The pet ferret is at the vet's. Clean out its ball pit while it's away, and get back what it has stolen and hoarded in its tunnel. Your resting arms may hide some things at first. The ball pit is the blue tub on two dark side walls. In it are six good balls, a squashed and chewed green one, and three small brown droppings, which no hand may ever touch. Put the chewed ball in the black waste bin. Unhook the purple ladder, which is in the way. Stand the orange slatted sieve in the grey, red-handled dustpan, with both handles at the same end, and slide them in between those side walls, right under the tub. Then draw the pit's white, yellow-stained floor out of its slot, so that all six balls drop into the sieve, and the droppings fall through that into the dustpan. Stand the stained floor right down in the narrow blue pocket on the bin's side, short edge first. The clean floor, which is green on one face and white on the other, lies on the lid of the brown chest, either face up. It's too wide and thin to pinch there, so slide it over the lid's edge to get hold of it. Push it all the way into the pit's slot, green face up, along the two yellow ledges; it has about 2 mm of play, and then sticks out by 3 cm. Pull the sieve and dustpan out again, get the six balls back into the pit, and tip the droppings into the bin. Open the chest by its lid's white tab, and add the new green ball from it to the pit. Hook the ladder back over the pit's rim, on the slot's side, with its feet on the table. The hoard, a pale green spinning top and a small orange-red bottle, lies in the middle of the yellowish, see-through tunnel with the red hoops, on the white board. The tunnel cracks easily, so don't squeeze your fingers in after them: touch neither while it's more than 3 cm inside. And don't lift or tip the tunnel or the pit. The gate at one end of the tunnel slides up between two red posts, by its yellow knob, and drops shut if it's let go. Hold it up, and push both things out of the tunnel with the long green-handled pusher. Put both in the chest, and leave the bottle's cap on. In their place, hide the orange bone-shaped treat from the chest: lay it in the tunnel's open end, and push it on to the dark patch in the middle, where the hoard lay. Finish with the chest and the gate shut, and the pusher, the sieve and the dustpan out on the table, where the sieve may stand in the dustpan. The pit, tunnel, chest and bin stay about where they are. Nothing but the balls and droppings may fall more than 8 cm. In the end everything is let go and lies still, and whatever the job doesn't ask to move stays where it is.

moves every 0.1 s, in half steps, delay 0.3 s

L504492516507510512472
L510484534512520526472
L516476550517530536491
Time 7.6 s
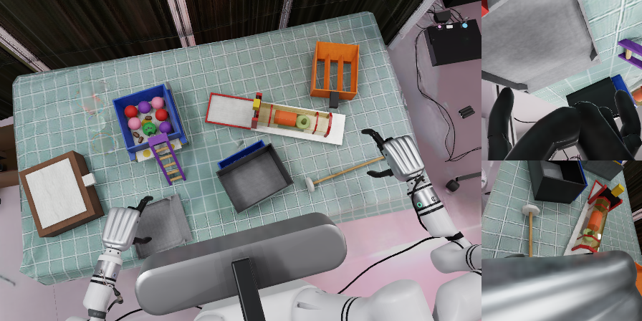C579 R584750305429569515476456586103e628674239 L437768260568572516504474597100e397683192

L518472557520534541500
L519470559521536543500
L517470559521536545500
L517470559519536545500
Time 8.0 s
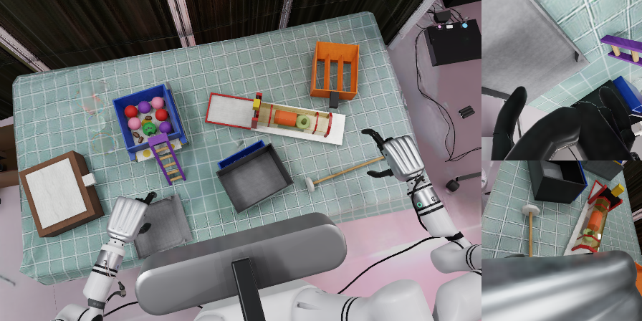C579 R584750305429569515476456586103e628674239 L440765269551585514530467590073e397680198

L517470559520536543500
L517470560521536545500
L517472559521536545500
L517472559521536545500
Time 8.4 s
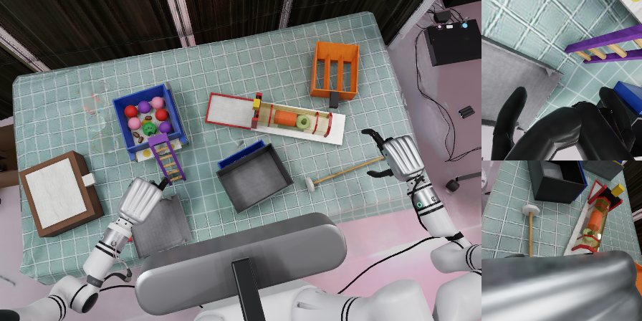C579 R584750305429569515476456586103e628674239 L443758281525595518562470573073e398674208

L517472560521536545500
L517470560521536545500
L517470559521536545500
L510484534512520526500
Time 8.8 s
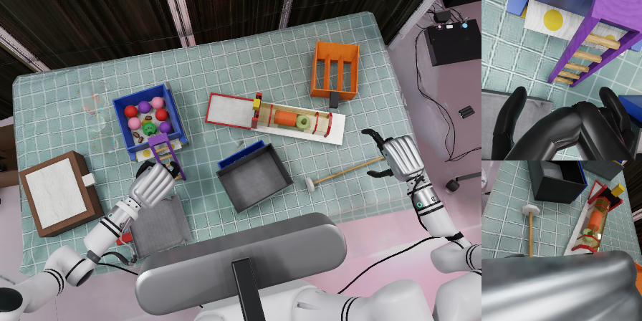C579 R584750305429569515476456586103e628674239 L446753293499596529586486549073e402667217

L504496509504506507500
hold
hold
hold
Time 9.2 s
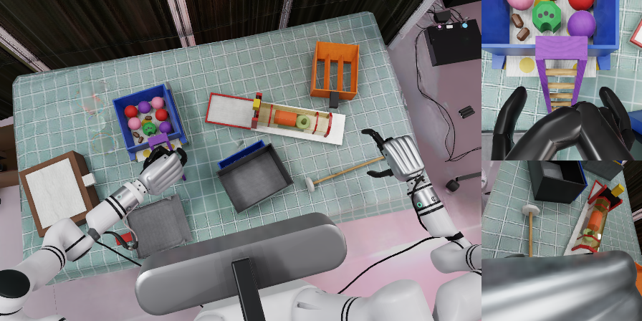C579 R584750305429569515476456586103e628674239 L449749300486591540594500535073e405663224

hold
L497512505
L495524511
L497528510
L500524508
L500518506
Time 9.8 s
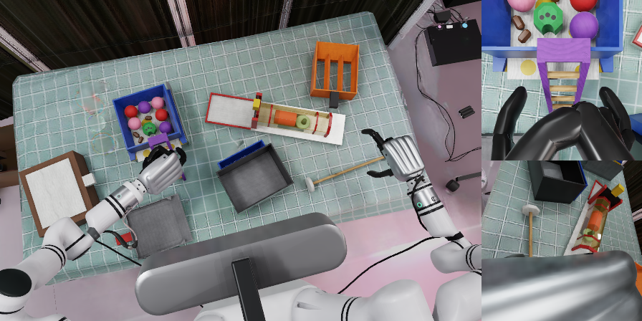C579 R584750305429569515476456586103e628674239 L448751301485591540594500535073e406664224

L501510502
L501508502
L499510504
L499510504
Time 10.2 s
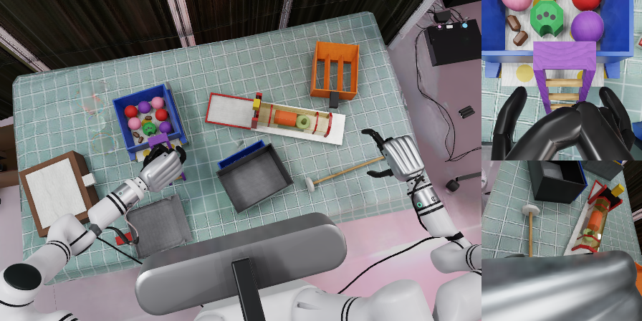C579 R584750305429569515476456586103e628674239 L447755303485591540594500534073e407669226

L501510504
L501512504
L501508502
L502504501498500499460
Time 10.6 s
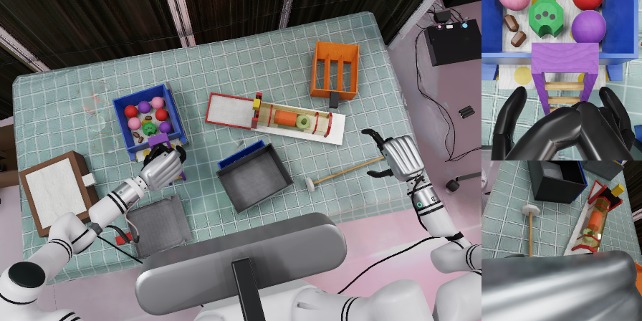C579 R584750305429569515476456586103e628674239 L447757304485591540594500535073e407671226

L500500500500500500460
L502500501500500500460
L502500501500500500460
L500500500500500500460
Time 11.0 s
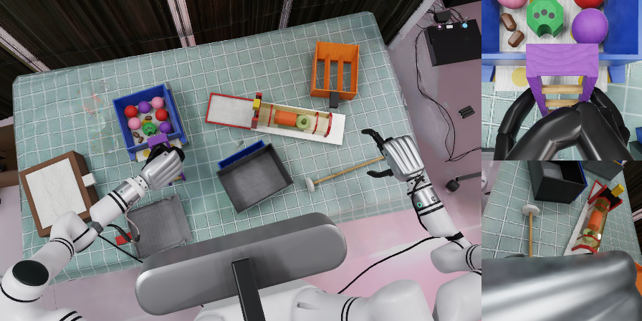C579 R584750305429569515476456586103e628674239 L447758304485591539594500534051e408672227

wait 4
L503476497
L503454495
L513450468
L518458443
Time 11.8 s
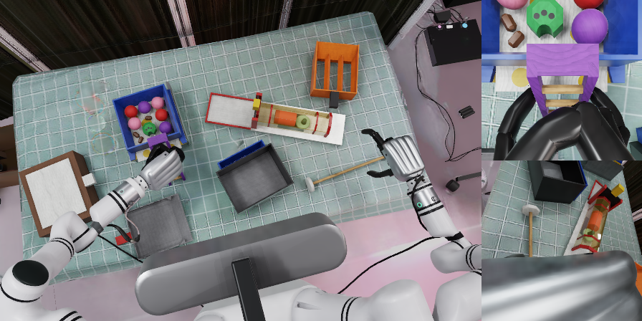C579 R584750305429569515476456586103e628674239 L447757304485591539594500535051e407669226

L517464413495492495490
L513464400494484492490
L470484397490470483490
L430502400486458474490
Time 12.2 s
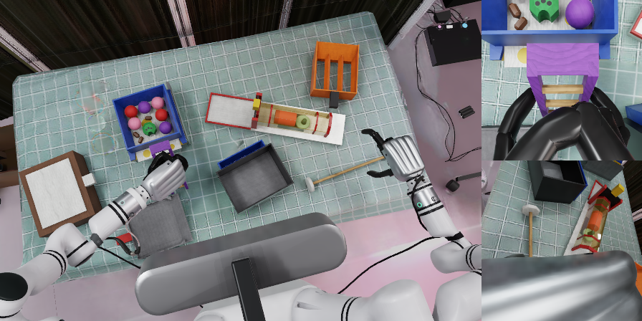C579 R584750305429569515476456586103e628674239 L451748292486591539594499535051e403662218

L402514411485454473490
L402516420485456473490
L396518426488456476490
L393520428488456474490
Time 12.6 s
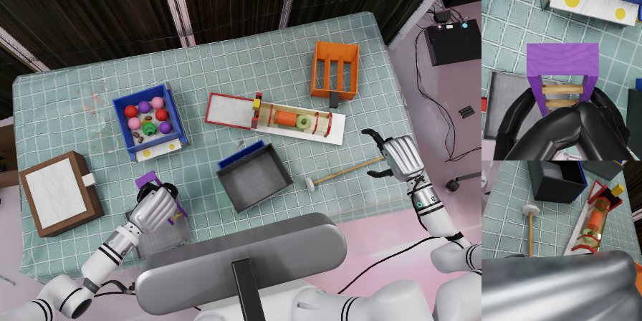C579 R584750305429569515476456586103e628674239 L443747274491595529583491555051e397659204

L391522429486456474490
L391522429486456475490
L392522431487456478490
L390522431487458478490
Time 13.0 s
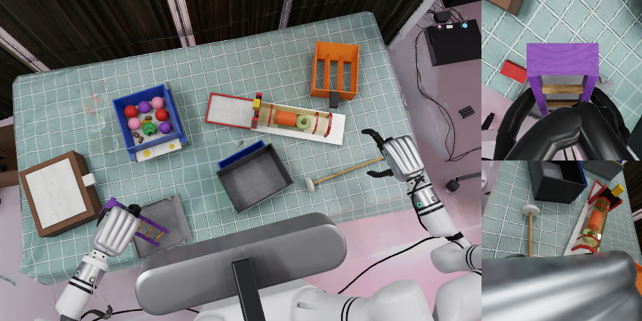C579 R584750305429569515476456586103e628674239 L420752256507598516554483582051e395659190

L390522431486458475490
L388524432485456477490
L388526439485458477490
L388528441486458475490
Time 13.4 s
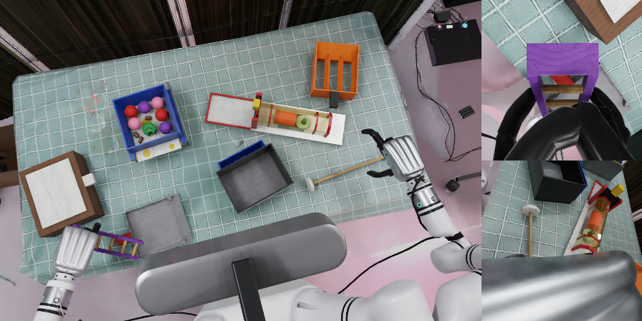C579 R584750305429569515476456586103e628674239 L398757242523597510521485597051e395660183

L384534454487460478490
L383538466487462480490
L406540504491476489490
L429542535495490497490
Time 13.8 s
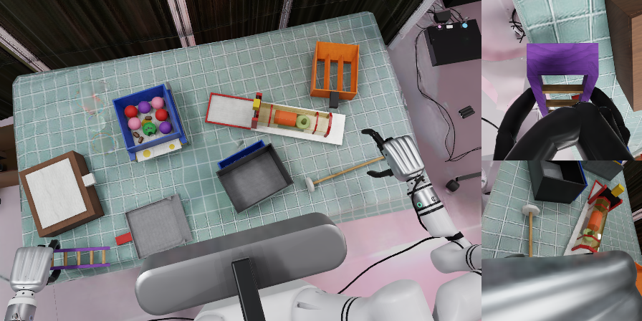C579 R584750305429569515476456586103e628674239 L374763230539592511487494599051e395663181

L466546534
L488550513
L501552502
L501550498
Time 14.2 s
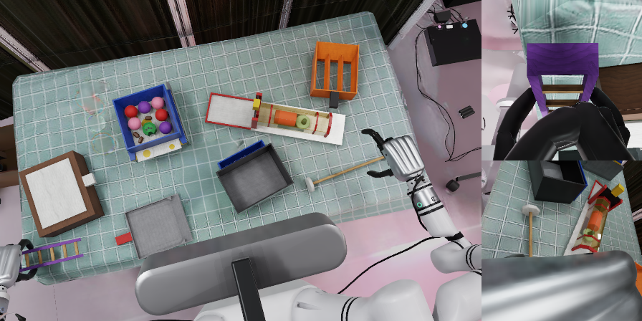C579 R584750305429569515476456586103e628674239 L358771234543590512475499597051e395673184

L503530497498500499524
L505510497498500499524
L498498499500500500519
L498496501500500500506
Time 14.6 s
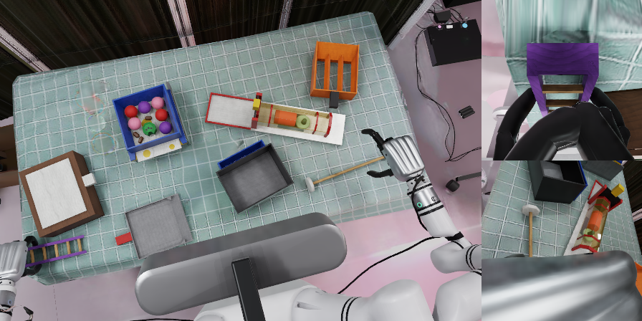C579 R584750305429569515476456586103e628674239 L359780234543589511475500597051e397683185

hold
hold
hold
hold
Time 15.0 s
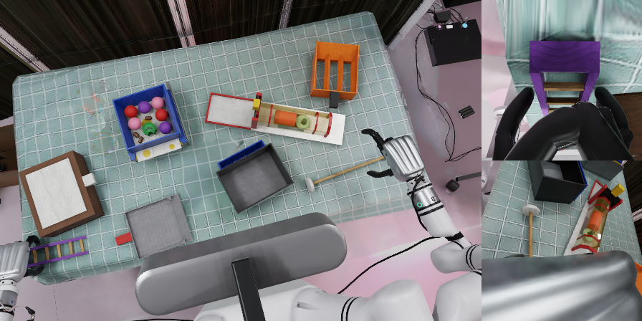C579 R584750305429569515476456586103e628674239 L359780234544589511475501597063e397683185

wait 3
L496474499
L490448497
L487428503501498502478
L497424505502498501478
L526426536499492502490
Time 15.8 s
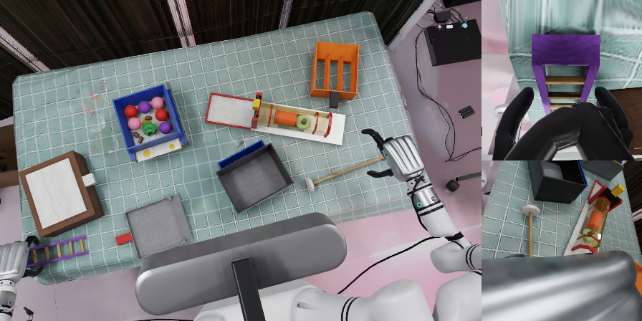C579 R584750305429569515476456586103e628674239 L358775233544589511475501597063e396677185

L551430565498486506500
L574436588501482502500
L574446588499480504500
L581458590498478501500
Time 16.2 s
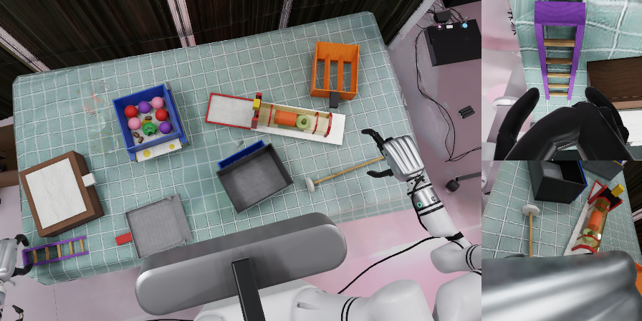C579 R584750305429569515476456586103e628674239 L363761240540591512471501596046e395659188

L583462593500478500500
L587468594500478500500
L586470596499478502500
L590476595499480502500
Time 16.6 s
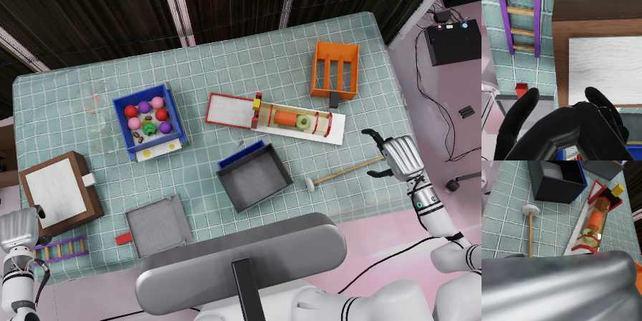C579 R584750305429569515476456586103e628674239 L379752258533593515458501591046e399646198

L590480595499480502500
L590484595497480503500
L592486595497482503500
L593492593499482504500
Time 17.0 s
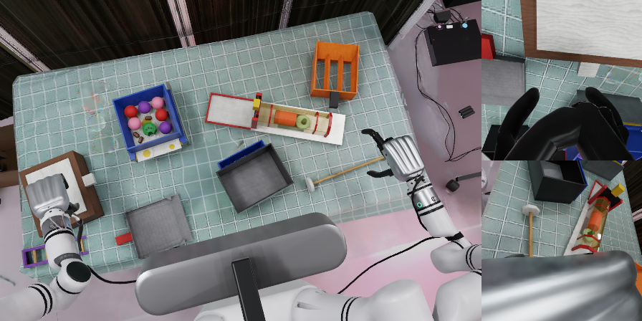C579 R584750305429569515476456586103e628674239 L394746276528594518447500585046e406644216

L593496593498480506500
L595502592497480505500
L595506592497480503500
L559508549498488499500
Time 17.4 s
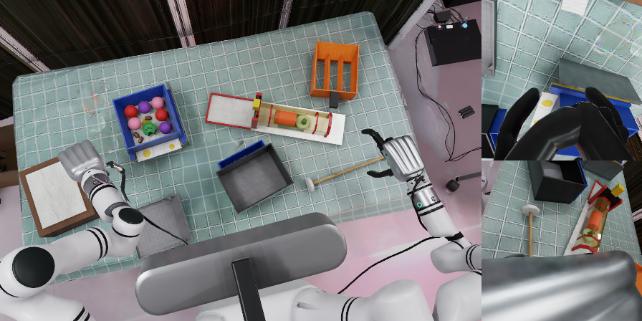C579 R584750305429569515476456586103e628674239 L413743299520596520434498575046e426647239

L525508509
L497504495
L498502499
L499504498
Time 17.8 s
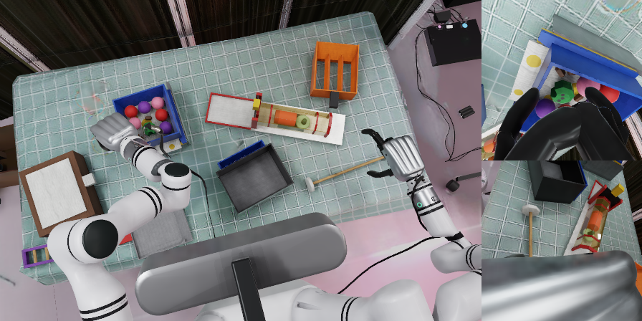C579 R584750305429569515476456586103e628674239 L426743310517596520428498569046e441653248

L499504498
hold
hold
hold
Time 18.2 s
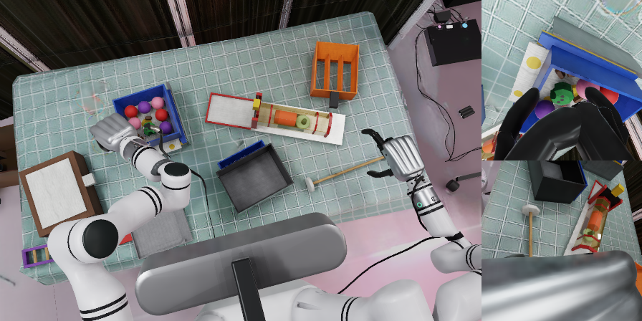C579 R584750305429569515476456586103e628674239 L425743310517597520428498569046e442655248

L518504519499496502500
L535508539499492504500
L534508528
L528514520500496500500
L522516525
L530520527500496500500
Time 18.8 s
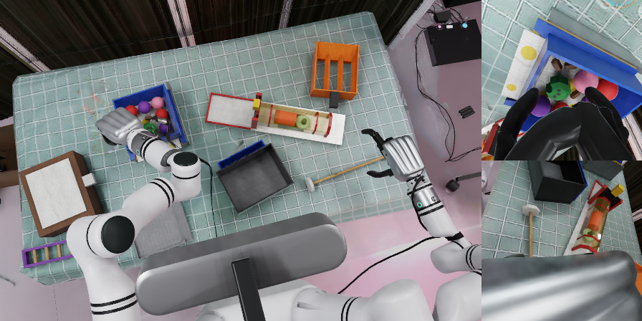C579 R584750305429569515476456586103e628674239 L430745315515597520426497567046e448659250

L523518521
L521512514
L512512509
L507512506
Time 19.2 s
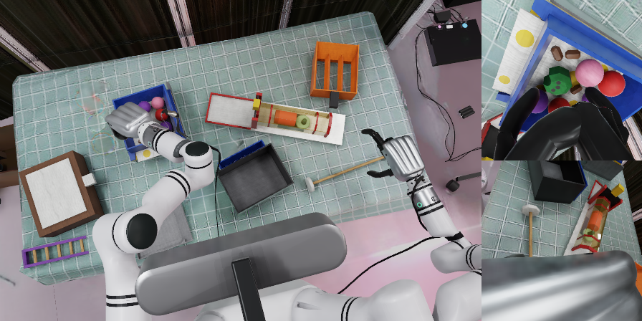C579 R584750305429569515476456586103e628674239 L433748320512597520423497564046e455666251

L507514504
L505512505
L505510505500500500500
L505510505
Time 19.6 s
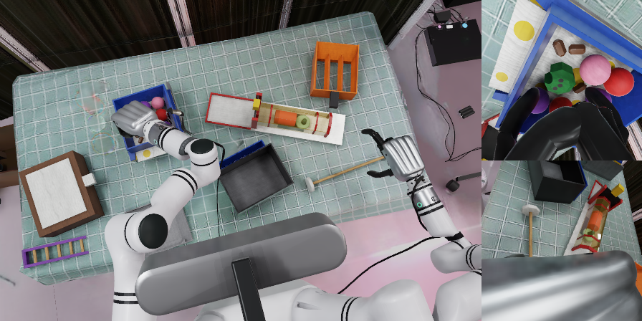C579 R584750305429569515476456586103e628674239 L435751321513597520423497564046e458669251

L505510505
L505506503
L503502503
hold
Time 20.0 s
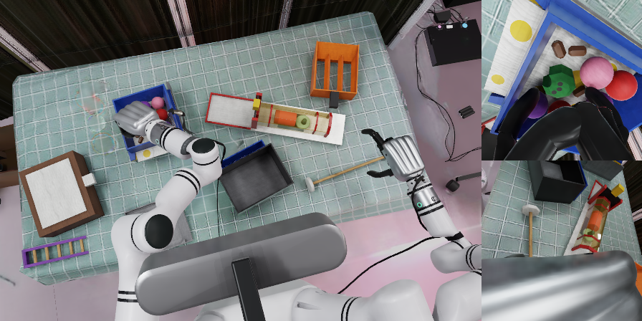C579 R584750305429569515476456586103e628674239 L435753321512597520423497564046e459672251

hold
hold
hold
hold
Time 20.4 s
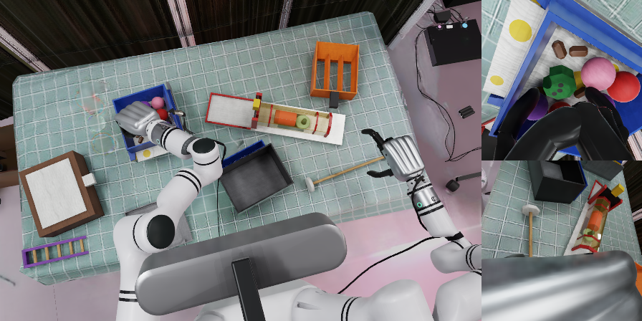C579 R584750305429569515476456586103e628674239 L435753322513597520423497564046e460673251

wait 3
L502504501
L502508501
L502510501
L501510502
L502514501
L500500500
L500500500500500500500
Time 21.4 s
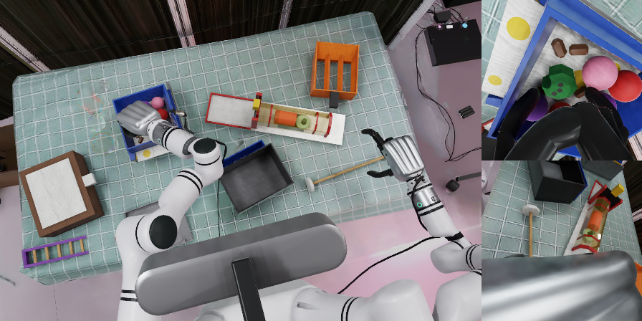C579 R584750305429569515476456586103e628674239 L435754323512597521423496564046e461674251

hold
hold
hold
hold
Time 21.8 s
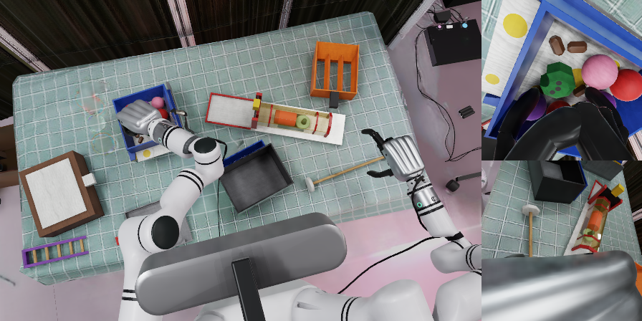C579 R584750305429569515476456586103e628674239 L436754323512597521424496564046e461675251

hold
L500504500
L500508500
L502506501
L502506499
L503506497
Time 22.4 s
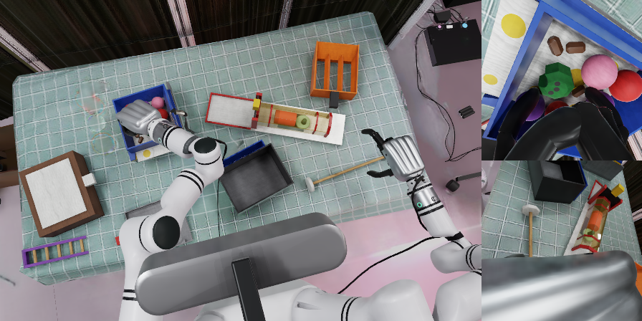C579 R584750305429569515476456586103e628674239 L435755323512597522423495564046e462676251

L503504497
L501504496
L501504496
L501504496
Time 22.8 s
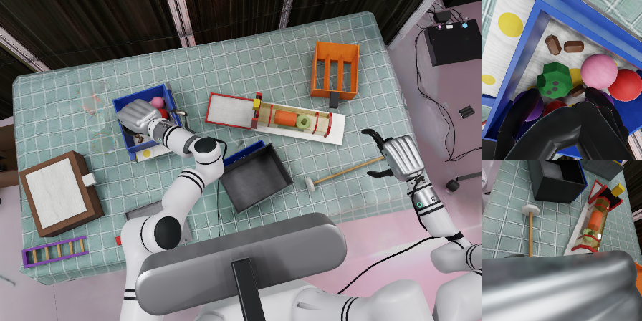C579 R584750305429569515476456586103e628674239 L435755324512597522423495564046e462676250

L501504498
L501504498
L501504496
L499498496
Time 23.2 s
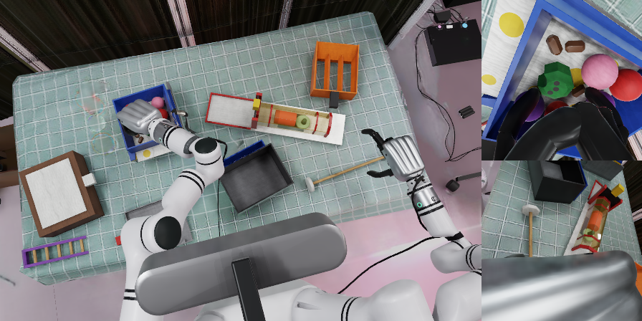C579 R584750305429569515476456586103e628674239 L436755324512597521424495564046e462676250

L497492495
L495488495
L497488495500496500500
L499492498
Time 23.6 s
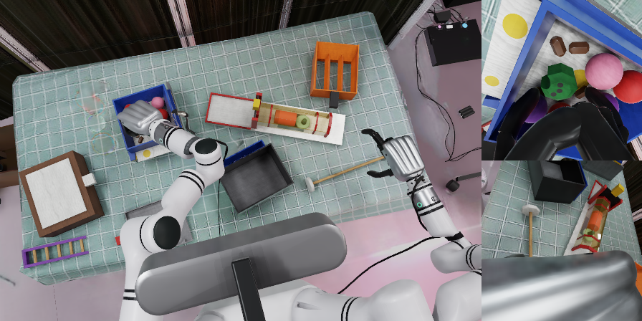C579 R584750305429569515476456586103e628674239 L436755322513597520424497565046e461676251

L499492504
L499494504
L499496504
L499496504
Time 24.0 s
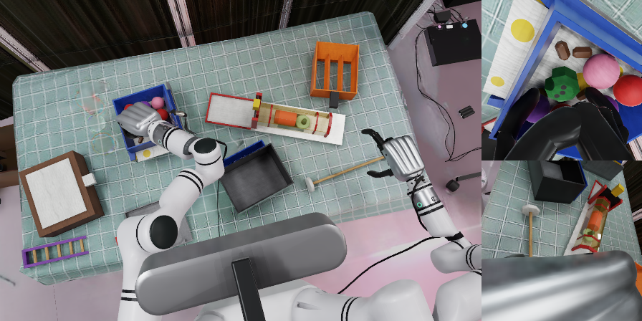C579 R584750305429569515476456586103e628674239 L436754321513597520422497563046e461674251

L499494504
L499496502
L499496502
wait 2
L499502502
L501508504
L503514503
L506512500
L504512499
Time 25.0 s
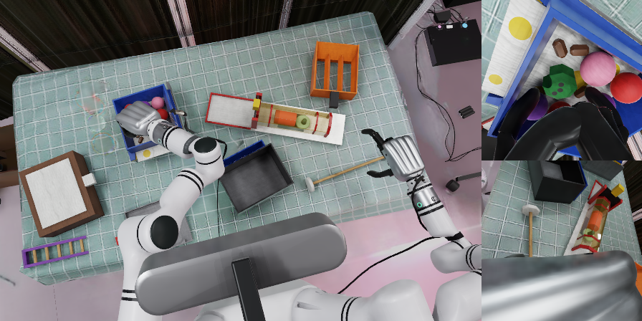C579 R584750305429569515476456586103e628674239 L435754322512597521422496563046e461675251

L504512501
L504516501
L504514499
L500500500
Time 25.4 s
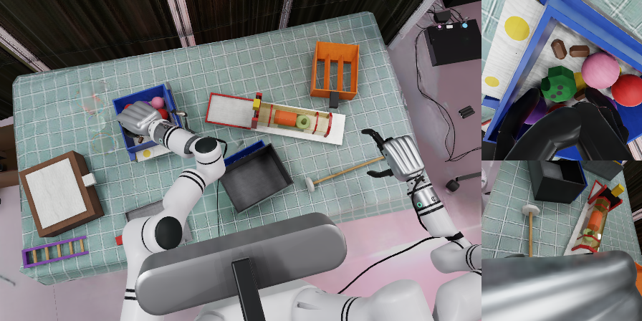C579 R584750305429569515476456586103e628674239 L436756323512597521422496563046e463677250

L500500500
hold
L501504498
L502504499
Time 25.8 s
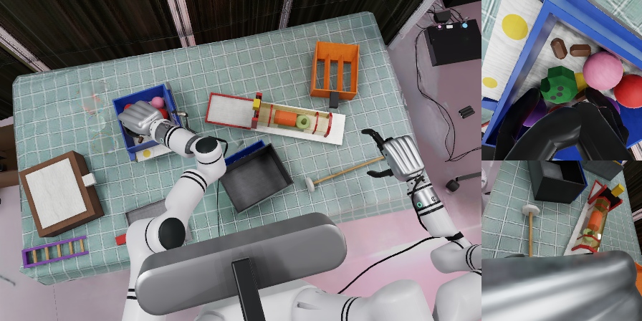C579 R584750305429569515476456586103e628674239 L436756323512597521422496563046e464679250

L502504499
L502508499
L502510501
L502506501
L502504499
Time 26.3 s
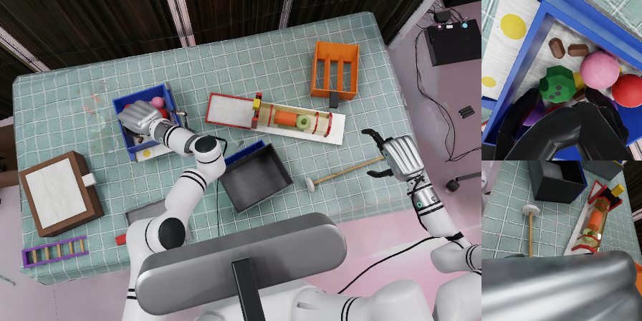C579 R584750305429569515476456586103e628674239 L436757323512597521422496563046e464679250

hold
hold
hold
hold
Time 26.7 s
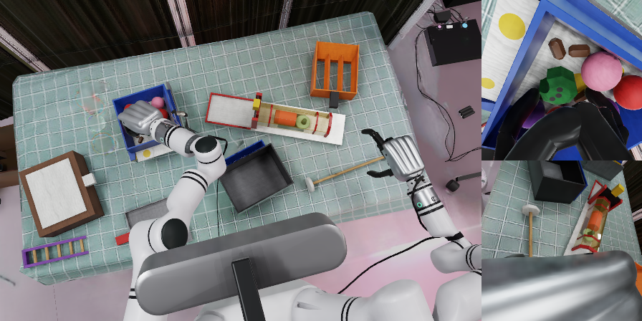C579 R584750305429569515476456586103e628674239 L436758323512597520423497563046e465681249

L501504498
L503508497
L503512497
L502512499
L502506501
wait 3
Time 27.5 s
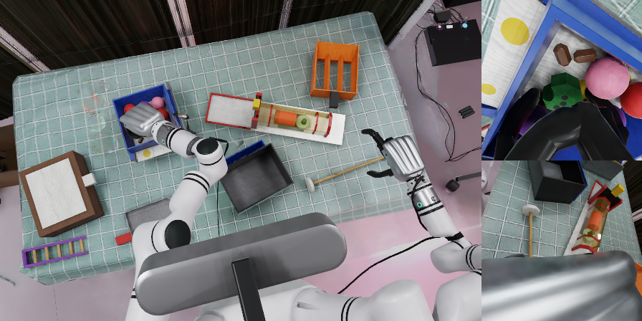C579 R584750305429569515476456586103e628674239 L437760323512597520422497563046e466682249

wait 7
L500500500500502500460
L500500500500502500460
L494498500500500500469
L496498499500498500469
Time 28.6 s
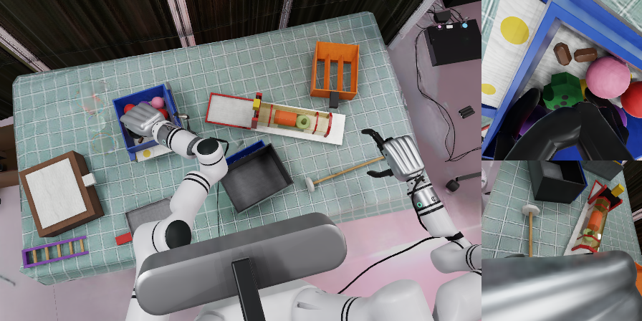C579 R584750305429569515476456586103e628674239 L438760323513597520423497564036e466682249

L498498499500500500469
hold
hold
hold
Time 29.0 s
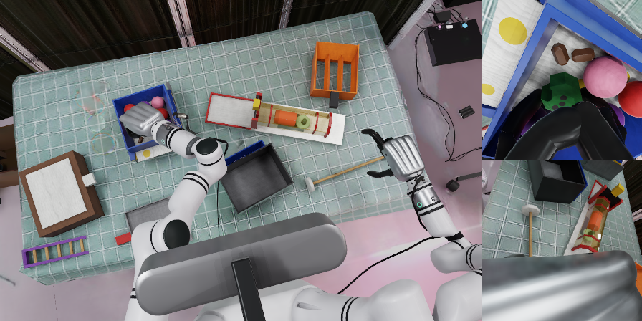C579 R584750305429569515476456586103e628674239 L437760323513597520423497564036e465682249

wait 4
L500474500
L500446500
L501426502
L508424500502504501490
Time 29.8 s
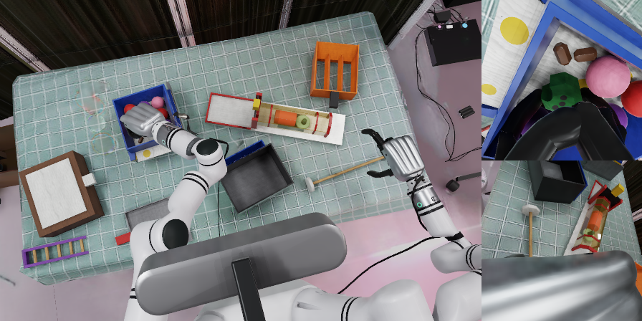C579 R584750305429569515476456586103e628674239 L437759322513597519423498564036e463678250

L549434480502526501490
L580440464502544501490
L600460452498556501490
L606474452499560502490
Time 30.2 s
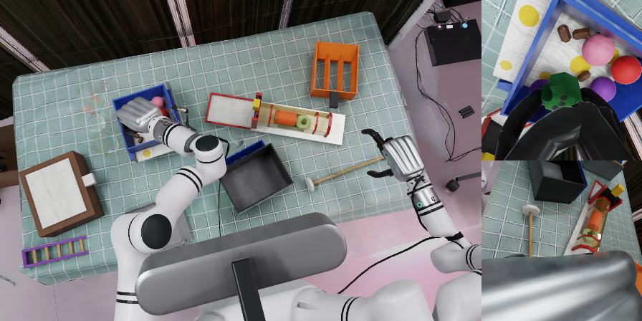C579 R584750305429569515476456586103e628674239 L441744321514597520428496569036e457665251

L615494448500564500490
L613500450500564500490
L612510447499562502490
L615516448500562500490
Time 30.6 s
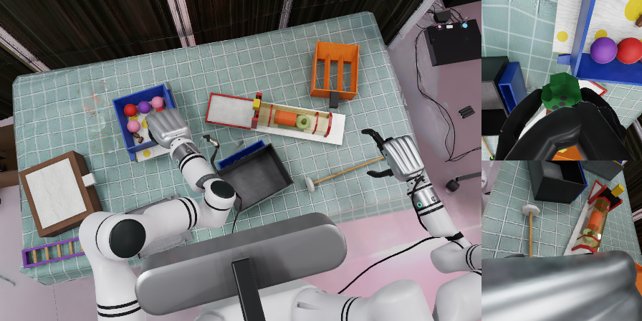C579 R584750305429569515476456586103e628674239 L464739310521597512464497593036e452652250

L616526446500562500490
L614532446500562500490
L610546445500560500490
L607554448498558499490
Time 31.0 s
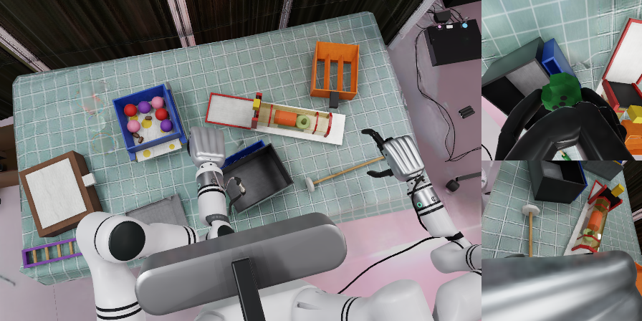C579 R584750305429569515476456586103e628674239 L487742300524597502507496600036e453652250

L578568457498542501490
L551572472500528500490
L523568483498514499490
L508556492
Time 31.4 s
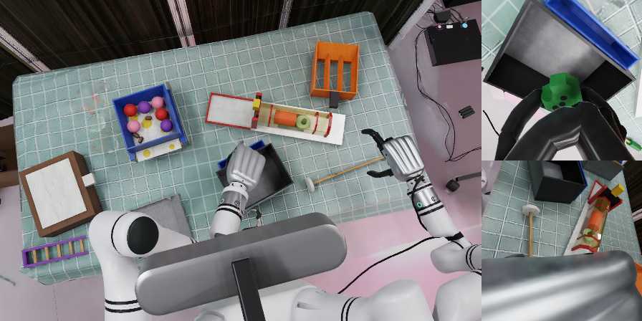C579 R584750305429569515476456586103e628674239 L507752290523597493545496589036e456660251

L501550496
L502550494
L501552496
L503552497
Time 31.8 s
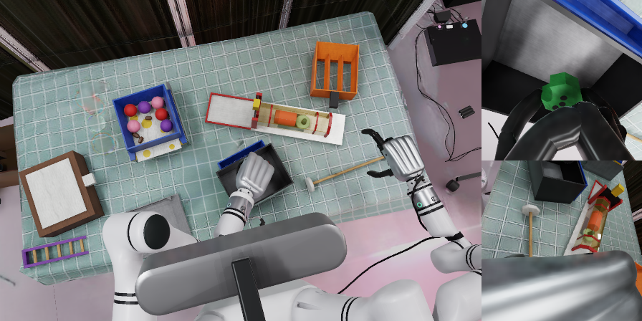C579 R584750305429569515476456586103e628674239 L510763289522597492550496587036e458669251

L503550495
L503550495
L502532494499500502523
L502512494498500501523
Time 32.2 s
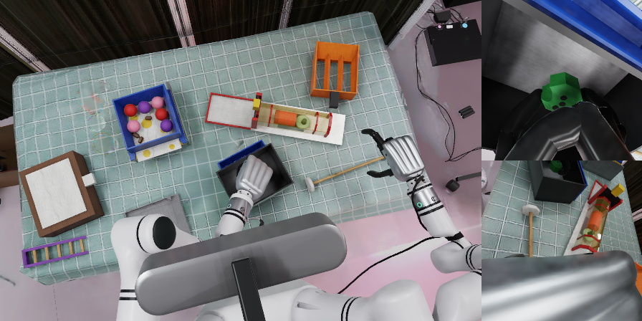C579 R584750305429569515476456586103e628674239 L510774289522597492550496587036e459678250

L502502499500500500518
L502500501500500500506
hold
hold
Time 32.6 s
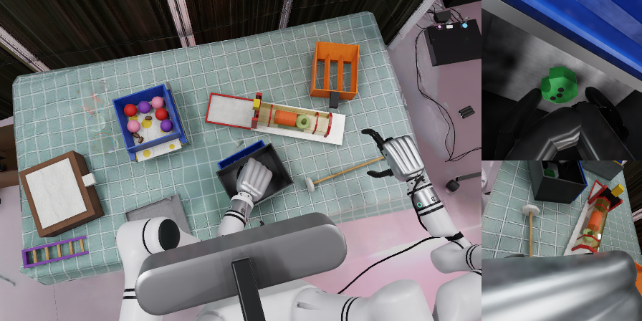C579 R584750305429569515476456586103e628674239 L510778288522597491550497587046e460682249

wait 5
L494474500
L489448503
L484430514502498501510
L481426516502498501510
L476410518501494498517
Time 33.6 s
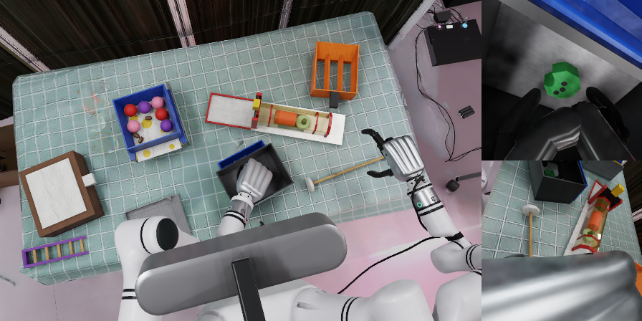C579 R584750305429569515476456586103e628674239 L509774288522597490550497586046e458677250

L469394523500488500515
L456386523500478500509
L446386516498470499505
L430394508498458501500
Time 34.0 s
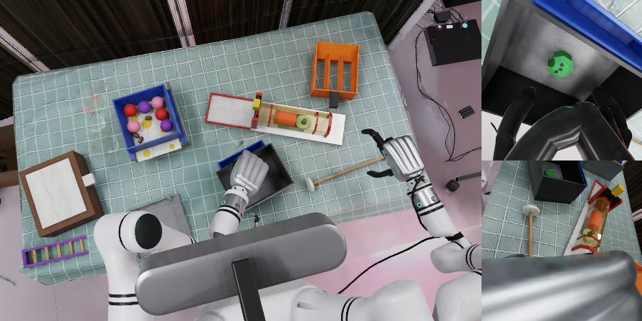C579 R584750305429569515476456586103e628674239 L504756291522597491546498589062e454661250

L421400499498448501500
L410414488497440503500
L405424483497434503500
L403444474495432503500
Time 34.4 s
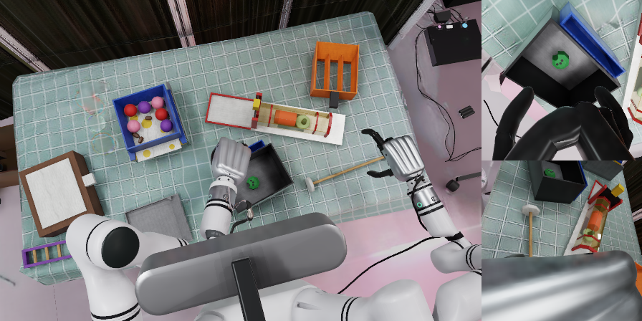C579 R584750305429569515476456586103e628674239 L491734292523597495519500598063e452642246

L404456472495432503500
L406472466495432503500
L408480465496432501500
L410494459493432502500
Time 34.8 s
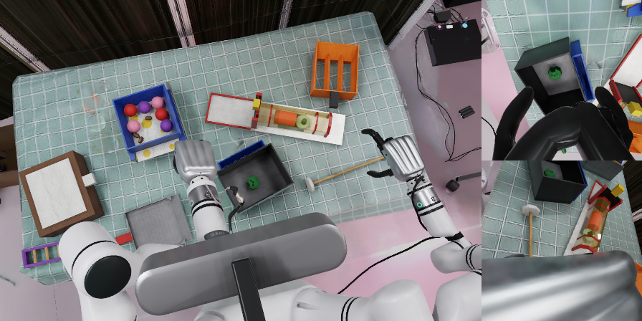C579 R584750305429569515476456586103e628674239 L471722287521598503470504595063e454631241

L408504458495430503500
L409520453493430502500
L410528449493432504500
L411542445493432504500
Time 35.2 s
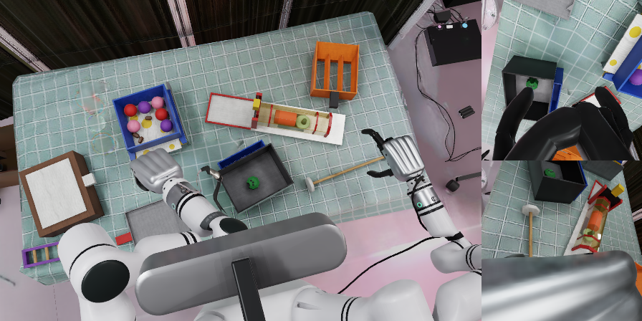C579 R584750305429569515476456586103e628674239 L453720280518598510428506569063e453632241

L412552441493430502500
L418568436493432502500
L424578436493436504500
L436590437491444502500
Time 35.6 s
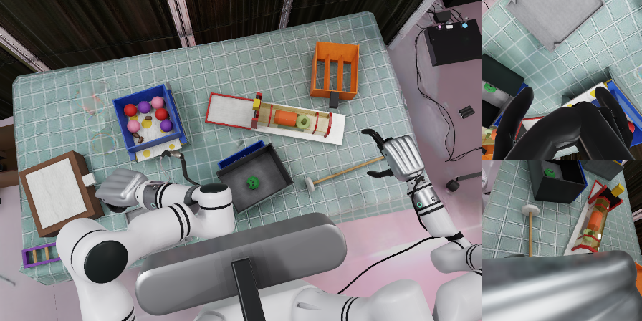C579 R584750305429569515476456586103e628674239 L435728269511599513403507525063e449641245

L444598439493450502500
L459606443496460501500
L471612445496468501500
L484616450496478501500
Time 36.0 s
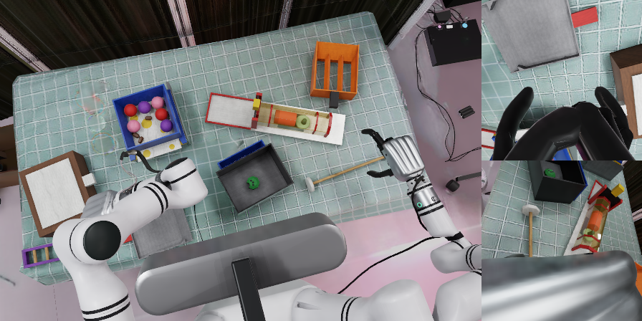C579 R584750305429569515476456586103e628674239 L421746257504599512402506483063e442657248

L492618454498486501500
L497570472498494499500
L499522489
hold
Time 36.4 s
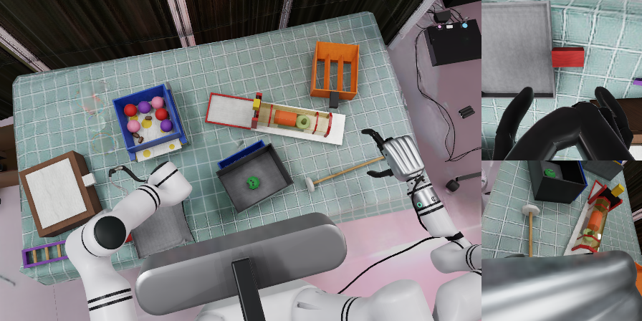C579 R584750305429569515476456586103e628674239 L417770248501599511406505465063e439673248

hold
hold
hold
L498512499
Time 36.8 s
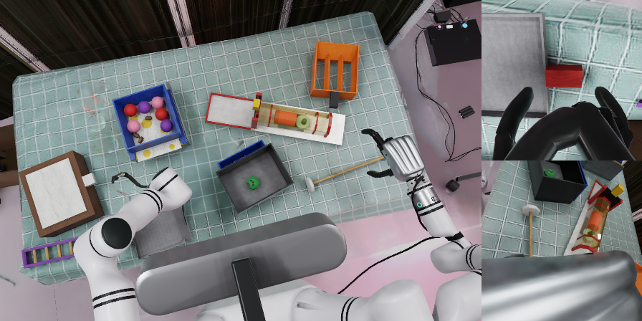C579 R584750305429569515476456586103e628674239 L417772247502599510407505465063e440680247

L499526502
L501530502
L500526500
L500520500
L500510500
L499510502
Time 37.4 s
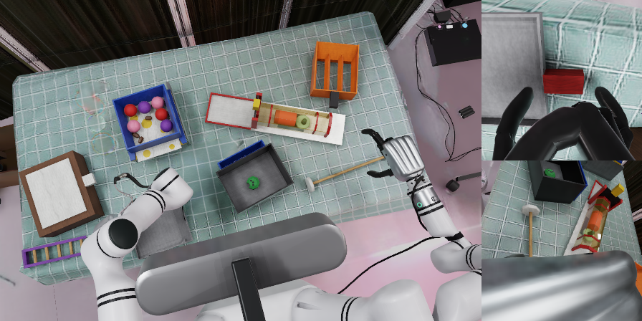C579 R584750305429569515476456586103e628674239 L417777247502599510407505465063e442683247

L498512501
L500512500
L499512502
L499512502
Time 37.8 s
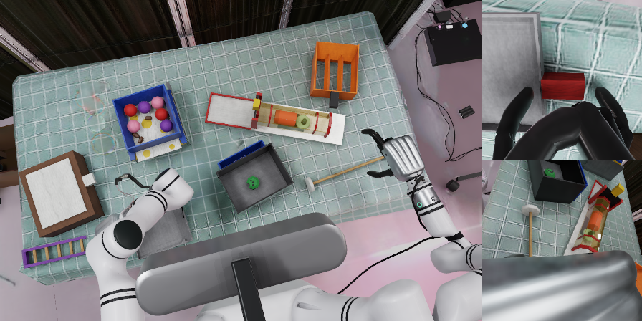C579 R584750305429569515476456586103e628674239 L417780247502599510407505465063e443686246

L500510500
L500504500499498502460
L500500500499498502460
L500500500500500500460
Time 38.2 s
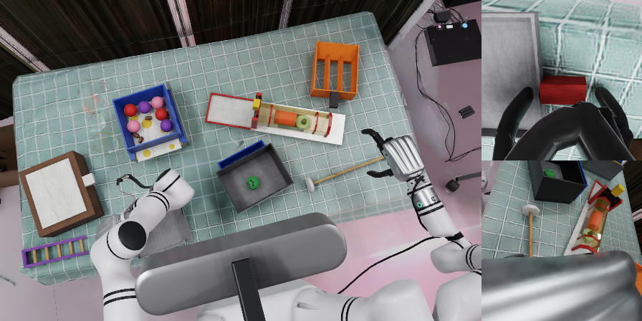C579 R584750305429569515476456586103e628674239 L417782247502599510407505465063e444688246

L500500500500500500460
L500500500500500500460
hold
hold
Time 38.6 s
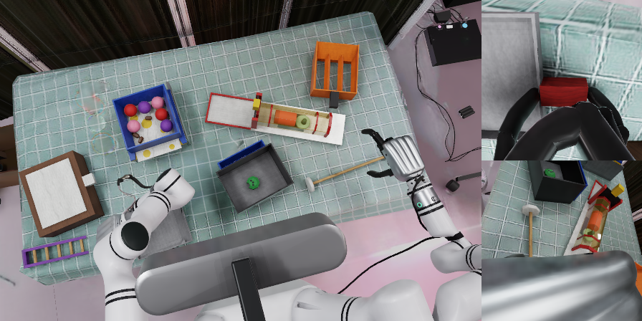C579 R584750305429569515476456586103e628674239 L417782247501600510407504464047e444688246

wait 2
L500472500
L500446500
L522448479502476501490
L550466453500454500490
L569484436497440497490
L573494437498434499490
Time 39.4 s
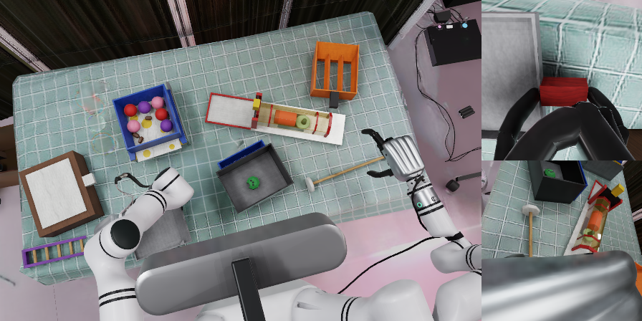C579 R584750305429569515476456586103e628674239 L418775246499599511409504458047e441684246

L577500446499432498490
L578502455499434498490
L574500470499434498490
L573500482499432496490
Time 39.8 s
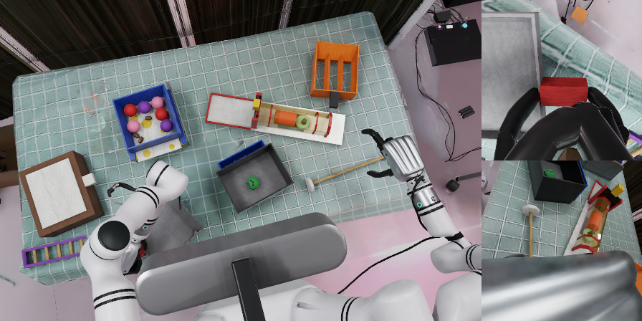C579 R584750305429569515476456586103e628674239 L431773235495599510434505425047e438684245

L568500500499432498490
L567498512499432498490
L568498525501432498490
L567498537501432496490e470500481
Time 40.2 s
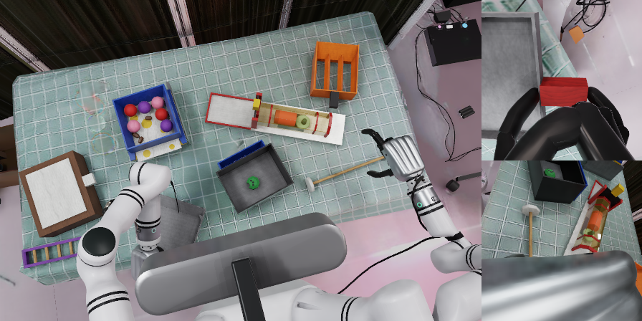C579 R584750305429569515476456586103e628674239 L448773230491599506484505401047e432688241

L563500552501432496490e474502483
L558502561502432499490
L560504570502434499490
L560506576503436497490
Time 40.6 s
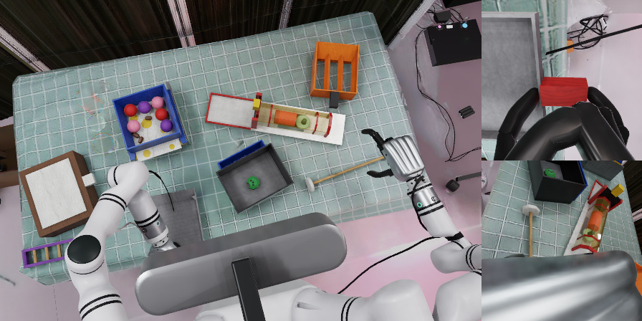C579 R584750305429569515476456586103e628674239 L462773237489599500534504406047e426690237

L545516558501454498490
L526524536501474498490
L513536514501488498490
L505544503
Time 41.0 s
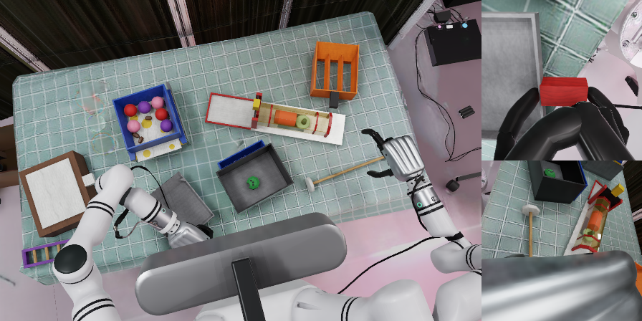C579 R584750305429569515476456586103e628674239 L473775251490599497570505429047e423693234

L503528497498500499524
L503506495498502501524
L502498499500500500519
L500500500500500500507
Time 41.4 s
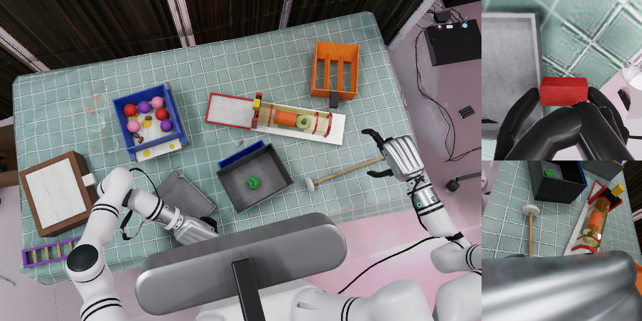C579 R584750305429569515476456586103e628674239 L474782253491600496574504433047e426697234

L498502501500500500505
hold
hold
hold
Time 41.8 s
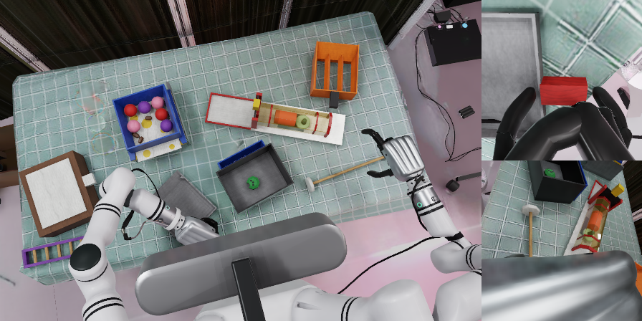C579 R584750305429569515476456586103e628674239 L474782253491600496574504433059e427697234

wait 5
R496508524492504498469 L502474501
R492516545485508496469 L506450502
R484520574476512496490 L488442507502492501500
R484528589471514494500 L474444503502486501500
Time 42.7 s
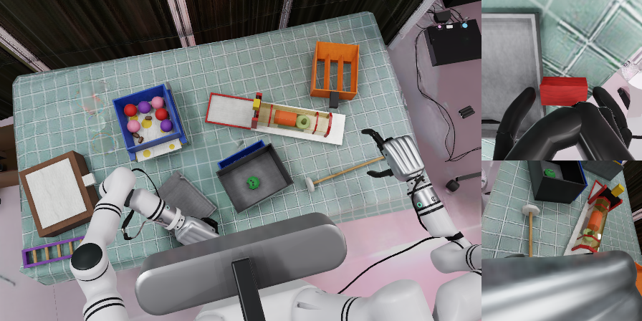C579 R584751305429569515476457587094e628673240 L474781252491599496574504432059e426696234

R480528598467514493500 L432466498502472501500
R480532598465516493500 L401488492502458501500
R481530602467516493500 L379502486501448502500
R479530602464518494500 L379500486500448500500
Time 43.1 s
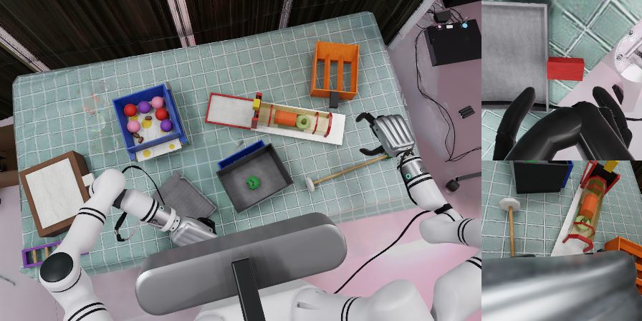C579 R581757323434575506484478596072e621668252 L470769252492600495580503440059e414689226

R475532599464516494500 L378500486499448502500
R472534596464516494500 L380498484499446502500e470502403
R482524551478508496500 L378500484500446500500e482506412
R485508508494500500500 L377502481500448500500
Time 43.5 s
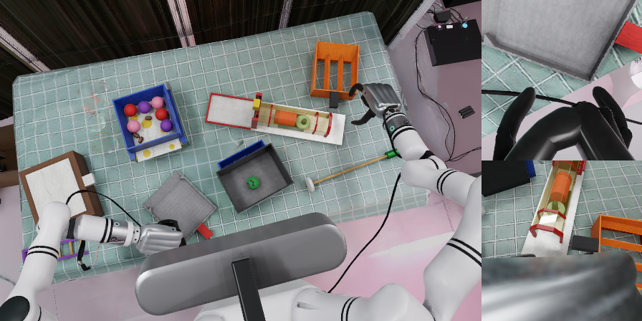C579 R578763346438578495496503600072e609665265 L445770249494600492596504473059e401687207

R502506494 L428500489499470502500
L480498497500492500500
L501496502
hold
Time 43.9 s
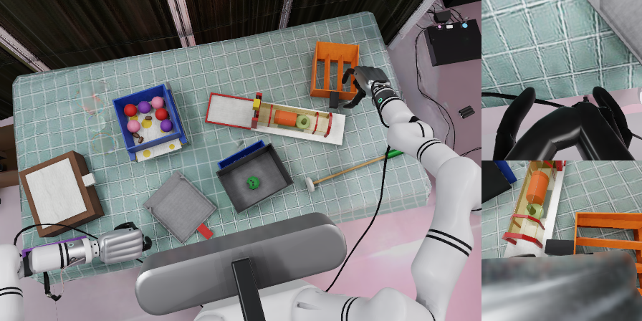C579 R575766352439578490500512599072e600667271 L425770246496599491600504503059e398687194

hold
hold
R492512498
R482522497
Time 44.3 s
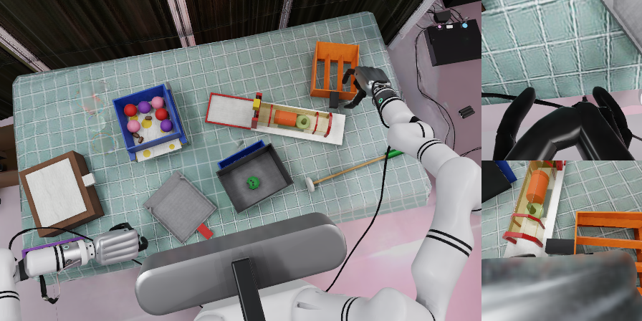C579 R575766352439578490500512599072e600667271 L424770246496600491600504505059e398687193

R476524498
R481516501
R487512501
R491506502
R491506502
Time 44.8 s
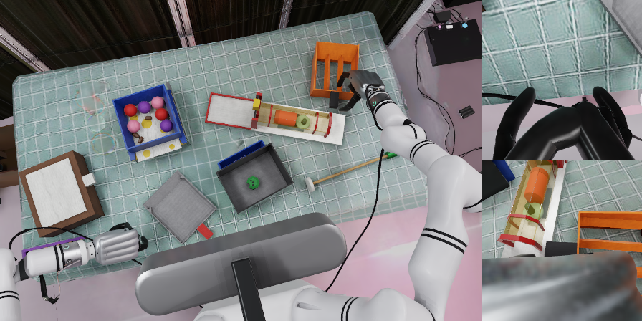C579 R572770351439578490500512599072e597669273 L424769246496600491600504505059e398687193

R491508502
R489510501
R489508501
R489508501
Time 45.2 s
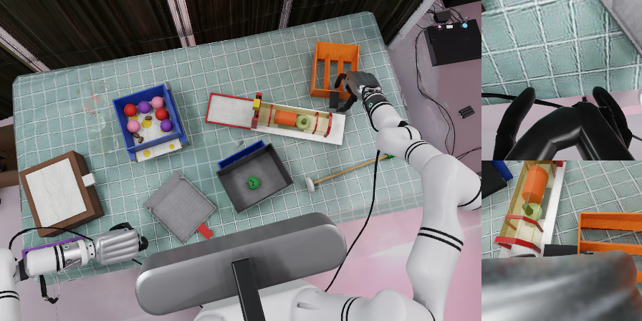C579 R571772351439578490500512599072e596670273 L424769246496600491600504505059e398687193

R493504502500502500460
R497500503500502500460
R497496503500500500460
R498498501500500500460
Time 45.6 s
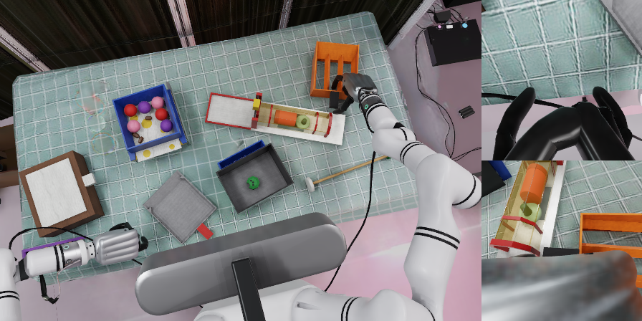C579 R569774351439578490500513599050e594672274 L424769246496600491600504505059e398687193

R498498501500500500460
R499498504
hold
hold
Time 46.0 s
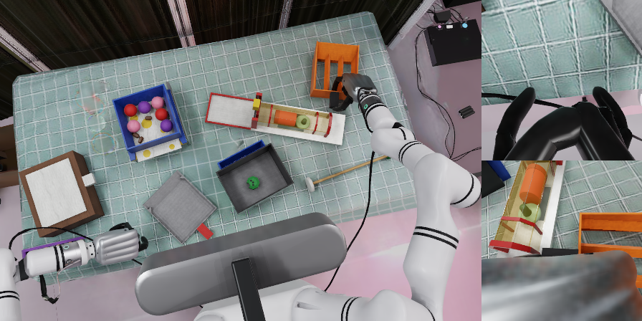C579 R569774351439578490501513599050e593671274 L424769246496600491600504505059e398687193

hold
hold
R499474498 L478500482500488500500
R500444500 L456500465500476500500
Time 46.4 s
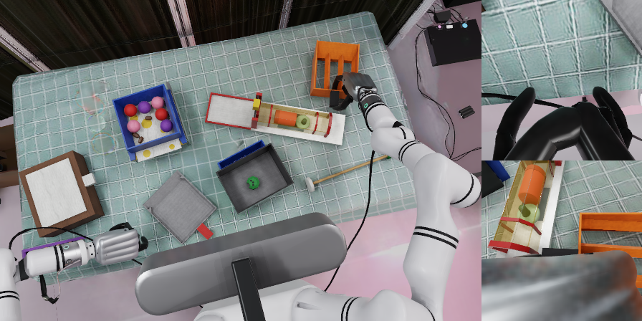C579 R569774351439578490501513599050e593669274 L424769246496600491600504505059e398687190

R500418506 L424504442499462502500
R499410502 L414500435499454502500
R485400486502494499490 L444502456498472501500
R472388474502492499490 L480500488499492502500
R449406451502486501490
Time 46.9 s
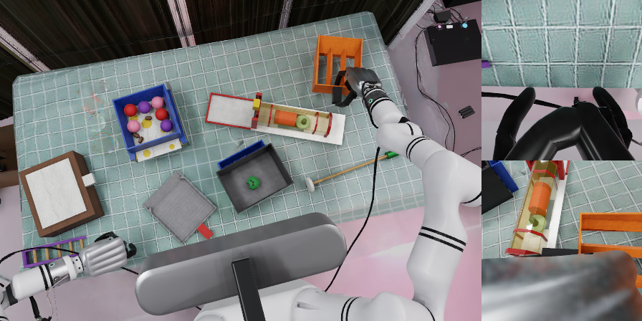C579 R568760350439578490500513599050e593657273 L412769236499600490596504529059e398686181

R430428431500480500490
R419458416498478499490
R414466421502478501490
R415480415502476501490
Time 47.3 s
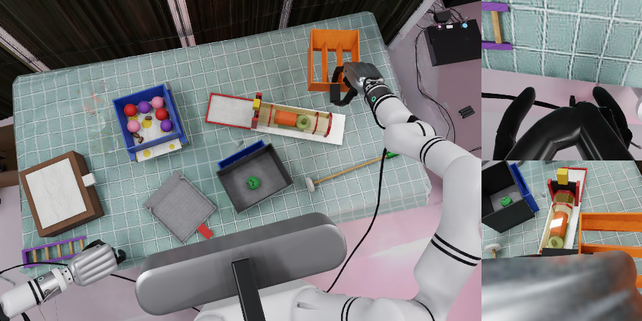C579 R558742339441579483490514599050e590640268 L410769234499600490595504532059e398685176

R413484414502476501490
R413490414502476501490
R411492416501476502490
R411496414499478502490
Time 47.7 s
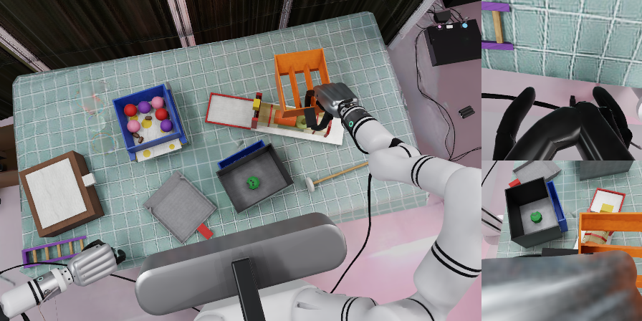C579 R540738321445579473472513595050e584631264 L409769234499599490595504532059e398685176

R410498411500476500490
R410500411500476500490
R409500413500476500490
R408502413502476501490
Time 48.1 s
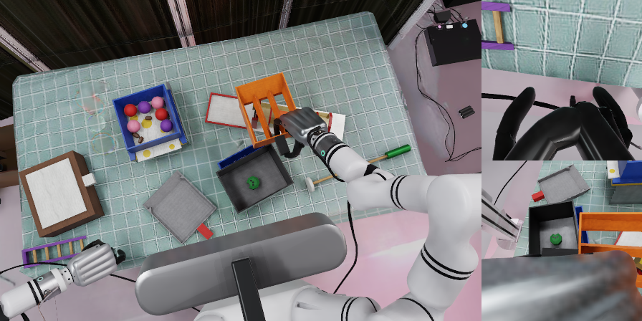C579 R521737302450578464456513589050e575628263 L409769234499599490595505532059e398685176

R405504414502476501490
R410510411500476500490
R412512410500476500490
R415522407500476500490
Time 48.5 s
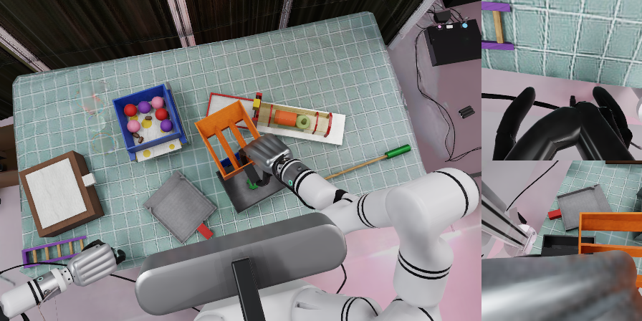C579 R504737286456579457443512581050e562628263 L409769234499599490595505532059e398685176

R415530409500476500490
R424554419500478500490
R432574430500480500490
R461602454501488498490
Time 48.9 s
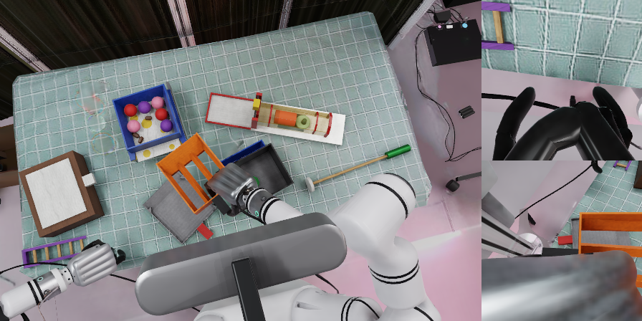C579 R486741267464578449429513570050e543632260 L409769234499599490595505532059e398685176

R478620475500494500490
R496576491
R501522496
R495498505
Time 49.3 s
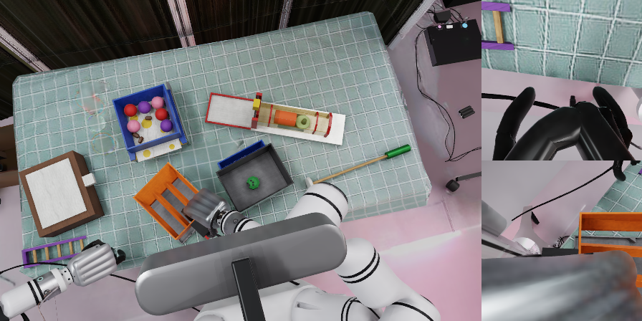C579 R474762255470578445421512561050e527648259 L409769234499599490595505532059e398685176

R497498503
hold
hold
R500514500
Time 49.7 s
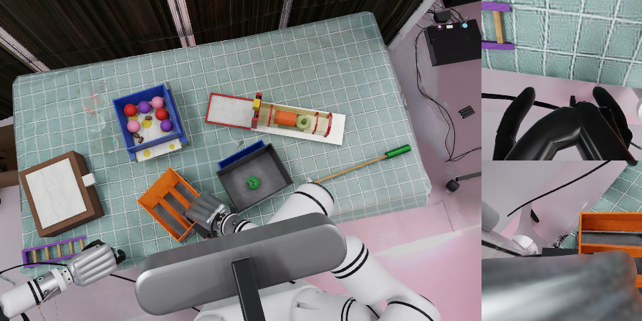C579 R474765254471578445421513560050e525656260 L409769234499599490595505532059e398685176

R500524500
R502526499
R500520500
R500516500
R500514500
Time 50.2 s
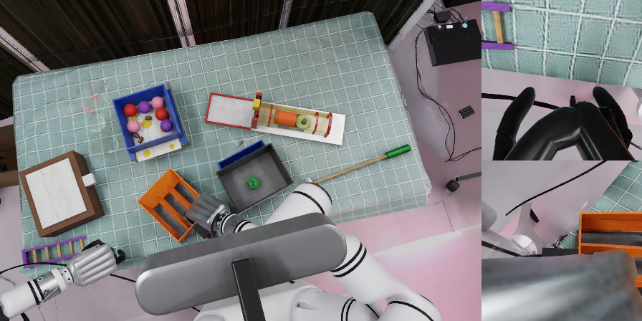C579 R474768254471578445421513560050e525659260 L409769234499599490595505532059e398685176

R499514502
R499514502
R501514502
R502510501
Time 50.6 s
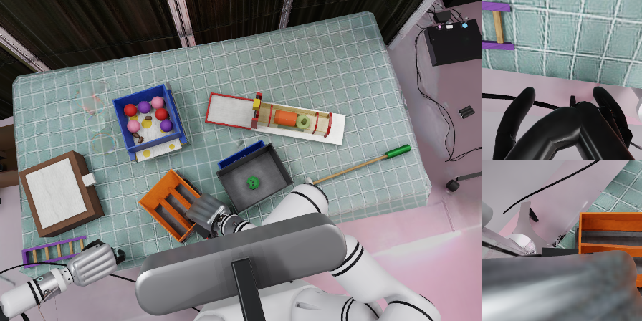C579 R474771254471578445421513560050e524662261 L409769234499599490595505532059e398685176

hold
hold
hold
hold
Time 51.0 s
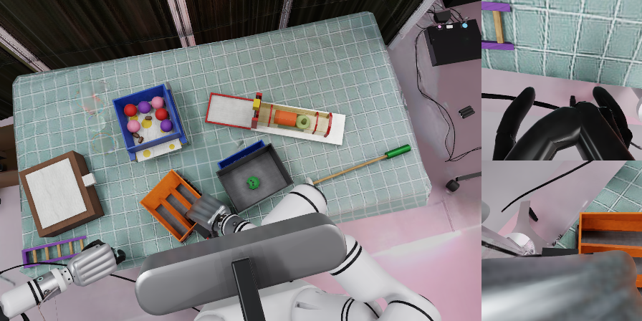C579 R474773254471578445421513560050e524664261 L409769234499599490595505532059e398685176

R485500519498514499490
R471500538499528498490
R464498542500532500490
R465500536498530499490
R466502534499530498490
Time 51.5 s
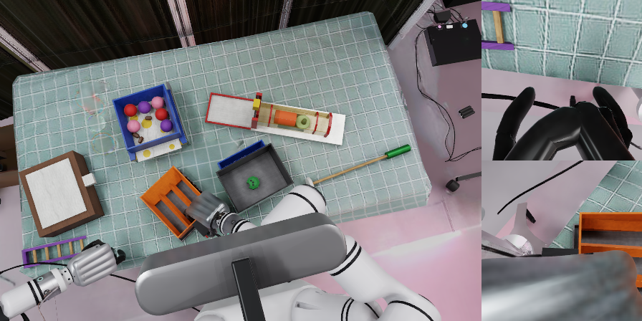C579 R471773259465578448428513568050e523664259 L409769234499599490595505532059e398685176

R461500535500530500490
R456502523498532499490
R452502516498534499490
R471502500498520501490
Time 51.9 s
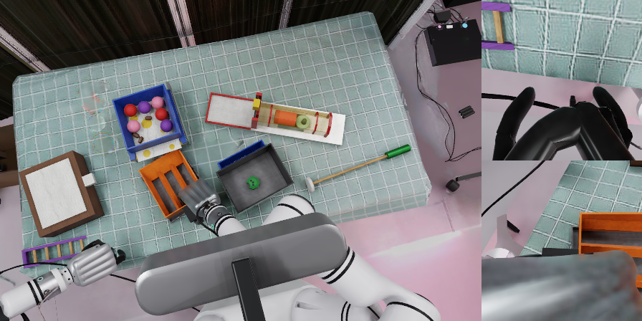C579 R463773267455578457445513582050e519665254 L409769234499599490595505532059e398685176

R487504511498506501490
R489502526
R485498531500504500490
R492500514
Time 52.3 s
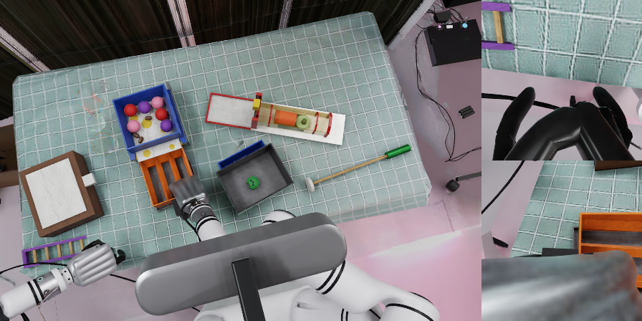C579 R456773270449578464457514589050e515667250 L409769234499599490595505532059e398685176

R495502511
R497504512
R496502515
R496500514
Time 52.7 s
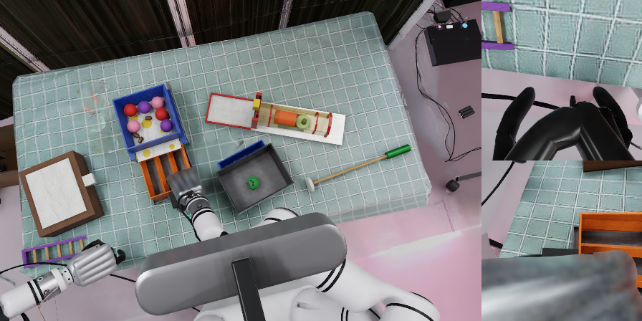C579 R454773275448578465459513590050e516668251 L409769234499599490595505532059e398685176

R497502512
R495502511
R497502512
R498502506
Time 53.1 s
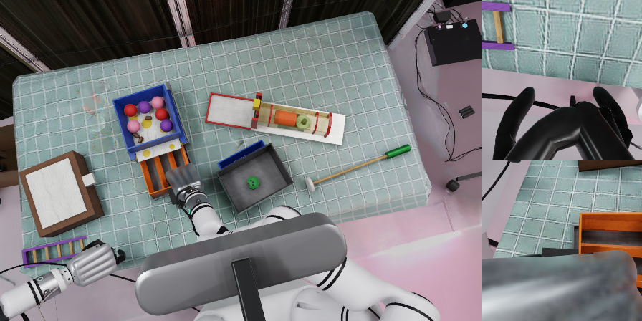C579 R453773278448578465459513590050e516668251 L409769234499599490595505532059e398685176

R500502500500500500523
R501502498500500500523
R501500498501500498518
R501500498499500498506
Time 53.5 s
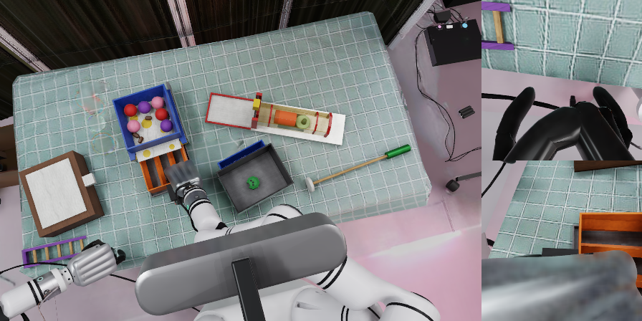C579 R452773280448578465459513590050e517669252 L409769234499599490595505532059e398685176

hold
hold
hold
hold
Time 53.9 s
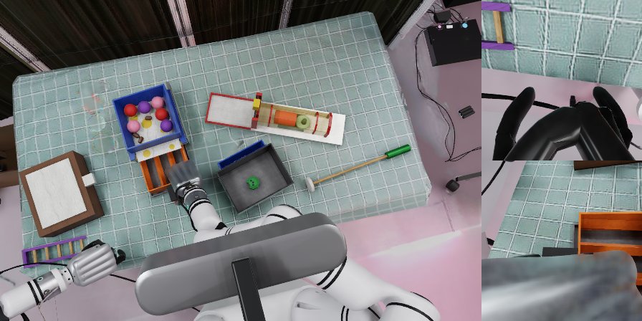C579 R453773280449578465459514590061e517669252 L409769234499599490595505532059e398685176

hold
hold
hold
R514480510 L503506513486512513483
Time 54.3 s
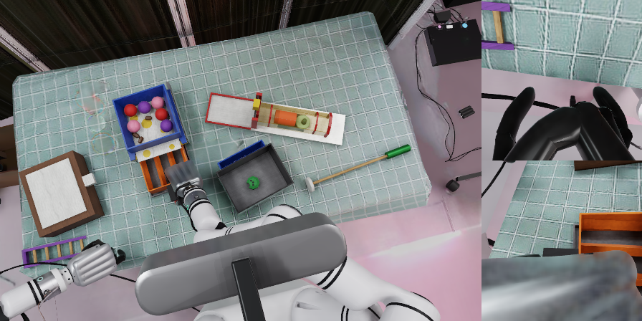C579 R453773280449578465459514590061e517668252 L409769234499599490595505532060e398685177

R528460518 L507510529472522526483
R539450531504500501500 L540500542471530538493
R546450535 L570494533470534548500
R570456546508500502500 L593486538498522547500
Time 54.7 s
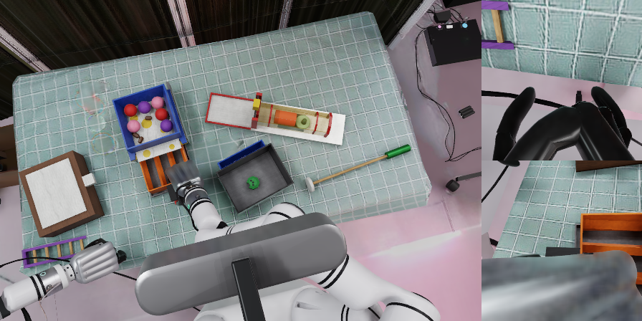C579 R455769281449578464459515590061e519664254 L410771237490597479596515525048e397679181

R591458556513502506500 L600484544525510546500
R604464561515502504500 L579482559548504528500
R602460561515500504500 L557474590570508511500e501488496
R604460561515502504500 L557482563568506495500e497542451
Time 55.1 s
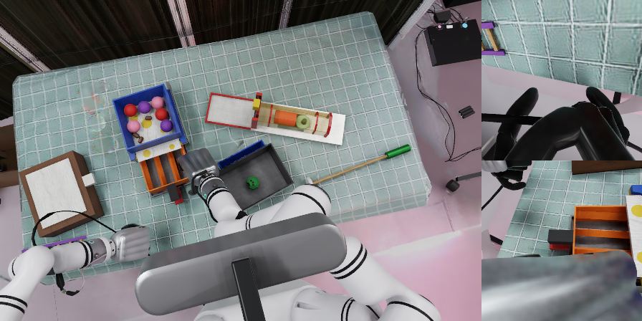C579 R469760289446578468459509591061e528655262 L429769243456586474587548513048e394667190

R604460561515502504500 L580486540566516485500
R604462561514502504500 L590490526559508473500
R606462562514502504500 L595484532561506467500e512600485
R606462560515502504500 L566502555560504469500
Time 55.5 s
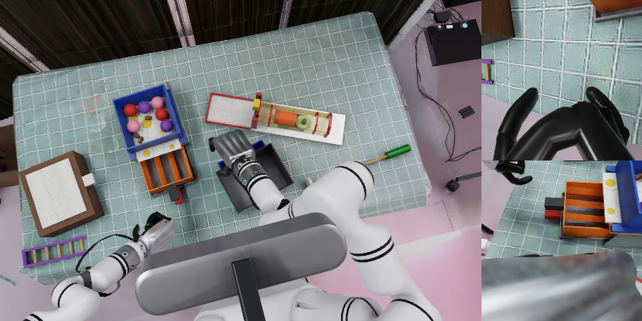C579 R487752300444579476460499592061e542651270 L440766256455588515587540528048e394667189

R605462557515502506500 L540520575561506473500
R603462555513502506500 L524512548539506486500
R605462555514502504500 L522498510512504495500
R563480529508500502500 L506496502
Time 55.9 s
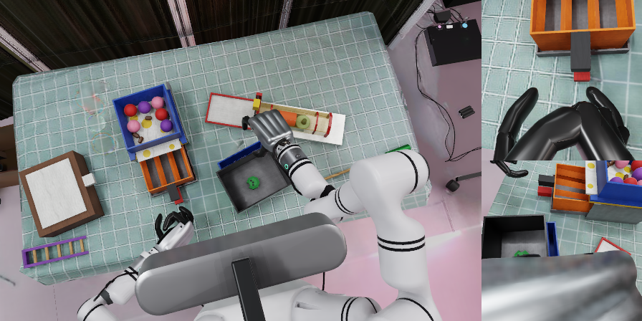C579 R511743314440579486461487591061e563647274 L453767269474577558593504536048e398686189

R523498508
R497502495
hold
hold
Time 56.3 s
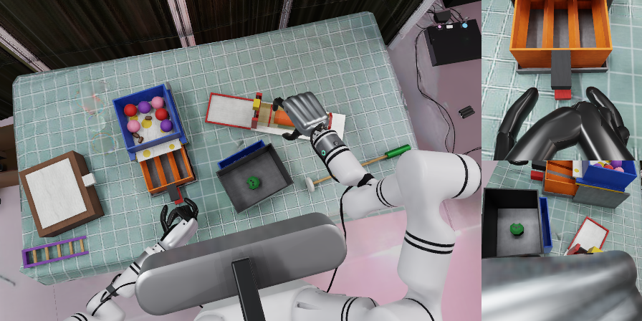C579 R525738321439579492463480591061e576644274 L456766270477574563594500534048e401694191

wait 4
L498510508
L493520517
L495522519
L498518516
L499514510
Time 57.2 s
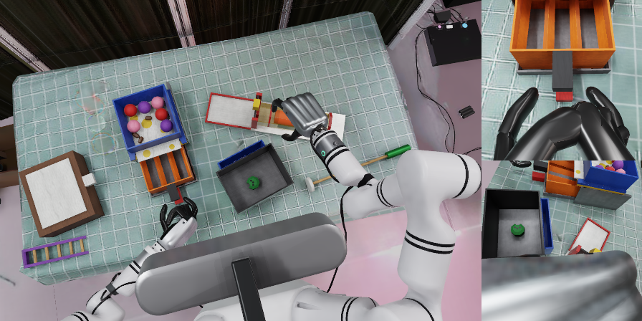C579 R524738321439578491462481591061e576644274 L454769272477575562594500534048e401695192

L503508505
L503506505
L500508506
L500508506
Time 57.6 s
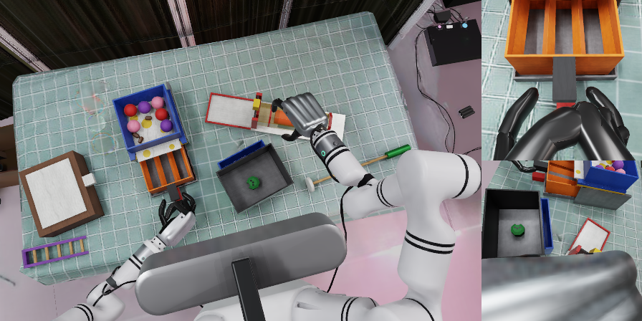C579 R524738321439578491462481591061e576644274 L453771274477574563594500534048e403697195

L503508505
L500510506
L501508504
L504502501501500498460
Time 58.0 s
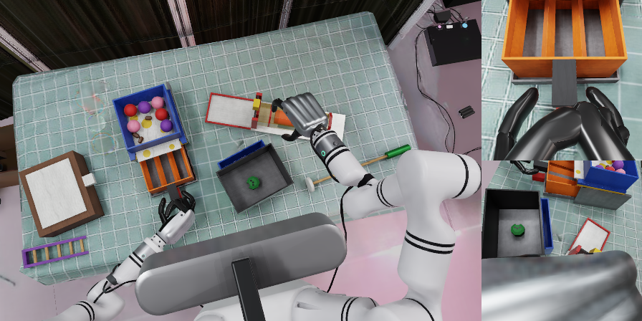C579 R524738321439578491462481591061e576644274 L453773276477574563594500534048e404698196

L504500499501500498460
L502502499500500500482
L502502499500500500482
L502502499498500499482
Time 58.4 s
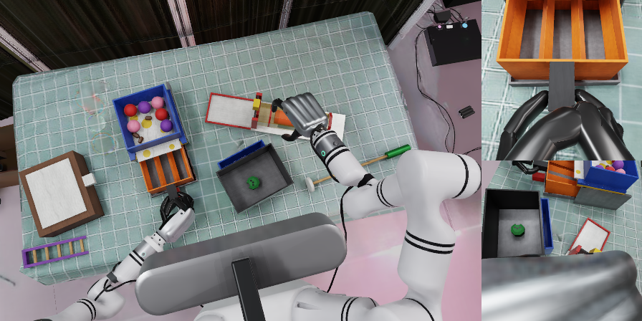C579 R524738321439578491462481591061e576644274 L453774277477574563594500534023e404699197

hold
hold
hold
hold
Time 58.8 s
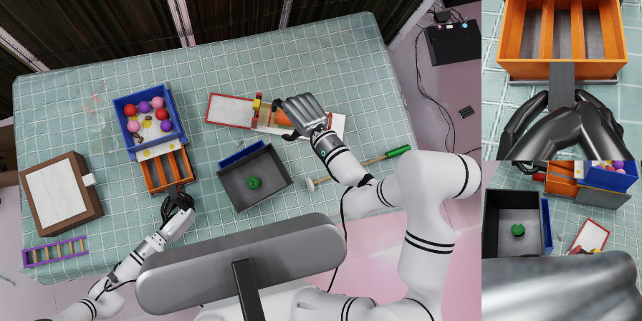C579 R524738321439578491462481591061e576644274 L453774277477575563594500534023e404699197

L491500525
L485500548500502500490
L477498562
L478498565
L481498563
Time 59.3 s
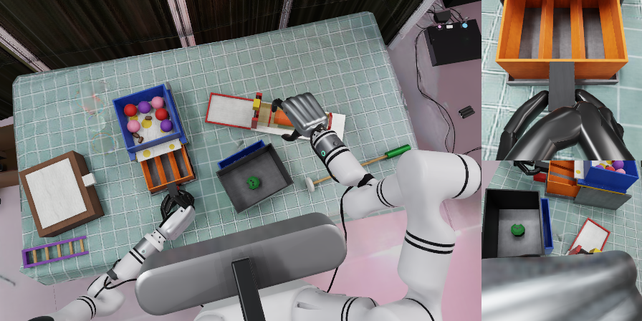C579 R524738321439578491462481591061e576644274 L451774281478575562594500534023e405699200

L485498554
L489498542
L494498523
L497498520
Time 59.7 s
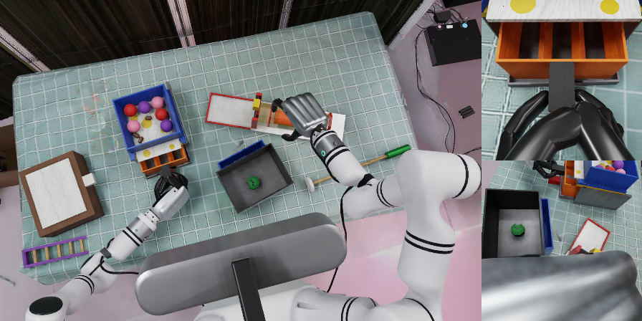C579 R524738321439578491462481591061e576644274 L447774293478575562594500534023e408699208

L496498522
L496498522
L497498518
L500498515
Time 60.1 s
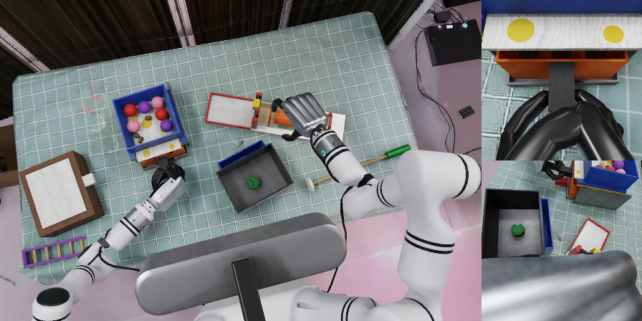C579 R524738321439578491462481591061e576644274 L445774298477575562594500534023e410700212

L501498513
L501498511
L499498510
L501498511
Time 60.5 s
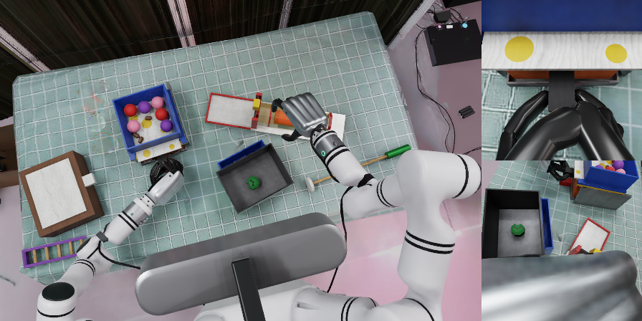C579 R524738321439578491462481591061e576644274 L444774302477575562594500534023e411700214

L502498507
L503498503502502501526
L504498501501502498526
L504498499501500498516
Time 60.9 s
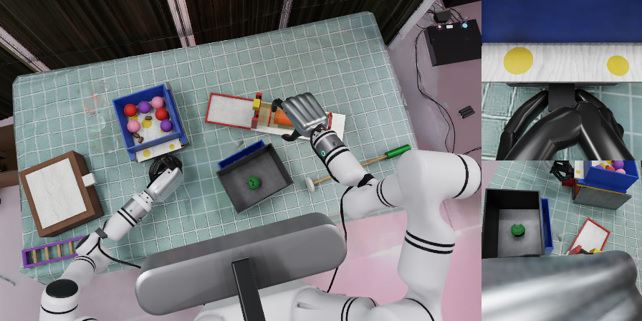C579 R524738321439578491462481591061e576644274 L443774303477575562594500534023e412701215

L504498499502500501506
hold
hold
hold
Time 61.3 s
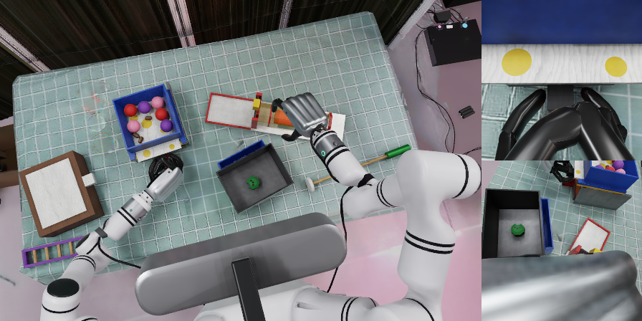C579 R524738321439578491462481591061e576644274 L444774303478575563594500534037e413701216

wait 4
R502480476498502501462 L510498478
R505462450497504503462 L518494455
R475464456484520521487 L504486445496496493500
R446480469470536535500 L487476447493490488500
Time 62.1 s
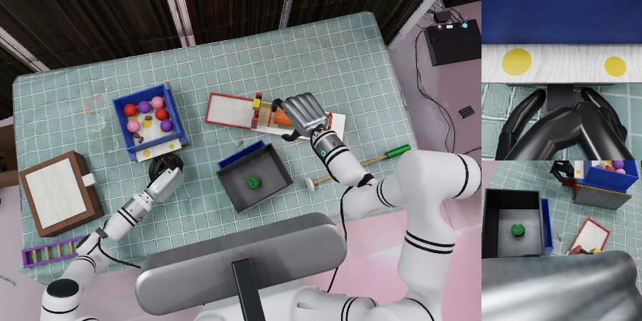C579 R525738318438578490463482591044e576643274 L445773302478574563594500534037e411700214

R434496470465542538500 L452456462488478476500
R430506467465542538500 L424438475481468462500
R436510462463542538500 L407426483480462457500
R443510458462542540500 L410426482480464457500
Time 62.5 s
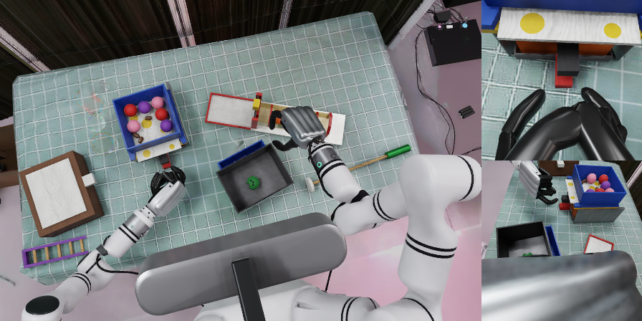C579 R518733311424564492482491598026e574641273 L445769292481578559592493538037e405695207

R446512463464542540500 L410426480482464458500
R445514466465542538500 L408424479482462458500e477424446
R441518474463542538500 L445456489490478477500e489456464
R437522479463540538500 L478488498498494499500
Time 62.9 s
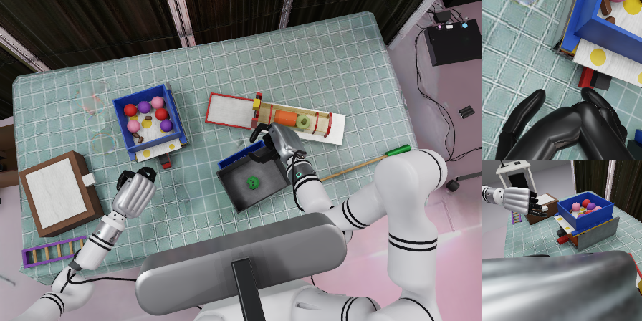C579 R503735302406534507516522596026e564648275 L426753287498591541570471566037e397681197

R434524482463540538500
R434526482462542540500
R434526482462542540500
R437530481463540538500
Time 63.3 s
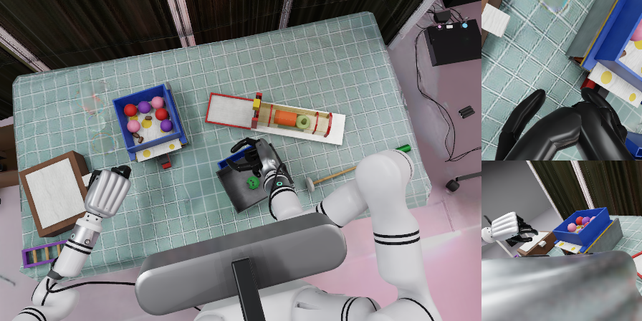C579 R490739298406511531532554578026e557658277 L419748286504593537560468574037e395674192

R436530485462542540500
R434530484462542540500
R431532488462540540500
R430536491462540540500
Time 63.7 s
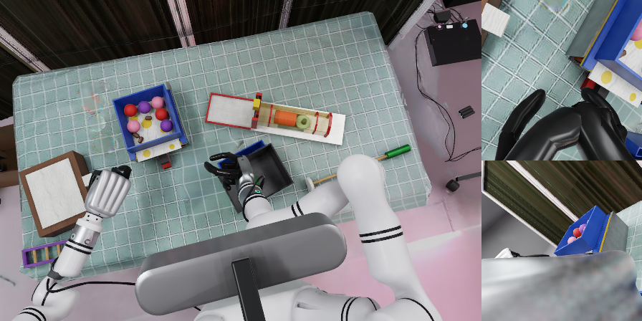C579 R476744295419496559532581549026e552671276 L419748286504593537560468574037e395674192

R429542503462540540500
R427550511462540540500
R439566542473530530500
R447578564482518520500
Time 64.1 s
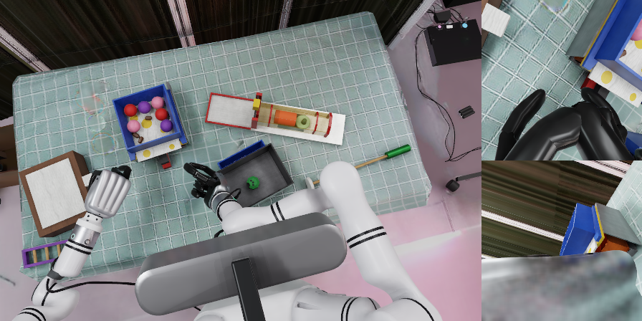C579 R461751295443495582515598516026e546685272 L419748286503593537560468574037e395674192

R477548548491510510500e480516482
R490512506497502503500e490494497
R493498494
hold
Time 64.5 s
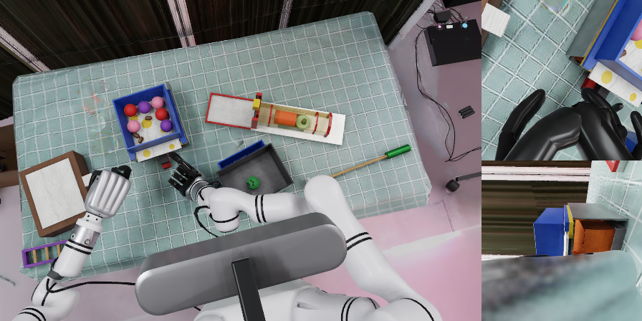C579 R452764305458500591500600500026e542695267 L419748286503593537560468574037e395674192

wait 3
R495500511
R491500518
R490500516
R491500504
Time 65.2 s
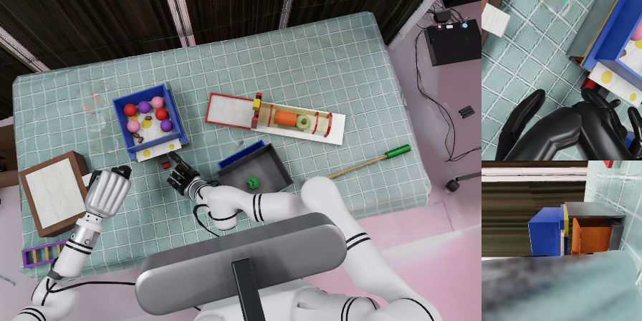C579 R451764305457500590500600501026e540694267 L419748286503593537560468574037e395674192

R493500504498502501500e487484501
R492500508e485482500
R491498512
R492500512
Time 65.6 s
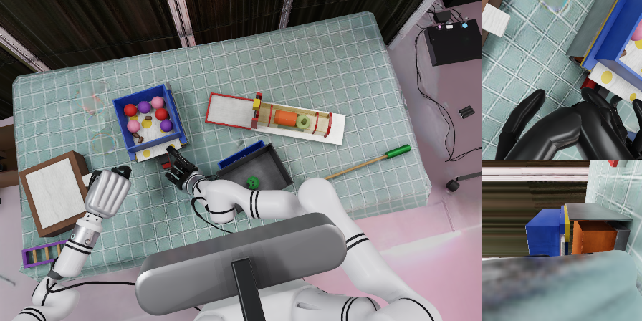C579 R450764308458500591500600500026e538693266 L419748286503593537560468574037e395674192

R492502508
R493500502498500501473
R497500497499500502473
hold
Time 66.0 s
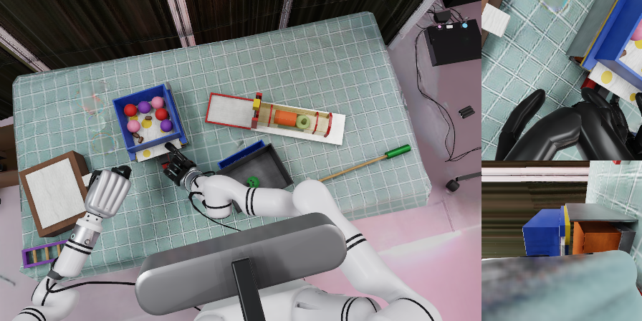C579 R448764311458500591500600501026e536691266 L419748286503593537560468574037e395674192

hold
hold
hold
hold
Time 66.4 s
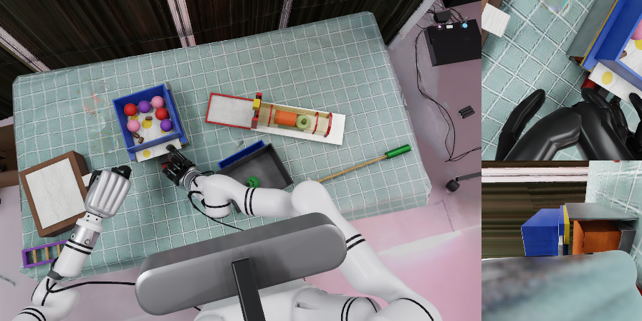C579 R448764310458500591500600500002e536691265 L419748286503593537560468574037e395674192

hold
hold
hold
hold
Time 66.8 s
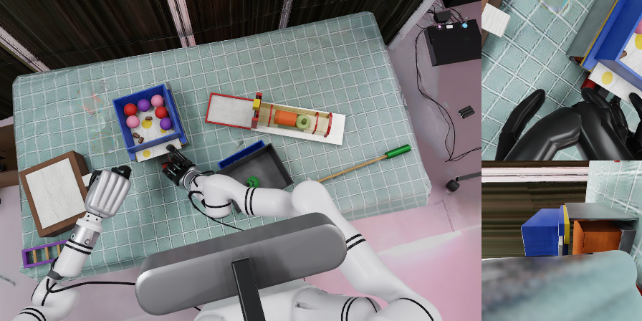C579 R448764311458500591500600500002e536691265 L419748286503593537560468574037e395674192

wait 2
R508500479
R515500459
R517500451
R519500451
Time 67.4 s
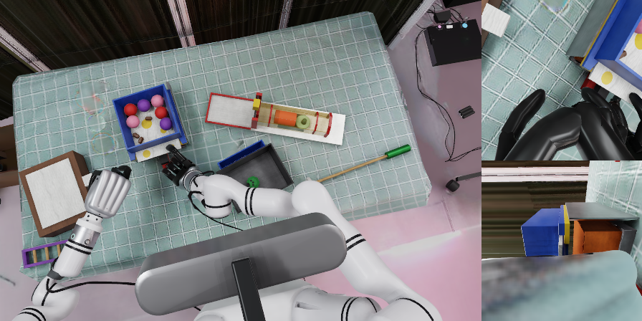C579 R448764309459500591499600500002e537691266 L419748286503593537560468574037e395674192

R519502451
R519502451e500488506
R521502452e498486506
R521500452
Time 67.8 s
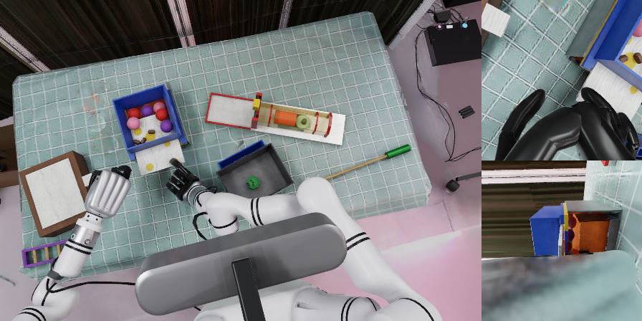C579 R452764298458500591498600500003e539691267 L419748286503593537560468574037e395674192

R521500452
R521500454
R522502458
R518502465e490490497
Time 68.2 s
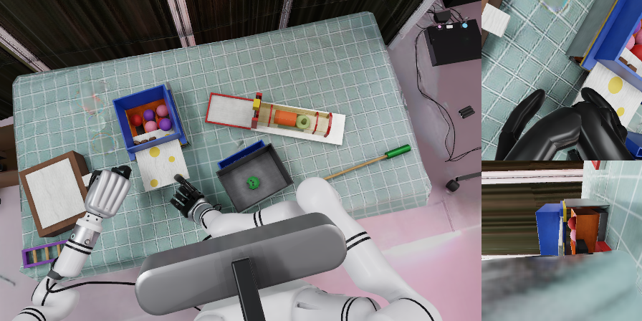C579 R456764287458500591498600499003e539691267 L419748286503593537560468574037e395674192

R516502473e486484498
R508500486
R508500492
R509500488
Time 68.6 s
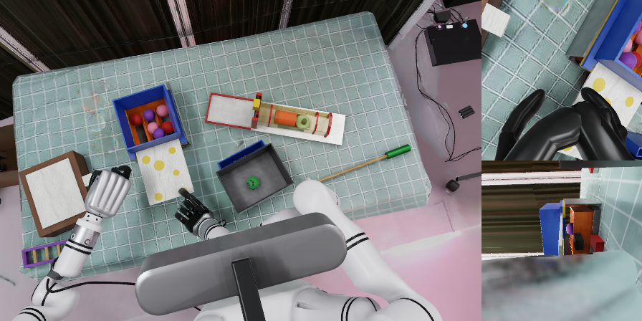C579 R459764279458500591499600499003e538691267 L419748286503593537560468574037e395674192

R508500486
R507500489e486482498
R507500489e484478498
R505498489
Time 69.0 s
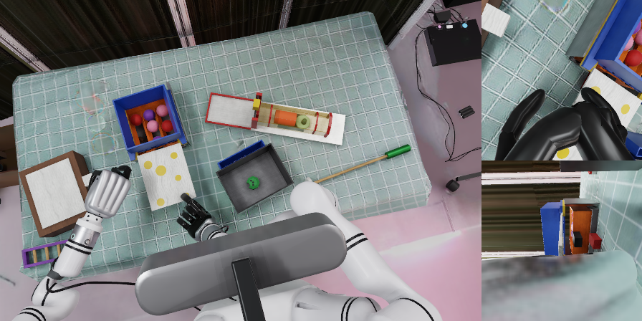C579 R460764276458500591499600499003e537690266 L419748286503593537560468574037e395674192

R507498489
R505500497
hold
Re494488500
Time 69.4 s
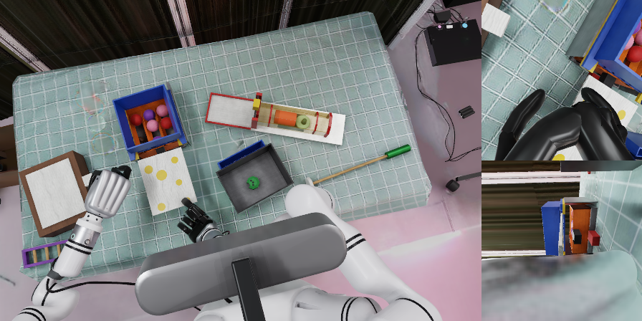C579 R461764273458500591499600499003e535688266 L419748286503593537560468574037e395674192

R501498504e494488500
R503498505
R503500505
hold
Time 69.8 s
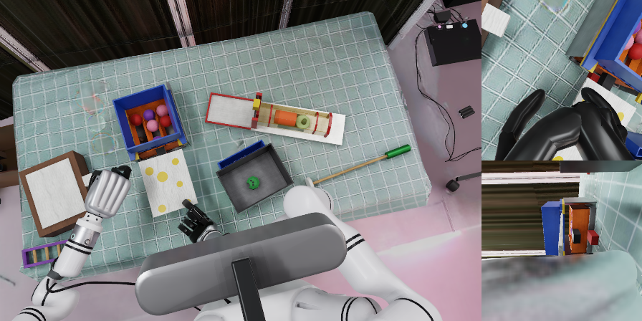C579 R461764273458500591499600500003e534688265 L419748286503593537560468574037e395674192

hold
hold
hold
hold
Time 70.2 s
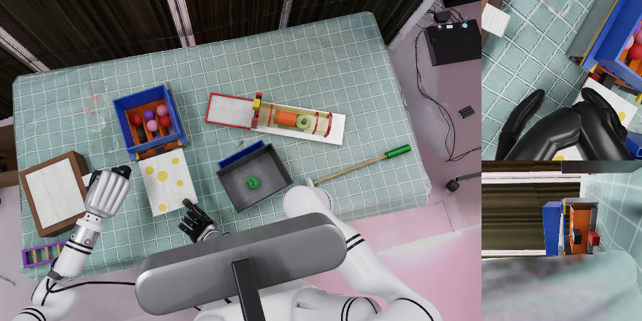C579 R461764273458500591499600500003e534687265 L419748286503593537560468574037e395674192

hold
R487494480504480493500
R473486462508460488500
R476480467515452481500
R485476479523448475500
R497474503531452471500
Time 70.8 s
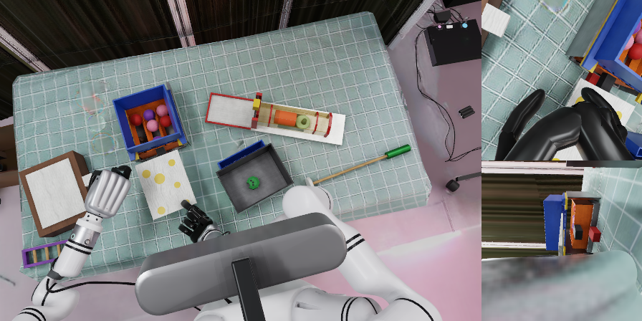C579 R458763269445499584504600504003e533683266 L419748286503593537560468574037e395674192

R504472522536458468500
R512470539540464465500
R516468548542468466500
R520464555545472463500
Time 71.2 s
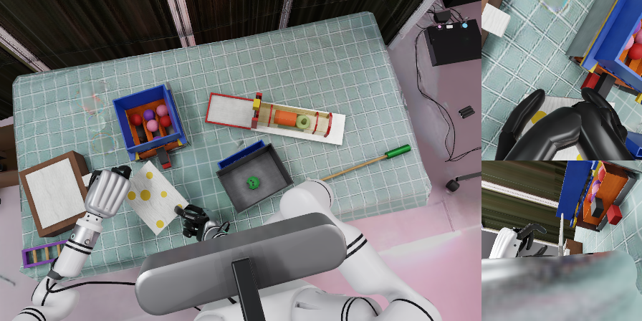C579 R457758269418499557520593530003e530670265 L419748286503593537560468574037e395674192

R524460556544474460500
R524458550541474457500
R527458547541476455500
R526458536537474454500e490468477
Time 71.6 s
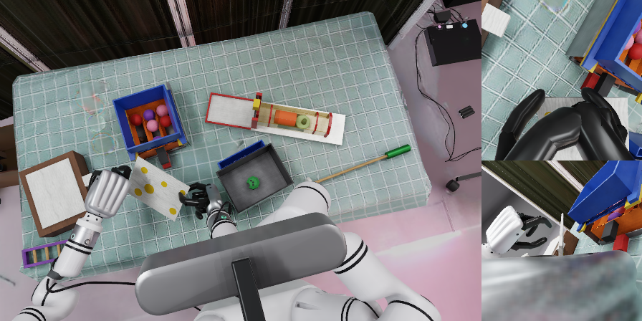C579 R461751279407509536532570564003e526658261 L419748286503593537560468574037e395674192

R526462528531472453500e495472480
R519460522527470453500
R515460514525466453500
R510456515525464455500
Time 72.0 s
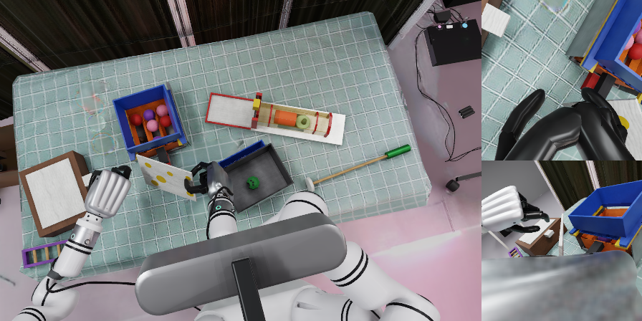C579 R466743286409535521534537586003e523649255 L419748286503593537560468574037e395674192

R508454517524462457500
R504448524524462457500
R503446526524460457500
R506442533524460459500e523470500
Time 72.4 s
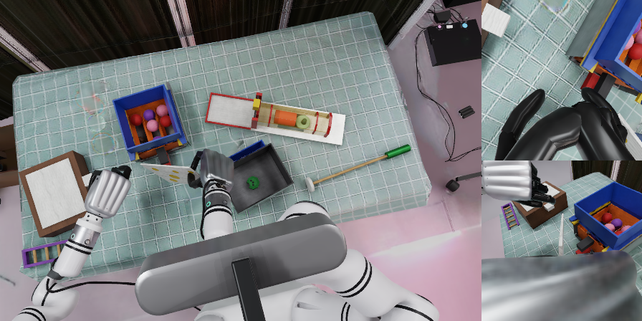C579 R469735289423563505516511598003e523642251 L419748286503593537560468574037e395674192

R509442538526460457500e526472505
R522450541525464455500
R534460542523466452500
R553480535520470449500
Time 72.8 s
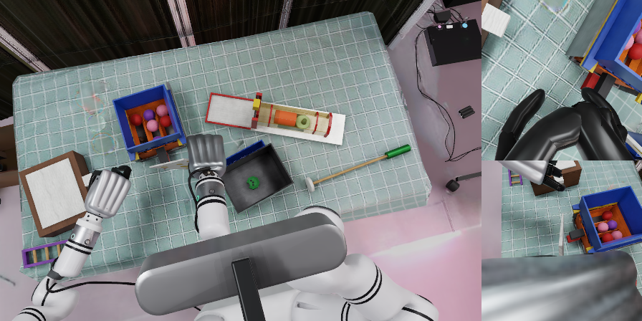C579 R471723295449586499485492599003e527635249 L419748286503593537560468574037e395674192

R567498527515472444500
R587528509505478443500
R599546496500486446500
R562536494498494468500
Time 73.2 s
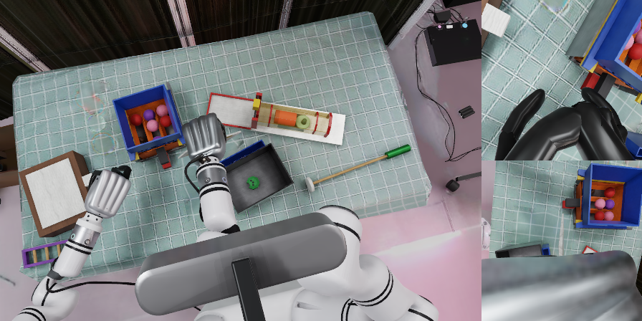C579 R482719303487599505458490590003e530631249 L419748286503593537560468574037e395674192

R519512497498500491500e503506511
Re506504510
hold
hold
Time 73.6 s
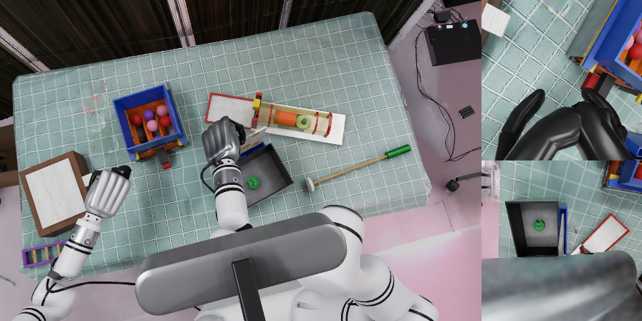C579 R494724302510599504451501587003e530631249 L419748286503593537560468574038e395674192

hold
R499518502
R501534502
R504548499
R502550501
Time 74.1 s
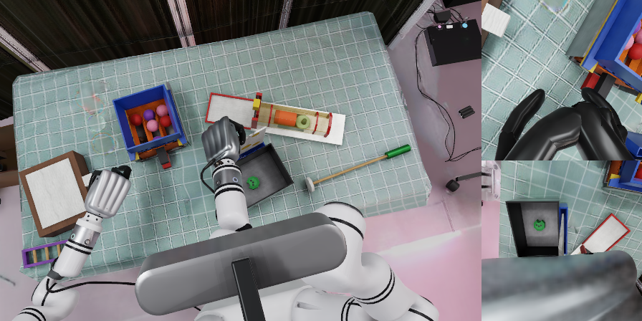C579 R494725302509599504451501587003e530632250 L419748286503593537560468574038e395674192

R502554501
R504552501
R504532501
R502526501
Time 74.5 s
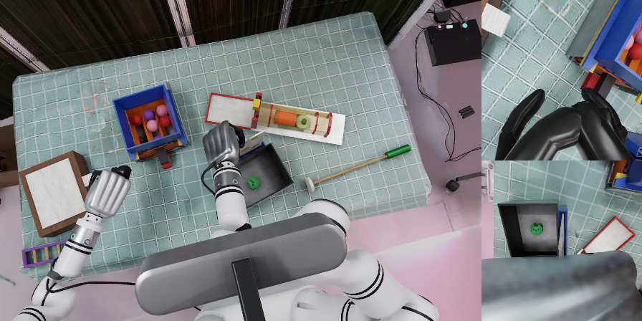C579 R494735302509599504451501587003e526638251 L419748286503593537560468574038e395674192

R499530502
R504526499
R502520499
R500518500
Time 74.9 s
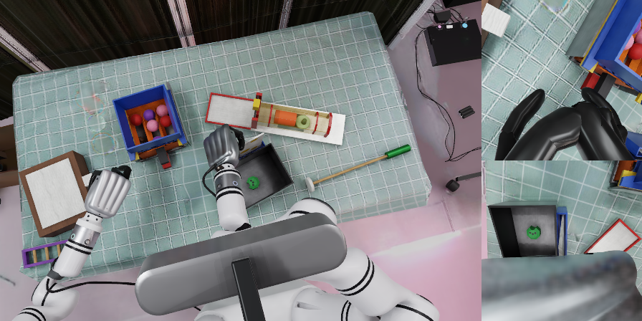C579 R494742302510599504451501587003e523644252 L419748286503593537560468574038e395674192

R502520499e499518510
R502510501e503512511
R502510501
R500512500
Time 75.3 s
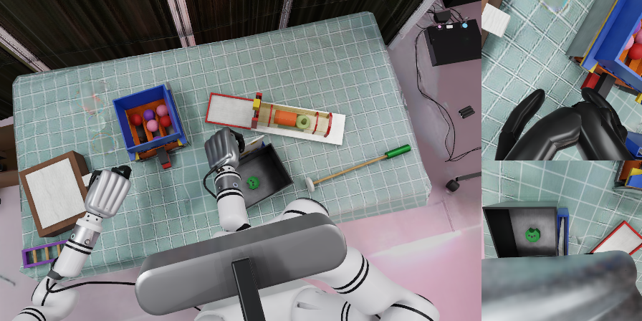C579 R494746302510599504451501587003e522647253 L419748286503593537560468574038e395674192

R501516498
R502516501
R502510501
R502504501500500500529
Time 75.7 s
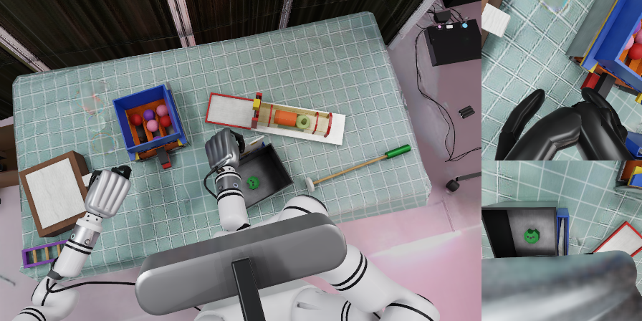C579 R494748302510599504451501587003e522650254 L419748286503593537560468574038e395674192

R500502500500500500529
R502502501500500500516
R502502499500500500505
hold
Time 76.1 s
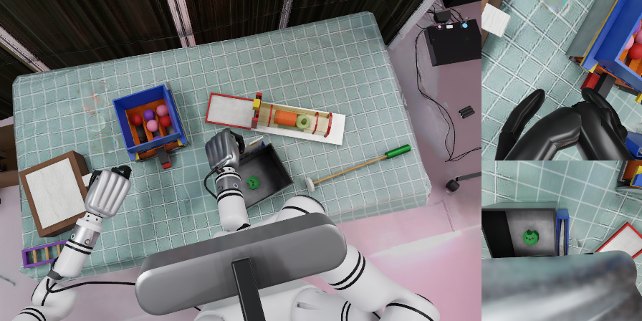C579 R494749302510599504451501587021e522651254 L419748286503593537560468574038e395674192

hold
hold
hold
hold
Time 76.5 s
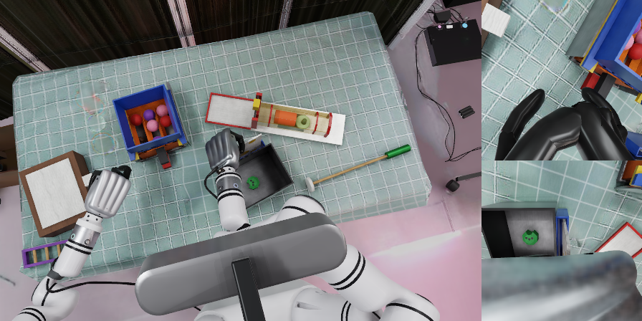C579 R494749302510599504451501587022e522650254 L419748286503593537560468574038e395673193

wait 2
R500482500 L495524495480498490494
R500462500 L490546491461498483494
R496448501 L478552490451490483500
R496448499 L473554486447484482500
R496470499 L473548493446476483500
R496490499 L472542503448472486500
R497500497 L477528525453464491500
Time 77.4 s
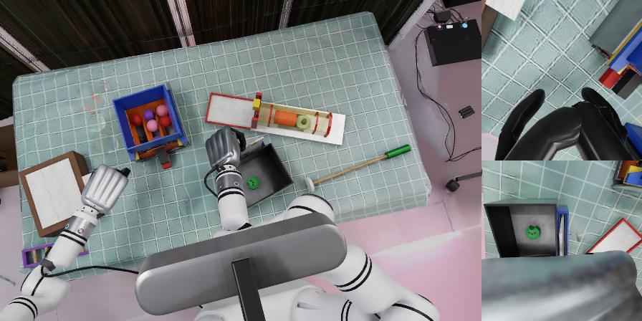C579 R495741302510599505451501587022e524645254 L417758283519598504550486586038e396666201

R497498497 L472520544454462500500
R497498497 L466496572466460511500
R497498497 L448480594475466531500e548492575
L445468587484460527500
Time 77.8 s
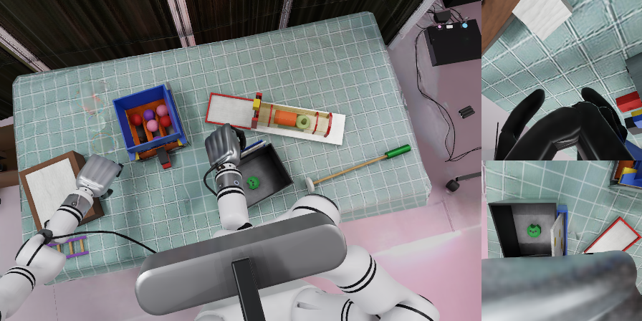C579 R494740303510599505451501587022e525643254 L412765285530593478528513595038e400659213

L436462574493458525500
L406462547497460532500e531514537
L396466526498458531500e518528524
L390492485500452523500
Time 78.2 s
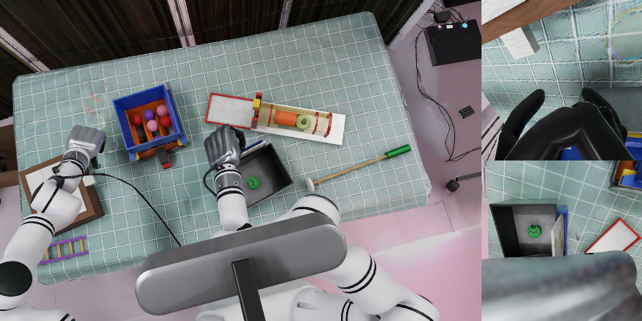C579 R494739302510599504451501587022e525643253 L398759305522594473490530595038e411657230

L401510461504450516500
L411532432501458513500
L422544419500462508500
L459532445497480505500
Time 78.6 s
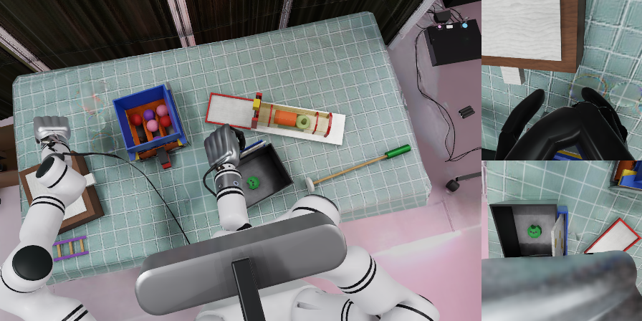C579 R494739302510599504451501587022e525643253 L379755306515597479458525587038e415660234

L490510483
L503500503
hold
hold
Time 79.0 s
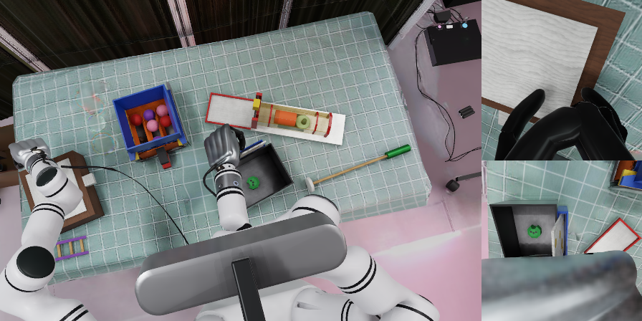C579 R494739302510599504451501587022e525643253 L366761294514597483439523576037e414664233

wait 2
L502506501
L502510501
L500512500
L498510499500502500500
L498510499
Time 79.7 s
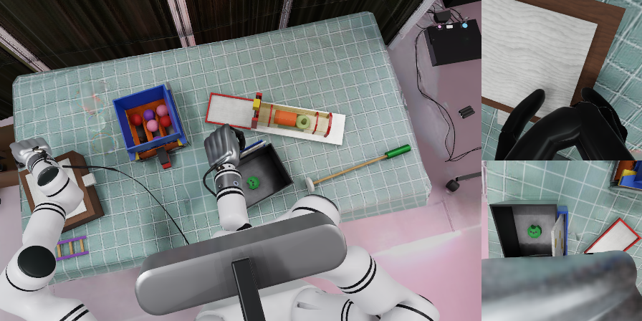C579 R494739302510599504451501587022e525643253 L367762294514597483439523576037e414665234

L498506499
L499506498
L499504498
L497506497
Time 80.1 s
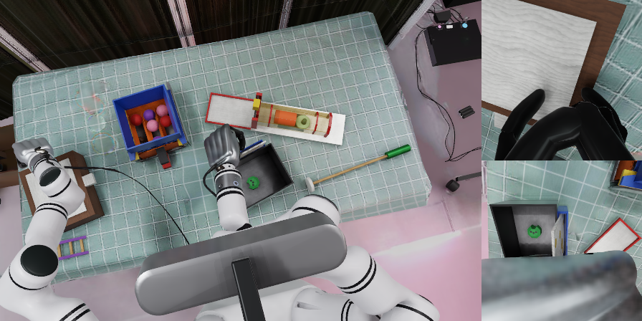C579 R494739302510599504451501587023e525643253 L367763294514597483440523577037e414666234

L498506499
L498506499
L500500500
hold
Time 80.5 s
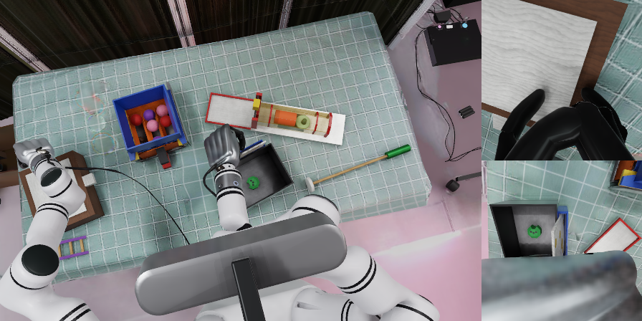C579 R494739302510599504451501587023e525643253 L367764294514597483440522577037e414667234

hold
hold
L509502482
L516502465
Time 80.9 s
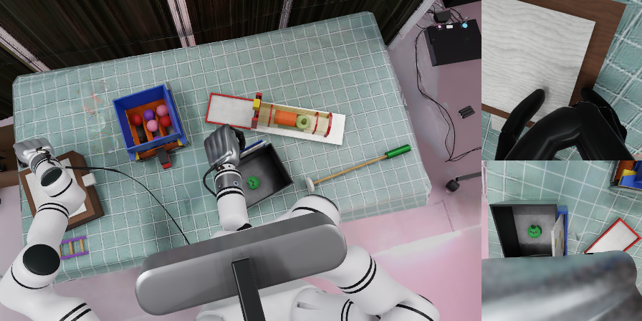C579 R494739302510599504451501587023e525643253 L367764294514597483440522577036e414666234

L511500458
L507500458
L505500466
L501500480
L502502484
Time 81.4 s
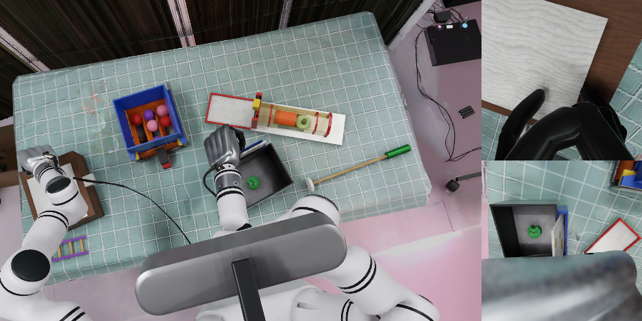C579 R494739302510599504451501587023e525643253 L371764288515597483440522577036e412663231

L502502484
L503502482
L502502484
L502500484
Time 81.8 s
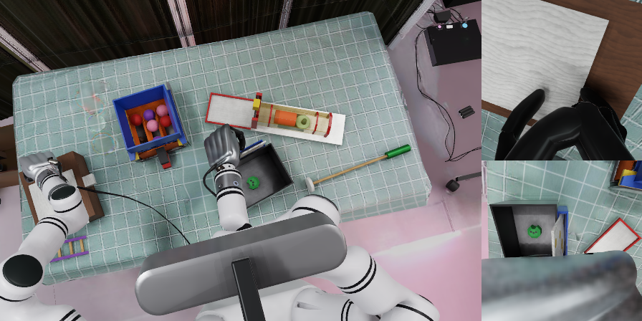C579 R494739302510599504451501587023e525643253 L372764285514597483440522577036e410661230

L502502484
L502502486
L501502490
L498502493
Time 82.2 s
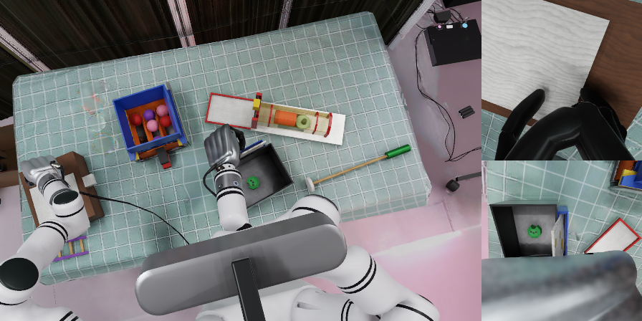C579 R494739302510599504451501587023e525643253 L373764282514597483440522577036e410660229

L497502495
L497502495
L497502495
L497502495
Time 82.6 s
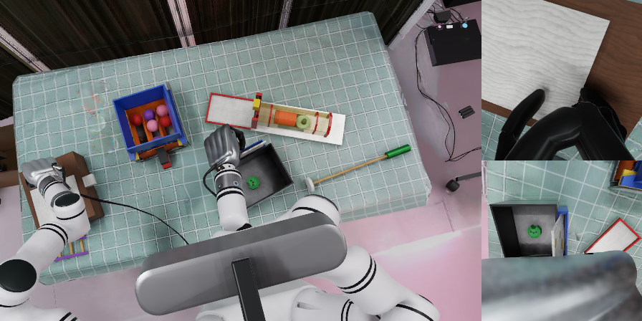C579 R494739302510599504451501587023e525643253 L373764282514597483440522577036e409659228

L497502495
L499502496
L499500496
L496474499
L495448505
L493454502494522507493
L494476490486546513493
L489486472478556519500
L482476468477558523500
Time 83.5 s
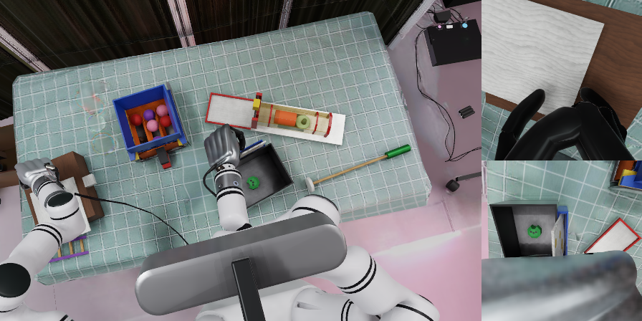C579 R494739302510599504451501587023e525643253 L372758281511597479444523579034e408654226

L482472468477558523500
L482468468479558525500e479476447
L485472471478556529500e481484449
L490476477480554530500
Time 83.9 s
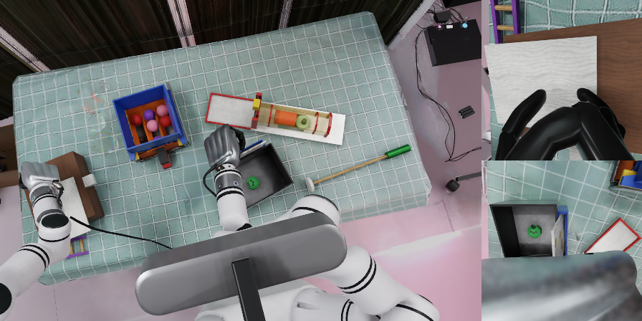C579 R494739302510599504451501587023e525643253 L370755273485592463476533591031e405649218

L494482484482556528500
L493486486481556530500
L499494487483556533500
L503498490485556533500
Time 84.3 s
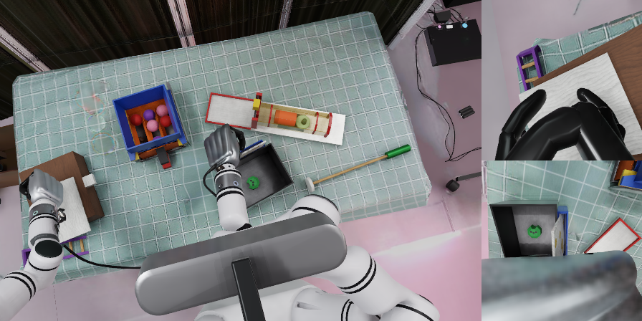C579 R494739302510599504451501587023e525643253 L367751267454580461502545589031e402646210

L506500487485556533500
L508500488484556535500
L511502482484554535500
L512500480487554534500
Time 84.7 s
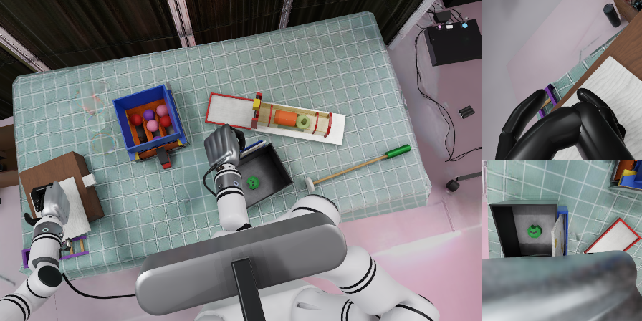C579 R494739302510599504451501587023e525643253 L367750264421558481527561574031e399647203

L514500471487554534500e491508450
L510496463486556538500e493504448
L506492454484552537500
L503488449481552538500
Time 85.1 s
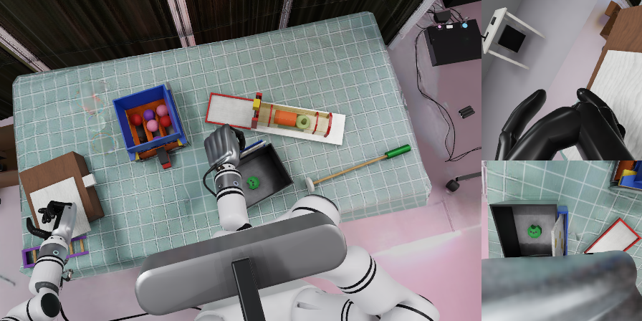C579 R494739302510599504451501587023e525643253 L369750258407534511535577554031e397649196

L499488444482552537500
L496492439479552538500
L497502443479554538500
L497510449480554534500
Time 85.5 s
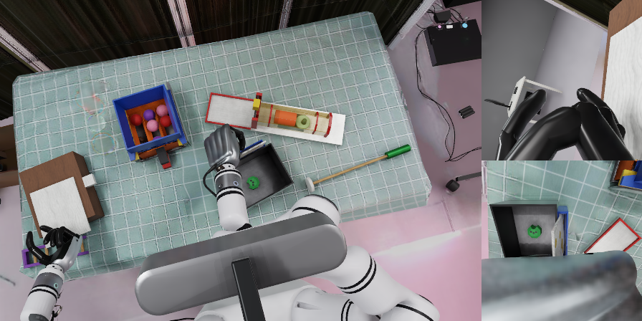C579 R494739302510599504451501587023e525643253 L370749247411514543528591530031e397648188

L506536471481558532500
L517560490482560528500
L540580519489556518500
L555592542495554511500
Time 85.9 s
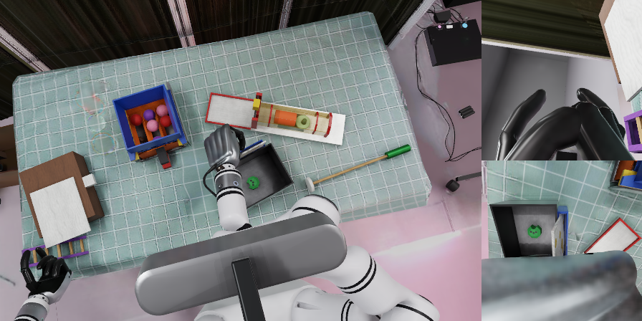C579 R494739302510599504451501587023e525643253 L369752236433501574509599507031e397650186

L543558534499532504500
L517516515502510501500
L501498504
L501498504
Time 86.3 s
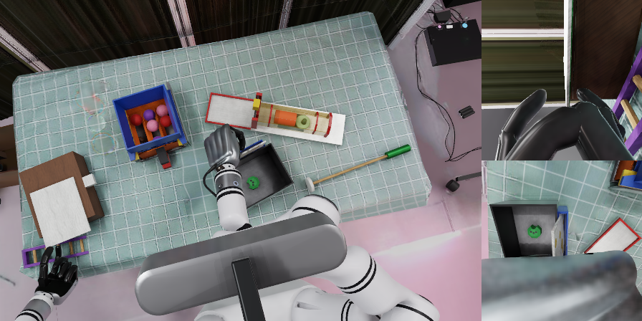C579 R494739302510599504451501587023e525643253 L377767241461501592501600499031e394661189

L503500505
L502498507
L501498504
hold
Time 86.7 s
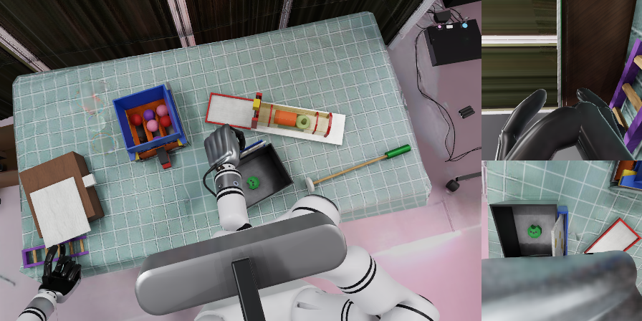C579 R494739302510599504451501587023e525643253 L377767241461500592501600500031e394662189

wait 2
L497500510
L495500517500498500500
L495500517
L497502510
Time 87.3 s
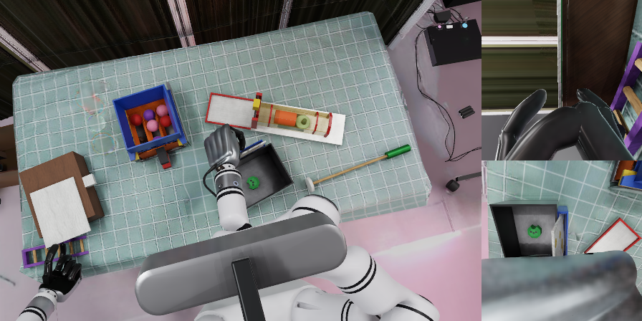C579 R494739302510599504451501587023e525643253 L377767242462500592500600500031e394662190

L496502507
L496502507
L495502509
L495504509
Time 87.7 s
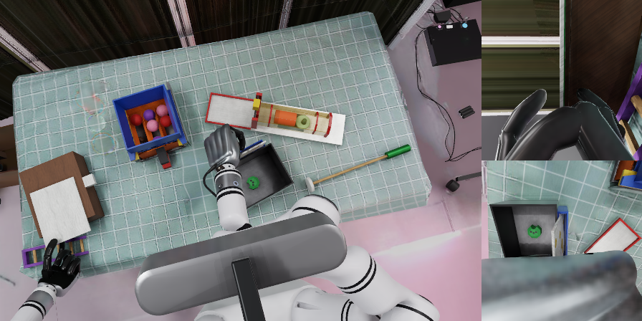C579 R494739302510599504451501587023e525643253 L376767245461500592501600501031e394662191

L498502508
L501502504498500499472
L501502498498500499472
L499502498
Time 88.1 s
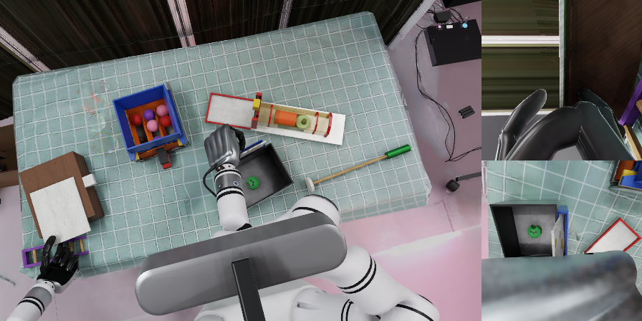C579 R494739302510599504451501587023e525643253 L375767247461499592500600501031e394663193

L499502496
hold
hold
hold
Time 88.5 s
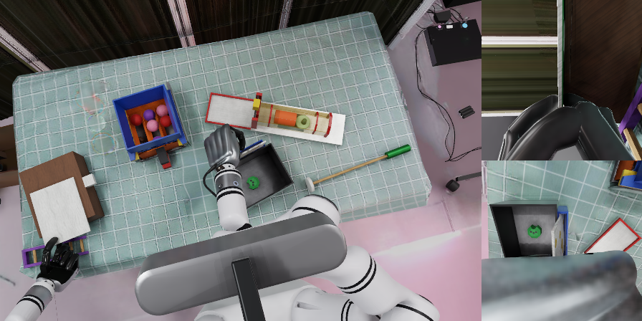C579 R494739302510599504451501587023e526642254 L375767247461500592501600500003e395662193

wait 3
R485492517500478506509 L502478499501500502500
R470484533498456514509 L506456500503500505500
R480478530504442507505 L522444510517506521500
R490478514508434500500 L541446515530512535500
R493478496514432495500 L551452510535508539500
R496474493522434494500 L555450513540510544500
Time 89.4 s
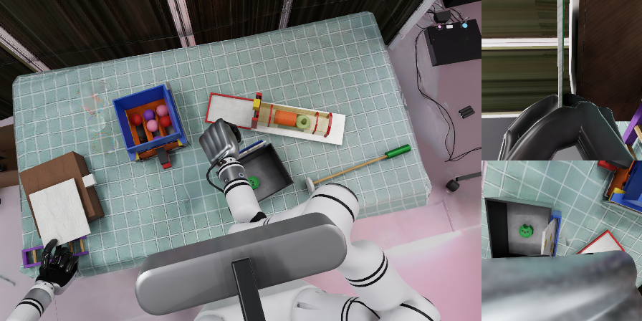C579 R490736307502600507430497571028e535639260 L379760248468492594491599505003e395660188

R492470485528436495500 L564446517546512546500
R492466485534438497500 L562446517546512544500
R492460485539442502500 L566446516544516545500
R492458483542444505500 L568446516543518549500
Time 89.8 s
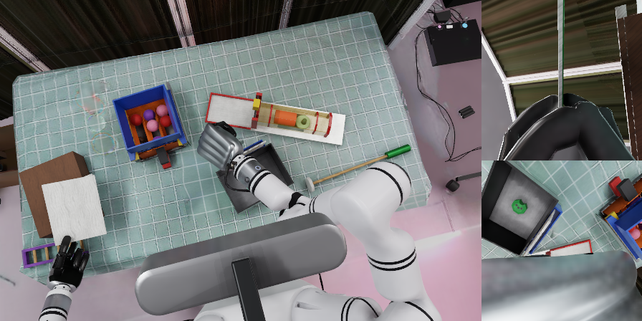C579 R488731305500598522404493529028e550638267 L393751250489459591461586534003e397668172

R496454482543446510500 L568446516545518549500
R502452484544448512500 L568446516545520549500
R518454478545450516500 L572446515543520549500
R529456470544448520500 L572446515543520549500
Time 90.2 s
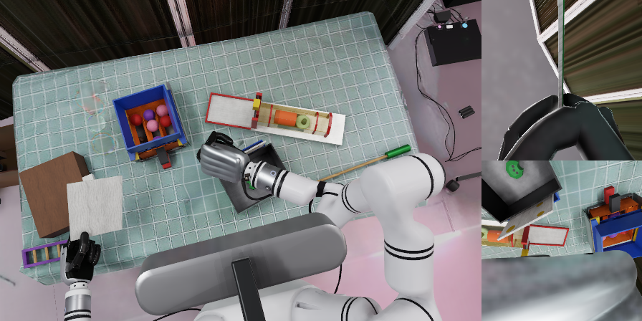C579 R486722301482587547402488484028e563641272 L407740252521436574442553562003e401684166

R549462457537446524500 L572446515545522549500
R563466443533444525500e559550512 L572446515544522551500
R572470432534444522500e552548508 L574444516544522551500
R573472429534442520500 L572444515543522549500
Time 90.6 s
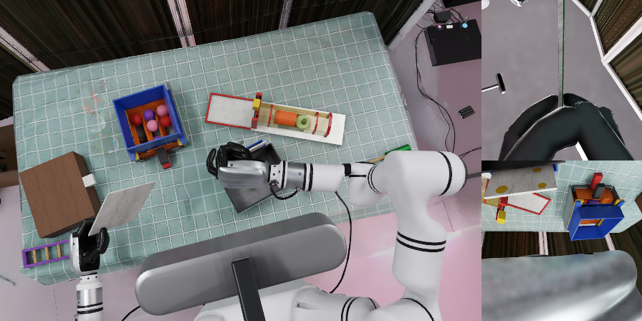C579 R490713297455567559415486450028e572646275 L421732255552432551441515579003e405695168

R558482433539446517500 L571446515542522551500
R541492439546452514500 L571446513542522551500
R518502449551458510500 L573444514542522551500
R503510457556462509500 L571444513542524551500
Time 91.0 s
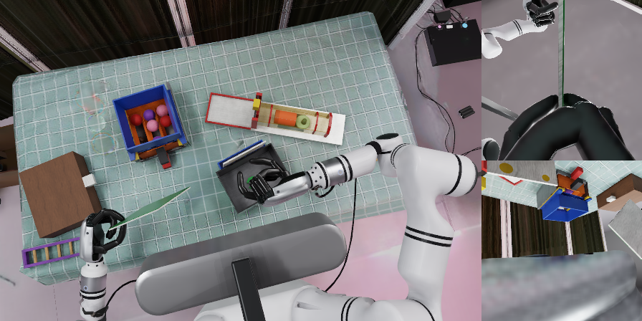C579 R505706283421539547448496415028e580656277 L438721258585451518461464585003e405700178

R491516464558464509500 L571444513542524551500
R486524469558466509500 L572446511542522551500
R482530474559468510500e477494502 L542466507524514527500
R479534478559468510500e477490500 L510486503507506506500e495484519
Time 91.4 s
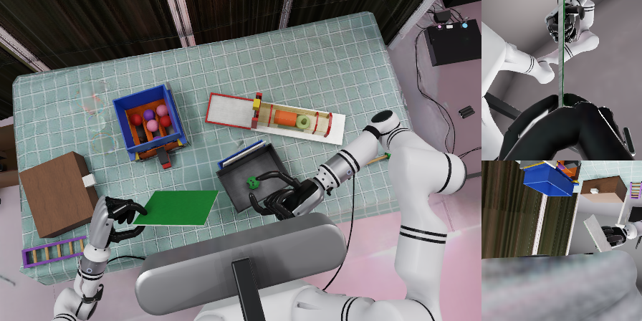C579 R507707274407515533473531409028e577658278 L453710261599486494495431572003e402696188

R480536482559468510500
R479538484559468510500 L498496501
R488524491534482505500 L498496499
R496508499508496500500 L500496500
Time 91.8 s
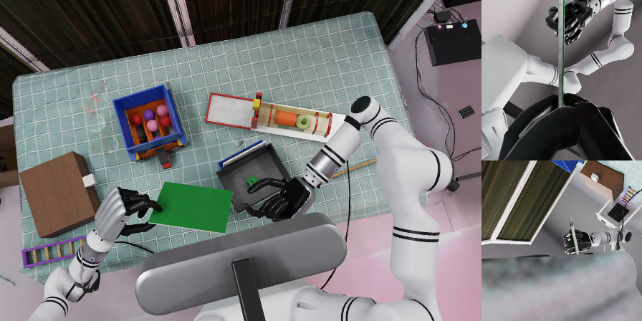C579 R504712270401497515486563423028e573657278 L459707262599499486508424565003e400691194

hold
hold
hold
hold
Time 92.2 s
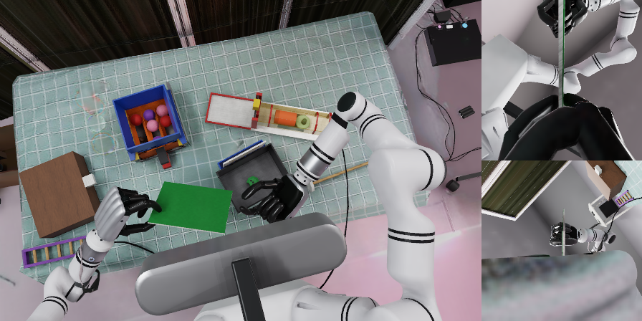C579 R501716268400492503492577436029e568655278 L458707262599499487508424564003e400691194

hold
R484502500
R466502501501498498500
R469498500
R475496500
R477500500
R477498500
R485498500
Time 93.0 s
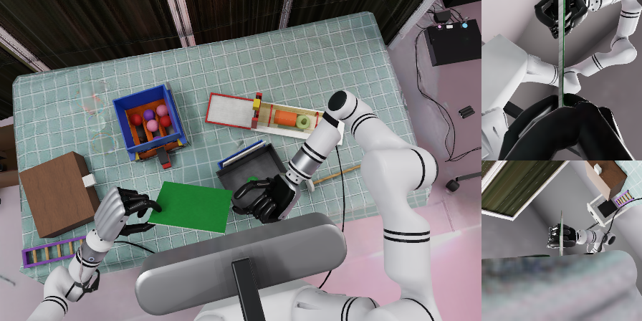C579 R497716268400493502493577436029e566656278 L458707262599499487508424564003e400691194

R485498500
R483498502
R483498502
R484498500
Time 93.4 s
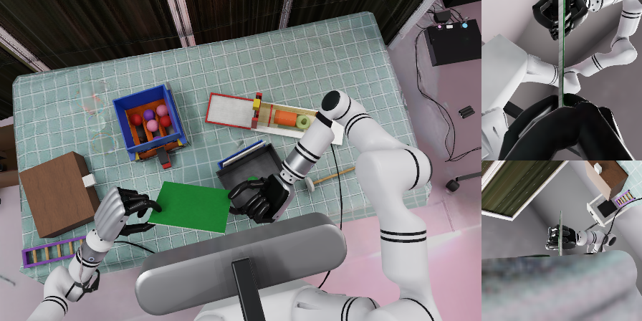C579 R493716268400493502493577436029e564656278 L458706262599499487508424564003e400691194

R487498501
R491498502499500502468
R496498499499500502468
R499498498498500499495
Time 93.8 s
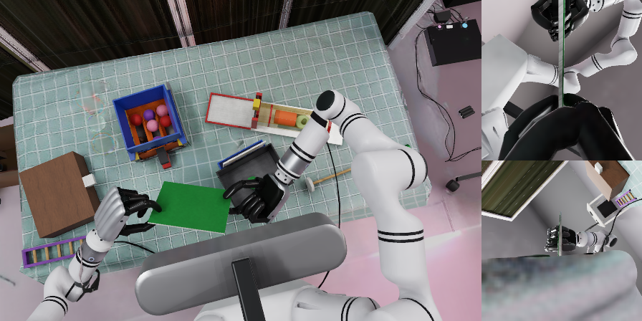C579 R491716268400493502493577437029e562657278 L458706262599499487508424564003e400691194

hold
hold
hold
hold
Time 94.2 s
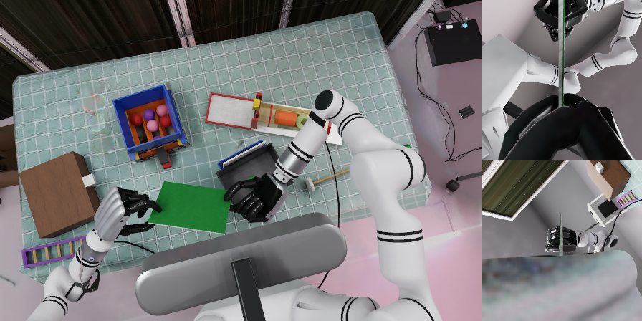C579 R490716269400493503493577436003e562657278 L458706262599499486508424564003e400691194

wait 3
L499500502500500500530
L499500502500500500530
L500500500500500500518
L500500500500500500506
hold
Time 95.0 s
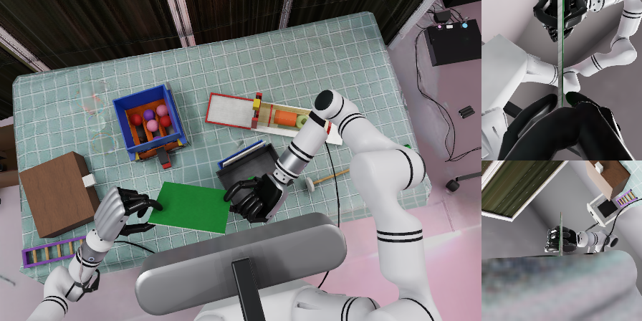C579 R490716268400493502493577436003e562657278 L458706262599499486508424564021e400691194

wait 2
L475500501
L451502505
L441500503500496506500
L439498494501496513500
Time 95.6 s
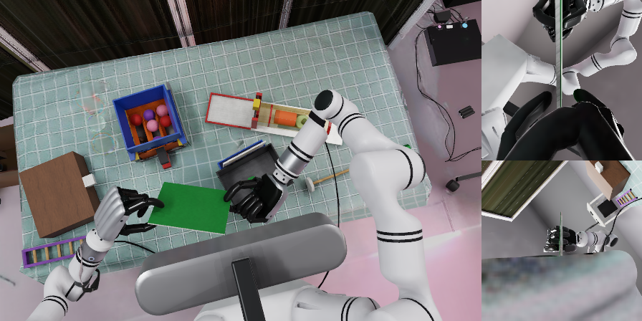C579 R490716268400493502493577436003e562657278 L457706262599499486508424564023e400691194

R491526510508504486500 L449498466499488533500
R482552520516508471500 L466500441496478553500
R466572526518520465500 L508502432491478558500
R453582529514530462500 L546502438493478558500
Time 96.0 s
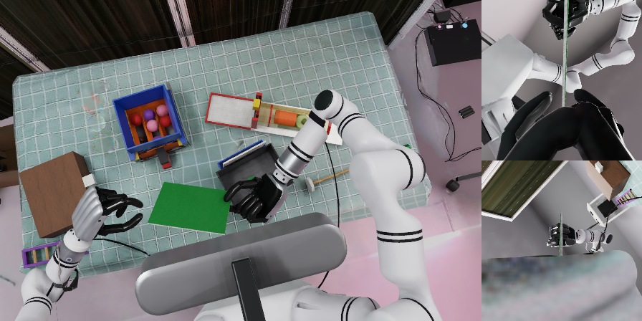C579 R489718269400497504495578437003e560656277 L445706260599511492514424564023e398683190

R444586522516538465500 L535500462493490533500
R440588515517542469500 L508502488494498507500
R446588500526542472500 L498504501
R449586490536538473500
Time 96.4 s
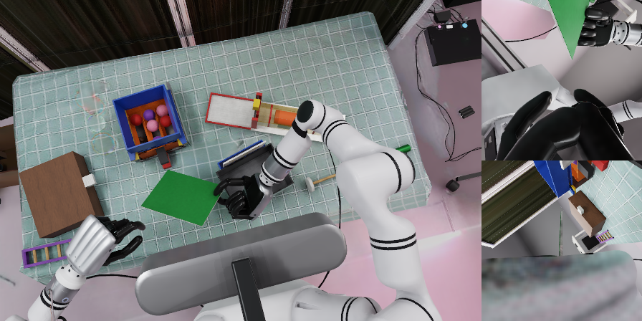C579 R480735274406522525505584446003e551649273 L450706248589545503530435570023e395661176

R449564476542536476500
R446546471547534480500
R461540477542540482500
R476542489536548489500
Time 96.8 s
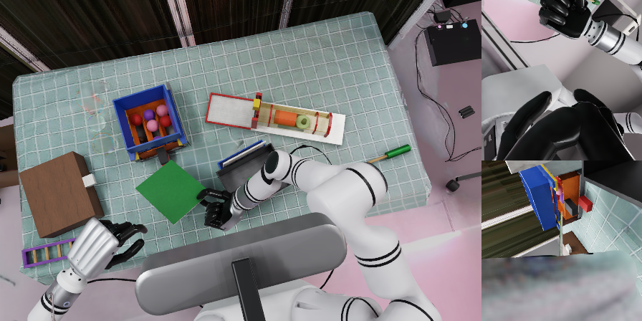C579 R469752272423529557508593464003e538646265 L449706248589545503530435570023e396659175

R486538521538544504500
R484530543543534518500e456620486
R489512534527516514500
R493500504510500503500
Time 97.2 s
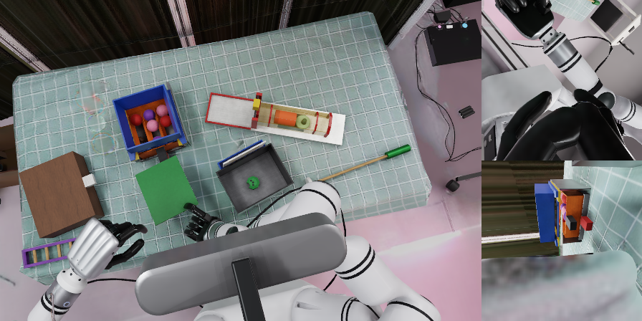C579 R462760270449514585507599487003e526654260 L449706248589545504530435570023e396659175

R497496503
R497498503
hold
hold
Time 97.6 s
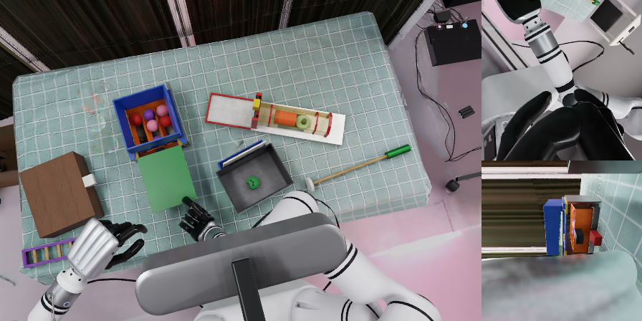C579 R461762274455501589501600499003e522666258 L449706248589545504530435570023e396659175

hold
R497504503498498499500
R497508505496498499500
R499510510494500498500
R500506515
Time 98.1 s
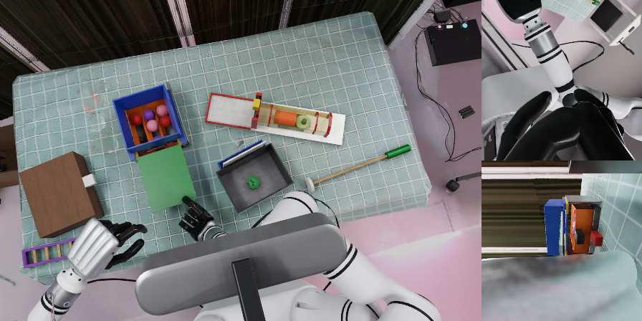C579 R460762274454501589501600499003e522665258 L449706248589545504530435570023e396659175

R500504516
R498504516
R496502515
R500500500
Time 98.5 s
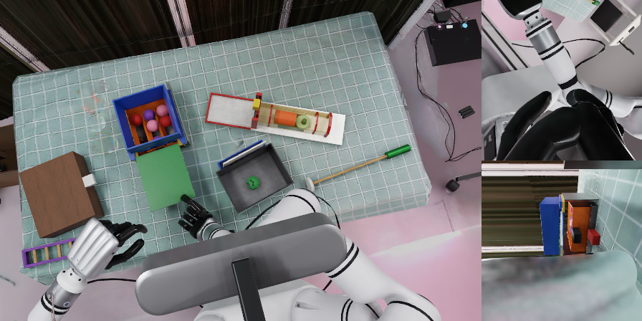C579 R460763276453503588502600497003e523665259 L449706248589545504530435570023e396659175

R500500500
hold
hold
hold
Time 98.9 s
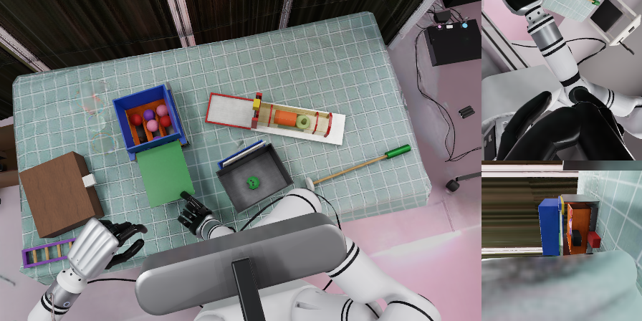C579 R460764278454504589502600497003e523665259 L449706248589545504530435570023e396659175

hold
R504500493502500501500
R506502487504500501500
R507502481504500501500
R506500487
R504492486504498501500
R504484485
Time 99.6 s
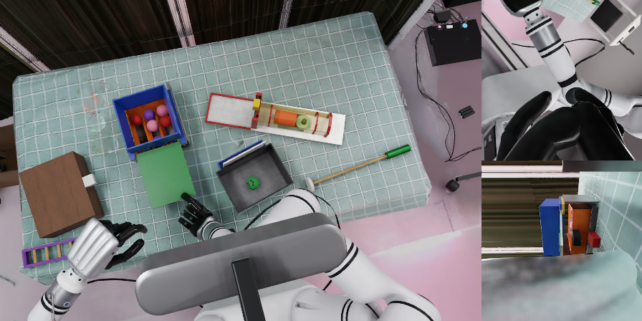C579 R460764277454502589501600498003e523666259 L449706248589545504530435570023e396659175

R501488488
R501494498
hold
hold
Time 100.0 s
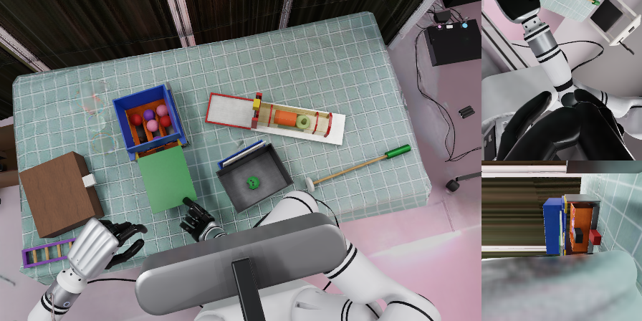C579 R461762273453501588501600500003e522666258 L449706248589545504530435570023e396659175

hold
R499498502502502501500
hold
hold
hold
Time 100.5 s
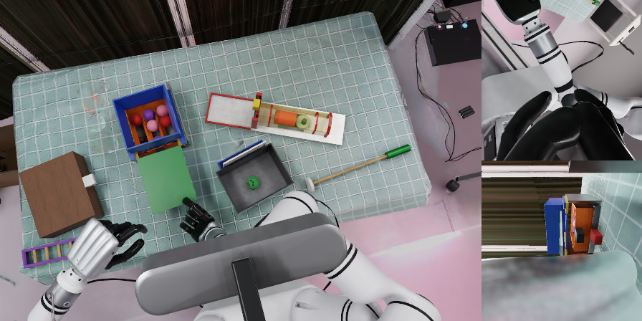C579 R461762274454500589500600501003e522666258 L449706248589545504530435570023e396659175

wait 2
R498502506496500499500
R495506509492500498500
R496506514492500498500
R499508512
R499508512
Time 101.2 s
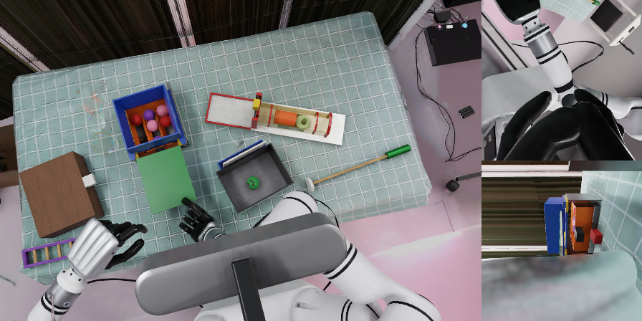C579 R460762274454502589501600498003e522666259 L449706248589545504530435570023e396659175

R500506508
R500506508
R499504512
R498504514
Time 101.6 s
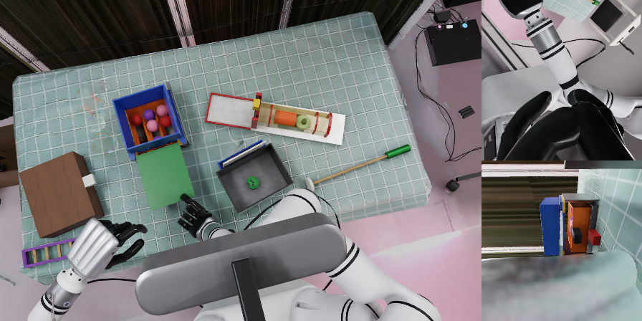C579 R460763276454504589501600497003e523665259 L449706248589545504530435570023e396659175

R497502512
R496502514
R496502514
R498502514
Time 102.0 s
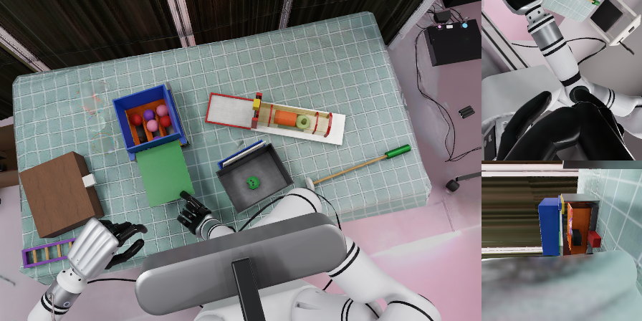C579 R459764279454504589502600497003e523665260 L449706248589545504530435570023e396659175

R499502512
R500502508
hold
hold
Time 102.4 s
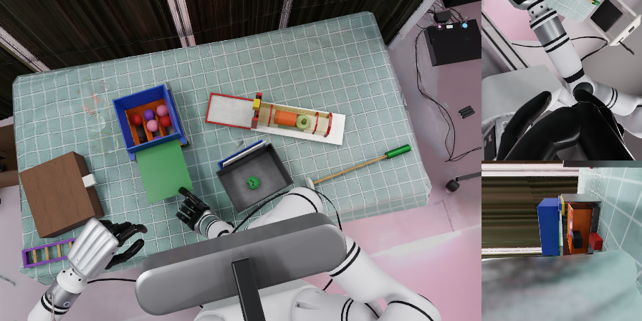C579 R458764281454504589502600497003e523665260 L449706248589545504530435570023e396659175

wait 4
R496504515502500499500
R490504530
R488502536
R487502534502500501500
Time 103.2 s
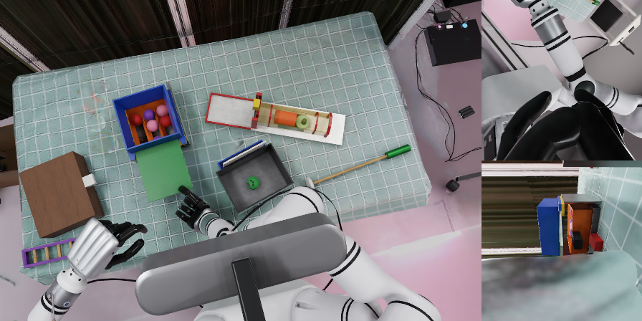C579 R458764283454504588502600497003e524665260 L449706248589545504530435570023e396659175

R485500539
R483500541
R482500543
R483500541
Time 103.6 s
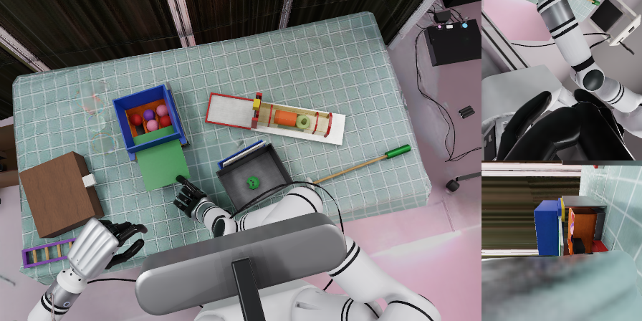C579 R455764290454503589502600498003e523666260 L449706248589545504530435570023e396659175

R485500541
R486502538
R489502524
R493502519499504504500e501512502
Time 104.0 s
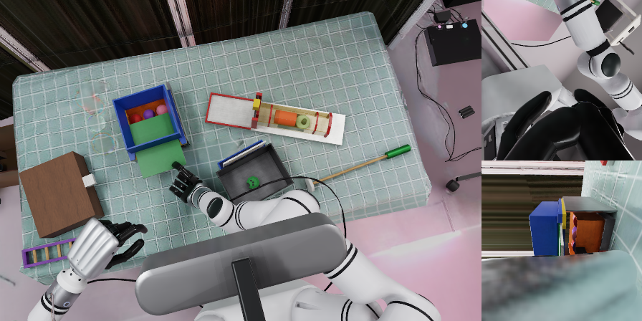C579 R452764301453502588503600499003e522667258 L449706248589545504530435570023e396659175

R495502519e505514505
R495502517
R496502514
R497502512
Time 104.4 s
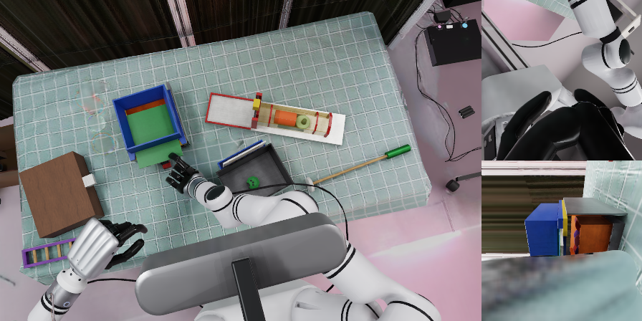C579 R449764306453501588501600500003e522669259 L449706248589545504530435570023e396659175

R500502508
R499502510
R497502512
R499502510
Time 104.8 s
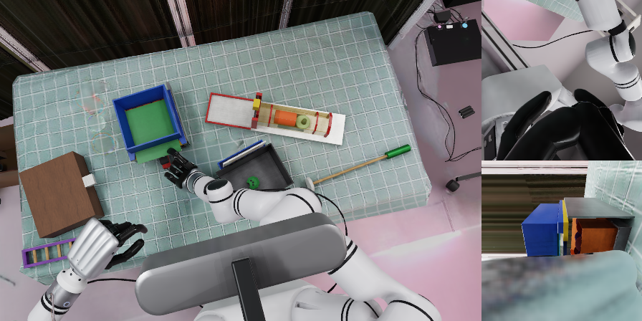C579 R449764309453501588501600499003e524672261 L449706248589545504530435570023e396659175

R499502504
hold
hold
hold
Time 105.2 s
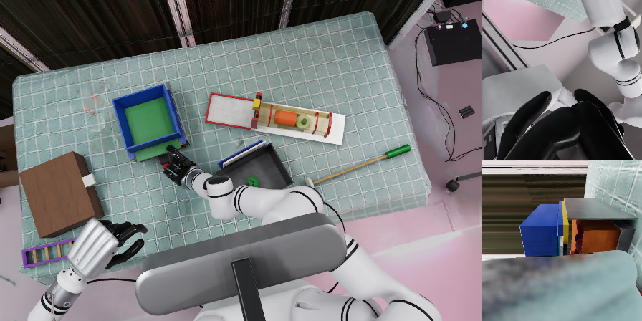C579 R448764310453501588501600499003e525674262 L449706248589545504530435570023e396659175

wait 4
R502502501501500498525
R502502501501500498525
R502502501500502500514
R501502498500500500505
hold
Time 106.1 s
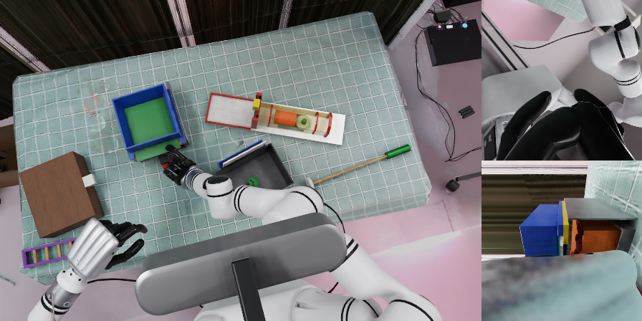C579 R448764310454501589501600499017e525674262 L449706248589545504530435570023e396659175

hold
hold
R513500476
R526498451
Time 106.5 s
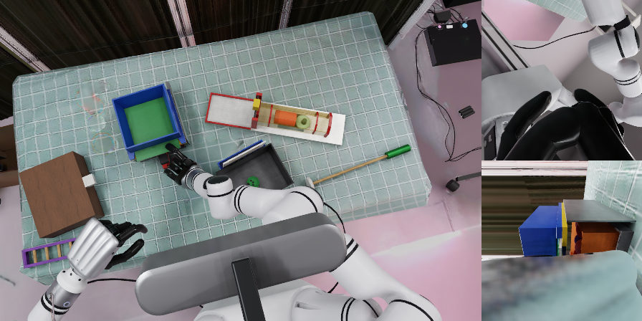C579 R448765310454501589501600499018e524673261 L449706248589545504530435570023e396659175

R531472446486500505500 L499512533488480507520
R537446454472504511500 L497524565475462514520
R548422482461520523500 L493548581469456523511
R559416497452530531500 L490570591467456528505
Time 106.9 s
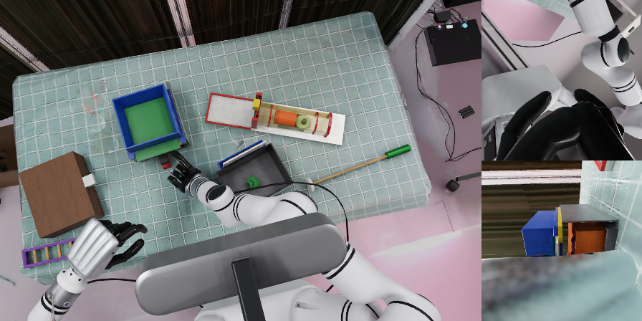C579 R454764302458507590499600492018e525664260 L449708251588548508527438573032e396658174

R564418509451538534500 L498588582477474533500
R566426510451542534500 L511596575484492535500
R568432508454544533500 L514598572498504545500
R570438509454546531500 L515598568507512552500
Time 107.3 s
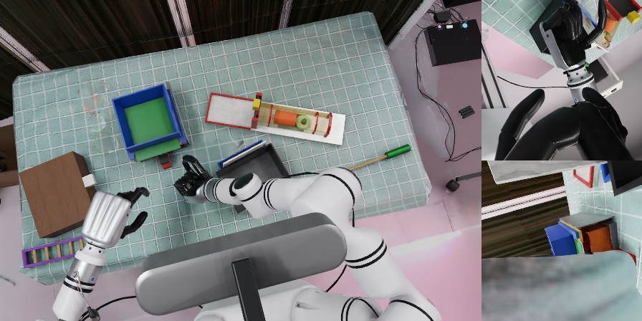C579 R465748299472529591476590464018e540648267 L447722270569570520517458589039e396659176

R578448509455548527500e591460500 L512596555514516556500
R583454508458548526500 L513590543516518554500
R600470506459550522500 L513580530520520557500
R616482509460552518500 L514574525524522556500
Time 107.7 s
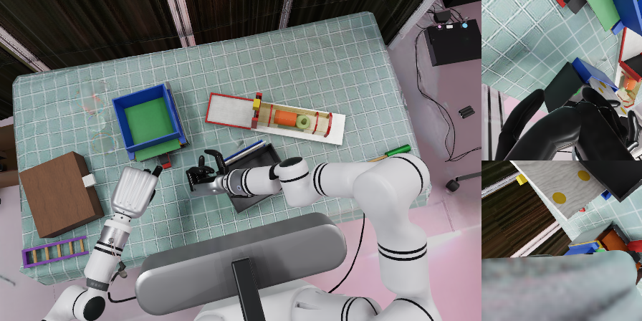C579 R481736300492556582443565450018e561638270 L447743284535591521539465585039e396676188

R625500511468546510500 L516570517527526555500
R627512514476540504500 L516566510527528555500
R629522514482532499500 L512562509529532553500
R628524518488526497500 L508560508530536552500
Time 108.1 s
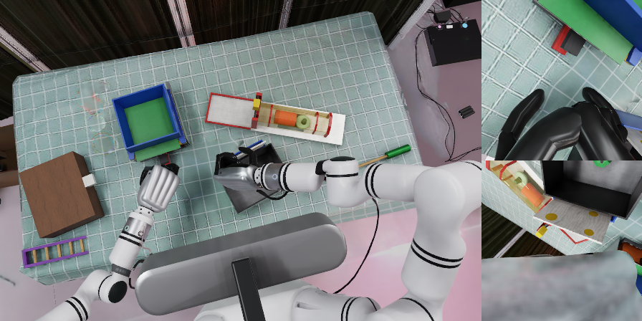C579 R503732301510577563419543460019e578633267 L448759289498594535565475572039e400691197

R627526522490526497500 L497546518525546546500
R626526526489528501500 L488532528520554541500
R573512520495514503500 L490508522514534526500
R523502506 L507500504504512507500
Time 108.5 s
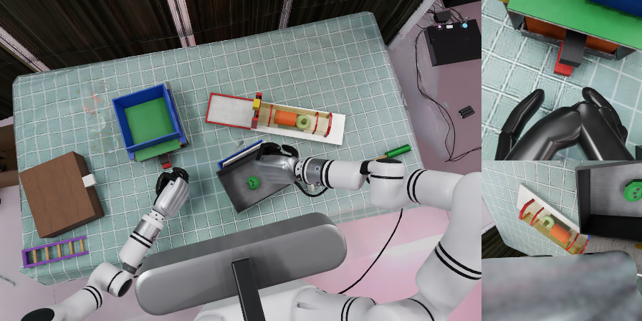C579 R530738304523584549412540473019e589631263 L448773291478581555588492547039e406698204

R496498499 L509498498
hold
hold
L497500512
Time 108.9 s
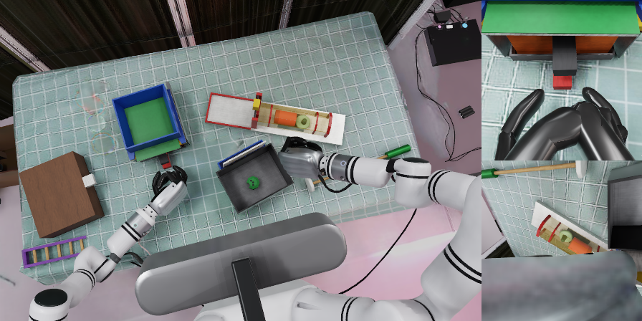C579 R539739306525585546410538478019e593631261 L447774294477575562594500534039e409699211

L493500525
L493498527
L496498522
L497498518
L499498510
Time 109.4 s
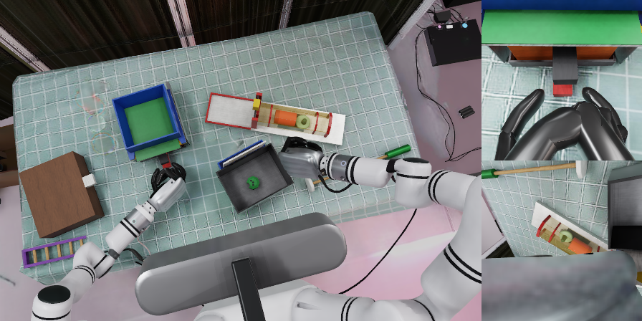C579 R539739306525585546410538478019e593631261 L445774298478575562594500534039e410699213

L500498508
L497500510
L499500512
L499500512
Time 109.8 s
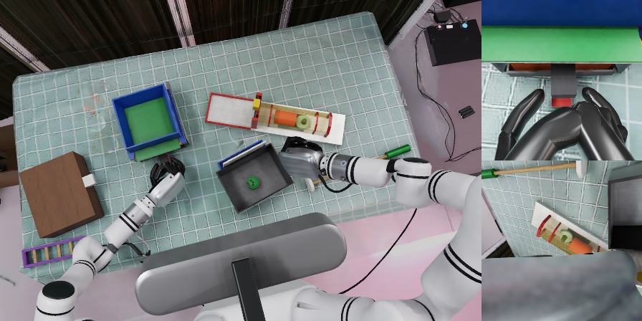C579 R539739306525585546410538478019e593631261 L445774300478575562594500534039e411699215

L499498512
L498498508
L501500502502500501460
L502500501502500501460
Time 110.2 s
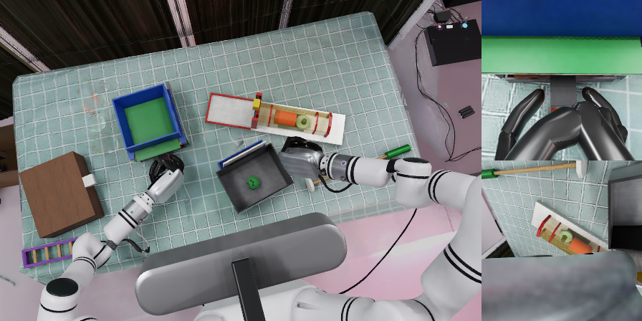C579 R539739306525585546410538478019e593631261 L444774303478575562594500534039e412700216

L500500500500500500481
L498500499500500500481
L500500500500500500481
hold
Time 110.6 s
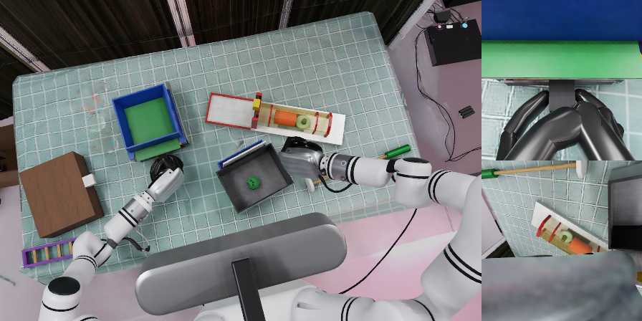C579 R539739306525585546410538478019e593631261 L444774303478574563594500534024e413700217

hold
hold
hold
hold
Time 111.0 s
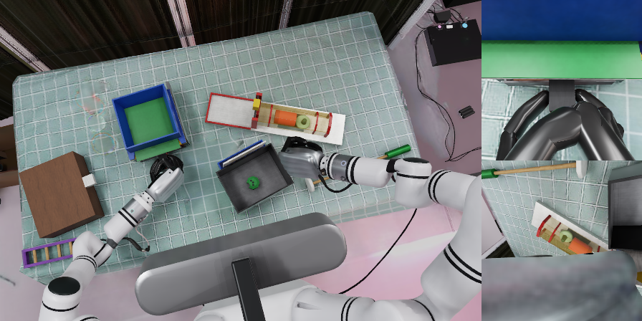C579 R539739306525585546410538478019e593631261 L444774303478574563594500534023e413700217

hold
hold
hold
L509500473
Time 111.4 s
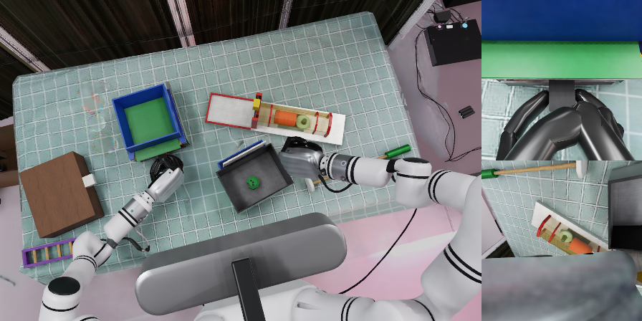C579 R539739306525585546410538478019e593631261 L444774303478574563594500534023e412700216

L516500448
L518502434
L516500434
L509500459
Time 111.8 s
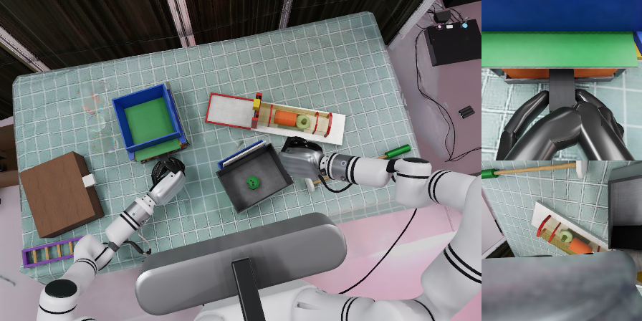C579 R539739306525585546410538478019e593631261 L447774298478574563594500533023e411700213

L509500459
L516500442
L512502456
L510504457
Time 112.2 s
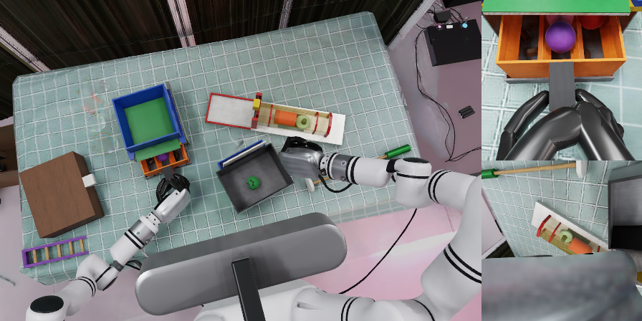C579 R539739306525585546410538478019e593631261 L450773287477574564594500534023e406699206

L515500444
L514502456
L511502458
L516500442
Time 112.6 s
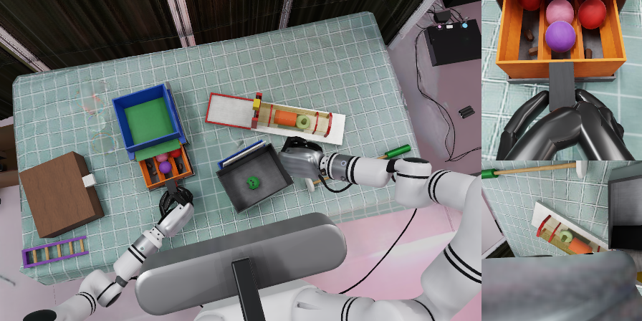C579 R539739306525585546410538478019e593631261 L453773276477574563594500534023e405699199

L514502454
L512502456500502500490
L516500442e500502471
L514502456
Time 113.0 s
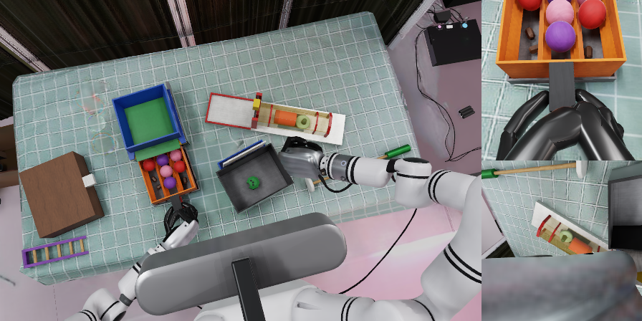C579 R539739306525585546410538478019e593631261 L456774267478574563594500534023e404699192

L509500475
L507500475
L506492477
L503484488
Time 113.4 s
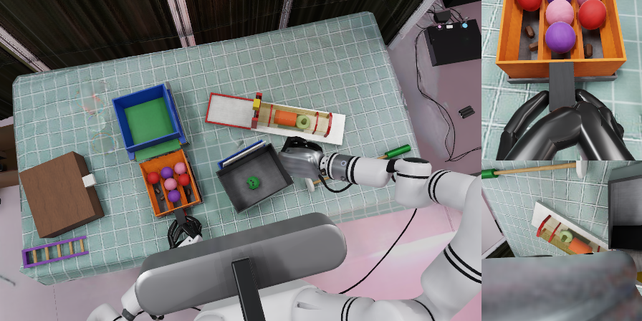C579 R539739306525585546410538478019e593631261 L459774259478574564594500533023e404699188

L499470496
L499460498
L496436501
L496418501
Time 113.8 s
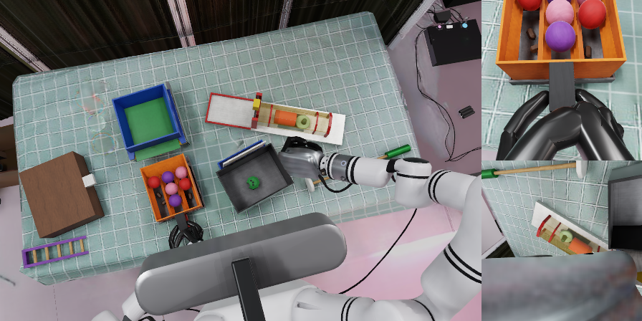C579 R539739306525585546410538478019e593631261 L460770256478574564595500533023e402696186

L494410500
L494410498
L492412506
L492412512498498499490
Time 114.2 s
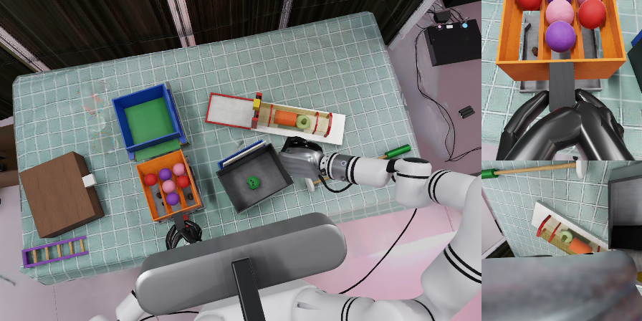C579 R539739306525585546410538478019e593631261 L461754256479574564595499533023e397684184

L488426538494496498490
L485438562492494498490
L486454569492494498490
L487466565492494498490
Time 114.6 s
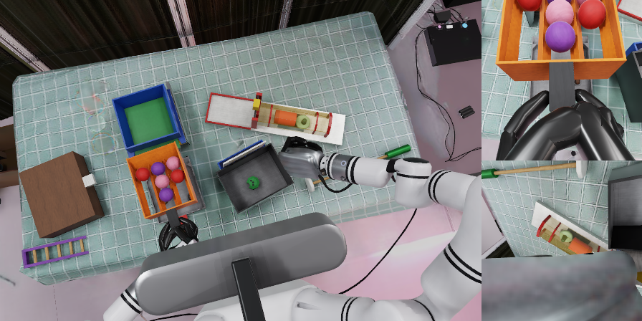C579 R539739306525585546410538478019e593631261 L459736260479576562594499534023e395669184

L488476553494494500490
L489482555494494498490
L490490559492494498490
L489492557494496498490
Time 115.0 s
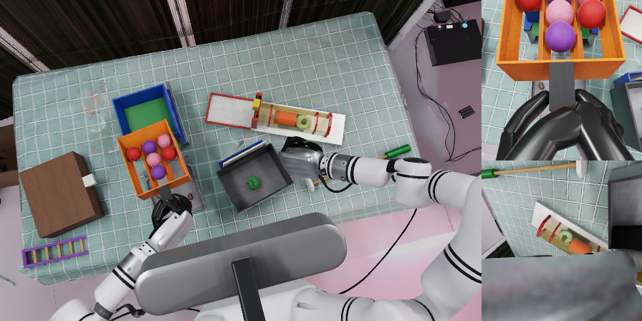C579 R539739306525585546410538478019e593631261 L456728273477579556592499539023e395660191

L493496533
L493502527498498501490
L494506529496496499490
L494504529
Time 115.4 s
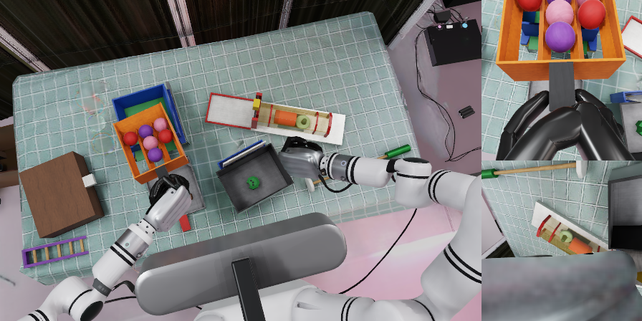C579 R539739306525585546410538478019e593631261 L455727283477582552591499542023e396657198

L498504524498498499490
L497504518
L498502514499498498490
L498502514
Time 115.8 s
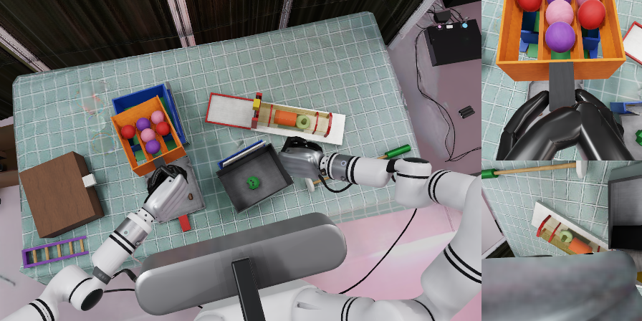C579 R539739306525585546410538478019e593631261 L453728288476584550590500544023e396657200

L500500515
L498502514498500499490
L499502512
L499500510
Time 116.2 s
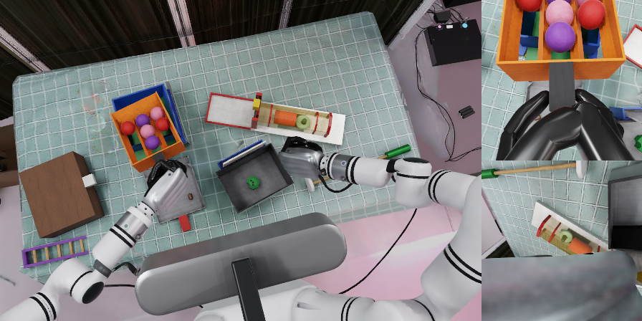C579 R539739306525585546410538478019e593631261 L453729291476584549589499545023e397658203

L501500504
hold
hold
hold
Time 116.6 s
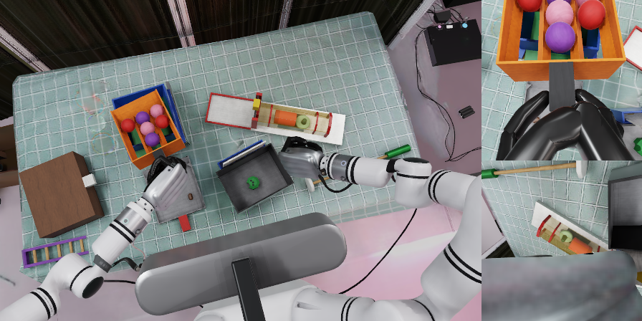C579 R539739306525585546410538478019e593631261 L453729292477585548589499545023e397657204

L510482503488494492490
L518464503475490485490
L522452504474488483490
L518456503475488487490
L515460504473492484490
L508462508473494484490
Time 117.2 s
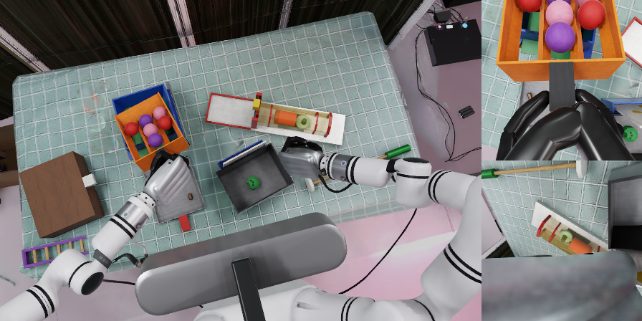C579 R539739306525585546410538478019e593631261 L456724293482592534586498550023e399650205

L491466512478498490490
L486470513478500488490
L488478507473496478490e488576505
L497476510474500481490
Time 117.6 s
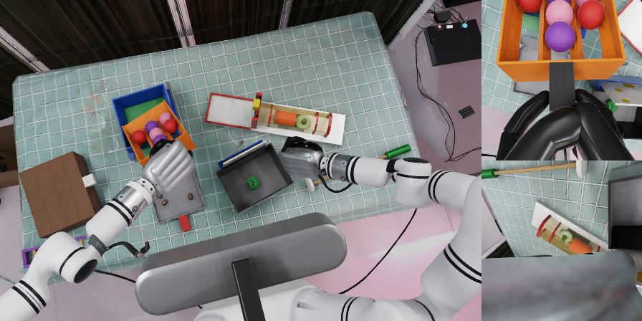C579 R539739306525585546410538478019e593631261 L459715294491598516584499554023e399648204

L497482512478502484490
L496482514481500485490
L494486515481500487490
L493486519481500487490
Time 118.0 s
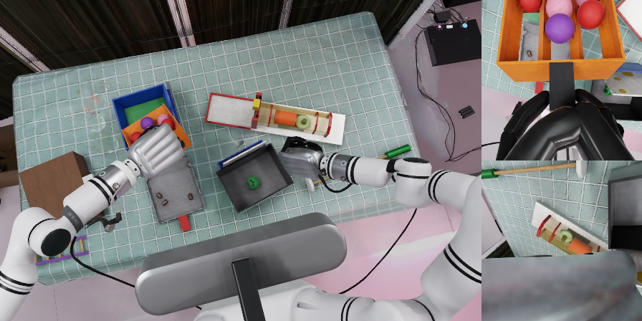C579 R539739306525585546410538478019e593631261 L456711297503600498583498555023e397661205

L495486519483498487490
L495486519483496487490
L496488522485494488490
L496490524487492488490
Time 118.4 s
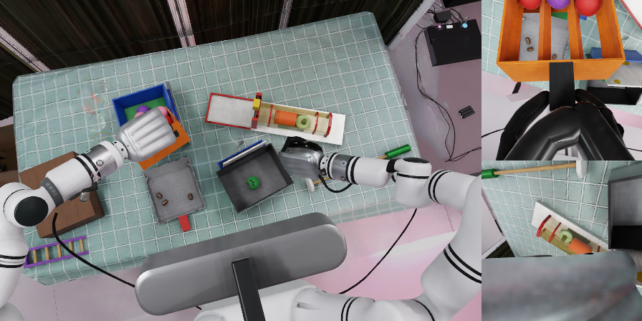C579 R539739306525585546410538478019e593631261 L454709300512598486583498556023e399662212

L499492520486492490490
L499492518488494491490
L500494515491496494490
L500498506495496497490
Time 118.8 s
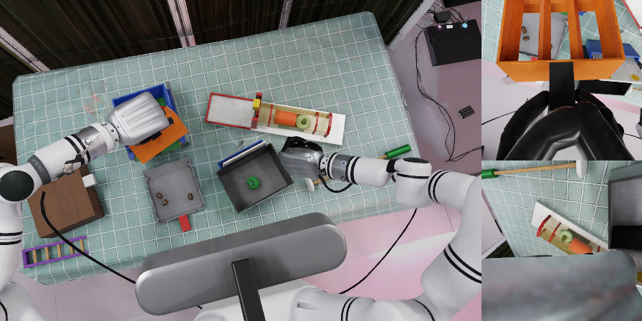C579 R539739306525585546410538478019e593631261 L452706306522595476579498562023e403661219

L501498504497498497490
L498496508495498497490
L499494510493496494490
L502496509495496495490
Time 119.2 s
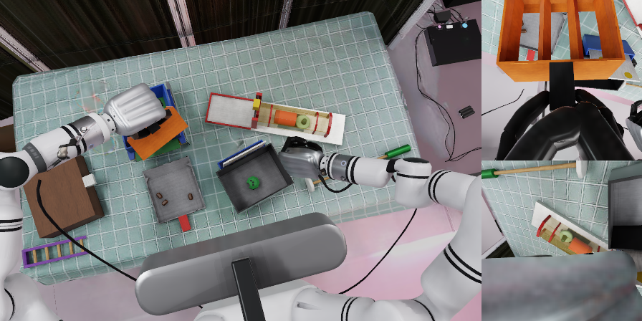C579 R539739306525585546410538478019e593631261 L451705308525593472577498564023e405661223

L500496508495496495490
L501498504
hold
hold
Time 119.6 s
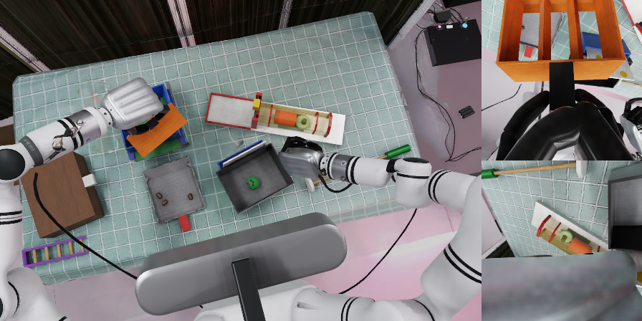C579 R539739306525585546410538478019e593631261 L451704310529591470575498566023e407660225

hold
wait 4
R471498484497500503524 L506502477512510509490
R441496465492500506524 L512504456524518519490
R413508445485498508512 L514512442534516528490
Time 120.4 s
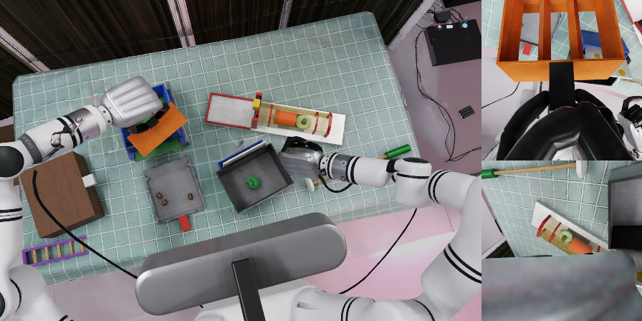C579 R539739306525585546410538478019e593632261 L451704310530590469575498566023e406660225

R402522440485498508500 L516518440543512532490
R400534434483498510500 L517530451548506536490
R402538432480502511500 L513540466551500534490
R402540434483500510500 L507548481553500535490
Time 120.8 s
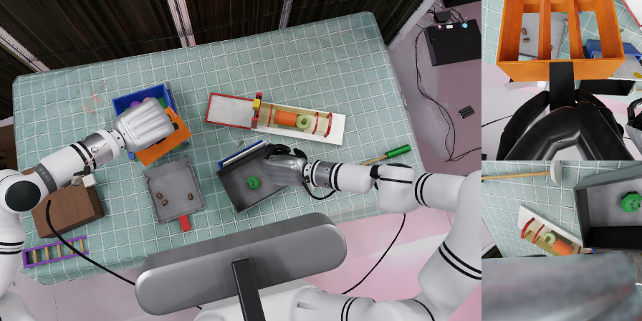C579 R526740299521588542409533475039e590634264 L455706300513598485582498557023e400659214

R400540434480500511500 L500548492552500537490
R403542437483500510500 L495544505559502541490e552436591
R403542438485498510500 L465560513558488537490e524542594
R401544438485498510500 L460546510535486524490e507556560
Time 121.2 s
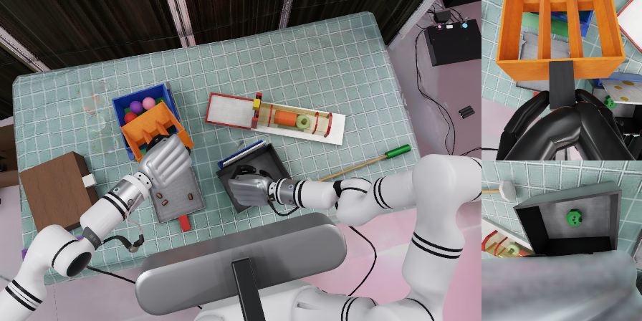C579 R503749284513595530407522470039e575645273 L461716294488597523586499550023e399651205

R402546440485498508500 L496522493504494501490
R405548439485498508500 L503492503
R407552438485498510500
R409556438487498511500
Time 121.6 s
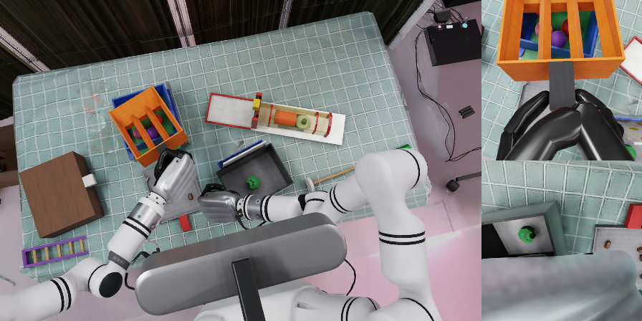C579 R482758272506598520406512467039e558658277 L457724295471585545584500554023e403650216

R410560441487498509500
R448536463493498504500
R486510484
hold
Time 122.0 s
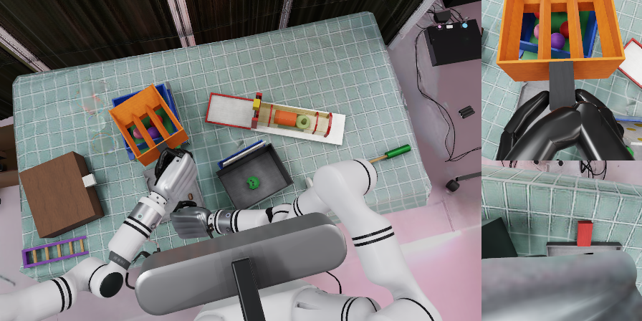C579 R465768262499599511406503466039e547671275 L457724295471585545584500554023e403650216

hold
hold
R492518498498500501500
R486534496
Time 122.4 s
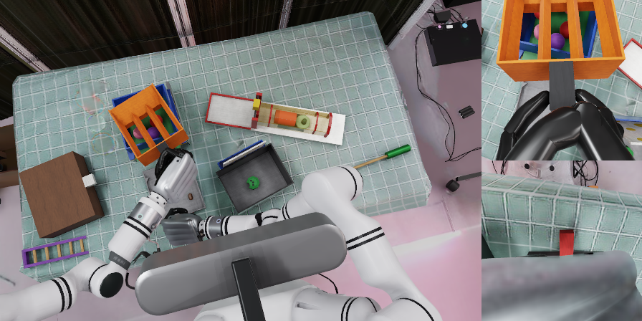C579 R461771259498600509406501465039e543678273 L457724295471585545584500554023e403650216

R492530492
R498524493
R500524500
R502524501
R502516499
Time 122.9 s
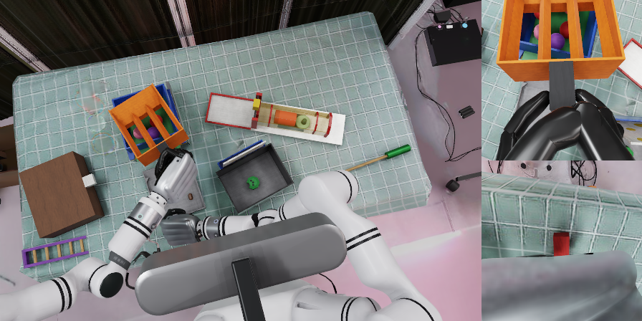C579 R459776258497600508406500466039e543682272 L457724295471585545584500554023e403650216

R502512499
R502514501
R502516499
R502516499
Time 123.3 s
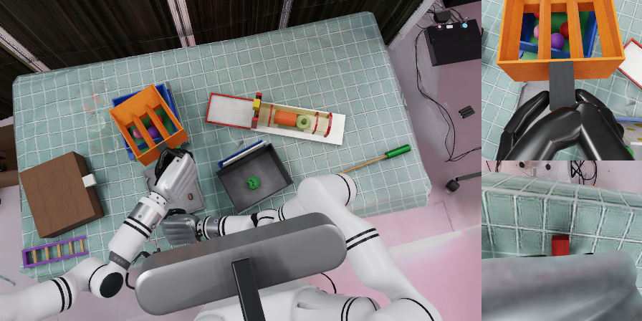C579 R459780259497600508406500466039e543685271 L457724295471584545584500554023e403650216

R502516499
R502512501
R502506499500500500460
R502502499499500502460
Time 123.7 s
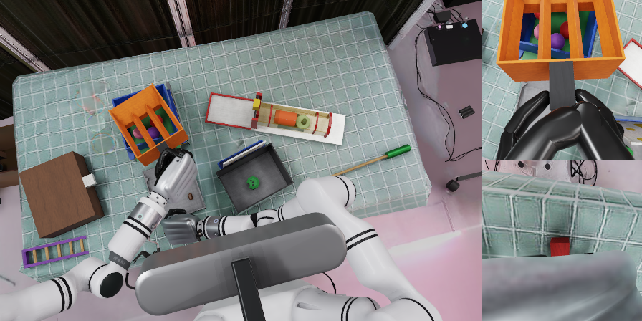C579 R459782259497600508406500466039e544688271 L457724295471584545584500554023e403650216

R502502499500500500483
R501502498500500500483
R501502498498500499483
hold
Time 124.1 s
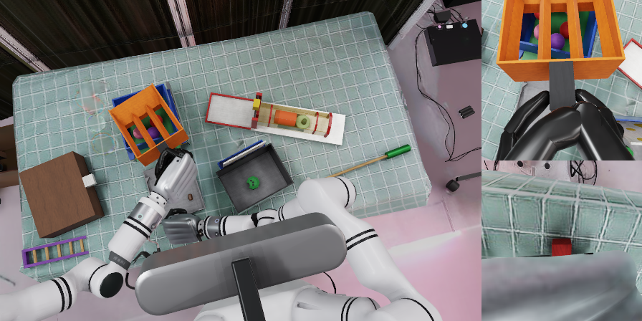C579 R459783259497600509406500466022e544689271 L457724295471584545584500554023e403650216

hold
hold
hold
R502474501
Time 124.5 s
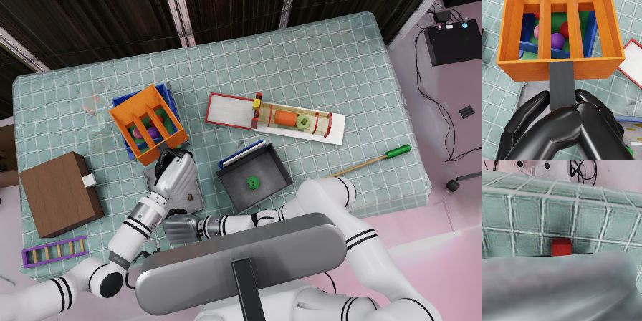C579 R459783259496600508406499466023e544687271 L457724295471584545584500554023e403650216

R502446499
R503428495
R511424489499500502490
R530434475498498501490
R540440465499498502490
R552448460498496499490
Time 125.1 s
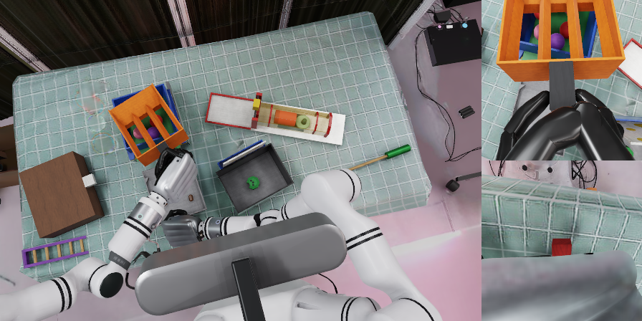C579 R462772256498600507406500465023e545678274 L457724295471584545584500554023e403650216

R554450463
R552456470498498499490
R551462472
R537470485500498500490
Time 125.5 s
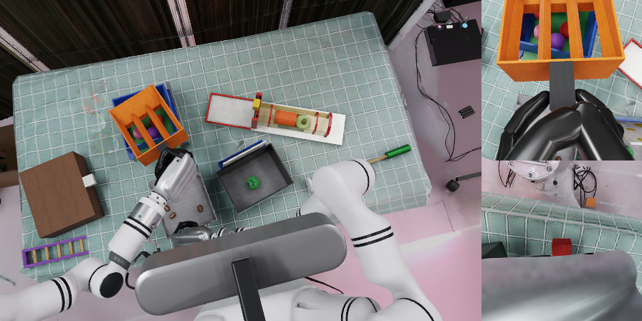C579 R472760248498600506408500462023e548668276 L457724295471584545584500554023e403650216

R545478494498498499490
R557478497498496499490
R547486496
R545494508498498499490
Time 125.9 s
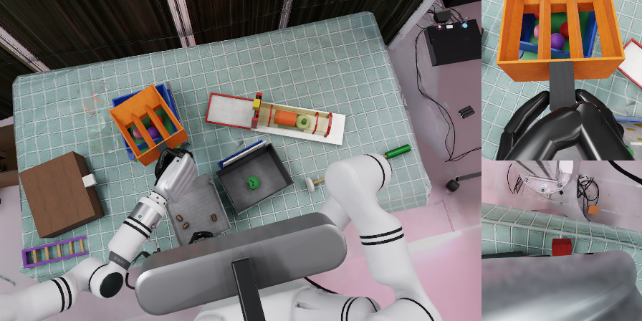C579 R482754243499600504408500460023e554662277 L457724295471584545584500554023e403650216

R559500518496496499490
R551502520
R550498516500496500490
R560494514498496501490
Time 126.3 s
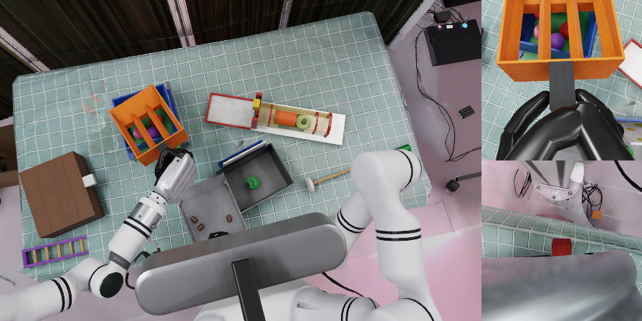C579 R494753243500600500409500458023e566659278 L457724295471584545584500554023e403650216

R552498514
R551494510502496501490e543476487
R561490504500496500490e543466480
R552490508
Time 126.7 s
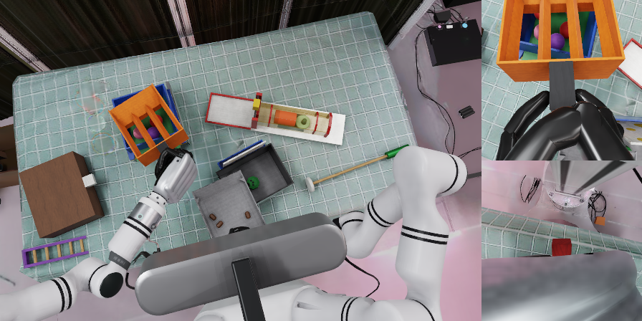C579 R504753245500600498410500456023e580657277 L457724295471584545584500554023e403650216

R549490503500496500490
R551490501498496501490
R550492505502494501490
R526494503
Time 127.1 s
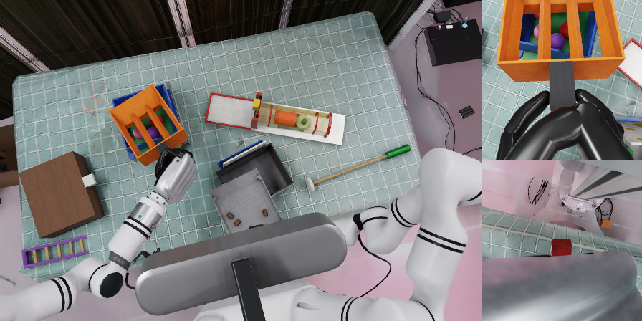C579 R517752246502600496411500454023e589651273 L457724295471584545584500554023e403650216

R519498507
R522500510
R524502511500498500490
R516500509
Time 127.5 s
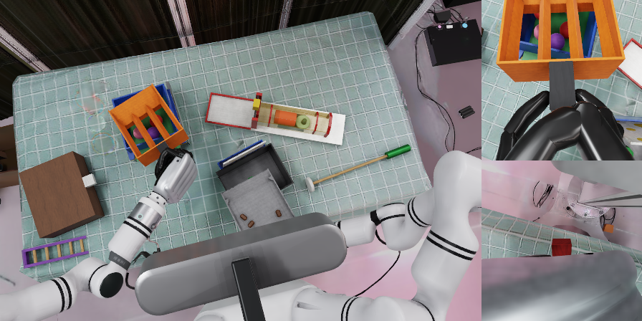C579 R524751247502600496412500452023e592647271 L457724295471584545584500554023e403650216

R512500508
R509498506
R511500505
R511500505499498502490
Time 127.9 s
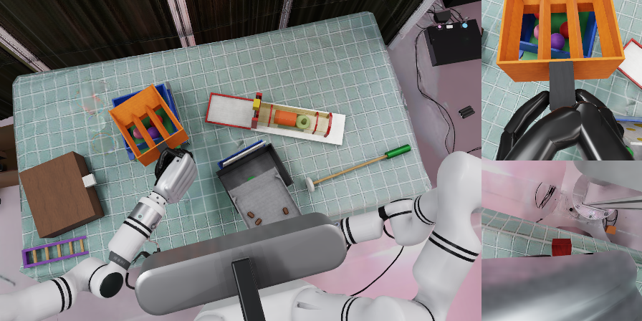C579 R529752248503600496413500451023e593647270 L457724295471584545584500554023e403650216

R511500505
R505498503
hold
hold
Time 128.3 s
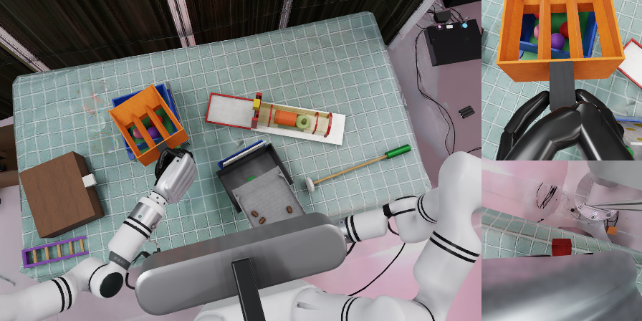C579 R532753249503600496413500451023e593646270 L457724295471584545584500554023e403650216

hold
hold
hold
hold
hold
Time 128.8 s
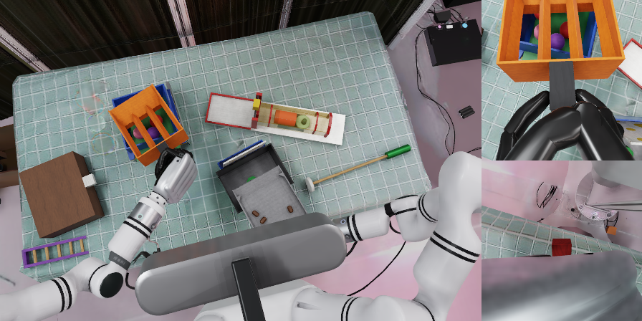C579 R532752249502600496413500451023e593646270 L457724295471584545584500554023e403650216

R499482502488500492490 L491500471504502501490
R499464502475500487490 L482500443506504502490
R492454508476496487490 L467514414505506503490
R492456506477498485490 L461524400507508504490
R488458507478500488490 L465538391507508504490
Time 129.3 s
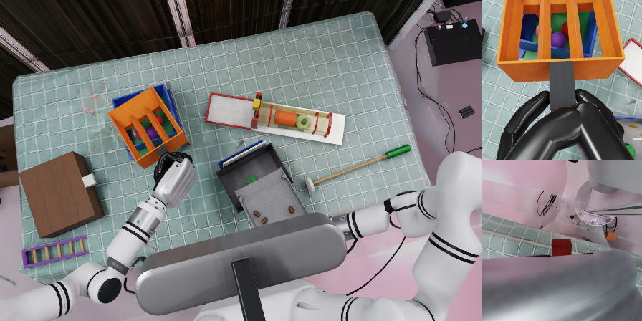C579 R532750249506599487412499452023e590643270 L456723291471583547585499553023e402651213

R483462508478502490490 L473544391507508506490
R479464509480506490490 L478560399505506503490
R475466508480508490490 L478572407508506502490
R472466511480508490490 L480582412506508502490
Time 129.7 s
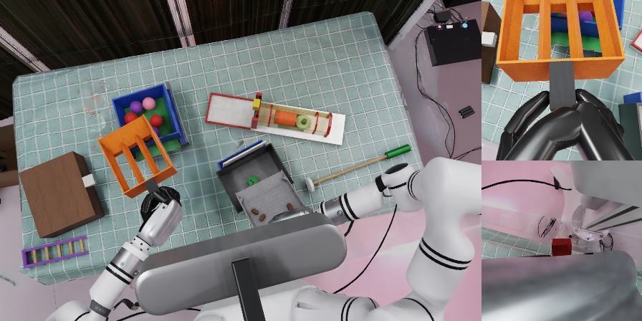C579 R530740250517592465411499455023e579633267 L448730268471579554588500547023e396657195

R472466513480508490490 L483586417506508502490
R473468515479510492490 L483588425506506502490
R474470518479510492490 L486590430504504501490
R473472522477510492490 L493576450504504499490
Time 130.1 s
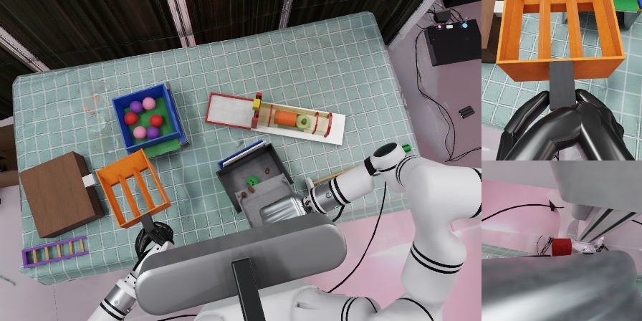C579 R525733252521583448407499462023e572630266 L443747250472575559590500543023e395671185

R471474523479510494490 L499562466
R473476524479510494490 L500550484
R475474524476510496490 L502546492
R476478529476510496490 L504544499
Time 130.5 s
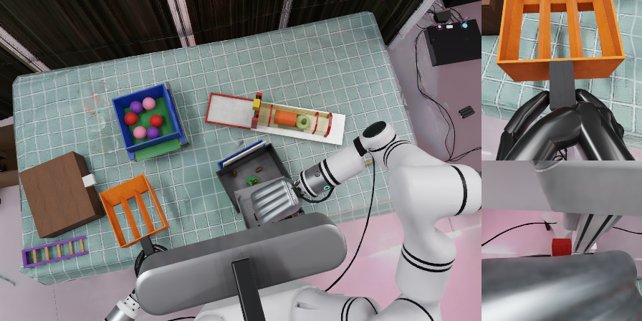C579 R520727257520572433404500471023e567632267 L440763239473574562592500540023e398686180

R479480532476510496490 L504544499
R480482534476510498490 L502526501500500500525
R480484536476510498490 L502508501500500500525
R480484536476510498490 L502502501500500500515
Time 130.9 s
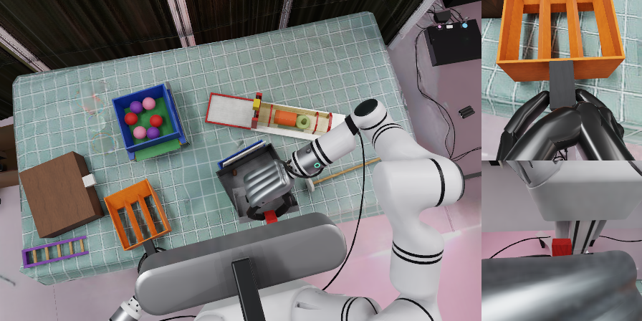C579 R516722263517557420402500480023e563638271 L440773238473574562592500540023e401694179

R478484534478510498490 L502502501500500500506
R487492517487506501490 L500502500500500500505
R495498503 L499502502500500500505
hold
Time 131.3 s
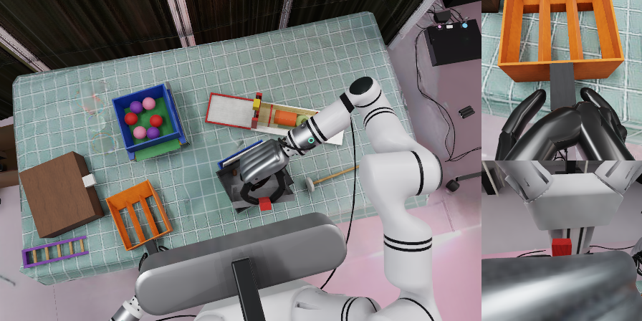C579 R512718271511541409401501488023e562647275 L440773238473574562592500540036e402696179

hold
hold
hold
hold
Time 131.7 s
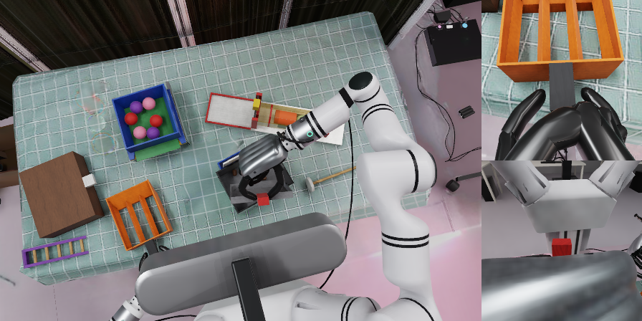C579 R512718272510540409401500489023e563647275 L440774238473574562592500540037e402695179

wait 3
R511506474518490503490 L506478487
R524512449536482506490 L509458475
R535518433544478506490 L508450471498498499516
R543528433551478510490 L505448472496498499516
R549542441551478512490 L478460513481484485509
R550552451548478513490 L450474553468470473505
R553562465548478515490 L432476583471460476500
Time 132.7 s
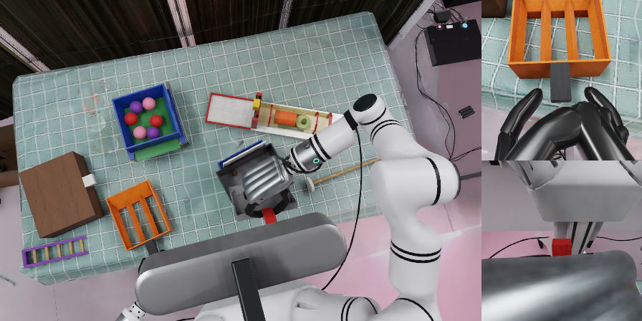C579 R518722259519568430404498472023e565634269 L443763233474574562591499541048e399687178

R555568473545478518490 L430478591474456483500
R572548495534494511490 L428484590473452484500
R587524509521506506490 L427490586473448484500
R588516549516522500490 L432494581476446483500
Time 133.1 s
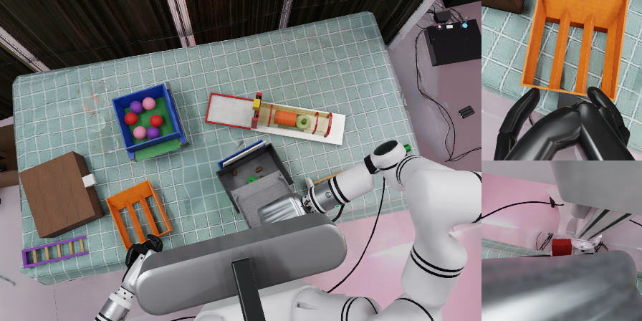C579 R528735252517592465412499453023e576628264 L431759248476590537576494565049e395675184

R586514573513532499490 L439496581478444482500
R578518596513538497490 L440496583485440488500
R569520597511538497490 L439494587491438494500
R560522601513538499490 L441498579498440508500
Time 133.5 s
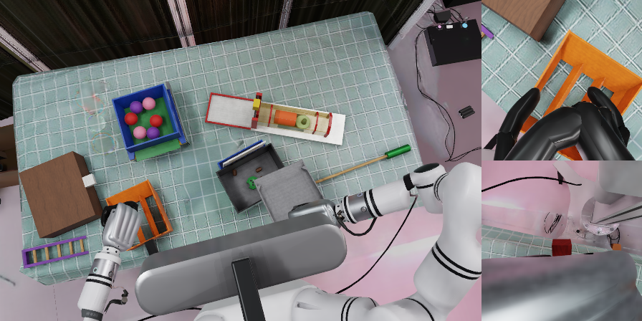C579 R546740260512596476406503465023e588631263 L416758266479597510543500590049e395668195

R556528600513538499490 L435498572500442525500
R551530603513538499490 L454506554498446531500
R548530606513536497490 L470508544496450536500
R545532608513536497490 L504522524497450534500
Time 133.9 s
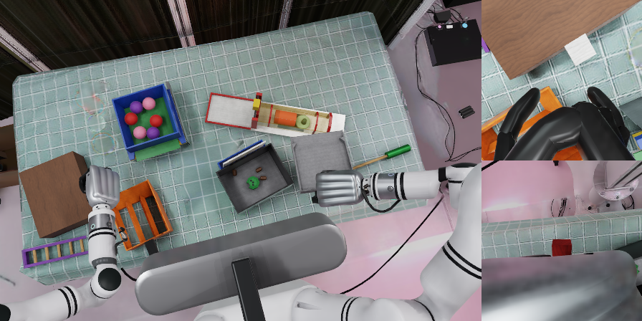C579 R559744282507598482400506493023e595636264 L401756283469595496500504600049e403674215

R542534607513538499490e521540508 L527530509499446533500
R540536606513538499490e518542509 L529526500500470516500
R537538607511538497490 L518510496499494502500
R530540610511538497490 L497498497
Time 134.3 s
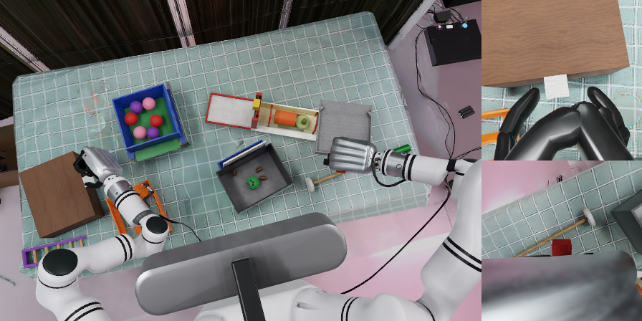C579 R567750302504599489402506517023e599643266 L397758289451585481466501594049e418687232

R527540609513536497490 L496498499
R523542608511536499490
R516544608511536499490
R502546606511534499490
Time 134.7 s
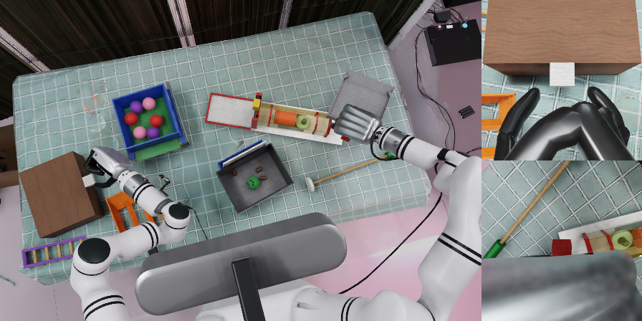C579 R575758328504600499412504547023e600655269 L400761289449583477459500591049e428694237

R493550602508532500490
R480550573504520499490
R469546545502510499490
R479546517
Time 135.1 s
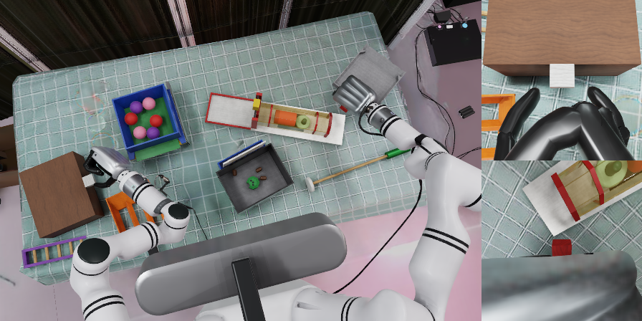C579 R577766348505600505424501565023e596667273 L400761289449583477459500591049e428694237

R491546504
R501548498
R502550494
R503530497501500498529
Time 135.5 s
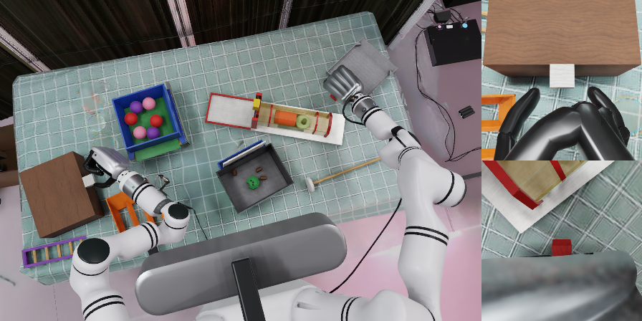C579 R573776358505600507430499571023e590681274 L400761289449583477459500591049e428694237

R503512497501500498529
R502500501500500500517
R502500501500500500505
hold
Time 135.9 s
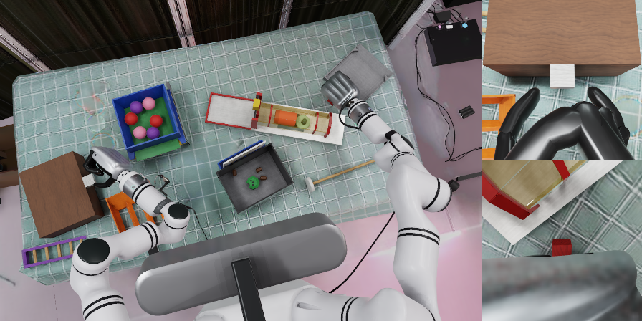C579 R573783357506600507430499571038e589688273 L400761289449583477459500591049e428694237

hold
hold
hold
hold
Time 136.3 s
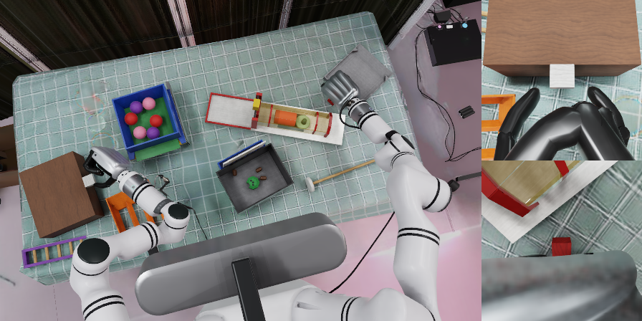C579 R573783357506600507430499571039e589687273 L400761289449583477459500591049e428694236

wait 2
R499476498 L492510498
R497456495 L487520494
R494458507 L491518495
R494464507 L497516497
R494468498 L496516499
R495466503 L497516497
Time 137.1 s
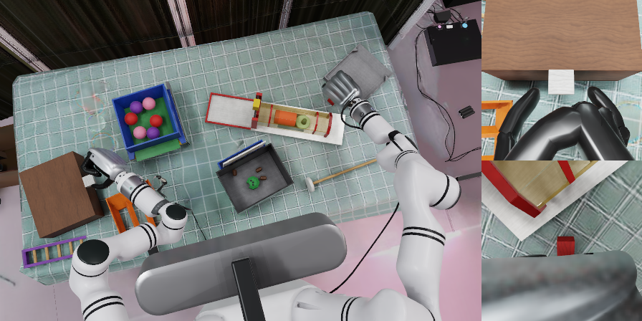C579 R573778356507600507430500571040e590682274 L398762288449583477459500591049e428695236

R497472503 L499512498
R496478501 L499510498
R495486503 L496512499
R495492503 L496514499
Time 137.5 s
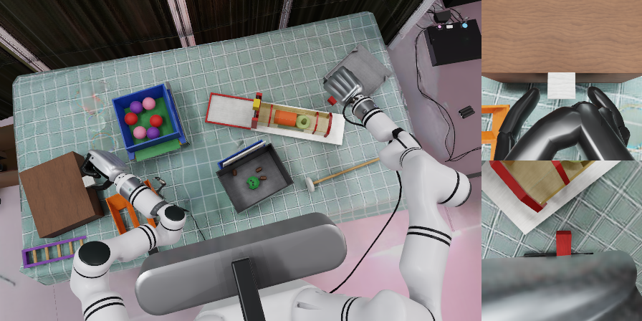C579 R573772356506600507430500571040e591676275 L397765288449583477459500591049e428696235

R498496501 L497514497
R498496501 L497512497
R497496503 L497512497
R497496503 L498510499
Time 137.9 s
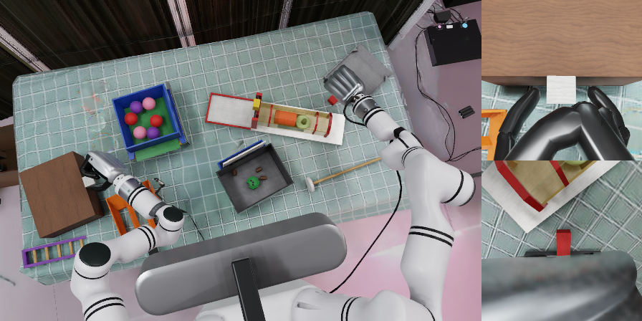C579 R573771356506600507430499571040e591674275 L395767287449583477459500591049e428697234

R498498501 L502508501500500500460
L504504501500500500460
L504502501501500498472
L504502501501500498475
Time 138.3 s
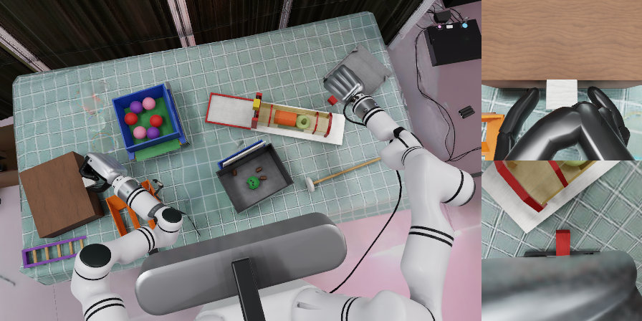C579 R573771356506600507430499571040e591674275 L394768287449583477459500591040e428698233

L504504501501502498475
L504504501500500500475
L504502501
L504502501
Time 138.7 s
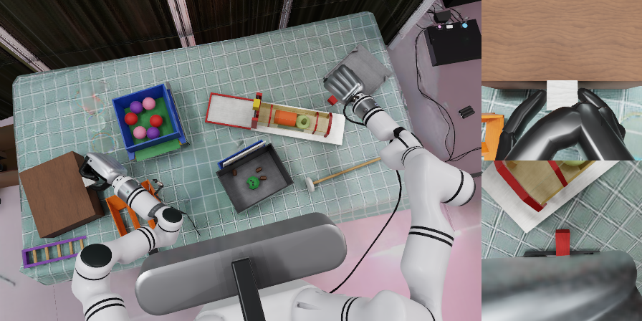C579 R573770356506600507430499571040e591673275 L394768287449583477458499591030e428698233

hold
hold
L500476500
L499448498
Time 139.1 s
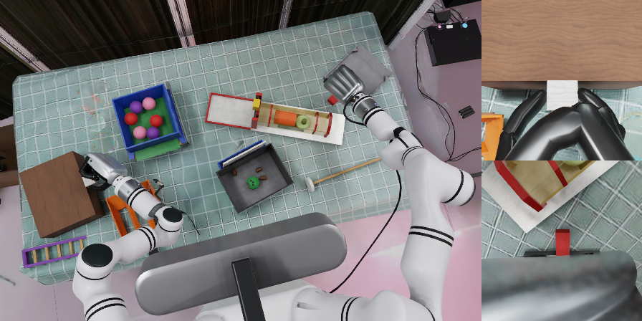C579 R573770356506600507430499571040e591673275 L394768287448583477458499591030e428698234

L484428498
L474420495
L467418493
L461418490
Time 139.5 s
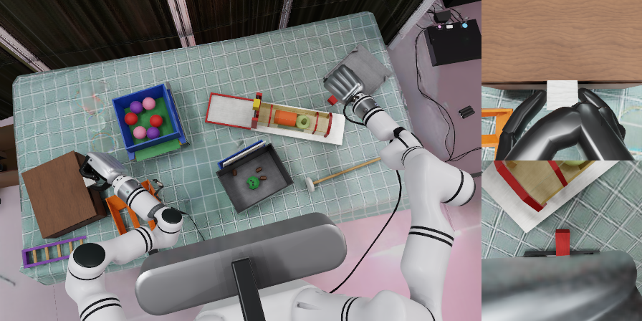C579 R573770356506600507430499571040e591673275 L396764286450584477459501591031e425694234

L454422487504498501490
L450424484505498497490
L446430483510496486490
L447438482515496475490
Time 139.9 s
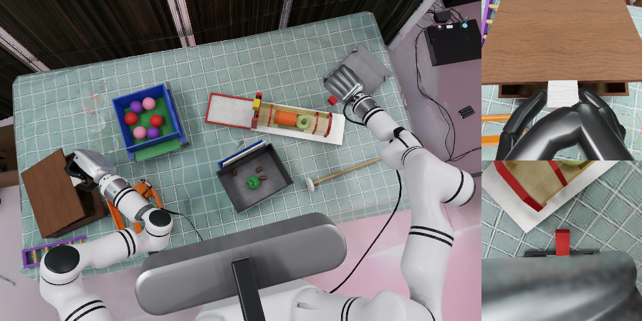C579 R573770356506600507430499571040e591673275 L392748284452585478460501592031e415682231

L443442480516496471490
L442446478516496471490
L442452476516498471490
L440454476516498471490
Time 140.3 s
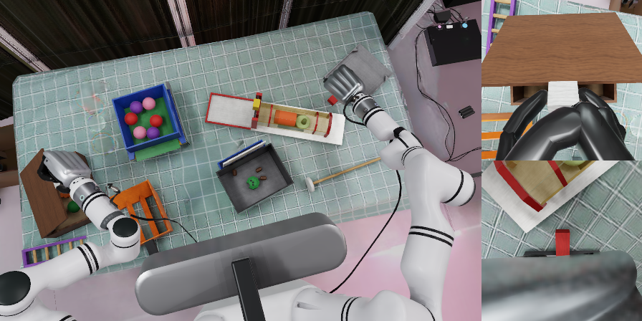C579 R573770356506600507430499571040e591673275 L384737281468594485460501592031e403667218

L440460478514498473490
L446468479512498478490
L455474484509498484490
L461480485508498488490
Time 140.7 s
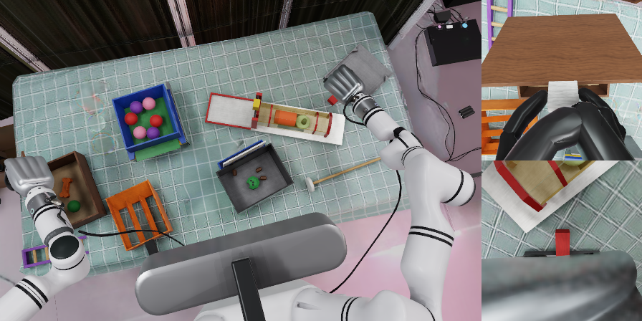C579 R573770356506600507430499571040e591673275 L375730277492600496460501592031e397652199

L464482486506498491490
L468484489504498493490
L471486492503498495490
L479488494
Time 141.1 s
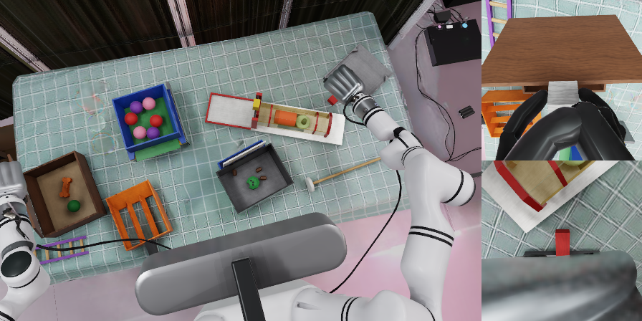C579 R573770356506600507430499571040e591673275 L369727275505600502460501591031e398645189

L479490494502498499490
L477488494503498497490
L477488494503498497490
L477488494502498499490
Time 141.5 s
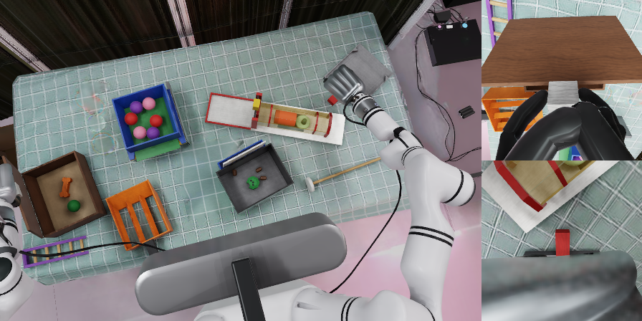C579 R573770356506600507430499571040e591673275 L367726274510599503460501591031e398643186

L479490494502498499490
L483490495502498501528
L484490498501498502528
L486492498501498504518
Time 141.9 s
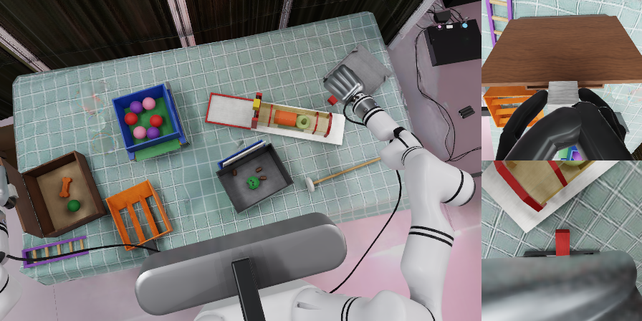C579 R573770356506600507430499571040e591673275 L365726273514599505460501591031e399642184

L488496497499498504506
L491498495
L493498496
L493496496
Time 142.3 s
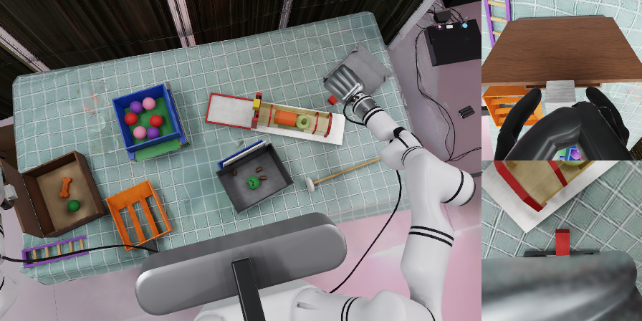C579 R573770356506600507430499571040e591673275 L364725273514599506459500591046e399642183

L494498498
L496500499
hold
hold
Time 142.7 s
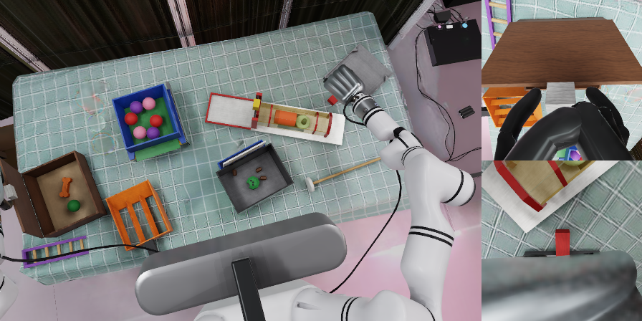C579 R573770356506600507430499571040e591673275 L363724273513599506459500591046e399642184

hold
L496472499
L493446496
L497432518506492510500
L507436535508482517500
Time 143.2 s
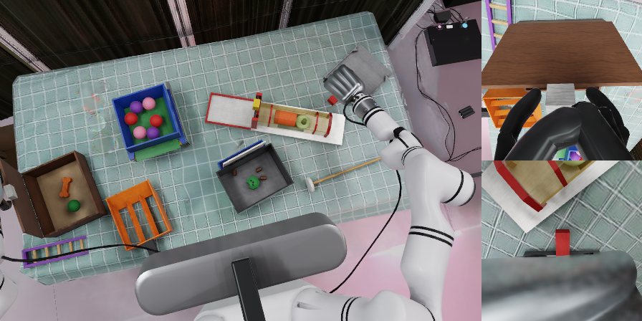C579 R573770356506600507430499571040e591673275 L363723272513599505458501591046e400640184

L533466561512466518500
L529490547511470511500
L549512557514466510500
L553546548516450517500
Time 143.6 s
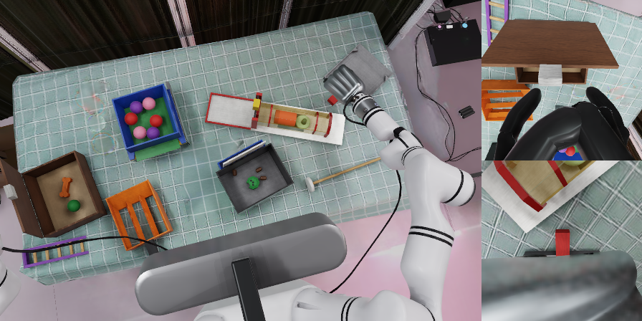C579 R573770356506600507430499571040e591673275 L363710279501599512445490583046e402638193

L588588542514452516500
L570616502506464516500
L553620481504478516500
L529622462501488504500
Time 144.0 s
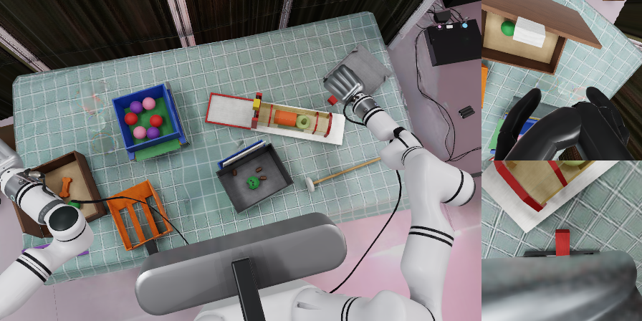C579 R573770356506600507430499571040e591673275 L374719288487597522424476560046e404657216

L520622456497496495500
L507618444497492489500
L507618442496490482500
L503610443503482482500
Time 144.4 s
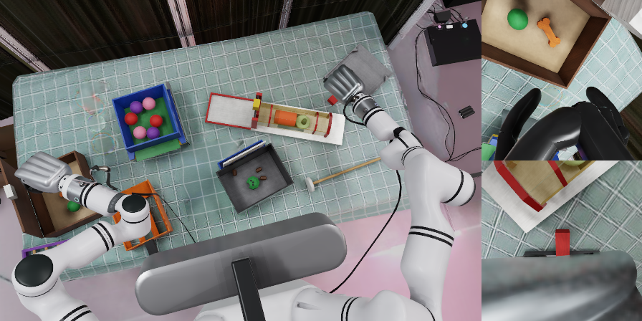C579 R573770356506600507430499571040e591673275 L381744282480595522419471551046e412679229

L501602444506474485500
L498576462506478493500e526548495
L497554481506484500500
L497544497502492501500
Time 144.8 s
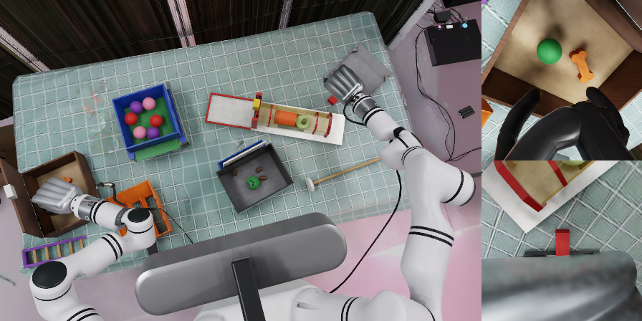C579 R573770356506600507430499571040e591673275 L381766270488597522410480539046e414692226

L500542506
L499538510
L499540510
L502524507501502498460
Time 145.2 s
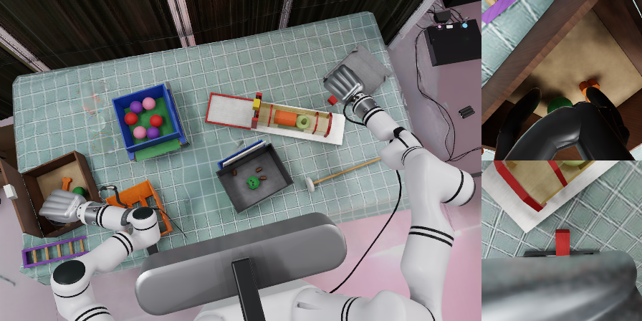C579 R573770356506600507430499571040e591673275 L380776269486596523407479531046e419699225

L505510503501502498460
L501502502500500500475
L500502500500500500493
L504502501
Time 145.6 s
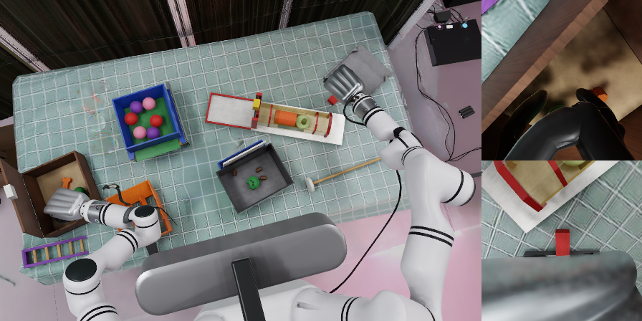C579 R573770356506600507430499571040e591673275 L380780270486596523408479532009e422702226

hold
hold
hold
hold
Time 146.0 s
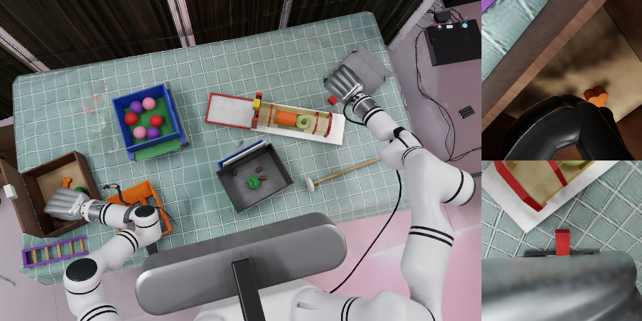C579 R573770356506600507430499571040e591673275 L380780270486596523408479532000e422702226

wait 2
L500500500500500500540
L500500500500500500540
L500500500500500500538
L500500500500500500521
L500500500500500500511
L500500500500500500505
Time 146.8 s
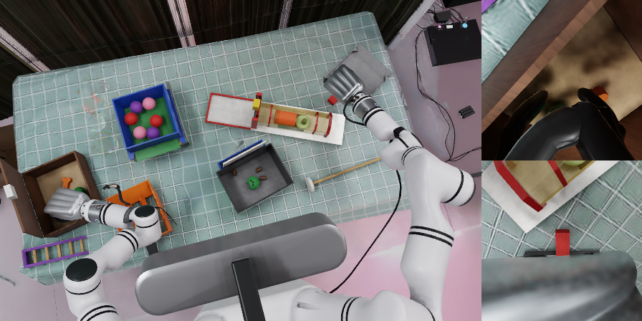C579 R573770356506600507430499571040e591673275 L380781270486596523408479532040e422702226

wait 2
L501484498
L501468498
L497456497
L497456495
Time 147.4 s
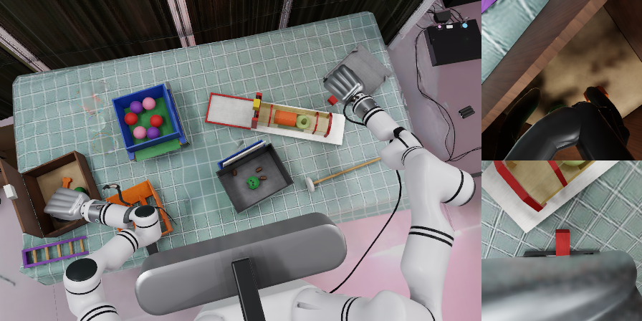C579 R573770356506600507430499571040e591673275 L380780270487596523408480532047e422702226

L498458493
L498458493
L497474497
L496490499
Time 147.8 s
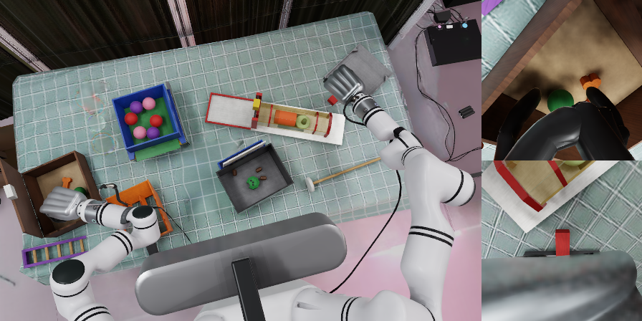C579 R573770356506600507430499571040e591673275 L381772269487596523408480533047e418697226

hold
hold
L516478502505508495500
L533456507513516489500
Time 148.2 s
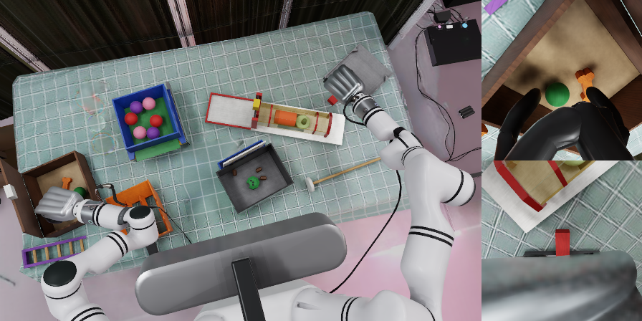C579 R573770356506600507430499571040e591673275 L380768269487596523408479532047e414693224

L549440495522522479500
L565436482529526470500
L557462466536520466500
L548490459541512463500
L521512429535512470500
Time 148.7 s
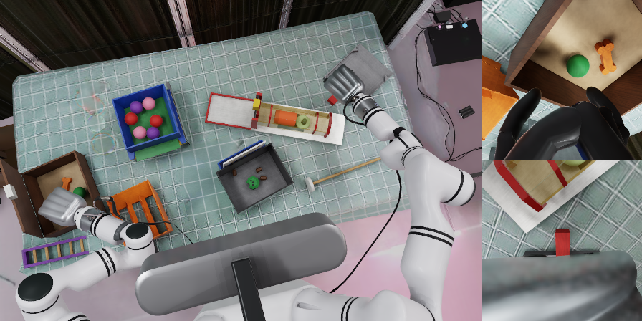C579 R573770356506600507430499571040e591673275 L392758268507592539411488544047e405687215

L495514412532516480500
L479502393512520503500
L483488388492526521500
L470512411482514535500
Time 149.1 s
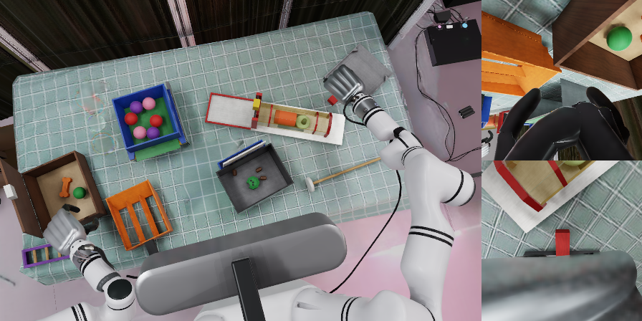C579 R573770356506600507430499571040e591673275 L398758259529574560413494549047e397683195

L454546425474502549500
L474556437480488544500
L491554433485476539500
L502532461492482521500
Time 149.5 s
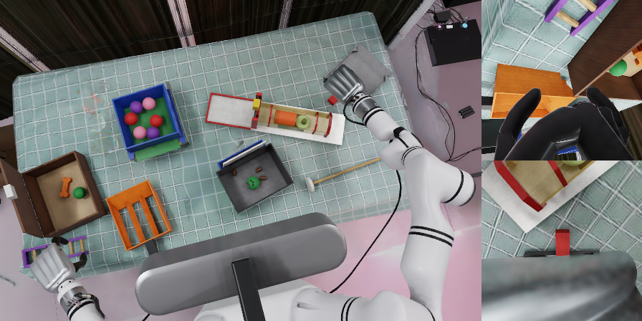C579 R573770356506600507430499571040e591673275 L390761236516586548423480561047e398684178

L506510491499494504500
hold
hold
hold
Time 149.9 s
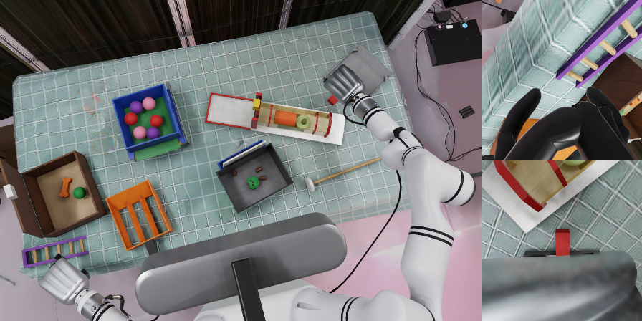C579 R573770356506600507430499571041e591673275 L389768228496590543421471554047e405699178

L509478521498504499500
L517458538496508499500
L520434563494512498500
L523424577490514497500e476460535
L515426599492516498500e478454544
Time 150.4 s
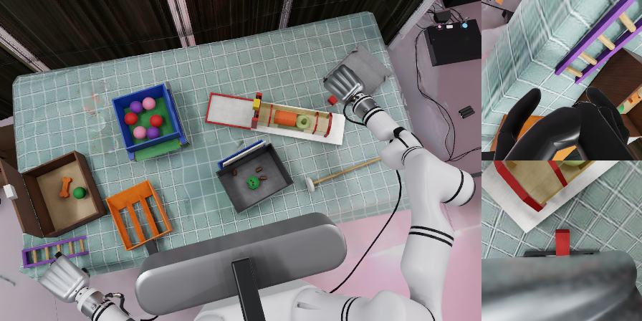C579 R573770356506600507430499571041e591673275 L390766230497591541422472556047e404698180

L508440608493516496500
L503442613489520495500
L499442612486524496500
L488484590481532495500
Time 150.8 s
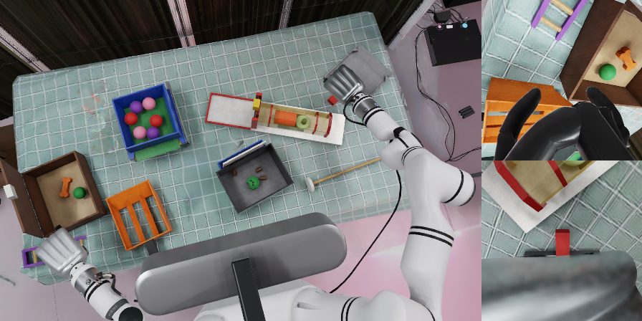C579 R573770356506600507430499571041e591673275 L394750250503594534429478567047e398687190

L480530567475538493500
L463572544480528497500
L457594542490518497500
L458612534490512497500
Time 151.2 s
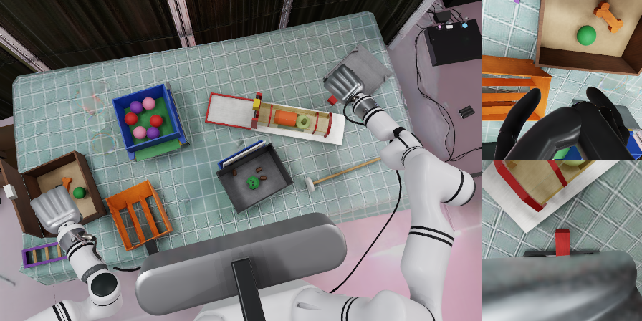C579 R573770356506600507430499571041e591673275 L392748269513598517446492584047e395673198

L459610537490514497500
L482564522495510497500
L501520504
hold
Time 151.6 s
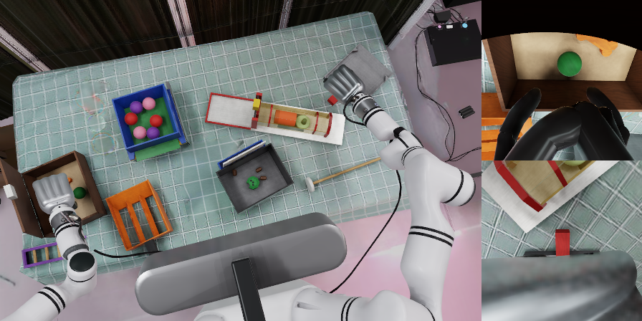C579 R573770356506600507430499571041e591673275 L381768278515598509455498589047e396676199

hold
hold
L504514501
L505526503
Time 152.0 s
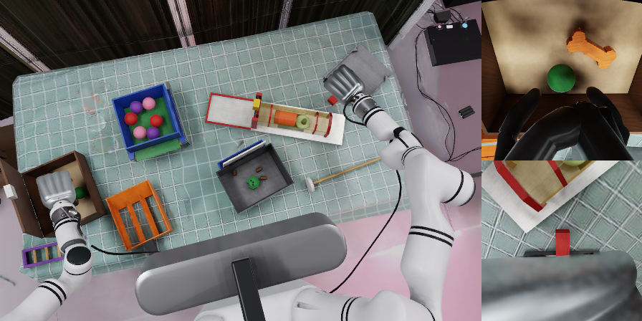C579 R573770356506600507430499571041e591673275 L381771278516598508456499590047e397680200

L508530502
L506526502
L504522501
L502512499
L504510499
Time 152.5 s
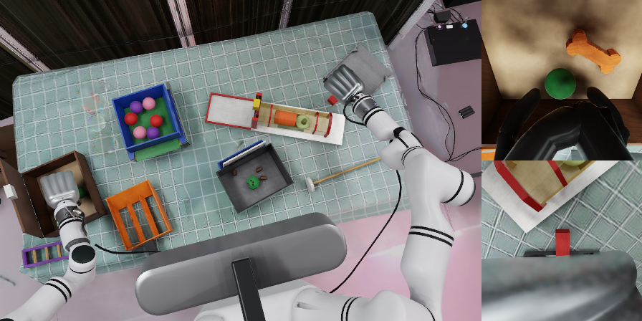C579 R573770356506600507430499571041e591673275 L382776279516598509456499590047e398683201

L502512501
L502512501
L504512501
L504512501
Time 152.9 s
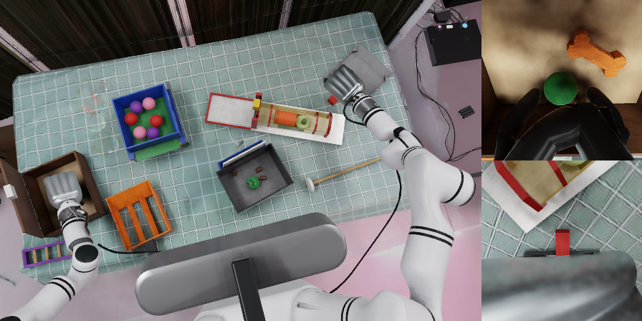C579 R573770356506600507430499571041e591673275 L382778279516598509456499590047e399686201

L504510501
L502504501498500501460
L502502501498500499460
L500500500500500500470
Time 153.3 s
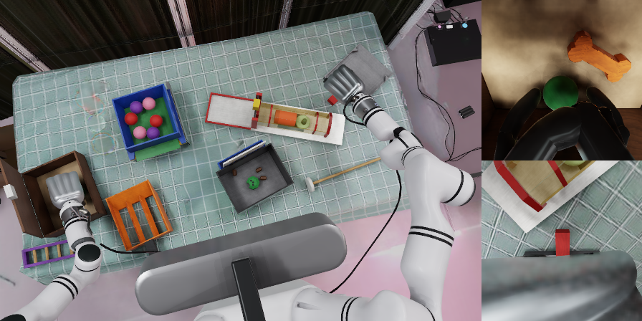C579 R573770356506600507430499571041e591673275 L383780279516598509456499590047e400687202

L500500500500500500470
L498500499500500500470
hold
hold
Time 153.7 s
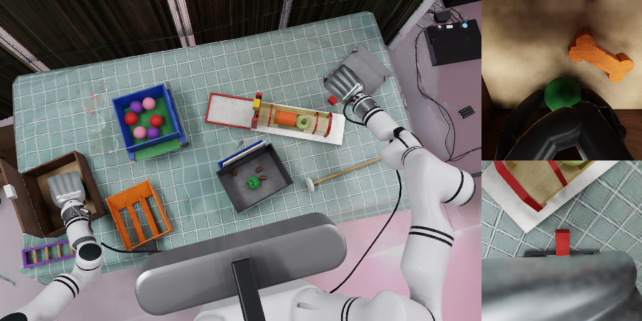C579 R573770356506600507430499571041e591673275 L383781279516598508456500590035e400687202

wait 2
L500472500
L500446500
L495428503
L497426503
L520424524499502504490
L541422546498504508490
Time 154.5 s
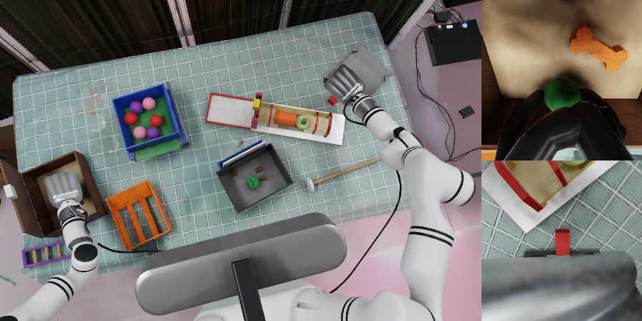C579 R573770356506600507430499571041e591673275 L383774279517598507456501590035e398681202

L568426570500508508490
L575434576497508510490
L584442581497510512490
L587446584497510512490
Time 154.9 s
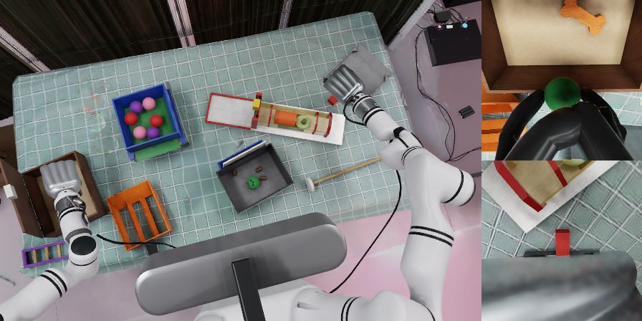C579 R573770356506600507430499571041e591673275 L390757287512599505459500591035e399670211

L589452584497510510490
L591452585497508510490
L591460585495508511490e584480581
L595464586495510509490e592484573
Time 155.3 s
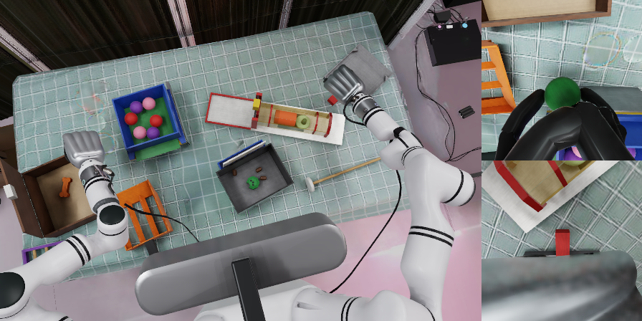C579 R573770356506600507430499571041e591673275 L407745304503600502466499594035e410665228

L590476580495510509490
L587486575495510509490
L560516547498506506490
L534540522
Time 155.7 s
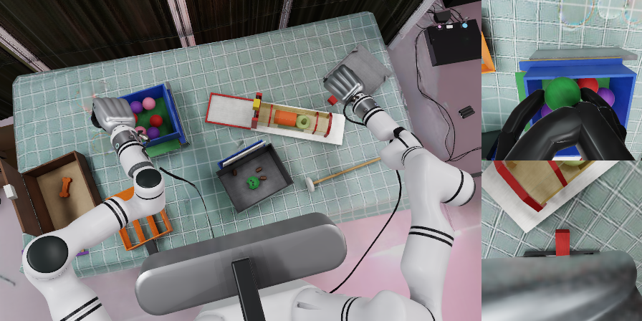C579 R573770356506600507430499571041e591673275 L424737322494600499471499596035e425664242

L510552503
L506548502
L502550499
L501550498
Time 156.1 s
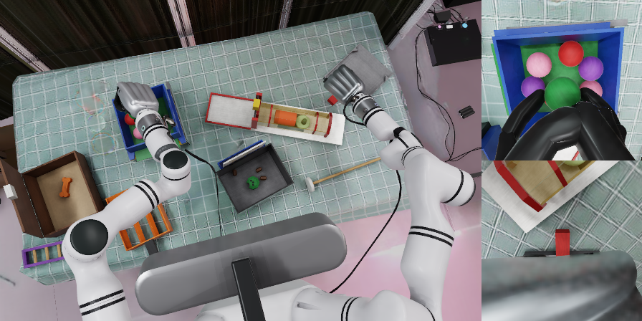C579 R573770356506600507430499571041e591673275 L432743328492600499473499596035e436669247

L504530499498502499520
L504510499498502499520
L500500500500502500515
L500500500500500500506
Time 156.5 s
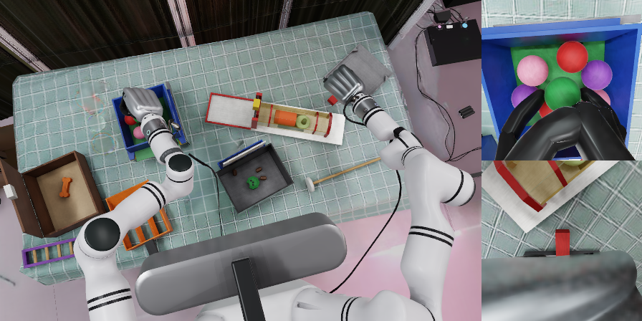C579 R573770356506600507430499571041e591673275 L432752328492600498474500597035e438674248

L500500500500500500505
hold
hold
hold
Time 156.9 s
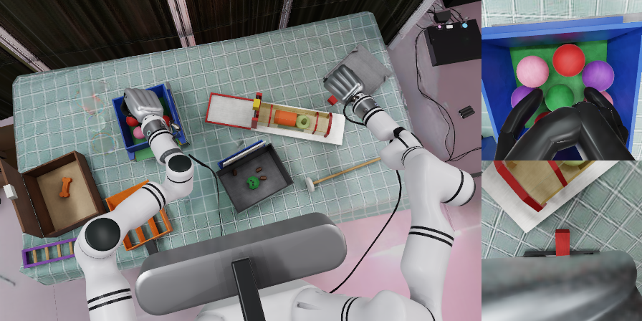C579 R573770356506600507430499571041e591673275 L432752328492600498474500597042e438674248

hold
hold
hold
hold
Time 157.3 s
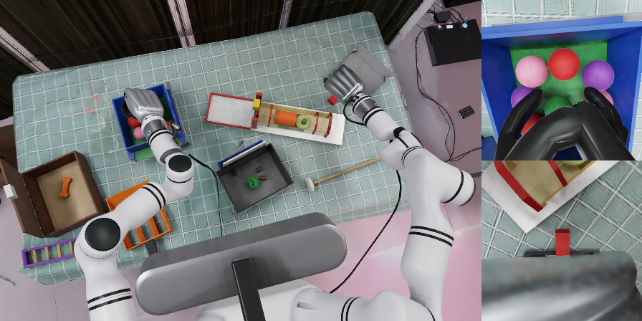C579 R573770356506600507430499571041e591673275 L432752328492600498474500597043e438674248

hold
hold
hold
hold
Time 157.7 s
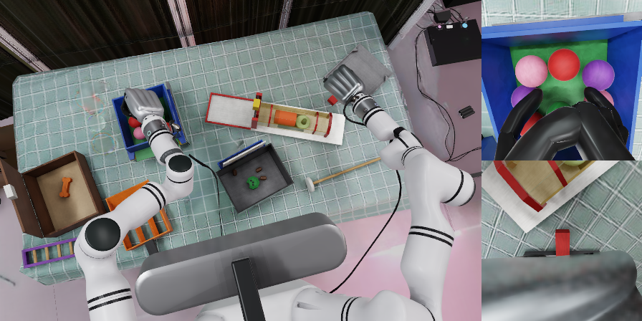C579 R573770356506600507430499571041e591673275 L432752328492600498474500597043e438674248

hold
hold
hold
hold
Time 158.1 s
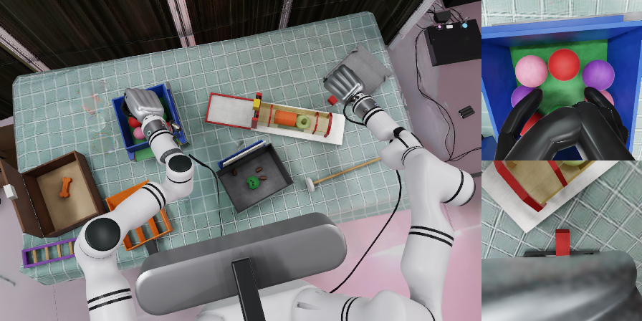C579 R573770356506600507430499571041e591673275 L432752328492600498474500597043e438674248

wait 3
L502474501
L504448501
L497434505504498501526
L491436504503496503526
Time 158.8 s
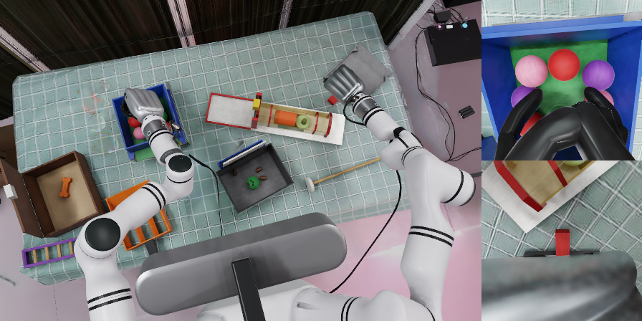C579 R573770356506600507430499571041e591673275 L433751327492600497475501597043e437673248

L446460502515490506514
L406480504527484507505
L375486493531484508500
L377476496536490506500
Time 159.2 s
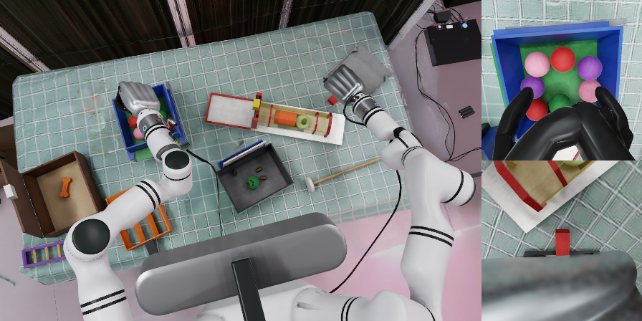C579 R573770356506600507430499571041e591673275 L430739329491600504472494596064e433668246

L376464489536494504500
L380458484537496500500
L384448477535498499500
L388444470533500501500
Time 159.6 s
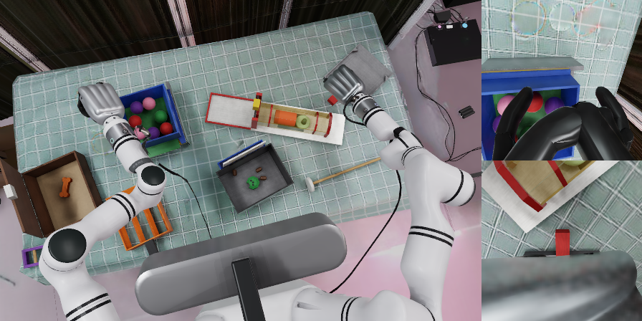C579 R573770356506600507430499571041e591673275 L405735328488595528464470588065e422670239

L394440463531502502500
L399440454526504505500
L405438445523506506500
L408436440521506506500
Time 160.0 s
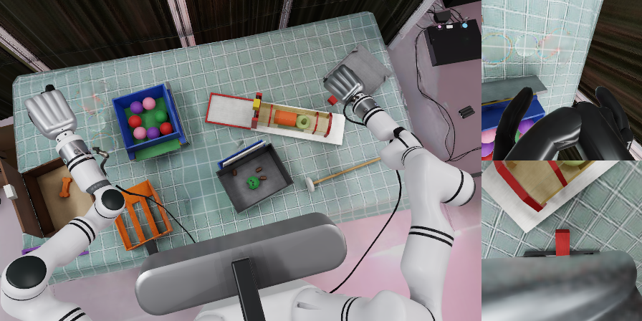C579 R573770356506600507430499571041e591673275 L382723323490585552463448577065e408669226

L414442429515510506500
L418446420512512508500
L427472404504516507500
L437492394497520505500
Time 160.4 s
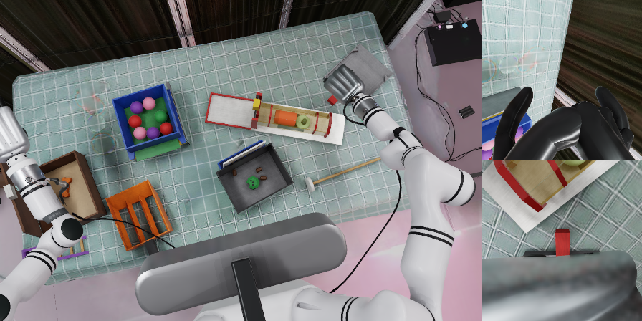C579 R573770356506600507430499571041e591673275 L364710311493575566468435569065e399665210

L455530392485520500500
L469558399480520497500
L486582407475518491500
L492588413474514489500
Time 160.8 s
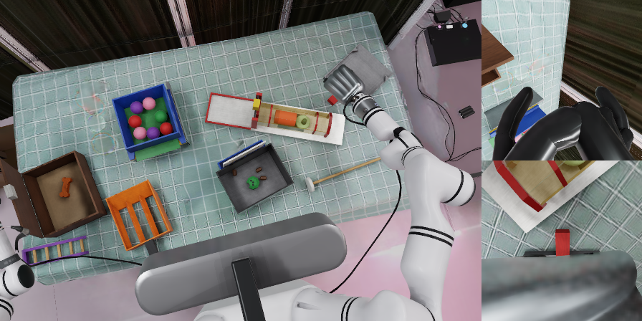C579 R573770356506600507430499571041e591673275 L352709290502574567478435573065e395660194

L501592421475512487500
L502596422475508485500
L508598425474506483500
L508596425473506484500
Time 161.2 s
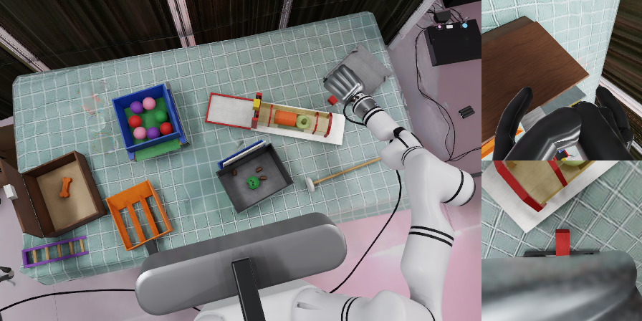C579 R573770356506600507430499571041e591673275 L351726272517584552481451585065e394661187

L508596424473504484500
L509596422473502484500
L509594422473500484500
L509594420473498484500
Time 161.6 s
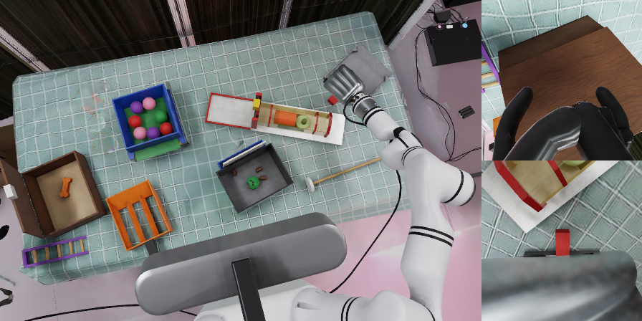C579 R573770356506600507430499571041e591673275 L352746256531589535479470593065e394667186

L506592417471498486500
L503592414470496488500
L501554449483498495500
L502518484
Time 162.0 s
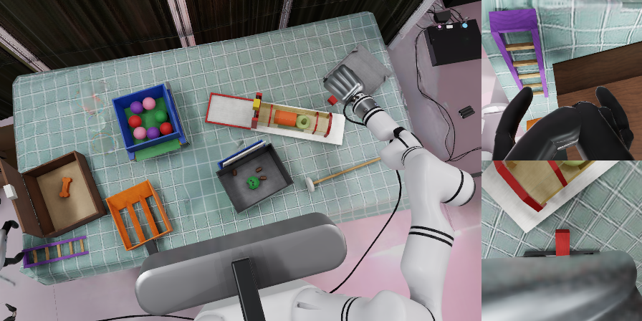C579 R573770356506600507430499571041e591673275 L354765239541589518475492597065e395673185

L499498504
L499498504
hold
L499498504
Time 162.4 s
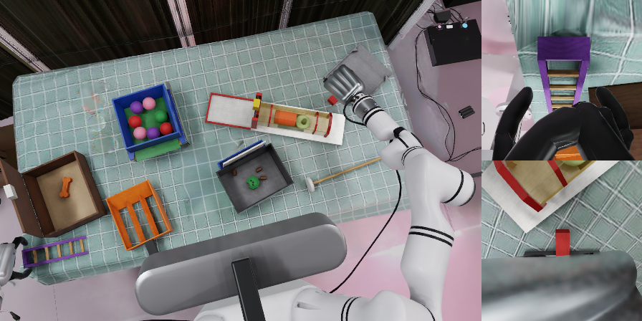C579 R573770356506600507430499571041e591673275 L354772233543590511474500597065e395678184

hold
hold
hold
hold
L506512502
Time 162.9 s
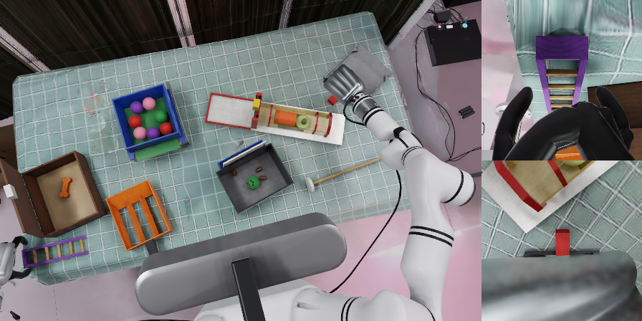C579 R573770356506600507430499571041e591673275 L354772233543590511474500597065e395678184

L512524503
L510520501
L508516500501502498500
L506518500
L513522499
L509514498
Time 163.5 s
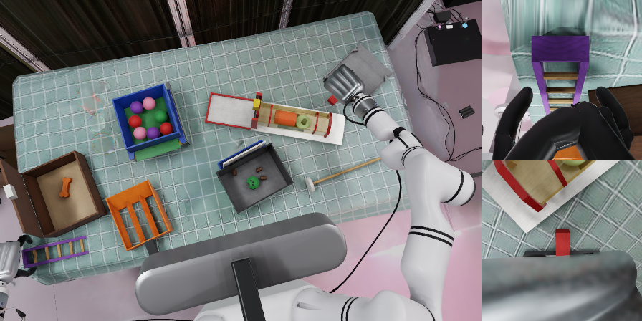C579 R573770356506600507430499571041e591673275 L356775234543589511475500597065e396680185

L504510499
L504512499
L506514500
L506512500
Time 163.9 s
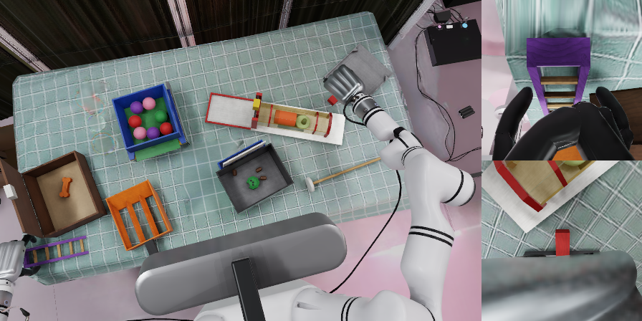C579 R573770356506600507430499571041e591673275 L357778234544589511476500597065e397683185

L504512499
L504510499
L503506497500500500460
L499502498500500500460
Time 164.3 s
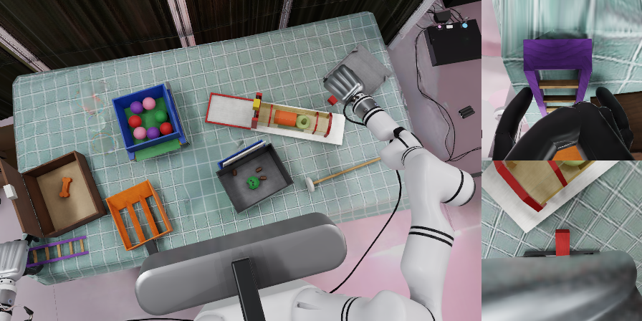C579 R573770356506600507430499571041e591673275 L358780235544589511476500597065e397685185

L501502498500500500460
L502502499500500500460
L503502497498500499460
hold
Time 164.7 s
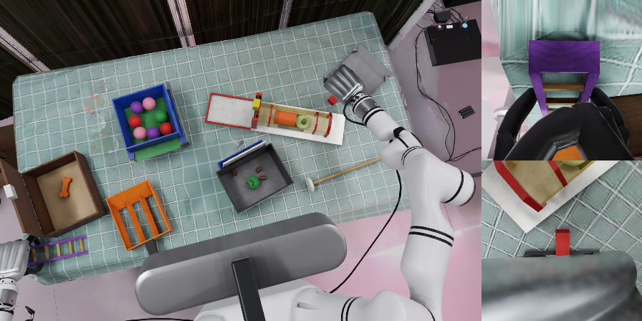C579 R573770356506600507430499571041e591673275 L358781235543589511476499597051e397685185

hold
hold
hold
L498474499
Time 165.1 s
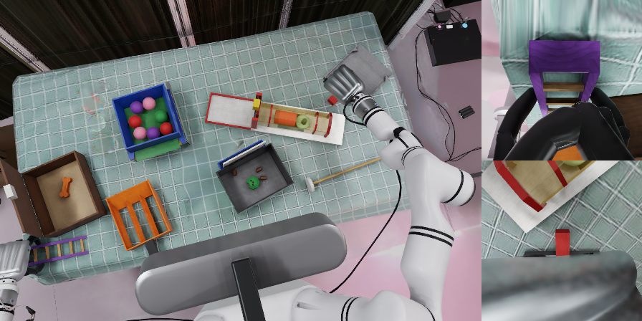C579 R573770356506600507430499571042e591673275 L359781235544589511476500597051e397682185

L498446499
L497426495
L501424488499500502490
L534424468494506507490
L560420454490510514490
L587424476495522517490
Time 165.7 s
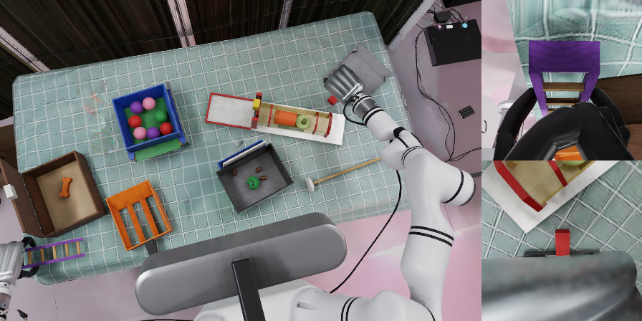C579 R573770356506600507430499571042e591673275 L360769232544589509476502597051e395669184

L598428504503536521490
L605440541512548524490
L599448562520554526490
L593458583531554525490
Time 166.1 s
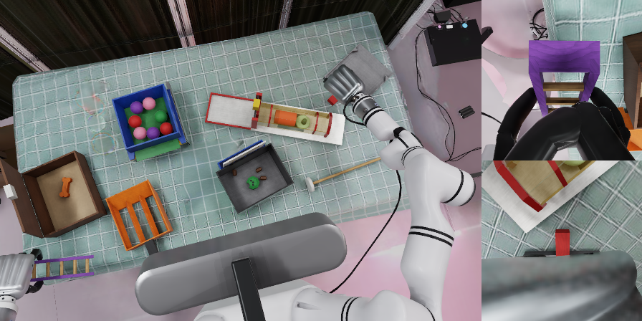C579 R573770356506600507430499571042e591673275 L377755227531595498495504600051e396650183

L587464594537552523490e490530499
L585472600541546515490e486552505
L578476602544542512490
L577478608542534505490
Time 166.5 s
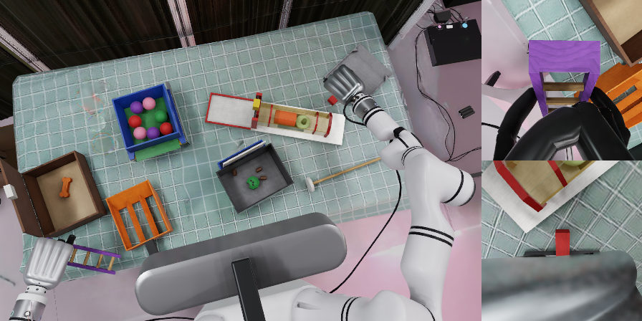C579 R573770356506600507430499571042e591673275 L394747239512599505530491595052e397648184

L575476612538528498490
L576478610529528493490
L579480606521528493490
L586482604508532500490
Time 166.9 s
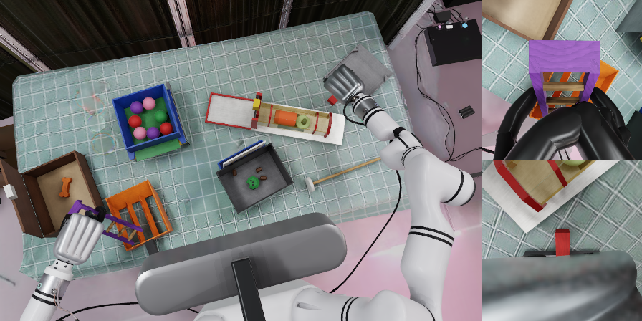C579 R573770356506600507430499571042e591673275 L411742264511593534558466574052e395661190

L589490599499536510490
L584506597498540531490
L580524594500540548490
L566550584507534558490
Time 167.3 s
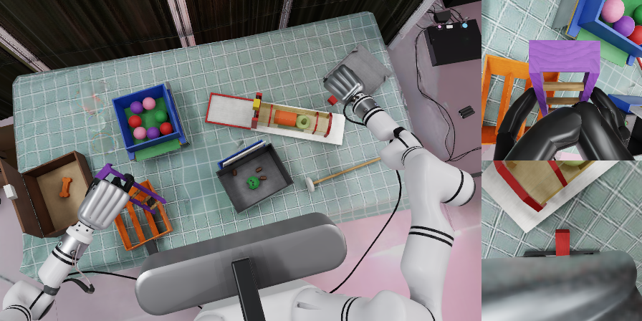C579 R573770356506600507430499571042e591673275 L426740282519591537571461559052e396666202

L554570575514528562490
L533548540508514533490
L516510510500504506490
L499498504
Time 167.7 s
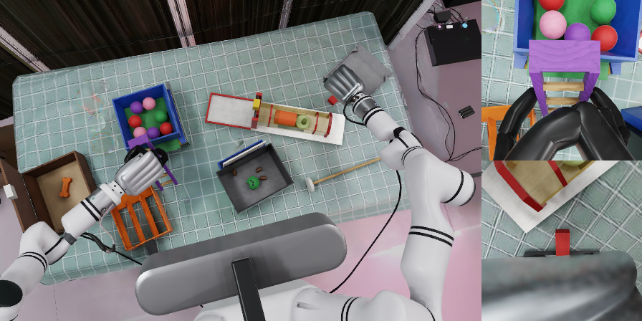C579 R573770356506600507430499571042e591673275 L441749303489591539594497534052e403664220

L499496502
hold
hold
L499510502502500499490
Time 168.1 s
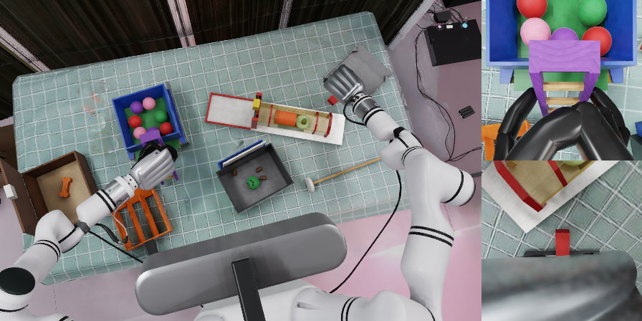C579 R573770356506600507430499571042e591673275 L443751304487591540594500533052e406667224

L499520504505500497490
L500520500
L502514499
L502512499
L503514497
L502514494
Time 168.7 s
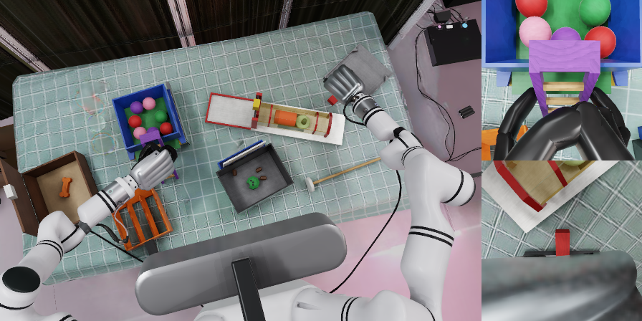C579 R573770356506600507430499571042e591673275 L442754304488590542594498533052e406671224

L502512494
L502512494
L503510497
L502506499502500501523
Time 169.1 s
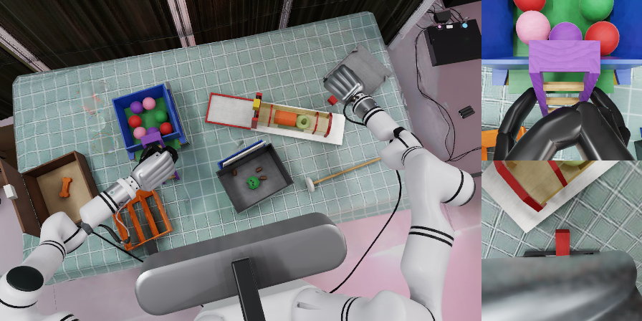C579 R573770356506600507430499571042e591673275 L443757304488590542594498533052e406673224

L501502498502500501523
L501500498500498500518
L502500501500500500506
L499500502500500500505
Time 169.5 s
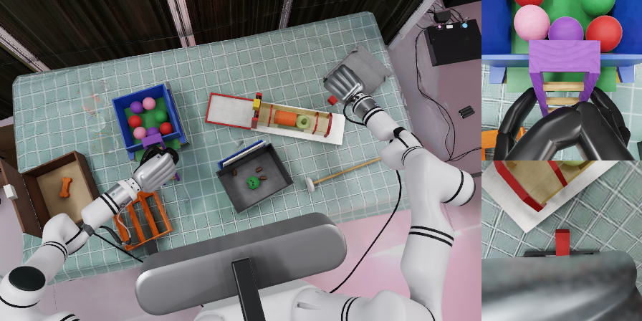C579 R573770356506600507430499571042e591673275 L443758303487590542595498533060e406674224

L500500500500500500505
hold
hold
hold
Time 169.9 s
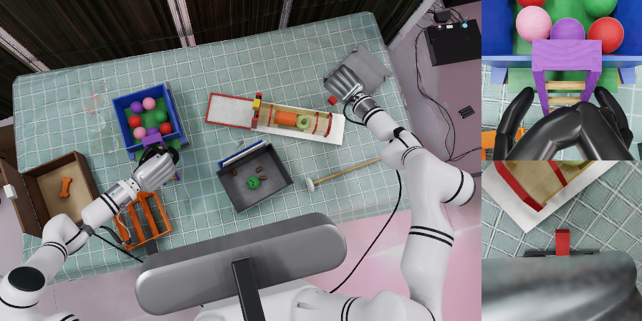C579 R573770356506600507430499571042e592673275 L443758303487590542594498533062e406674224

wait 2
R524502480498504501500 L503478490
R549502457495510505500 L505458481
R580506435494520509500 L501444480
R594506422492524512500 L500442477
R600506415490526514500 L497466487
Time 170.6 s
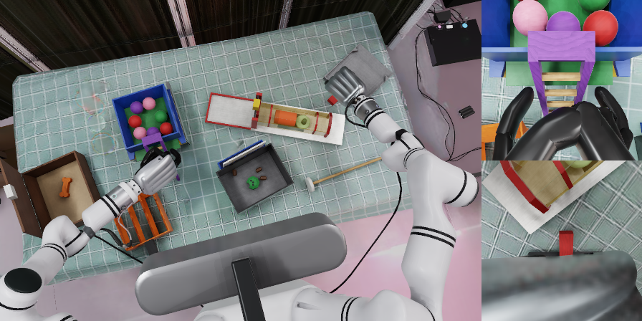C579 R577771351505600505432499573042e595672273 L445754301488590542595498532063e405670222

R600504415493524511500 L494490498
R600506415493524511500 L496500499
R600508413491524512500
R600506413491524510500 L496500501
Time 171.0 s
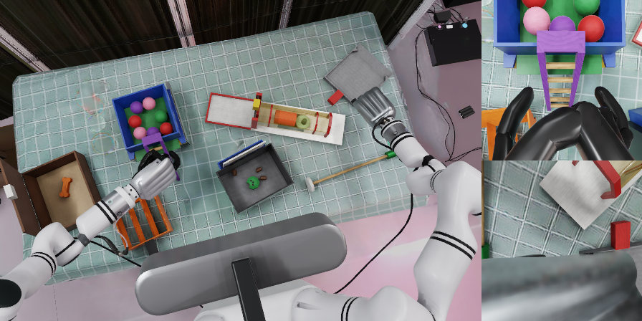C579 R596772335496600499445498584042e606668267 L445747298488590542595498533063e403662220

R599506411493524511500
R558504447496514507500
R519502484
R495496505
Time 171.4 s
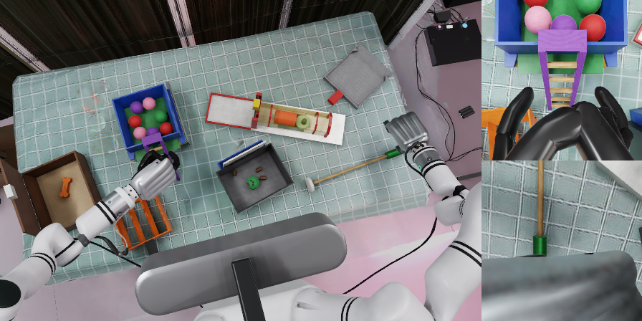C579 R616774316486599495462499592042e615667260 L445747298487590542594498533063e403662219

R497498503
R497498503
hold
hold
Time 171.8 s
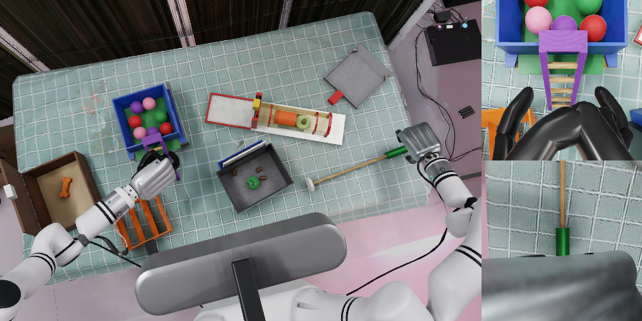C579 R619774314486599494463500593042e617667257 L445747298487590542594498533063e403662219

hold
R498512499
R498526499
R497532497
R499528496
R501522496
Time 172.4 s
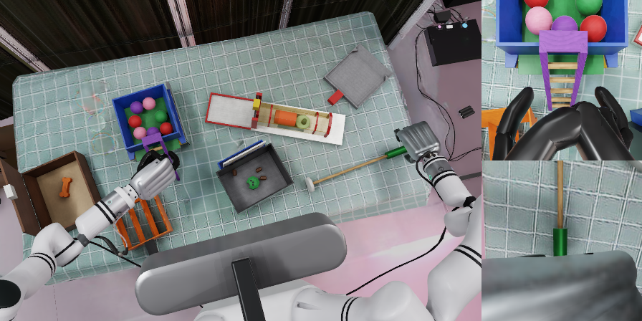C579 R618775315486599495463500593042e617668258 L445747298487590542594498533063e403662219

R503514497
R503512497
R501514496
R501516496500500500500
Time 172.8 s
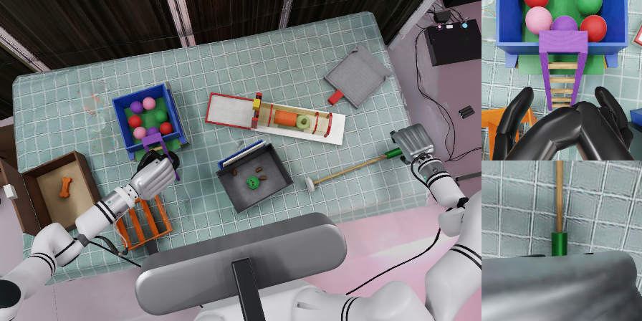C579 R617780315486599494463500593042e617673258 L445747298487590542594498533063e403662219

R501516498
R501514496
R501508496498500499460
R503504497498500499460
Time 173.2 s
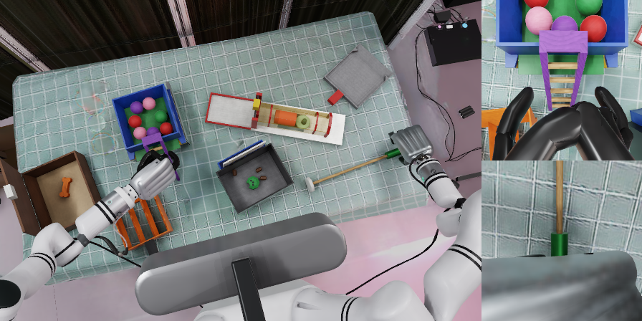C579 R617782315486599495462500593042e617675258 L445747298487590542594498533063e403662219

R501502498500500500485
R502500499500500500484
R502500499500500500484
hold
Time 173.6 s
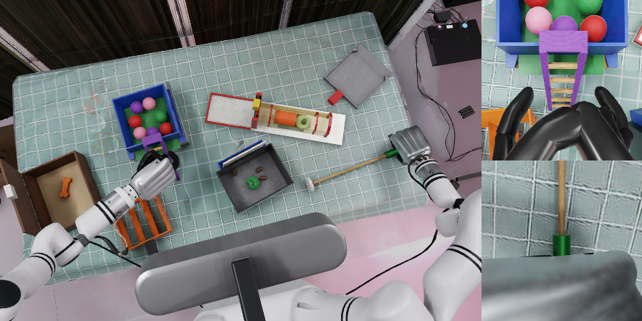C579 R617783314486599494462500593021e617676257 L445747298487590542594498533063e403662220

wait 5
R500480500 L526500517492488490480
R500460500 L552502537484476481480
R511454507501506498490 L589502555475466470491
R520458512501512498490 L603506565468458464500
R538478512501524498490 L611506565467456460500
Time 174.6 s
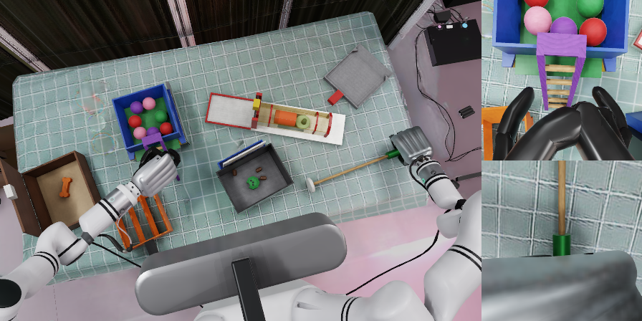C579 R618780313486599494463500593021e617673257 L449747302489593536591494542049e404664222

R527492509501516498490 L574508534478474473500
R528500505500520500490 L577508535477472471500
R541498511501528498490 L592508560470458467500
R552498516501532498490 L620504570467454460500
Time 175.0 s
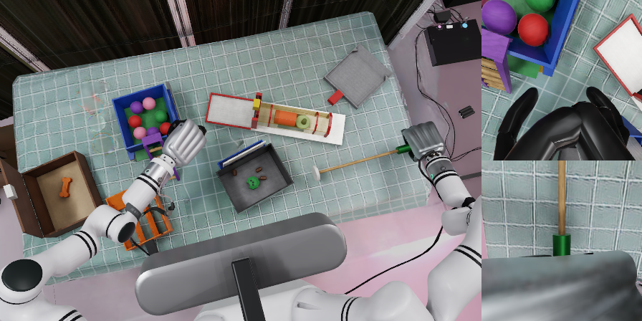C579 R624775315487599496473501596021e617667258 L467747314504598517574485566049e413668232

R550498516501532498490 L616506569467454462500
R552498514501532498490 L614508568467454462500
R550498516500532500490 L617506567467454462500
R552498516501532498490 L585522546470460471500
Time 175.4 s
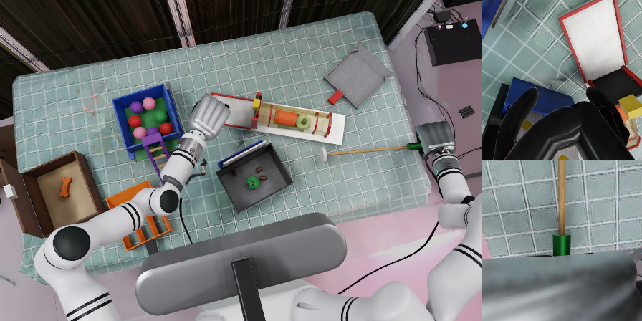C579 R634775317489599499494501600021e616667258 L486749329526596500544488589049e435667245

R526498511500518500490 L578504534482476476500
R501500504 L548496515492490485500
R495502503 L524494502500498494500
R495500503 L501504498
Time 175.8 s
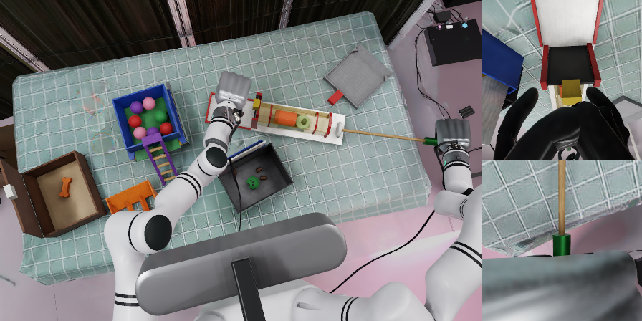C579 R644774319490599501514501599021e615667260 L503751341547588493516500599049e461665251

R495498503 L501504498
R495500503
R497500503
hold
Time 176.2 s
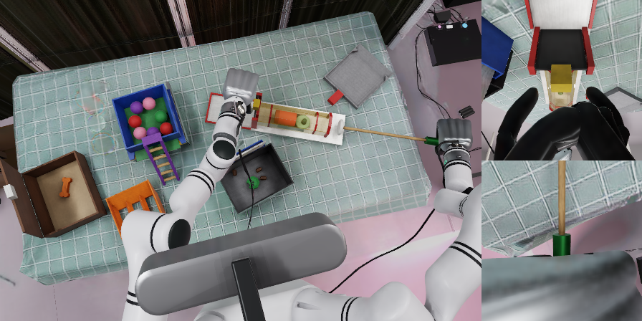C579 R644774319490599500514501599021e615667260 L507750341550586493515500599049e467666251

hold
L504510499
L511520499
L513524497
L513520497
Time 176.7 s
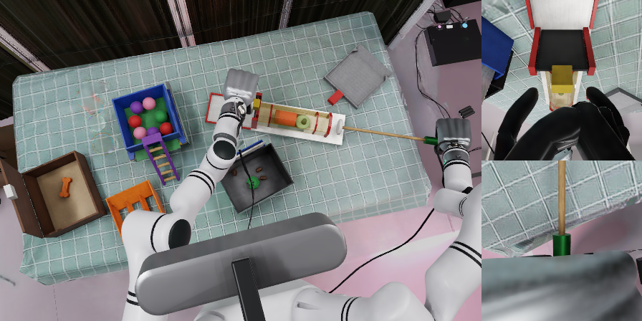C579 R643774320489599501514501599021e615667260 L507751341550587493515500599049e468667251

L511516497
L507508498
L504508499
L506508500
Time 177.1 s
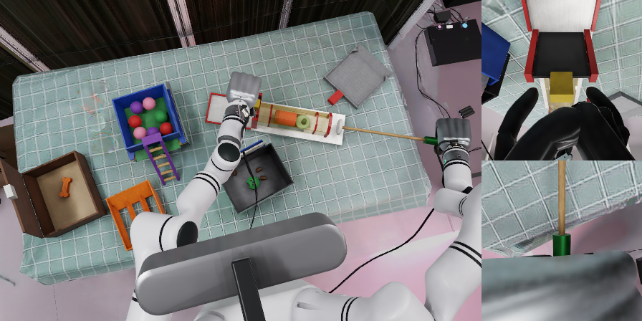C579 R643774320489599501514501599021e614667260 L509754341549587493515500599049e470671250

L509512496
L509510498
L506508500
L504506499498502499460
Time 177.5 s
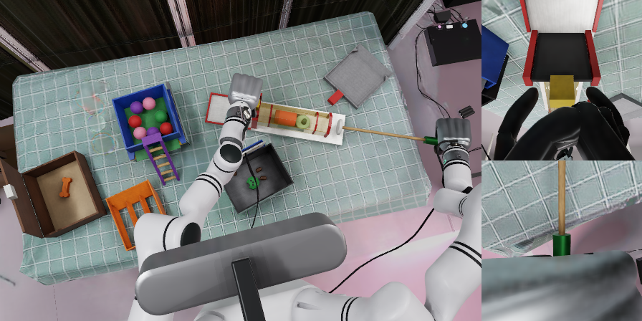C579 R643774320489599501514501599021e614667260 L510757340549587493515500599049e471673250

L502502499498502499460
L504498499499500498481
L502498501501500498481
L502500499501500498481
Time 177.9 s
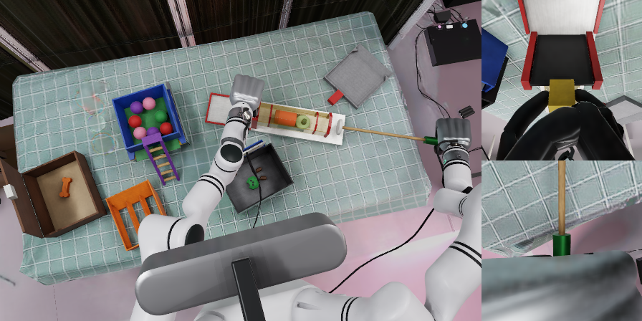C579 R643774320489599501514501599021e614667260 L510758340549587492516500599023e472675249

L502498499
hold
hold
hold
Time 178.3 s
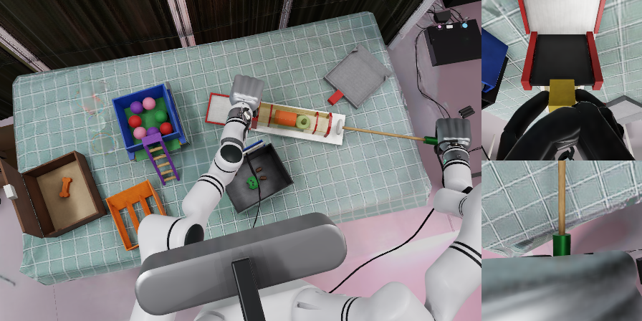C579 R643774320489599501514501599021e614667260 L510758340549587492516500599024e472675249

R492504500502502499490 L502482501
R483508502 L502464501
R473508501 L502456501
R475504501499502502490 L502456501
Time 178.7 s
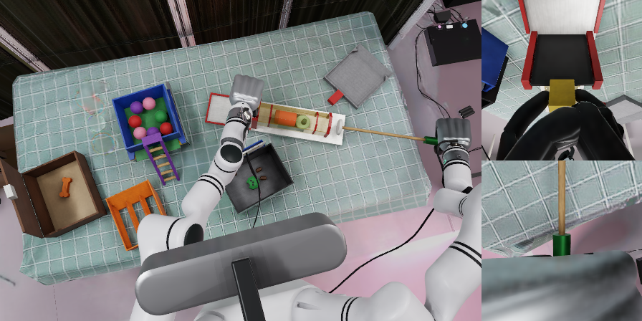C579 R643774320490600501514500599021e614668261 L510757340549587492516500599024e471672250

R464502505 L502456501
R450502507 L502454501
R442500509 L502472501
R444500508 L502490501
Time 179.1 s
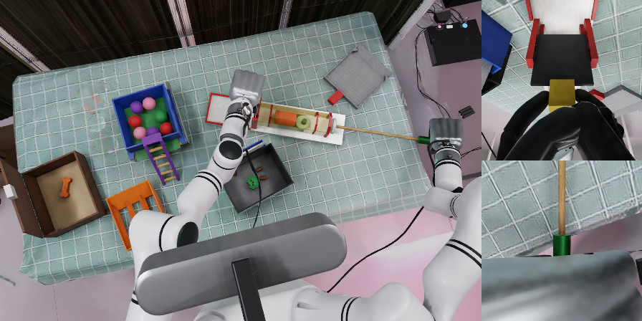C579 R637776320490599501515500599021e611668263 L510748340549587492516500599024e470665250

R446500508
R444500508
R442498509
R442500509
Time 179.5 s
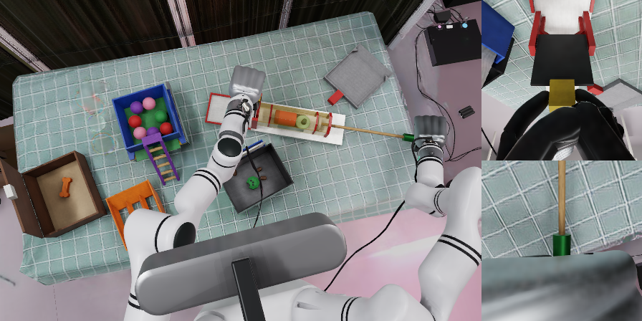C579 R626776322490599501515500599021e606668267 L510744340549587492516500599024e470662250

R442500509
R440500507
R440500509
R440502509
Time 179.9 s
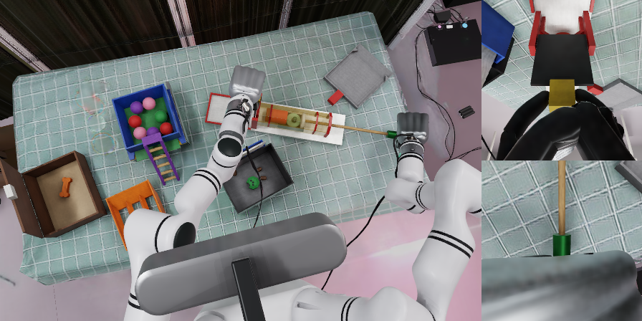C579 R614776324490599501515500599021e600668271 L510744340549587492515500599024e470662250

R442502507
R440500507
R440500507
R440500507
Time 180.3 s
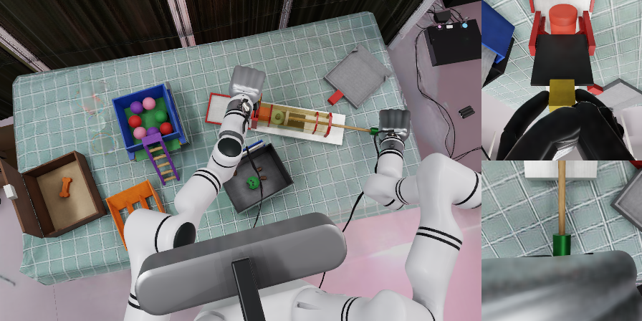C579 R601776326490599501515500599021e593669275 L510744340549587492515500599024e470662250

R445502506
R450500509
R465500505
R474498503
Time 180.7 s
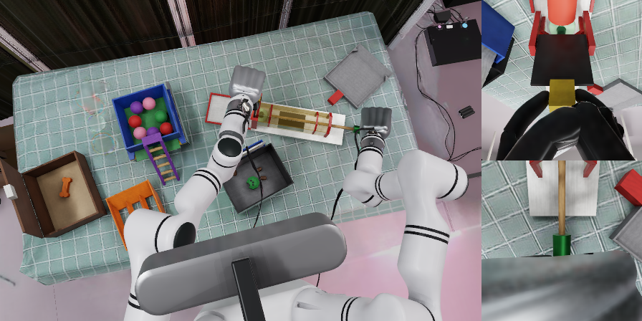C579 R589776328489599501515500599021e585670277 L510744340549587492515500599024e470662250

R478498504
R476498506
R481500503
R487500501e498508499
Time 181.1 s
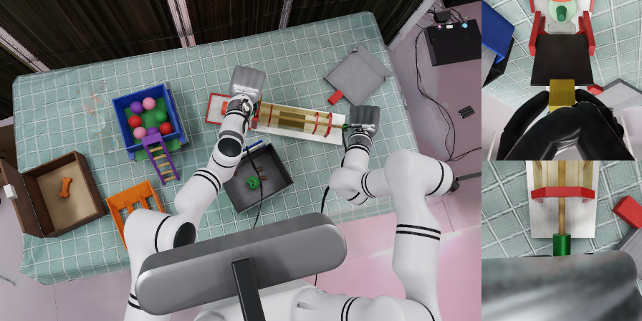C579 R582776329489599501515500599021e580671278 L510744340549587492515500599024e470662250

R489500501e500508500
R493500502
R492500500
R489500501
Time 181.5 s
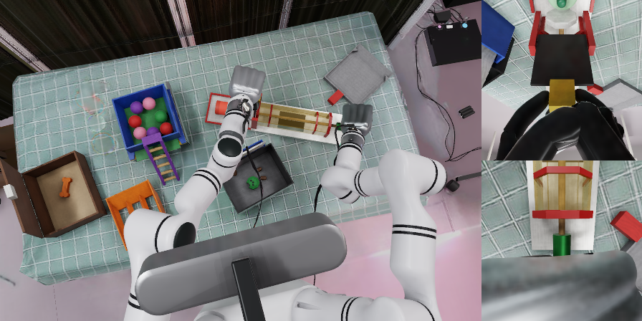C579 R578776330489599501515500599021e578672278 L510744340549587492515500599024e470662250

R491500502
R498500501
R499498502
hold
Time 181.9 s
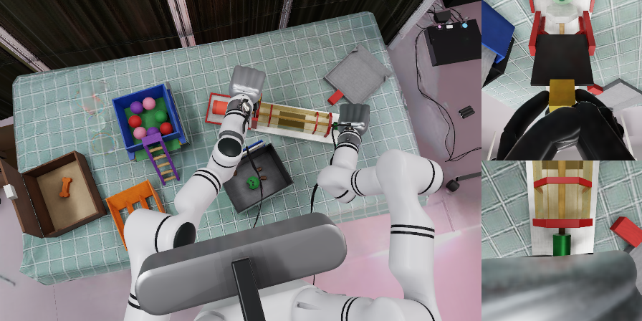C579 R576776330489599501515500599021e577672279 L510744340549587492515500599024e470662250

hold
hold
hold
R530500496
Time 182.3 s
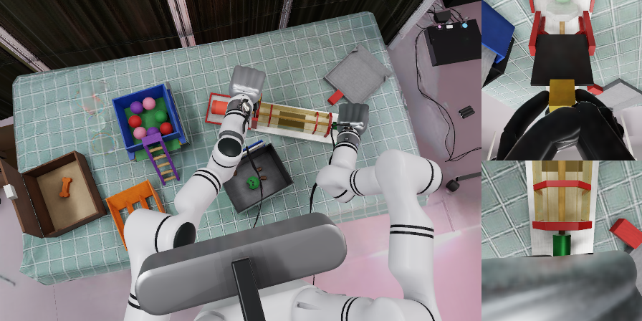C579 R576776330489599501515500599021e579672278 L510744340549587492515500599024e470662250

R558500491
R587502484
R593502484
R598500483
R596500480
R595502480 L502516501
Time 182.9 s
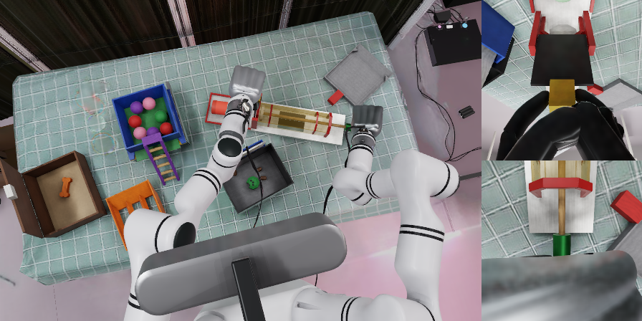C579 R591776328489599502515500599021e587671276 L510744340549587492515500599024e470662250

R595502480 L502532501
R596500482 L500538500
R598500483 L500538500
R598502483 L500536500
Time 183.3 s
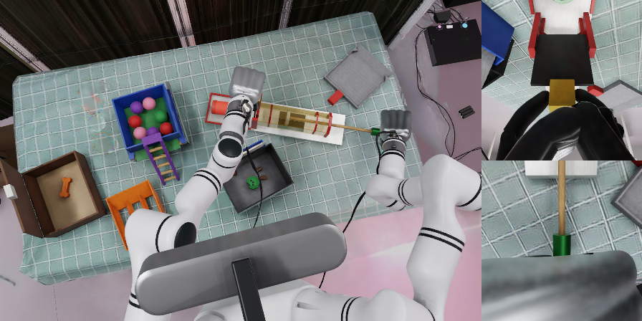C579 R607776325489599502515500599021e598669272 L510747340549587492515500599024e470663250

R596502480 L500534500
R595498480 L500528500
R595494478 L500522500
R556486463499490498490 L500512500499500502525
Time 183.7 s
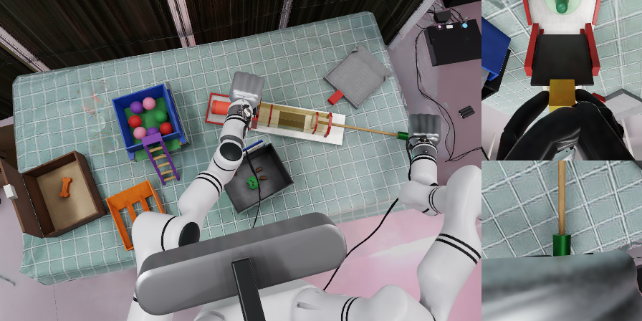C579 R629776322489599502515499599021e609668265 L510755340549587492515500599024e471671250

R515480446498480499490 L500504500499500502525
R457492430499468504490 L500502500500500500515
R424502419501460502490 L493502502500500500506
R412512418498460506490 L491504502499500502505
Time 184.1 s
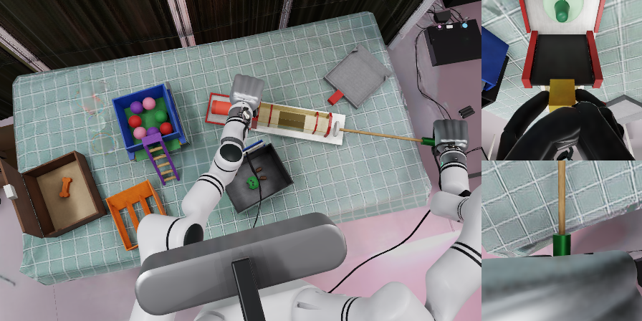C579 R640773317489599502511500599021e616667259 L511757340549587492516500599029e472674249

R423508425498464506490 L493502502
R449520451499476502490 L485478502
R471534469499486502490 L474456503
R487542486 L449440505503492503489
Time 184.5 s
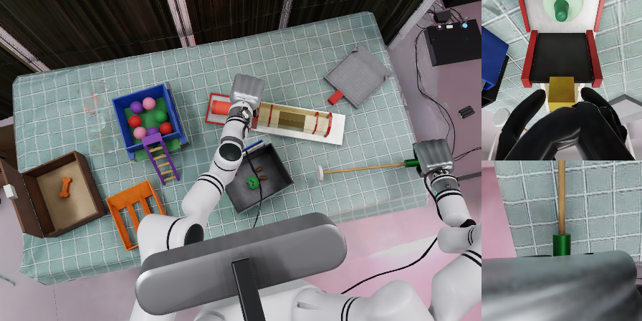C579 R626774302486599498484500599021e620666253 L510757340549587492516501599036e471673250

R498548491 L437442495503486503489
R500530494499502502528 L416444481502480507500
R499510496499502502528 L396444470500470506500
R502500499500502500517 L388448463500466506500
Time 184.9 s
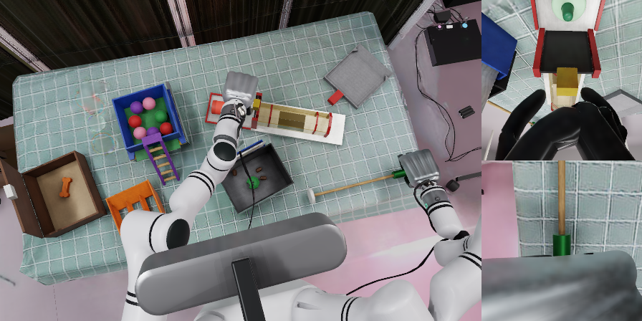C579 R620782297486599497474500596021e622673252 L503748339549587494511501599033e464662251

R503500497500500500506 L386454463500466506500
R499502496 L383462458500466508500
R499502496 L382468456498464508500
L380478455498464508500
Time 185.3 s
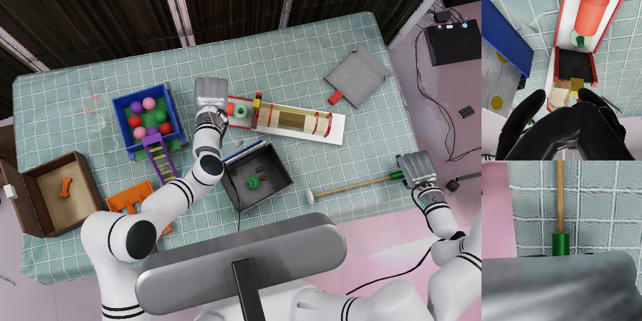C579 R620783297485599497474499597038e621675251 L483738331547588504489501599033e454648249

L378484454498462506500
L377494450498462508500
L377500450498462508500
L379514449496464507500
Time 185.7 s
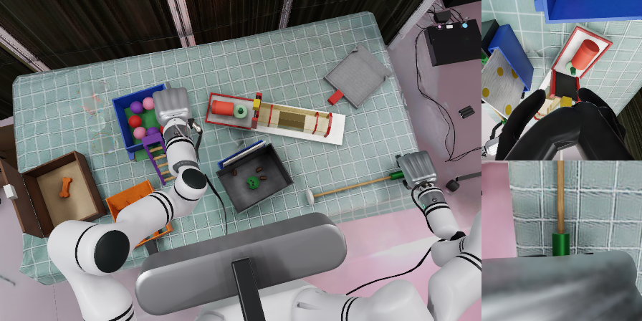C579 R620783297485599497474499597038e622676251 L460733322541590515465500594032e447640245

L379520449496464507500
L382530447497464505500
L384536448497464505500
L386544446496464507500
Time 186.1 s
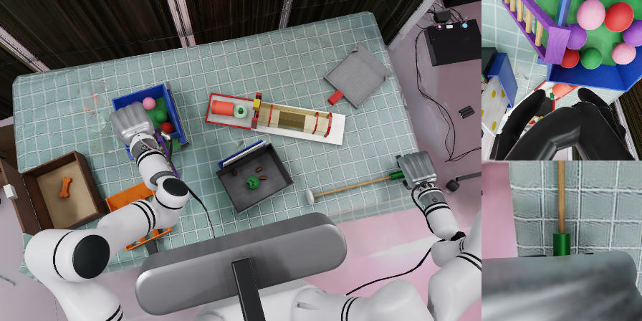C579 R620783297485599497474499597038e622676251 L437734313532591525442498581032e441640243

L390552447496466507500
L392560446494466507500
L394562448495466505500
L398568448495468505500
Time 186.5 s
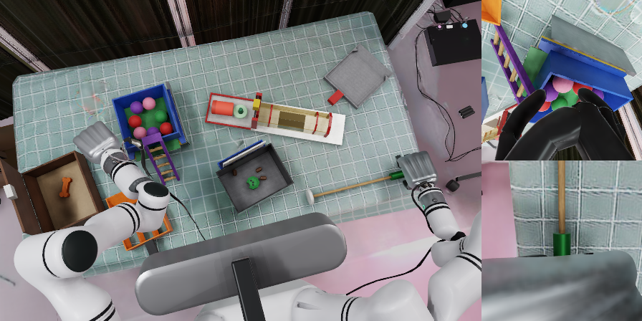C579 R620783297485599497474499597038e622676251 L417741305524592532426496567032e436645243

L400570448495468505500
L404576447495468505500
L406578450495470505500
L418580451495474503500
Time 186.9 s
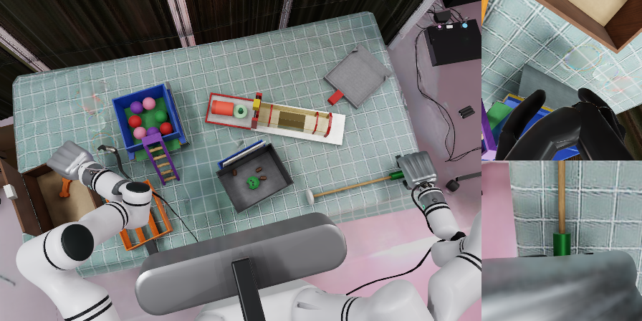C579 R620783297485599497474499597038e622676251 L396753296513593535412494548032e430657244

L427576455496474501500
L453566467496482501500
L475556479498490499500
L492548485
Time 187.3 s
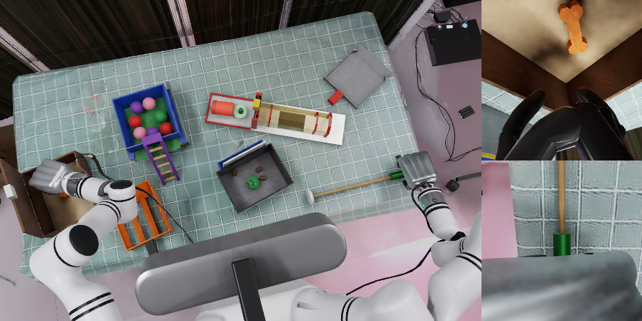C579 R620783297485599497474499597038e622676251 L377767288502593536405491530032e427673243

L495542488
L498542491
L500542492
L502528492496498499471
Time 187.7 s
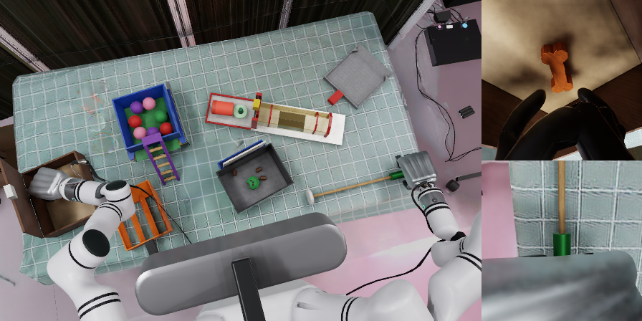C579 R620783297485599497474499597038e622676251 L371778286499593536403490524032e429686240

L504512493497498497471
L502504492499498498491
L500504492499498498491
L500506494496500499491
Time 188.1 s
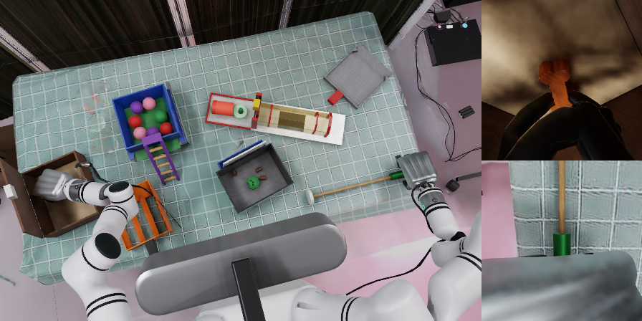C579 R620783297485599497474499597038e622676251 L371783285499594535403490524013e431692239

L500506494
L502504494
L502504494
L501504496
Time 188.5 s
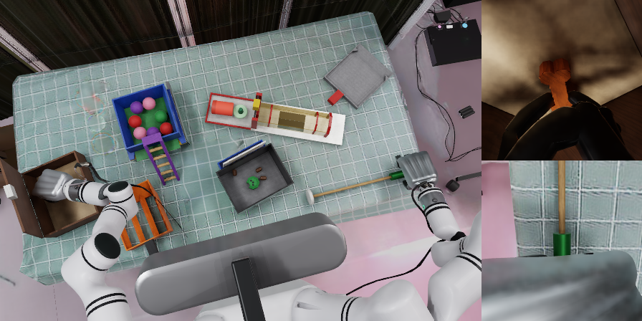C579 R620783297485599497474499597038e622676251 L371783285499594535403491523013e431692239

L501504496
L503504497
L503504497
L502504499
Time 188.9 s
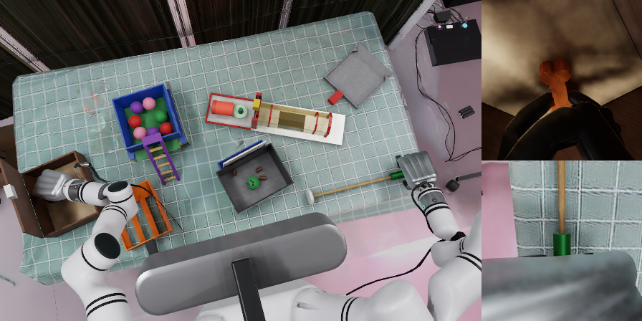C579 R620783297485599497474499597038e622675251 L371783285499594535403491523013e430690239

R504476501 L502476499
R508454502 L502450499
R512438509 L501420504501506502491
R510436509 L502404507503512505491
R507462506 L535408499503538503491
R503488505 L562412492503560503491
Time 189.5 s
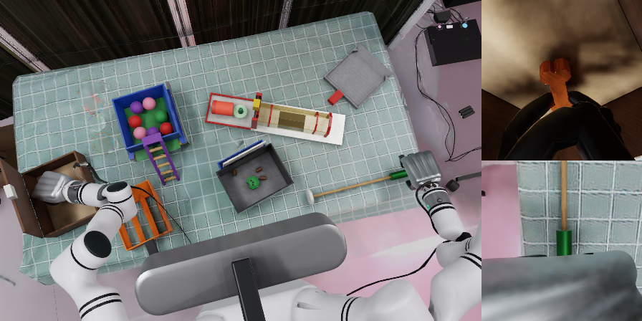C579 R621775296485599496475500597038e622669251 L373777283502594533403493524013e426681240

L575430485499568504491
L575442491503570505491
L578458488503570503491
L576464485503568503491
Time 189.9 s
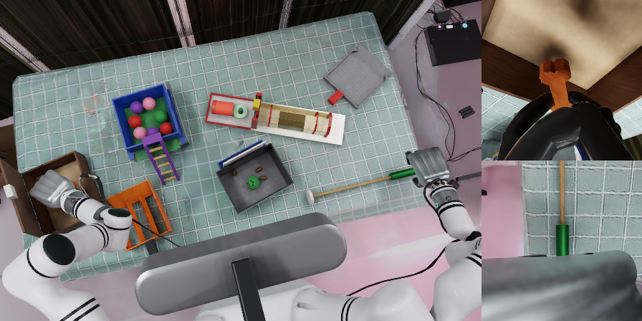C579 R622771297485599497474499597038e622664251 L386762280514594531418493557013e418663237

L580472486503570503491
L583476485503570503491
L583480483502568501491
L583482485502568501491
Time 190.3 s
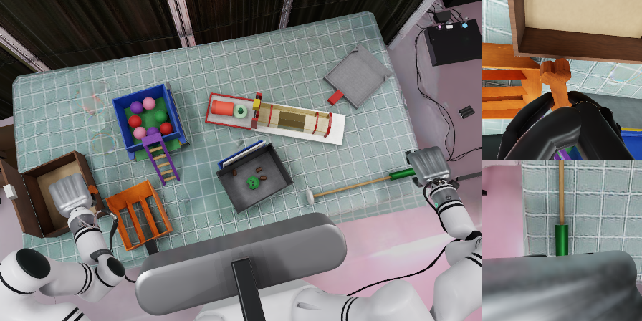C579 R622771297485599497474499597038e622663251 L404756276527594521456492590013e413656231

L583488483502570501491
L583494483502570501491
L582498481501570502491
L582500479501570502491
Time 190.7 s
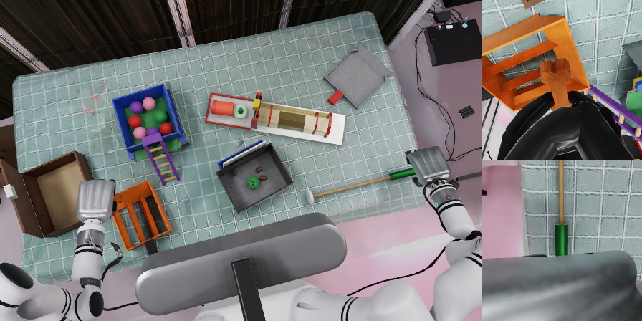C579 R622771297485599497474499597038e622663251 L422753272535594506504492600013e409653227

L584502481502570501491
L586508482502572501491
L589514478501572502491
L589518478502572501491
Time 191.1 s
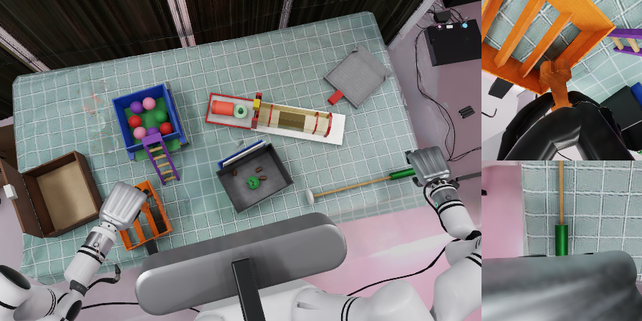C579 R622771297485599497474499597038e622663251 L439753267534593489551491586013e410652228

L589526478502572501491
L589532478504572501491
L587548478502568501491
L580564478500564500491
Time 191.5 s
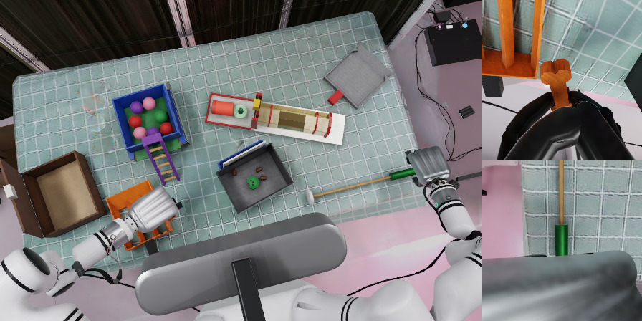C579 R622771297485599497474499597038e622663251 L457758263524594475586492550013e417658235

L552566485500540500491
L525558492502518499491
L505552495501506498491
L503546497
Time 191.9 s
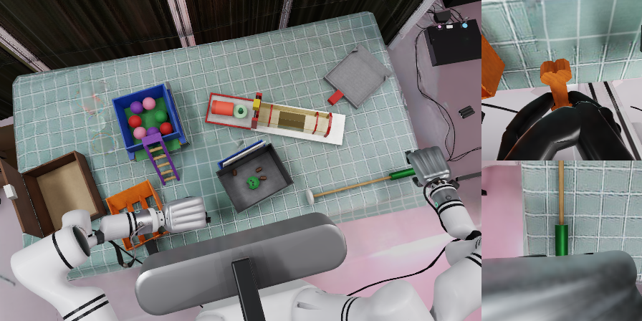C579 R622771297485599497474499597038e622663251 L472770259512594468599492512013e425669242

L503544497
L503544497
L502526499500504500522
L501506498500504500522
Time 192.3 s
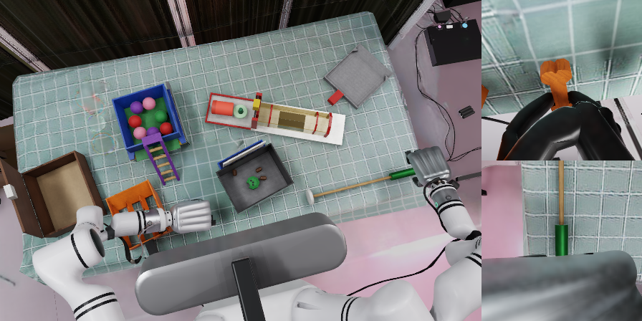C579 R622771297485599497474499597038e622663251 L472780259512594468599491511013e427680241

L499500498502502501513
L501498498502502501506
L498498499499502502505
L497498505
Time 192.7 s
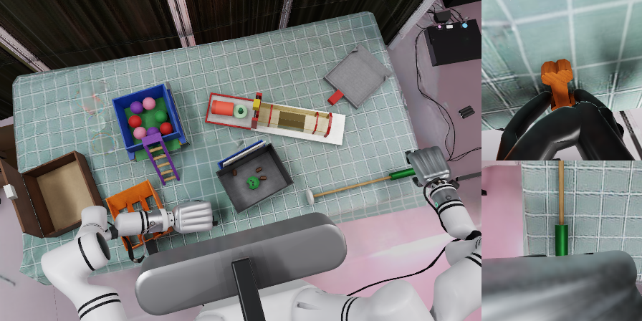C579 R622771297485599497474499597038e622663251 L473784259512594468599491510023e428685240

hold
hold
hold
hold
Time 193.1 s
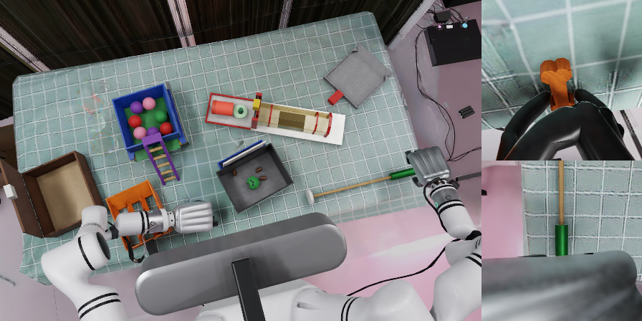C579 R622771297485599497474499597038e622663251 L472784259512594467599491509024e428684241

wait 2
R492470498498498499488 L499474502
R485440496498496499488 L499450504
R462416494500488500500 L494436513502498499500
R440408486498482501500 L490432516501496498500
R417416484498474501500 L475420524500490500500
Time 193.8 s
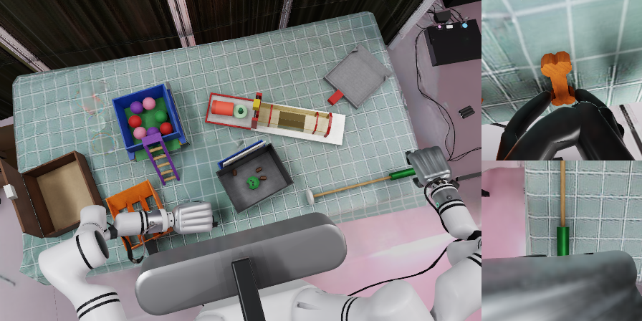C579 R620765297485599496473500596033e620656251 L472779259511594467599491509024e427679242

R408428481498472501500 L463410531502486501500
R399444477496468501500 L450402538502482501500
R394450478498466501500 L447398542501482498500
R388460478498464501500 L447396542502482499500
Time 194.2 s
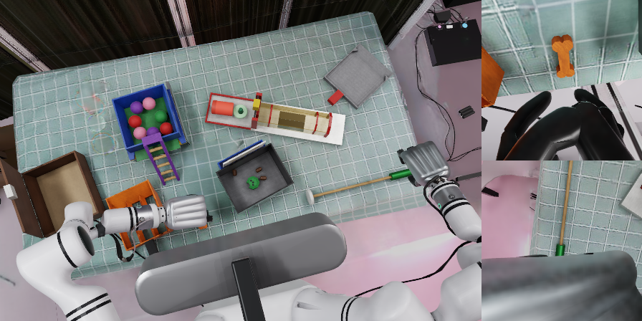C579 R604748293485598491458502591032e615639248 L467763263513594468598491515024e425664242

R387468480496462501500 L448396540502482501500
R383478489495460503500 L448396540502482501500
R380484499495458503500 L448396540502482501500
R378492498495458503500 L469440523502490501500
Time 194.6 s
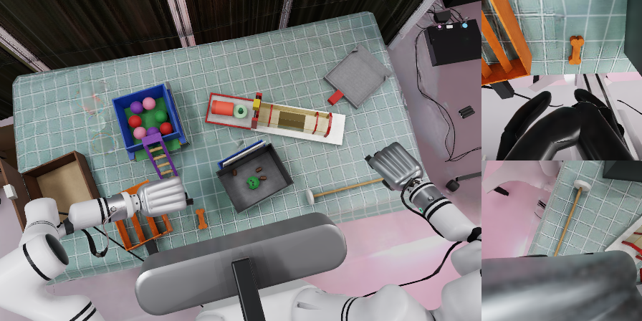C579 R581739289487598485436503577032e609629246 L456742271518594470595491529024e422649237

R377498496498460501500 L492482508
R377504487496466501500
R378506484495468503500e472516542
R381510474495468503500e469522547
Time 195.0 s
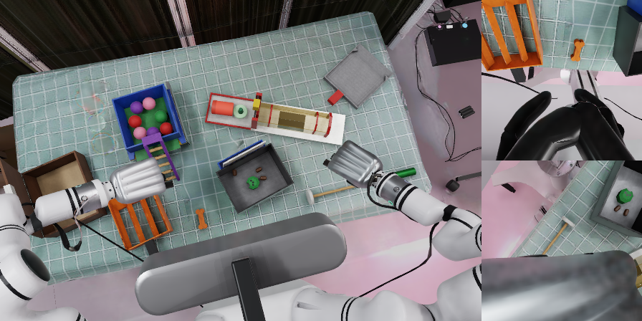C579 R556737288491597478416504554032e603627249 L450729276520594472593491536024e422639233

R385512467496470501500
R386512455495472503500
R388512445495472503500
R391520444493472502500
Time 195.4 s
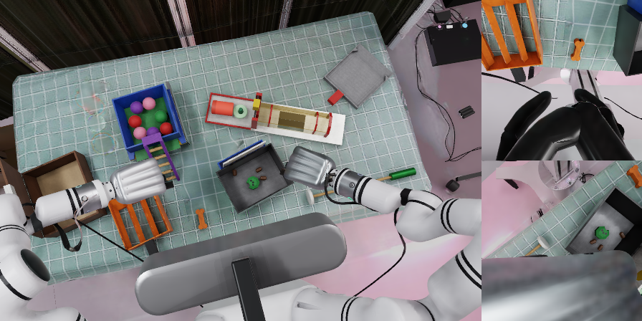C579 R531738284495596474406504534032e595630259 L450729276520594472593491536024e422639233

R390524447493470502500
R391534460495468503500
R390542464495466503500
R394554469498468501500
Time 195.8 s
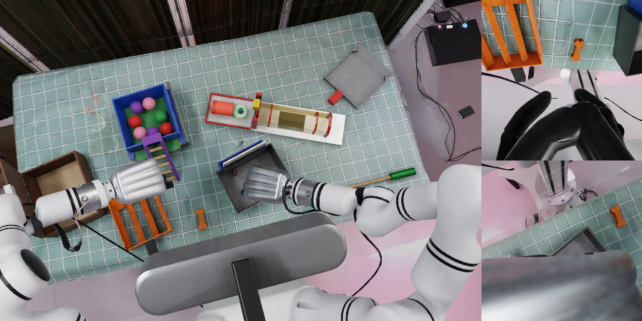C579 R511741274499596471401503516032e583635268 L450729276520594472593491536024e422639233

R396562472498468501500
R406576472498470501500
R417586478499472502500
R441604480500478500500
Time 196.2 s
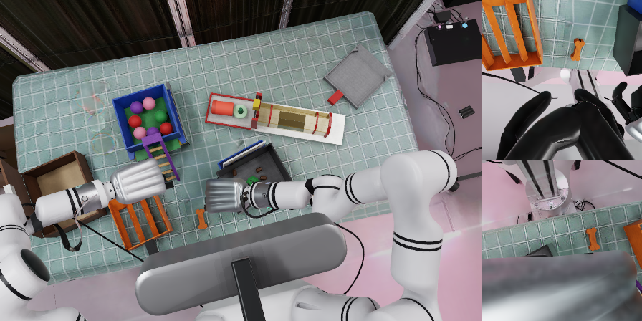C579 R488751268504594467400502493032e567648275 L450729276520594472593491536024e422639233

R456612486504480501500
R481568487500490500500
R494520490
R495498497
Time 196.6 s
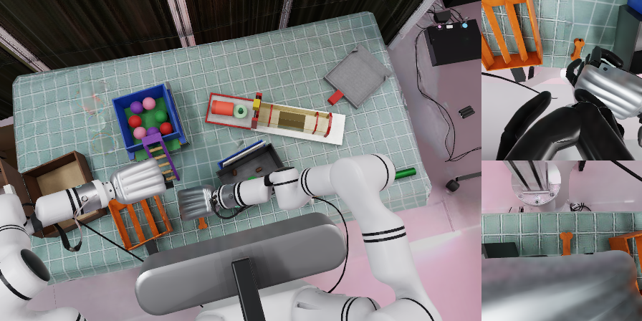C579 R471772265508594466403500477032e553667277 L450729276520594472593491536024e422639233

hold
hold
hold
hold
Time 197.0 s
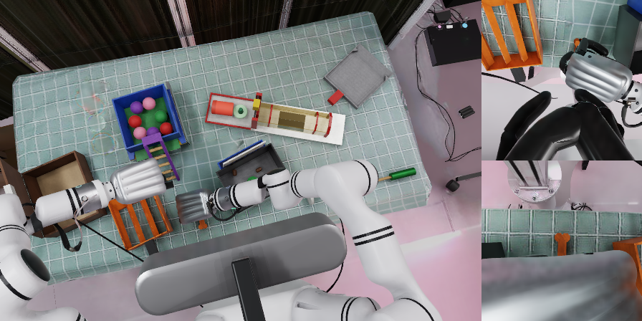C579 R471775264509594467403501475032e549674276 L450729276520594472593491536024e422639233

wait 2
R501516498
R503528497499504502500
R505524497
R505518497
R501518496
R503518495
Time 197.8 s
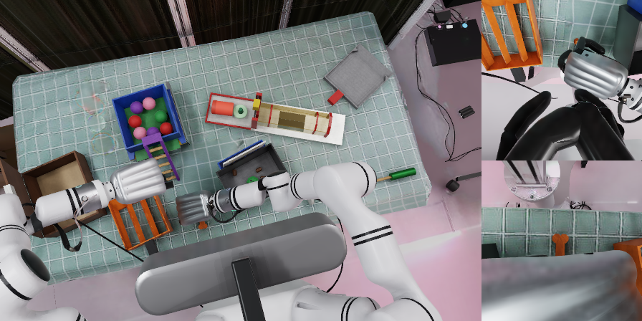C579 R471779263508594467403500476032e549677276 L450729276520594472593491536024e422639233

R502510499
R504510501
R504514499
R505516497
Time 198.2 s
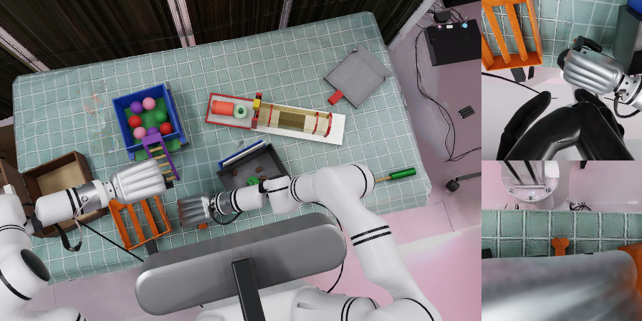C579 R471781262508594467403499476032e550680275 L450729276520594472593491536024e422639233

R503514497
R502510499
R502506501501500498470
R503502503501500498470
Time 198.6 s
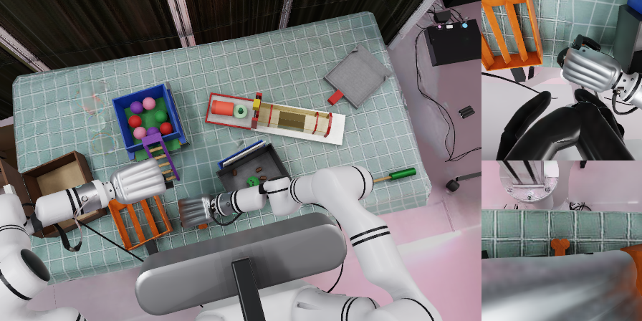C579 R471784261507594467403499476032e550681275 L450729276520594472593491536024e422639233

R504502501500500500492
R504502501500502500492
R503502503500502500492
hold
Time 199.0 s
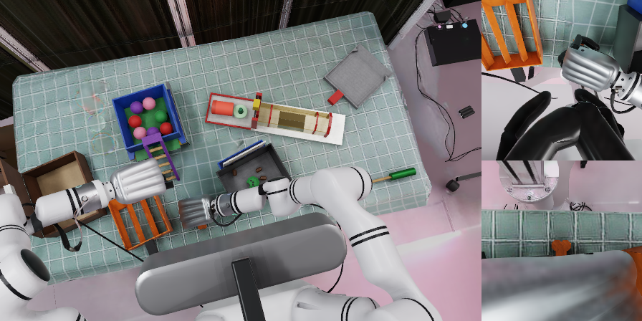C579 R471784261508594467403500476012e549682275 L450729276520594472593491536024e422639233

hold
hold
hold
R500474500 L511514522500490500540
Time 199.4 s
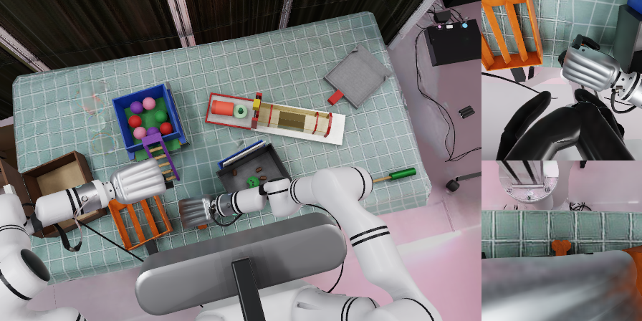C579 R471784261507594467403499476012e550682275 L450729276520594472593491536024e422639233

R500448500 L521528543501478498540
R503426495 L536542568501468498540
R515422490500504500492 L542552582501462498536
R543418493498518499492 L547556587501458498523
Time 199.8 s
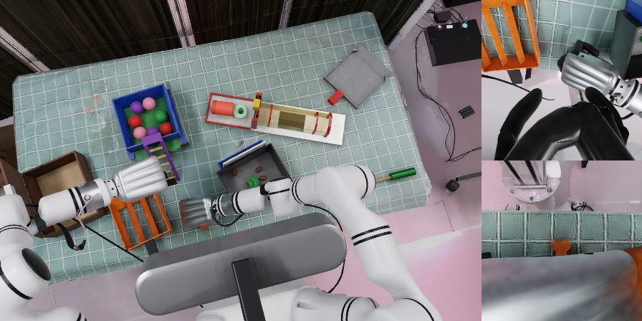C579 R472780261508594467403500476012e553678276 L452731280523594474590490543058e423641234

R571414497494530500492 L547558587501456498509
R592424510490544499492 L549558588499456496500
R597432530498548499492 L549558586497456495500
R598452551498552499492 L550560584499456496500
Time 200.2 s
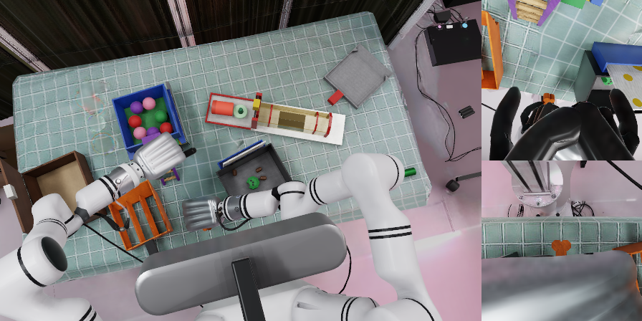C579 R481763259505594467401500484012e563665278 L460742299529594484573488567090e427646240

R596466565499552502492 L551560586499456496500
R597482578500552500492 L552562584498456493500
R592492581500548500492 L554560583500458494500
R592498583500548500492 L553562581499458496500
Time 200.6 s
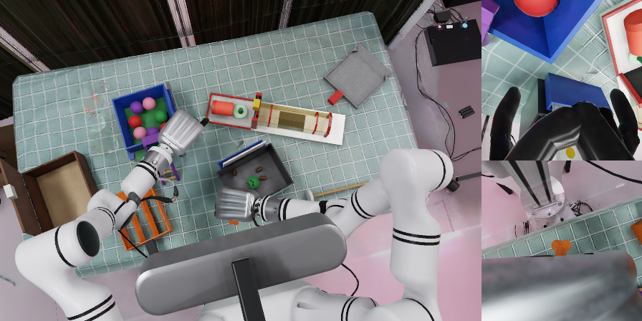C579 R499753266495594466401500515012e573652277 L469752316534594495552486584090e435656246

R595500578500546500492 L555562581497458495500
R598500574500546500492 L538538543497474495500
R601502571502548501492 L522518502497494495500
R604500567502552501492 L501504498
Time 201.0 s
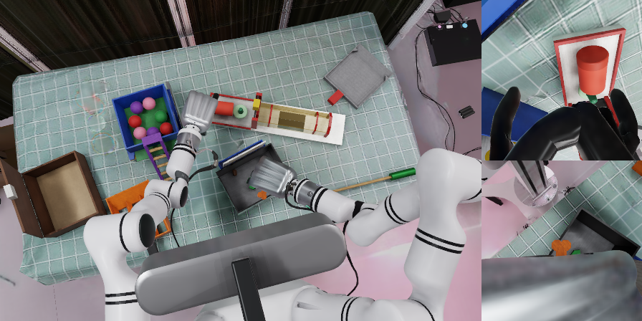C579 R518752282484594470412500548012e586649274 L477764335535593507523484596090e452670251

R606500566500554500492
R607500562500558500492
R610500561500562500492
R607504558500566500492
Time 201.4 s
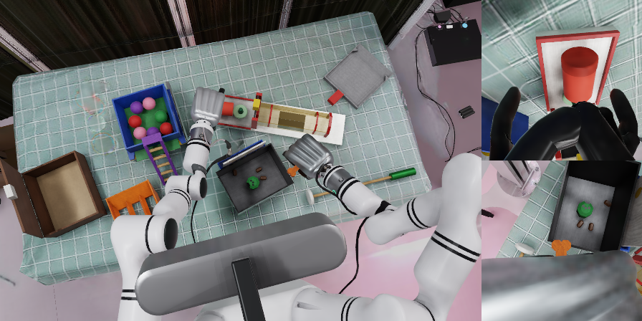C579 R542752298473594479439500579012e596649270 L481768338536593508516485598090e460677250

R602508559502568499492
R588532565502560501492
R573548576500550500492
R547568573500538500492
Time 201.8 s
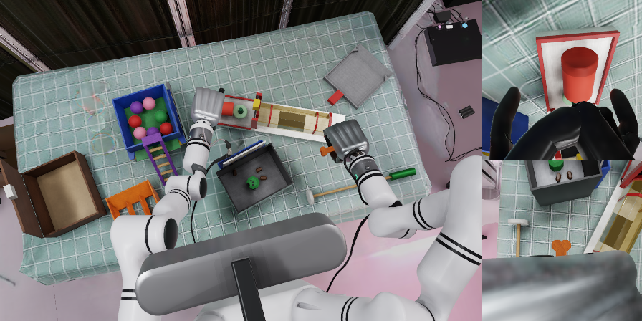C579 R565753311467594494482500598012e597651270 L481768338536593508516485598090e460677250

R523580568499530502492
R497574543498516501492
R485558523498508501492
R472548511
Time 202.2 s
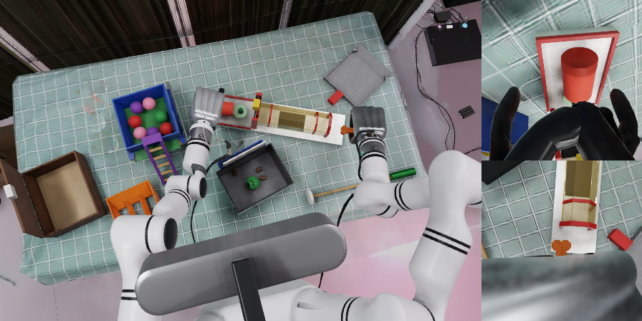C579 R577766327467594505512499599012e592660274 L481767338536593508516485598090e460677250

R471542507
R464536503
R462530504
R474514505502500501522
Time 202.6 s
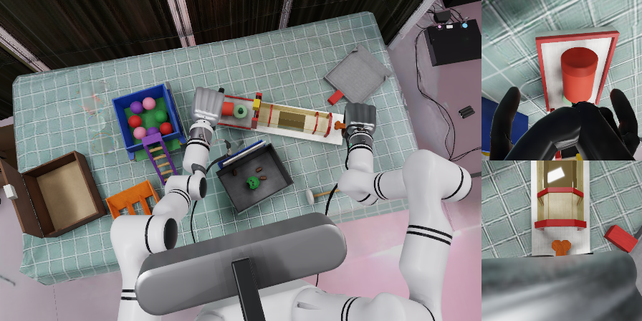C579 R574777331467594506516499599012e587671277 L481767338536593508516485598091e460677250

R489502501502500501522
R496498501500500500512
R496498501500500500505
R496500501
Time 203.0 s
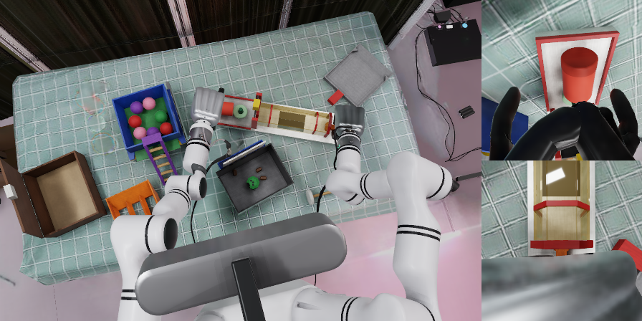C579 R570780331467594506516499599017e583676277 L481767338536593508516485598091e460677250

hold
hold
hold
hold
hold
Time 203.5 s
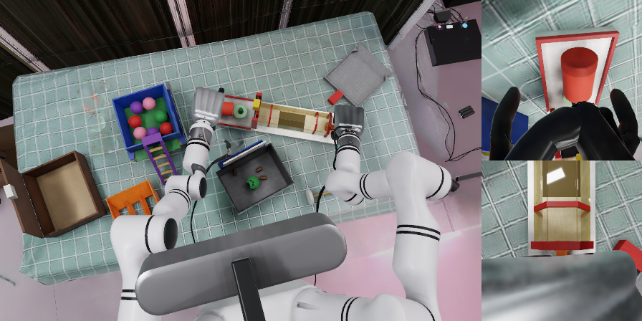C579 R569780331467594506515499599023e584675277 L481767338536593508516485598091e460677250

hold
R509476498 L506512502500498500500
R515458498 L510524503
R514466504 L509524496
R510472501 L505522495498498499500
R510472494 L506516500
R511472499 L509520496
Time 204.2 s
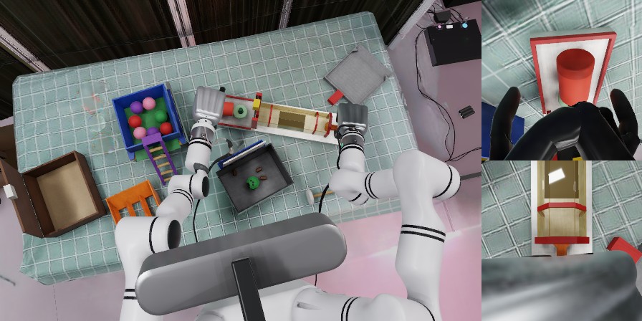C579 R571775331467594507516499599023e585671277 L482770338536593508515485598091e461680250

R509478498 L507516496
R507482498 L505512497
R502492499 L505514497
L505516497500498500500
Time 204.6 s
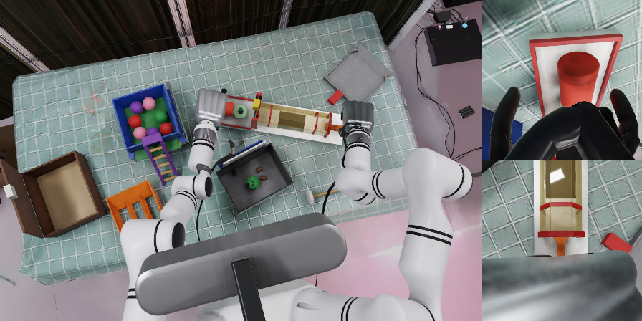C579 R573770331467594506516499599023e587666277 L483772339537593509514485598091e463684249

L505518495
L507516496
L505514497
L505512497
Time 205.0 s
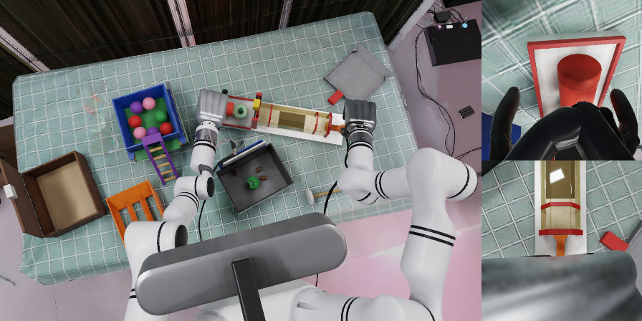C579 R574769331467594506516499599023e588664276 L484775339536593510513484598091e464687248

L503508497498498499460
L503506497498498499460
L505504497500500500460
L505504497500500500460
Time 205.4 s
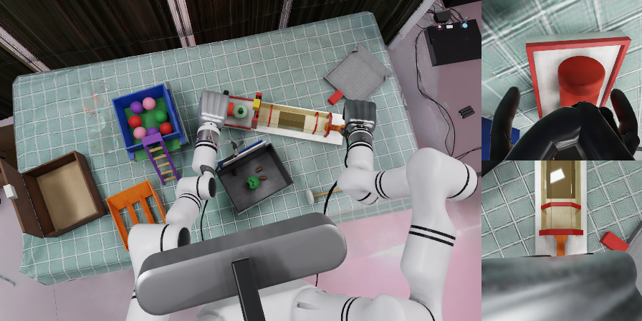C579 R574769331467594506516499599023e588664276 L484776339536593510513485598073e464689247

L503502497500500500463
L502502499500500500465
L502502499500500500465
L502500499500500500465
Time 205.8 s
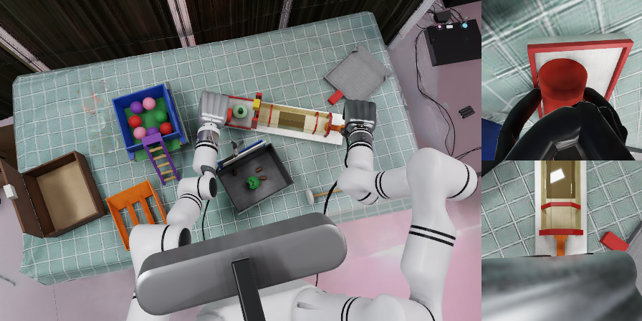C579 R574769331467594506516499599023e588664276 L484777339536593510512485598040e465689247

hold
hold
hold
hold
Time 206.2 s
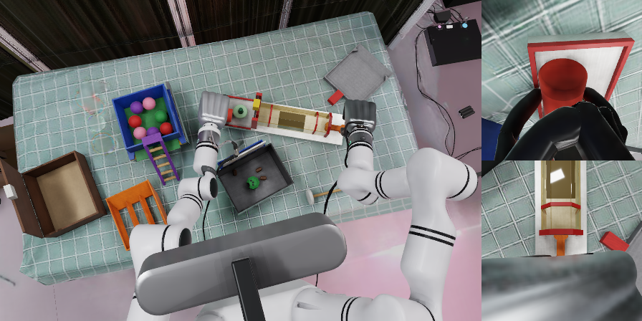C579 R574769331467594506516499599023e587664276 L485777339536593510512484598040e465689247

R483474502503490488534 L498474499
R465450501507480475534 L498446499
R429442518511472491517 L488422505
R410448527512468508505 L479416503502496499490
R397456530510466525500 L459408489502492499490
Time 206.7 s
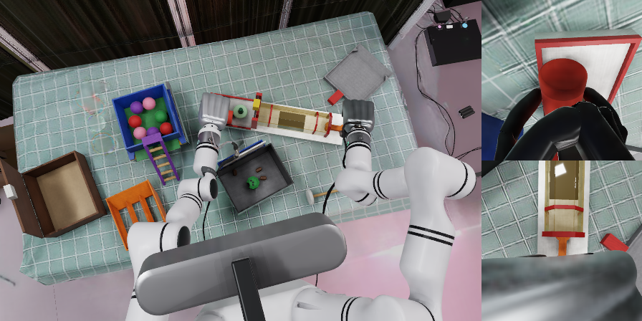C579 R570764330475597506508496600052e585662277 L485773337536593508513486598040e463682248

R386466525505466536500 L445394483504488501490
R393466514500462539500 L433388480504486501490
R393460506498456539500 L432390475502486499490
R411462491495448526500 L425394471502486499490
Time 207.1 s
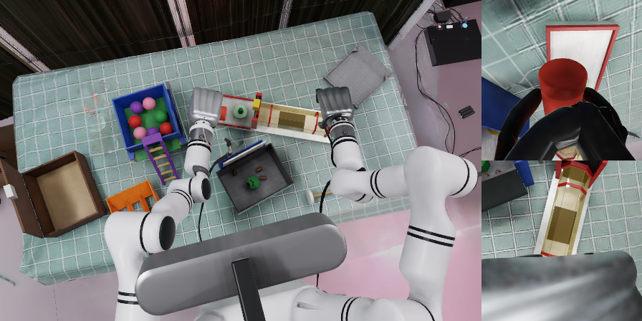C579 R548754336458591504486489598054e586657276 L477756334536593510508486599040e458663251

R426468476494440515500 L423396471504486501490
R443482482497438489500 L418402467504484501490
R456496494505440466500 L414406464502482501490
R424498496507454473500 L405418460502480501490
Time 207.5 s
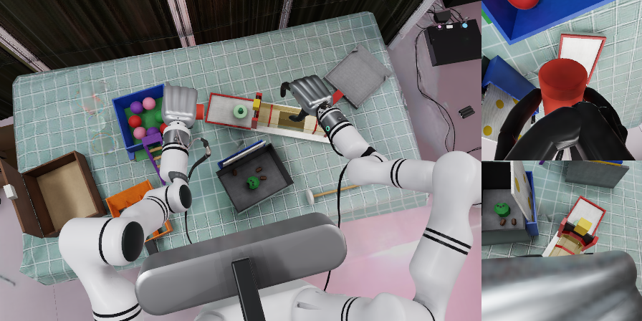C579 R526745334439577481454486588054e594658273 L463735327535593514499486599040e450642245

R402508496510464478500 L404426457502480499490
R384516477502472486500 L397448453502480501490
R383524466496480491500 L389462449502478501490
R402550455491486487500 L386488446500478500490
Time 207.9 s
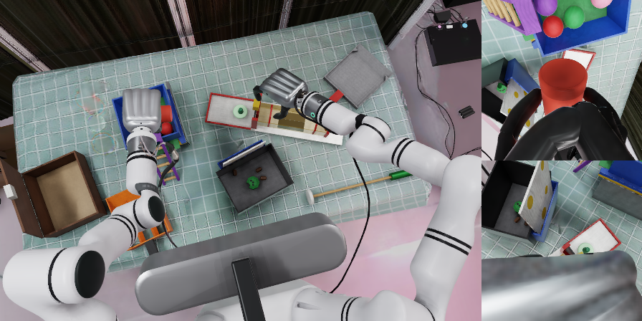C579 R511745333464587467426494567054e592662274 L445719318533593519486485598040e442627235

R413566447490488485500 L386506448502478501490
R451592466496494476500 L390534447500480500490
R481610485501502467500 L394550448500480500490
R522586535518510465500 L401566451499482502490
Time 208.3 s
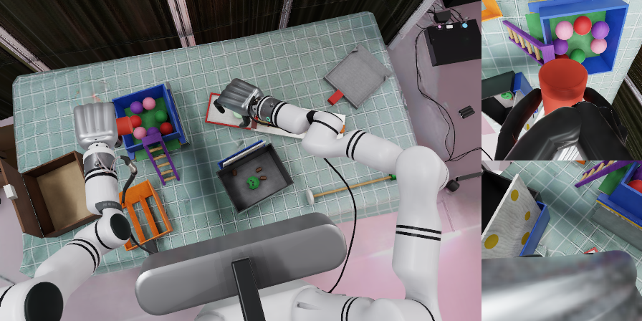C579 R489753325476588459418504557054e571665278 L422716307529593524471485594040e432623227

R542552576533512472500 L411576453499484502490
R551506609541514480500 L416584457500484500490
R546484606539514486500 L418590459500484500490
R520484563524508494500 L424596461499486502490
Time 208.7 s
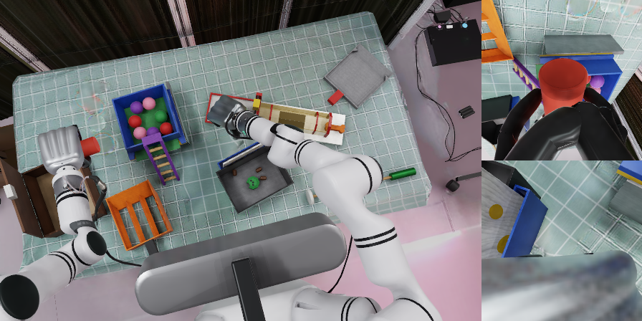C579 R492771331495595469424516563054e544665273 L402728297526593527458485590040e422632227

R502496515506502500500 L429598462499488502490
L440596467500490500490
L450594472500490500490
L470576481500494500490
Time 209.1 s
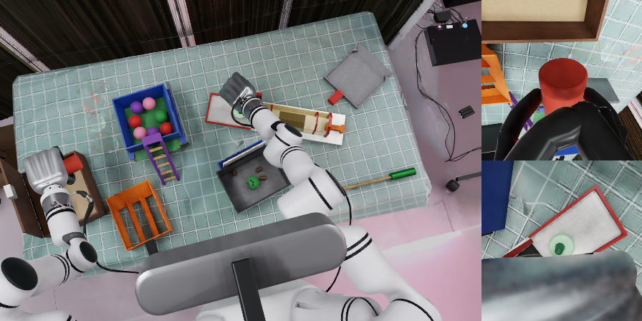C579 R498769344500599487429509570054e532669268 L386747289523592531449485585040e414649230

L486558490
L494548498
L499548498
L502548499
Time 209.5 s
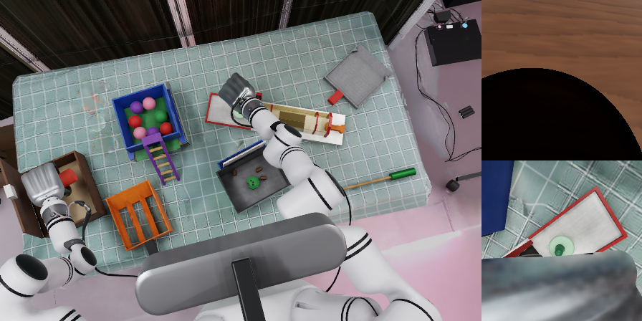C579 R498769344500599487429509570054e532669268 L378763285521593531445485582040e410665230

L502548501
L502550501
L502550499
L502530499498498499523
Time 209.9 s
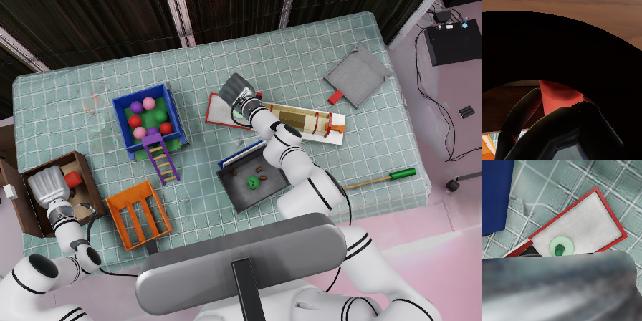C579 R498769344500599487429509570054e532669268 L378773285521593532445484582040e410674229

L502510499500498500523
L499498504502500501519
L499498502500500500507
hold
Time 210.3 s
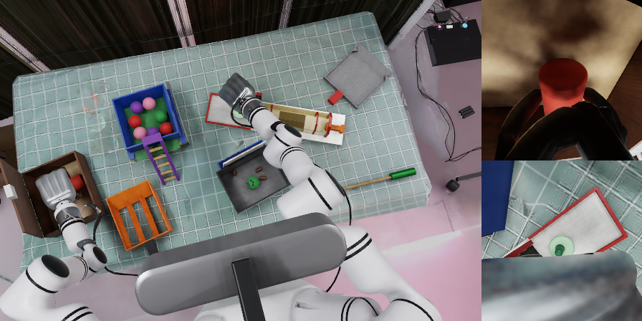C579 R498769344500599487429509570054e532669268 L378779285521593531445485582049e411680229

hold
hold
hold
hold
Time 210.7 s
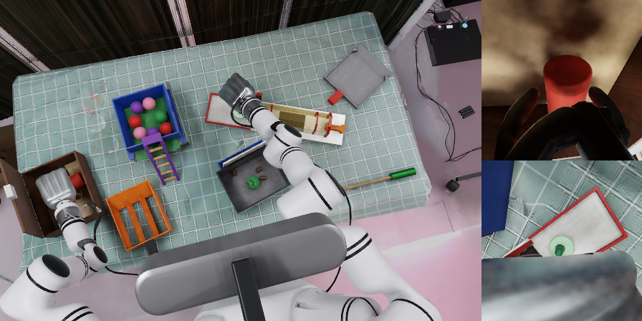C579 R498769344500599487429509570054e532670268 L378779285521593531445485582051e411679229

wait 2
R501514498 L497478495
R499524498 L494458490
R501522496 L490462497
R502516499 L493470496
R502516499 L496472493
R501516496 L493470496
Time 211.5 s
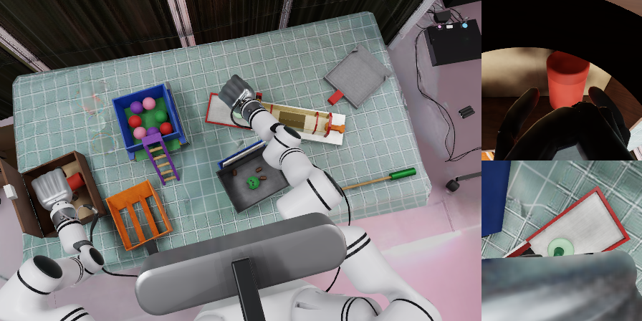C579 R498772343500599486429509570054e532672267 L377773284521593531444485582051e410675228

R501514498 L495474497
R500510500 L497480497
R501512498 L496490499
R501512498
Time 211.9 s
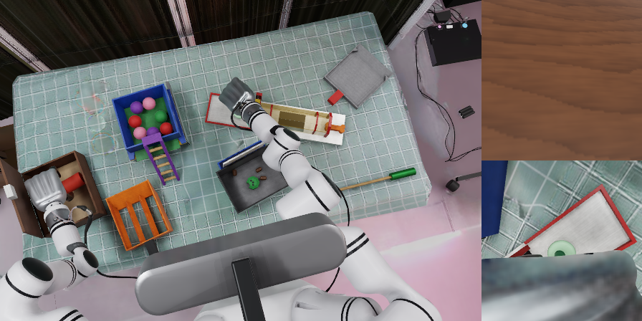C579 R498775343500599486429509570054e532675267 L377768282521593531444485582051e409670228

R502512499
R502512499
R500512500
R501510498
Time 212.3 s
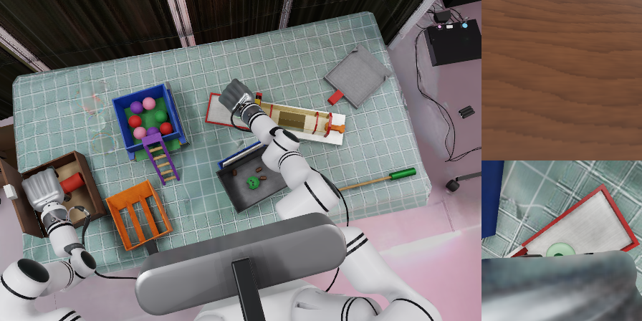C579 R498777343500599486429509570054e532677267 L376767282521593531444485582051e408668228

R502506499501500498460
R502504501502500499460
R500502500502500501463
R499500498500500500463
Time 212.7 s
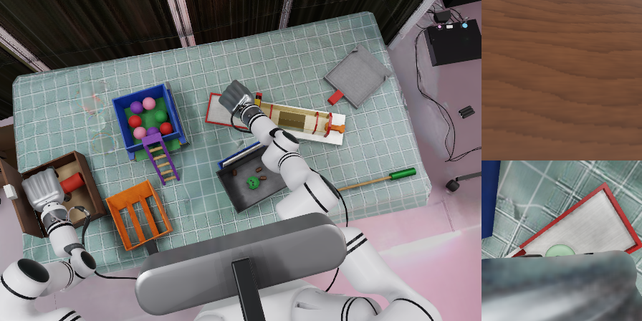C579 R498779342500599487429509570042e532679267 L376767282521593531444485582051e408668228

R499500498498500499463
hold
hold
hold
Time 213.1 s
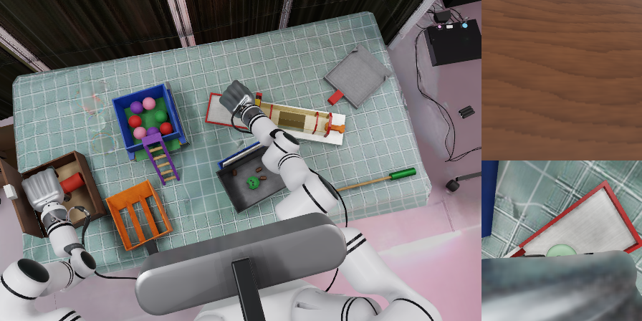C579 R498779343500599487429509570042e532679266 L376767282521593531445485582051e408668228

hold
R500474500
R500448500
R491422495498506508490
R487414486493512517490
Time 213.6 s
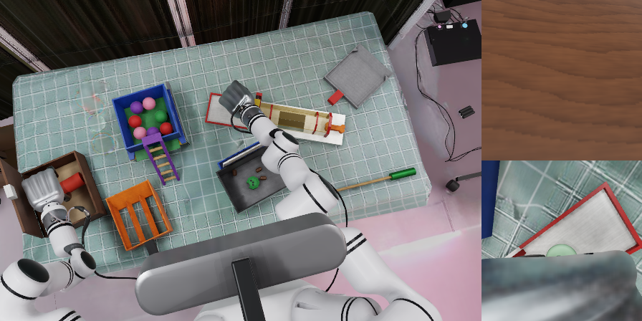C579 R499778342500599486430510570042e532675267 L376767282521593531445485582051e408668228

R483404462485524531490
R479394447478534542490
R475392437475536547490
R477396434474536549490
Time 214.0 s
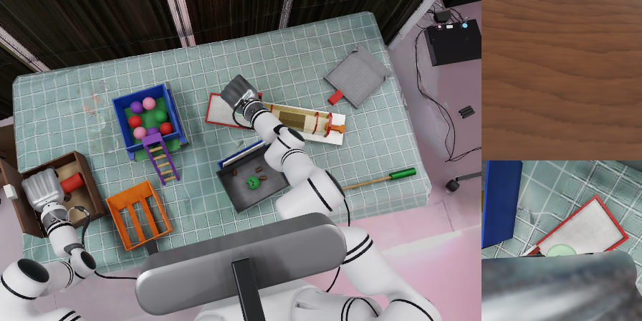C579 R498762338487597480436507577042e533659266 L376767282521593531445485582051e408668228

R481408433472538548490
R482414437472538548490
R488426443471538546490
R493434448469538545490
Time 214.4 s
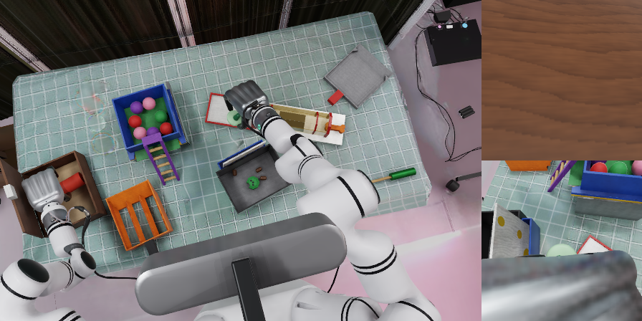C579 R495742323448580471459506591042e540639263 L376767282521593531445485582051e408668228

R497444458469538545490
R501454465470540544490
R504464470466542541490
R503470474466540541490
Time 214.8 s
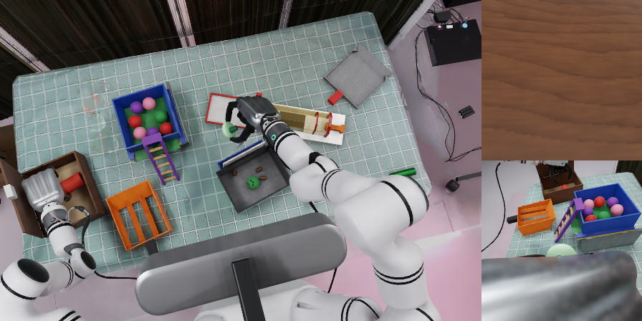C579 R493728312417550475482518597042e550628260 L376767282521593531445485582051e408668228

R502480478464540540490
R499486479465542538490
R496490482463542538490
R494494484463540538490
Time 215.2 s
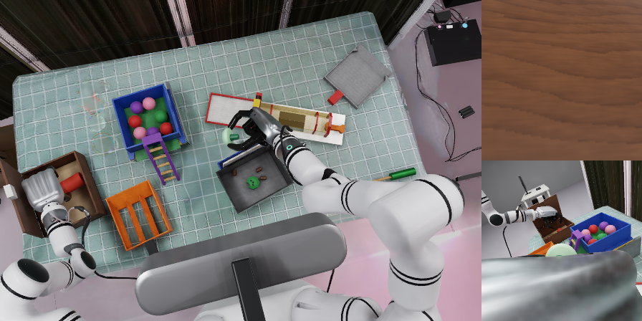C579 R494722306402518495503541591042e559626261 L376767282521593531445485582051e408668228

R494500484463540536490
R491502481461540535490
R487506480460540535490
R485510479460540533490
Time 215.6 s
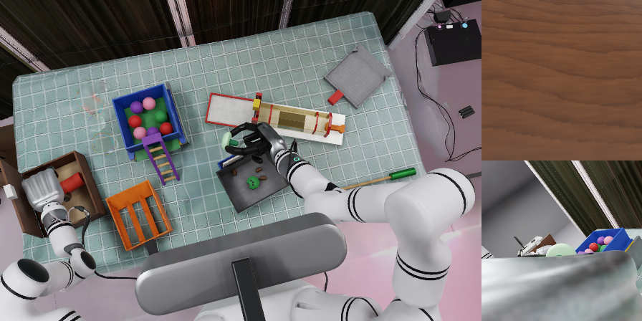C579 R493721303403493525514567573042e563628264 L376767282521593531445485582051e408668228

R486512475460542533490
R486514475460542533490
R485514473461542531490
R485516471461542529490
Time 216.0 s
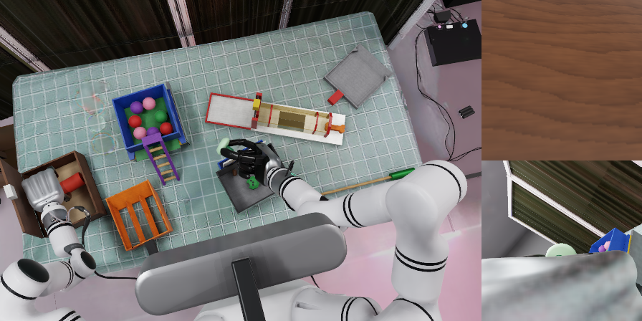C579 R490722299420482558512589545042e563633268 L376767282521593531445485582052e408668228

R486518467459542528490
R490518468459542528490
R490518466460544526490
R492520467460546524490
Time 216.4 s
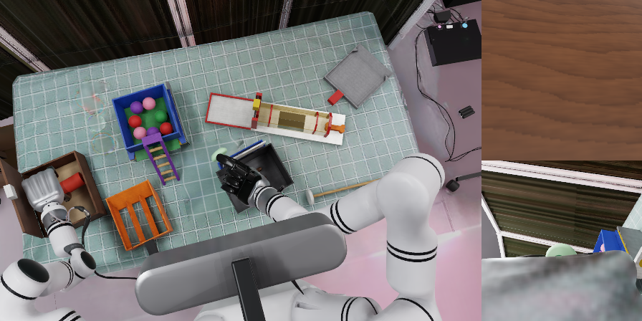C579 R487726294448488584500599514042e560639271 L376767282521593531445485582052e408668228

R493520465461546523490
R497520464461546523490
R500520463461548521490
R499522465464550519490
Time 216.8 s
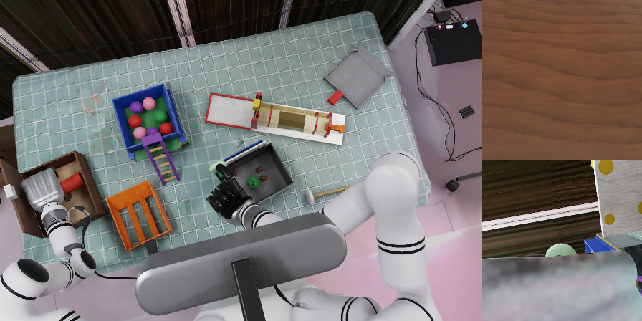C579 R486730287481510598480597486042e556647274 L376767282521593531445485582052e408668228

R499522465464550519490
R500522463464550519490
R501524467464552517490
R502526471466552518490
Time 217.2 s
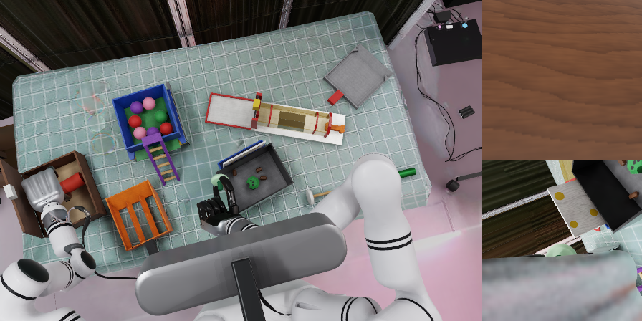C579 R487735279514538592457586471042e551654275 L376767282521593531445485582052e408668228

R500526475468554518490
R495528480468554518490
R489532489470554521490e501562502
R487536494471554521490e506568502
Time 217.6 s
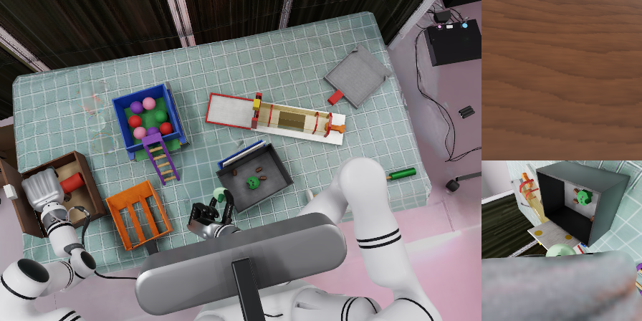C579 R488741272540563567435571473042e548663275 L376767282521593531445485582052e408668228

R481544501470554525490
R475548508472552528490
R467558514473550532490
R460566516474548536490
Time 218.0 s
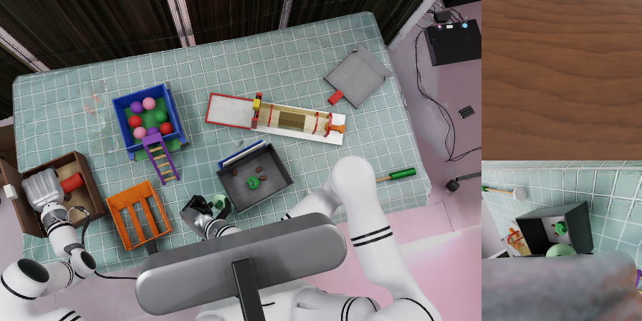C579 R485748270548580535418556486042e548674275 L376767282521593531445485582052e408668228

R450572509475540545490
R438572498478532552490
R450560486487516540490
R465546482495504526490
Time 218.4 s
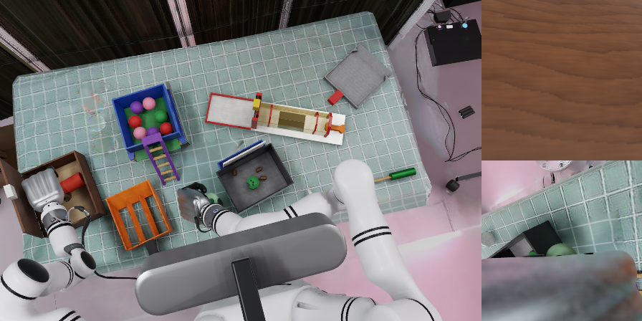C579 R477762272528596498405528513042e556693272 L376767282521593531445485582052e408668228

R480540488496500514490
R494544498e500510492
R499544502e495502497
R499544502
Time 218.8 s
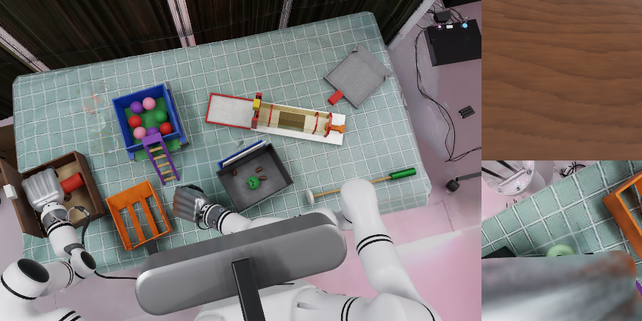C579 R469774269507599489402509519042e563709265 L376767282521593531445485582052e408668228

R498524501502500501524
R498508499500500500524
R498498501502500501518
R499498502502500501505
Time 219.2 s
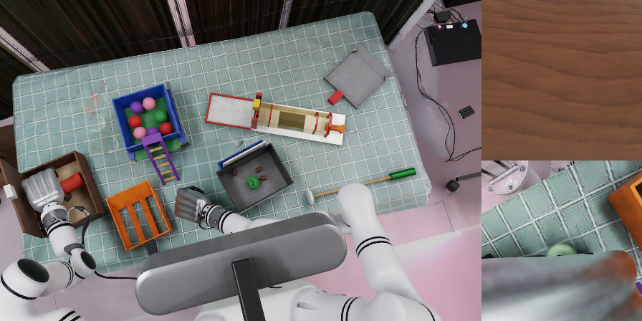C579 R469782270507599489402509519042e563711263 L376767282521593531445485582052e408668228

hold
hold
hold
hold
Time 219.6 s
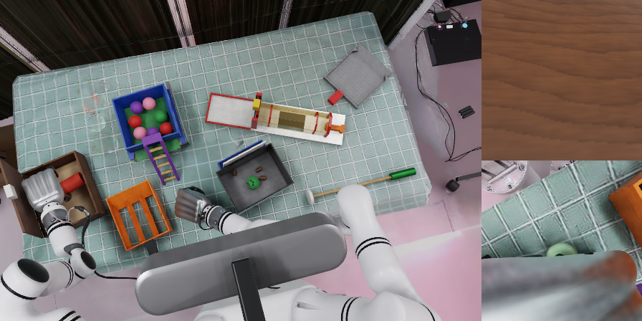C579 R469782270507599489402509519053e563711263 L376767282521593531445485582052e408668228

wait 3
R497474503 L528476495499510504514
R497448505 L554454492498520506514
R495432517498502499500 L586454494497532510508
R500434523497506495500e481438540 L608464490496540514500
R502424540480520497500e482422545 L626478486495544511500
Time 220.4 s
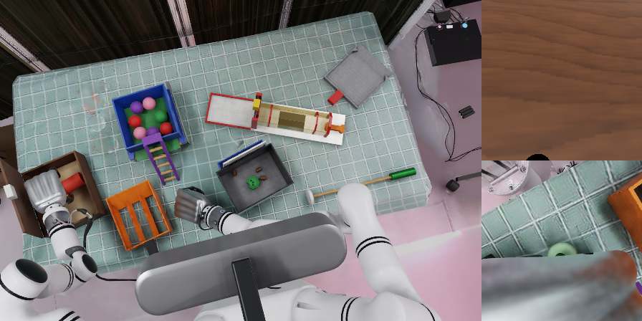C579 R468777270506599489402508519054e562708265 L382763281521593529451485586061e409666228

R503416551464532496500 L624484486496544514500
R519408567462538510500 L628496485496544514500
R532408565463536523500 L633504484495544511500
R563432575478532519500 L631508484493544511500
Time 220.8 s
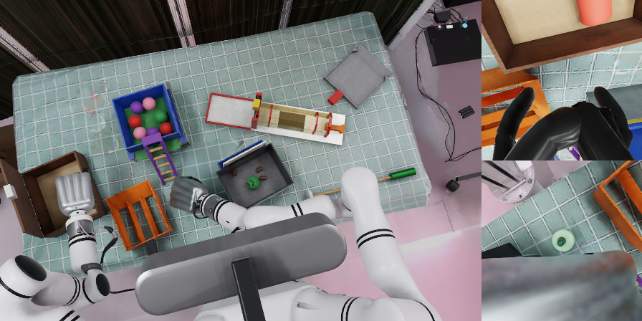C579 R469761277506596474406514530054e563696272 L405757278518597519481485597061e411663231

R581450582494526513500 L631512484493544511500
R596470576507522506500e594512482 L629518483495544511500
R602480573514520502500e590520473 L629522483495544511500
R608490567517518498500 L629530481493544511500
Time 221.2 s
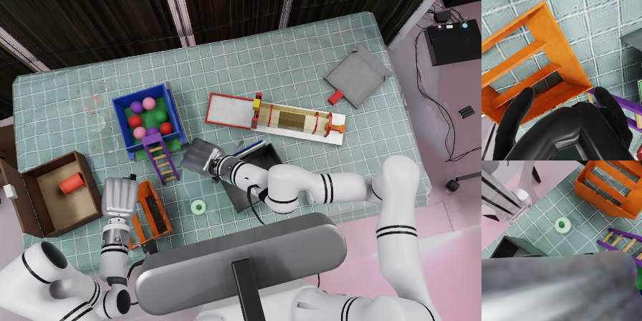C579 R480747292486590460413509549054e577689275 L432759275512599509515489598061e418668237

R614494568522518496500 L629536483493542511500
R611498565528516497500 L576524487495524505500
R610500567529514500500 L524508494498506499500
R617506548522512512500
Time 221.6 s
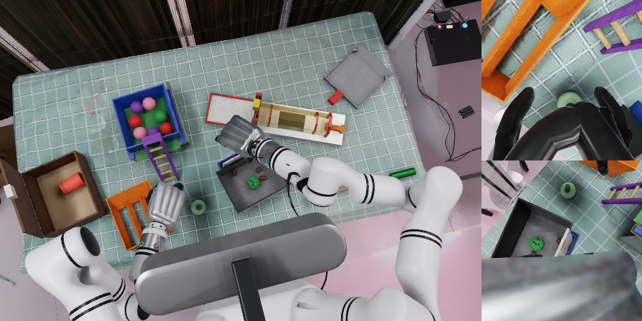C579 R502744306482595473421502561054e596691268 L458765271504600503546496589061e427675243

R623508529515512523500e602536368
R624502492506512516500e589508369
R617494465499512512500
R563494474498506506500
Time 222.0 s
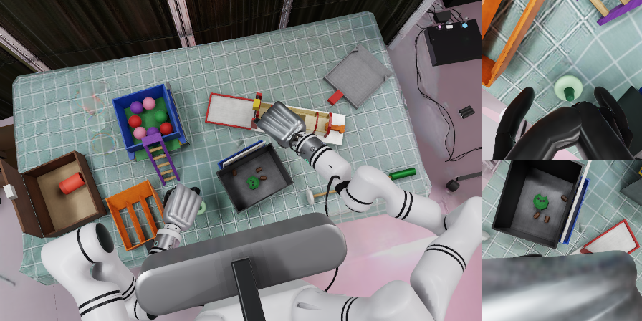C579 R527745316474596491427486567054e614694251 L461765271504600502548496588061e431677244

R520498495
R496494499
hold
hold
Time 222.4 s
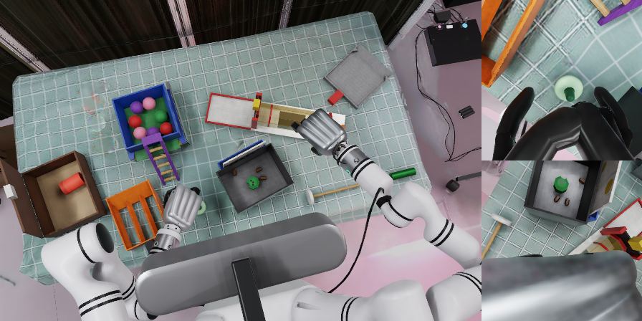C579 R542745312469595492431483571054e625693235 L461766271504600502548496588061e431677245

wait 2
L524516496499510504500
L548532492497518505500
L541524493495514503500
L524530496498508501500
L517538498499506502500
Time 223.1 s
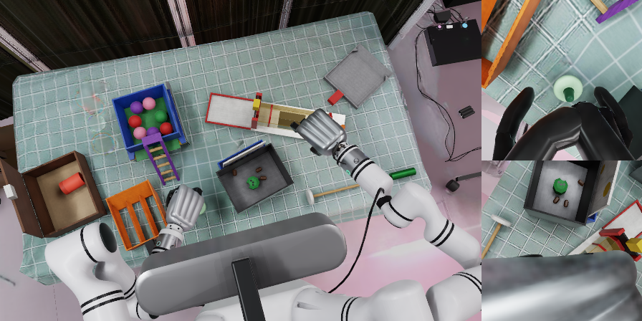C579 R541744312468595492431483571054e625693235 L465769270502600501553498585061e433679245

L517534492
L509528496
L502528499
L501526498
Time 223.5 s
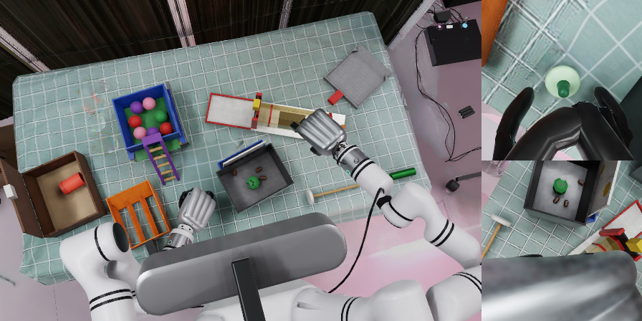C579 R541744312468595492431483571054e625693235 L469775270501600500557499582061e437683245

L501516496
L503512497
L502512499
L501514496
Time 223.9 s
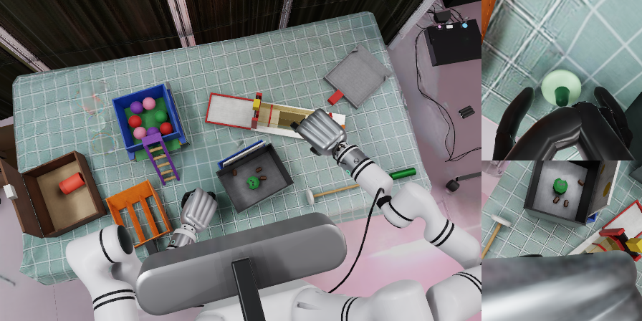C579 R541744312469595492431483571054e625693235 L469779270501600500557500582061e437687244

L501514496
L503514497
L502512499
L501510498
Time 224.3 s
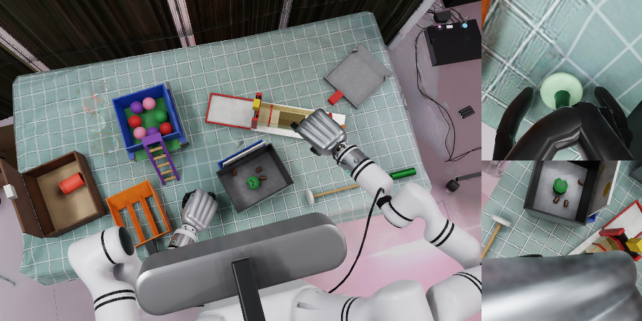C579 R541744312469595492431483571054e625693235 L469781270501600500557499582061e437689244

L501504498500502500460
L503502497500502500460
L502500499500502500460
L501500498500502500461
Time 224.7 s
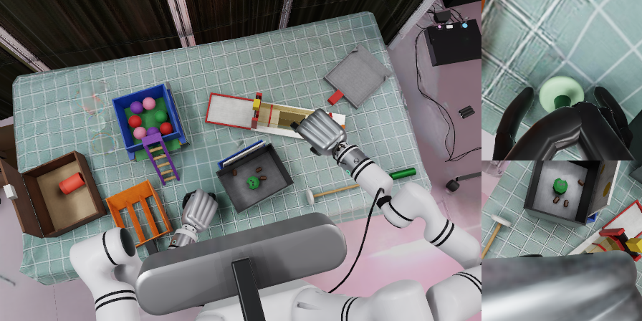C579 R541744312468595492431483571054e625693235 L469783270501600500557500582044e437690243

L501500498500500500461
L500500500500500500461
hold
hold
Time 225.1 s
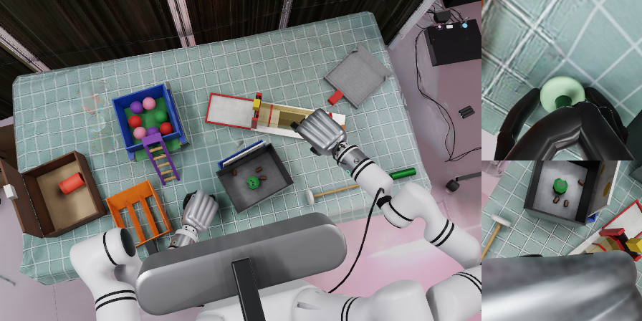C579 R541744312468595492431483571054e625693235 L470783270501600500558499582043e437690243

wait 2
R509500498512488485487 L500474500
R519500497525478469487 L498448499
R525506492532472459500 L476432506500484500490
R531510492533470453500 L455432506500472500490
R534512490532468451500 L420436505502452501490
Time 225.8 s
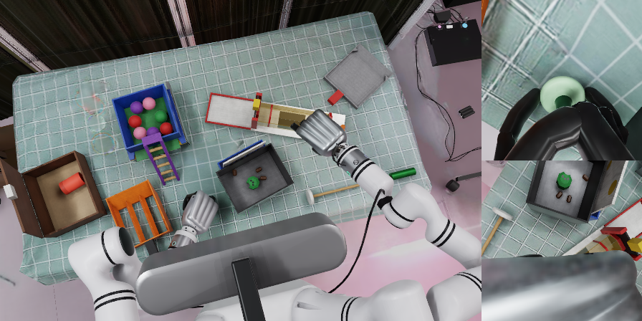C579 R543744312480598499424485563047e626690234 L470779269501600499558500581043e436687243

R534512490532468451500 L396440503502438501490
R532512488532468451500 L384448500502432501490
R532512488532466451500 L384452502502430501490
R532512490530466450500 L382462499499430502490
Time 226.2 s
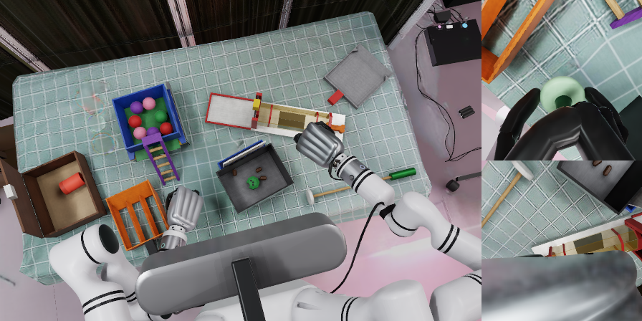C579 R550746310513596523409502541047e628684234 L455766269501600500529500596043e430680243

R534512490528466450500 L382468499499430502490
R534510490528466450500 L382478499500430500490
R531510492529464448500 L382484499500430500490
R531510492528464450500 L385496498500430500490
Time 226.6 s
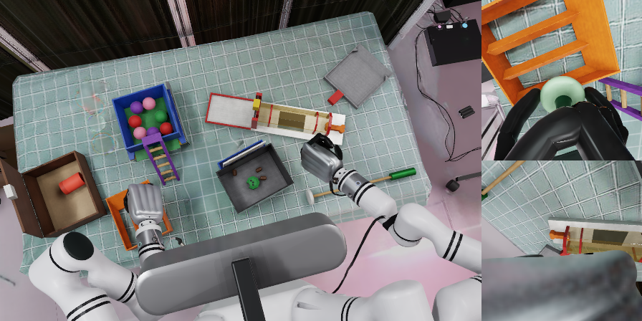C579 R557748308537578550407530521047e630679233 L431758269500600500480500598043e421676239

R533508494528466450500e503484495 L387502498500430500490
R535510493526466449500 L387512496500430500490
R538512491524466450500 L387520496501430498490
R539510494526464449500 L393530496501434498490
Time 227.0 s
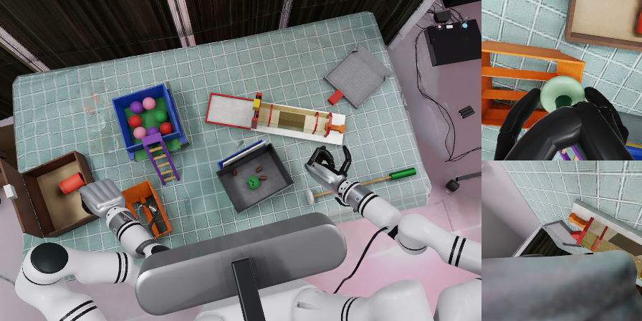C579 R562749307543548577421561506047e630674233 L407756269500600500434500575044e416674235

R537508493527464447500 L400536496501436498490
R539510494525464447500 L435546497501456498490
R536508495522464448500 L469552500502476499490
R536506495522464448500 L496554501499490498490
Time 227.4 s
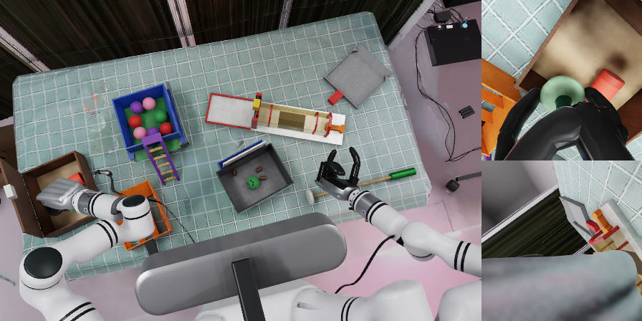C579 R568751305534520592444583503047e630670233 L385760269499600500408499540044e415676234

R536506495524462449500 L502550501
R536508495522462448500 L504550501
R537508493522462448500 L502548499
R537506493522462450500 L502548499
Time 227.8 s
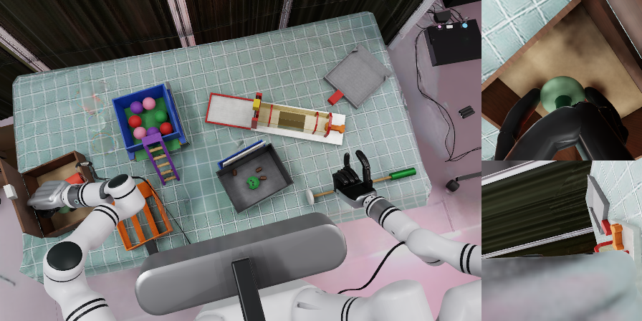C579 R576752304505491599483598509047e630665234 L378771269499600500403499524044e421686235

R537506493520462449500 L502548499
R535508493520460448500 L504530499501502498524
R535506495520460448500 L504510501501502498524
R535506495520462449500 L498500499500500500519
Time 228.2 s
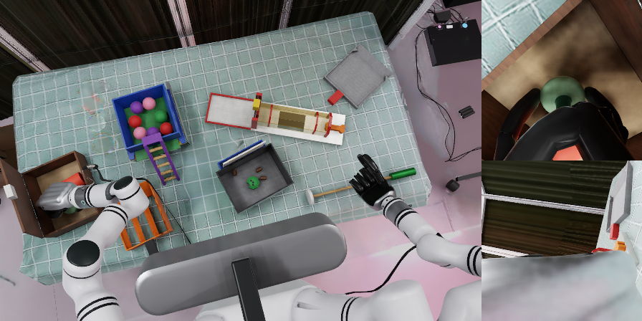C579 R583754302471481594516596524047e630662235 L378781269499600500403499524044e425693235

R535506495520460449500 L498498499499500502506
R535508495518460449500 L498498499499500502505
R534510497518460449500 L500500500500500500505
R532510498518460449500
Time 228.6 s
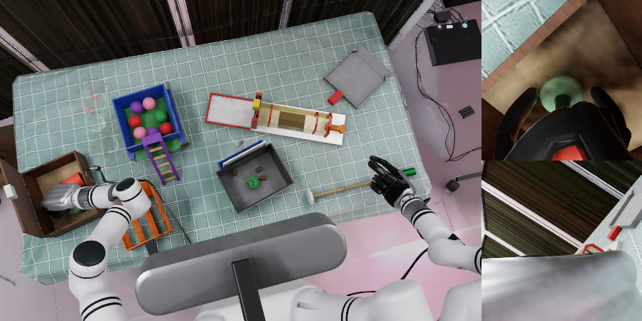C579 R590756300437486577540579546047e629660236 L378782269500600501403500525055e427695235

R532510496518460449500
R532510498517460451500
R532512498516460448500
R531512500516460448500
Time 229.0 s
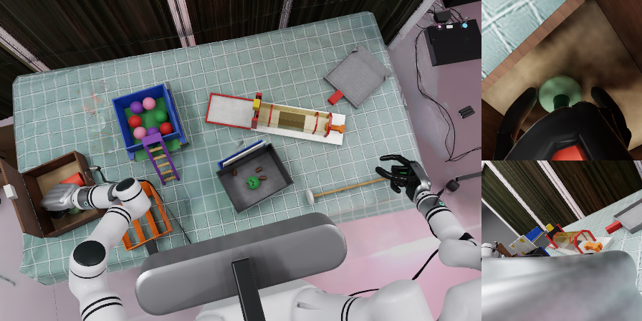C579 R597759299416507553548554569047e628658238 L378782269500600501403500525055e427695235

R532512503516462450500
R532516503516460448500
R529518502514460448500
R529518502514462448500
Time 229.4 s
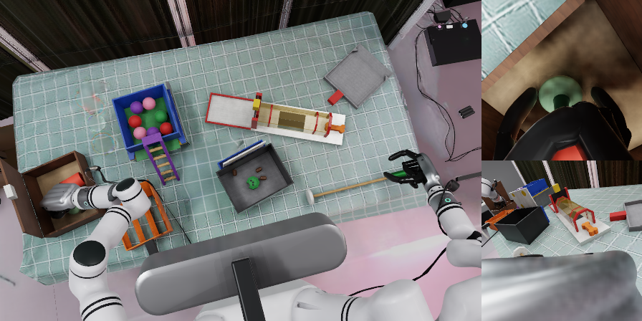C579 R604762298412538529540527587047e628658239 L378782269500600501403500525055e427695235

R528518503514462450500
R529520502512462449500
R528522503510462447500
R529522502508464446500
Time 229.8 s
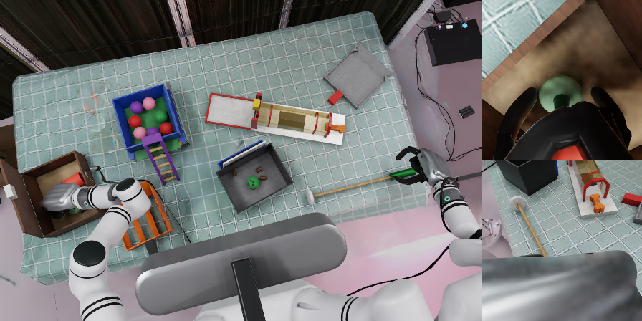C579 R611766298428569510518505598047e627660241 L378782269500600501403500525055e427695235

R529522500508466446500
R528522497506466448500
R526524495504464447500
R515514498502480469500
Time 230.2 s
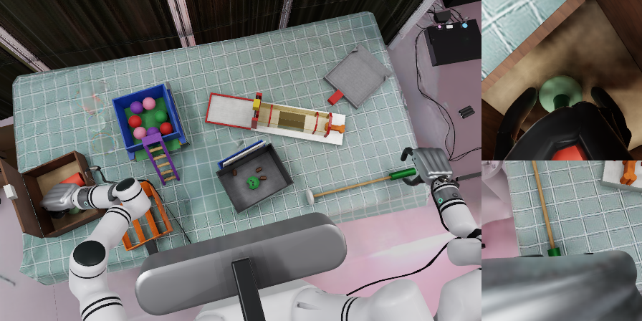C579 R618771298463593499490497599047e626663243 L378782269500600501403500525055e427695235

R502504499
hold
hold
hold
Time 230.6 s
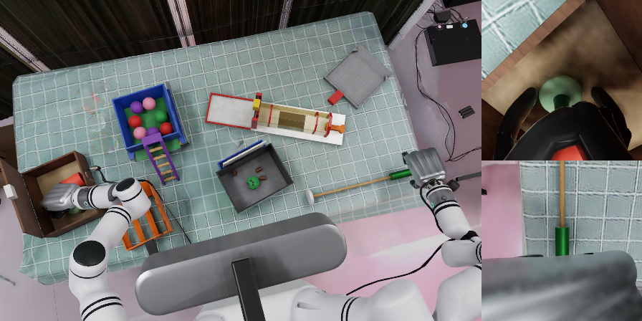C579 R622774297486599496474500597047e626666244 L378782269500600501403500525055e426694235

R496512501 L500476500
R494524500 L500454500
R496520501 L494462500
R498514501 L494470498
R500514500 L501472498
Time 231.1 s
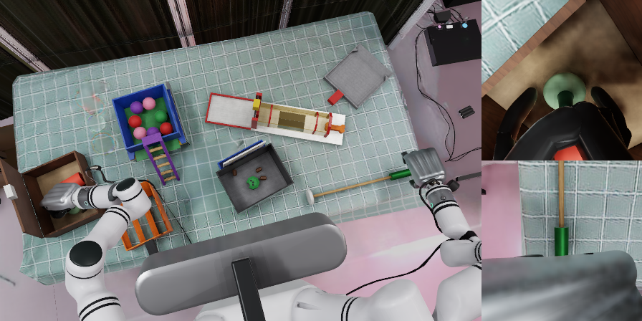C579 R621776297486599496474500597047e626667245 L379778269500600500403500526056e425692235

R498516499499498502500 L496468499
R502514501 L496474499
R501512498 L498480499
R497514495 L498490499
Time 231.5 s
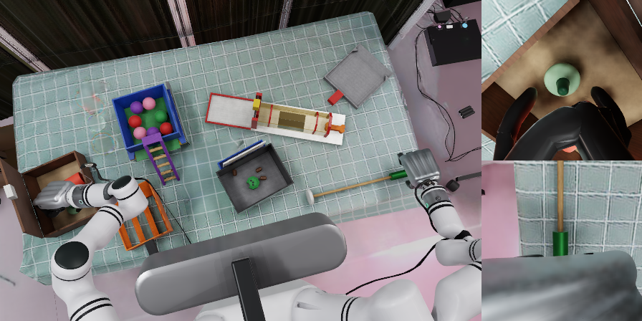C579 R620779298485599496474499596047e626670245 L379772269500600500403500525056e421687235

R499514496
R501514498
R501512498
R499512498
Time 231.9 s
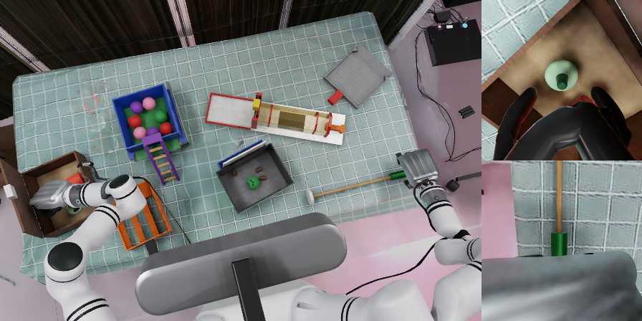C579 R620781298485599496473500596047e626673245 L378770269500600500403500525056e420685235

R501510498
R502506499500500500460
R502502499500500500460
R501502498500500500485
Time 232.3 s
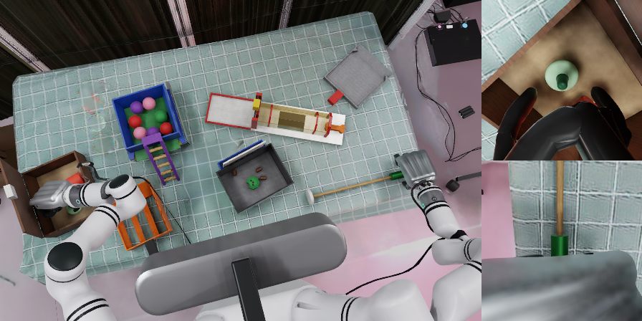C579 R619783297485599496473500596047e625675245 L378770269500600500403500525056e420685235

R501502498500500500484
R501502498500500500484
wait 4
R502478501
R502456501
R519454513502506499490
R535462524501512498490
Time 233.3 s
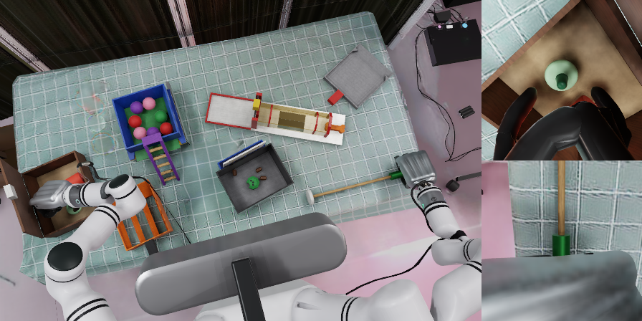C579 R620782297485599496473500596020e626673245 L378770269500600500403500525056e420685235

R551478533501518498490
R556490538501520498490
R546498529501516498490
R545498531501514498490
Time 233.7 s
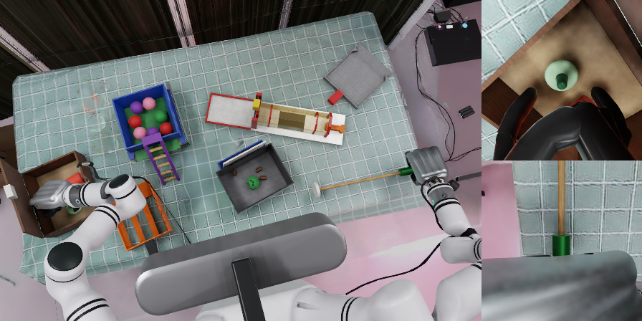C579 R627775301486599497480500598021e626667245 L378770269500600500403500525056e420685235

R553500533500518500490
R545498531501516498490
R544498530501516498490
R545500531500516500490
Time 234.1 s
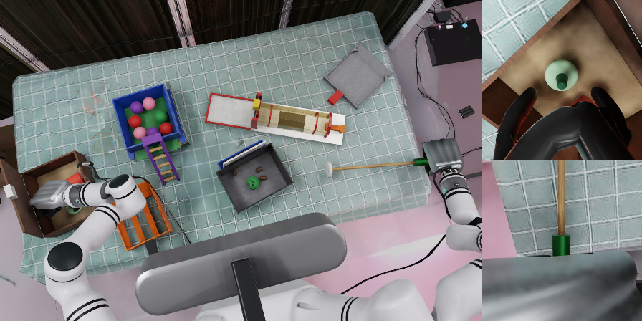C579 R637775306487599499491500600021e625667247 L378770269500600500403500525056e420685235

R545498531501514498490
R520500518500508500490
R513500514499508502490
R521500516500508500490
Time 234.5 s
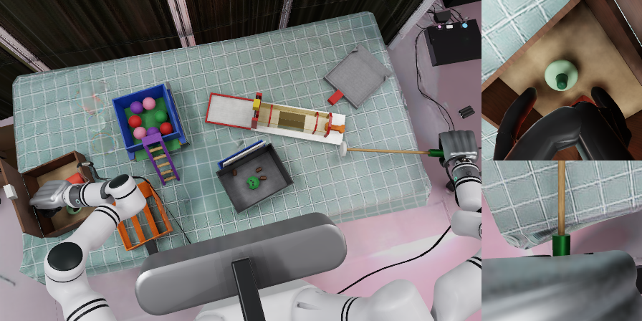C579 R648774312489599500504500600021e624668249 L378770269500600500403500525056e420685235

R522496518502508499490
R515498514502506501490
R511500511
R509498511500504500490
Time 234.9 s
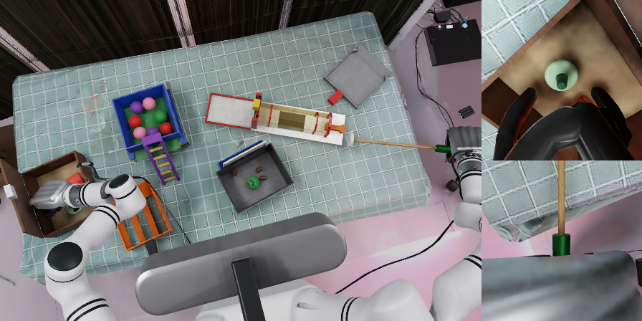C579 R653774315489599501510500600021e623670250 L378770269500600500403500525056e420685235

R508500510
R507498512500504500490
R509498511
R504498507502504501490
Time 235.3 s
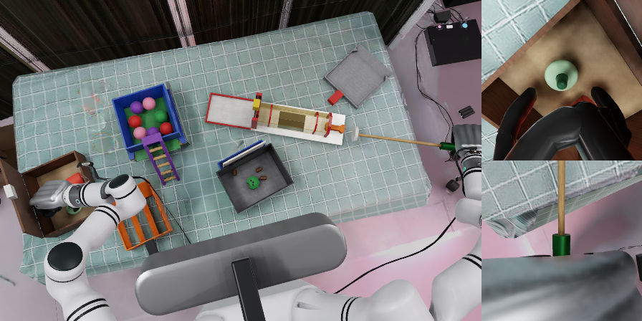C579 R655775316489599502513500599021e623670250 L378770269500600500403500525056e420685235

R501500504
R497500505
R497498505
R497496505
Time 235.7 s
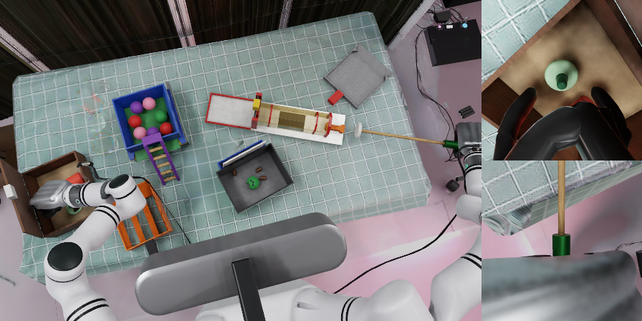C579 R657775317490599502515500599021e622671251 L378770269500600500403500525056e420685235

R497498505
R497498503
hold
hold
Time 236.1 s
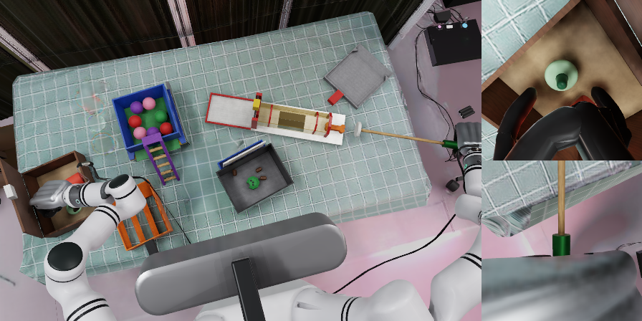C579 R657775318490599502515500599021e622671251 L378770269500600500403500525056e420685235

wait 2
R489504501
R479506503
R472508503
R472510503
R472506503
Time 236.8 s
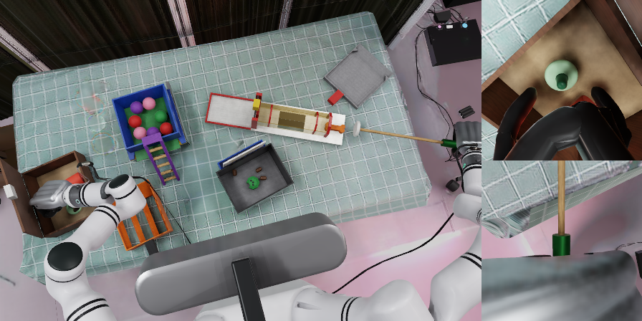C579 R655775318490599503515499599021e622671252 L378770269500600500403500525056e420685235

R470504502
R470502504
R467500506
R455500506
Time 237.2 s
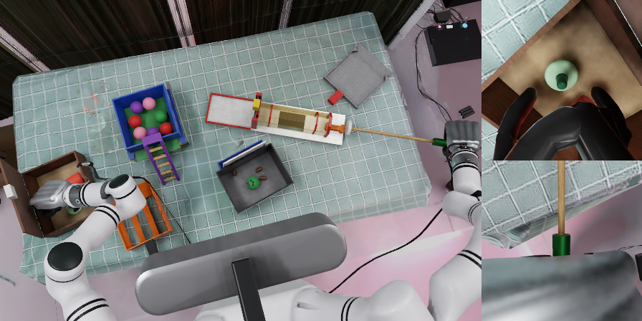C579 R649776319490599502515499599021e620671254 L378770269500600500403500525056e420685235

R446500508
R442500509
R442502509
R440504507
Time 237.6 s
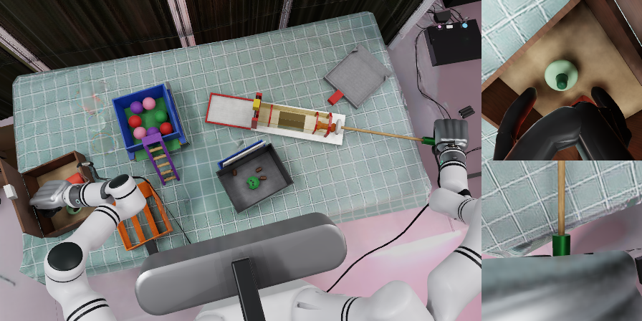C579 R640776321490599502515499599021e617670258 L378770269500600500403500525056e420685235

R447502506
R466502503
R472502503
R472502503
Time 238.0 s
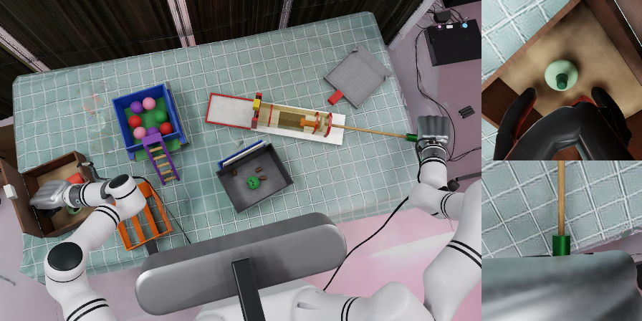C579 R628776322490599502515499599021e613669262 L378770269500600500403500525056e420685235

R470502504
R477502502
R481502501
R487502501
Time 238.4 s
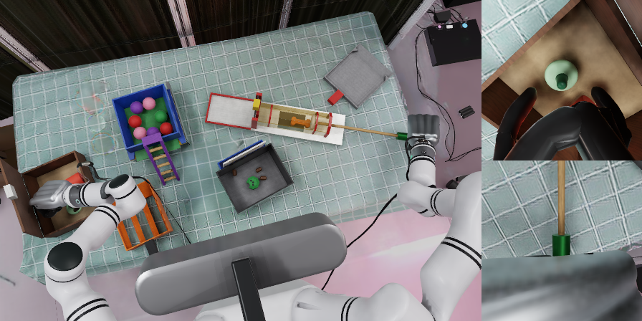C579 R623776323490599502515499599021e610669264 L378770269500600500403500525056e420685235

R489502501
R487502501
R484502500
R483502502
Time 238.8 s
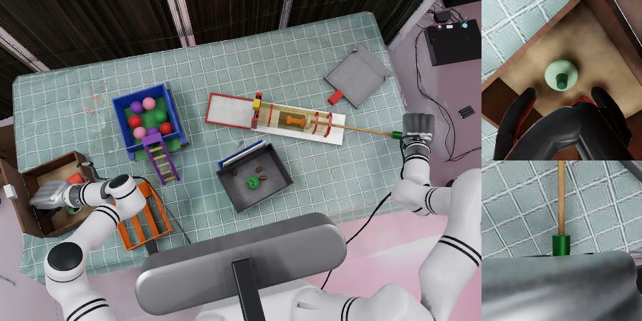C579 R620776324490599503515499599021e609670266 L378770269500600500403500525056e420685235

R487502501
R494502500
hold
hold
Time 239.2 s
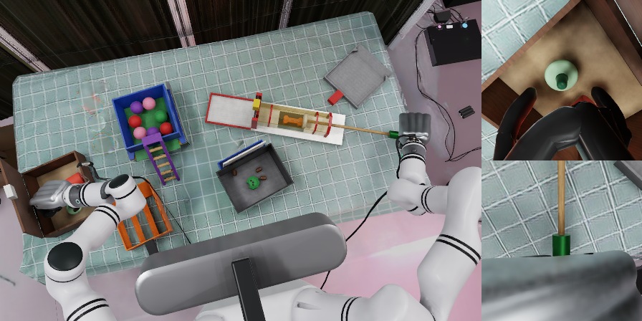C579 R617776324490599503515499599021e608670266 L378770269500600500403500525056e420685235

hold
R526502495498498501490 L510478509500514516496
R552502491 L518454517502528532500
R585500486 L522446527504546530500
R588500482 L515442527507554527500
R592494481 L504442518511558520500
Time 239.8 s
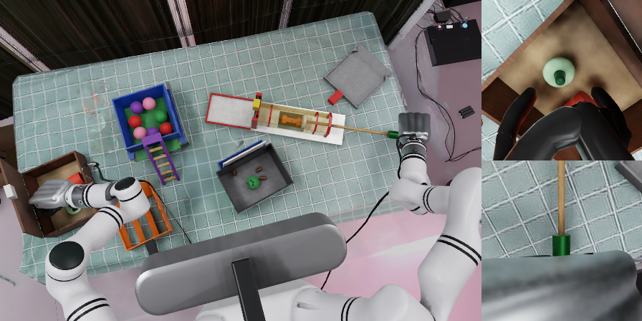C579 R622776324488599502514500599021e610669264 L380765271489599502406489534056e419684235

R590490481 L501448513511562513500
R567484458 L498448508509562506500
R544480435 L501446511508562502500
R501492411499496502490 L501434513502562499500
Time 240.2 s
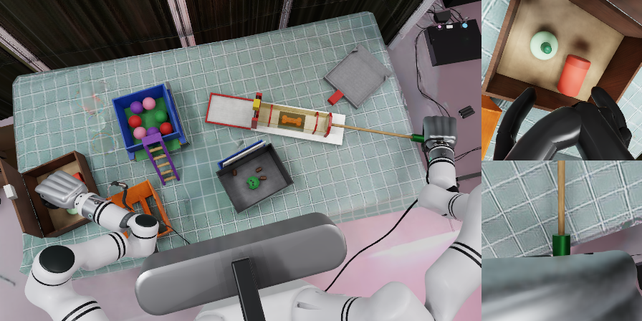C579 R639775321488599502515500599021e616668258 L383754276479596518431473567056e413677231

R474502398499494504490 L502424515497562495500
R433510420499494504490 L483404508489548495500
R408506457501496502490 L466394495480532497500
R399506498502496507490 L448392486479508492500
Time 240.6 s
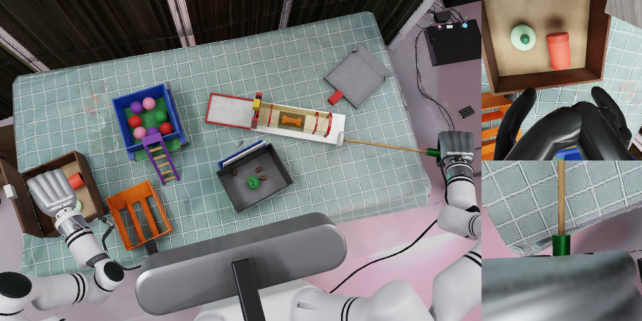C579 R640773304487599501512501599021e621665253 L384740280493596528467471590056e405657218

R405506520500498506490e484520522 L439400473478490488500
R438518523 L422434466479470480500
R461534512 L410468465478458473500
R489542503 L452492479486474482500
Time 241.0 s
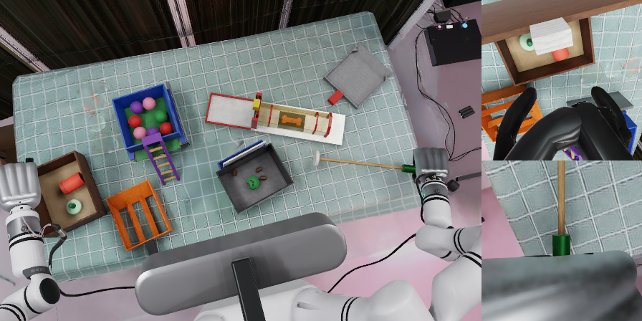C579 R622774301486599501508501600021e621669253 L375720277502599515474486596056e409629205

R493542502 L493498496496494493500
R498526499502498501529 L507506498
R501508496500500500529
R502500499500500500517
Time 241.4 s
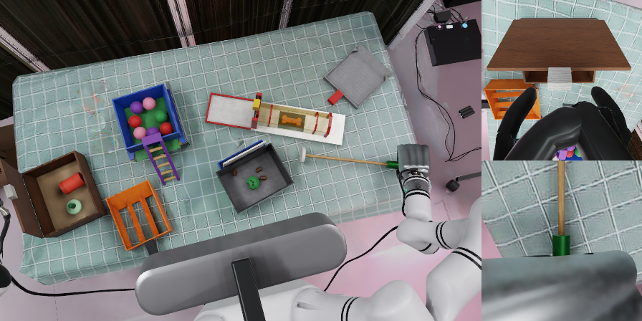C579 R616782303484599501509501600021e619675255 L364715273512599506456500590056e415621200

R502502499500500500505
hold
hold
hold
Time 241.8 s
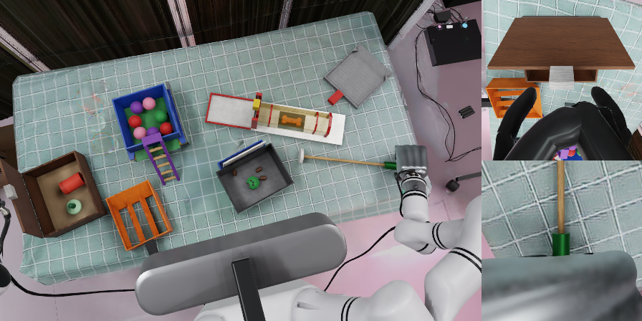C579 R616783303484599501508500600038e619677255 L364715273512599506456500590056e415621200

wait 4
R502476499 L501514502
R507456498 L501524502
R508464502 L504522501
R503470503 L502516501
R501468502 L502516501
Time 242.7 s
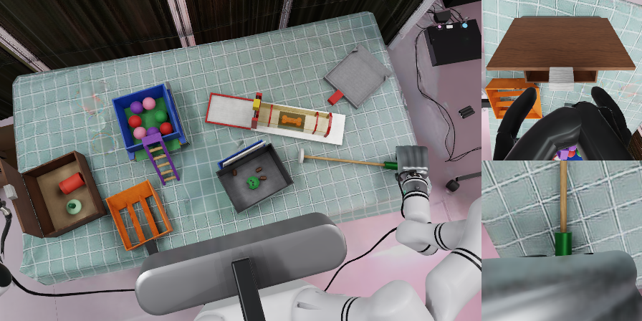C579 R617780302484599501509501600038e619675255 L364717273512599506456500590056e414621201

R505466505 L502518501
R501474502 L500516500
R499482502 L500512500
R499490502 L499510502
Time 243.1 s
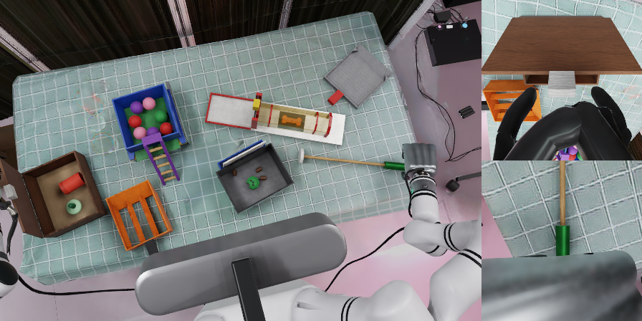C579 R619773302484599501509500600038e620668254 L365721273513599506456500590056e413623203

R498496501 L501512502
R496498501 L500514500
R498498501 L500514500
L500514500
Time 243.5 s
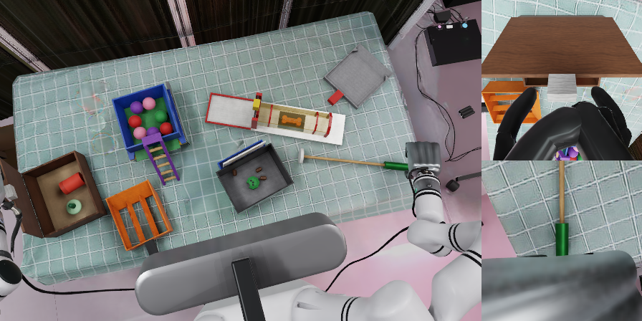C579 R619771302484599501509500600038e620665254 L365723273513599506456500590056e412625204

L500510500501500502500
L500506500501500502460
L500504500500500500460
L498502499498500499473
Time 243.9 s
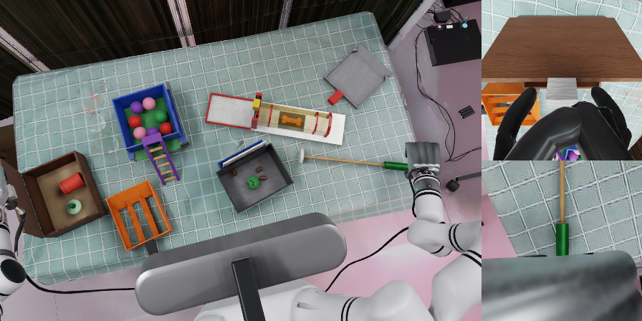C579 R619771302484599501508500600038e620665254 L365725273512599507456499590056e411626205

L499502498498500499475
L501502498500500500475
L501502498500500500475
hold
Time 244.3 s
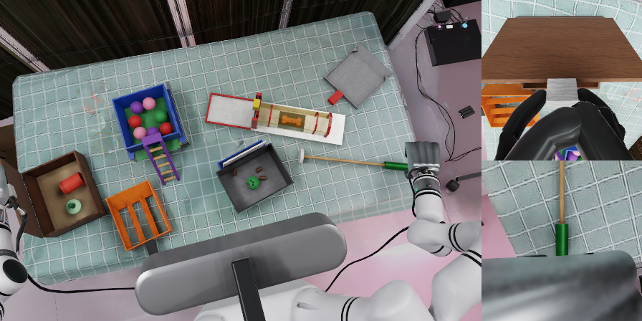C579 R619771302484599501508500600038e620665254 L365725273512599507456499590030e411626206

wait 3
L520508510492500514490
L540516519486500527490
L557524526486500529490
L557528526485500531490
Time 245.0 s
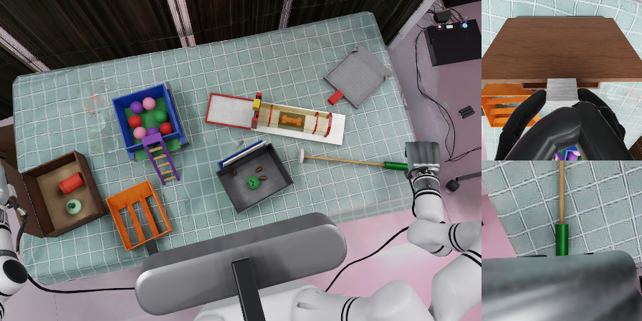C579 R619771302484599501508500600038e620665254 L365725273506600504457499590030e413627210

L554532523485500531490
L552536522485500531490
L549540519485498533490
L545542518483498533490
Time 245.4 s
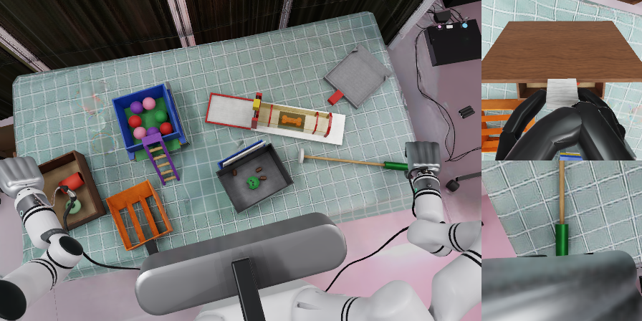C579 R619771302484599501508500600038e620665254 L376730279483598493457499590030e424633229

L543546516483500531490
L541550515485500531490
L540558513490500522490
L540564513494500513490
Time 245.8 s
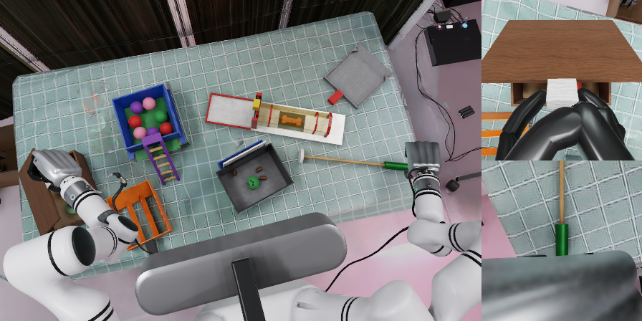C579 R619771302484599501508500600038e620665254 L385738283459590482457499590030e438648245

L523540506
L522544504
L523558506
L518544503
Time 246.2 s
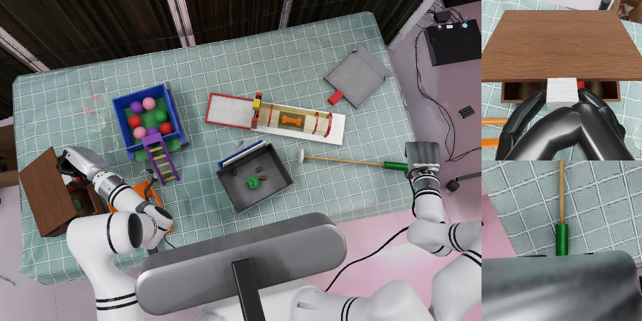C579 R619771302484599501508500600038e620665254 L391748286449583477458499591031e448665251

L512540501
L512546501
L513548499
L509530498
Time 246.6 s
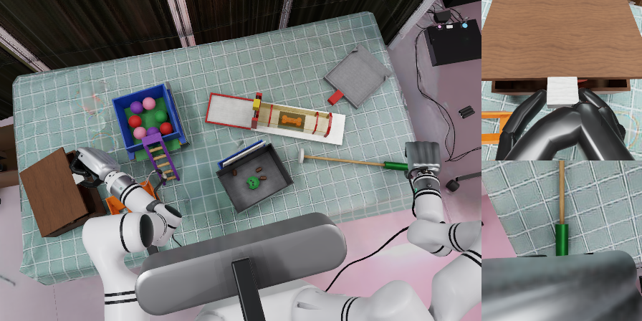C579 R619771302484599501508500600038e620665254 L394756287448583477457498591031e450672251

L507526498
L507528498
L507528498
L505524497
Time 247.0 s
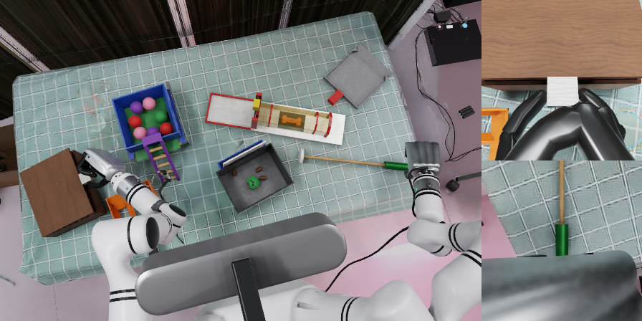C579 R619771302484599501508500600038e620665254 L395763288448583477457498590031e451680249

L505516497
L505514497
L504516499
L502518499
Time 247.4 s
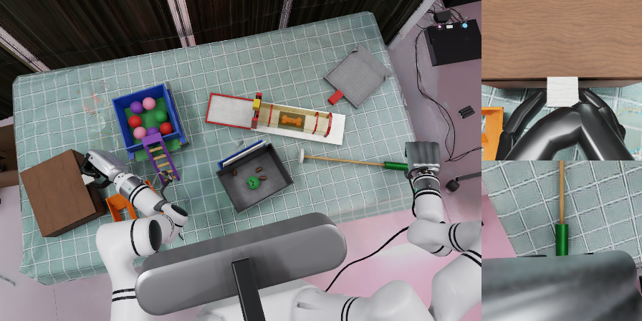C579 R619771302484599501508500600038e620665254 L396766288449583477457498590031e452684249

L503516497
L505514497
L504510499499500498528
L503510497499500498528
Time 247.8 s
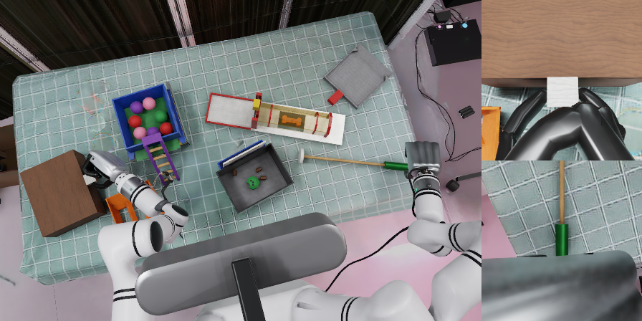C579 R619771302484599501508500600038e620665254 L396769288449583477457498590031e452686248

L505510497499500498518
L500500500500500500506
L499498502500500500505
L500498500500500500505
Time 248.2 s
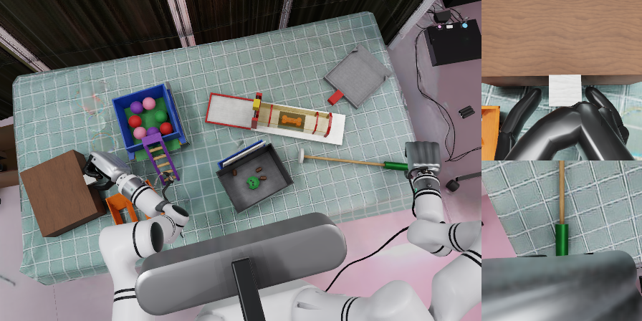C579 R619771302484599501508500600038e620665254 L396770288449583477457499590046e452687248

hold
hold
hold
hold
hold
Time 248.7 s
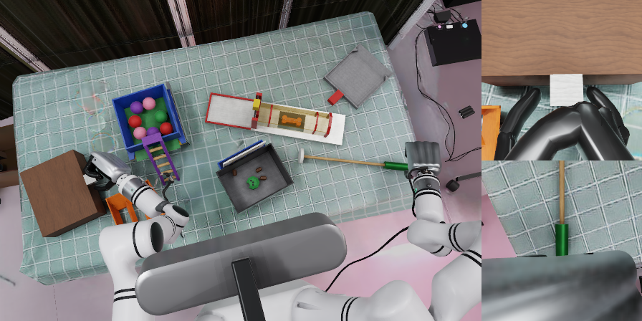C579 R619771302484599501508500600038e620663254 L396770288449583476457500590047e452686248

hold
R500470500500500500517 L509478505
R499440502500500500517 L518456509
R507418506501502498509 L517438513502500501507
R505410503 L514434510502498501507
R503444503 L507424506502498501508
R504484501 L501416502500500500507
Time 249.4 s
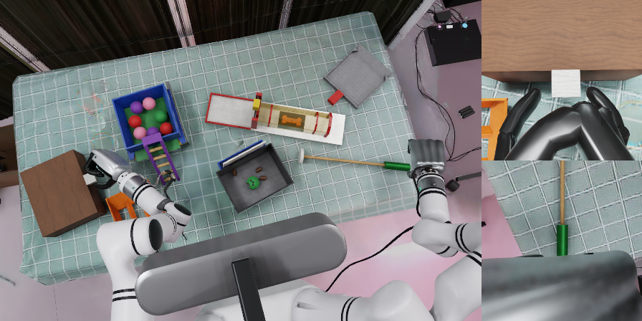C579 R618761302484599501509501600051e619655252 L399763289450583477458500591048e452679249

R501502496 L487426494509506490506
L476440487516510478505
L455466473523518467500
L446488469530524458500
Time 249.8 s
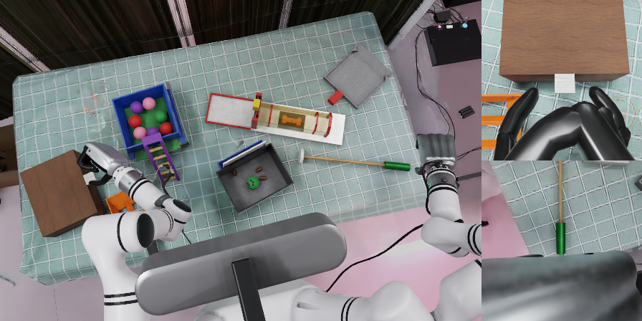C579 R619753303484599501509500600051e618647250 L400750289451585478458499591052e449666250

L439498457528524458500
L442496462530524456500
L462498473516514478500
L483500485
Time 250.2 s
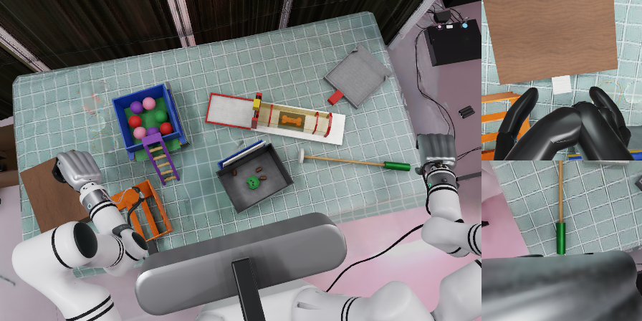C579 R619753303484599501509500600051e618646250 L391744284480598506471488595052e428652242

L503500503
hold
hold
hold
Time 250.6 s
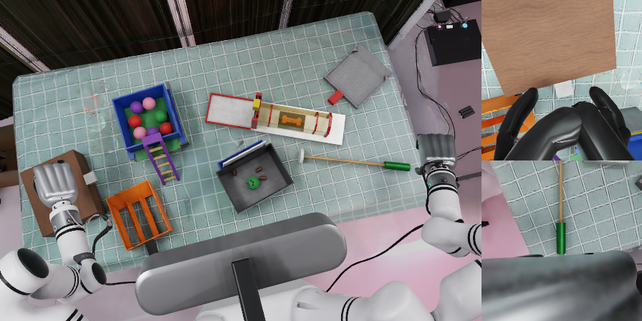C579 R619753303484599501509500600051e618646250 L387744281491599514475484596053e416651233

hold
hold
hold
hold
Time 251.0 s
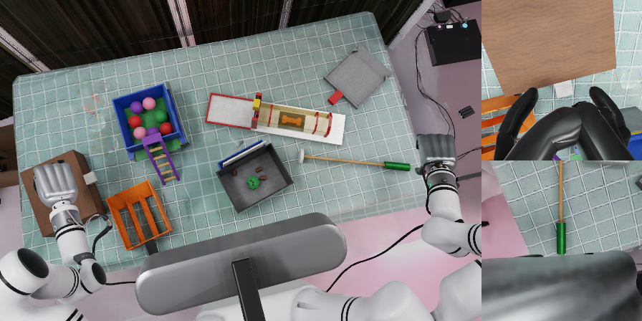C579 R619753303484599501509500600051e618646250 L387744281491599514475484596053e416651233

hold
hold
hold
hold
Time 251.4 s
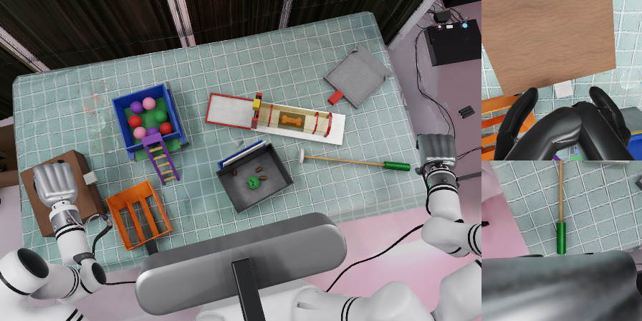C579 R619753303484599501509500600051e618646250 L386744281491599514475484596053e416651233

hold
hold
hold
hold
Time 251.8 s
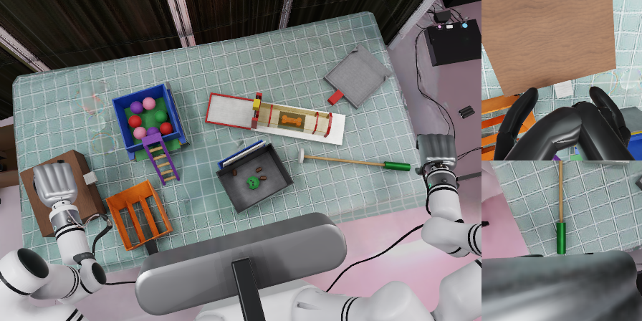C579 R619753303484599501509500600051e618646250 L386744281491599514475484596053e416651233

done
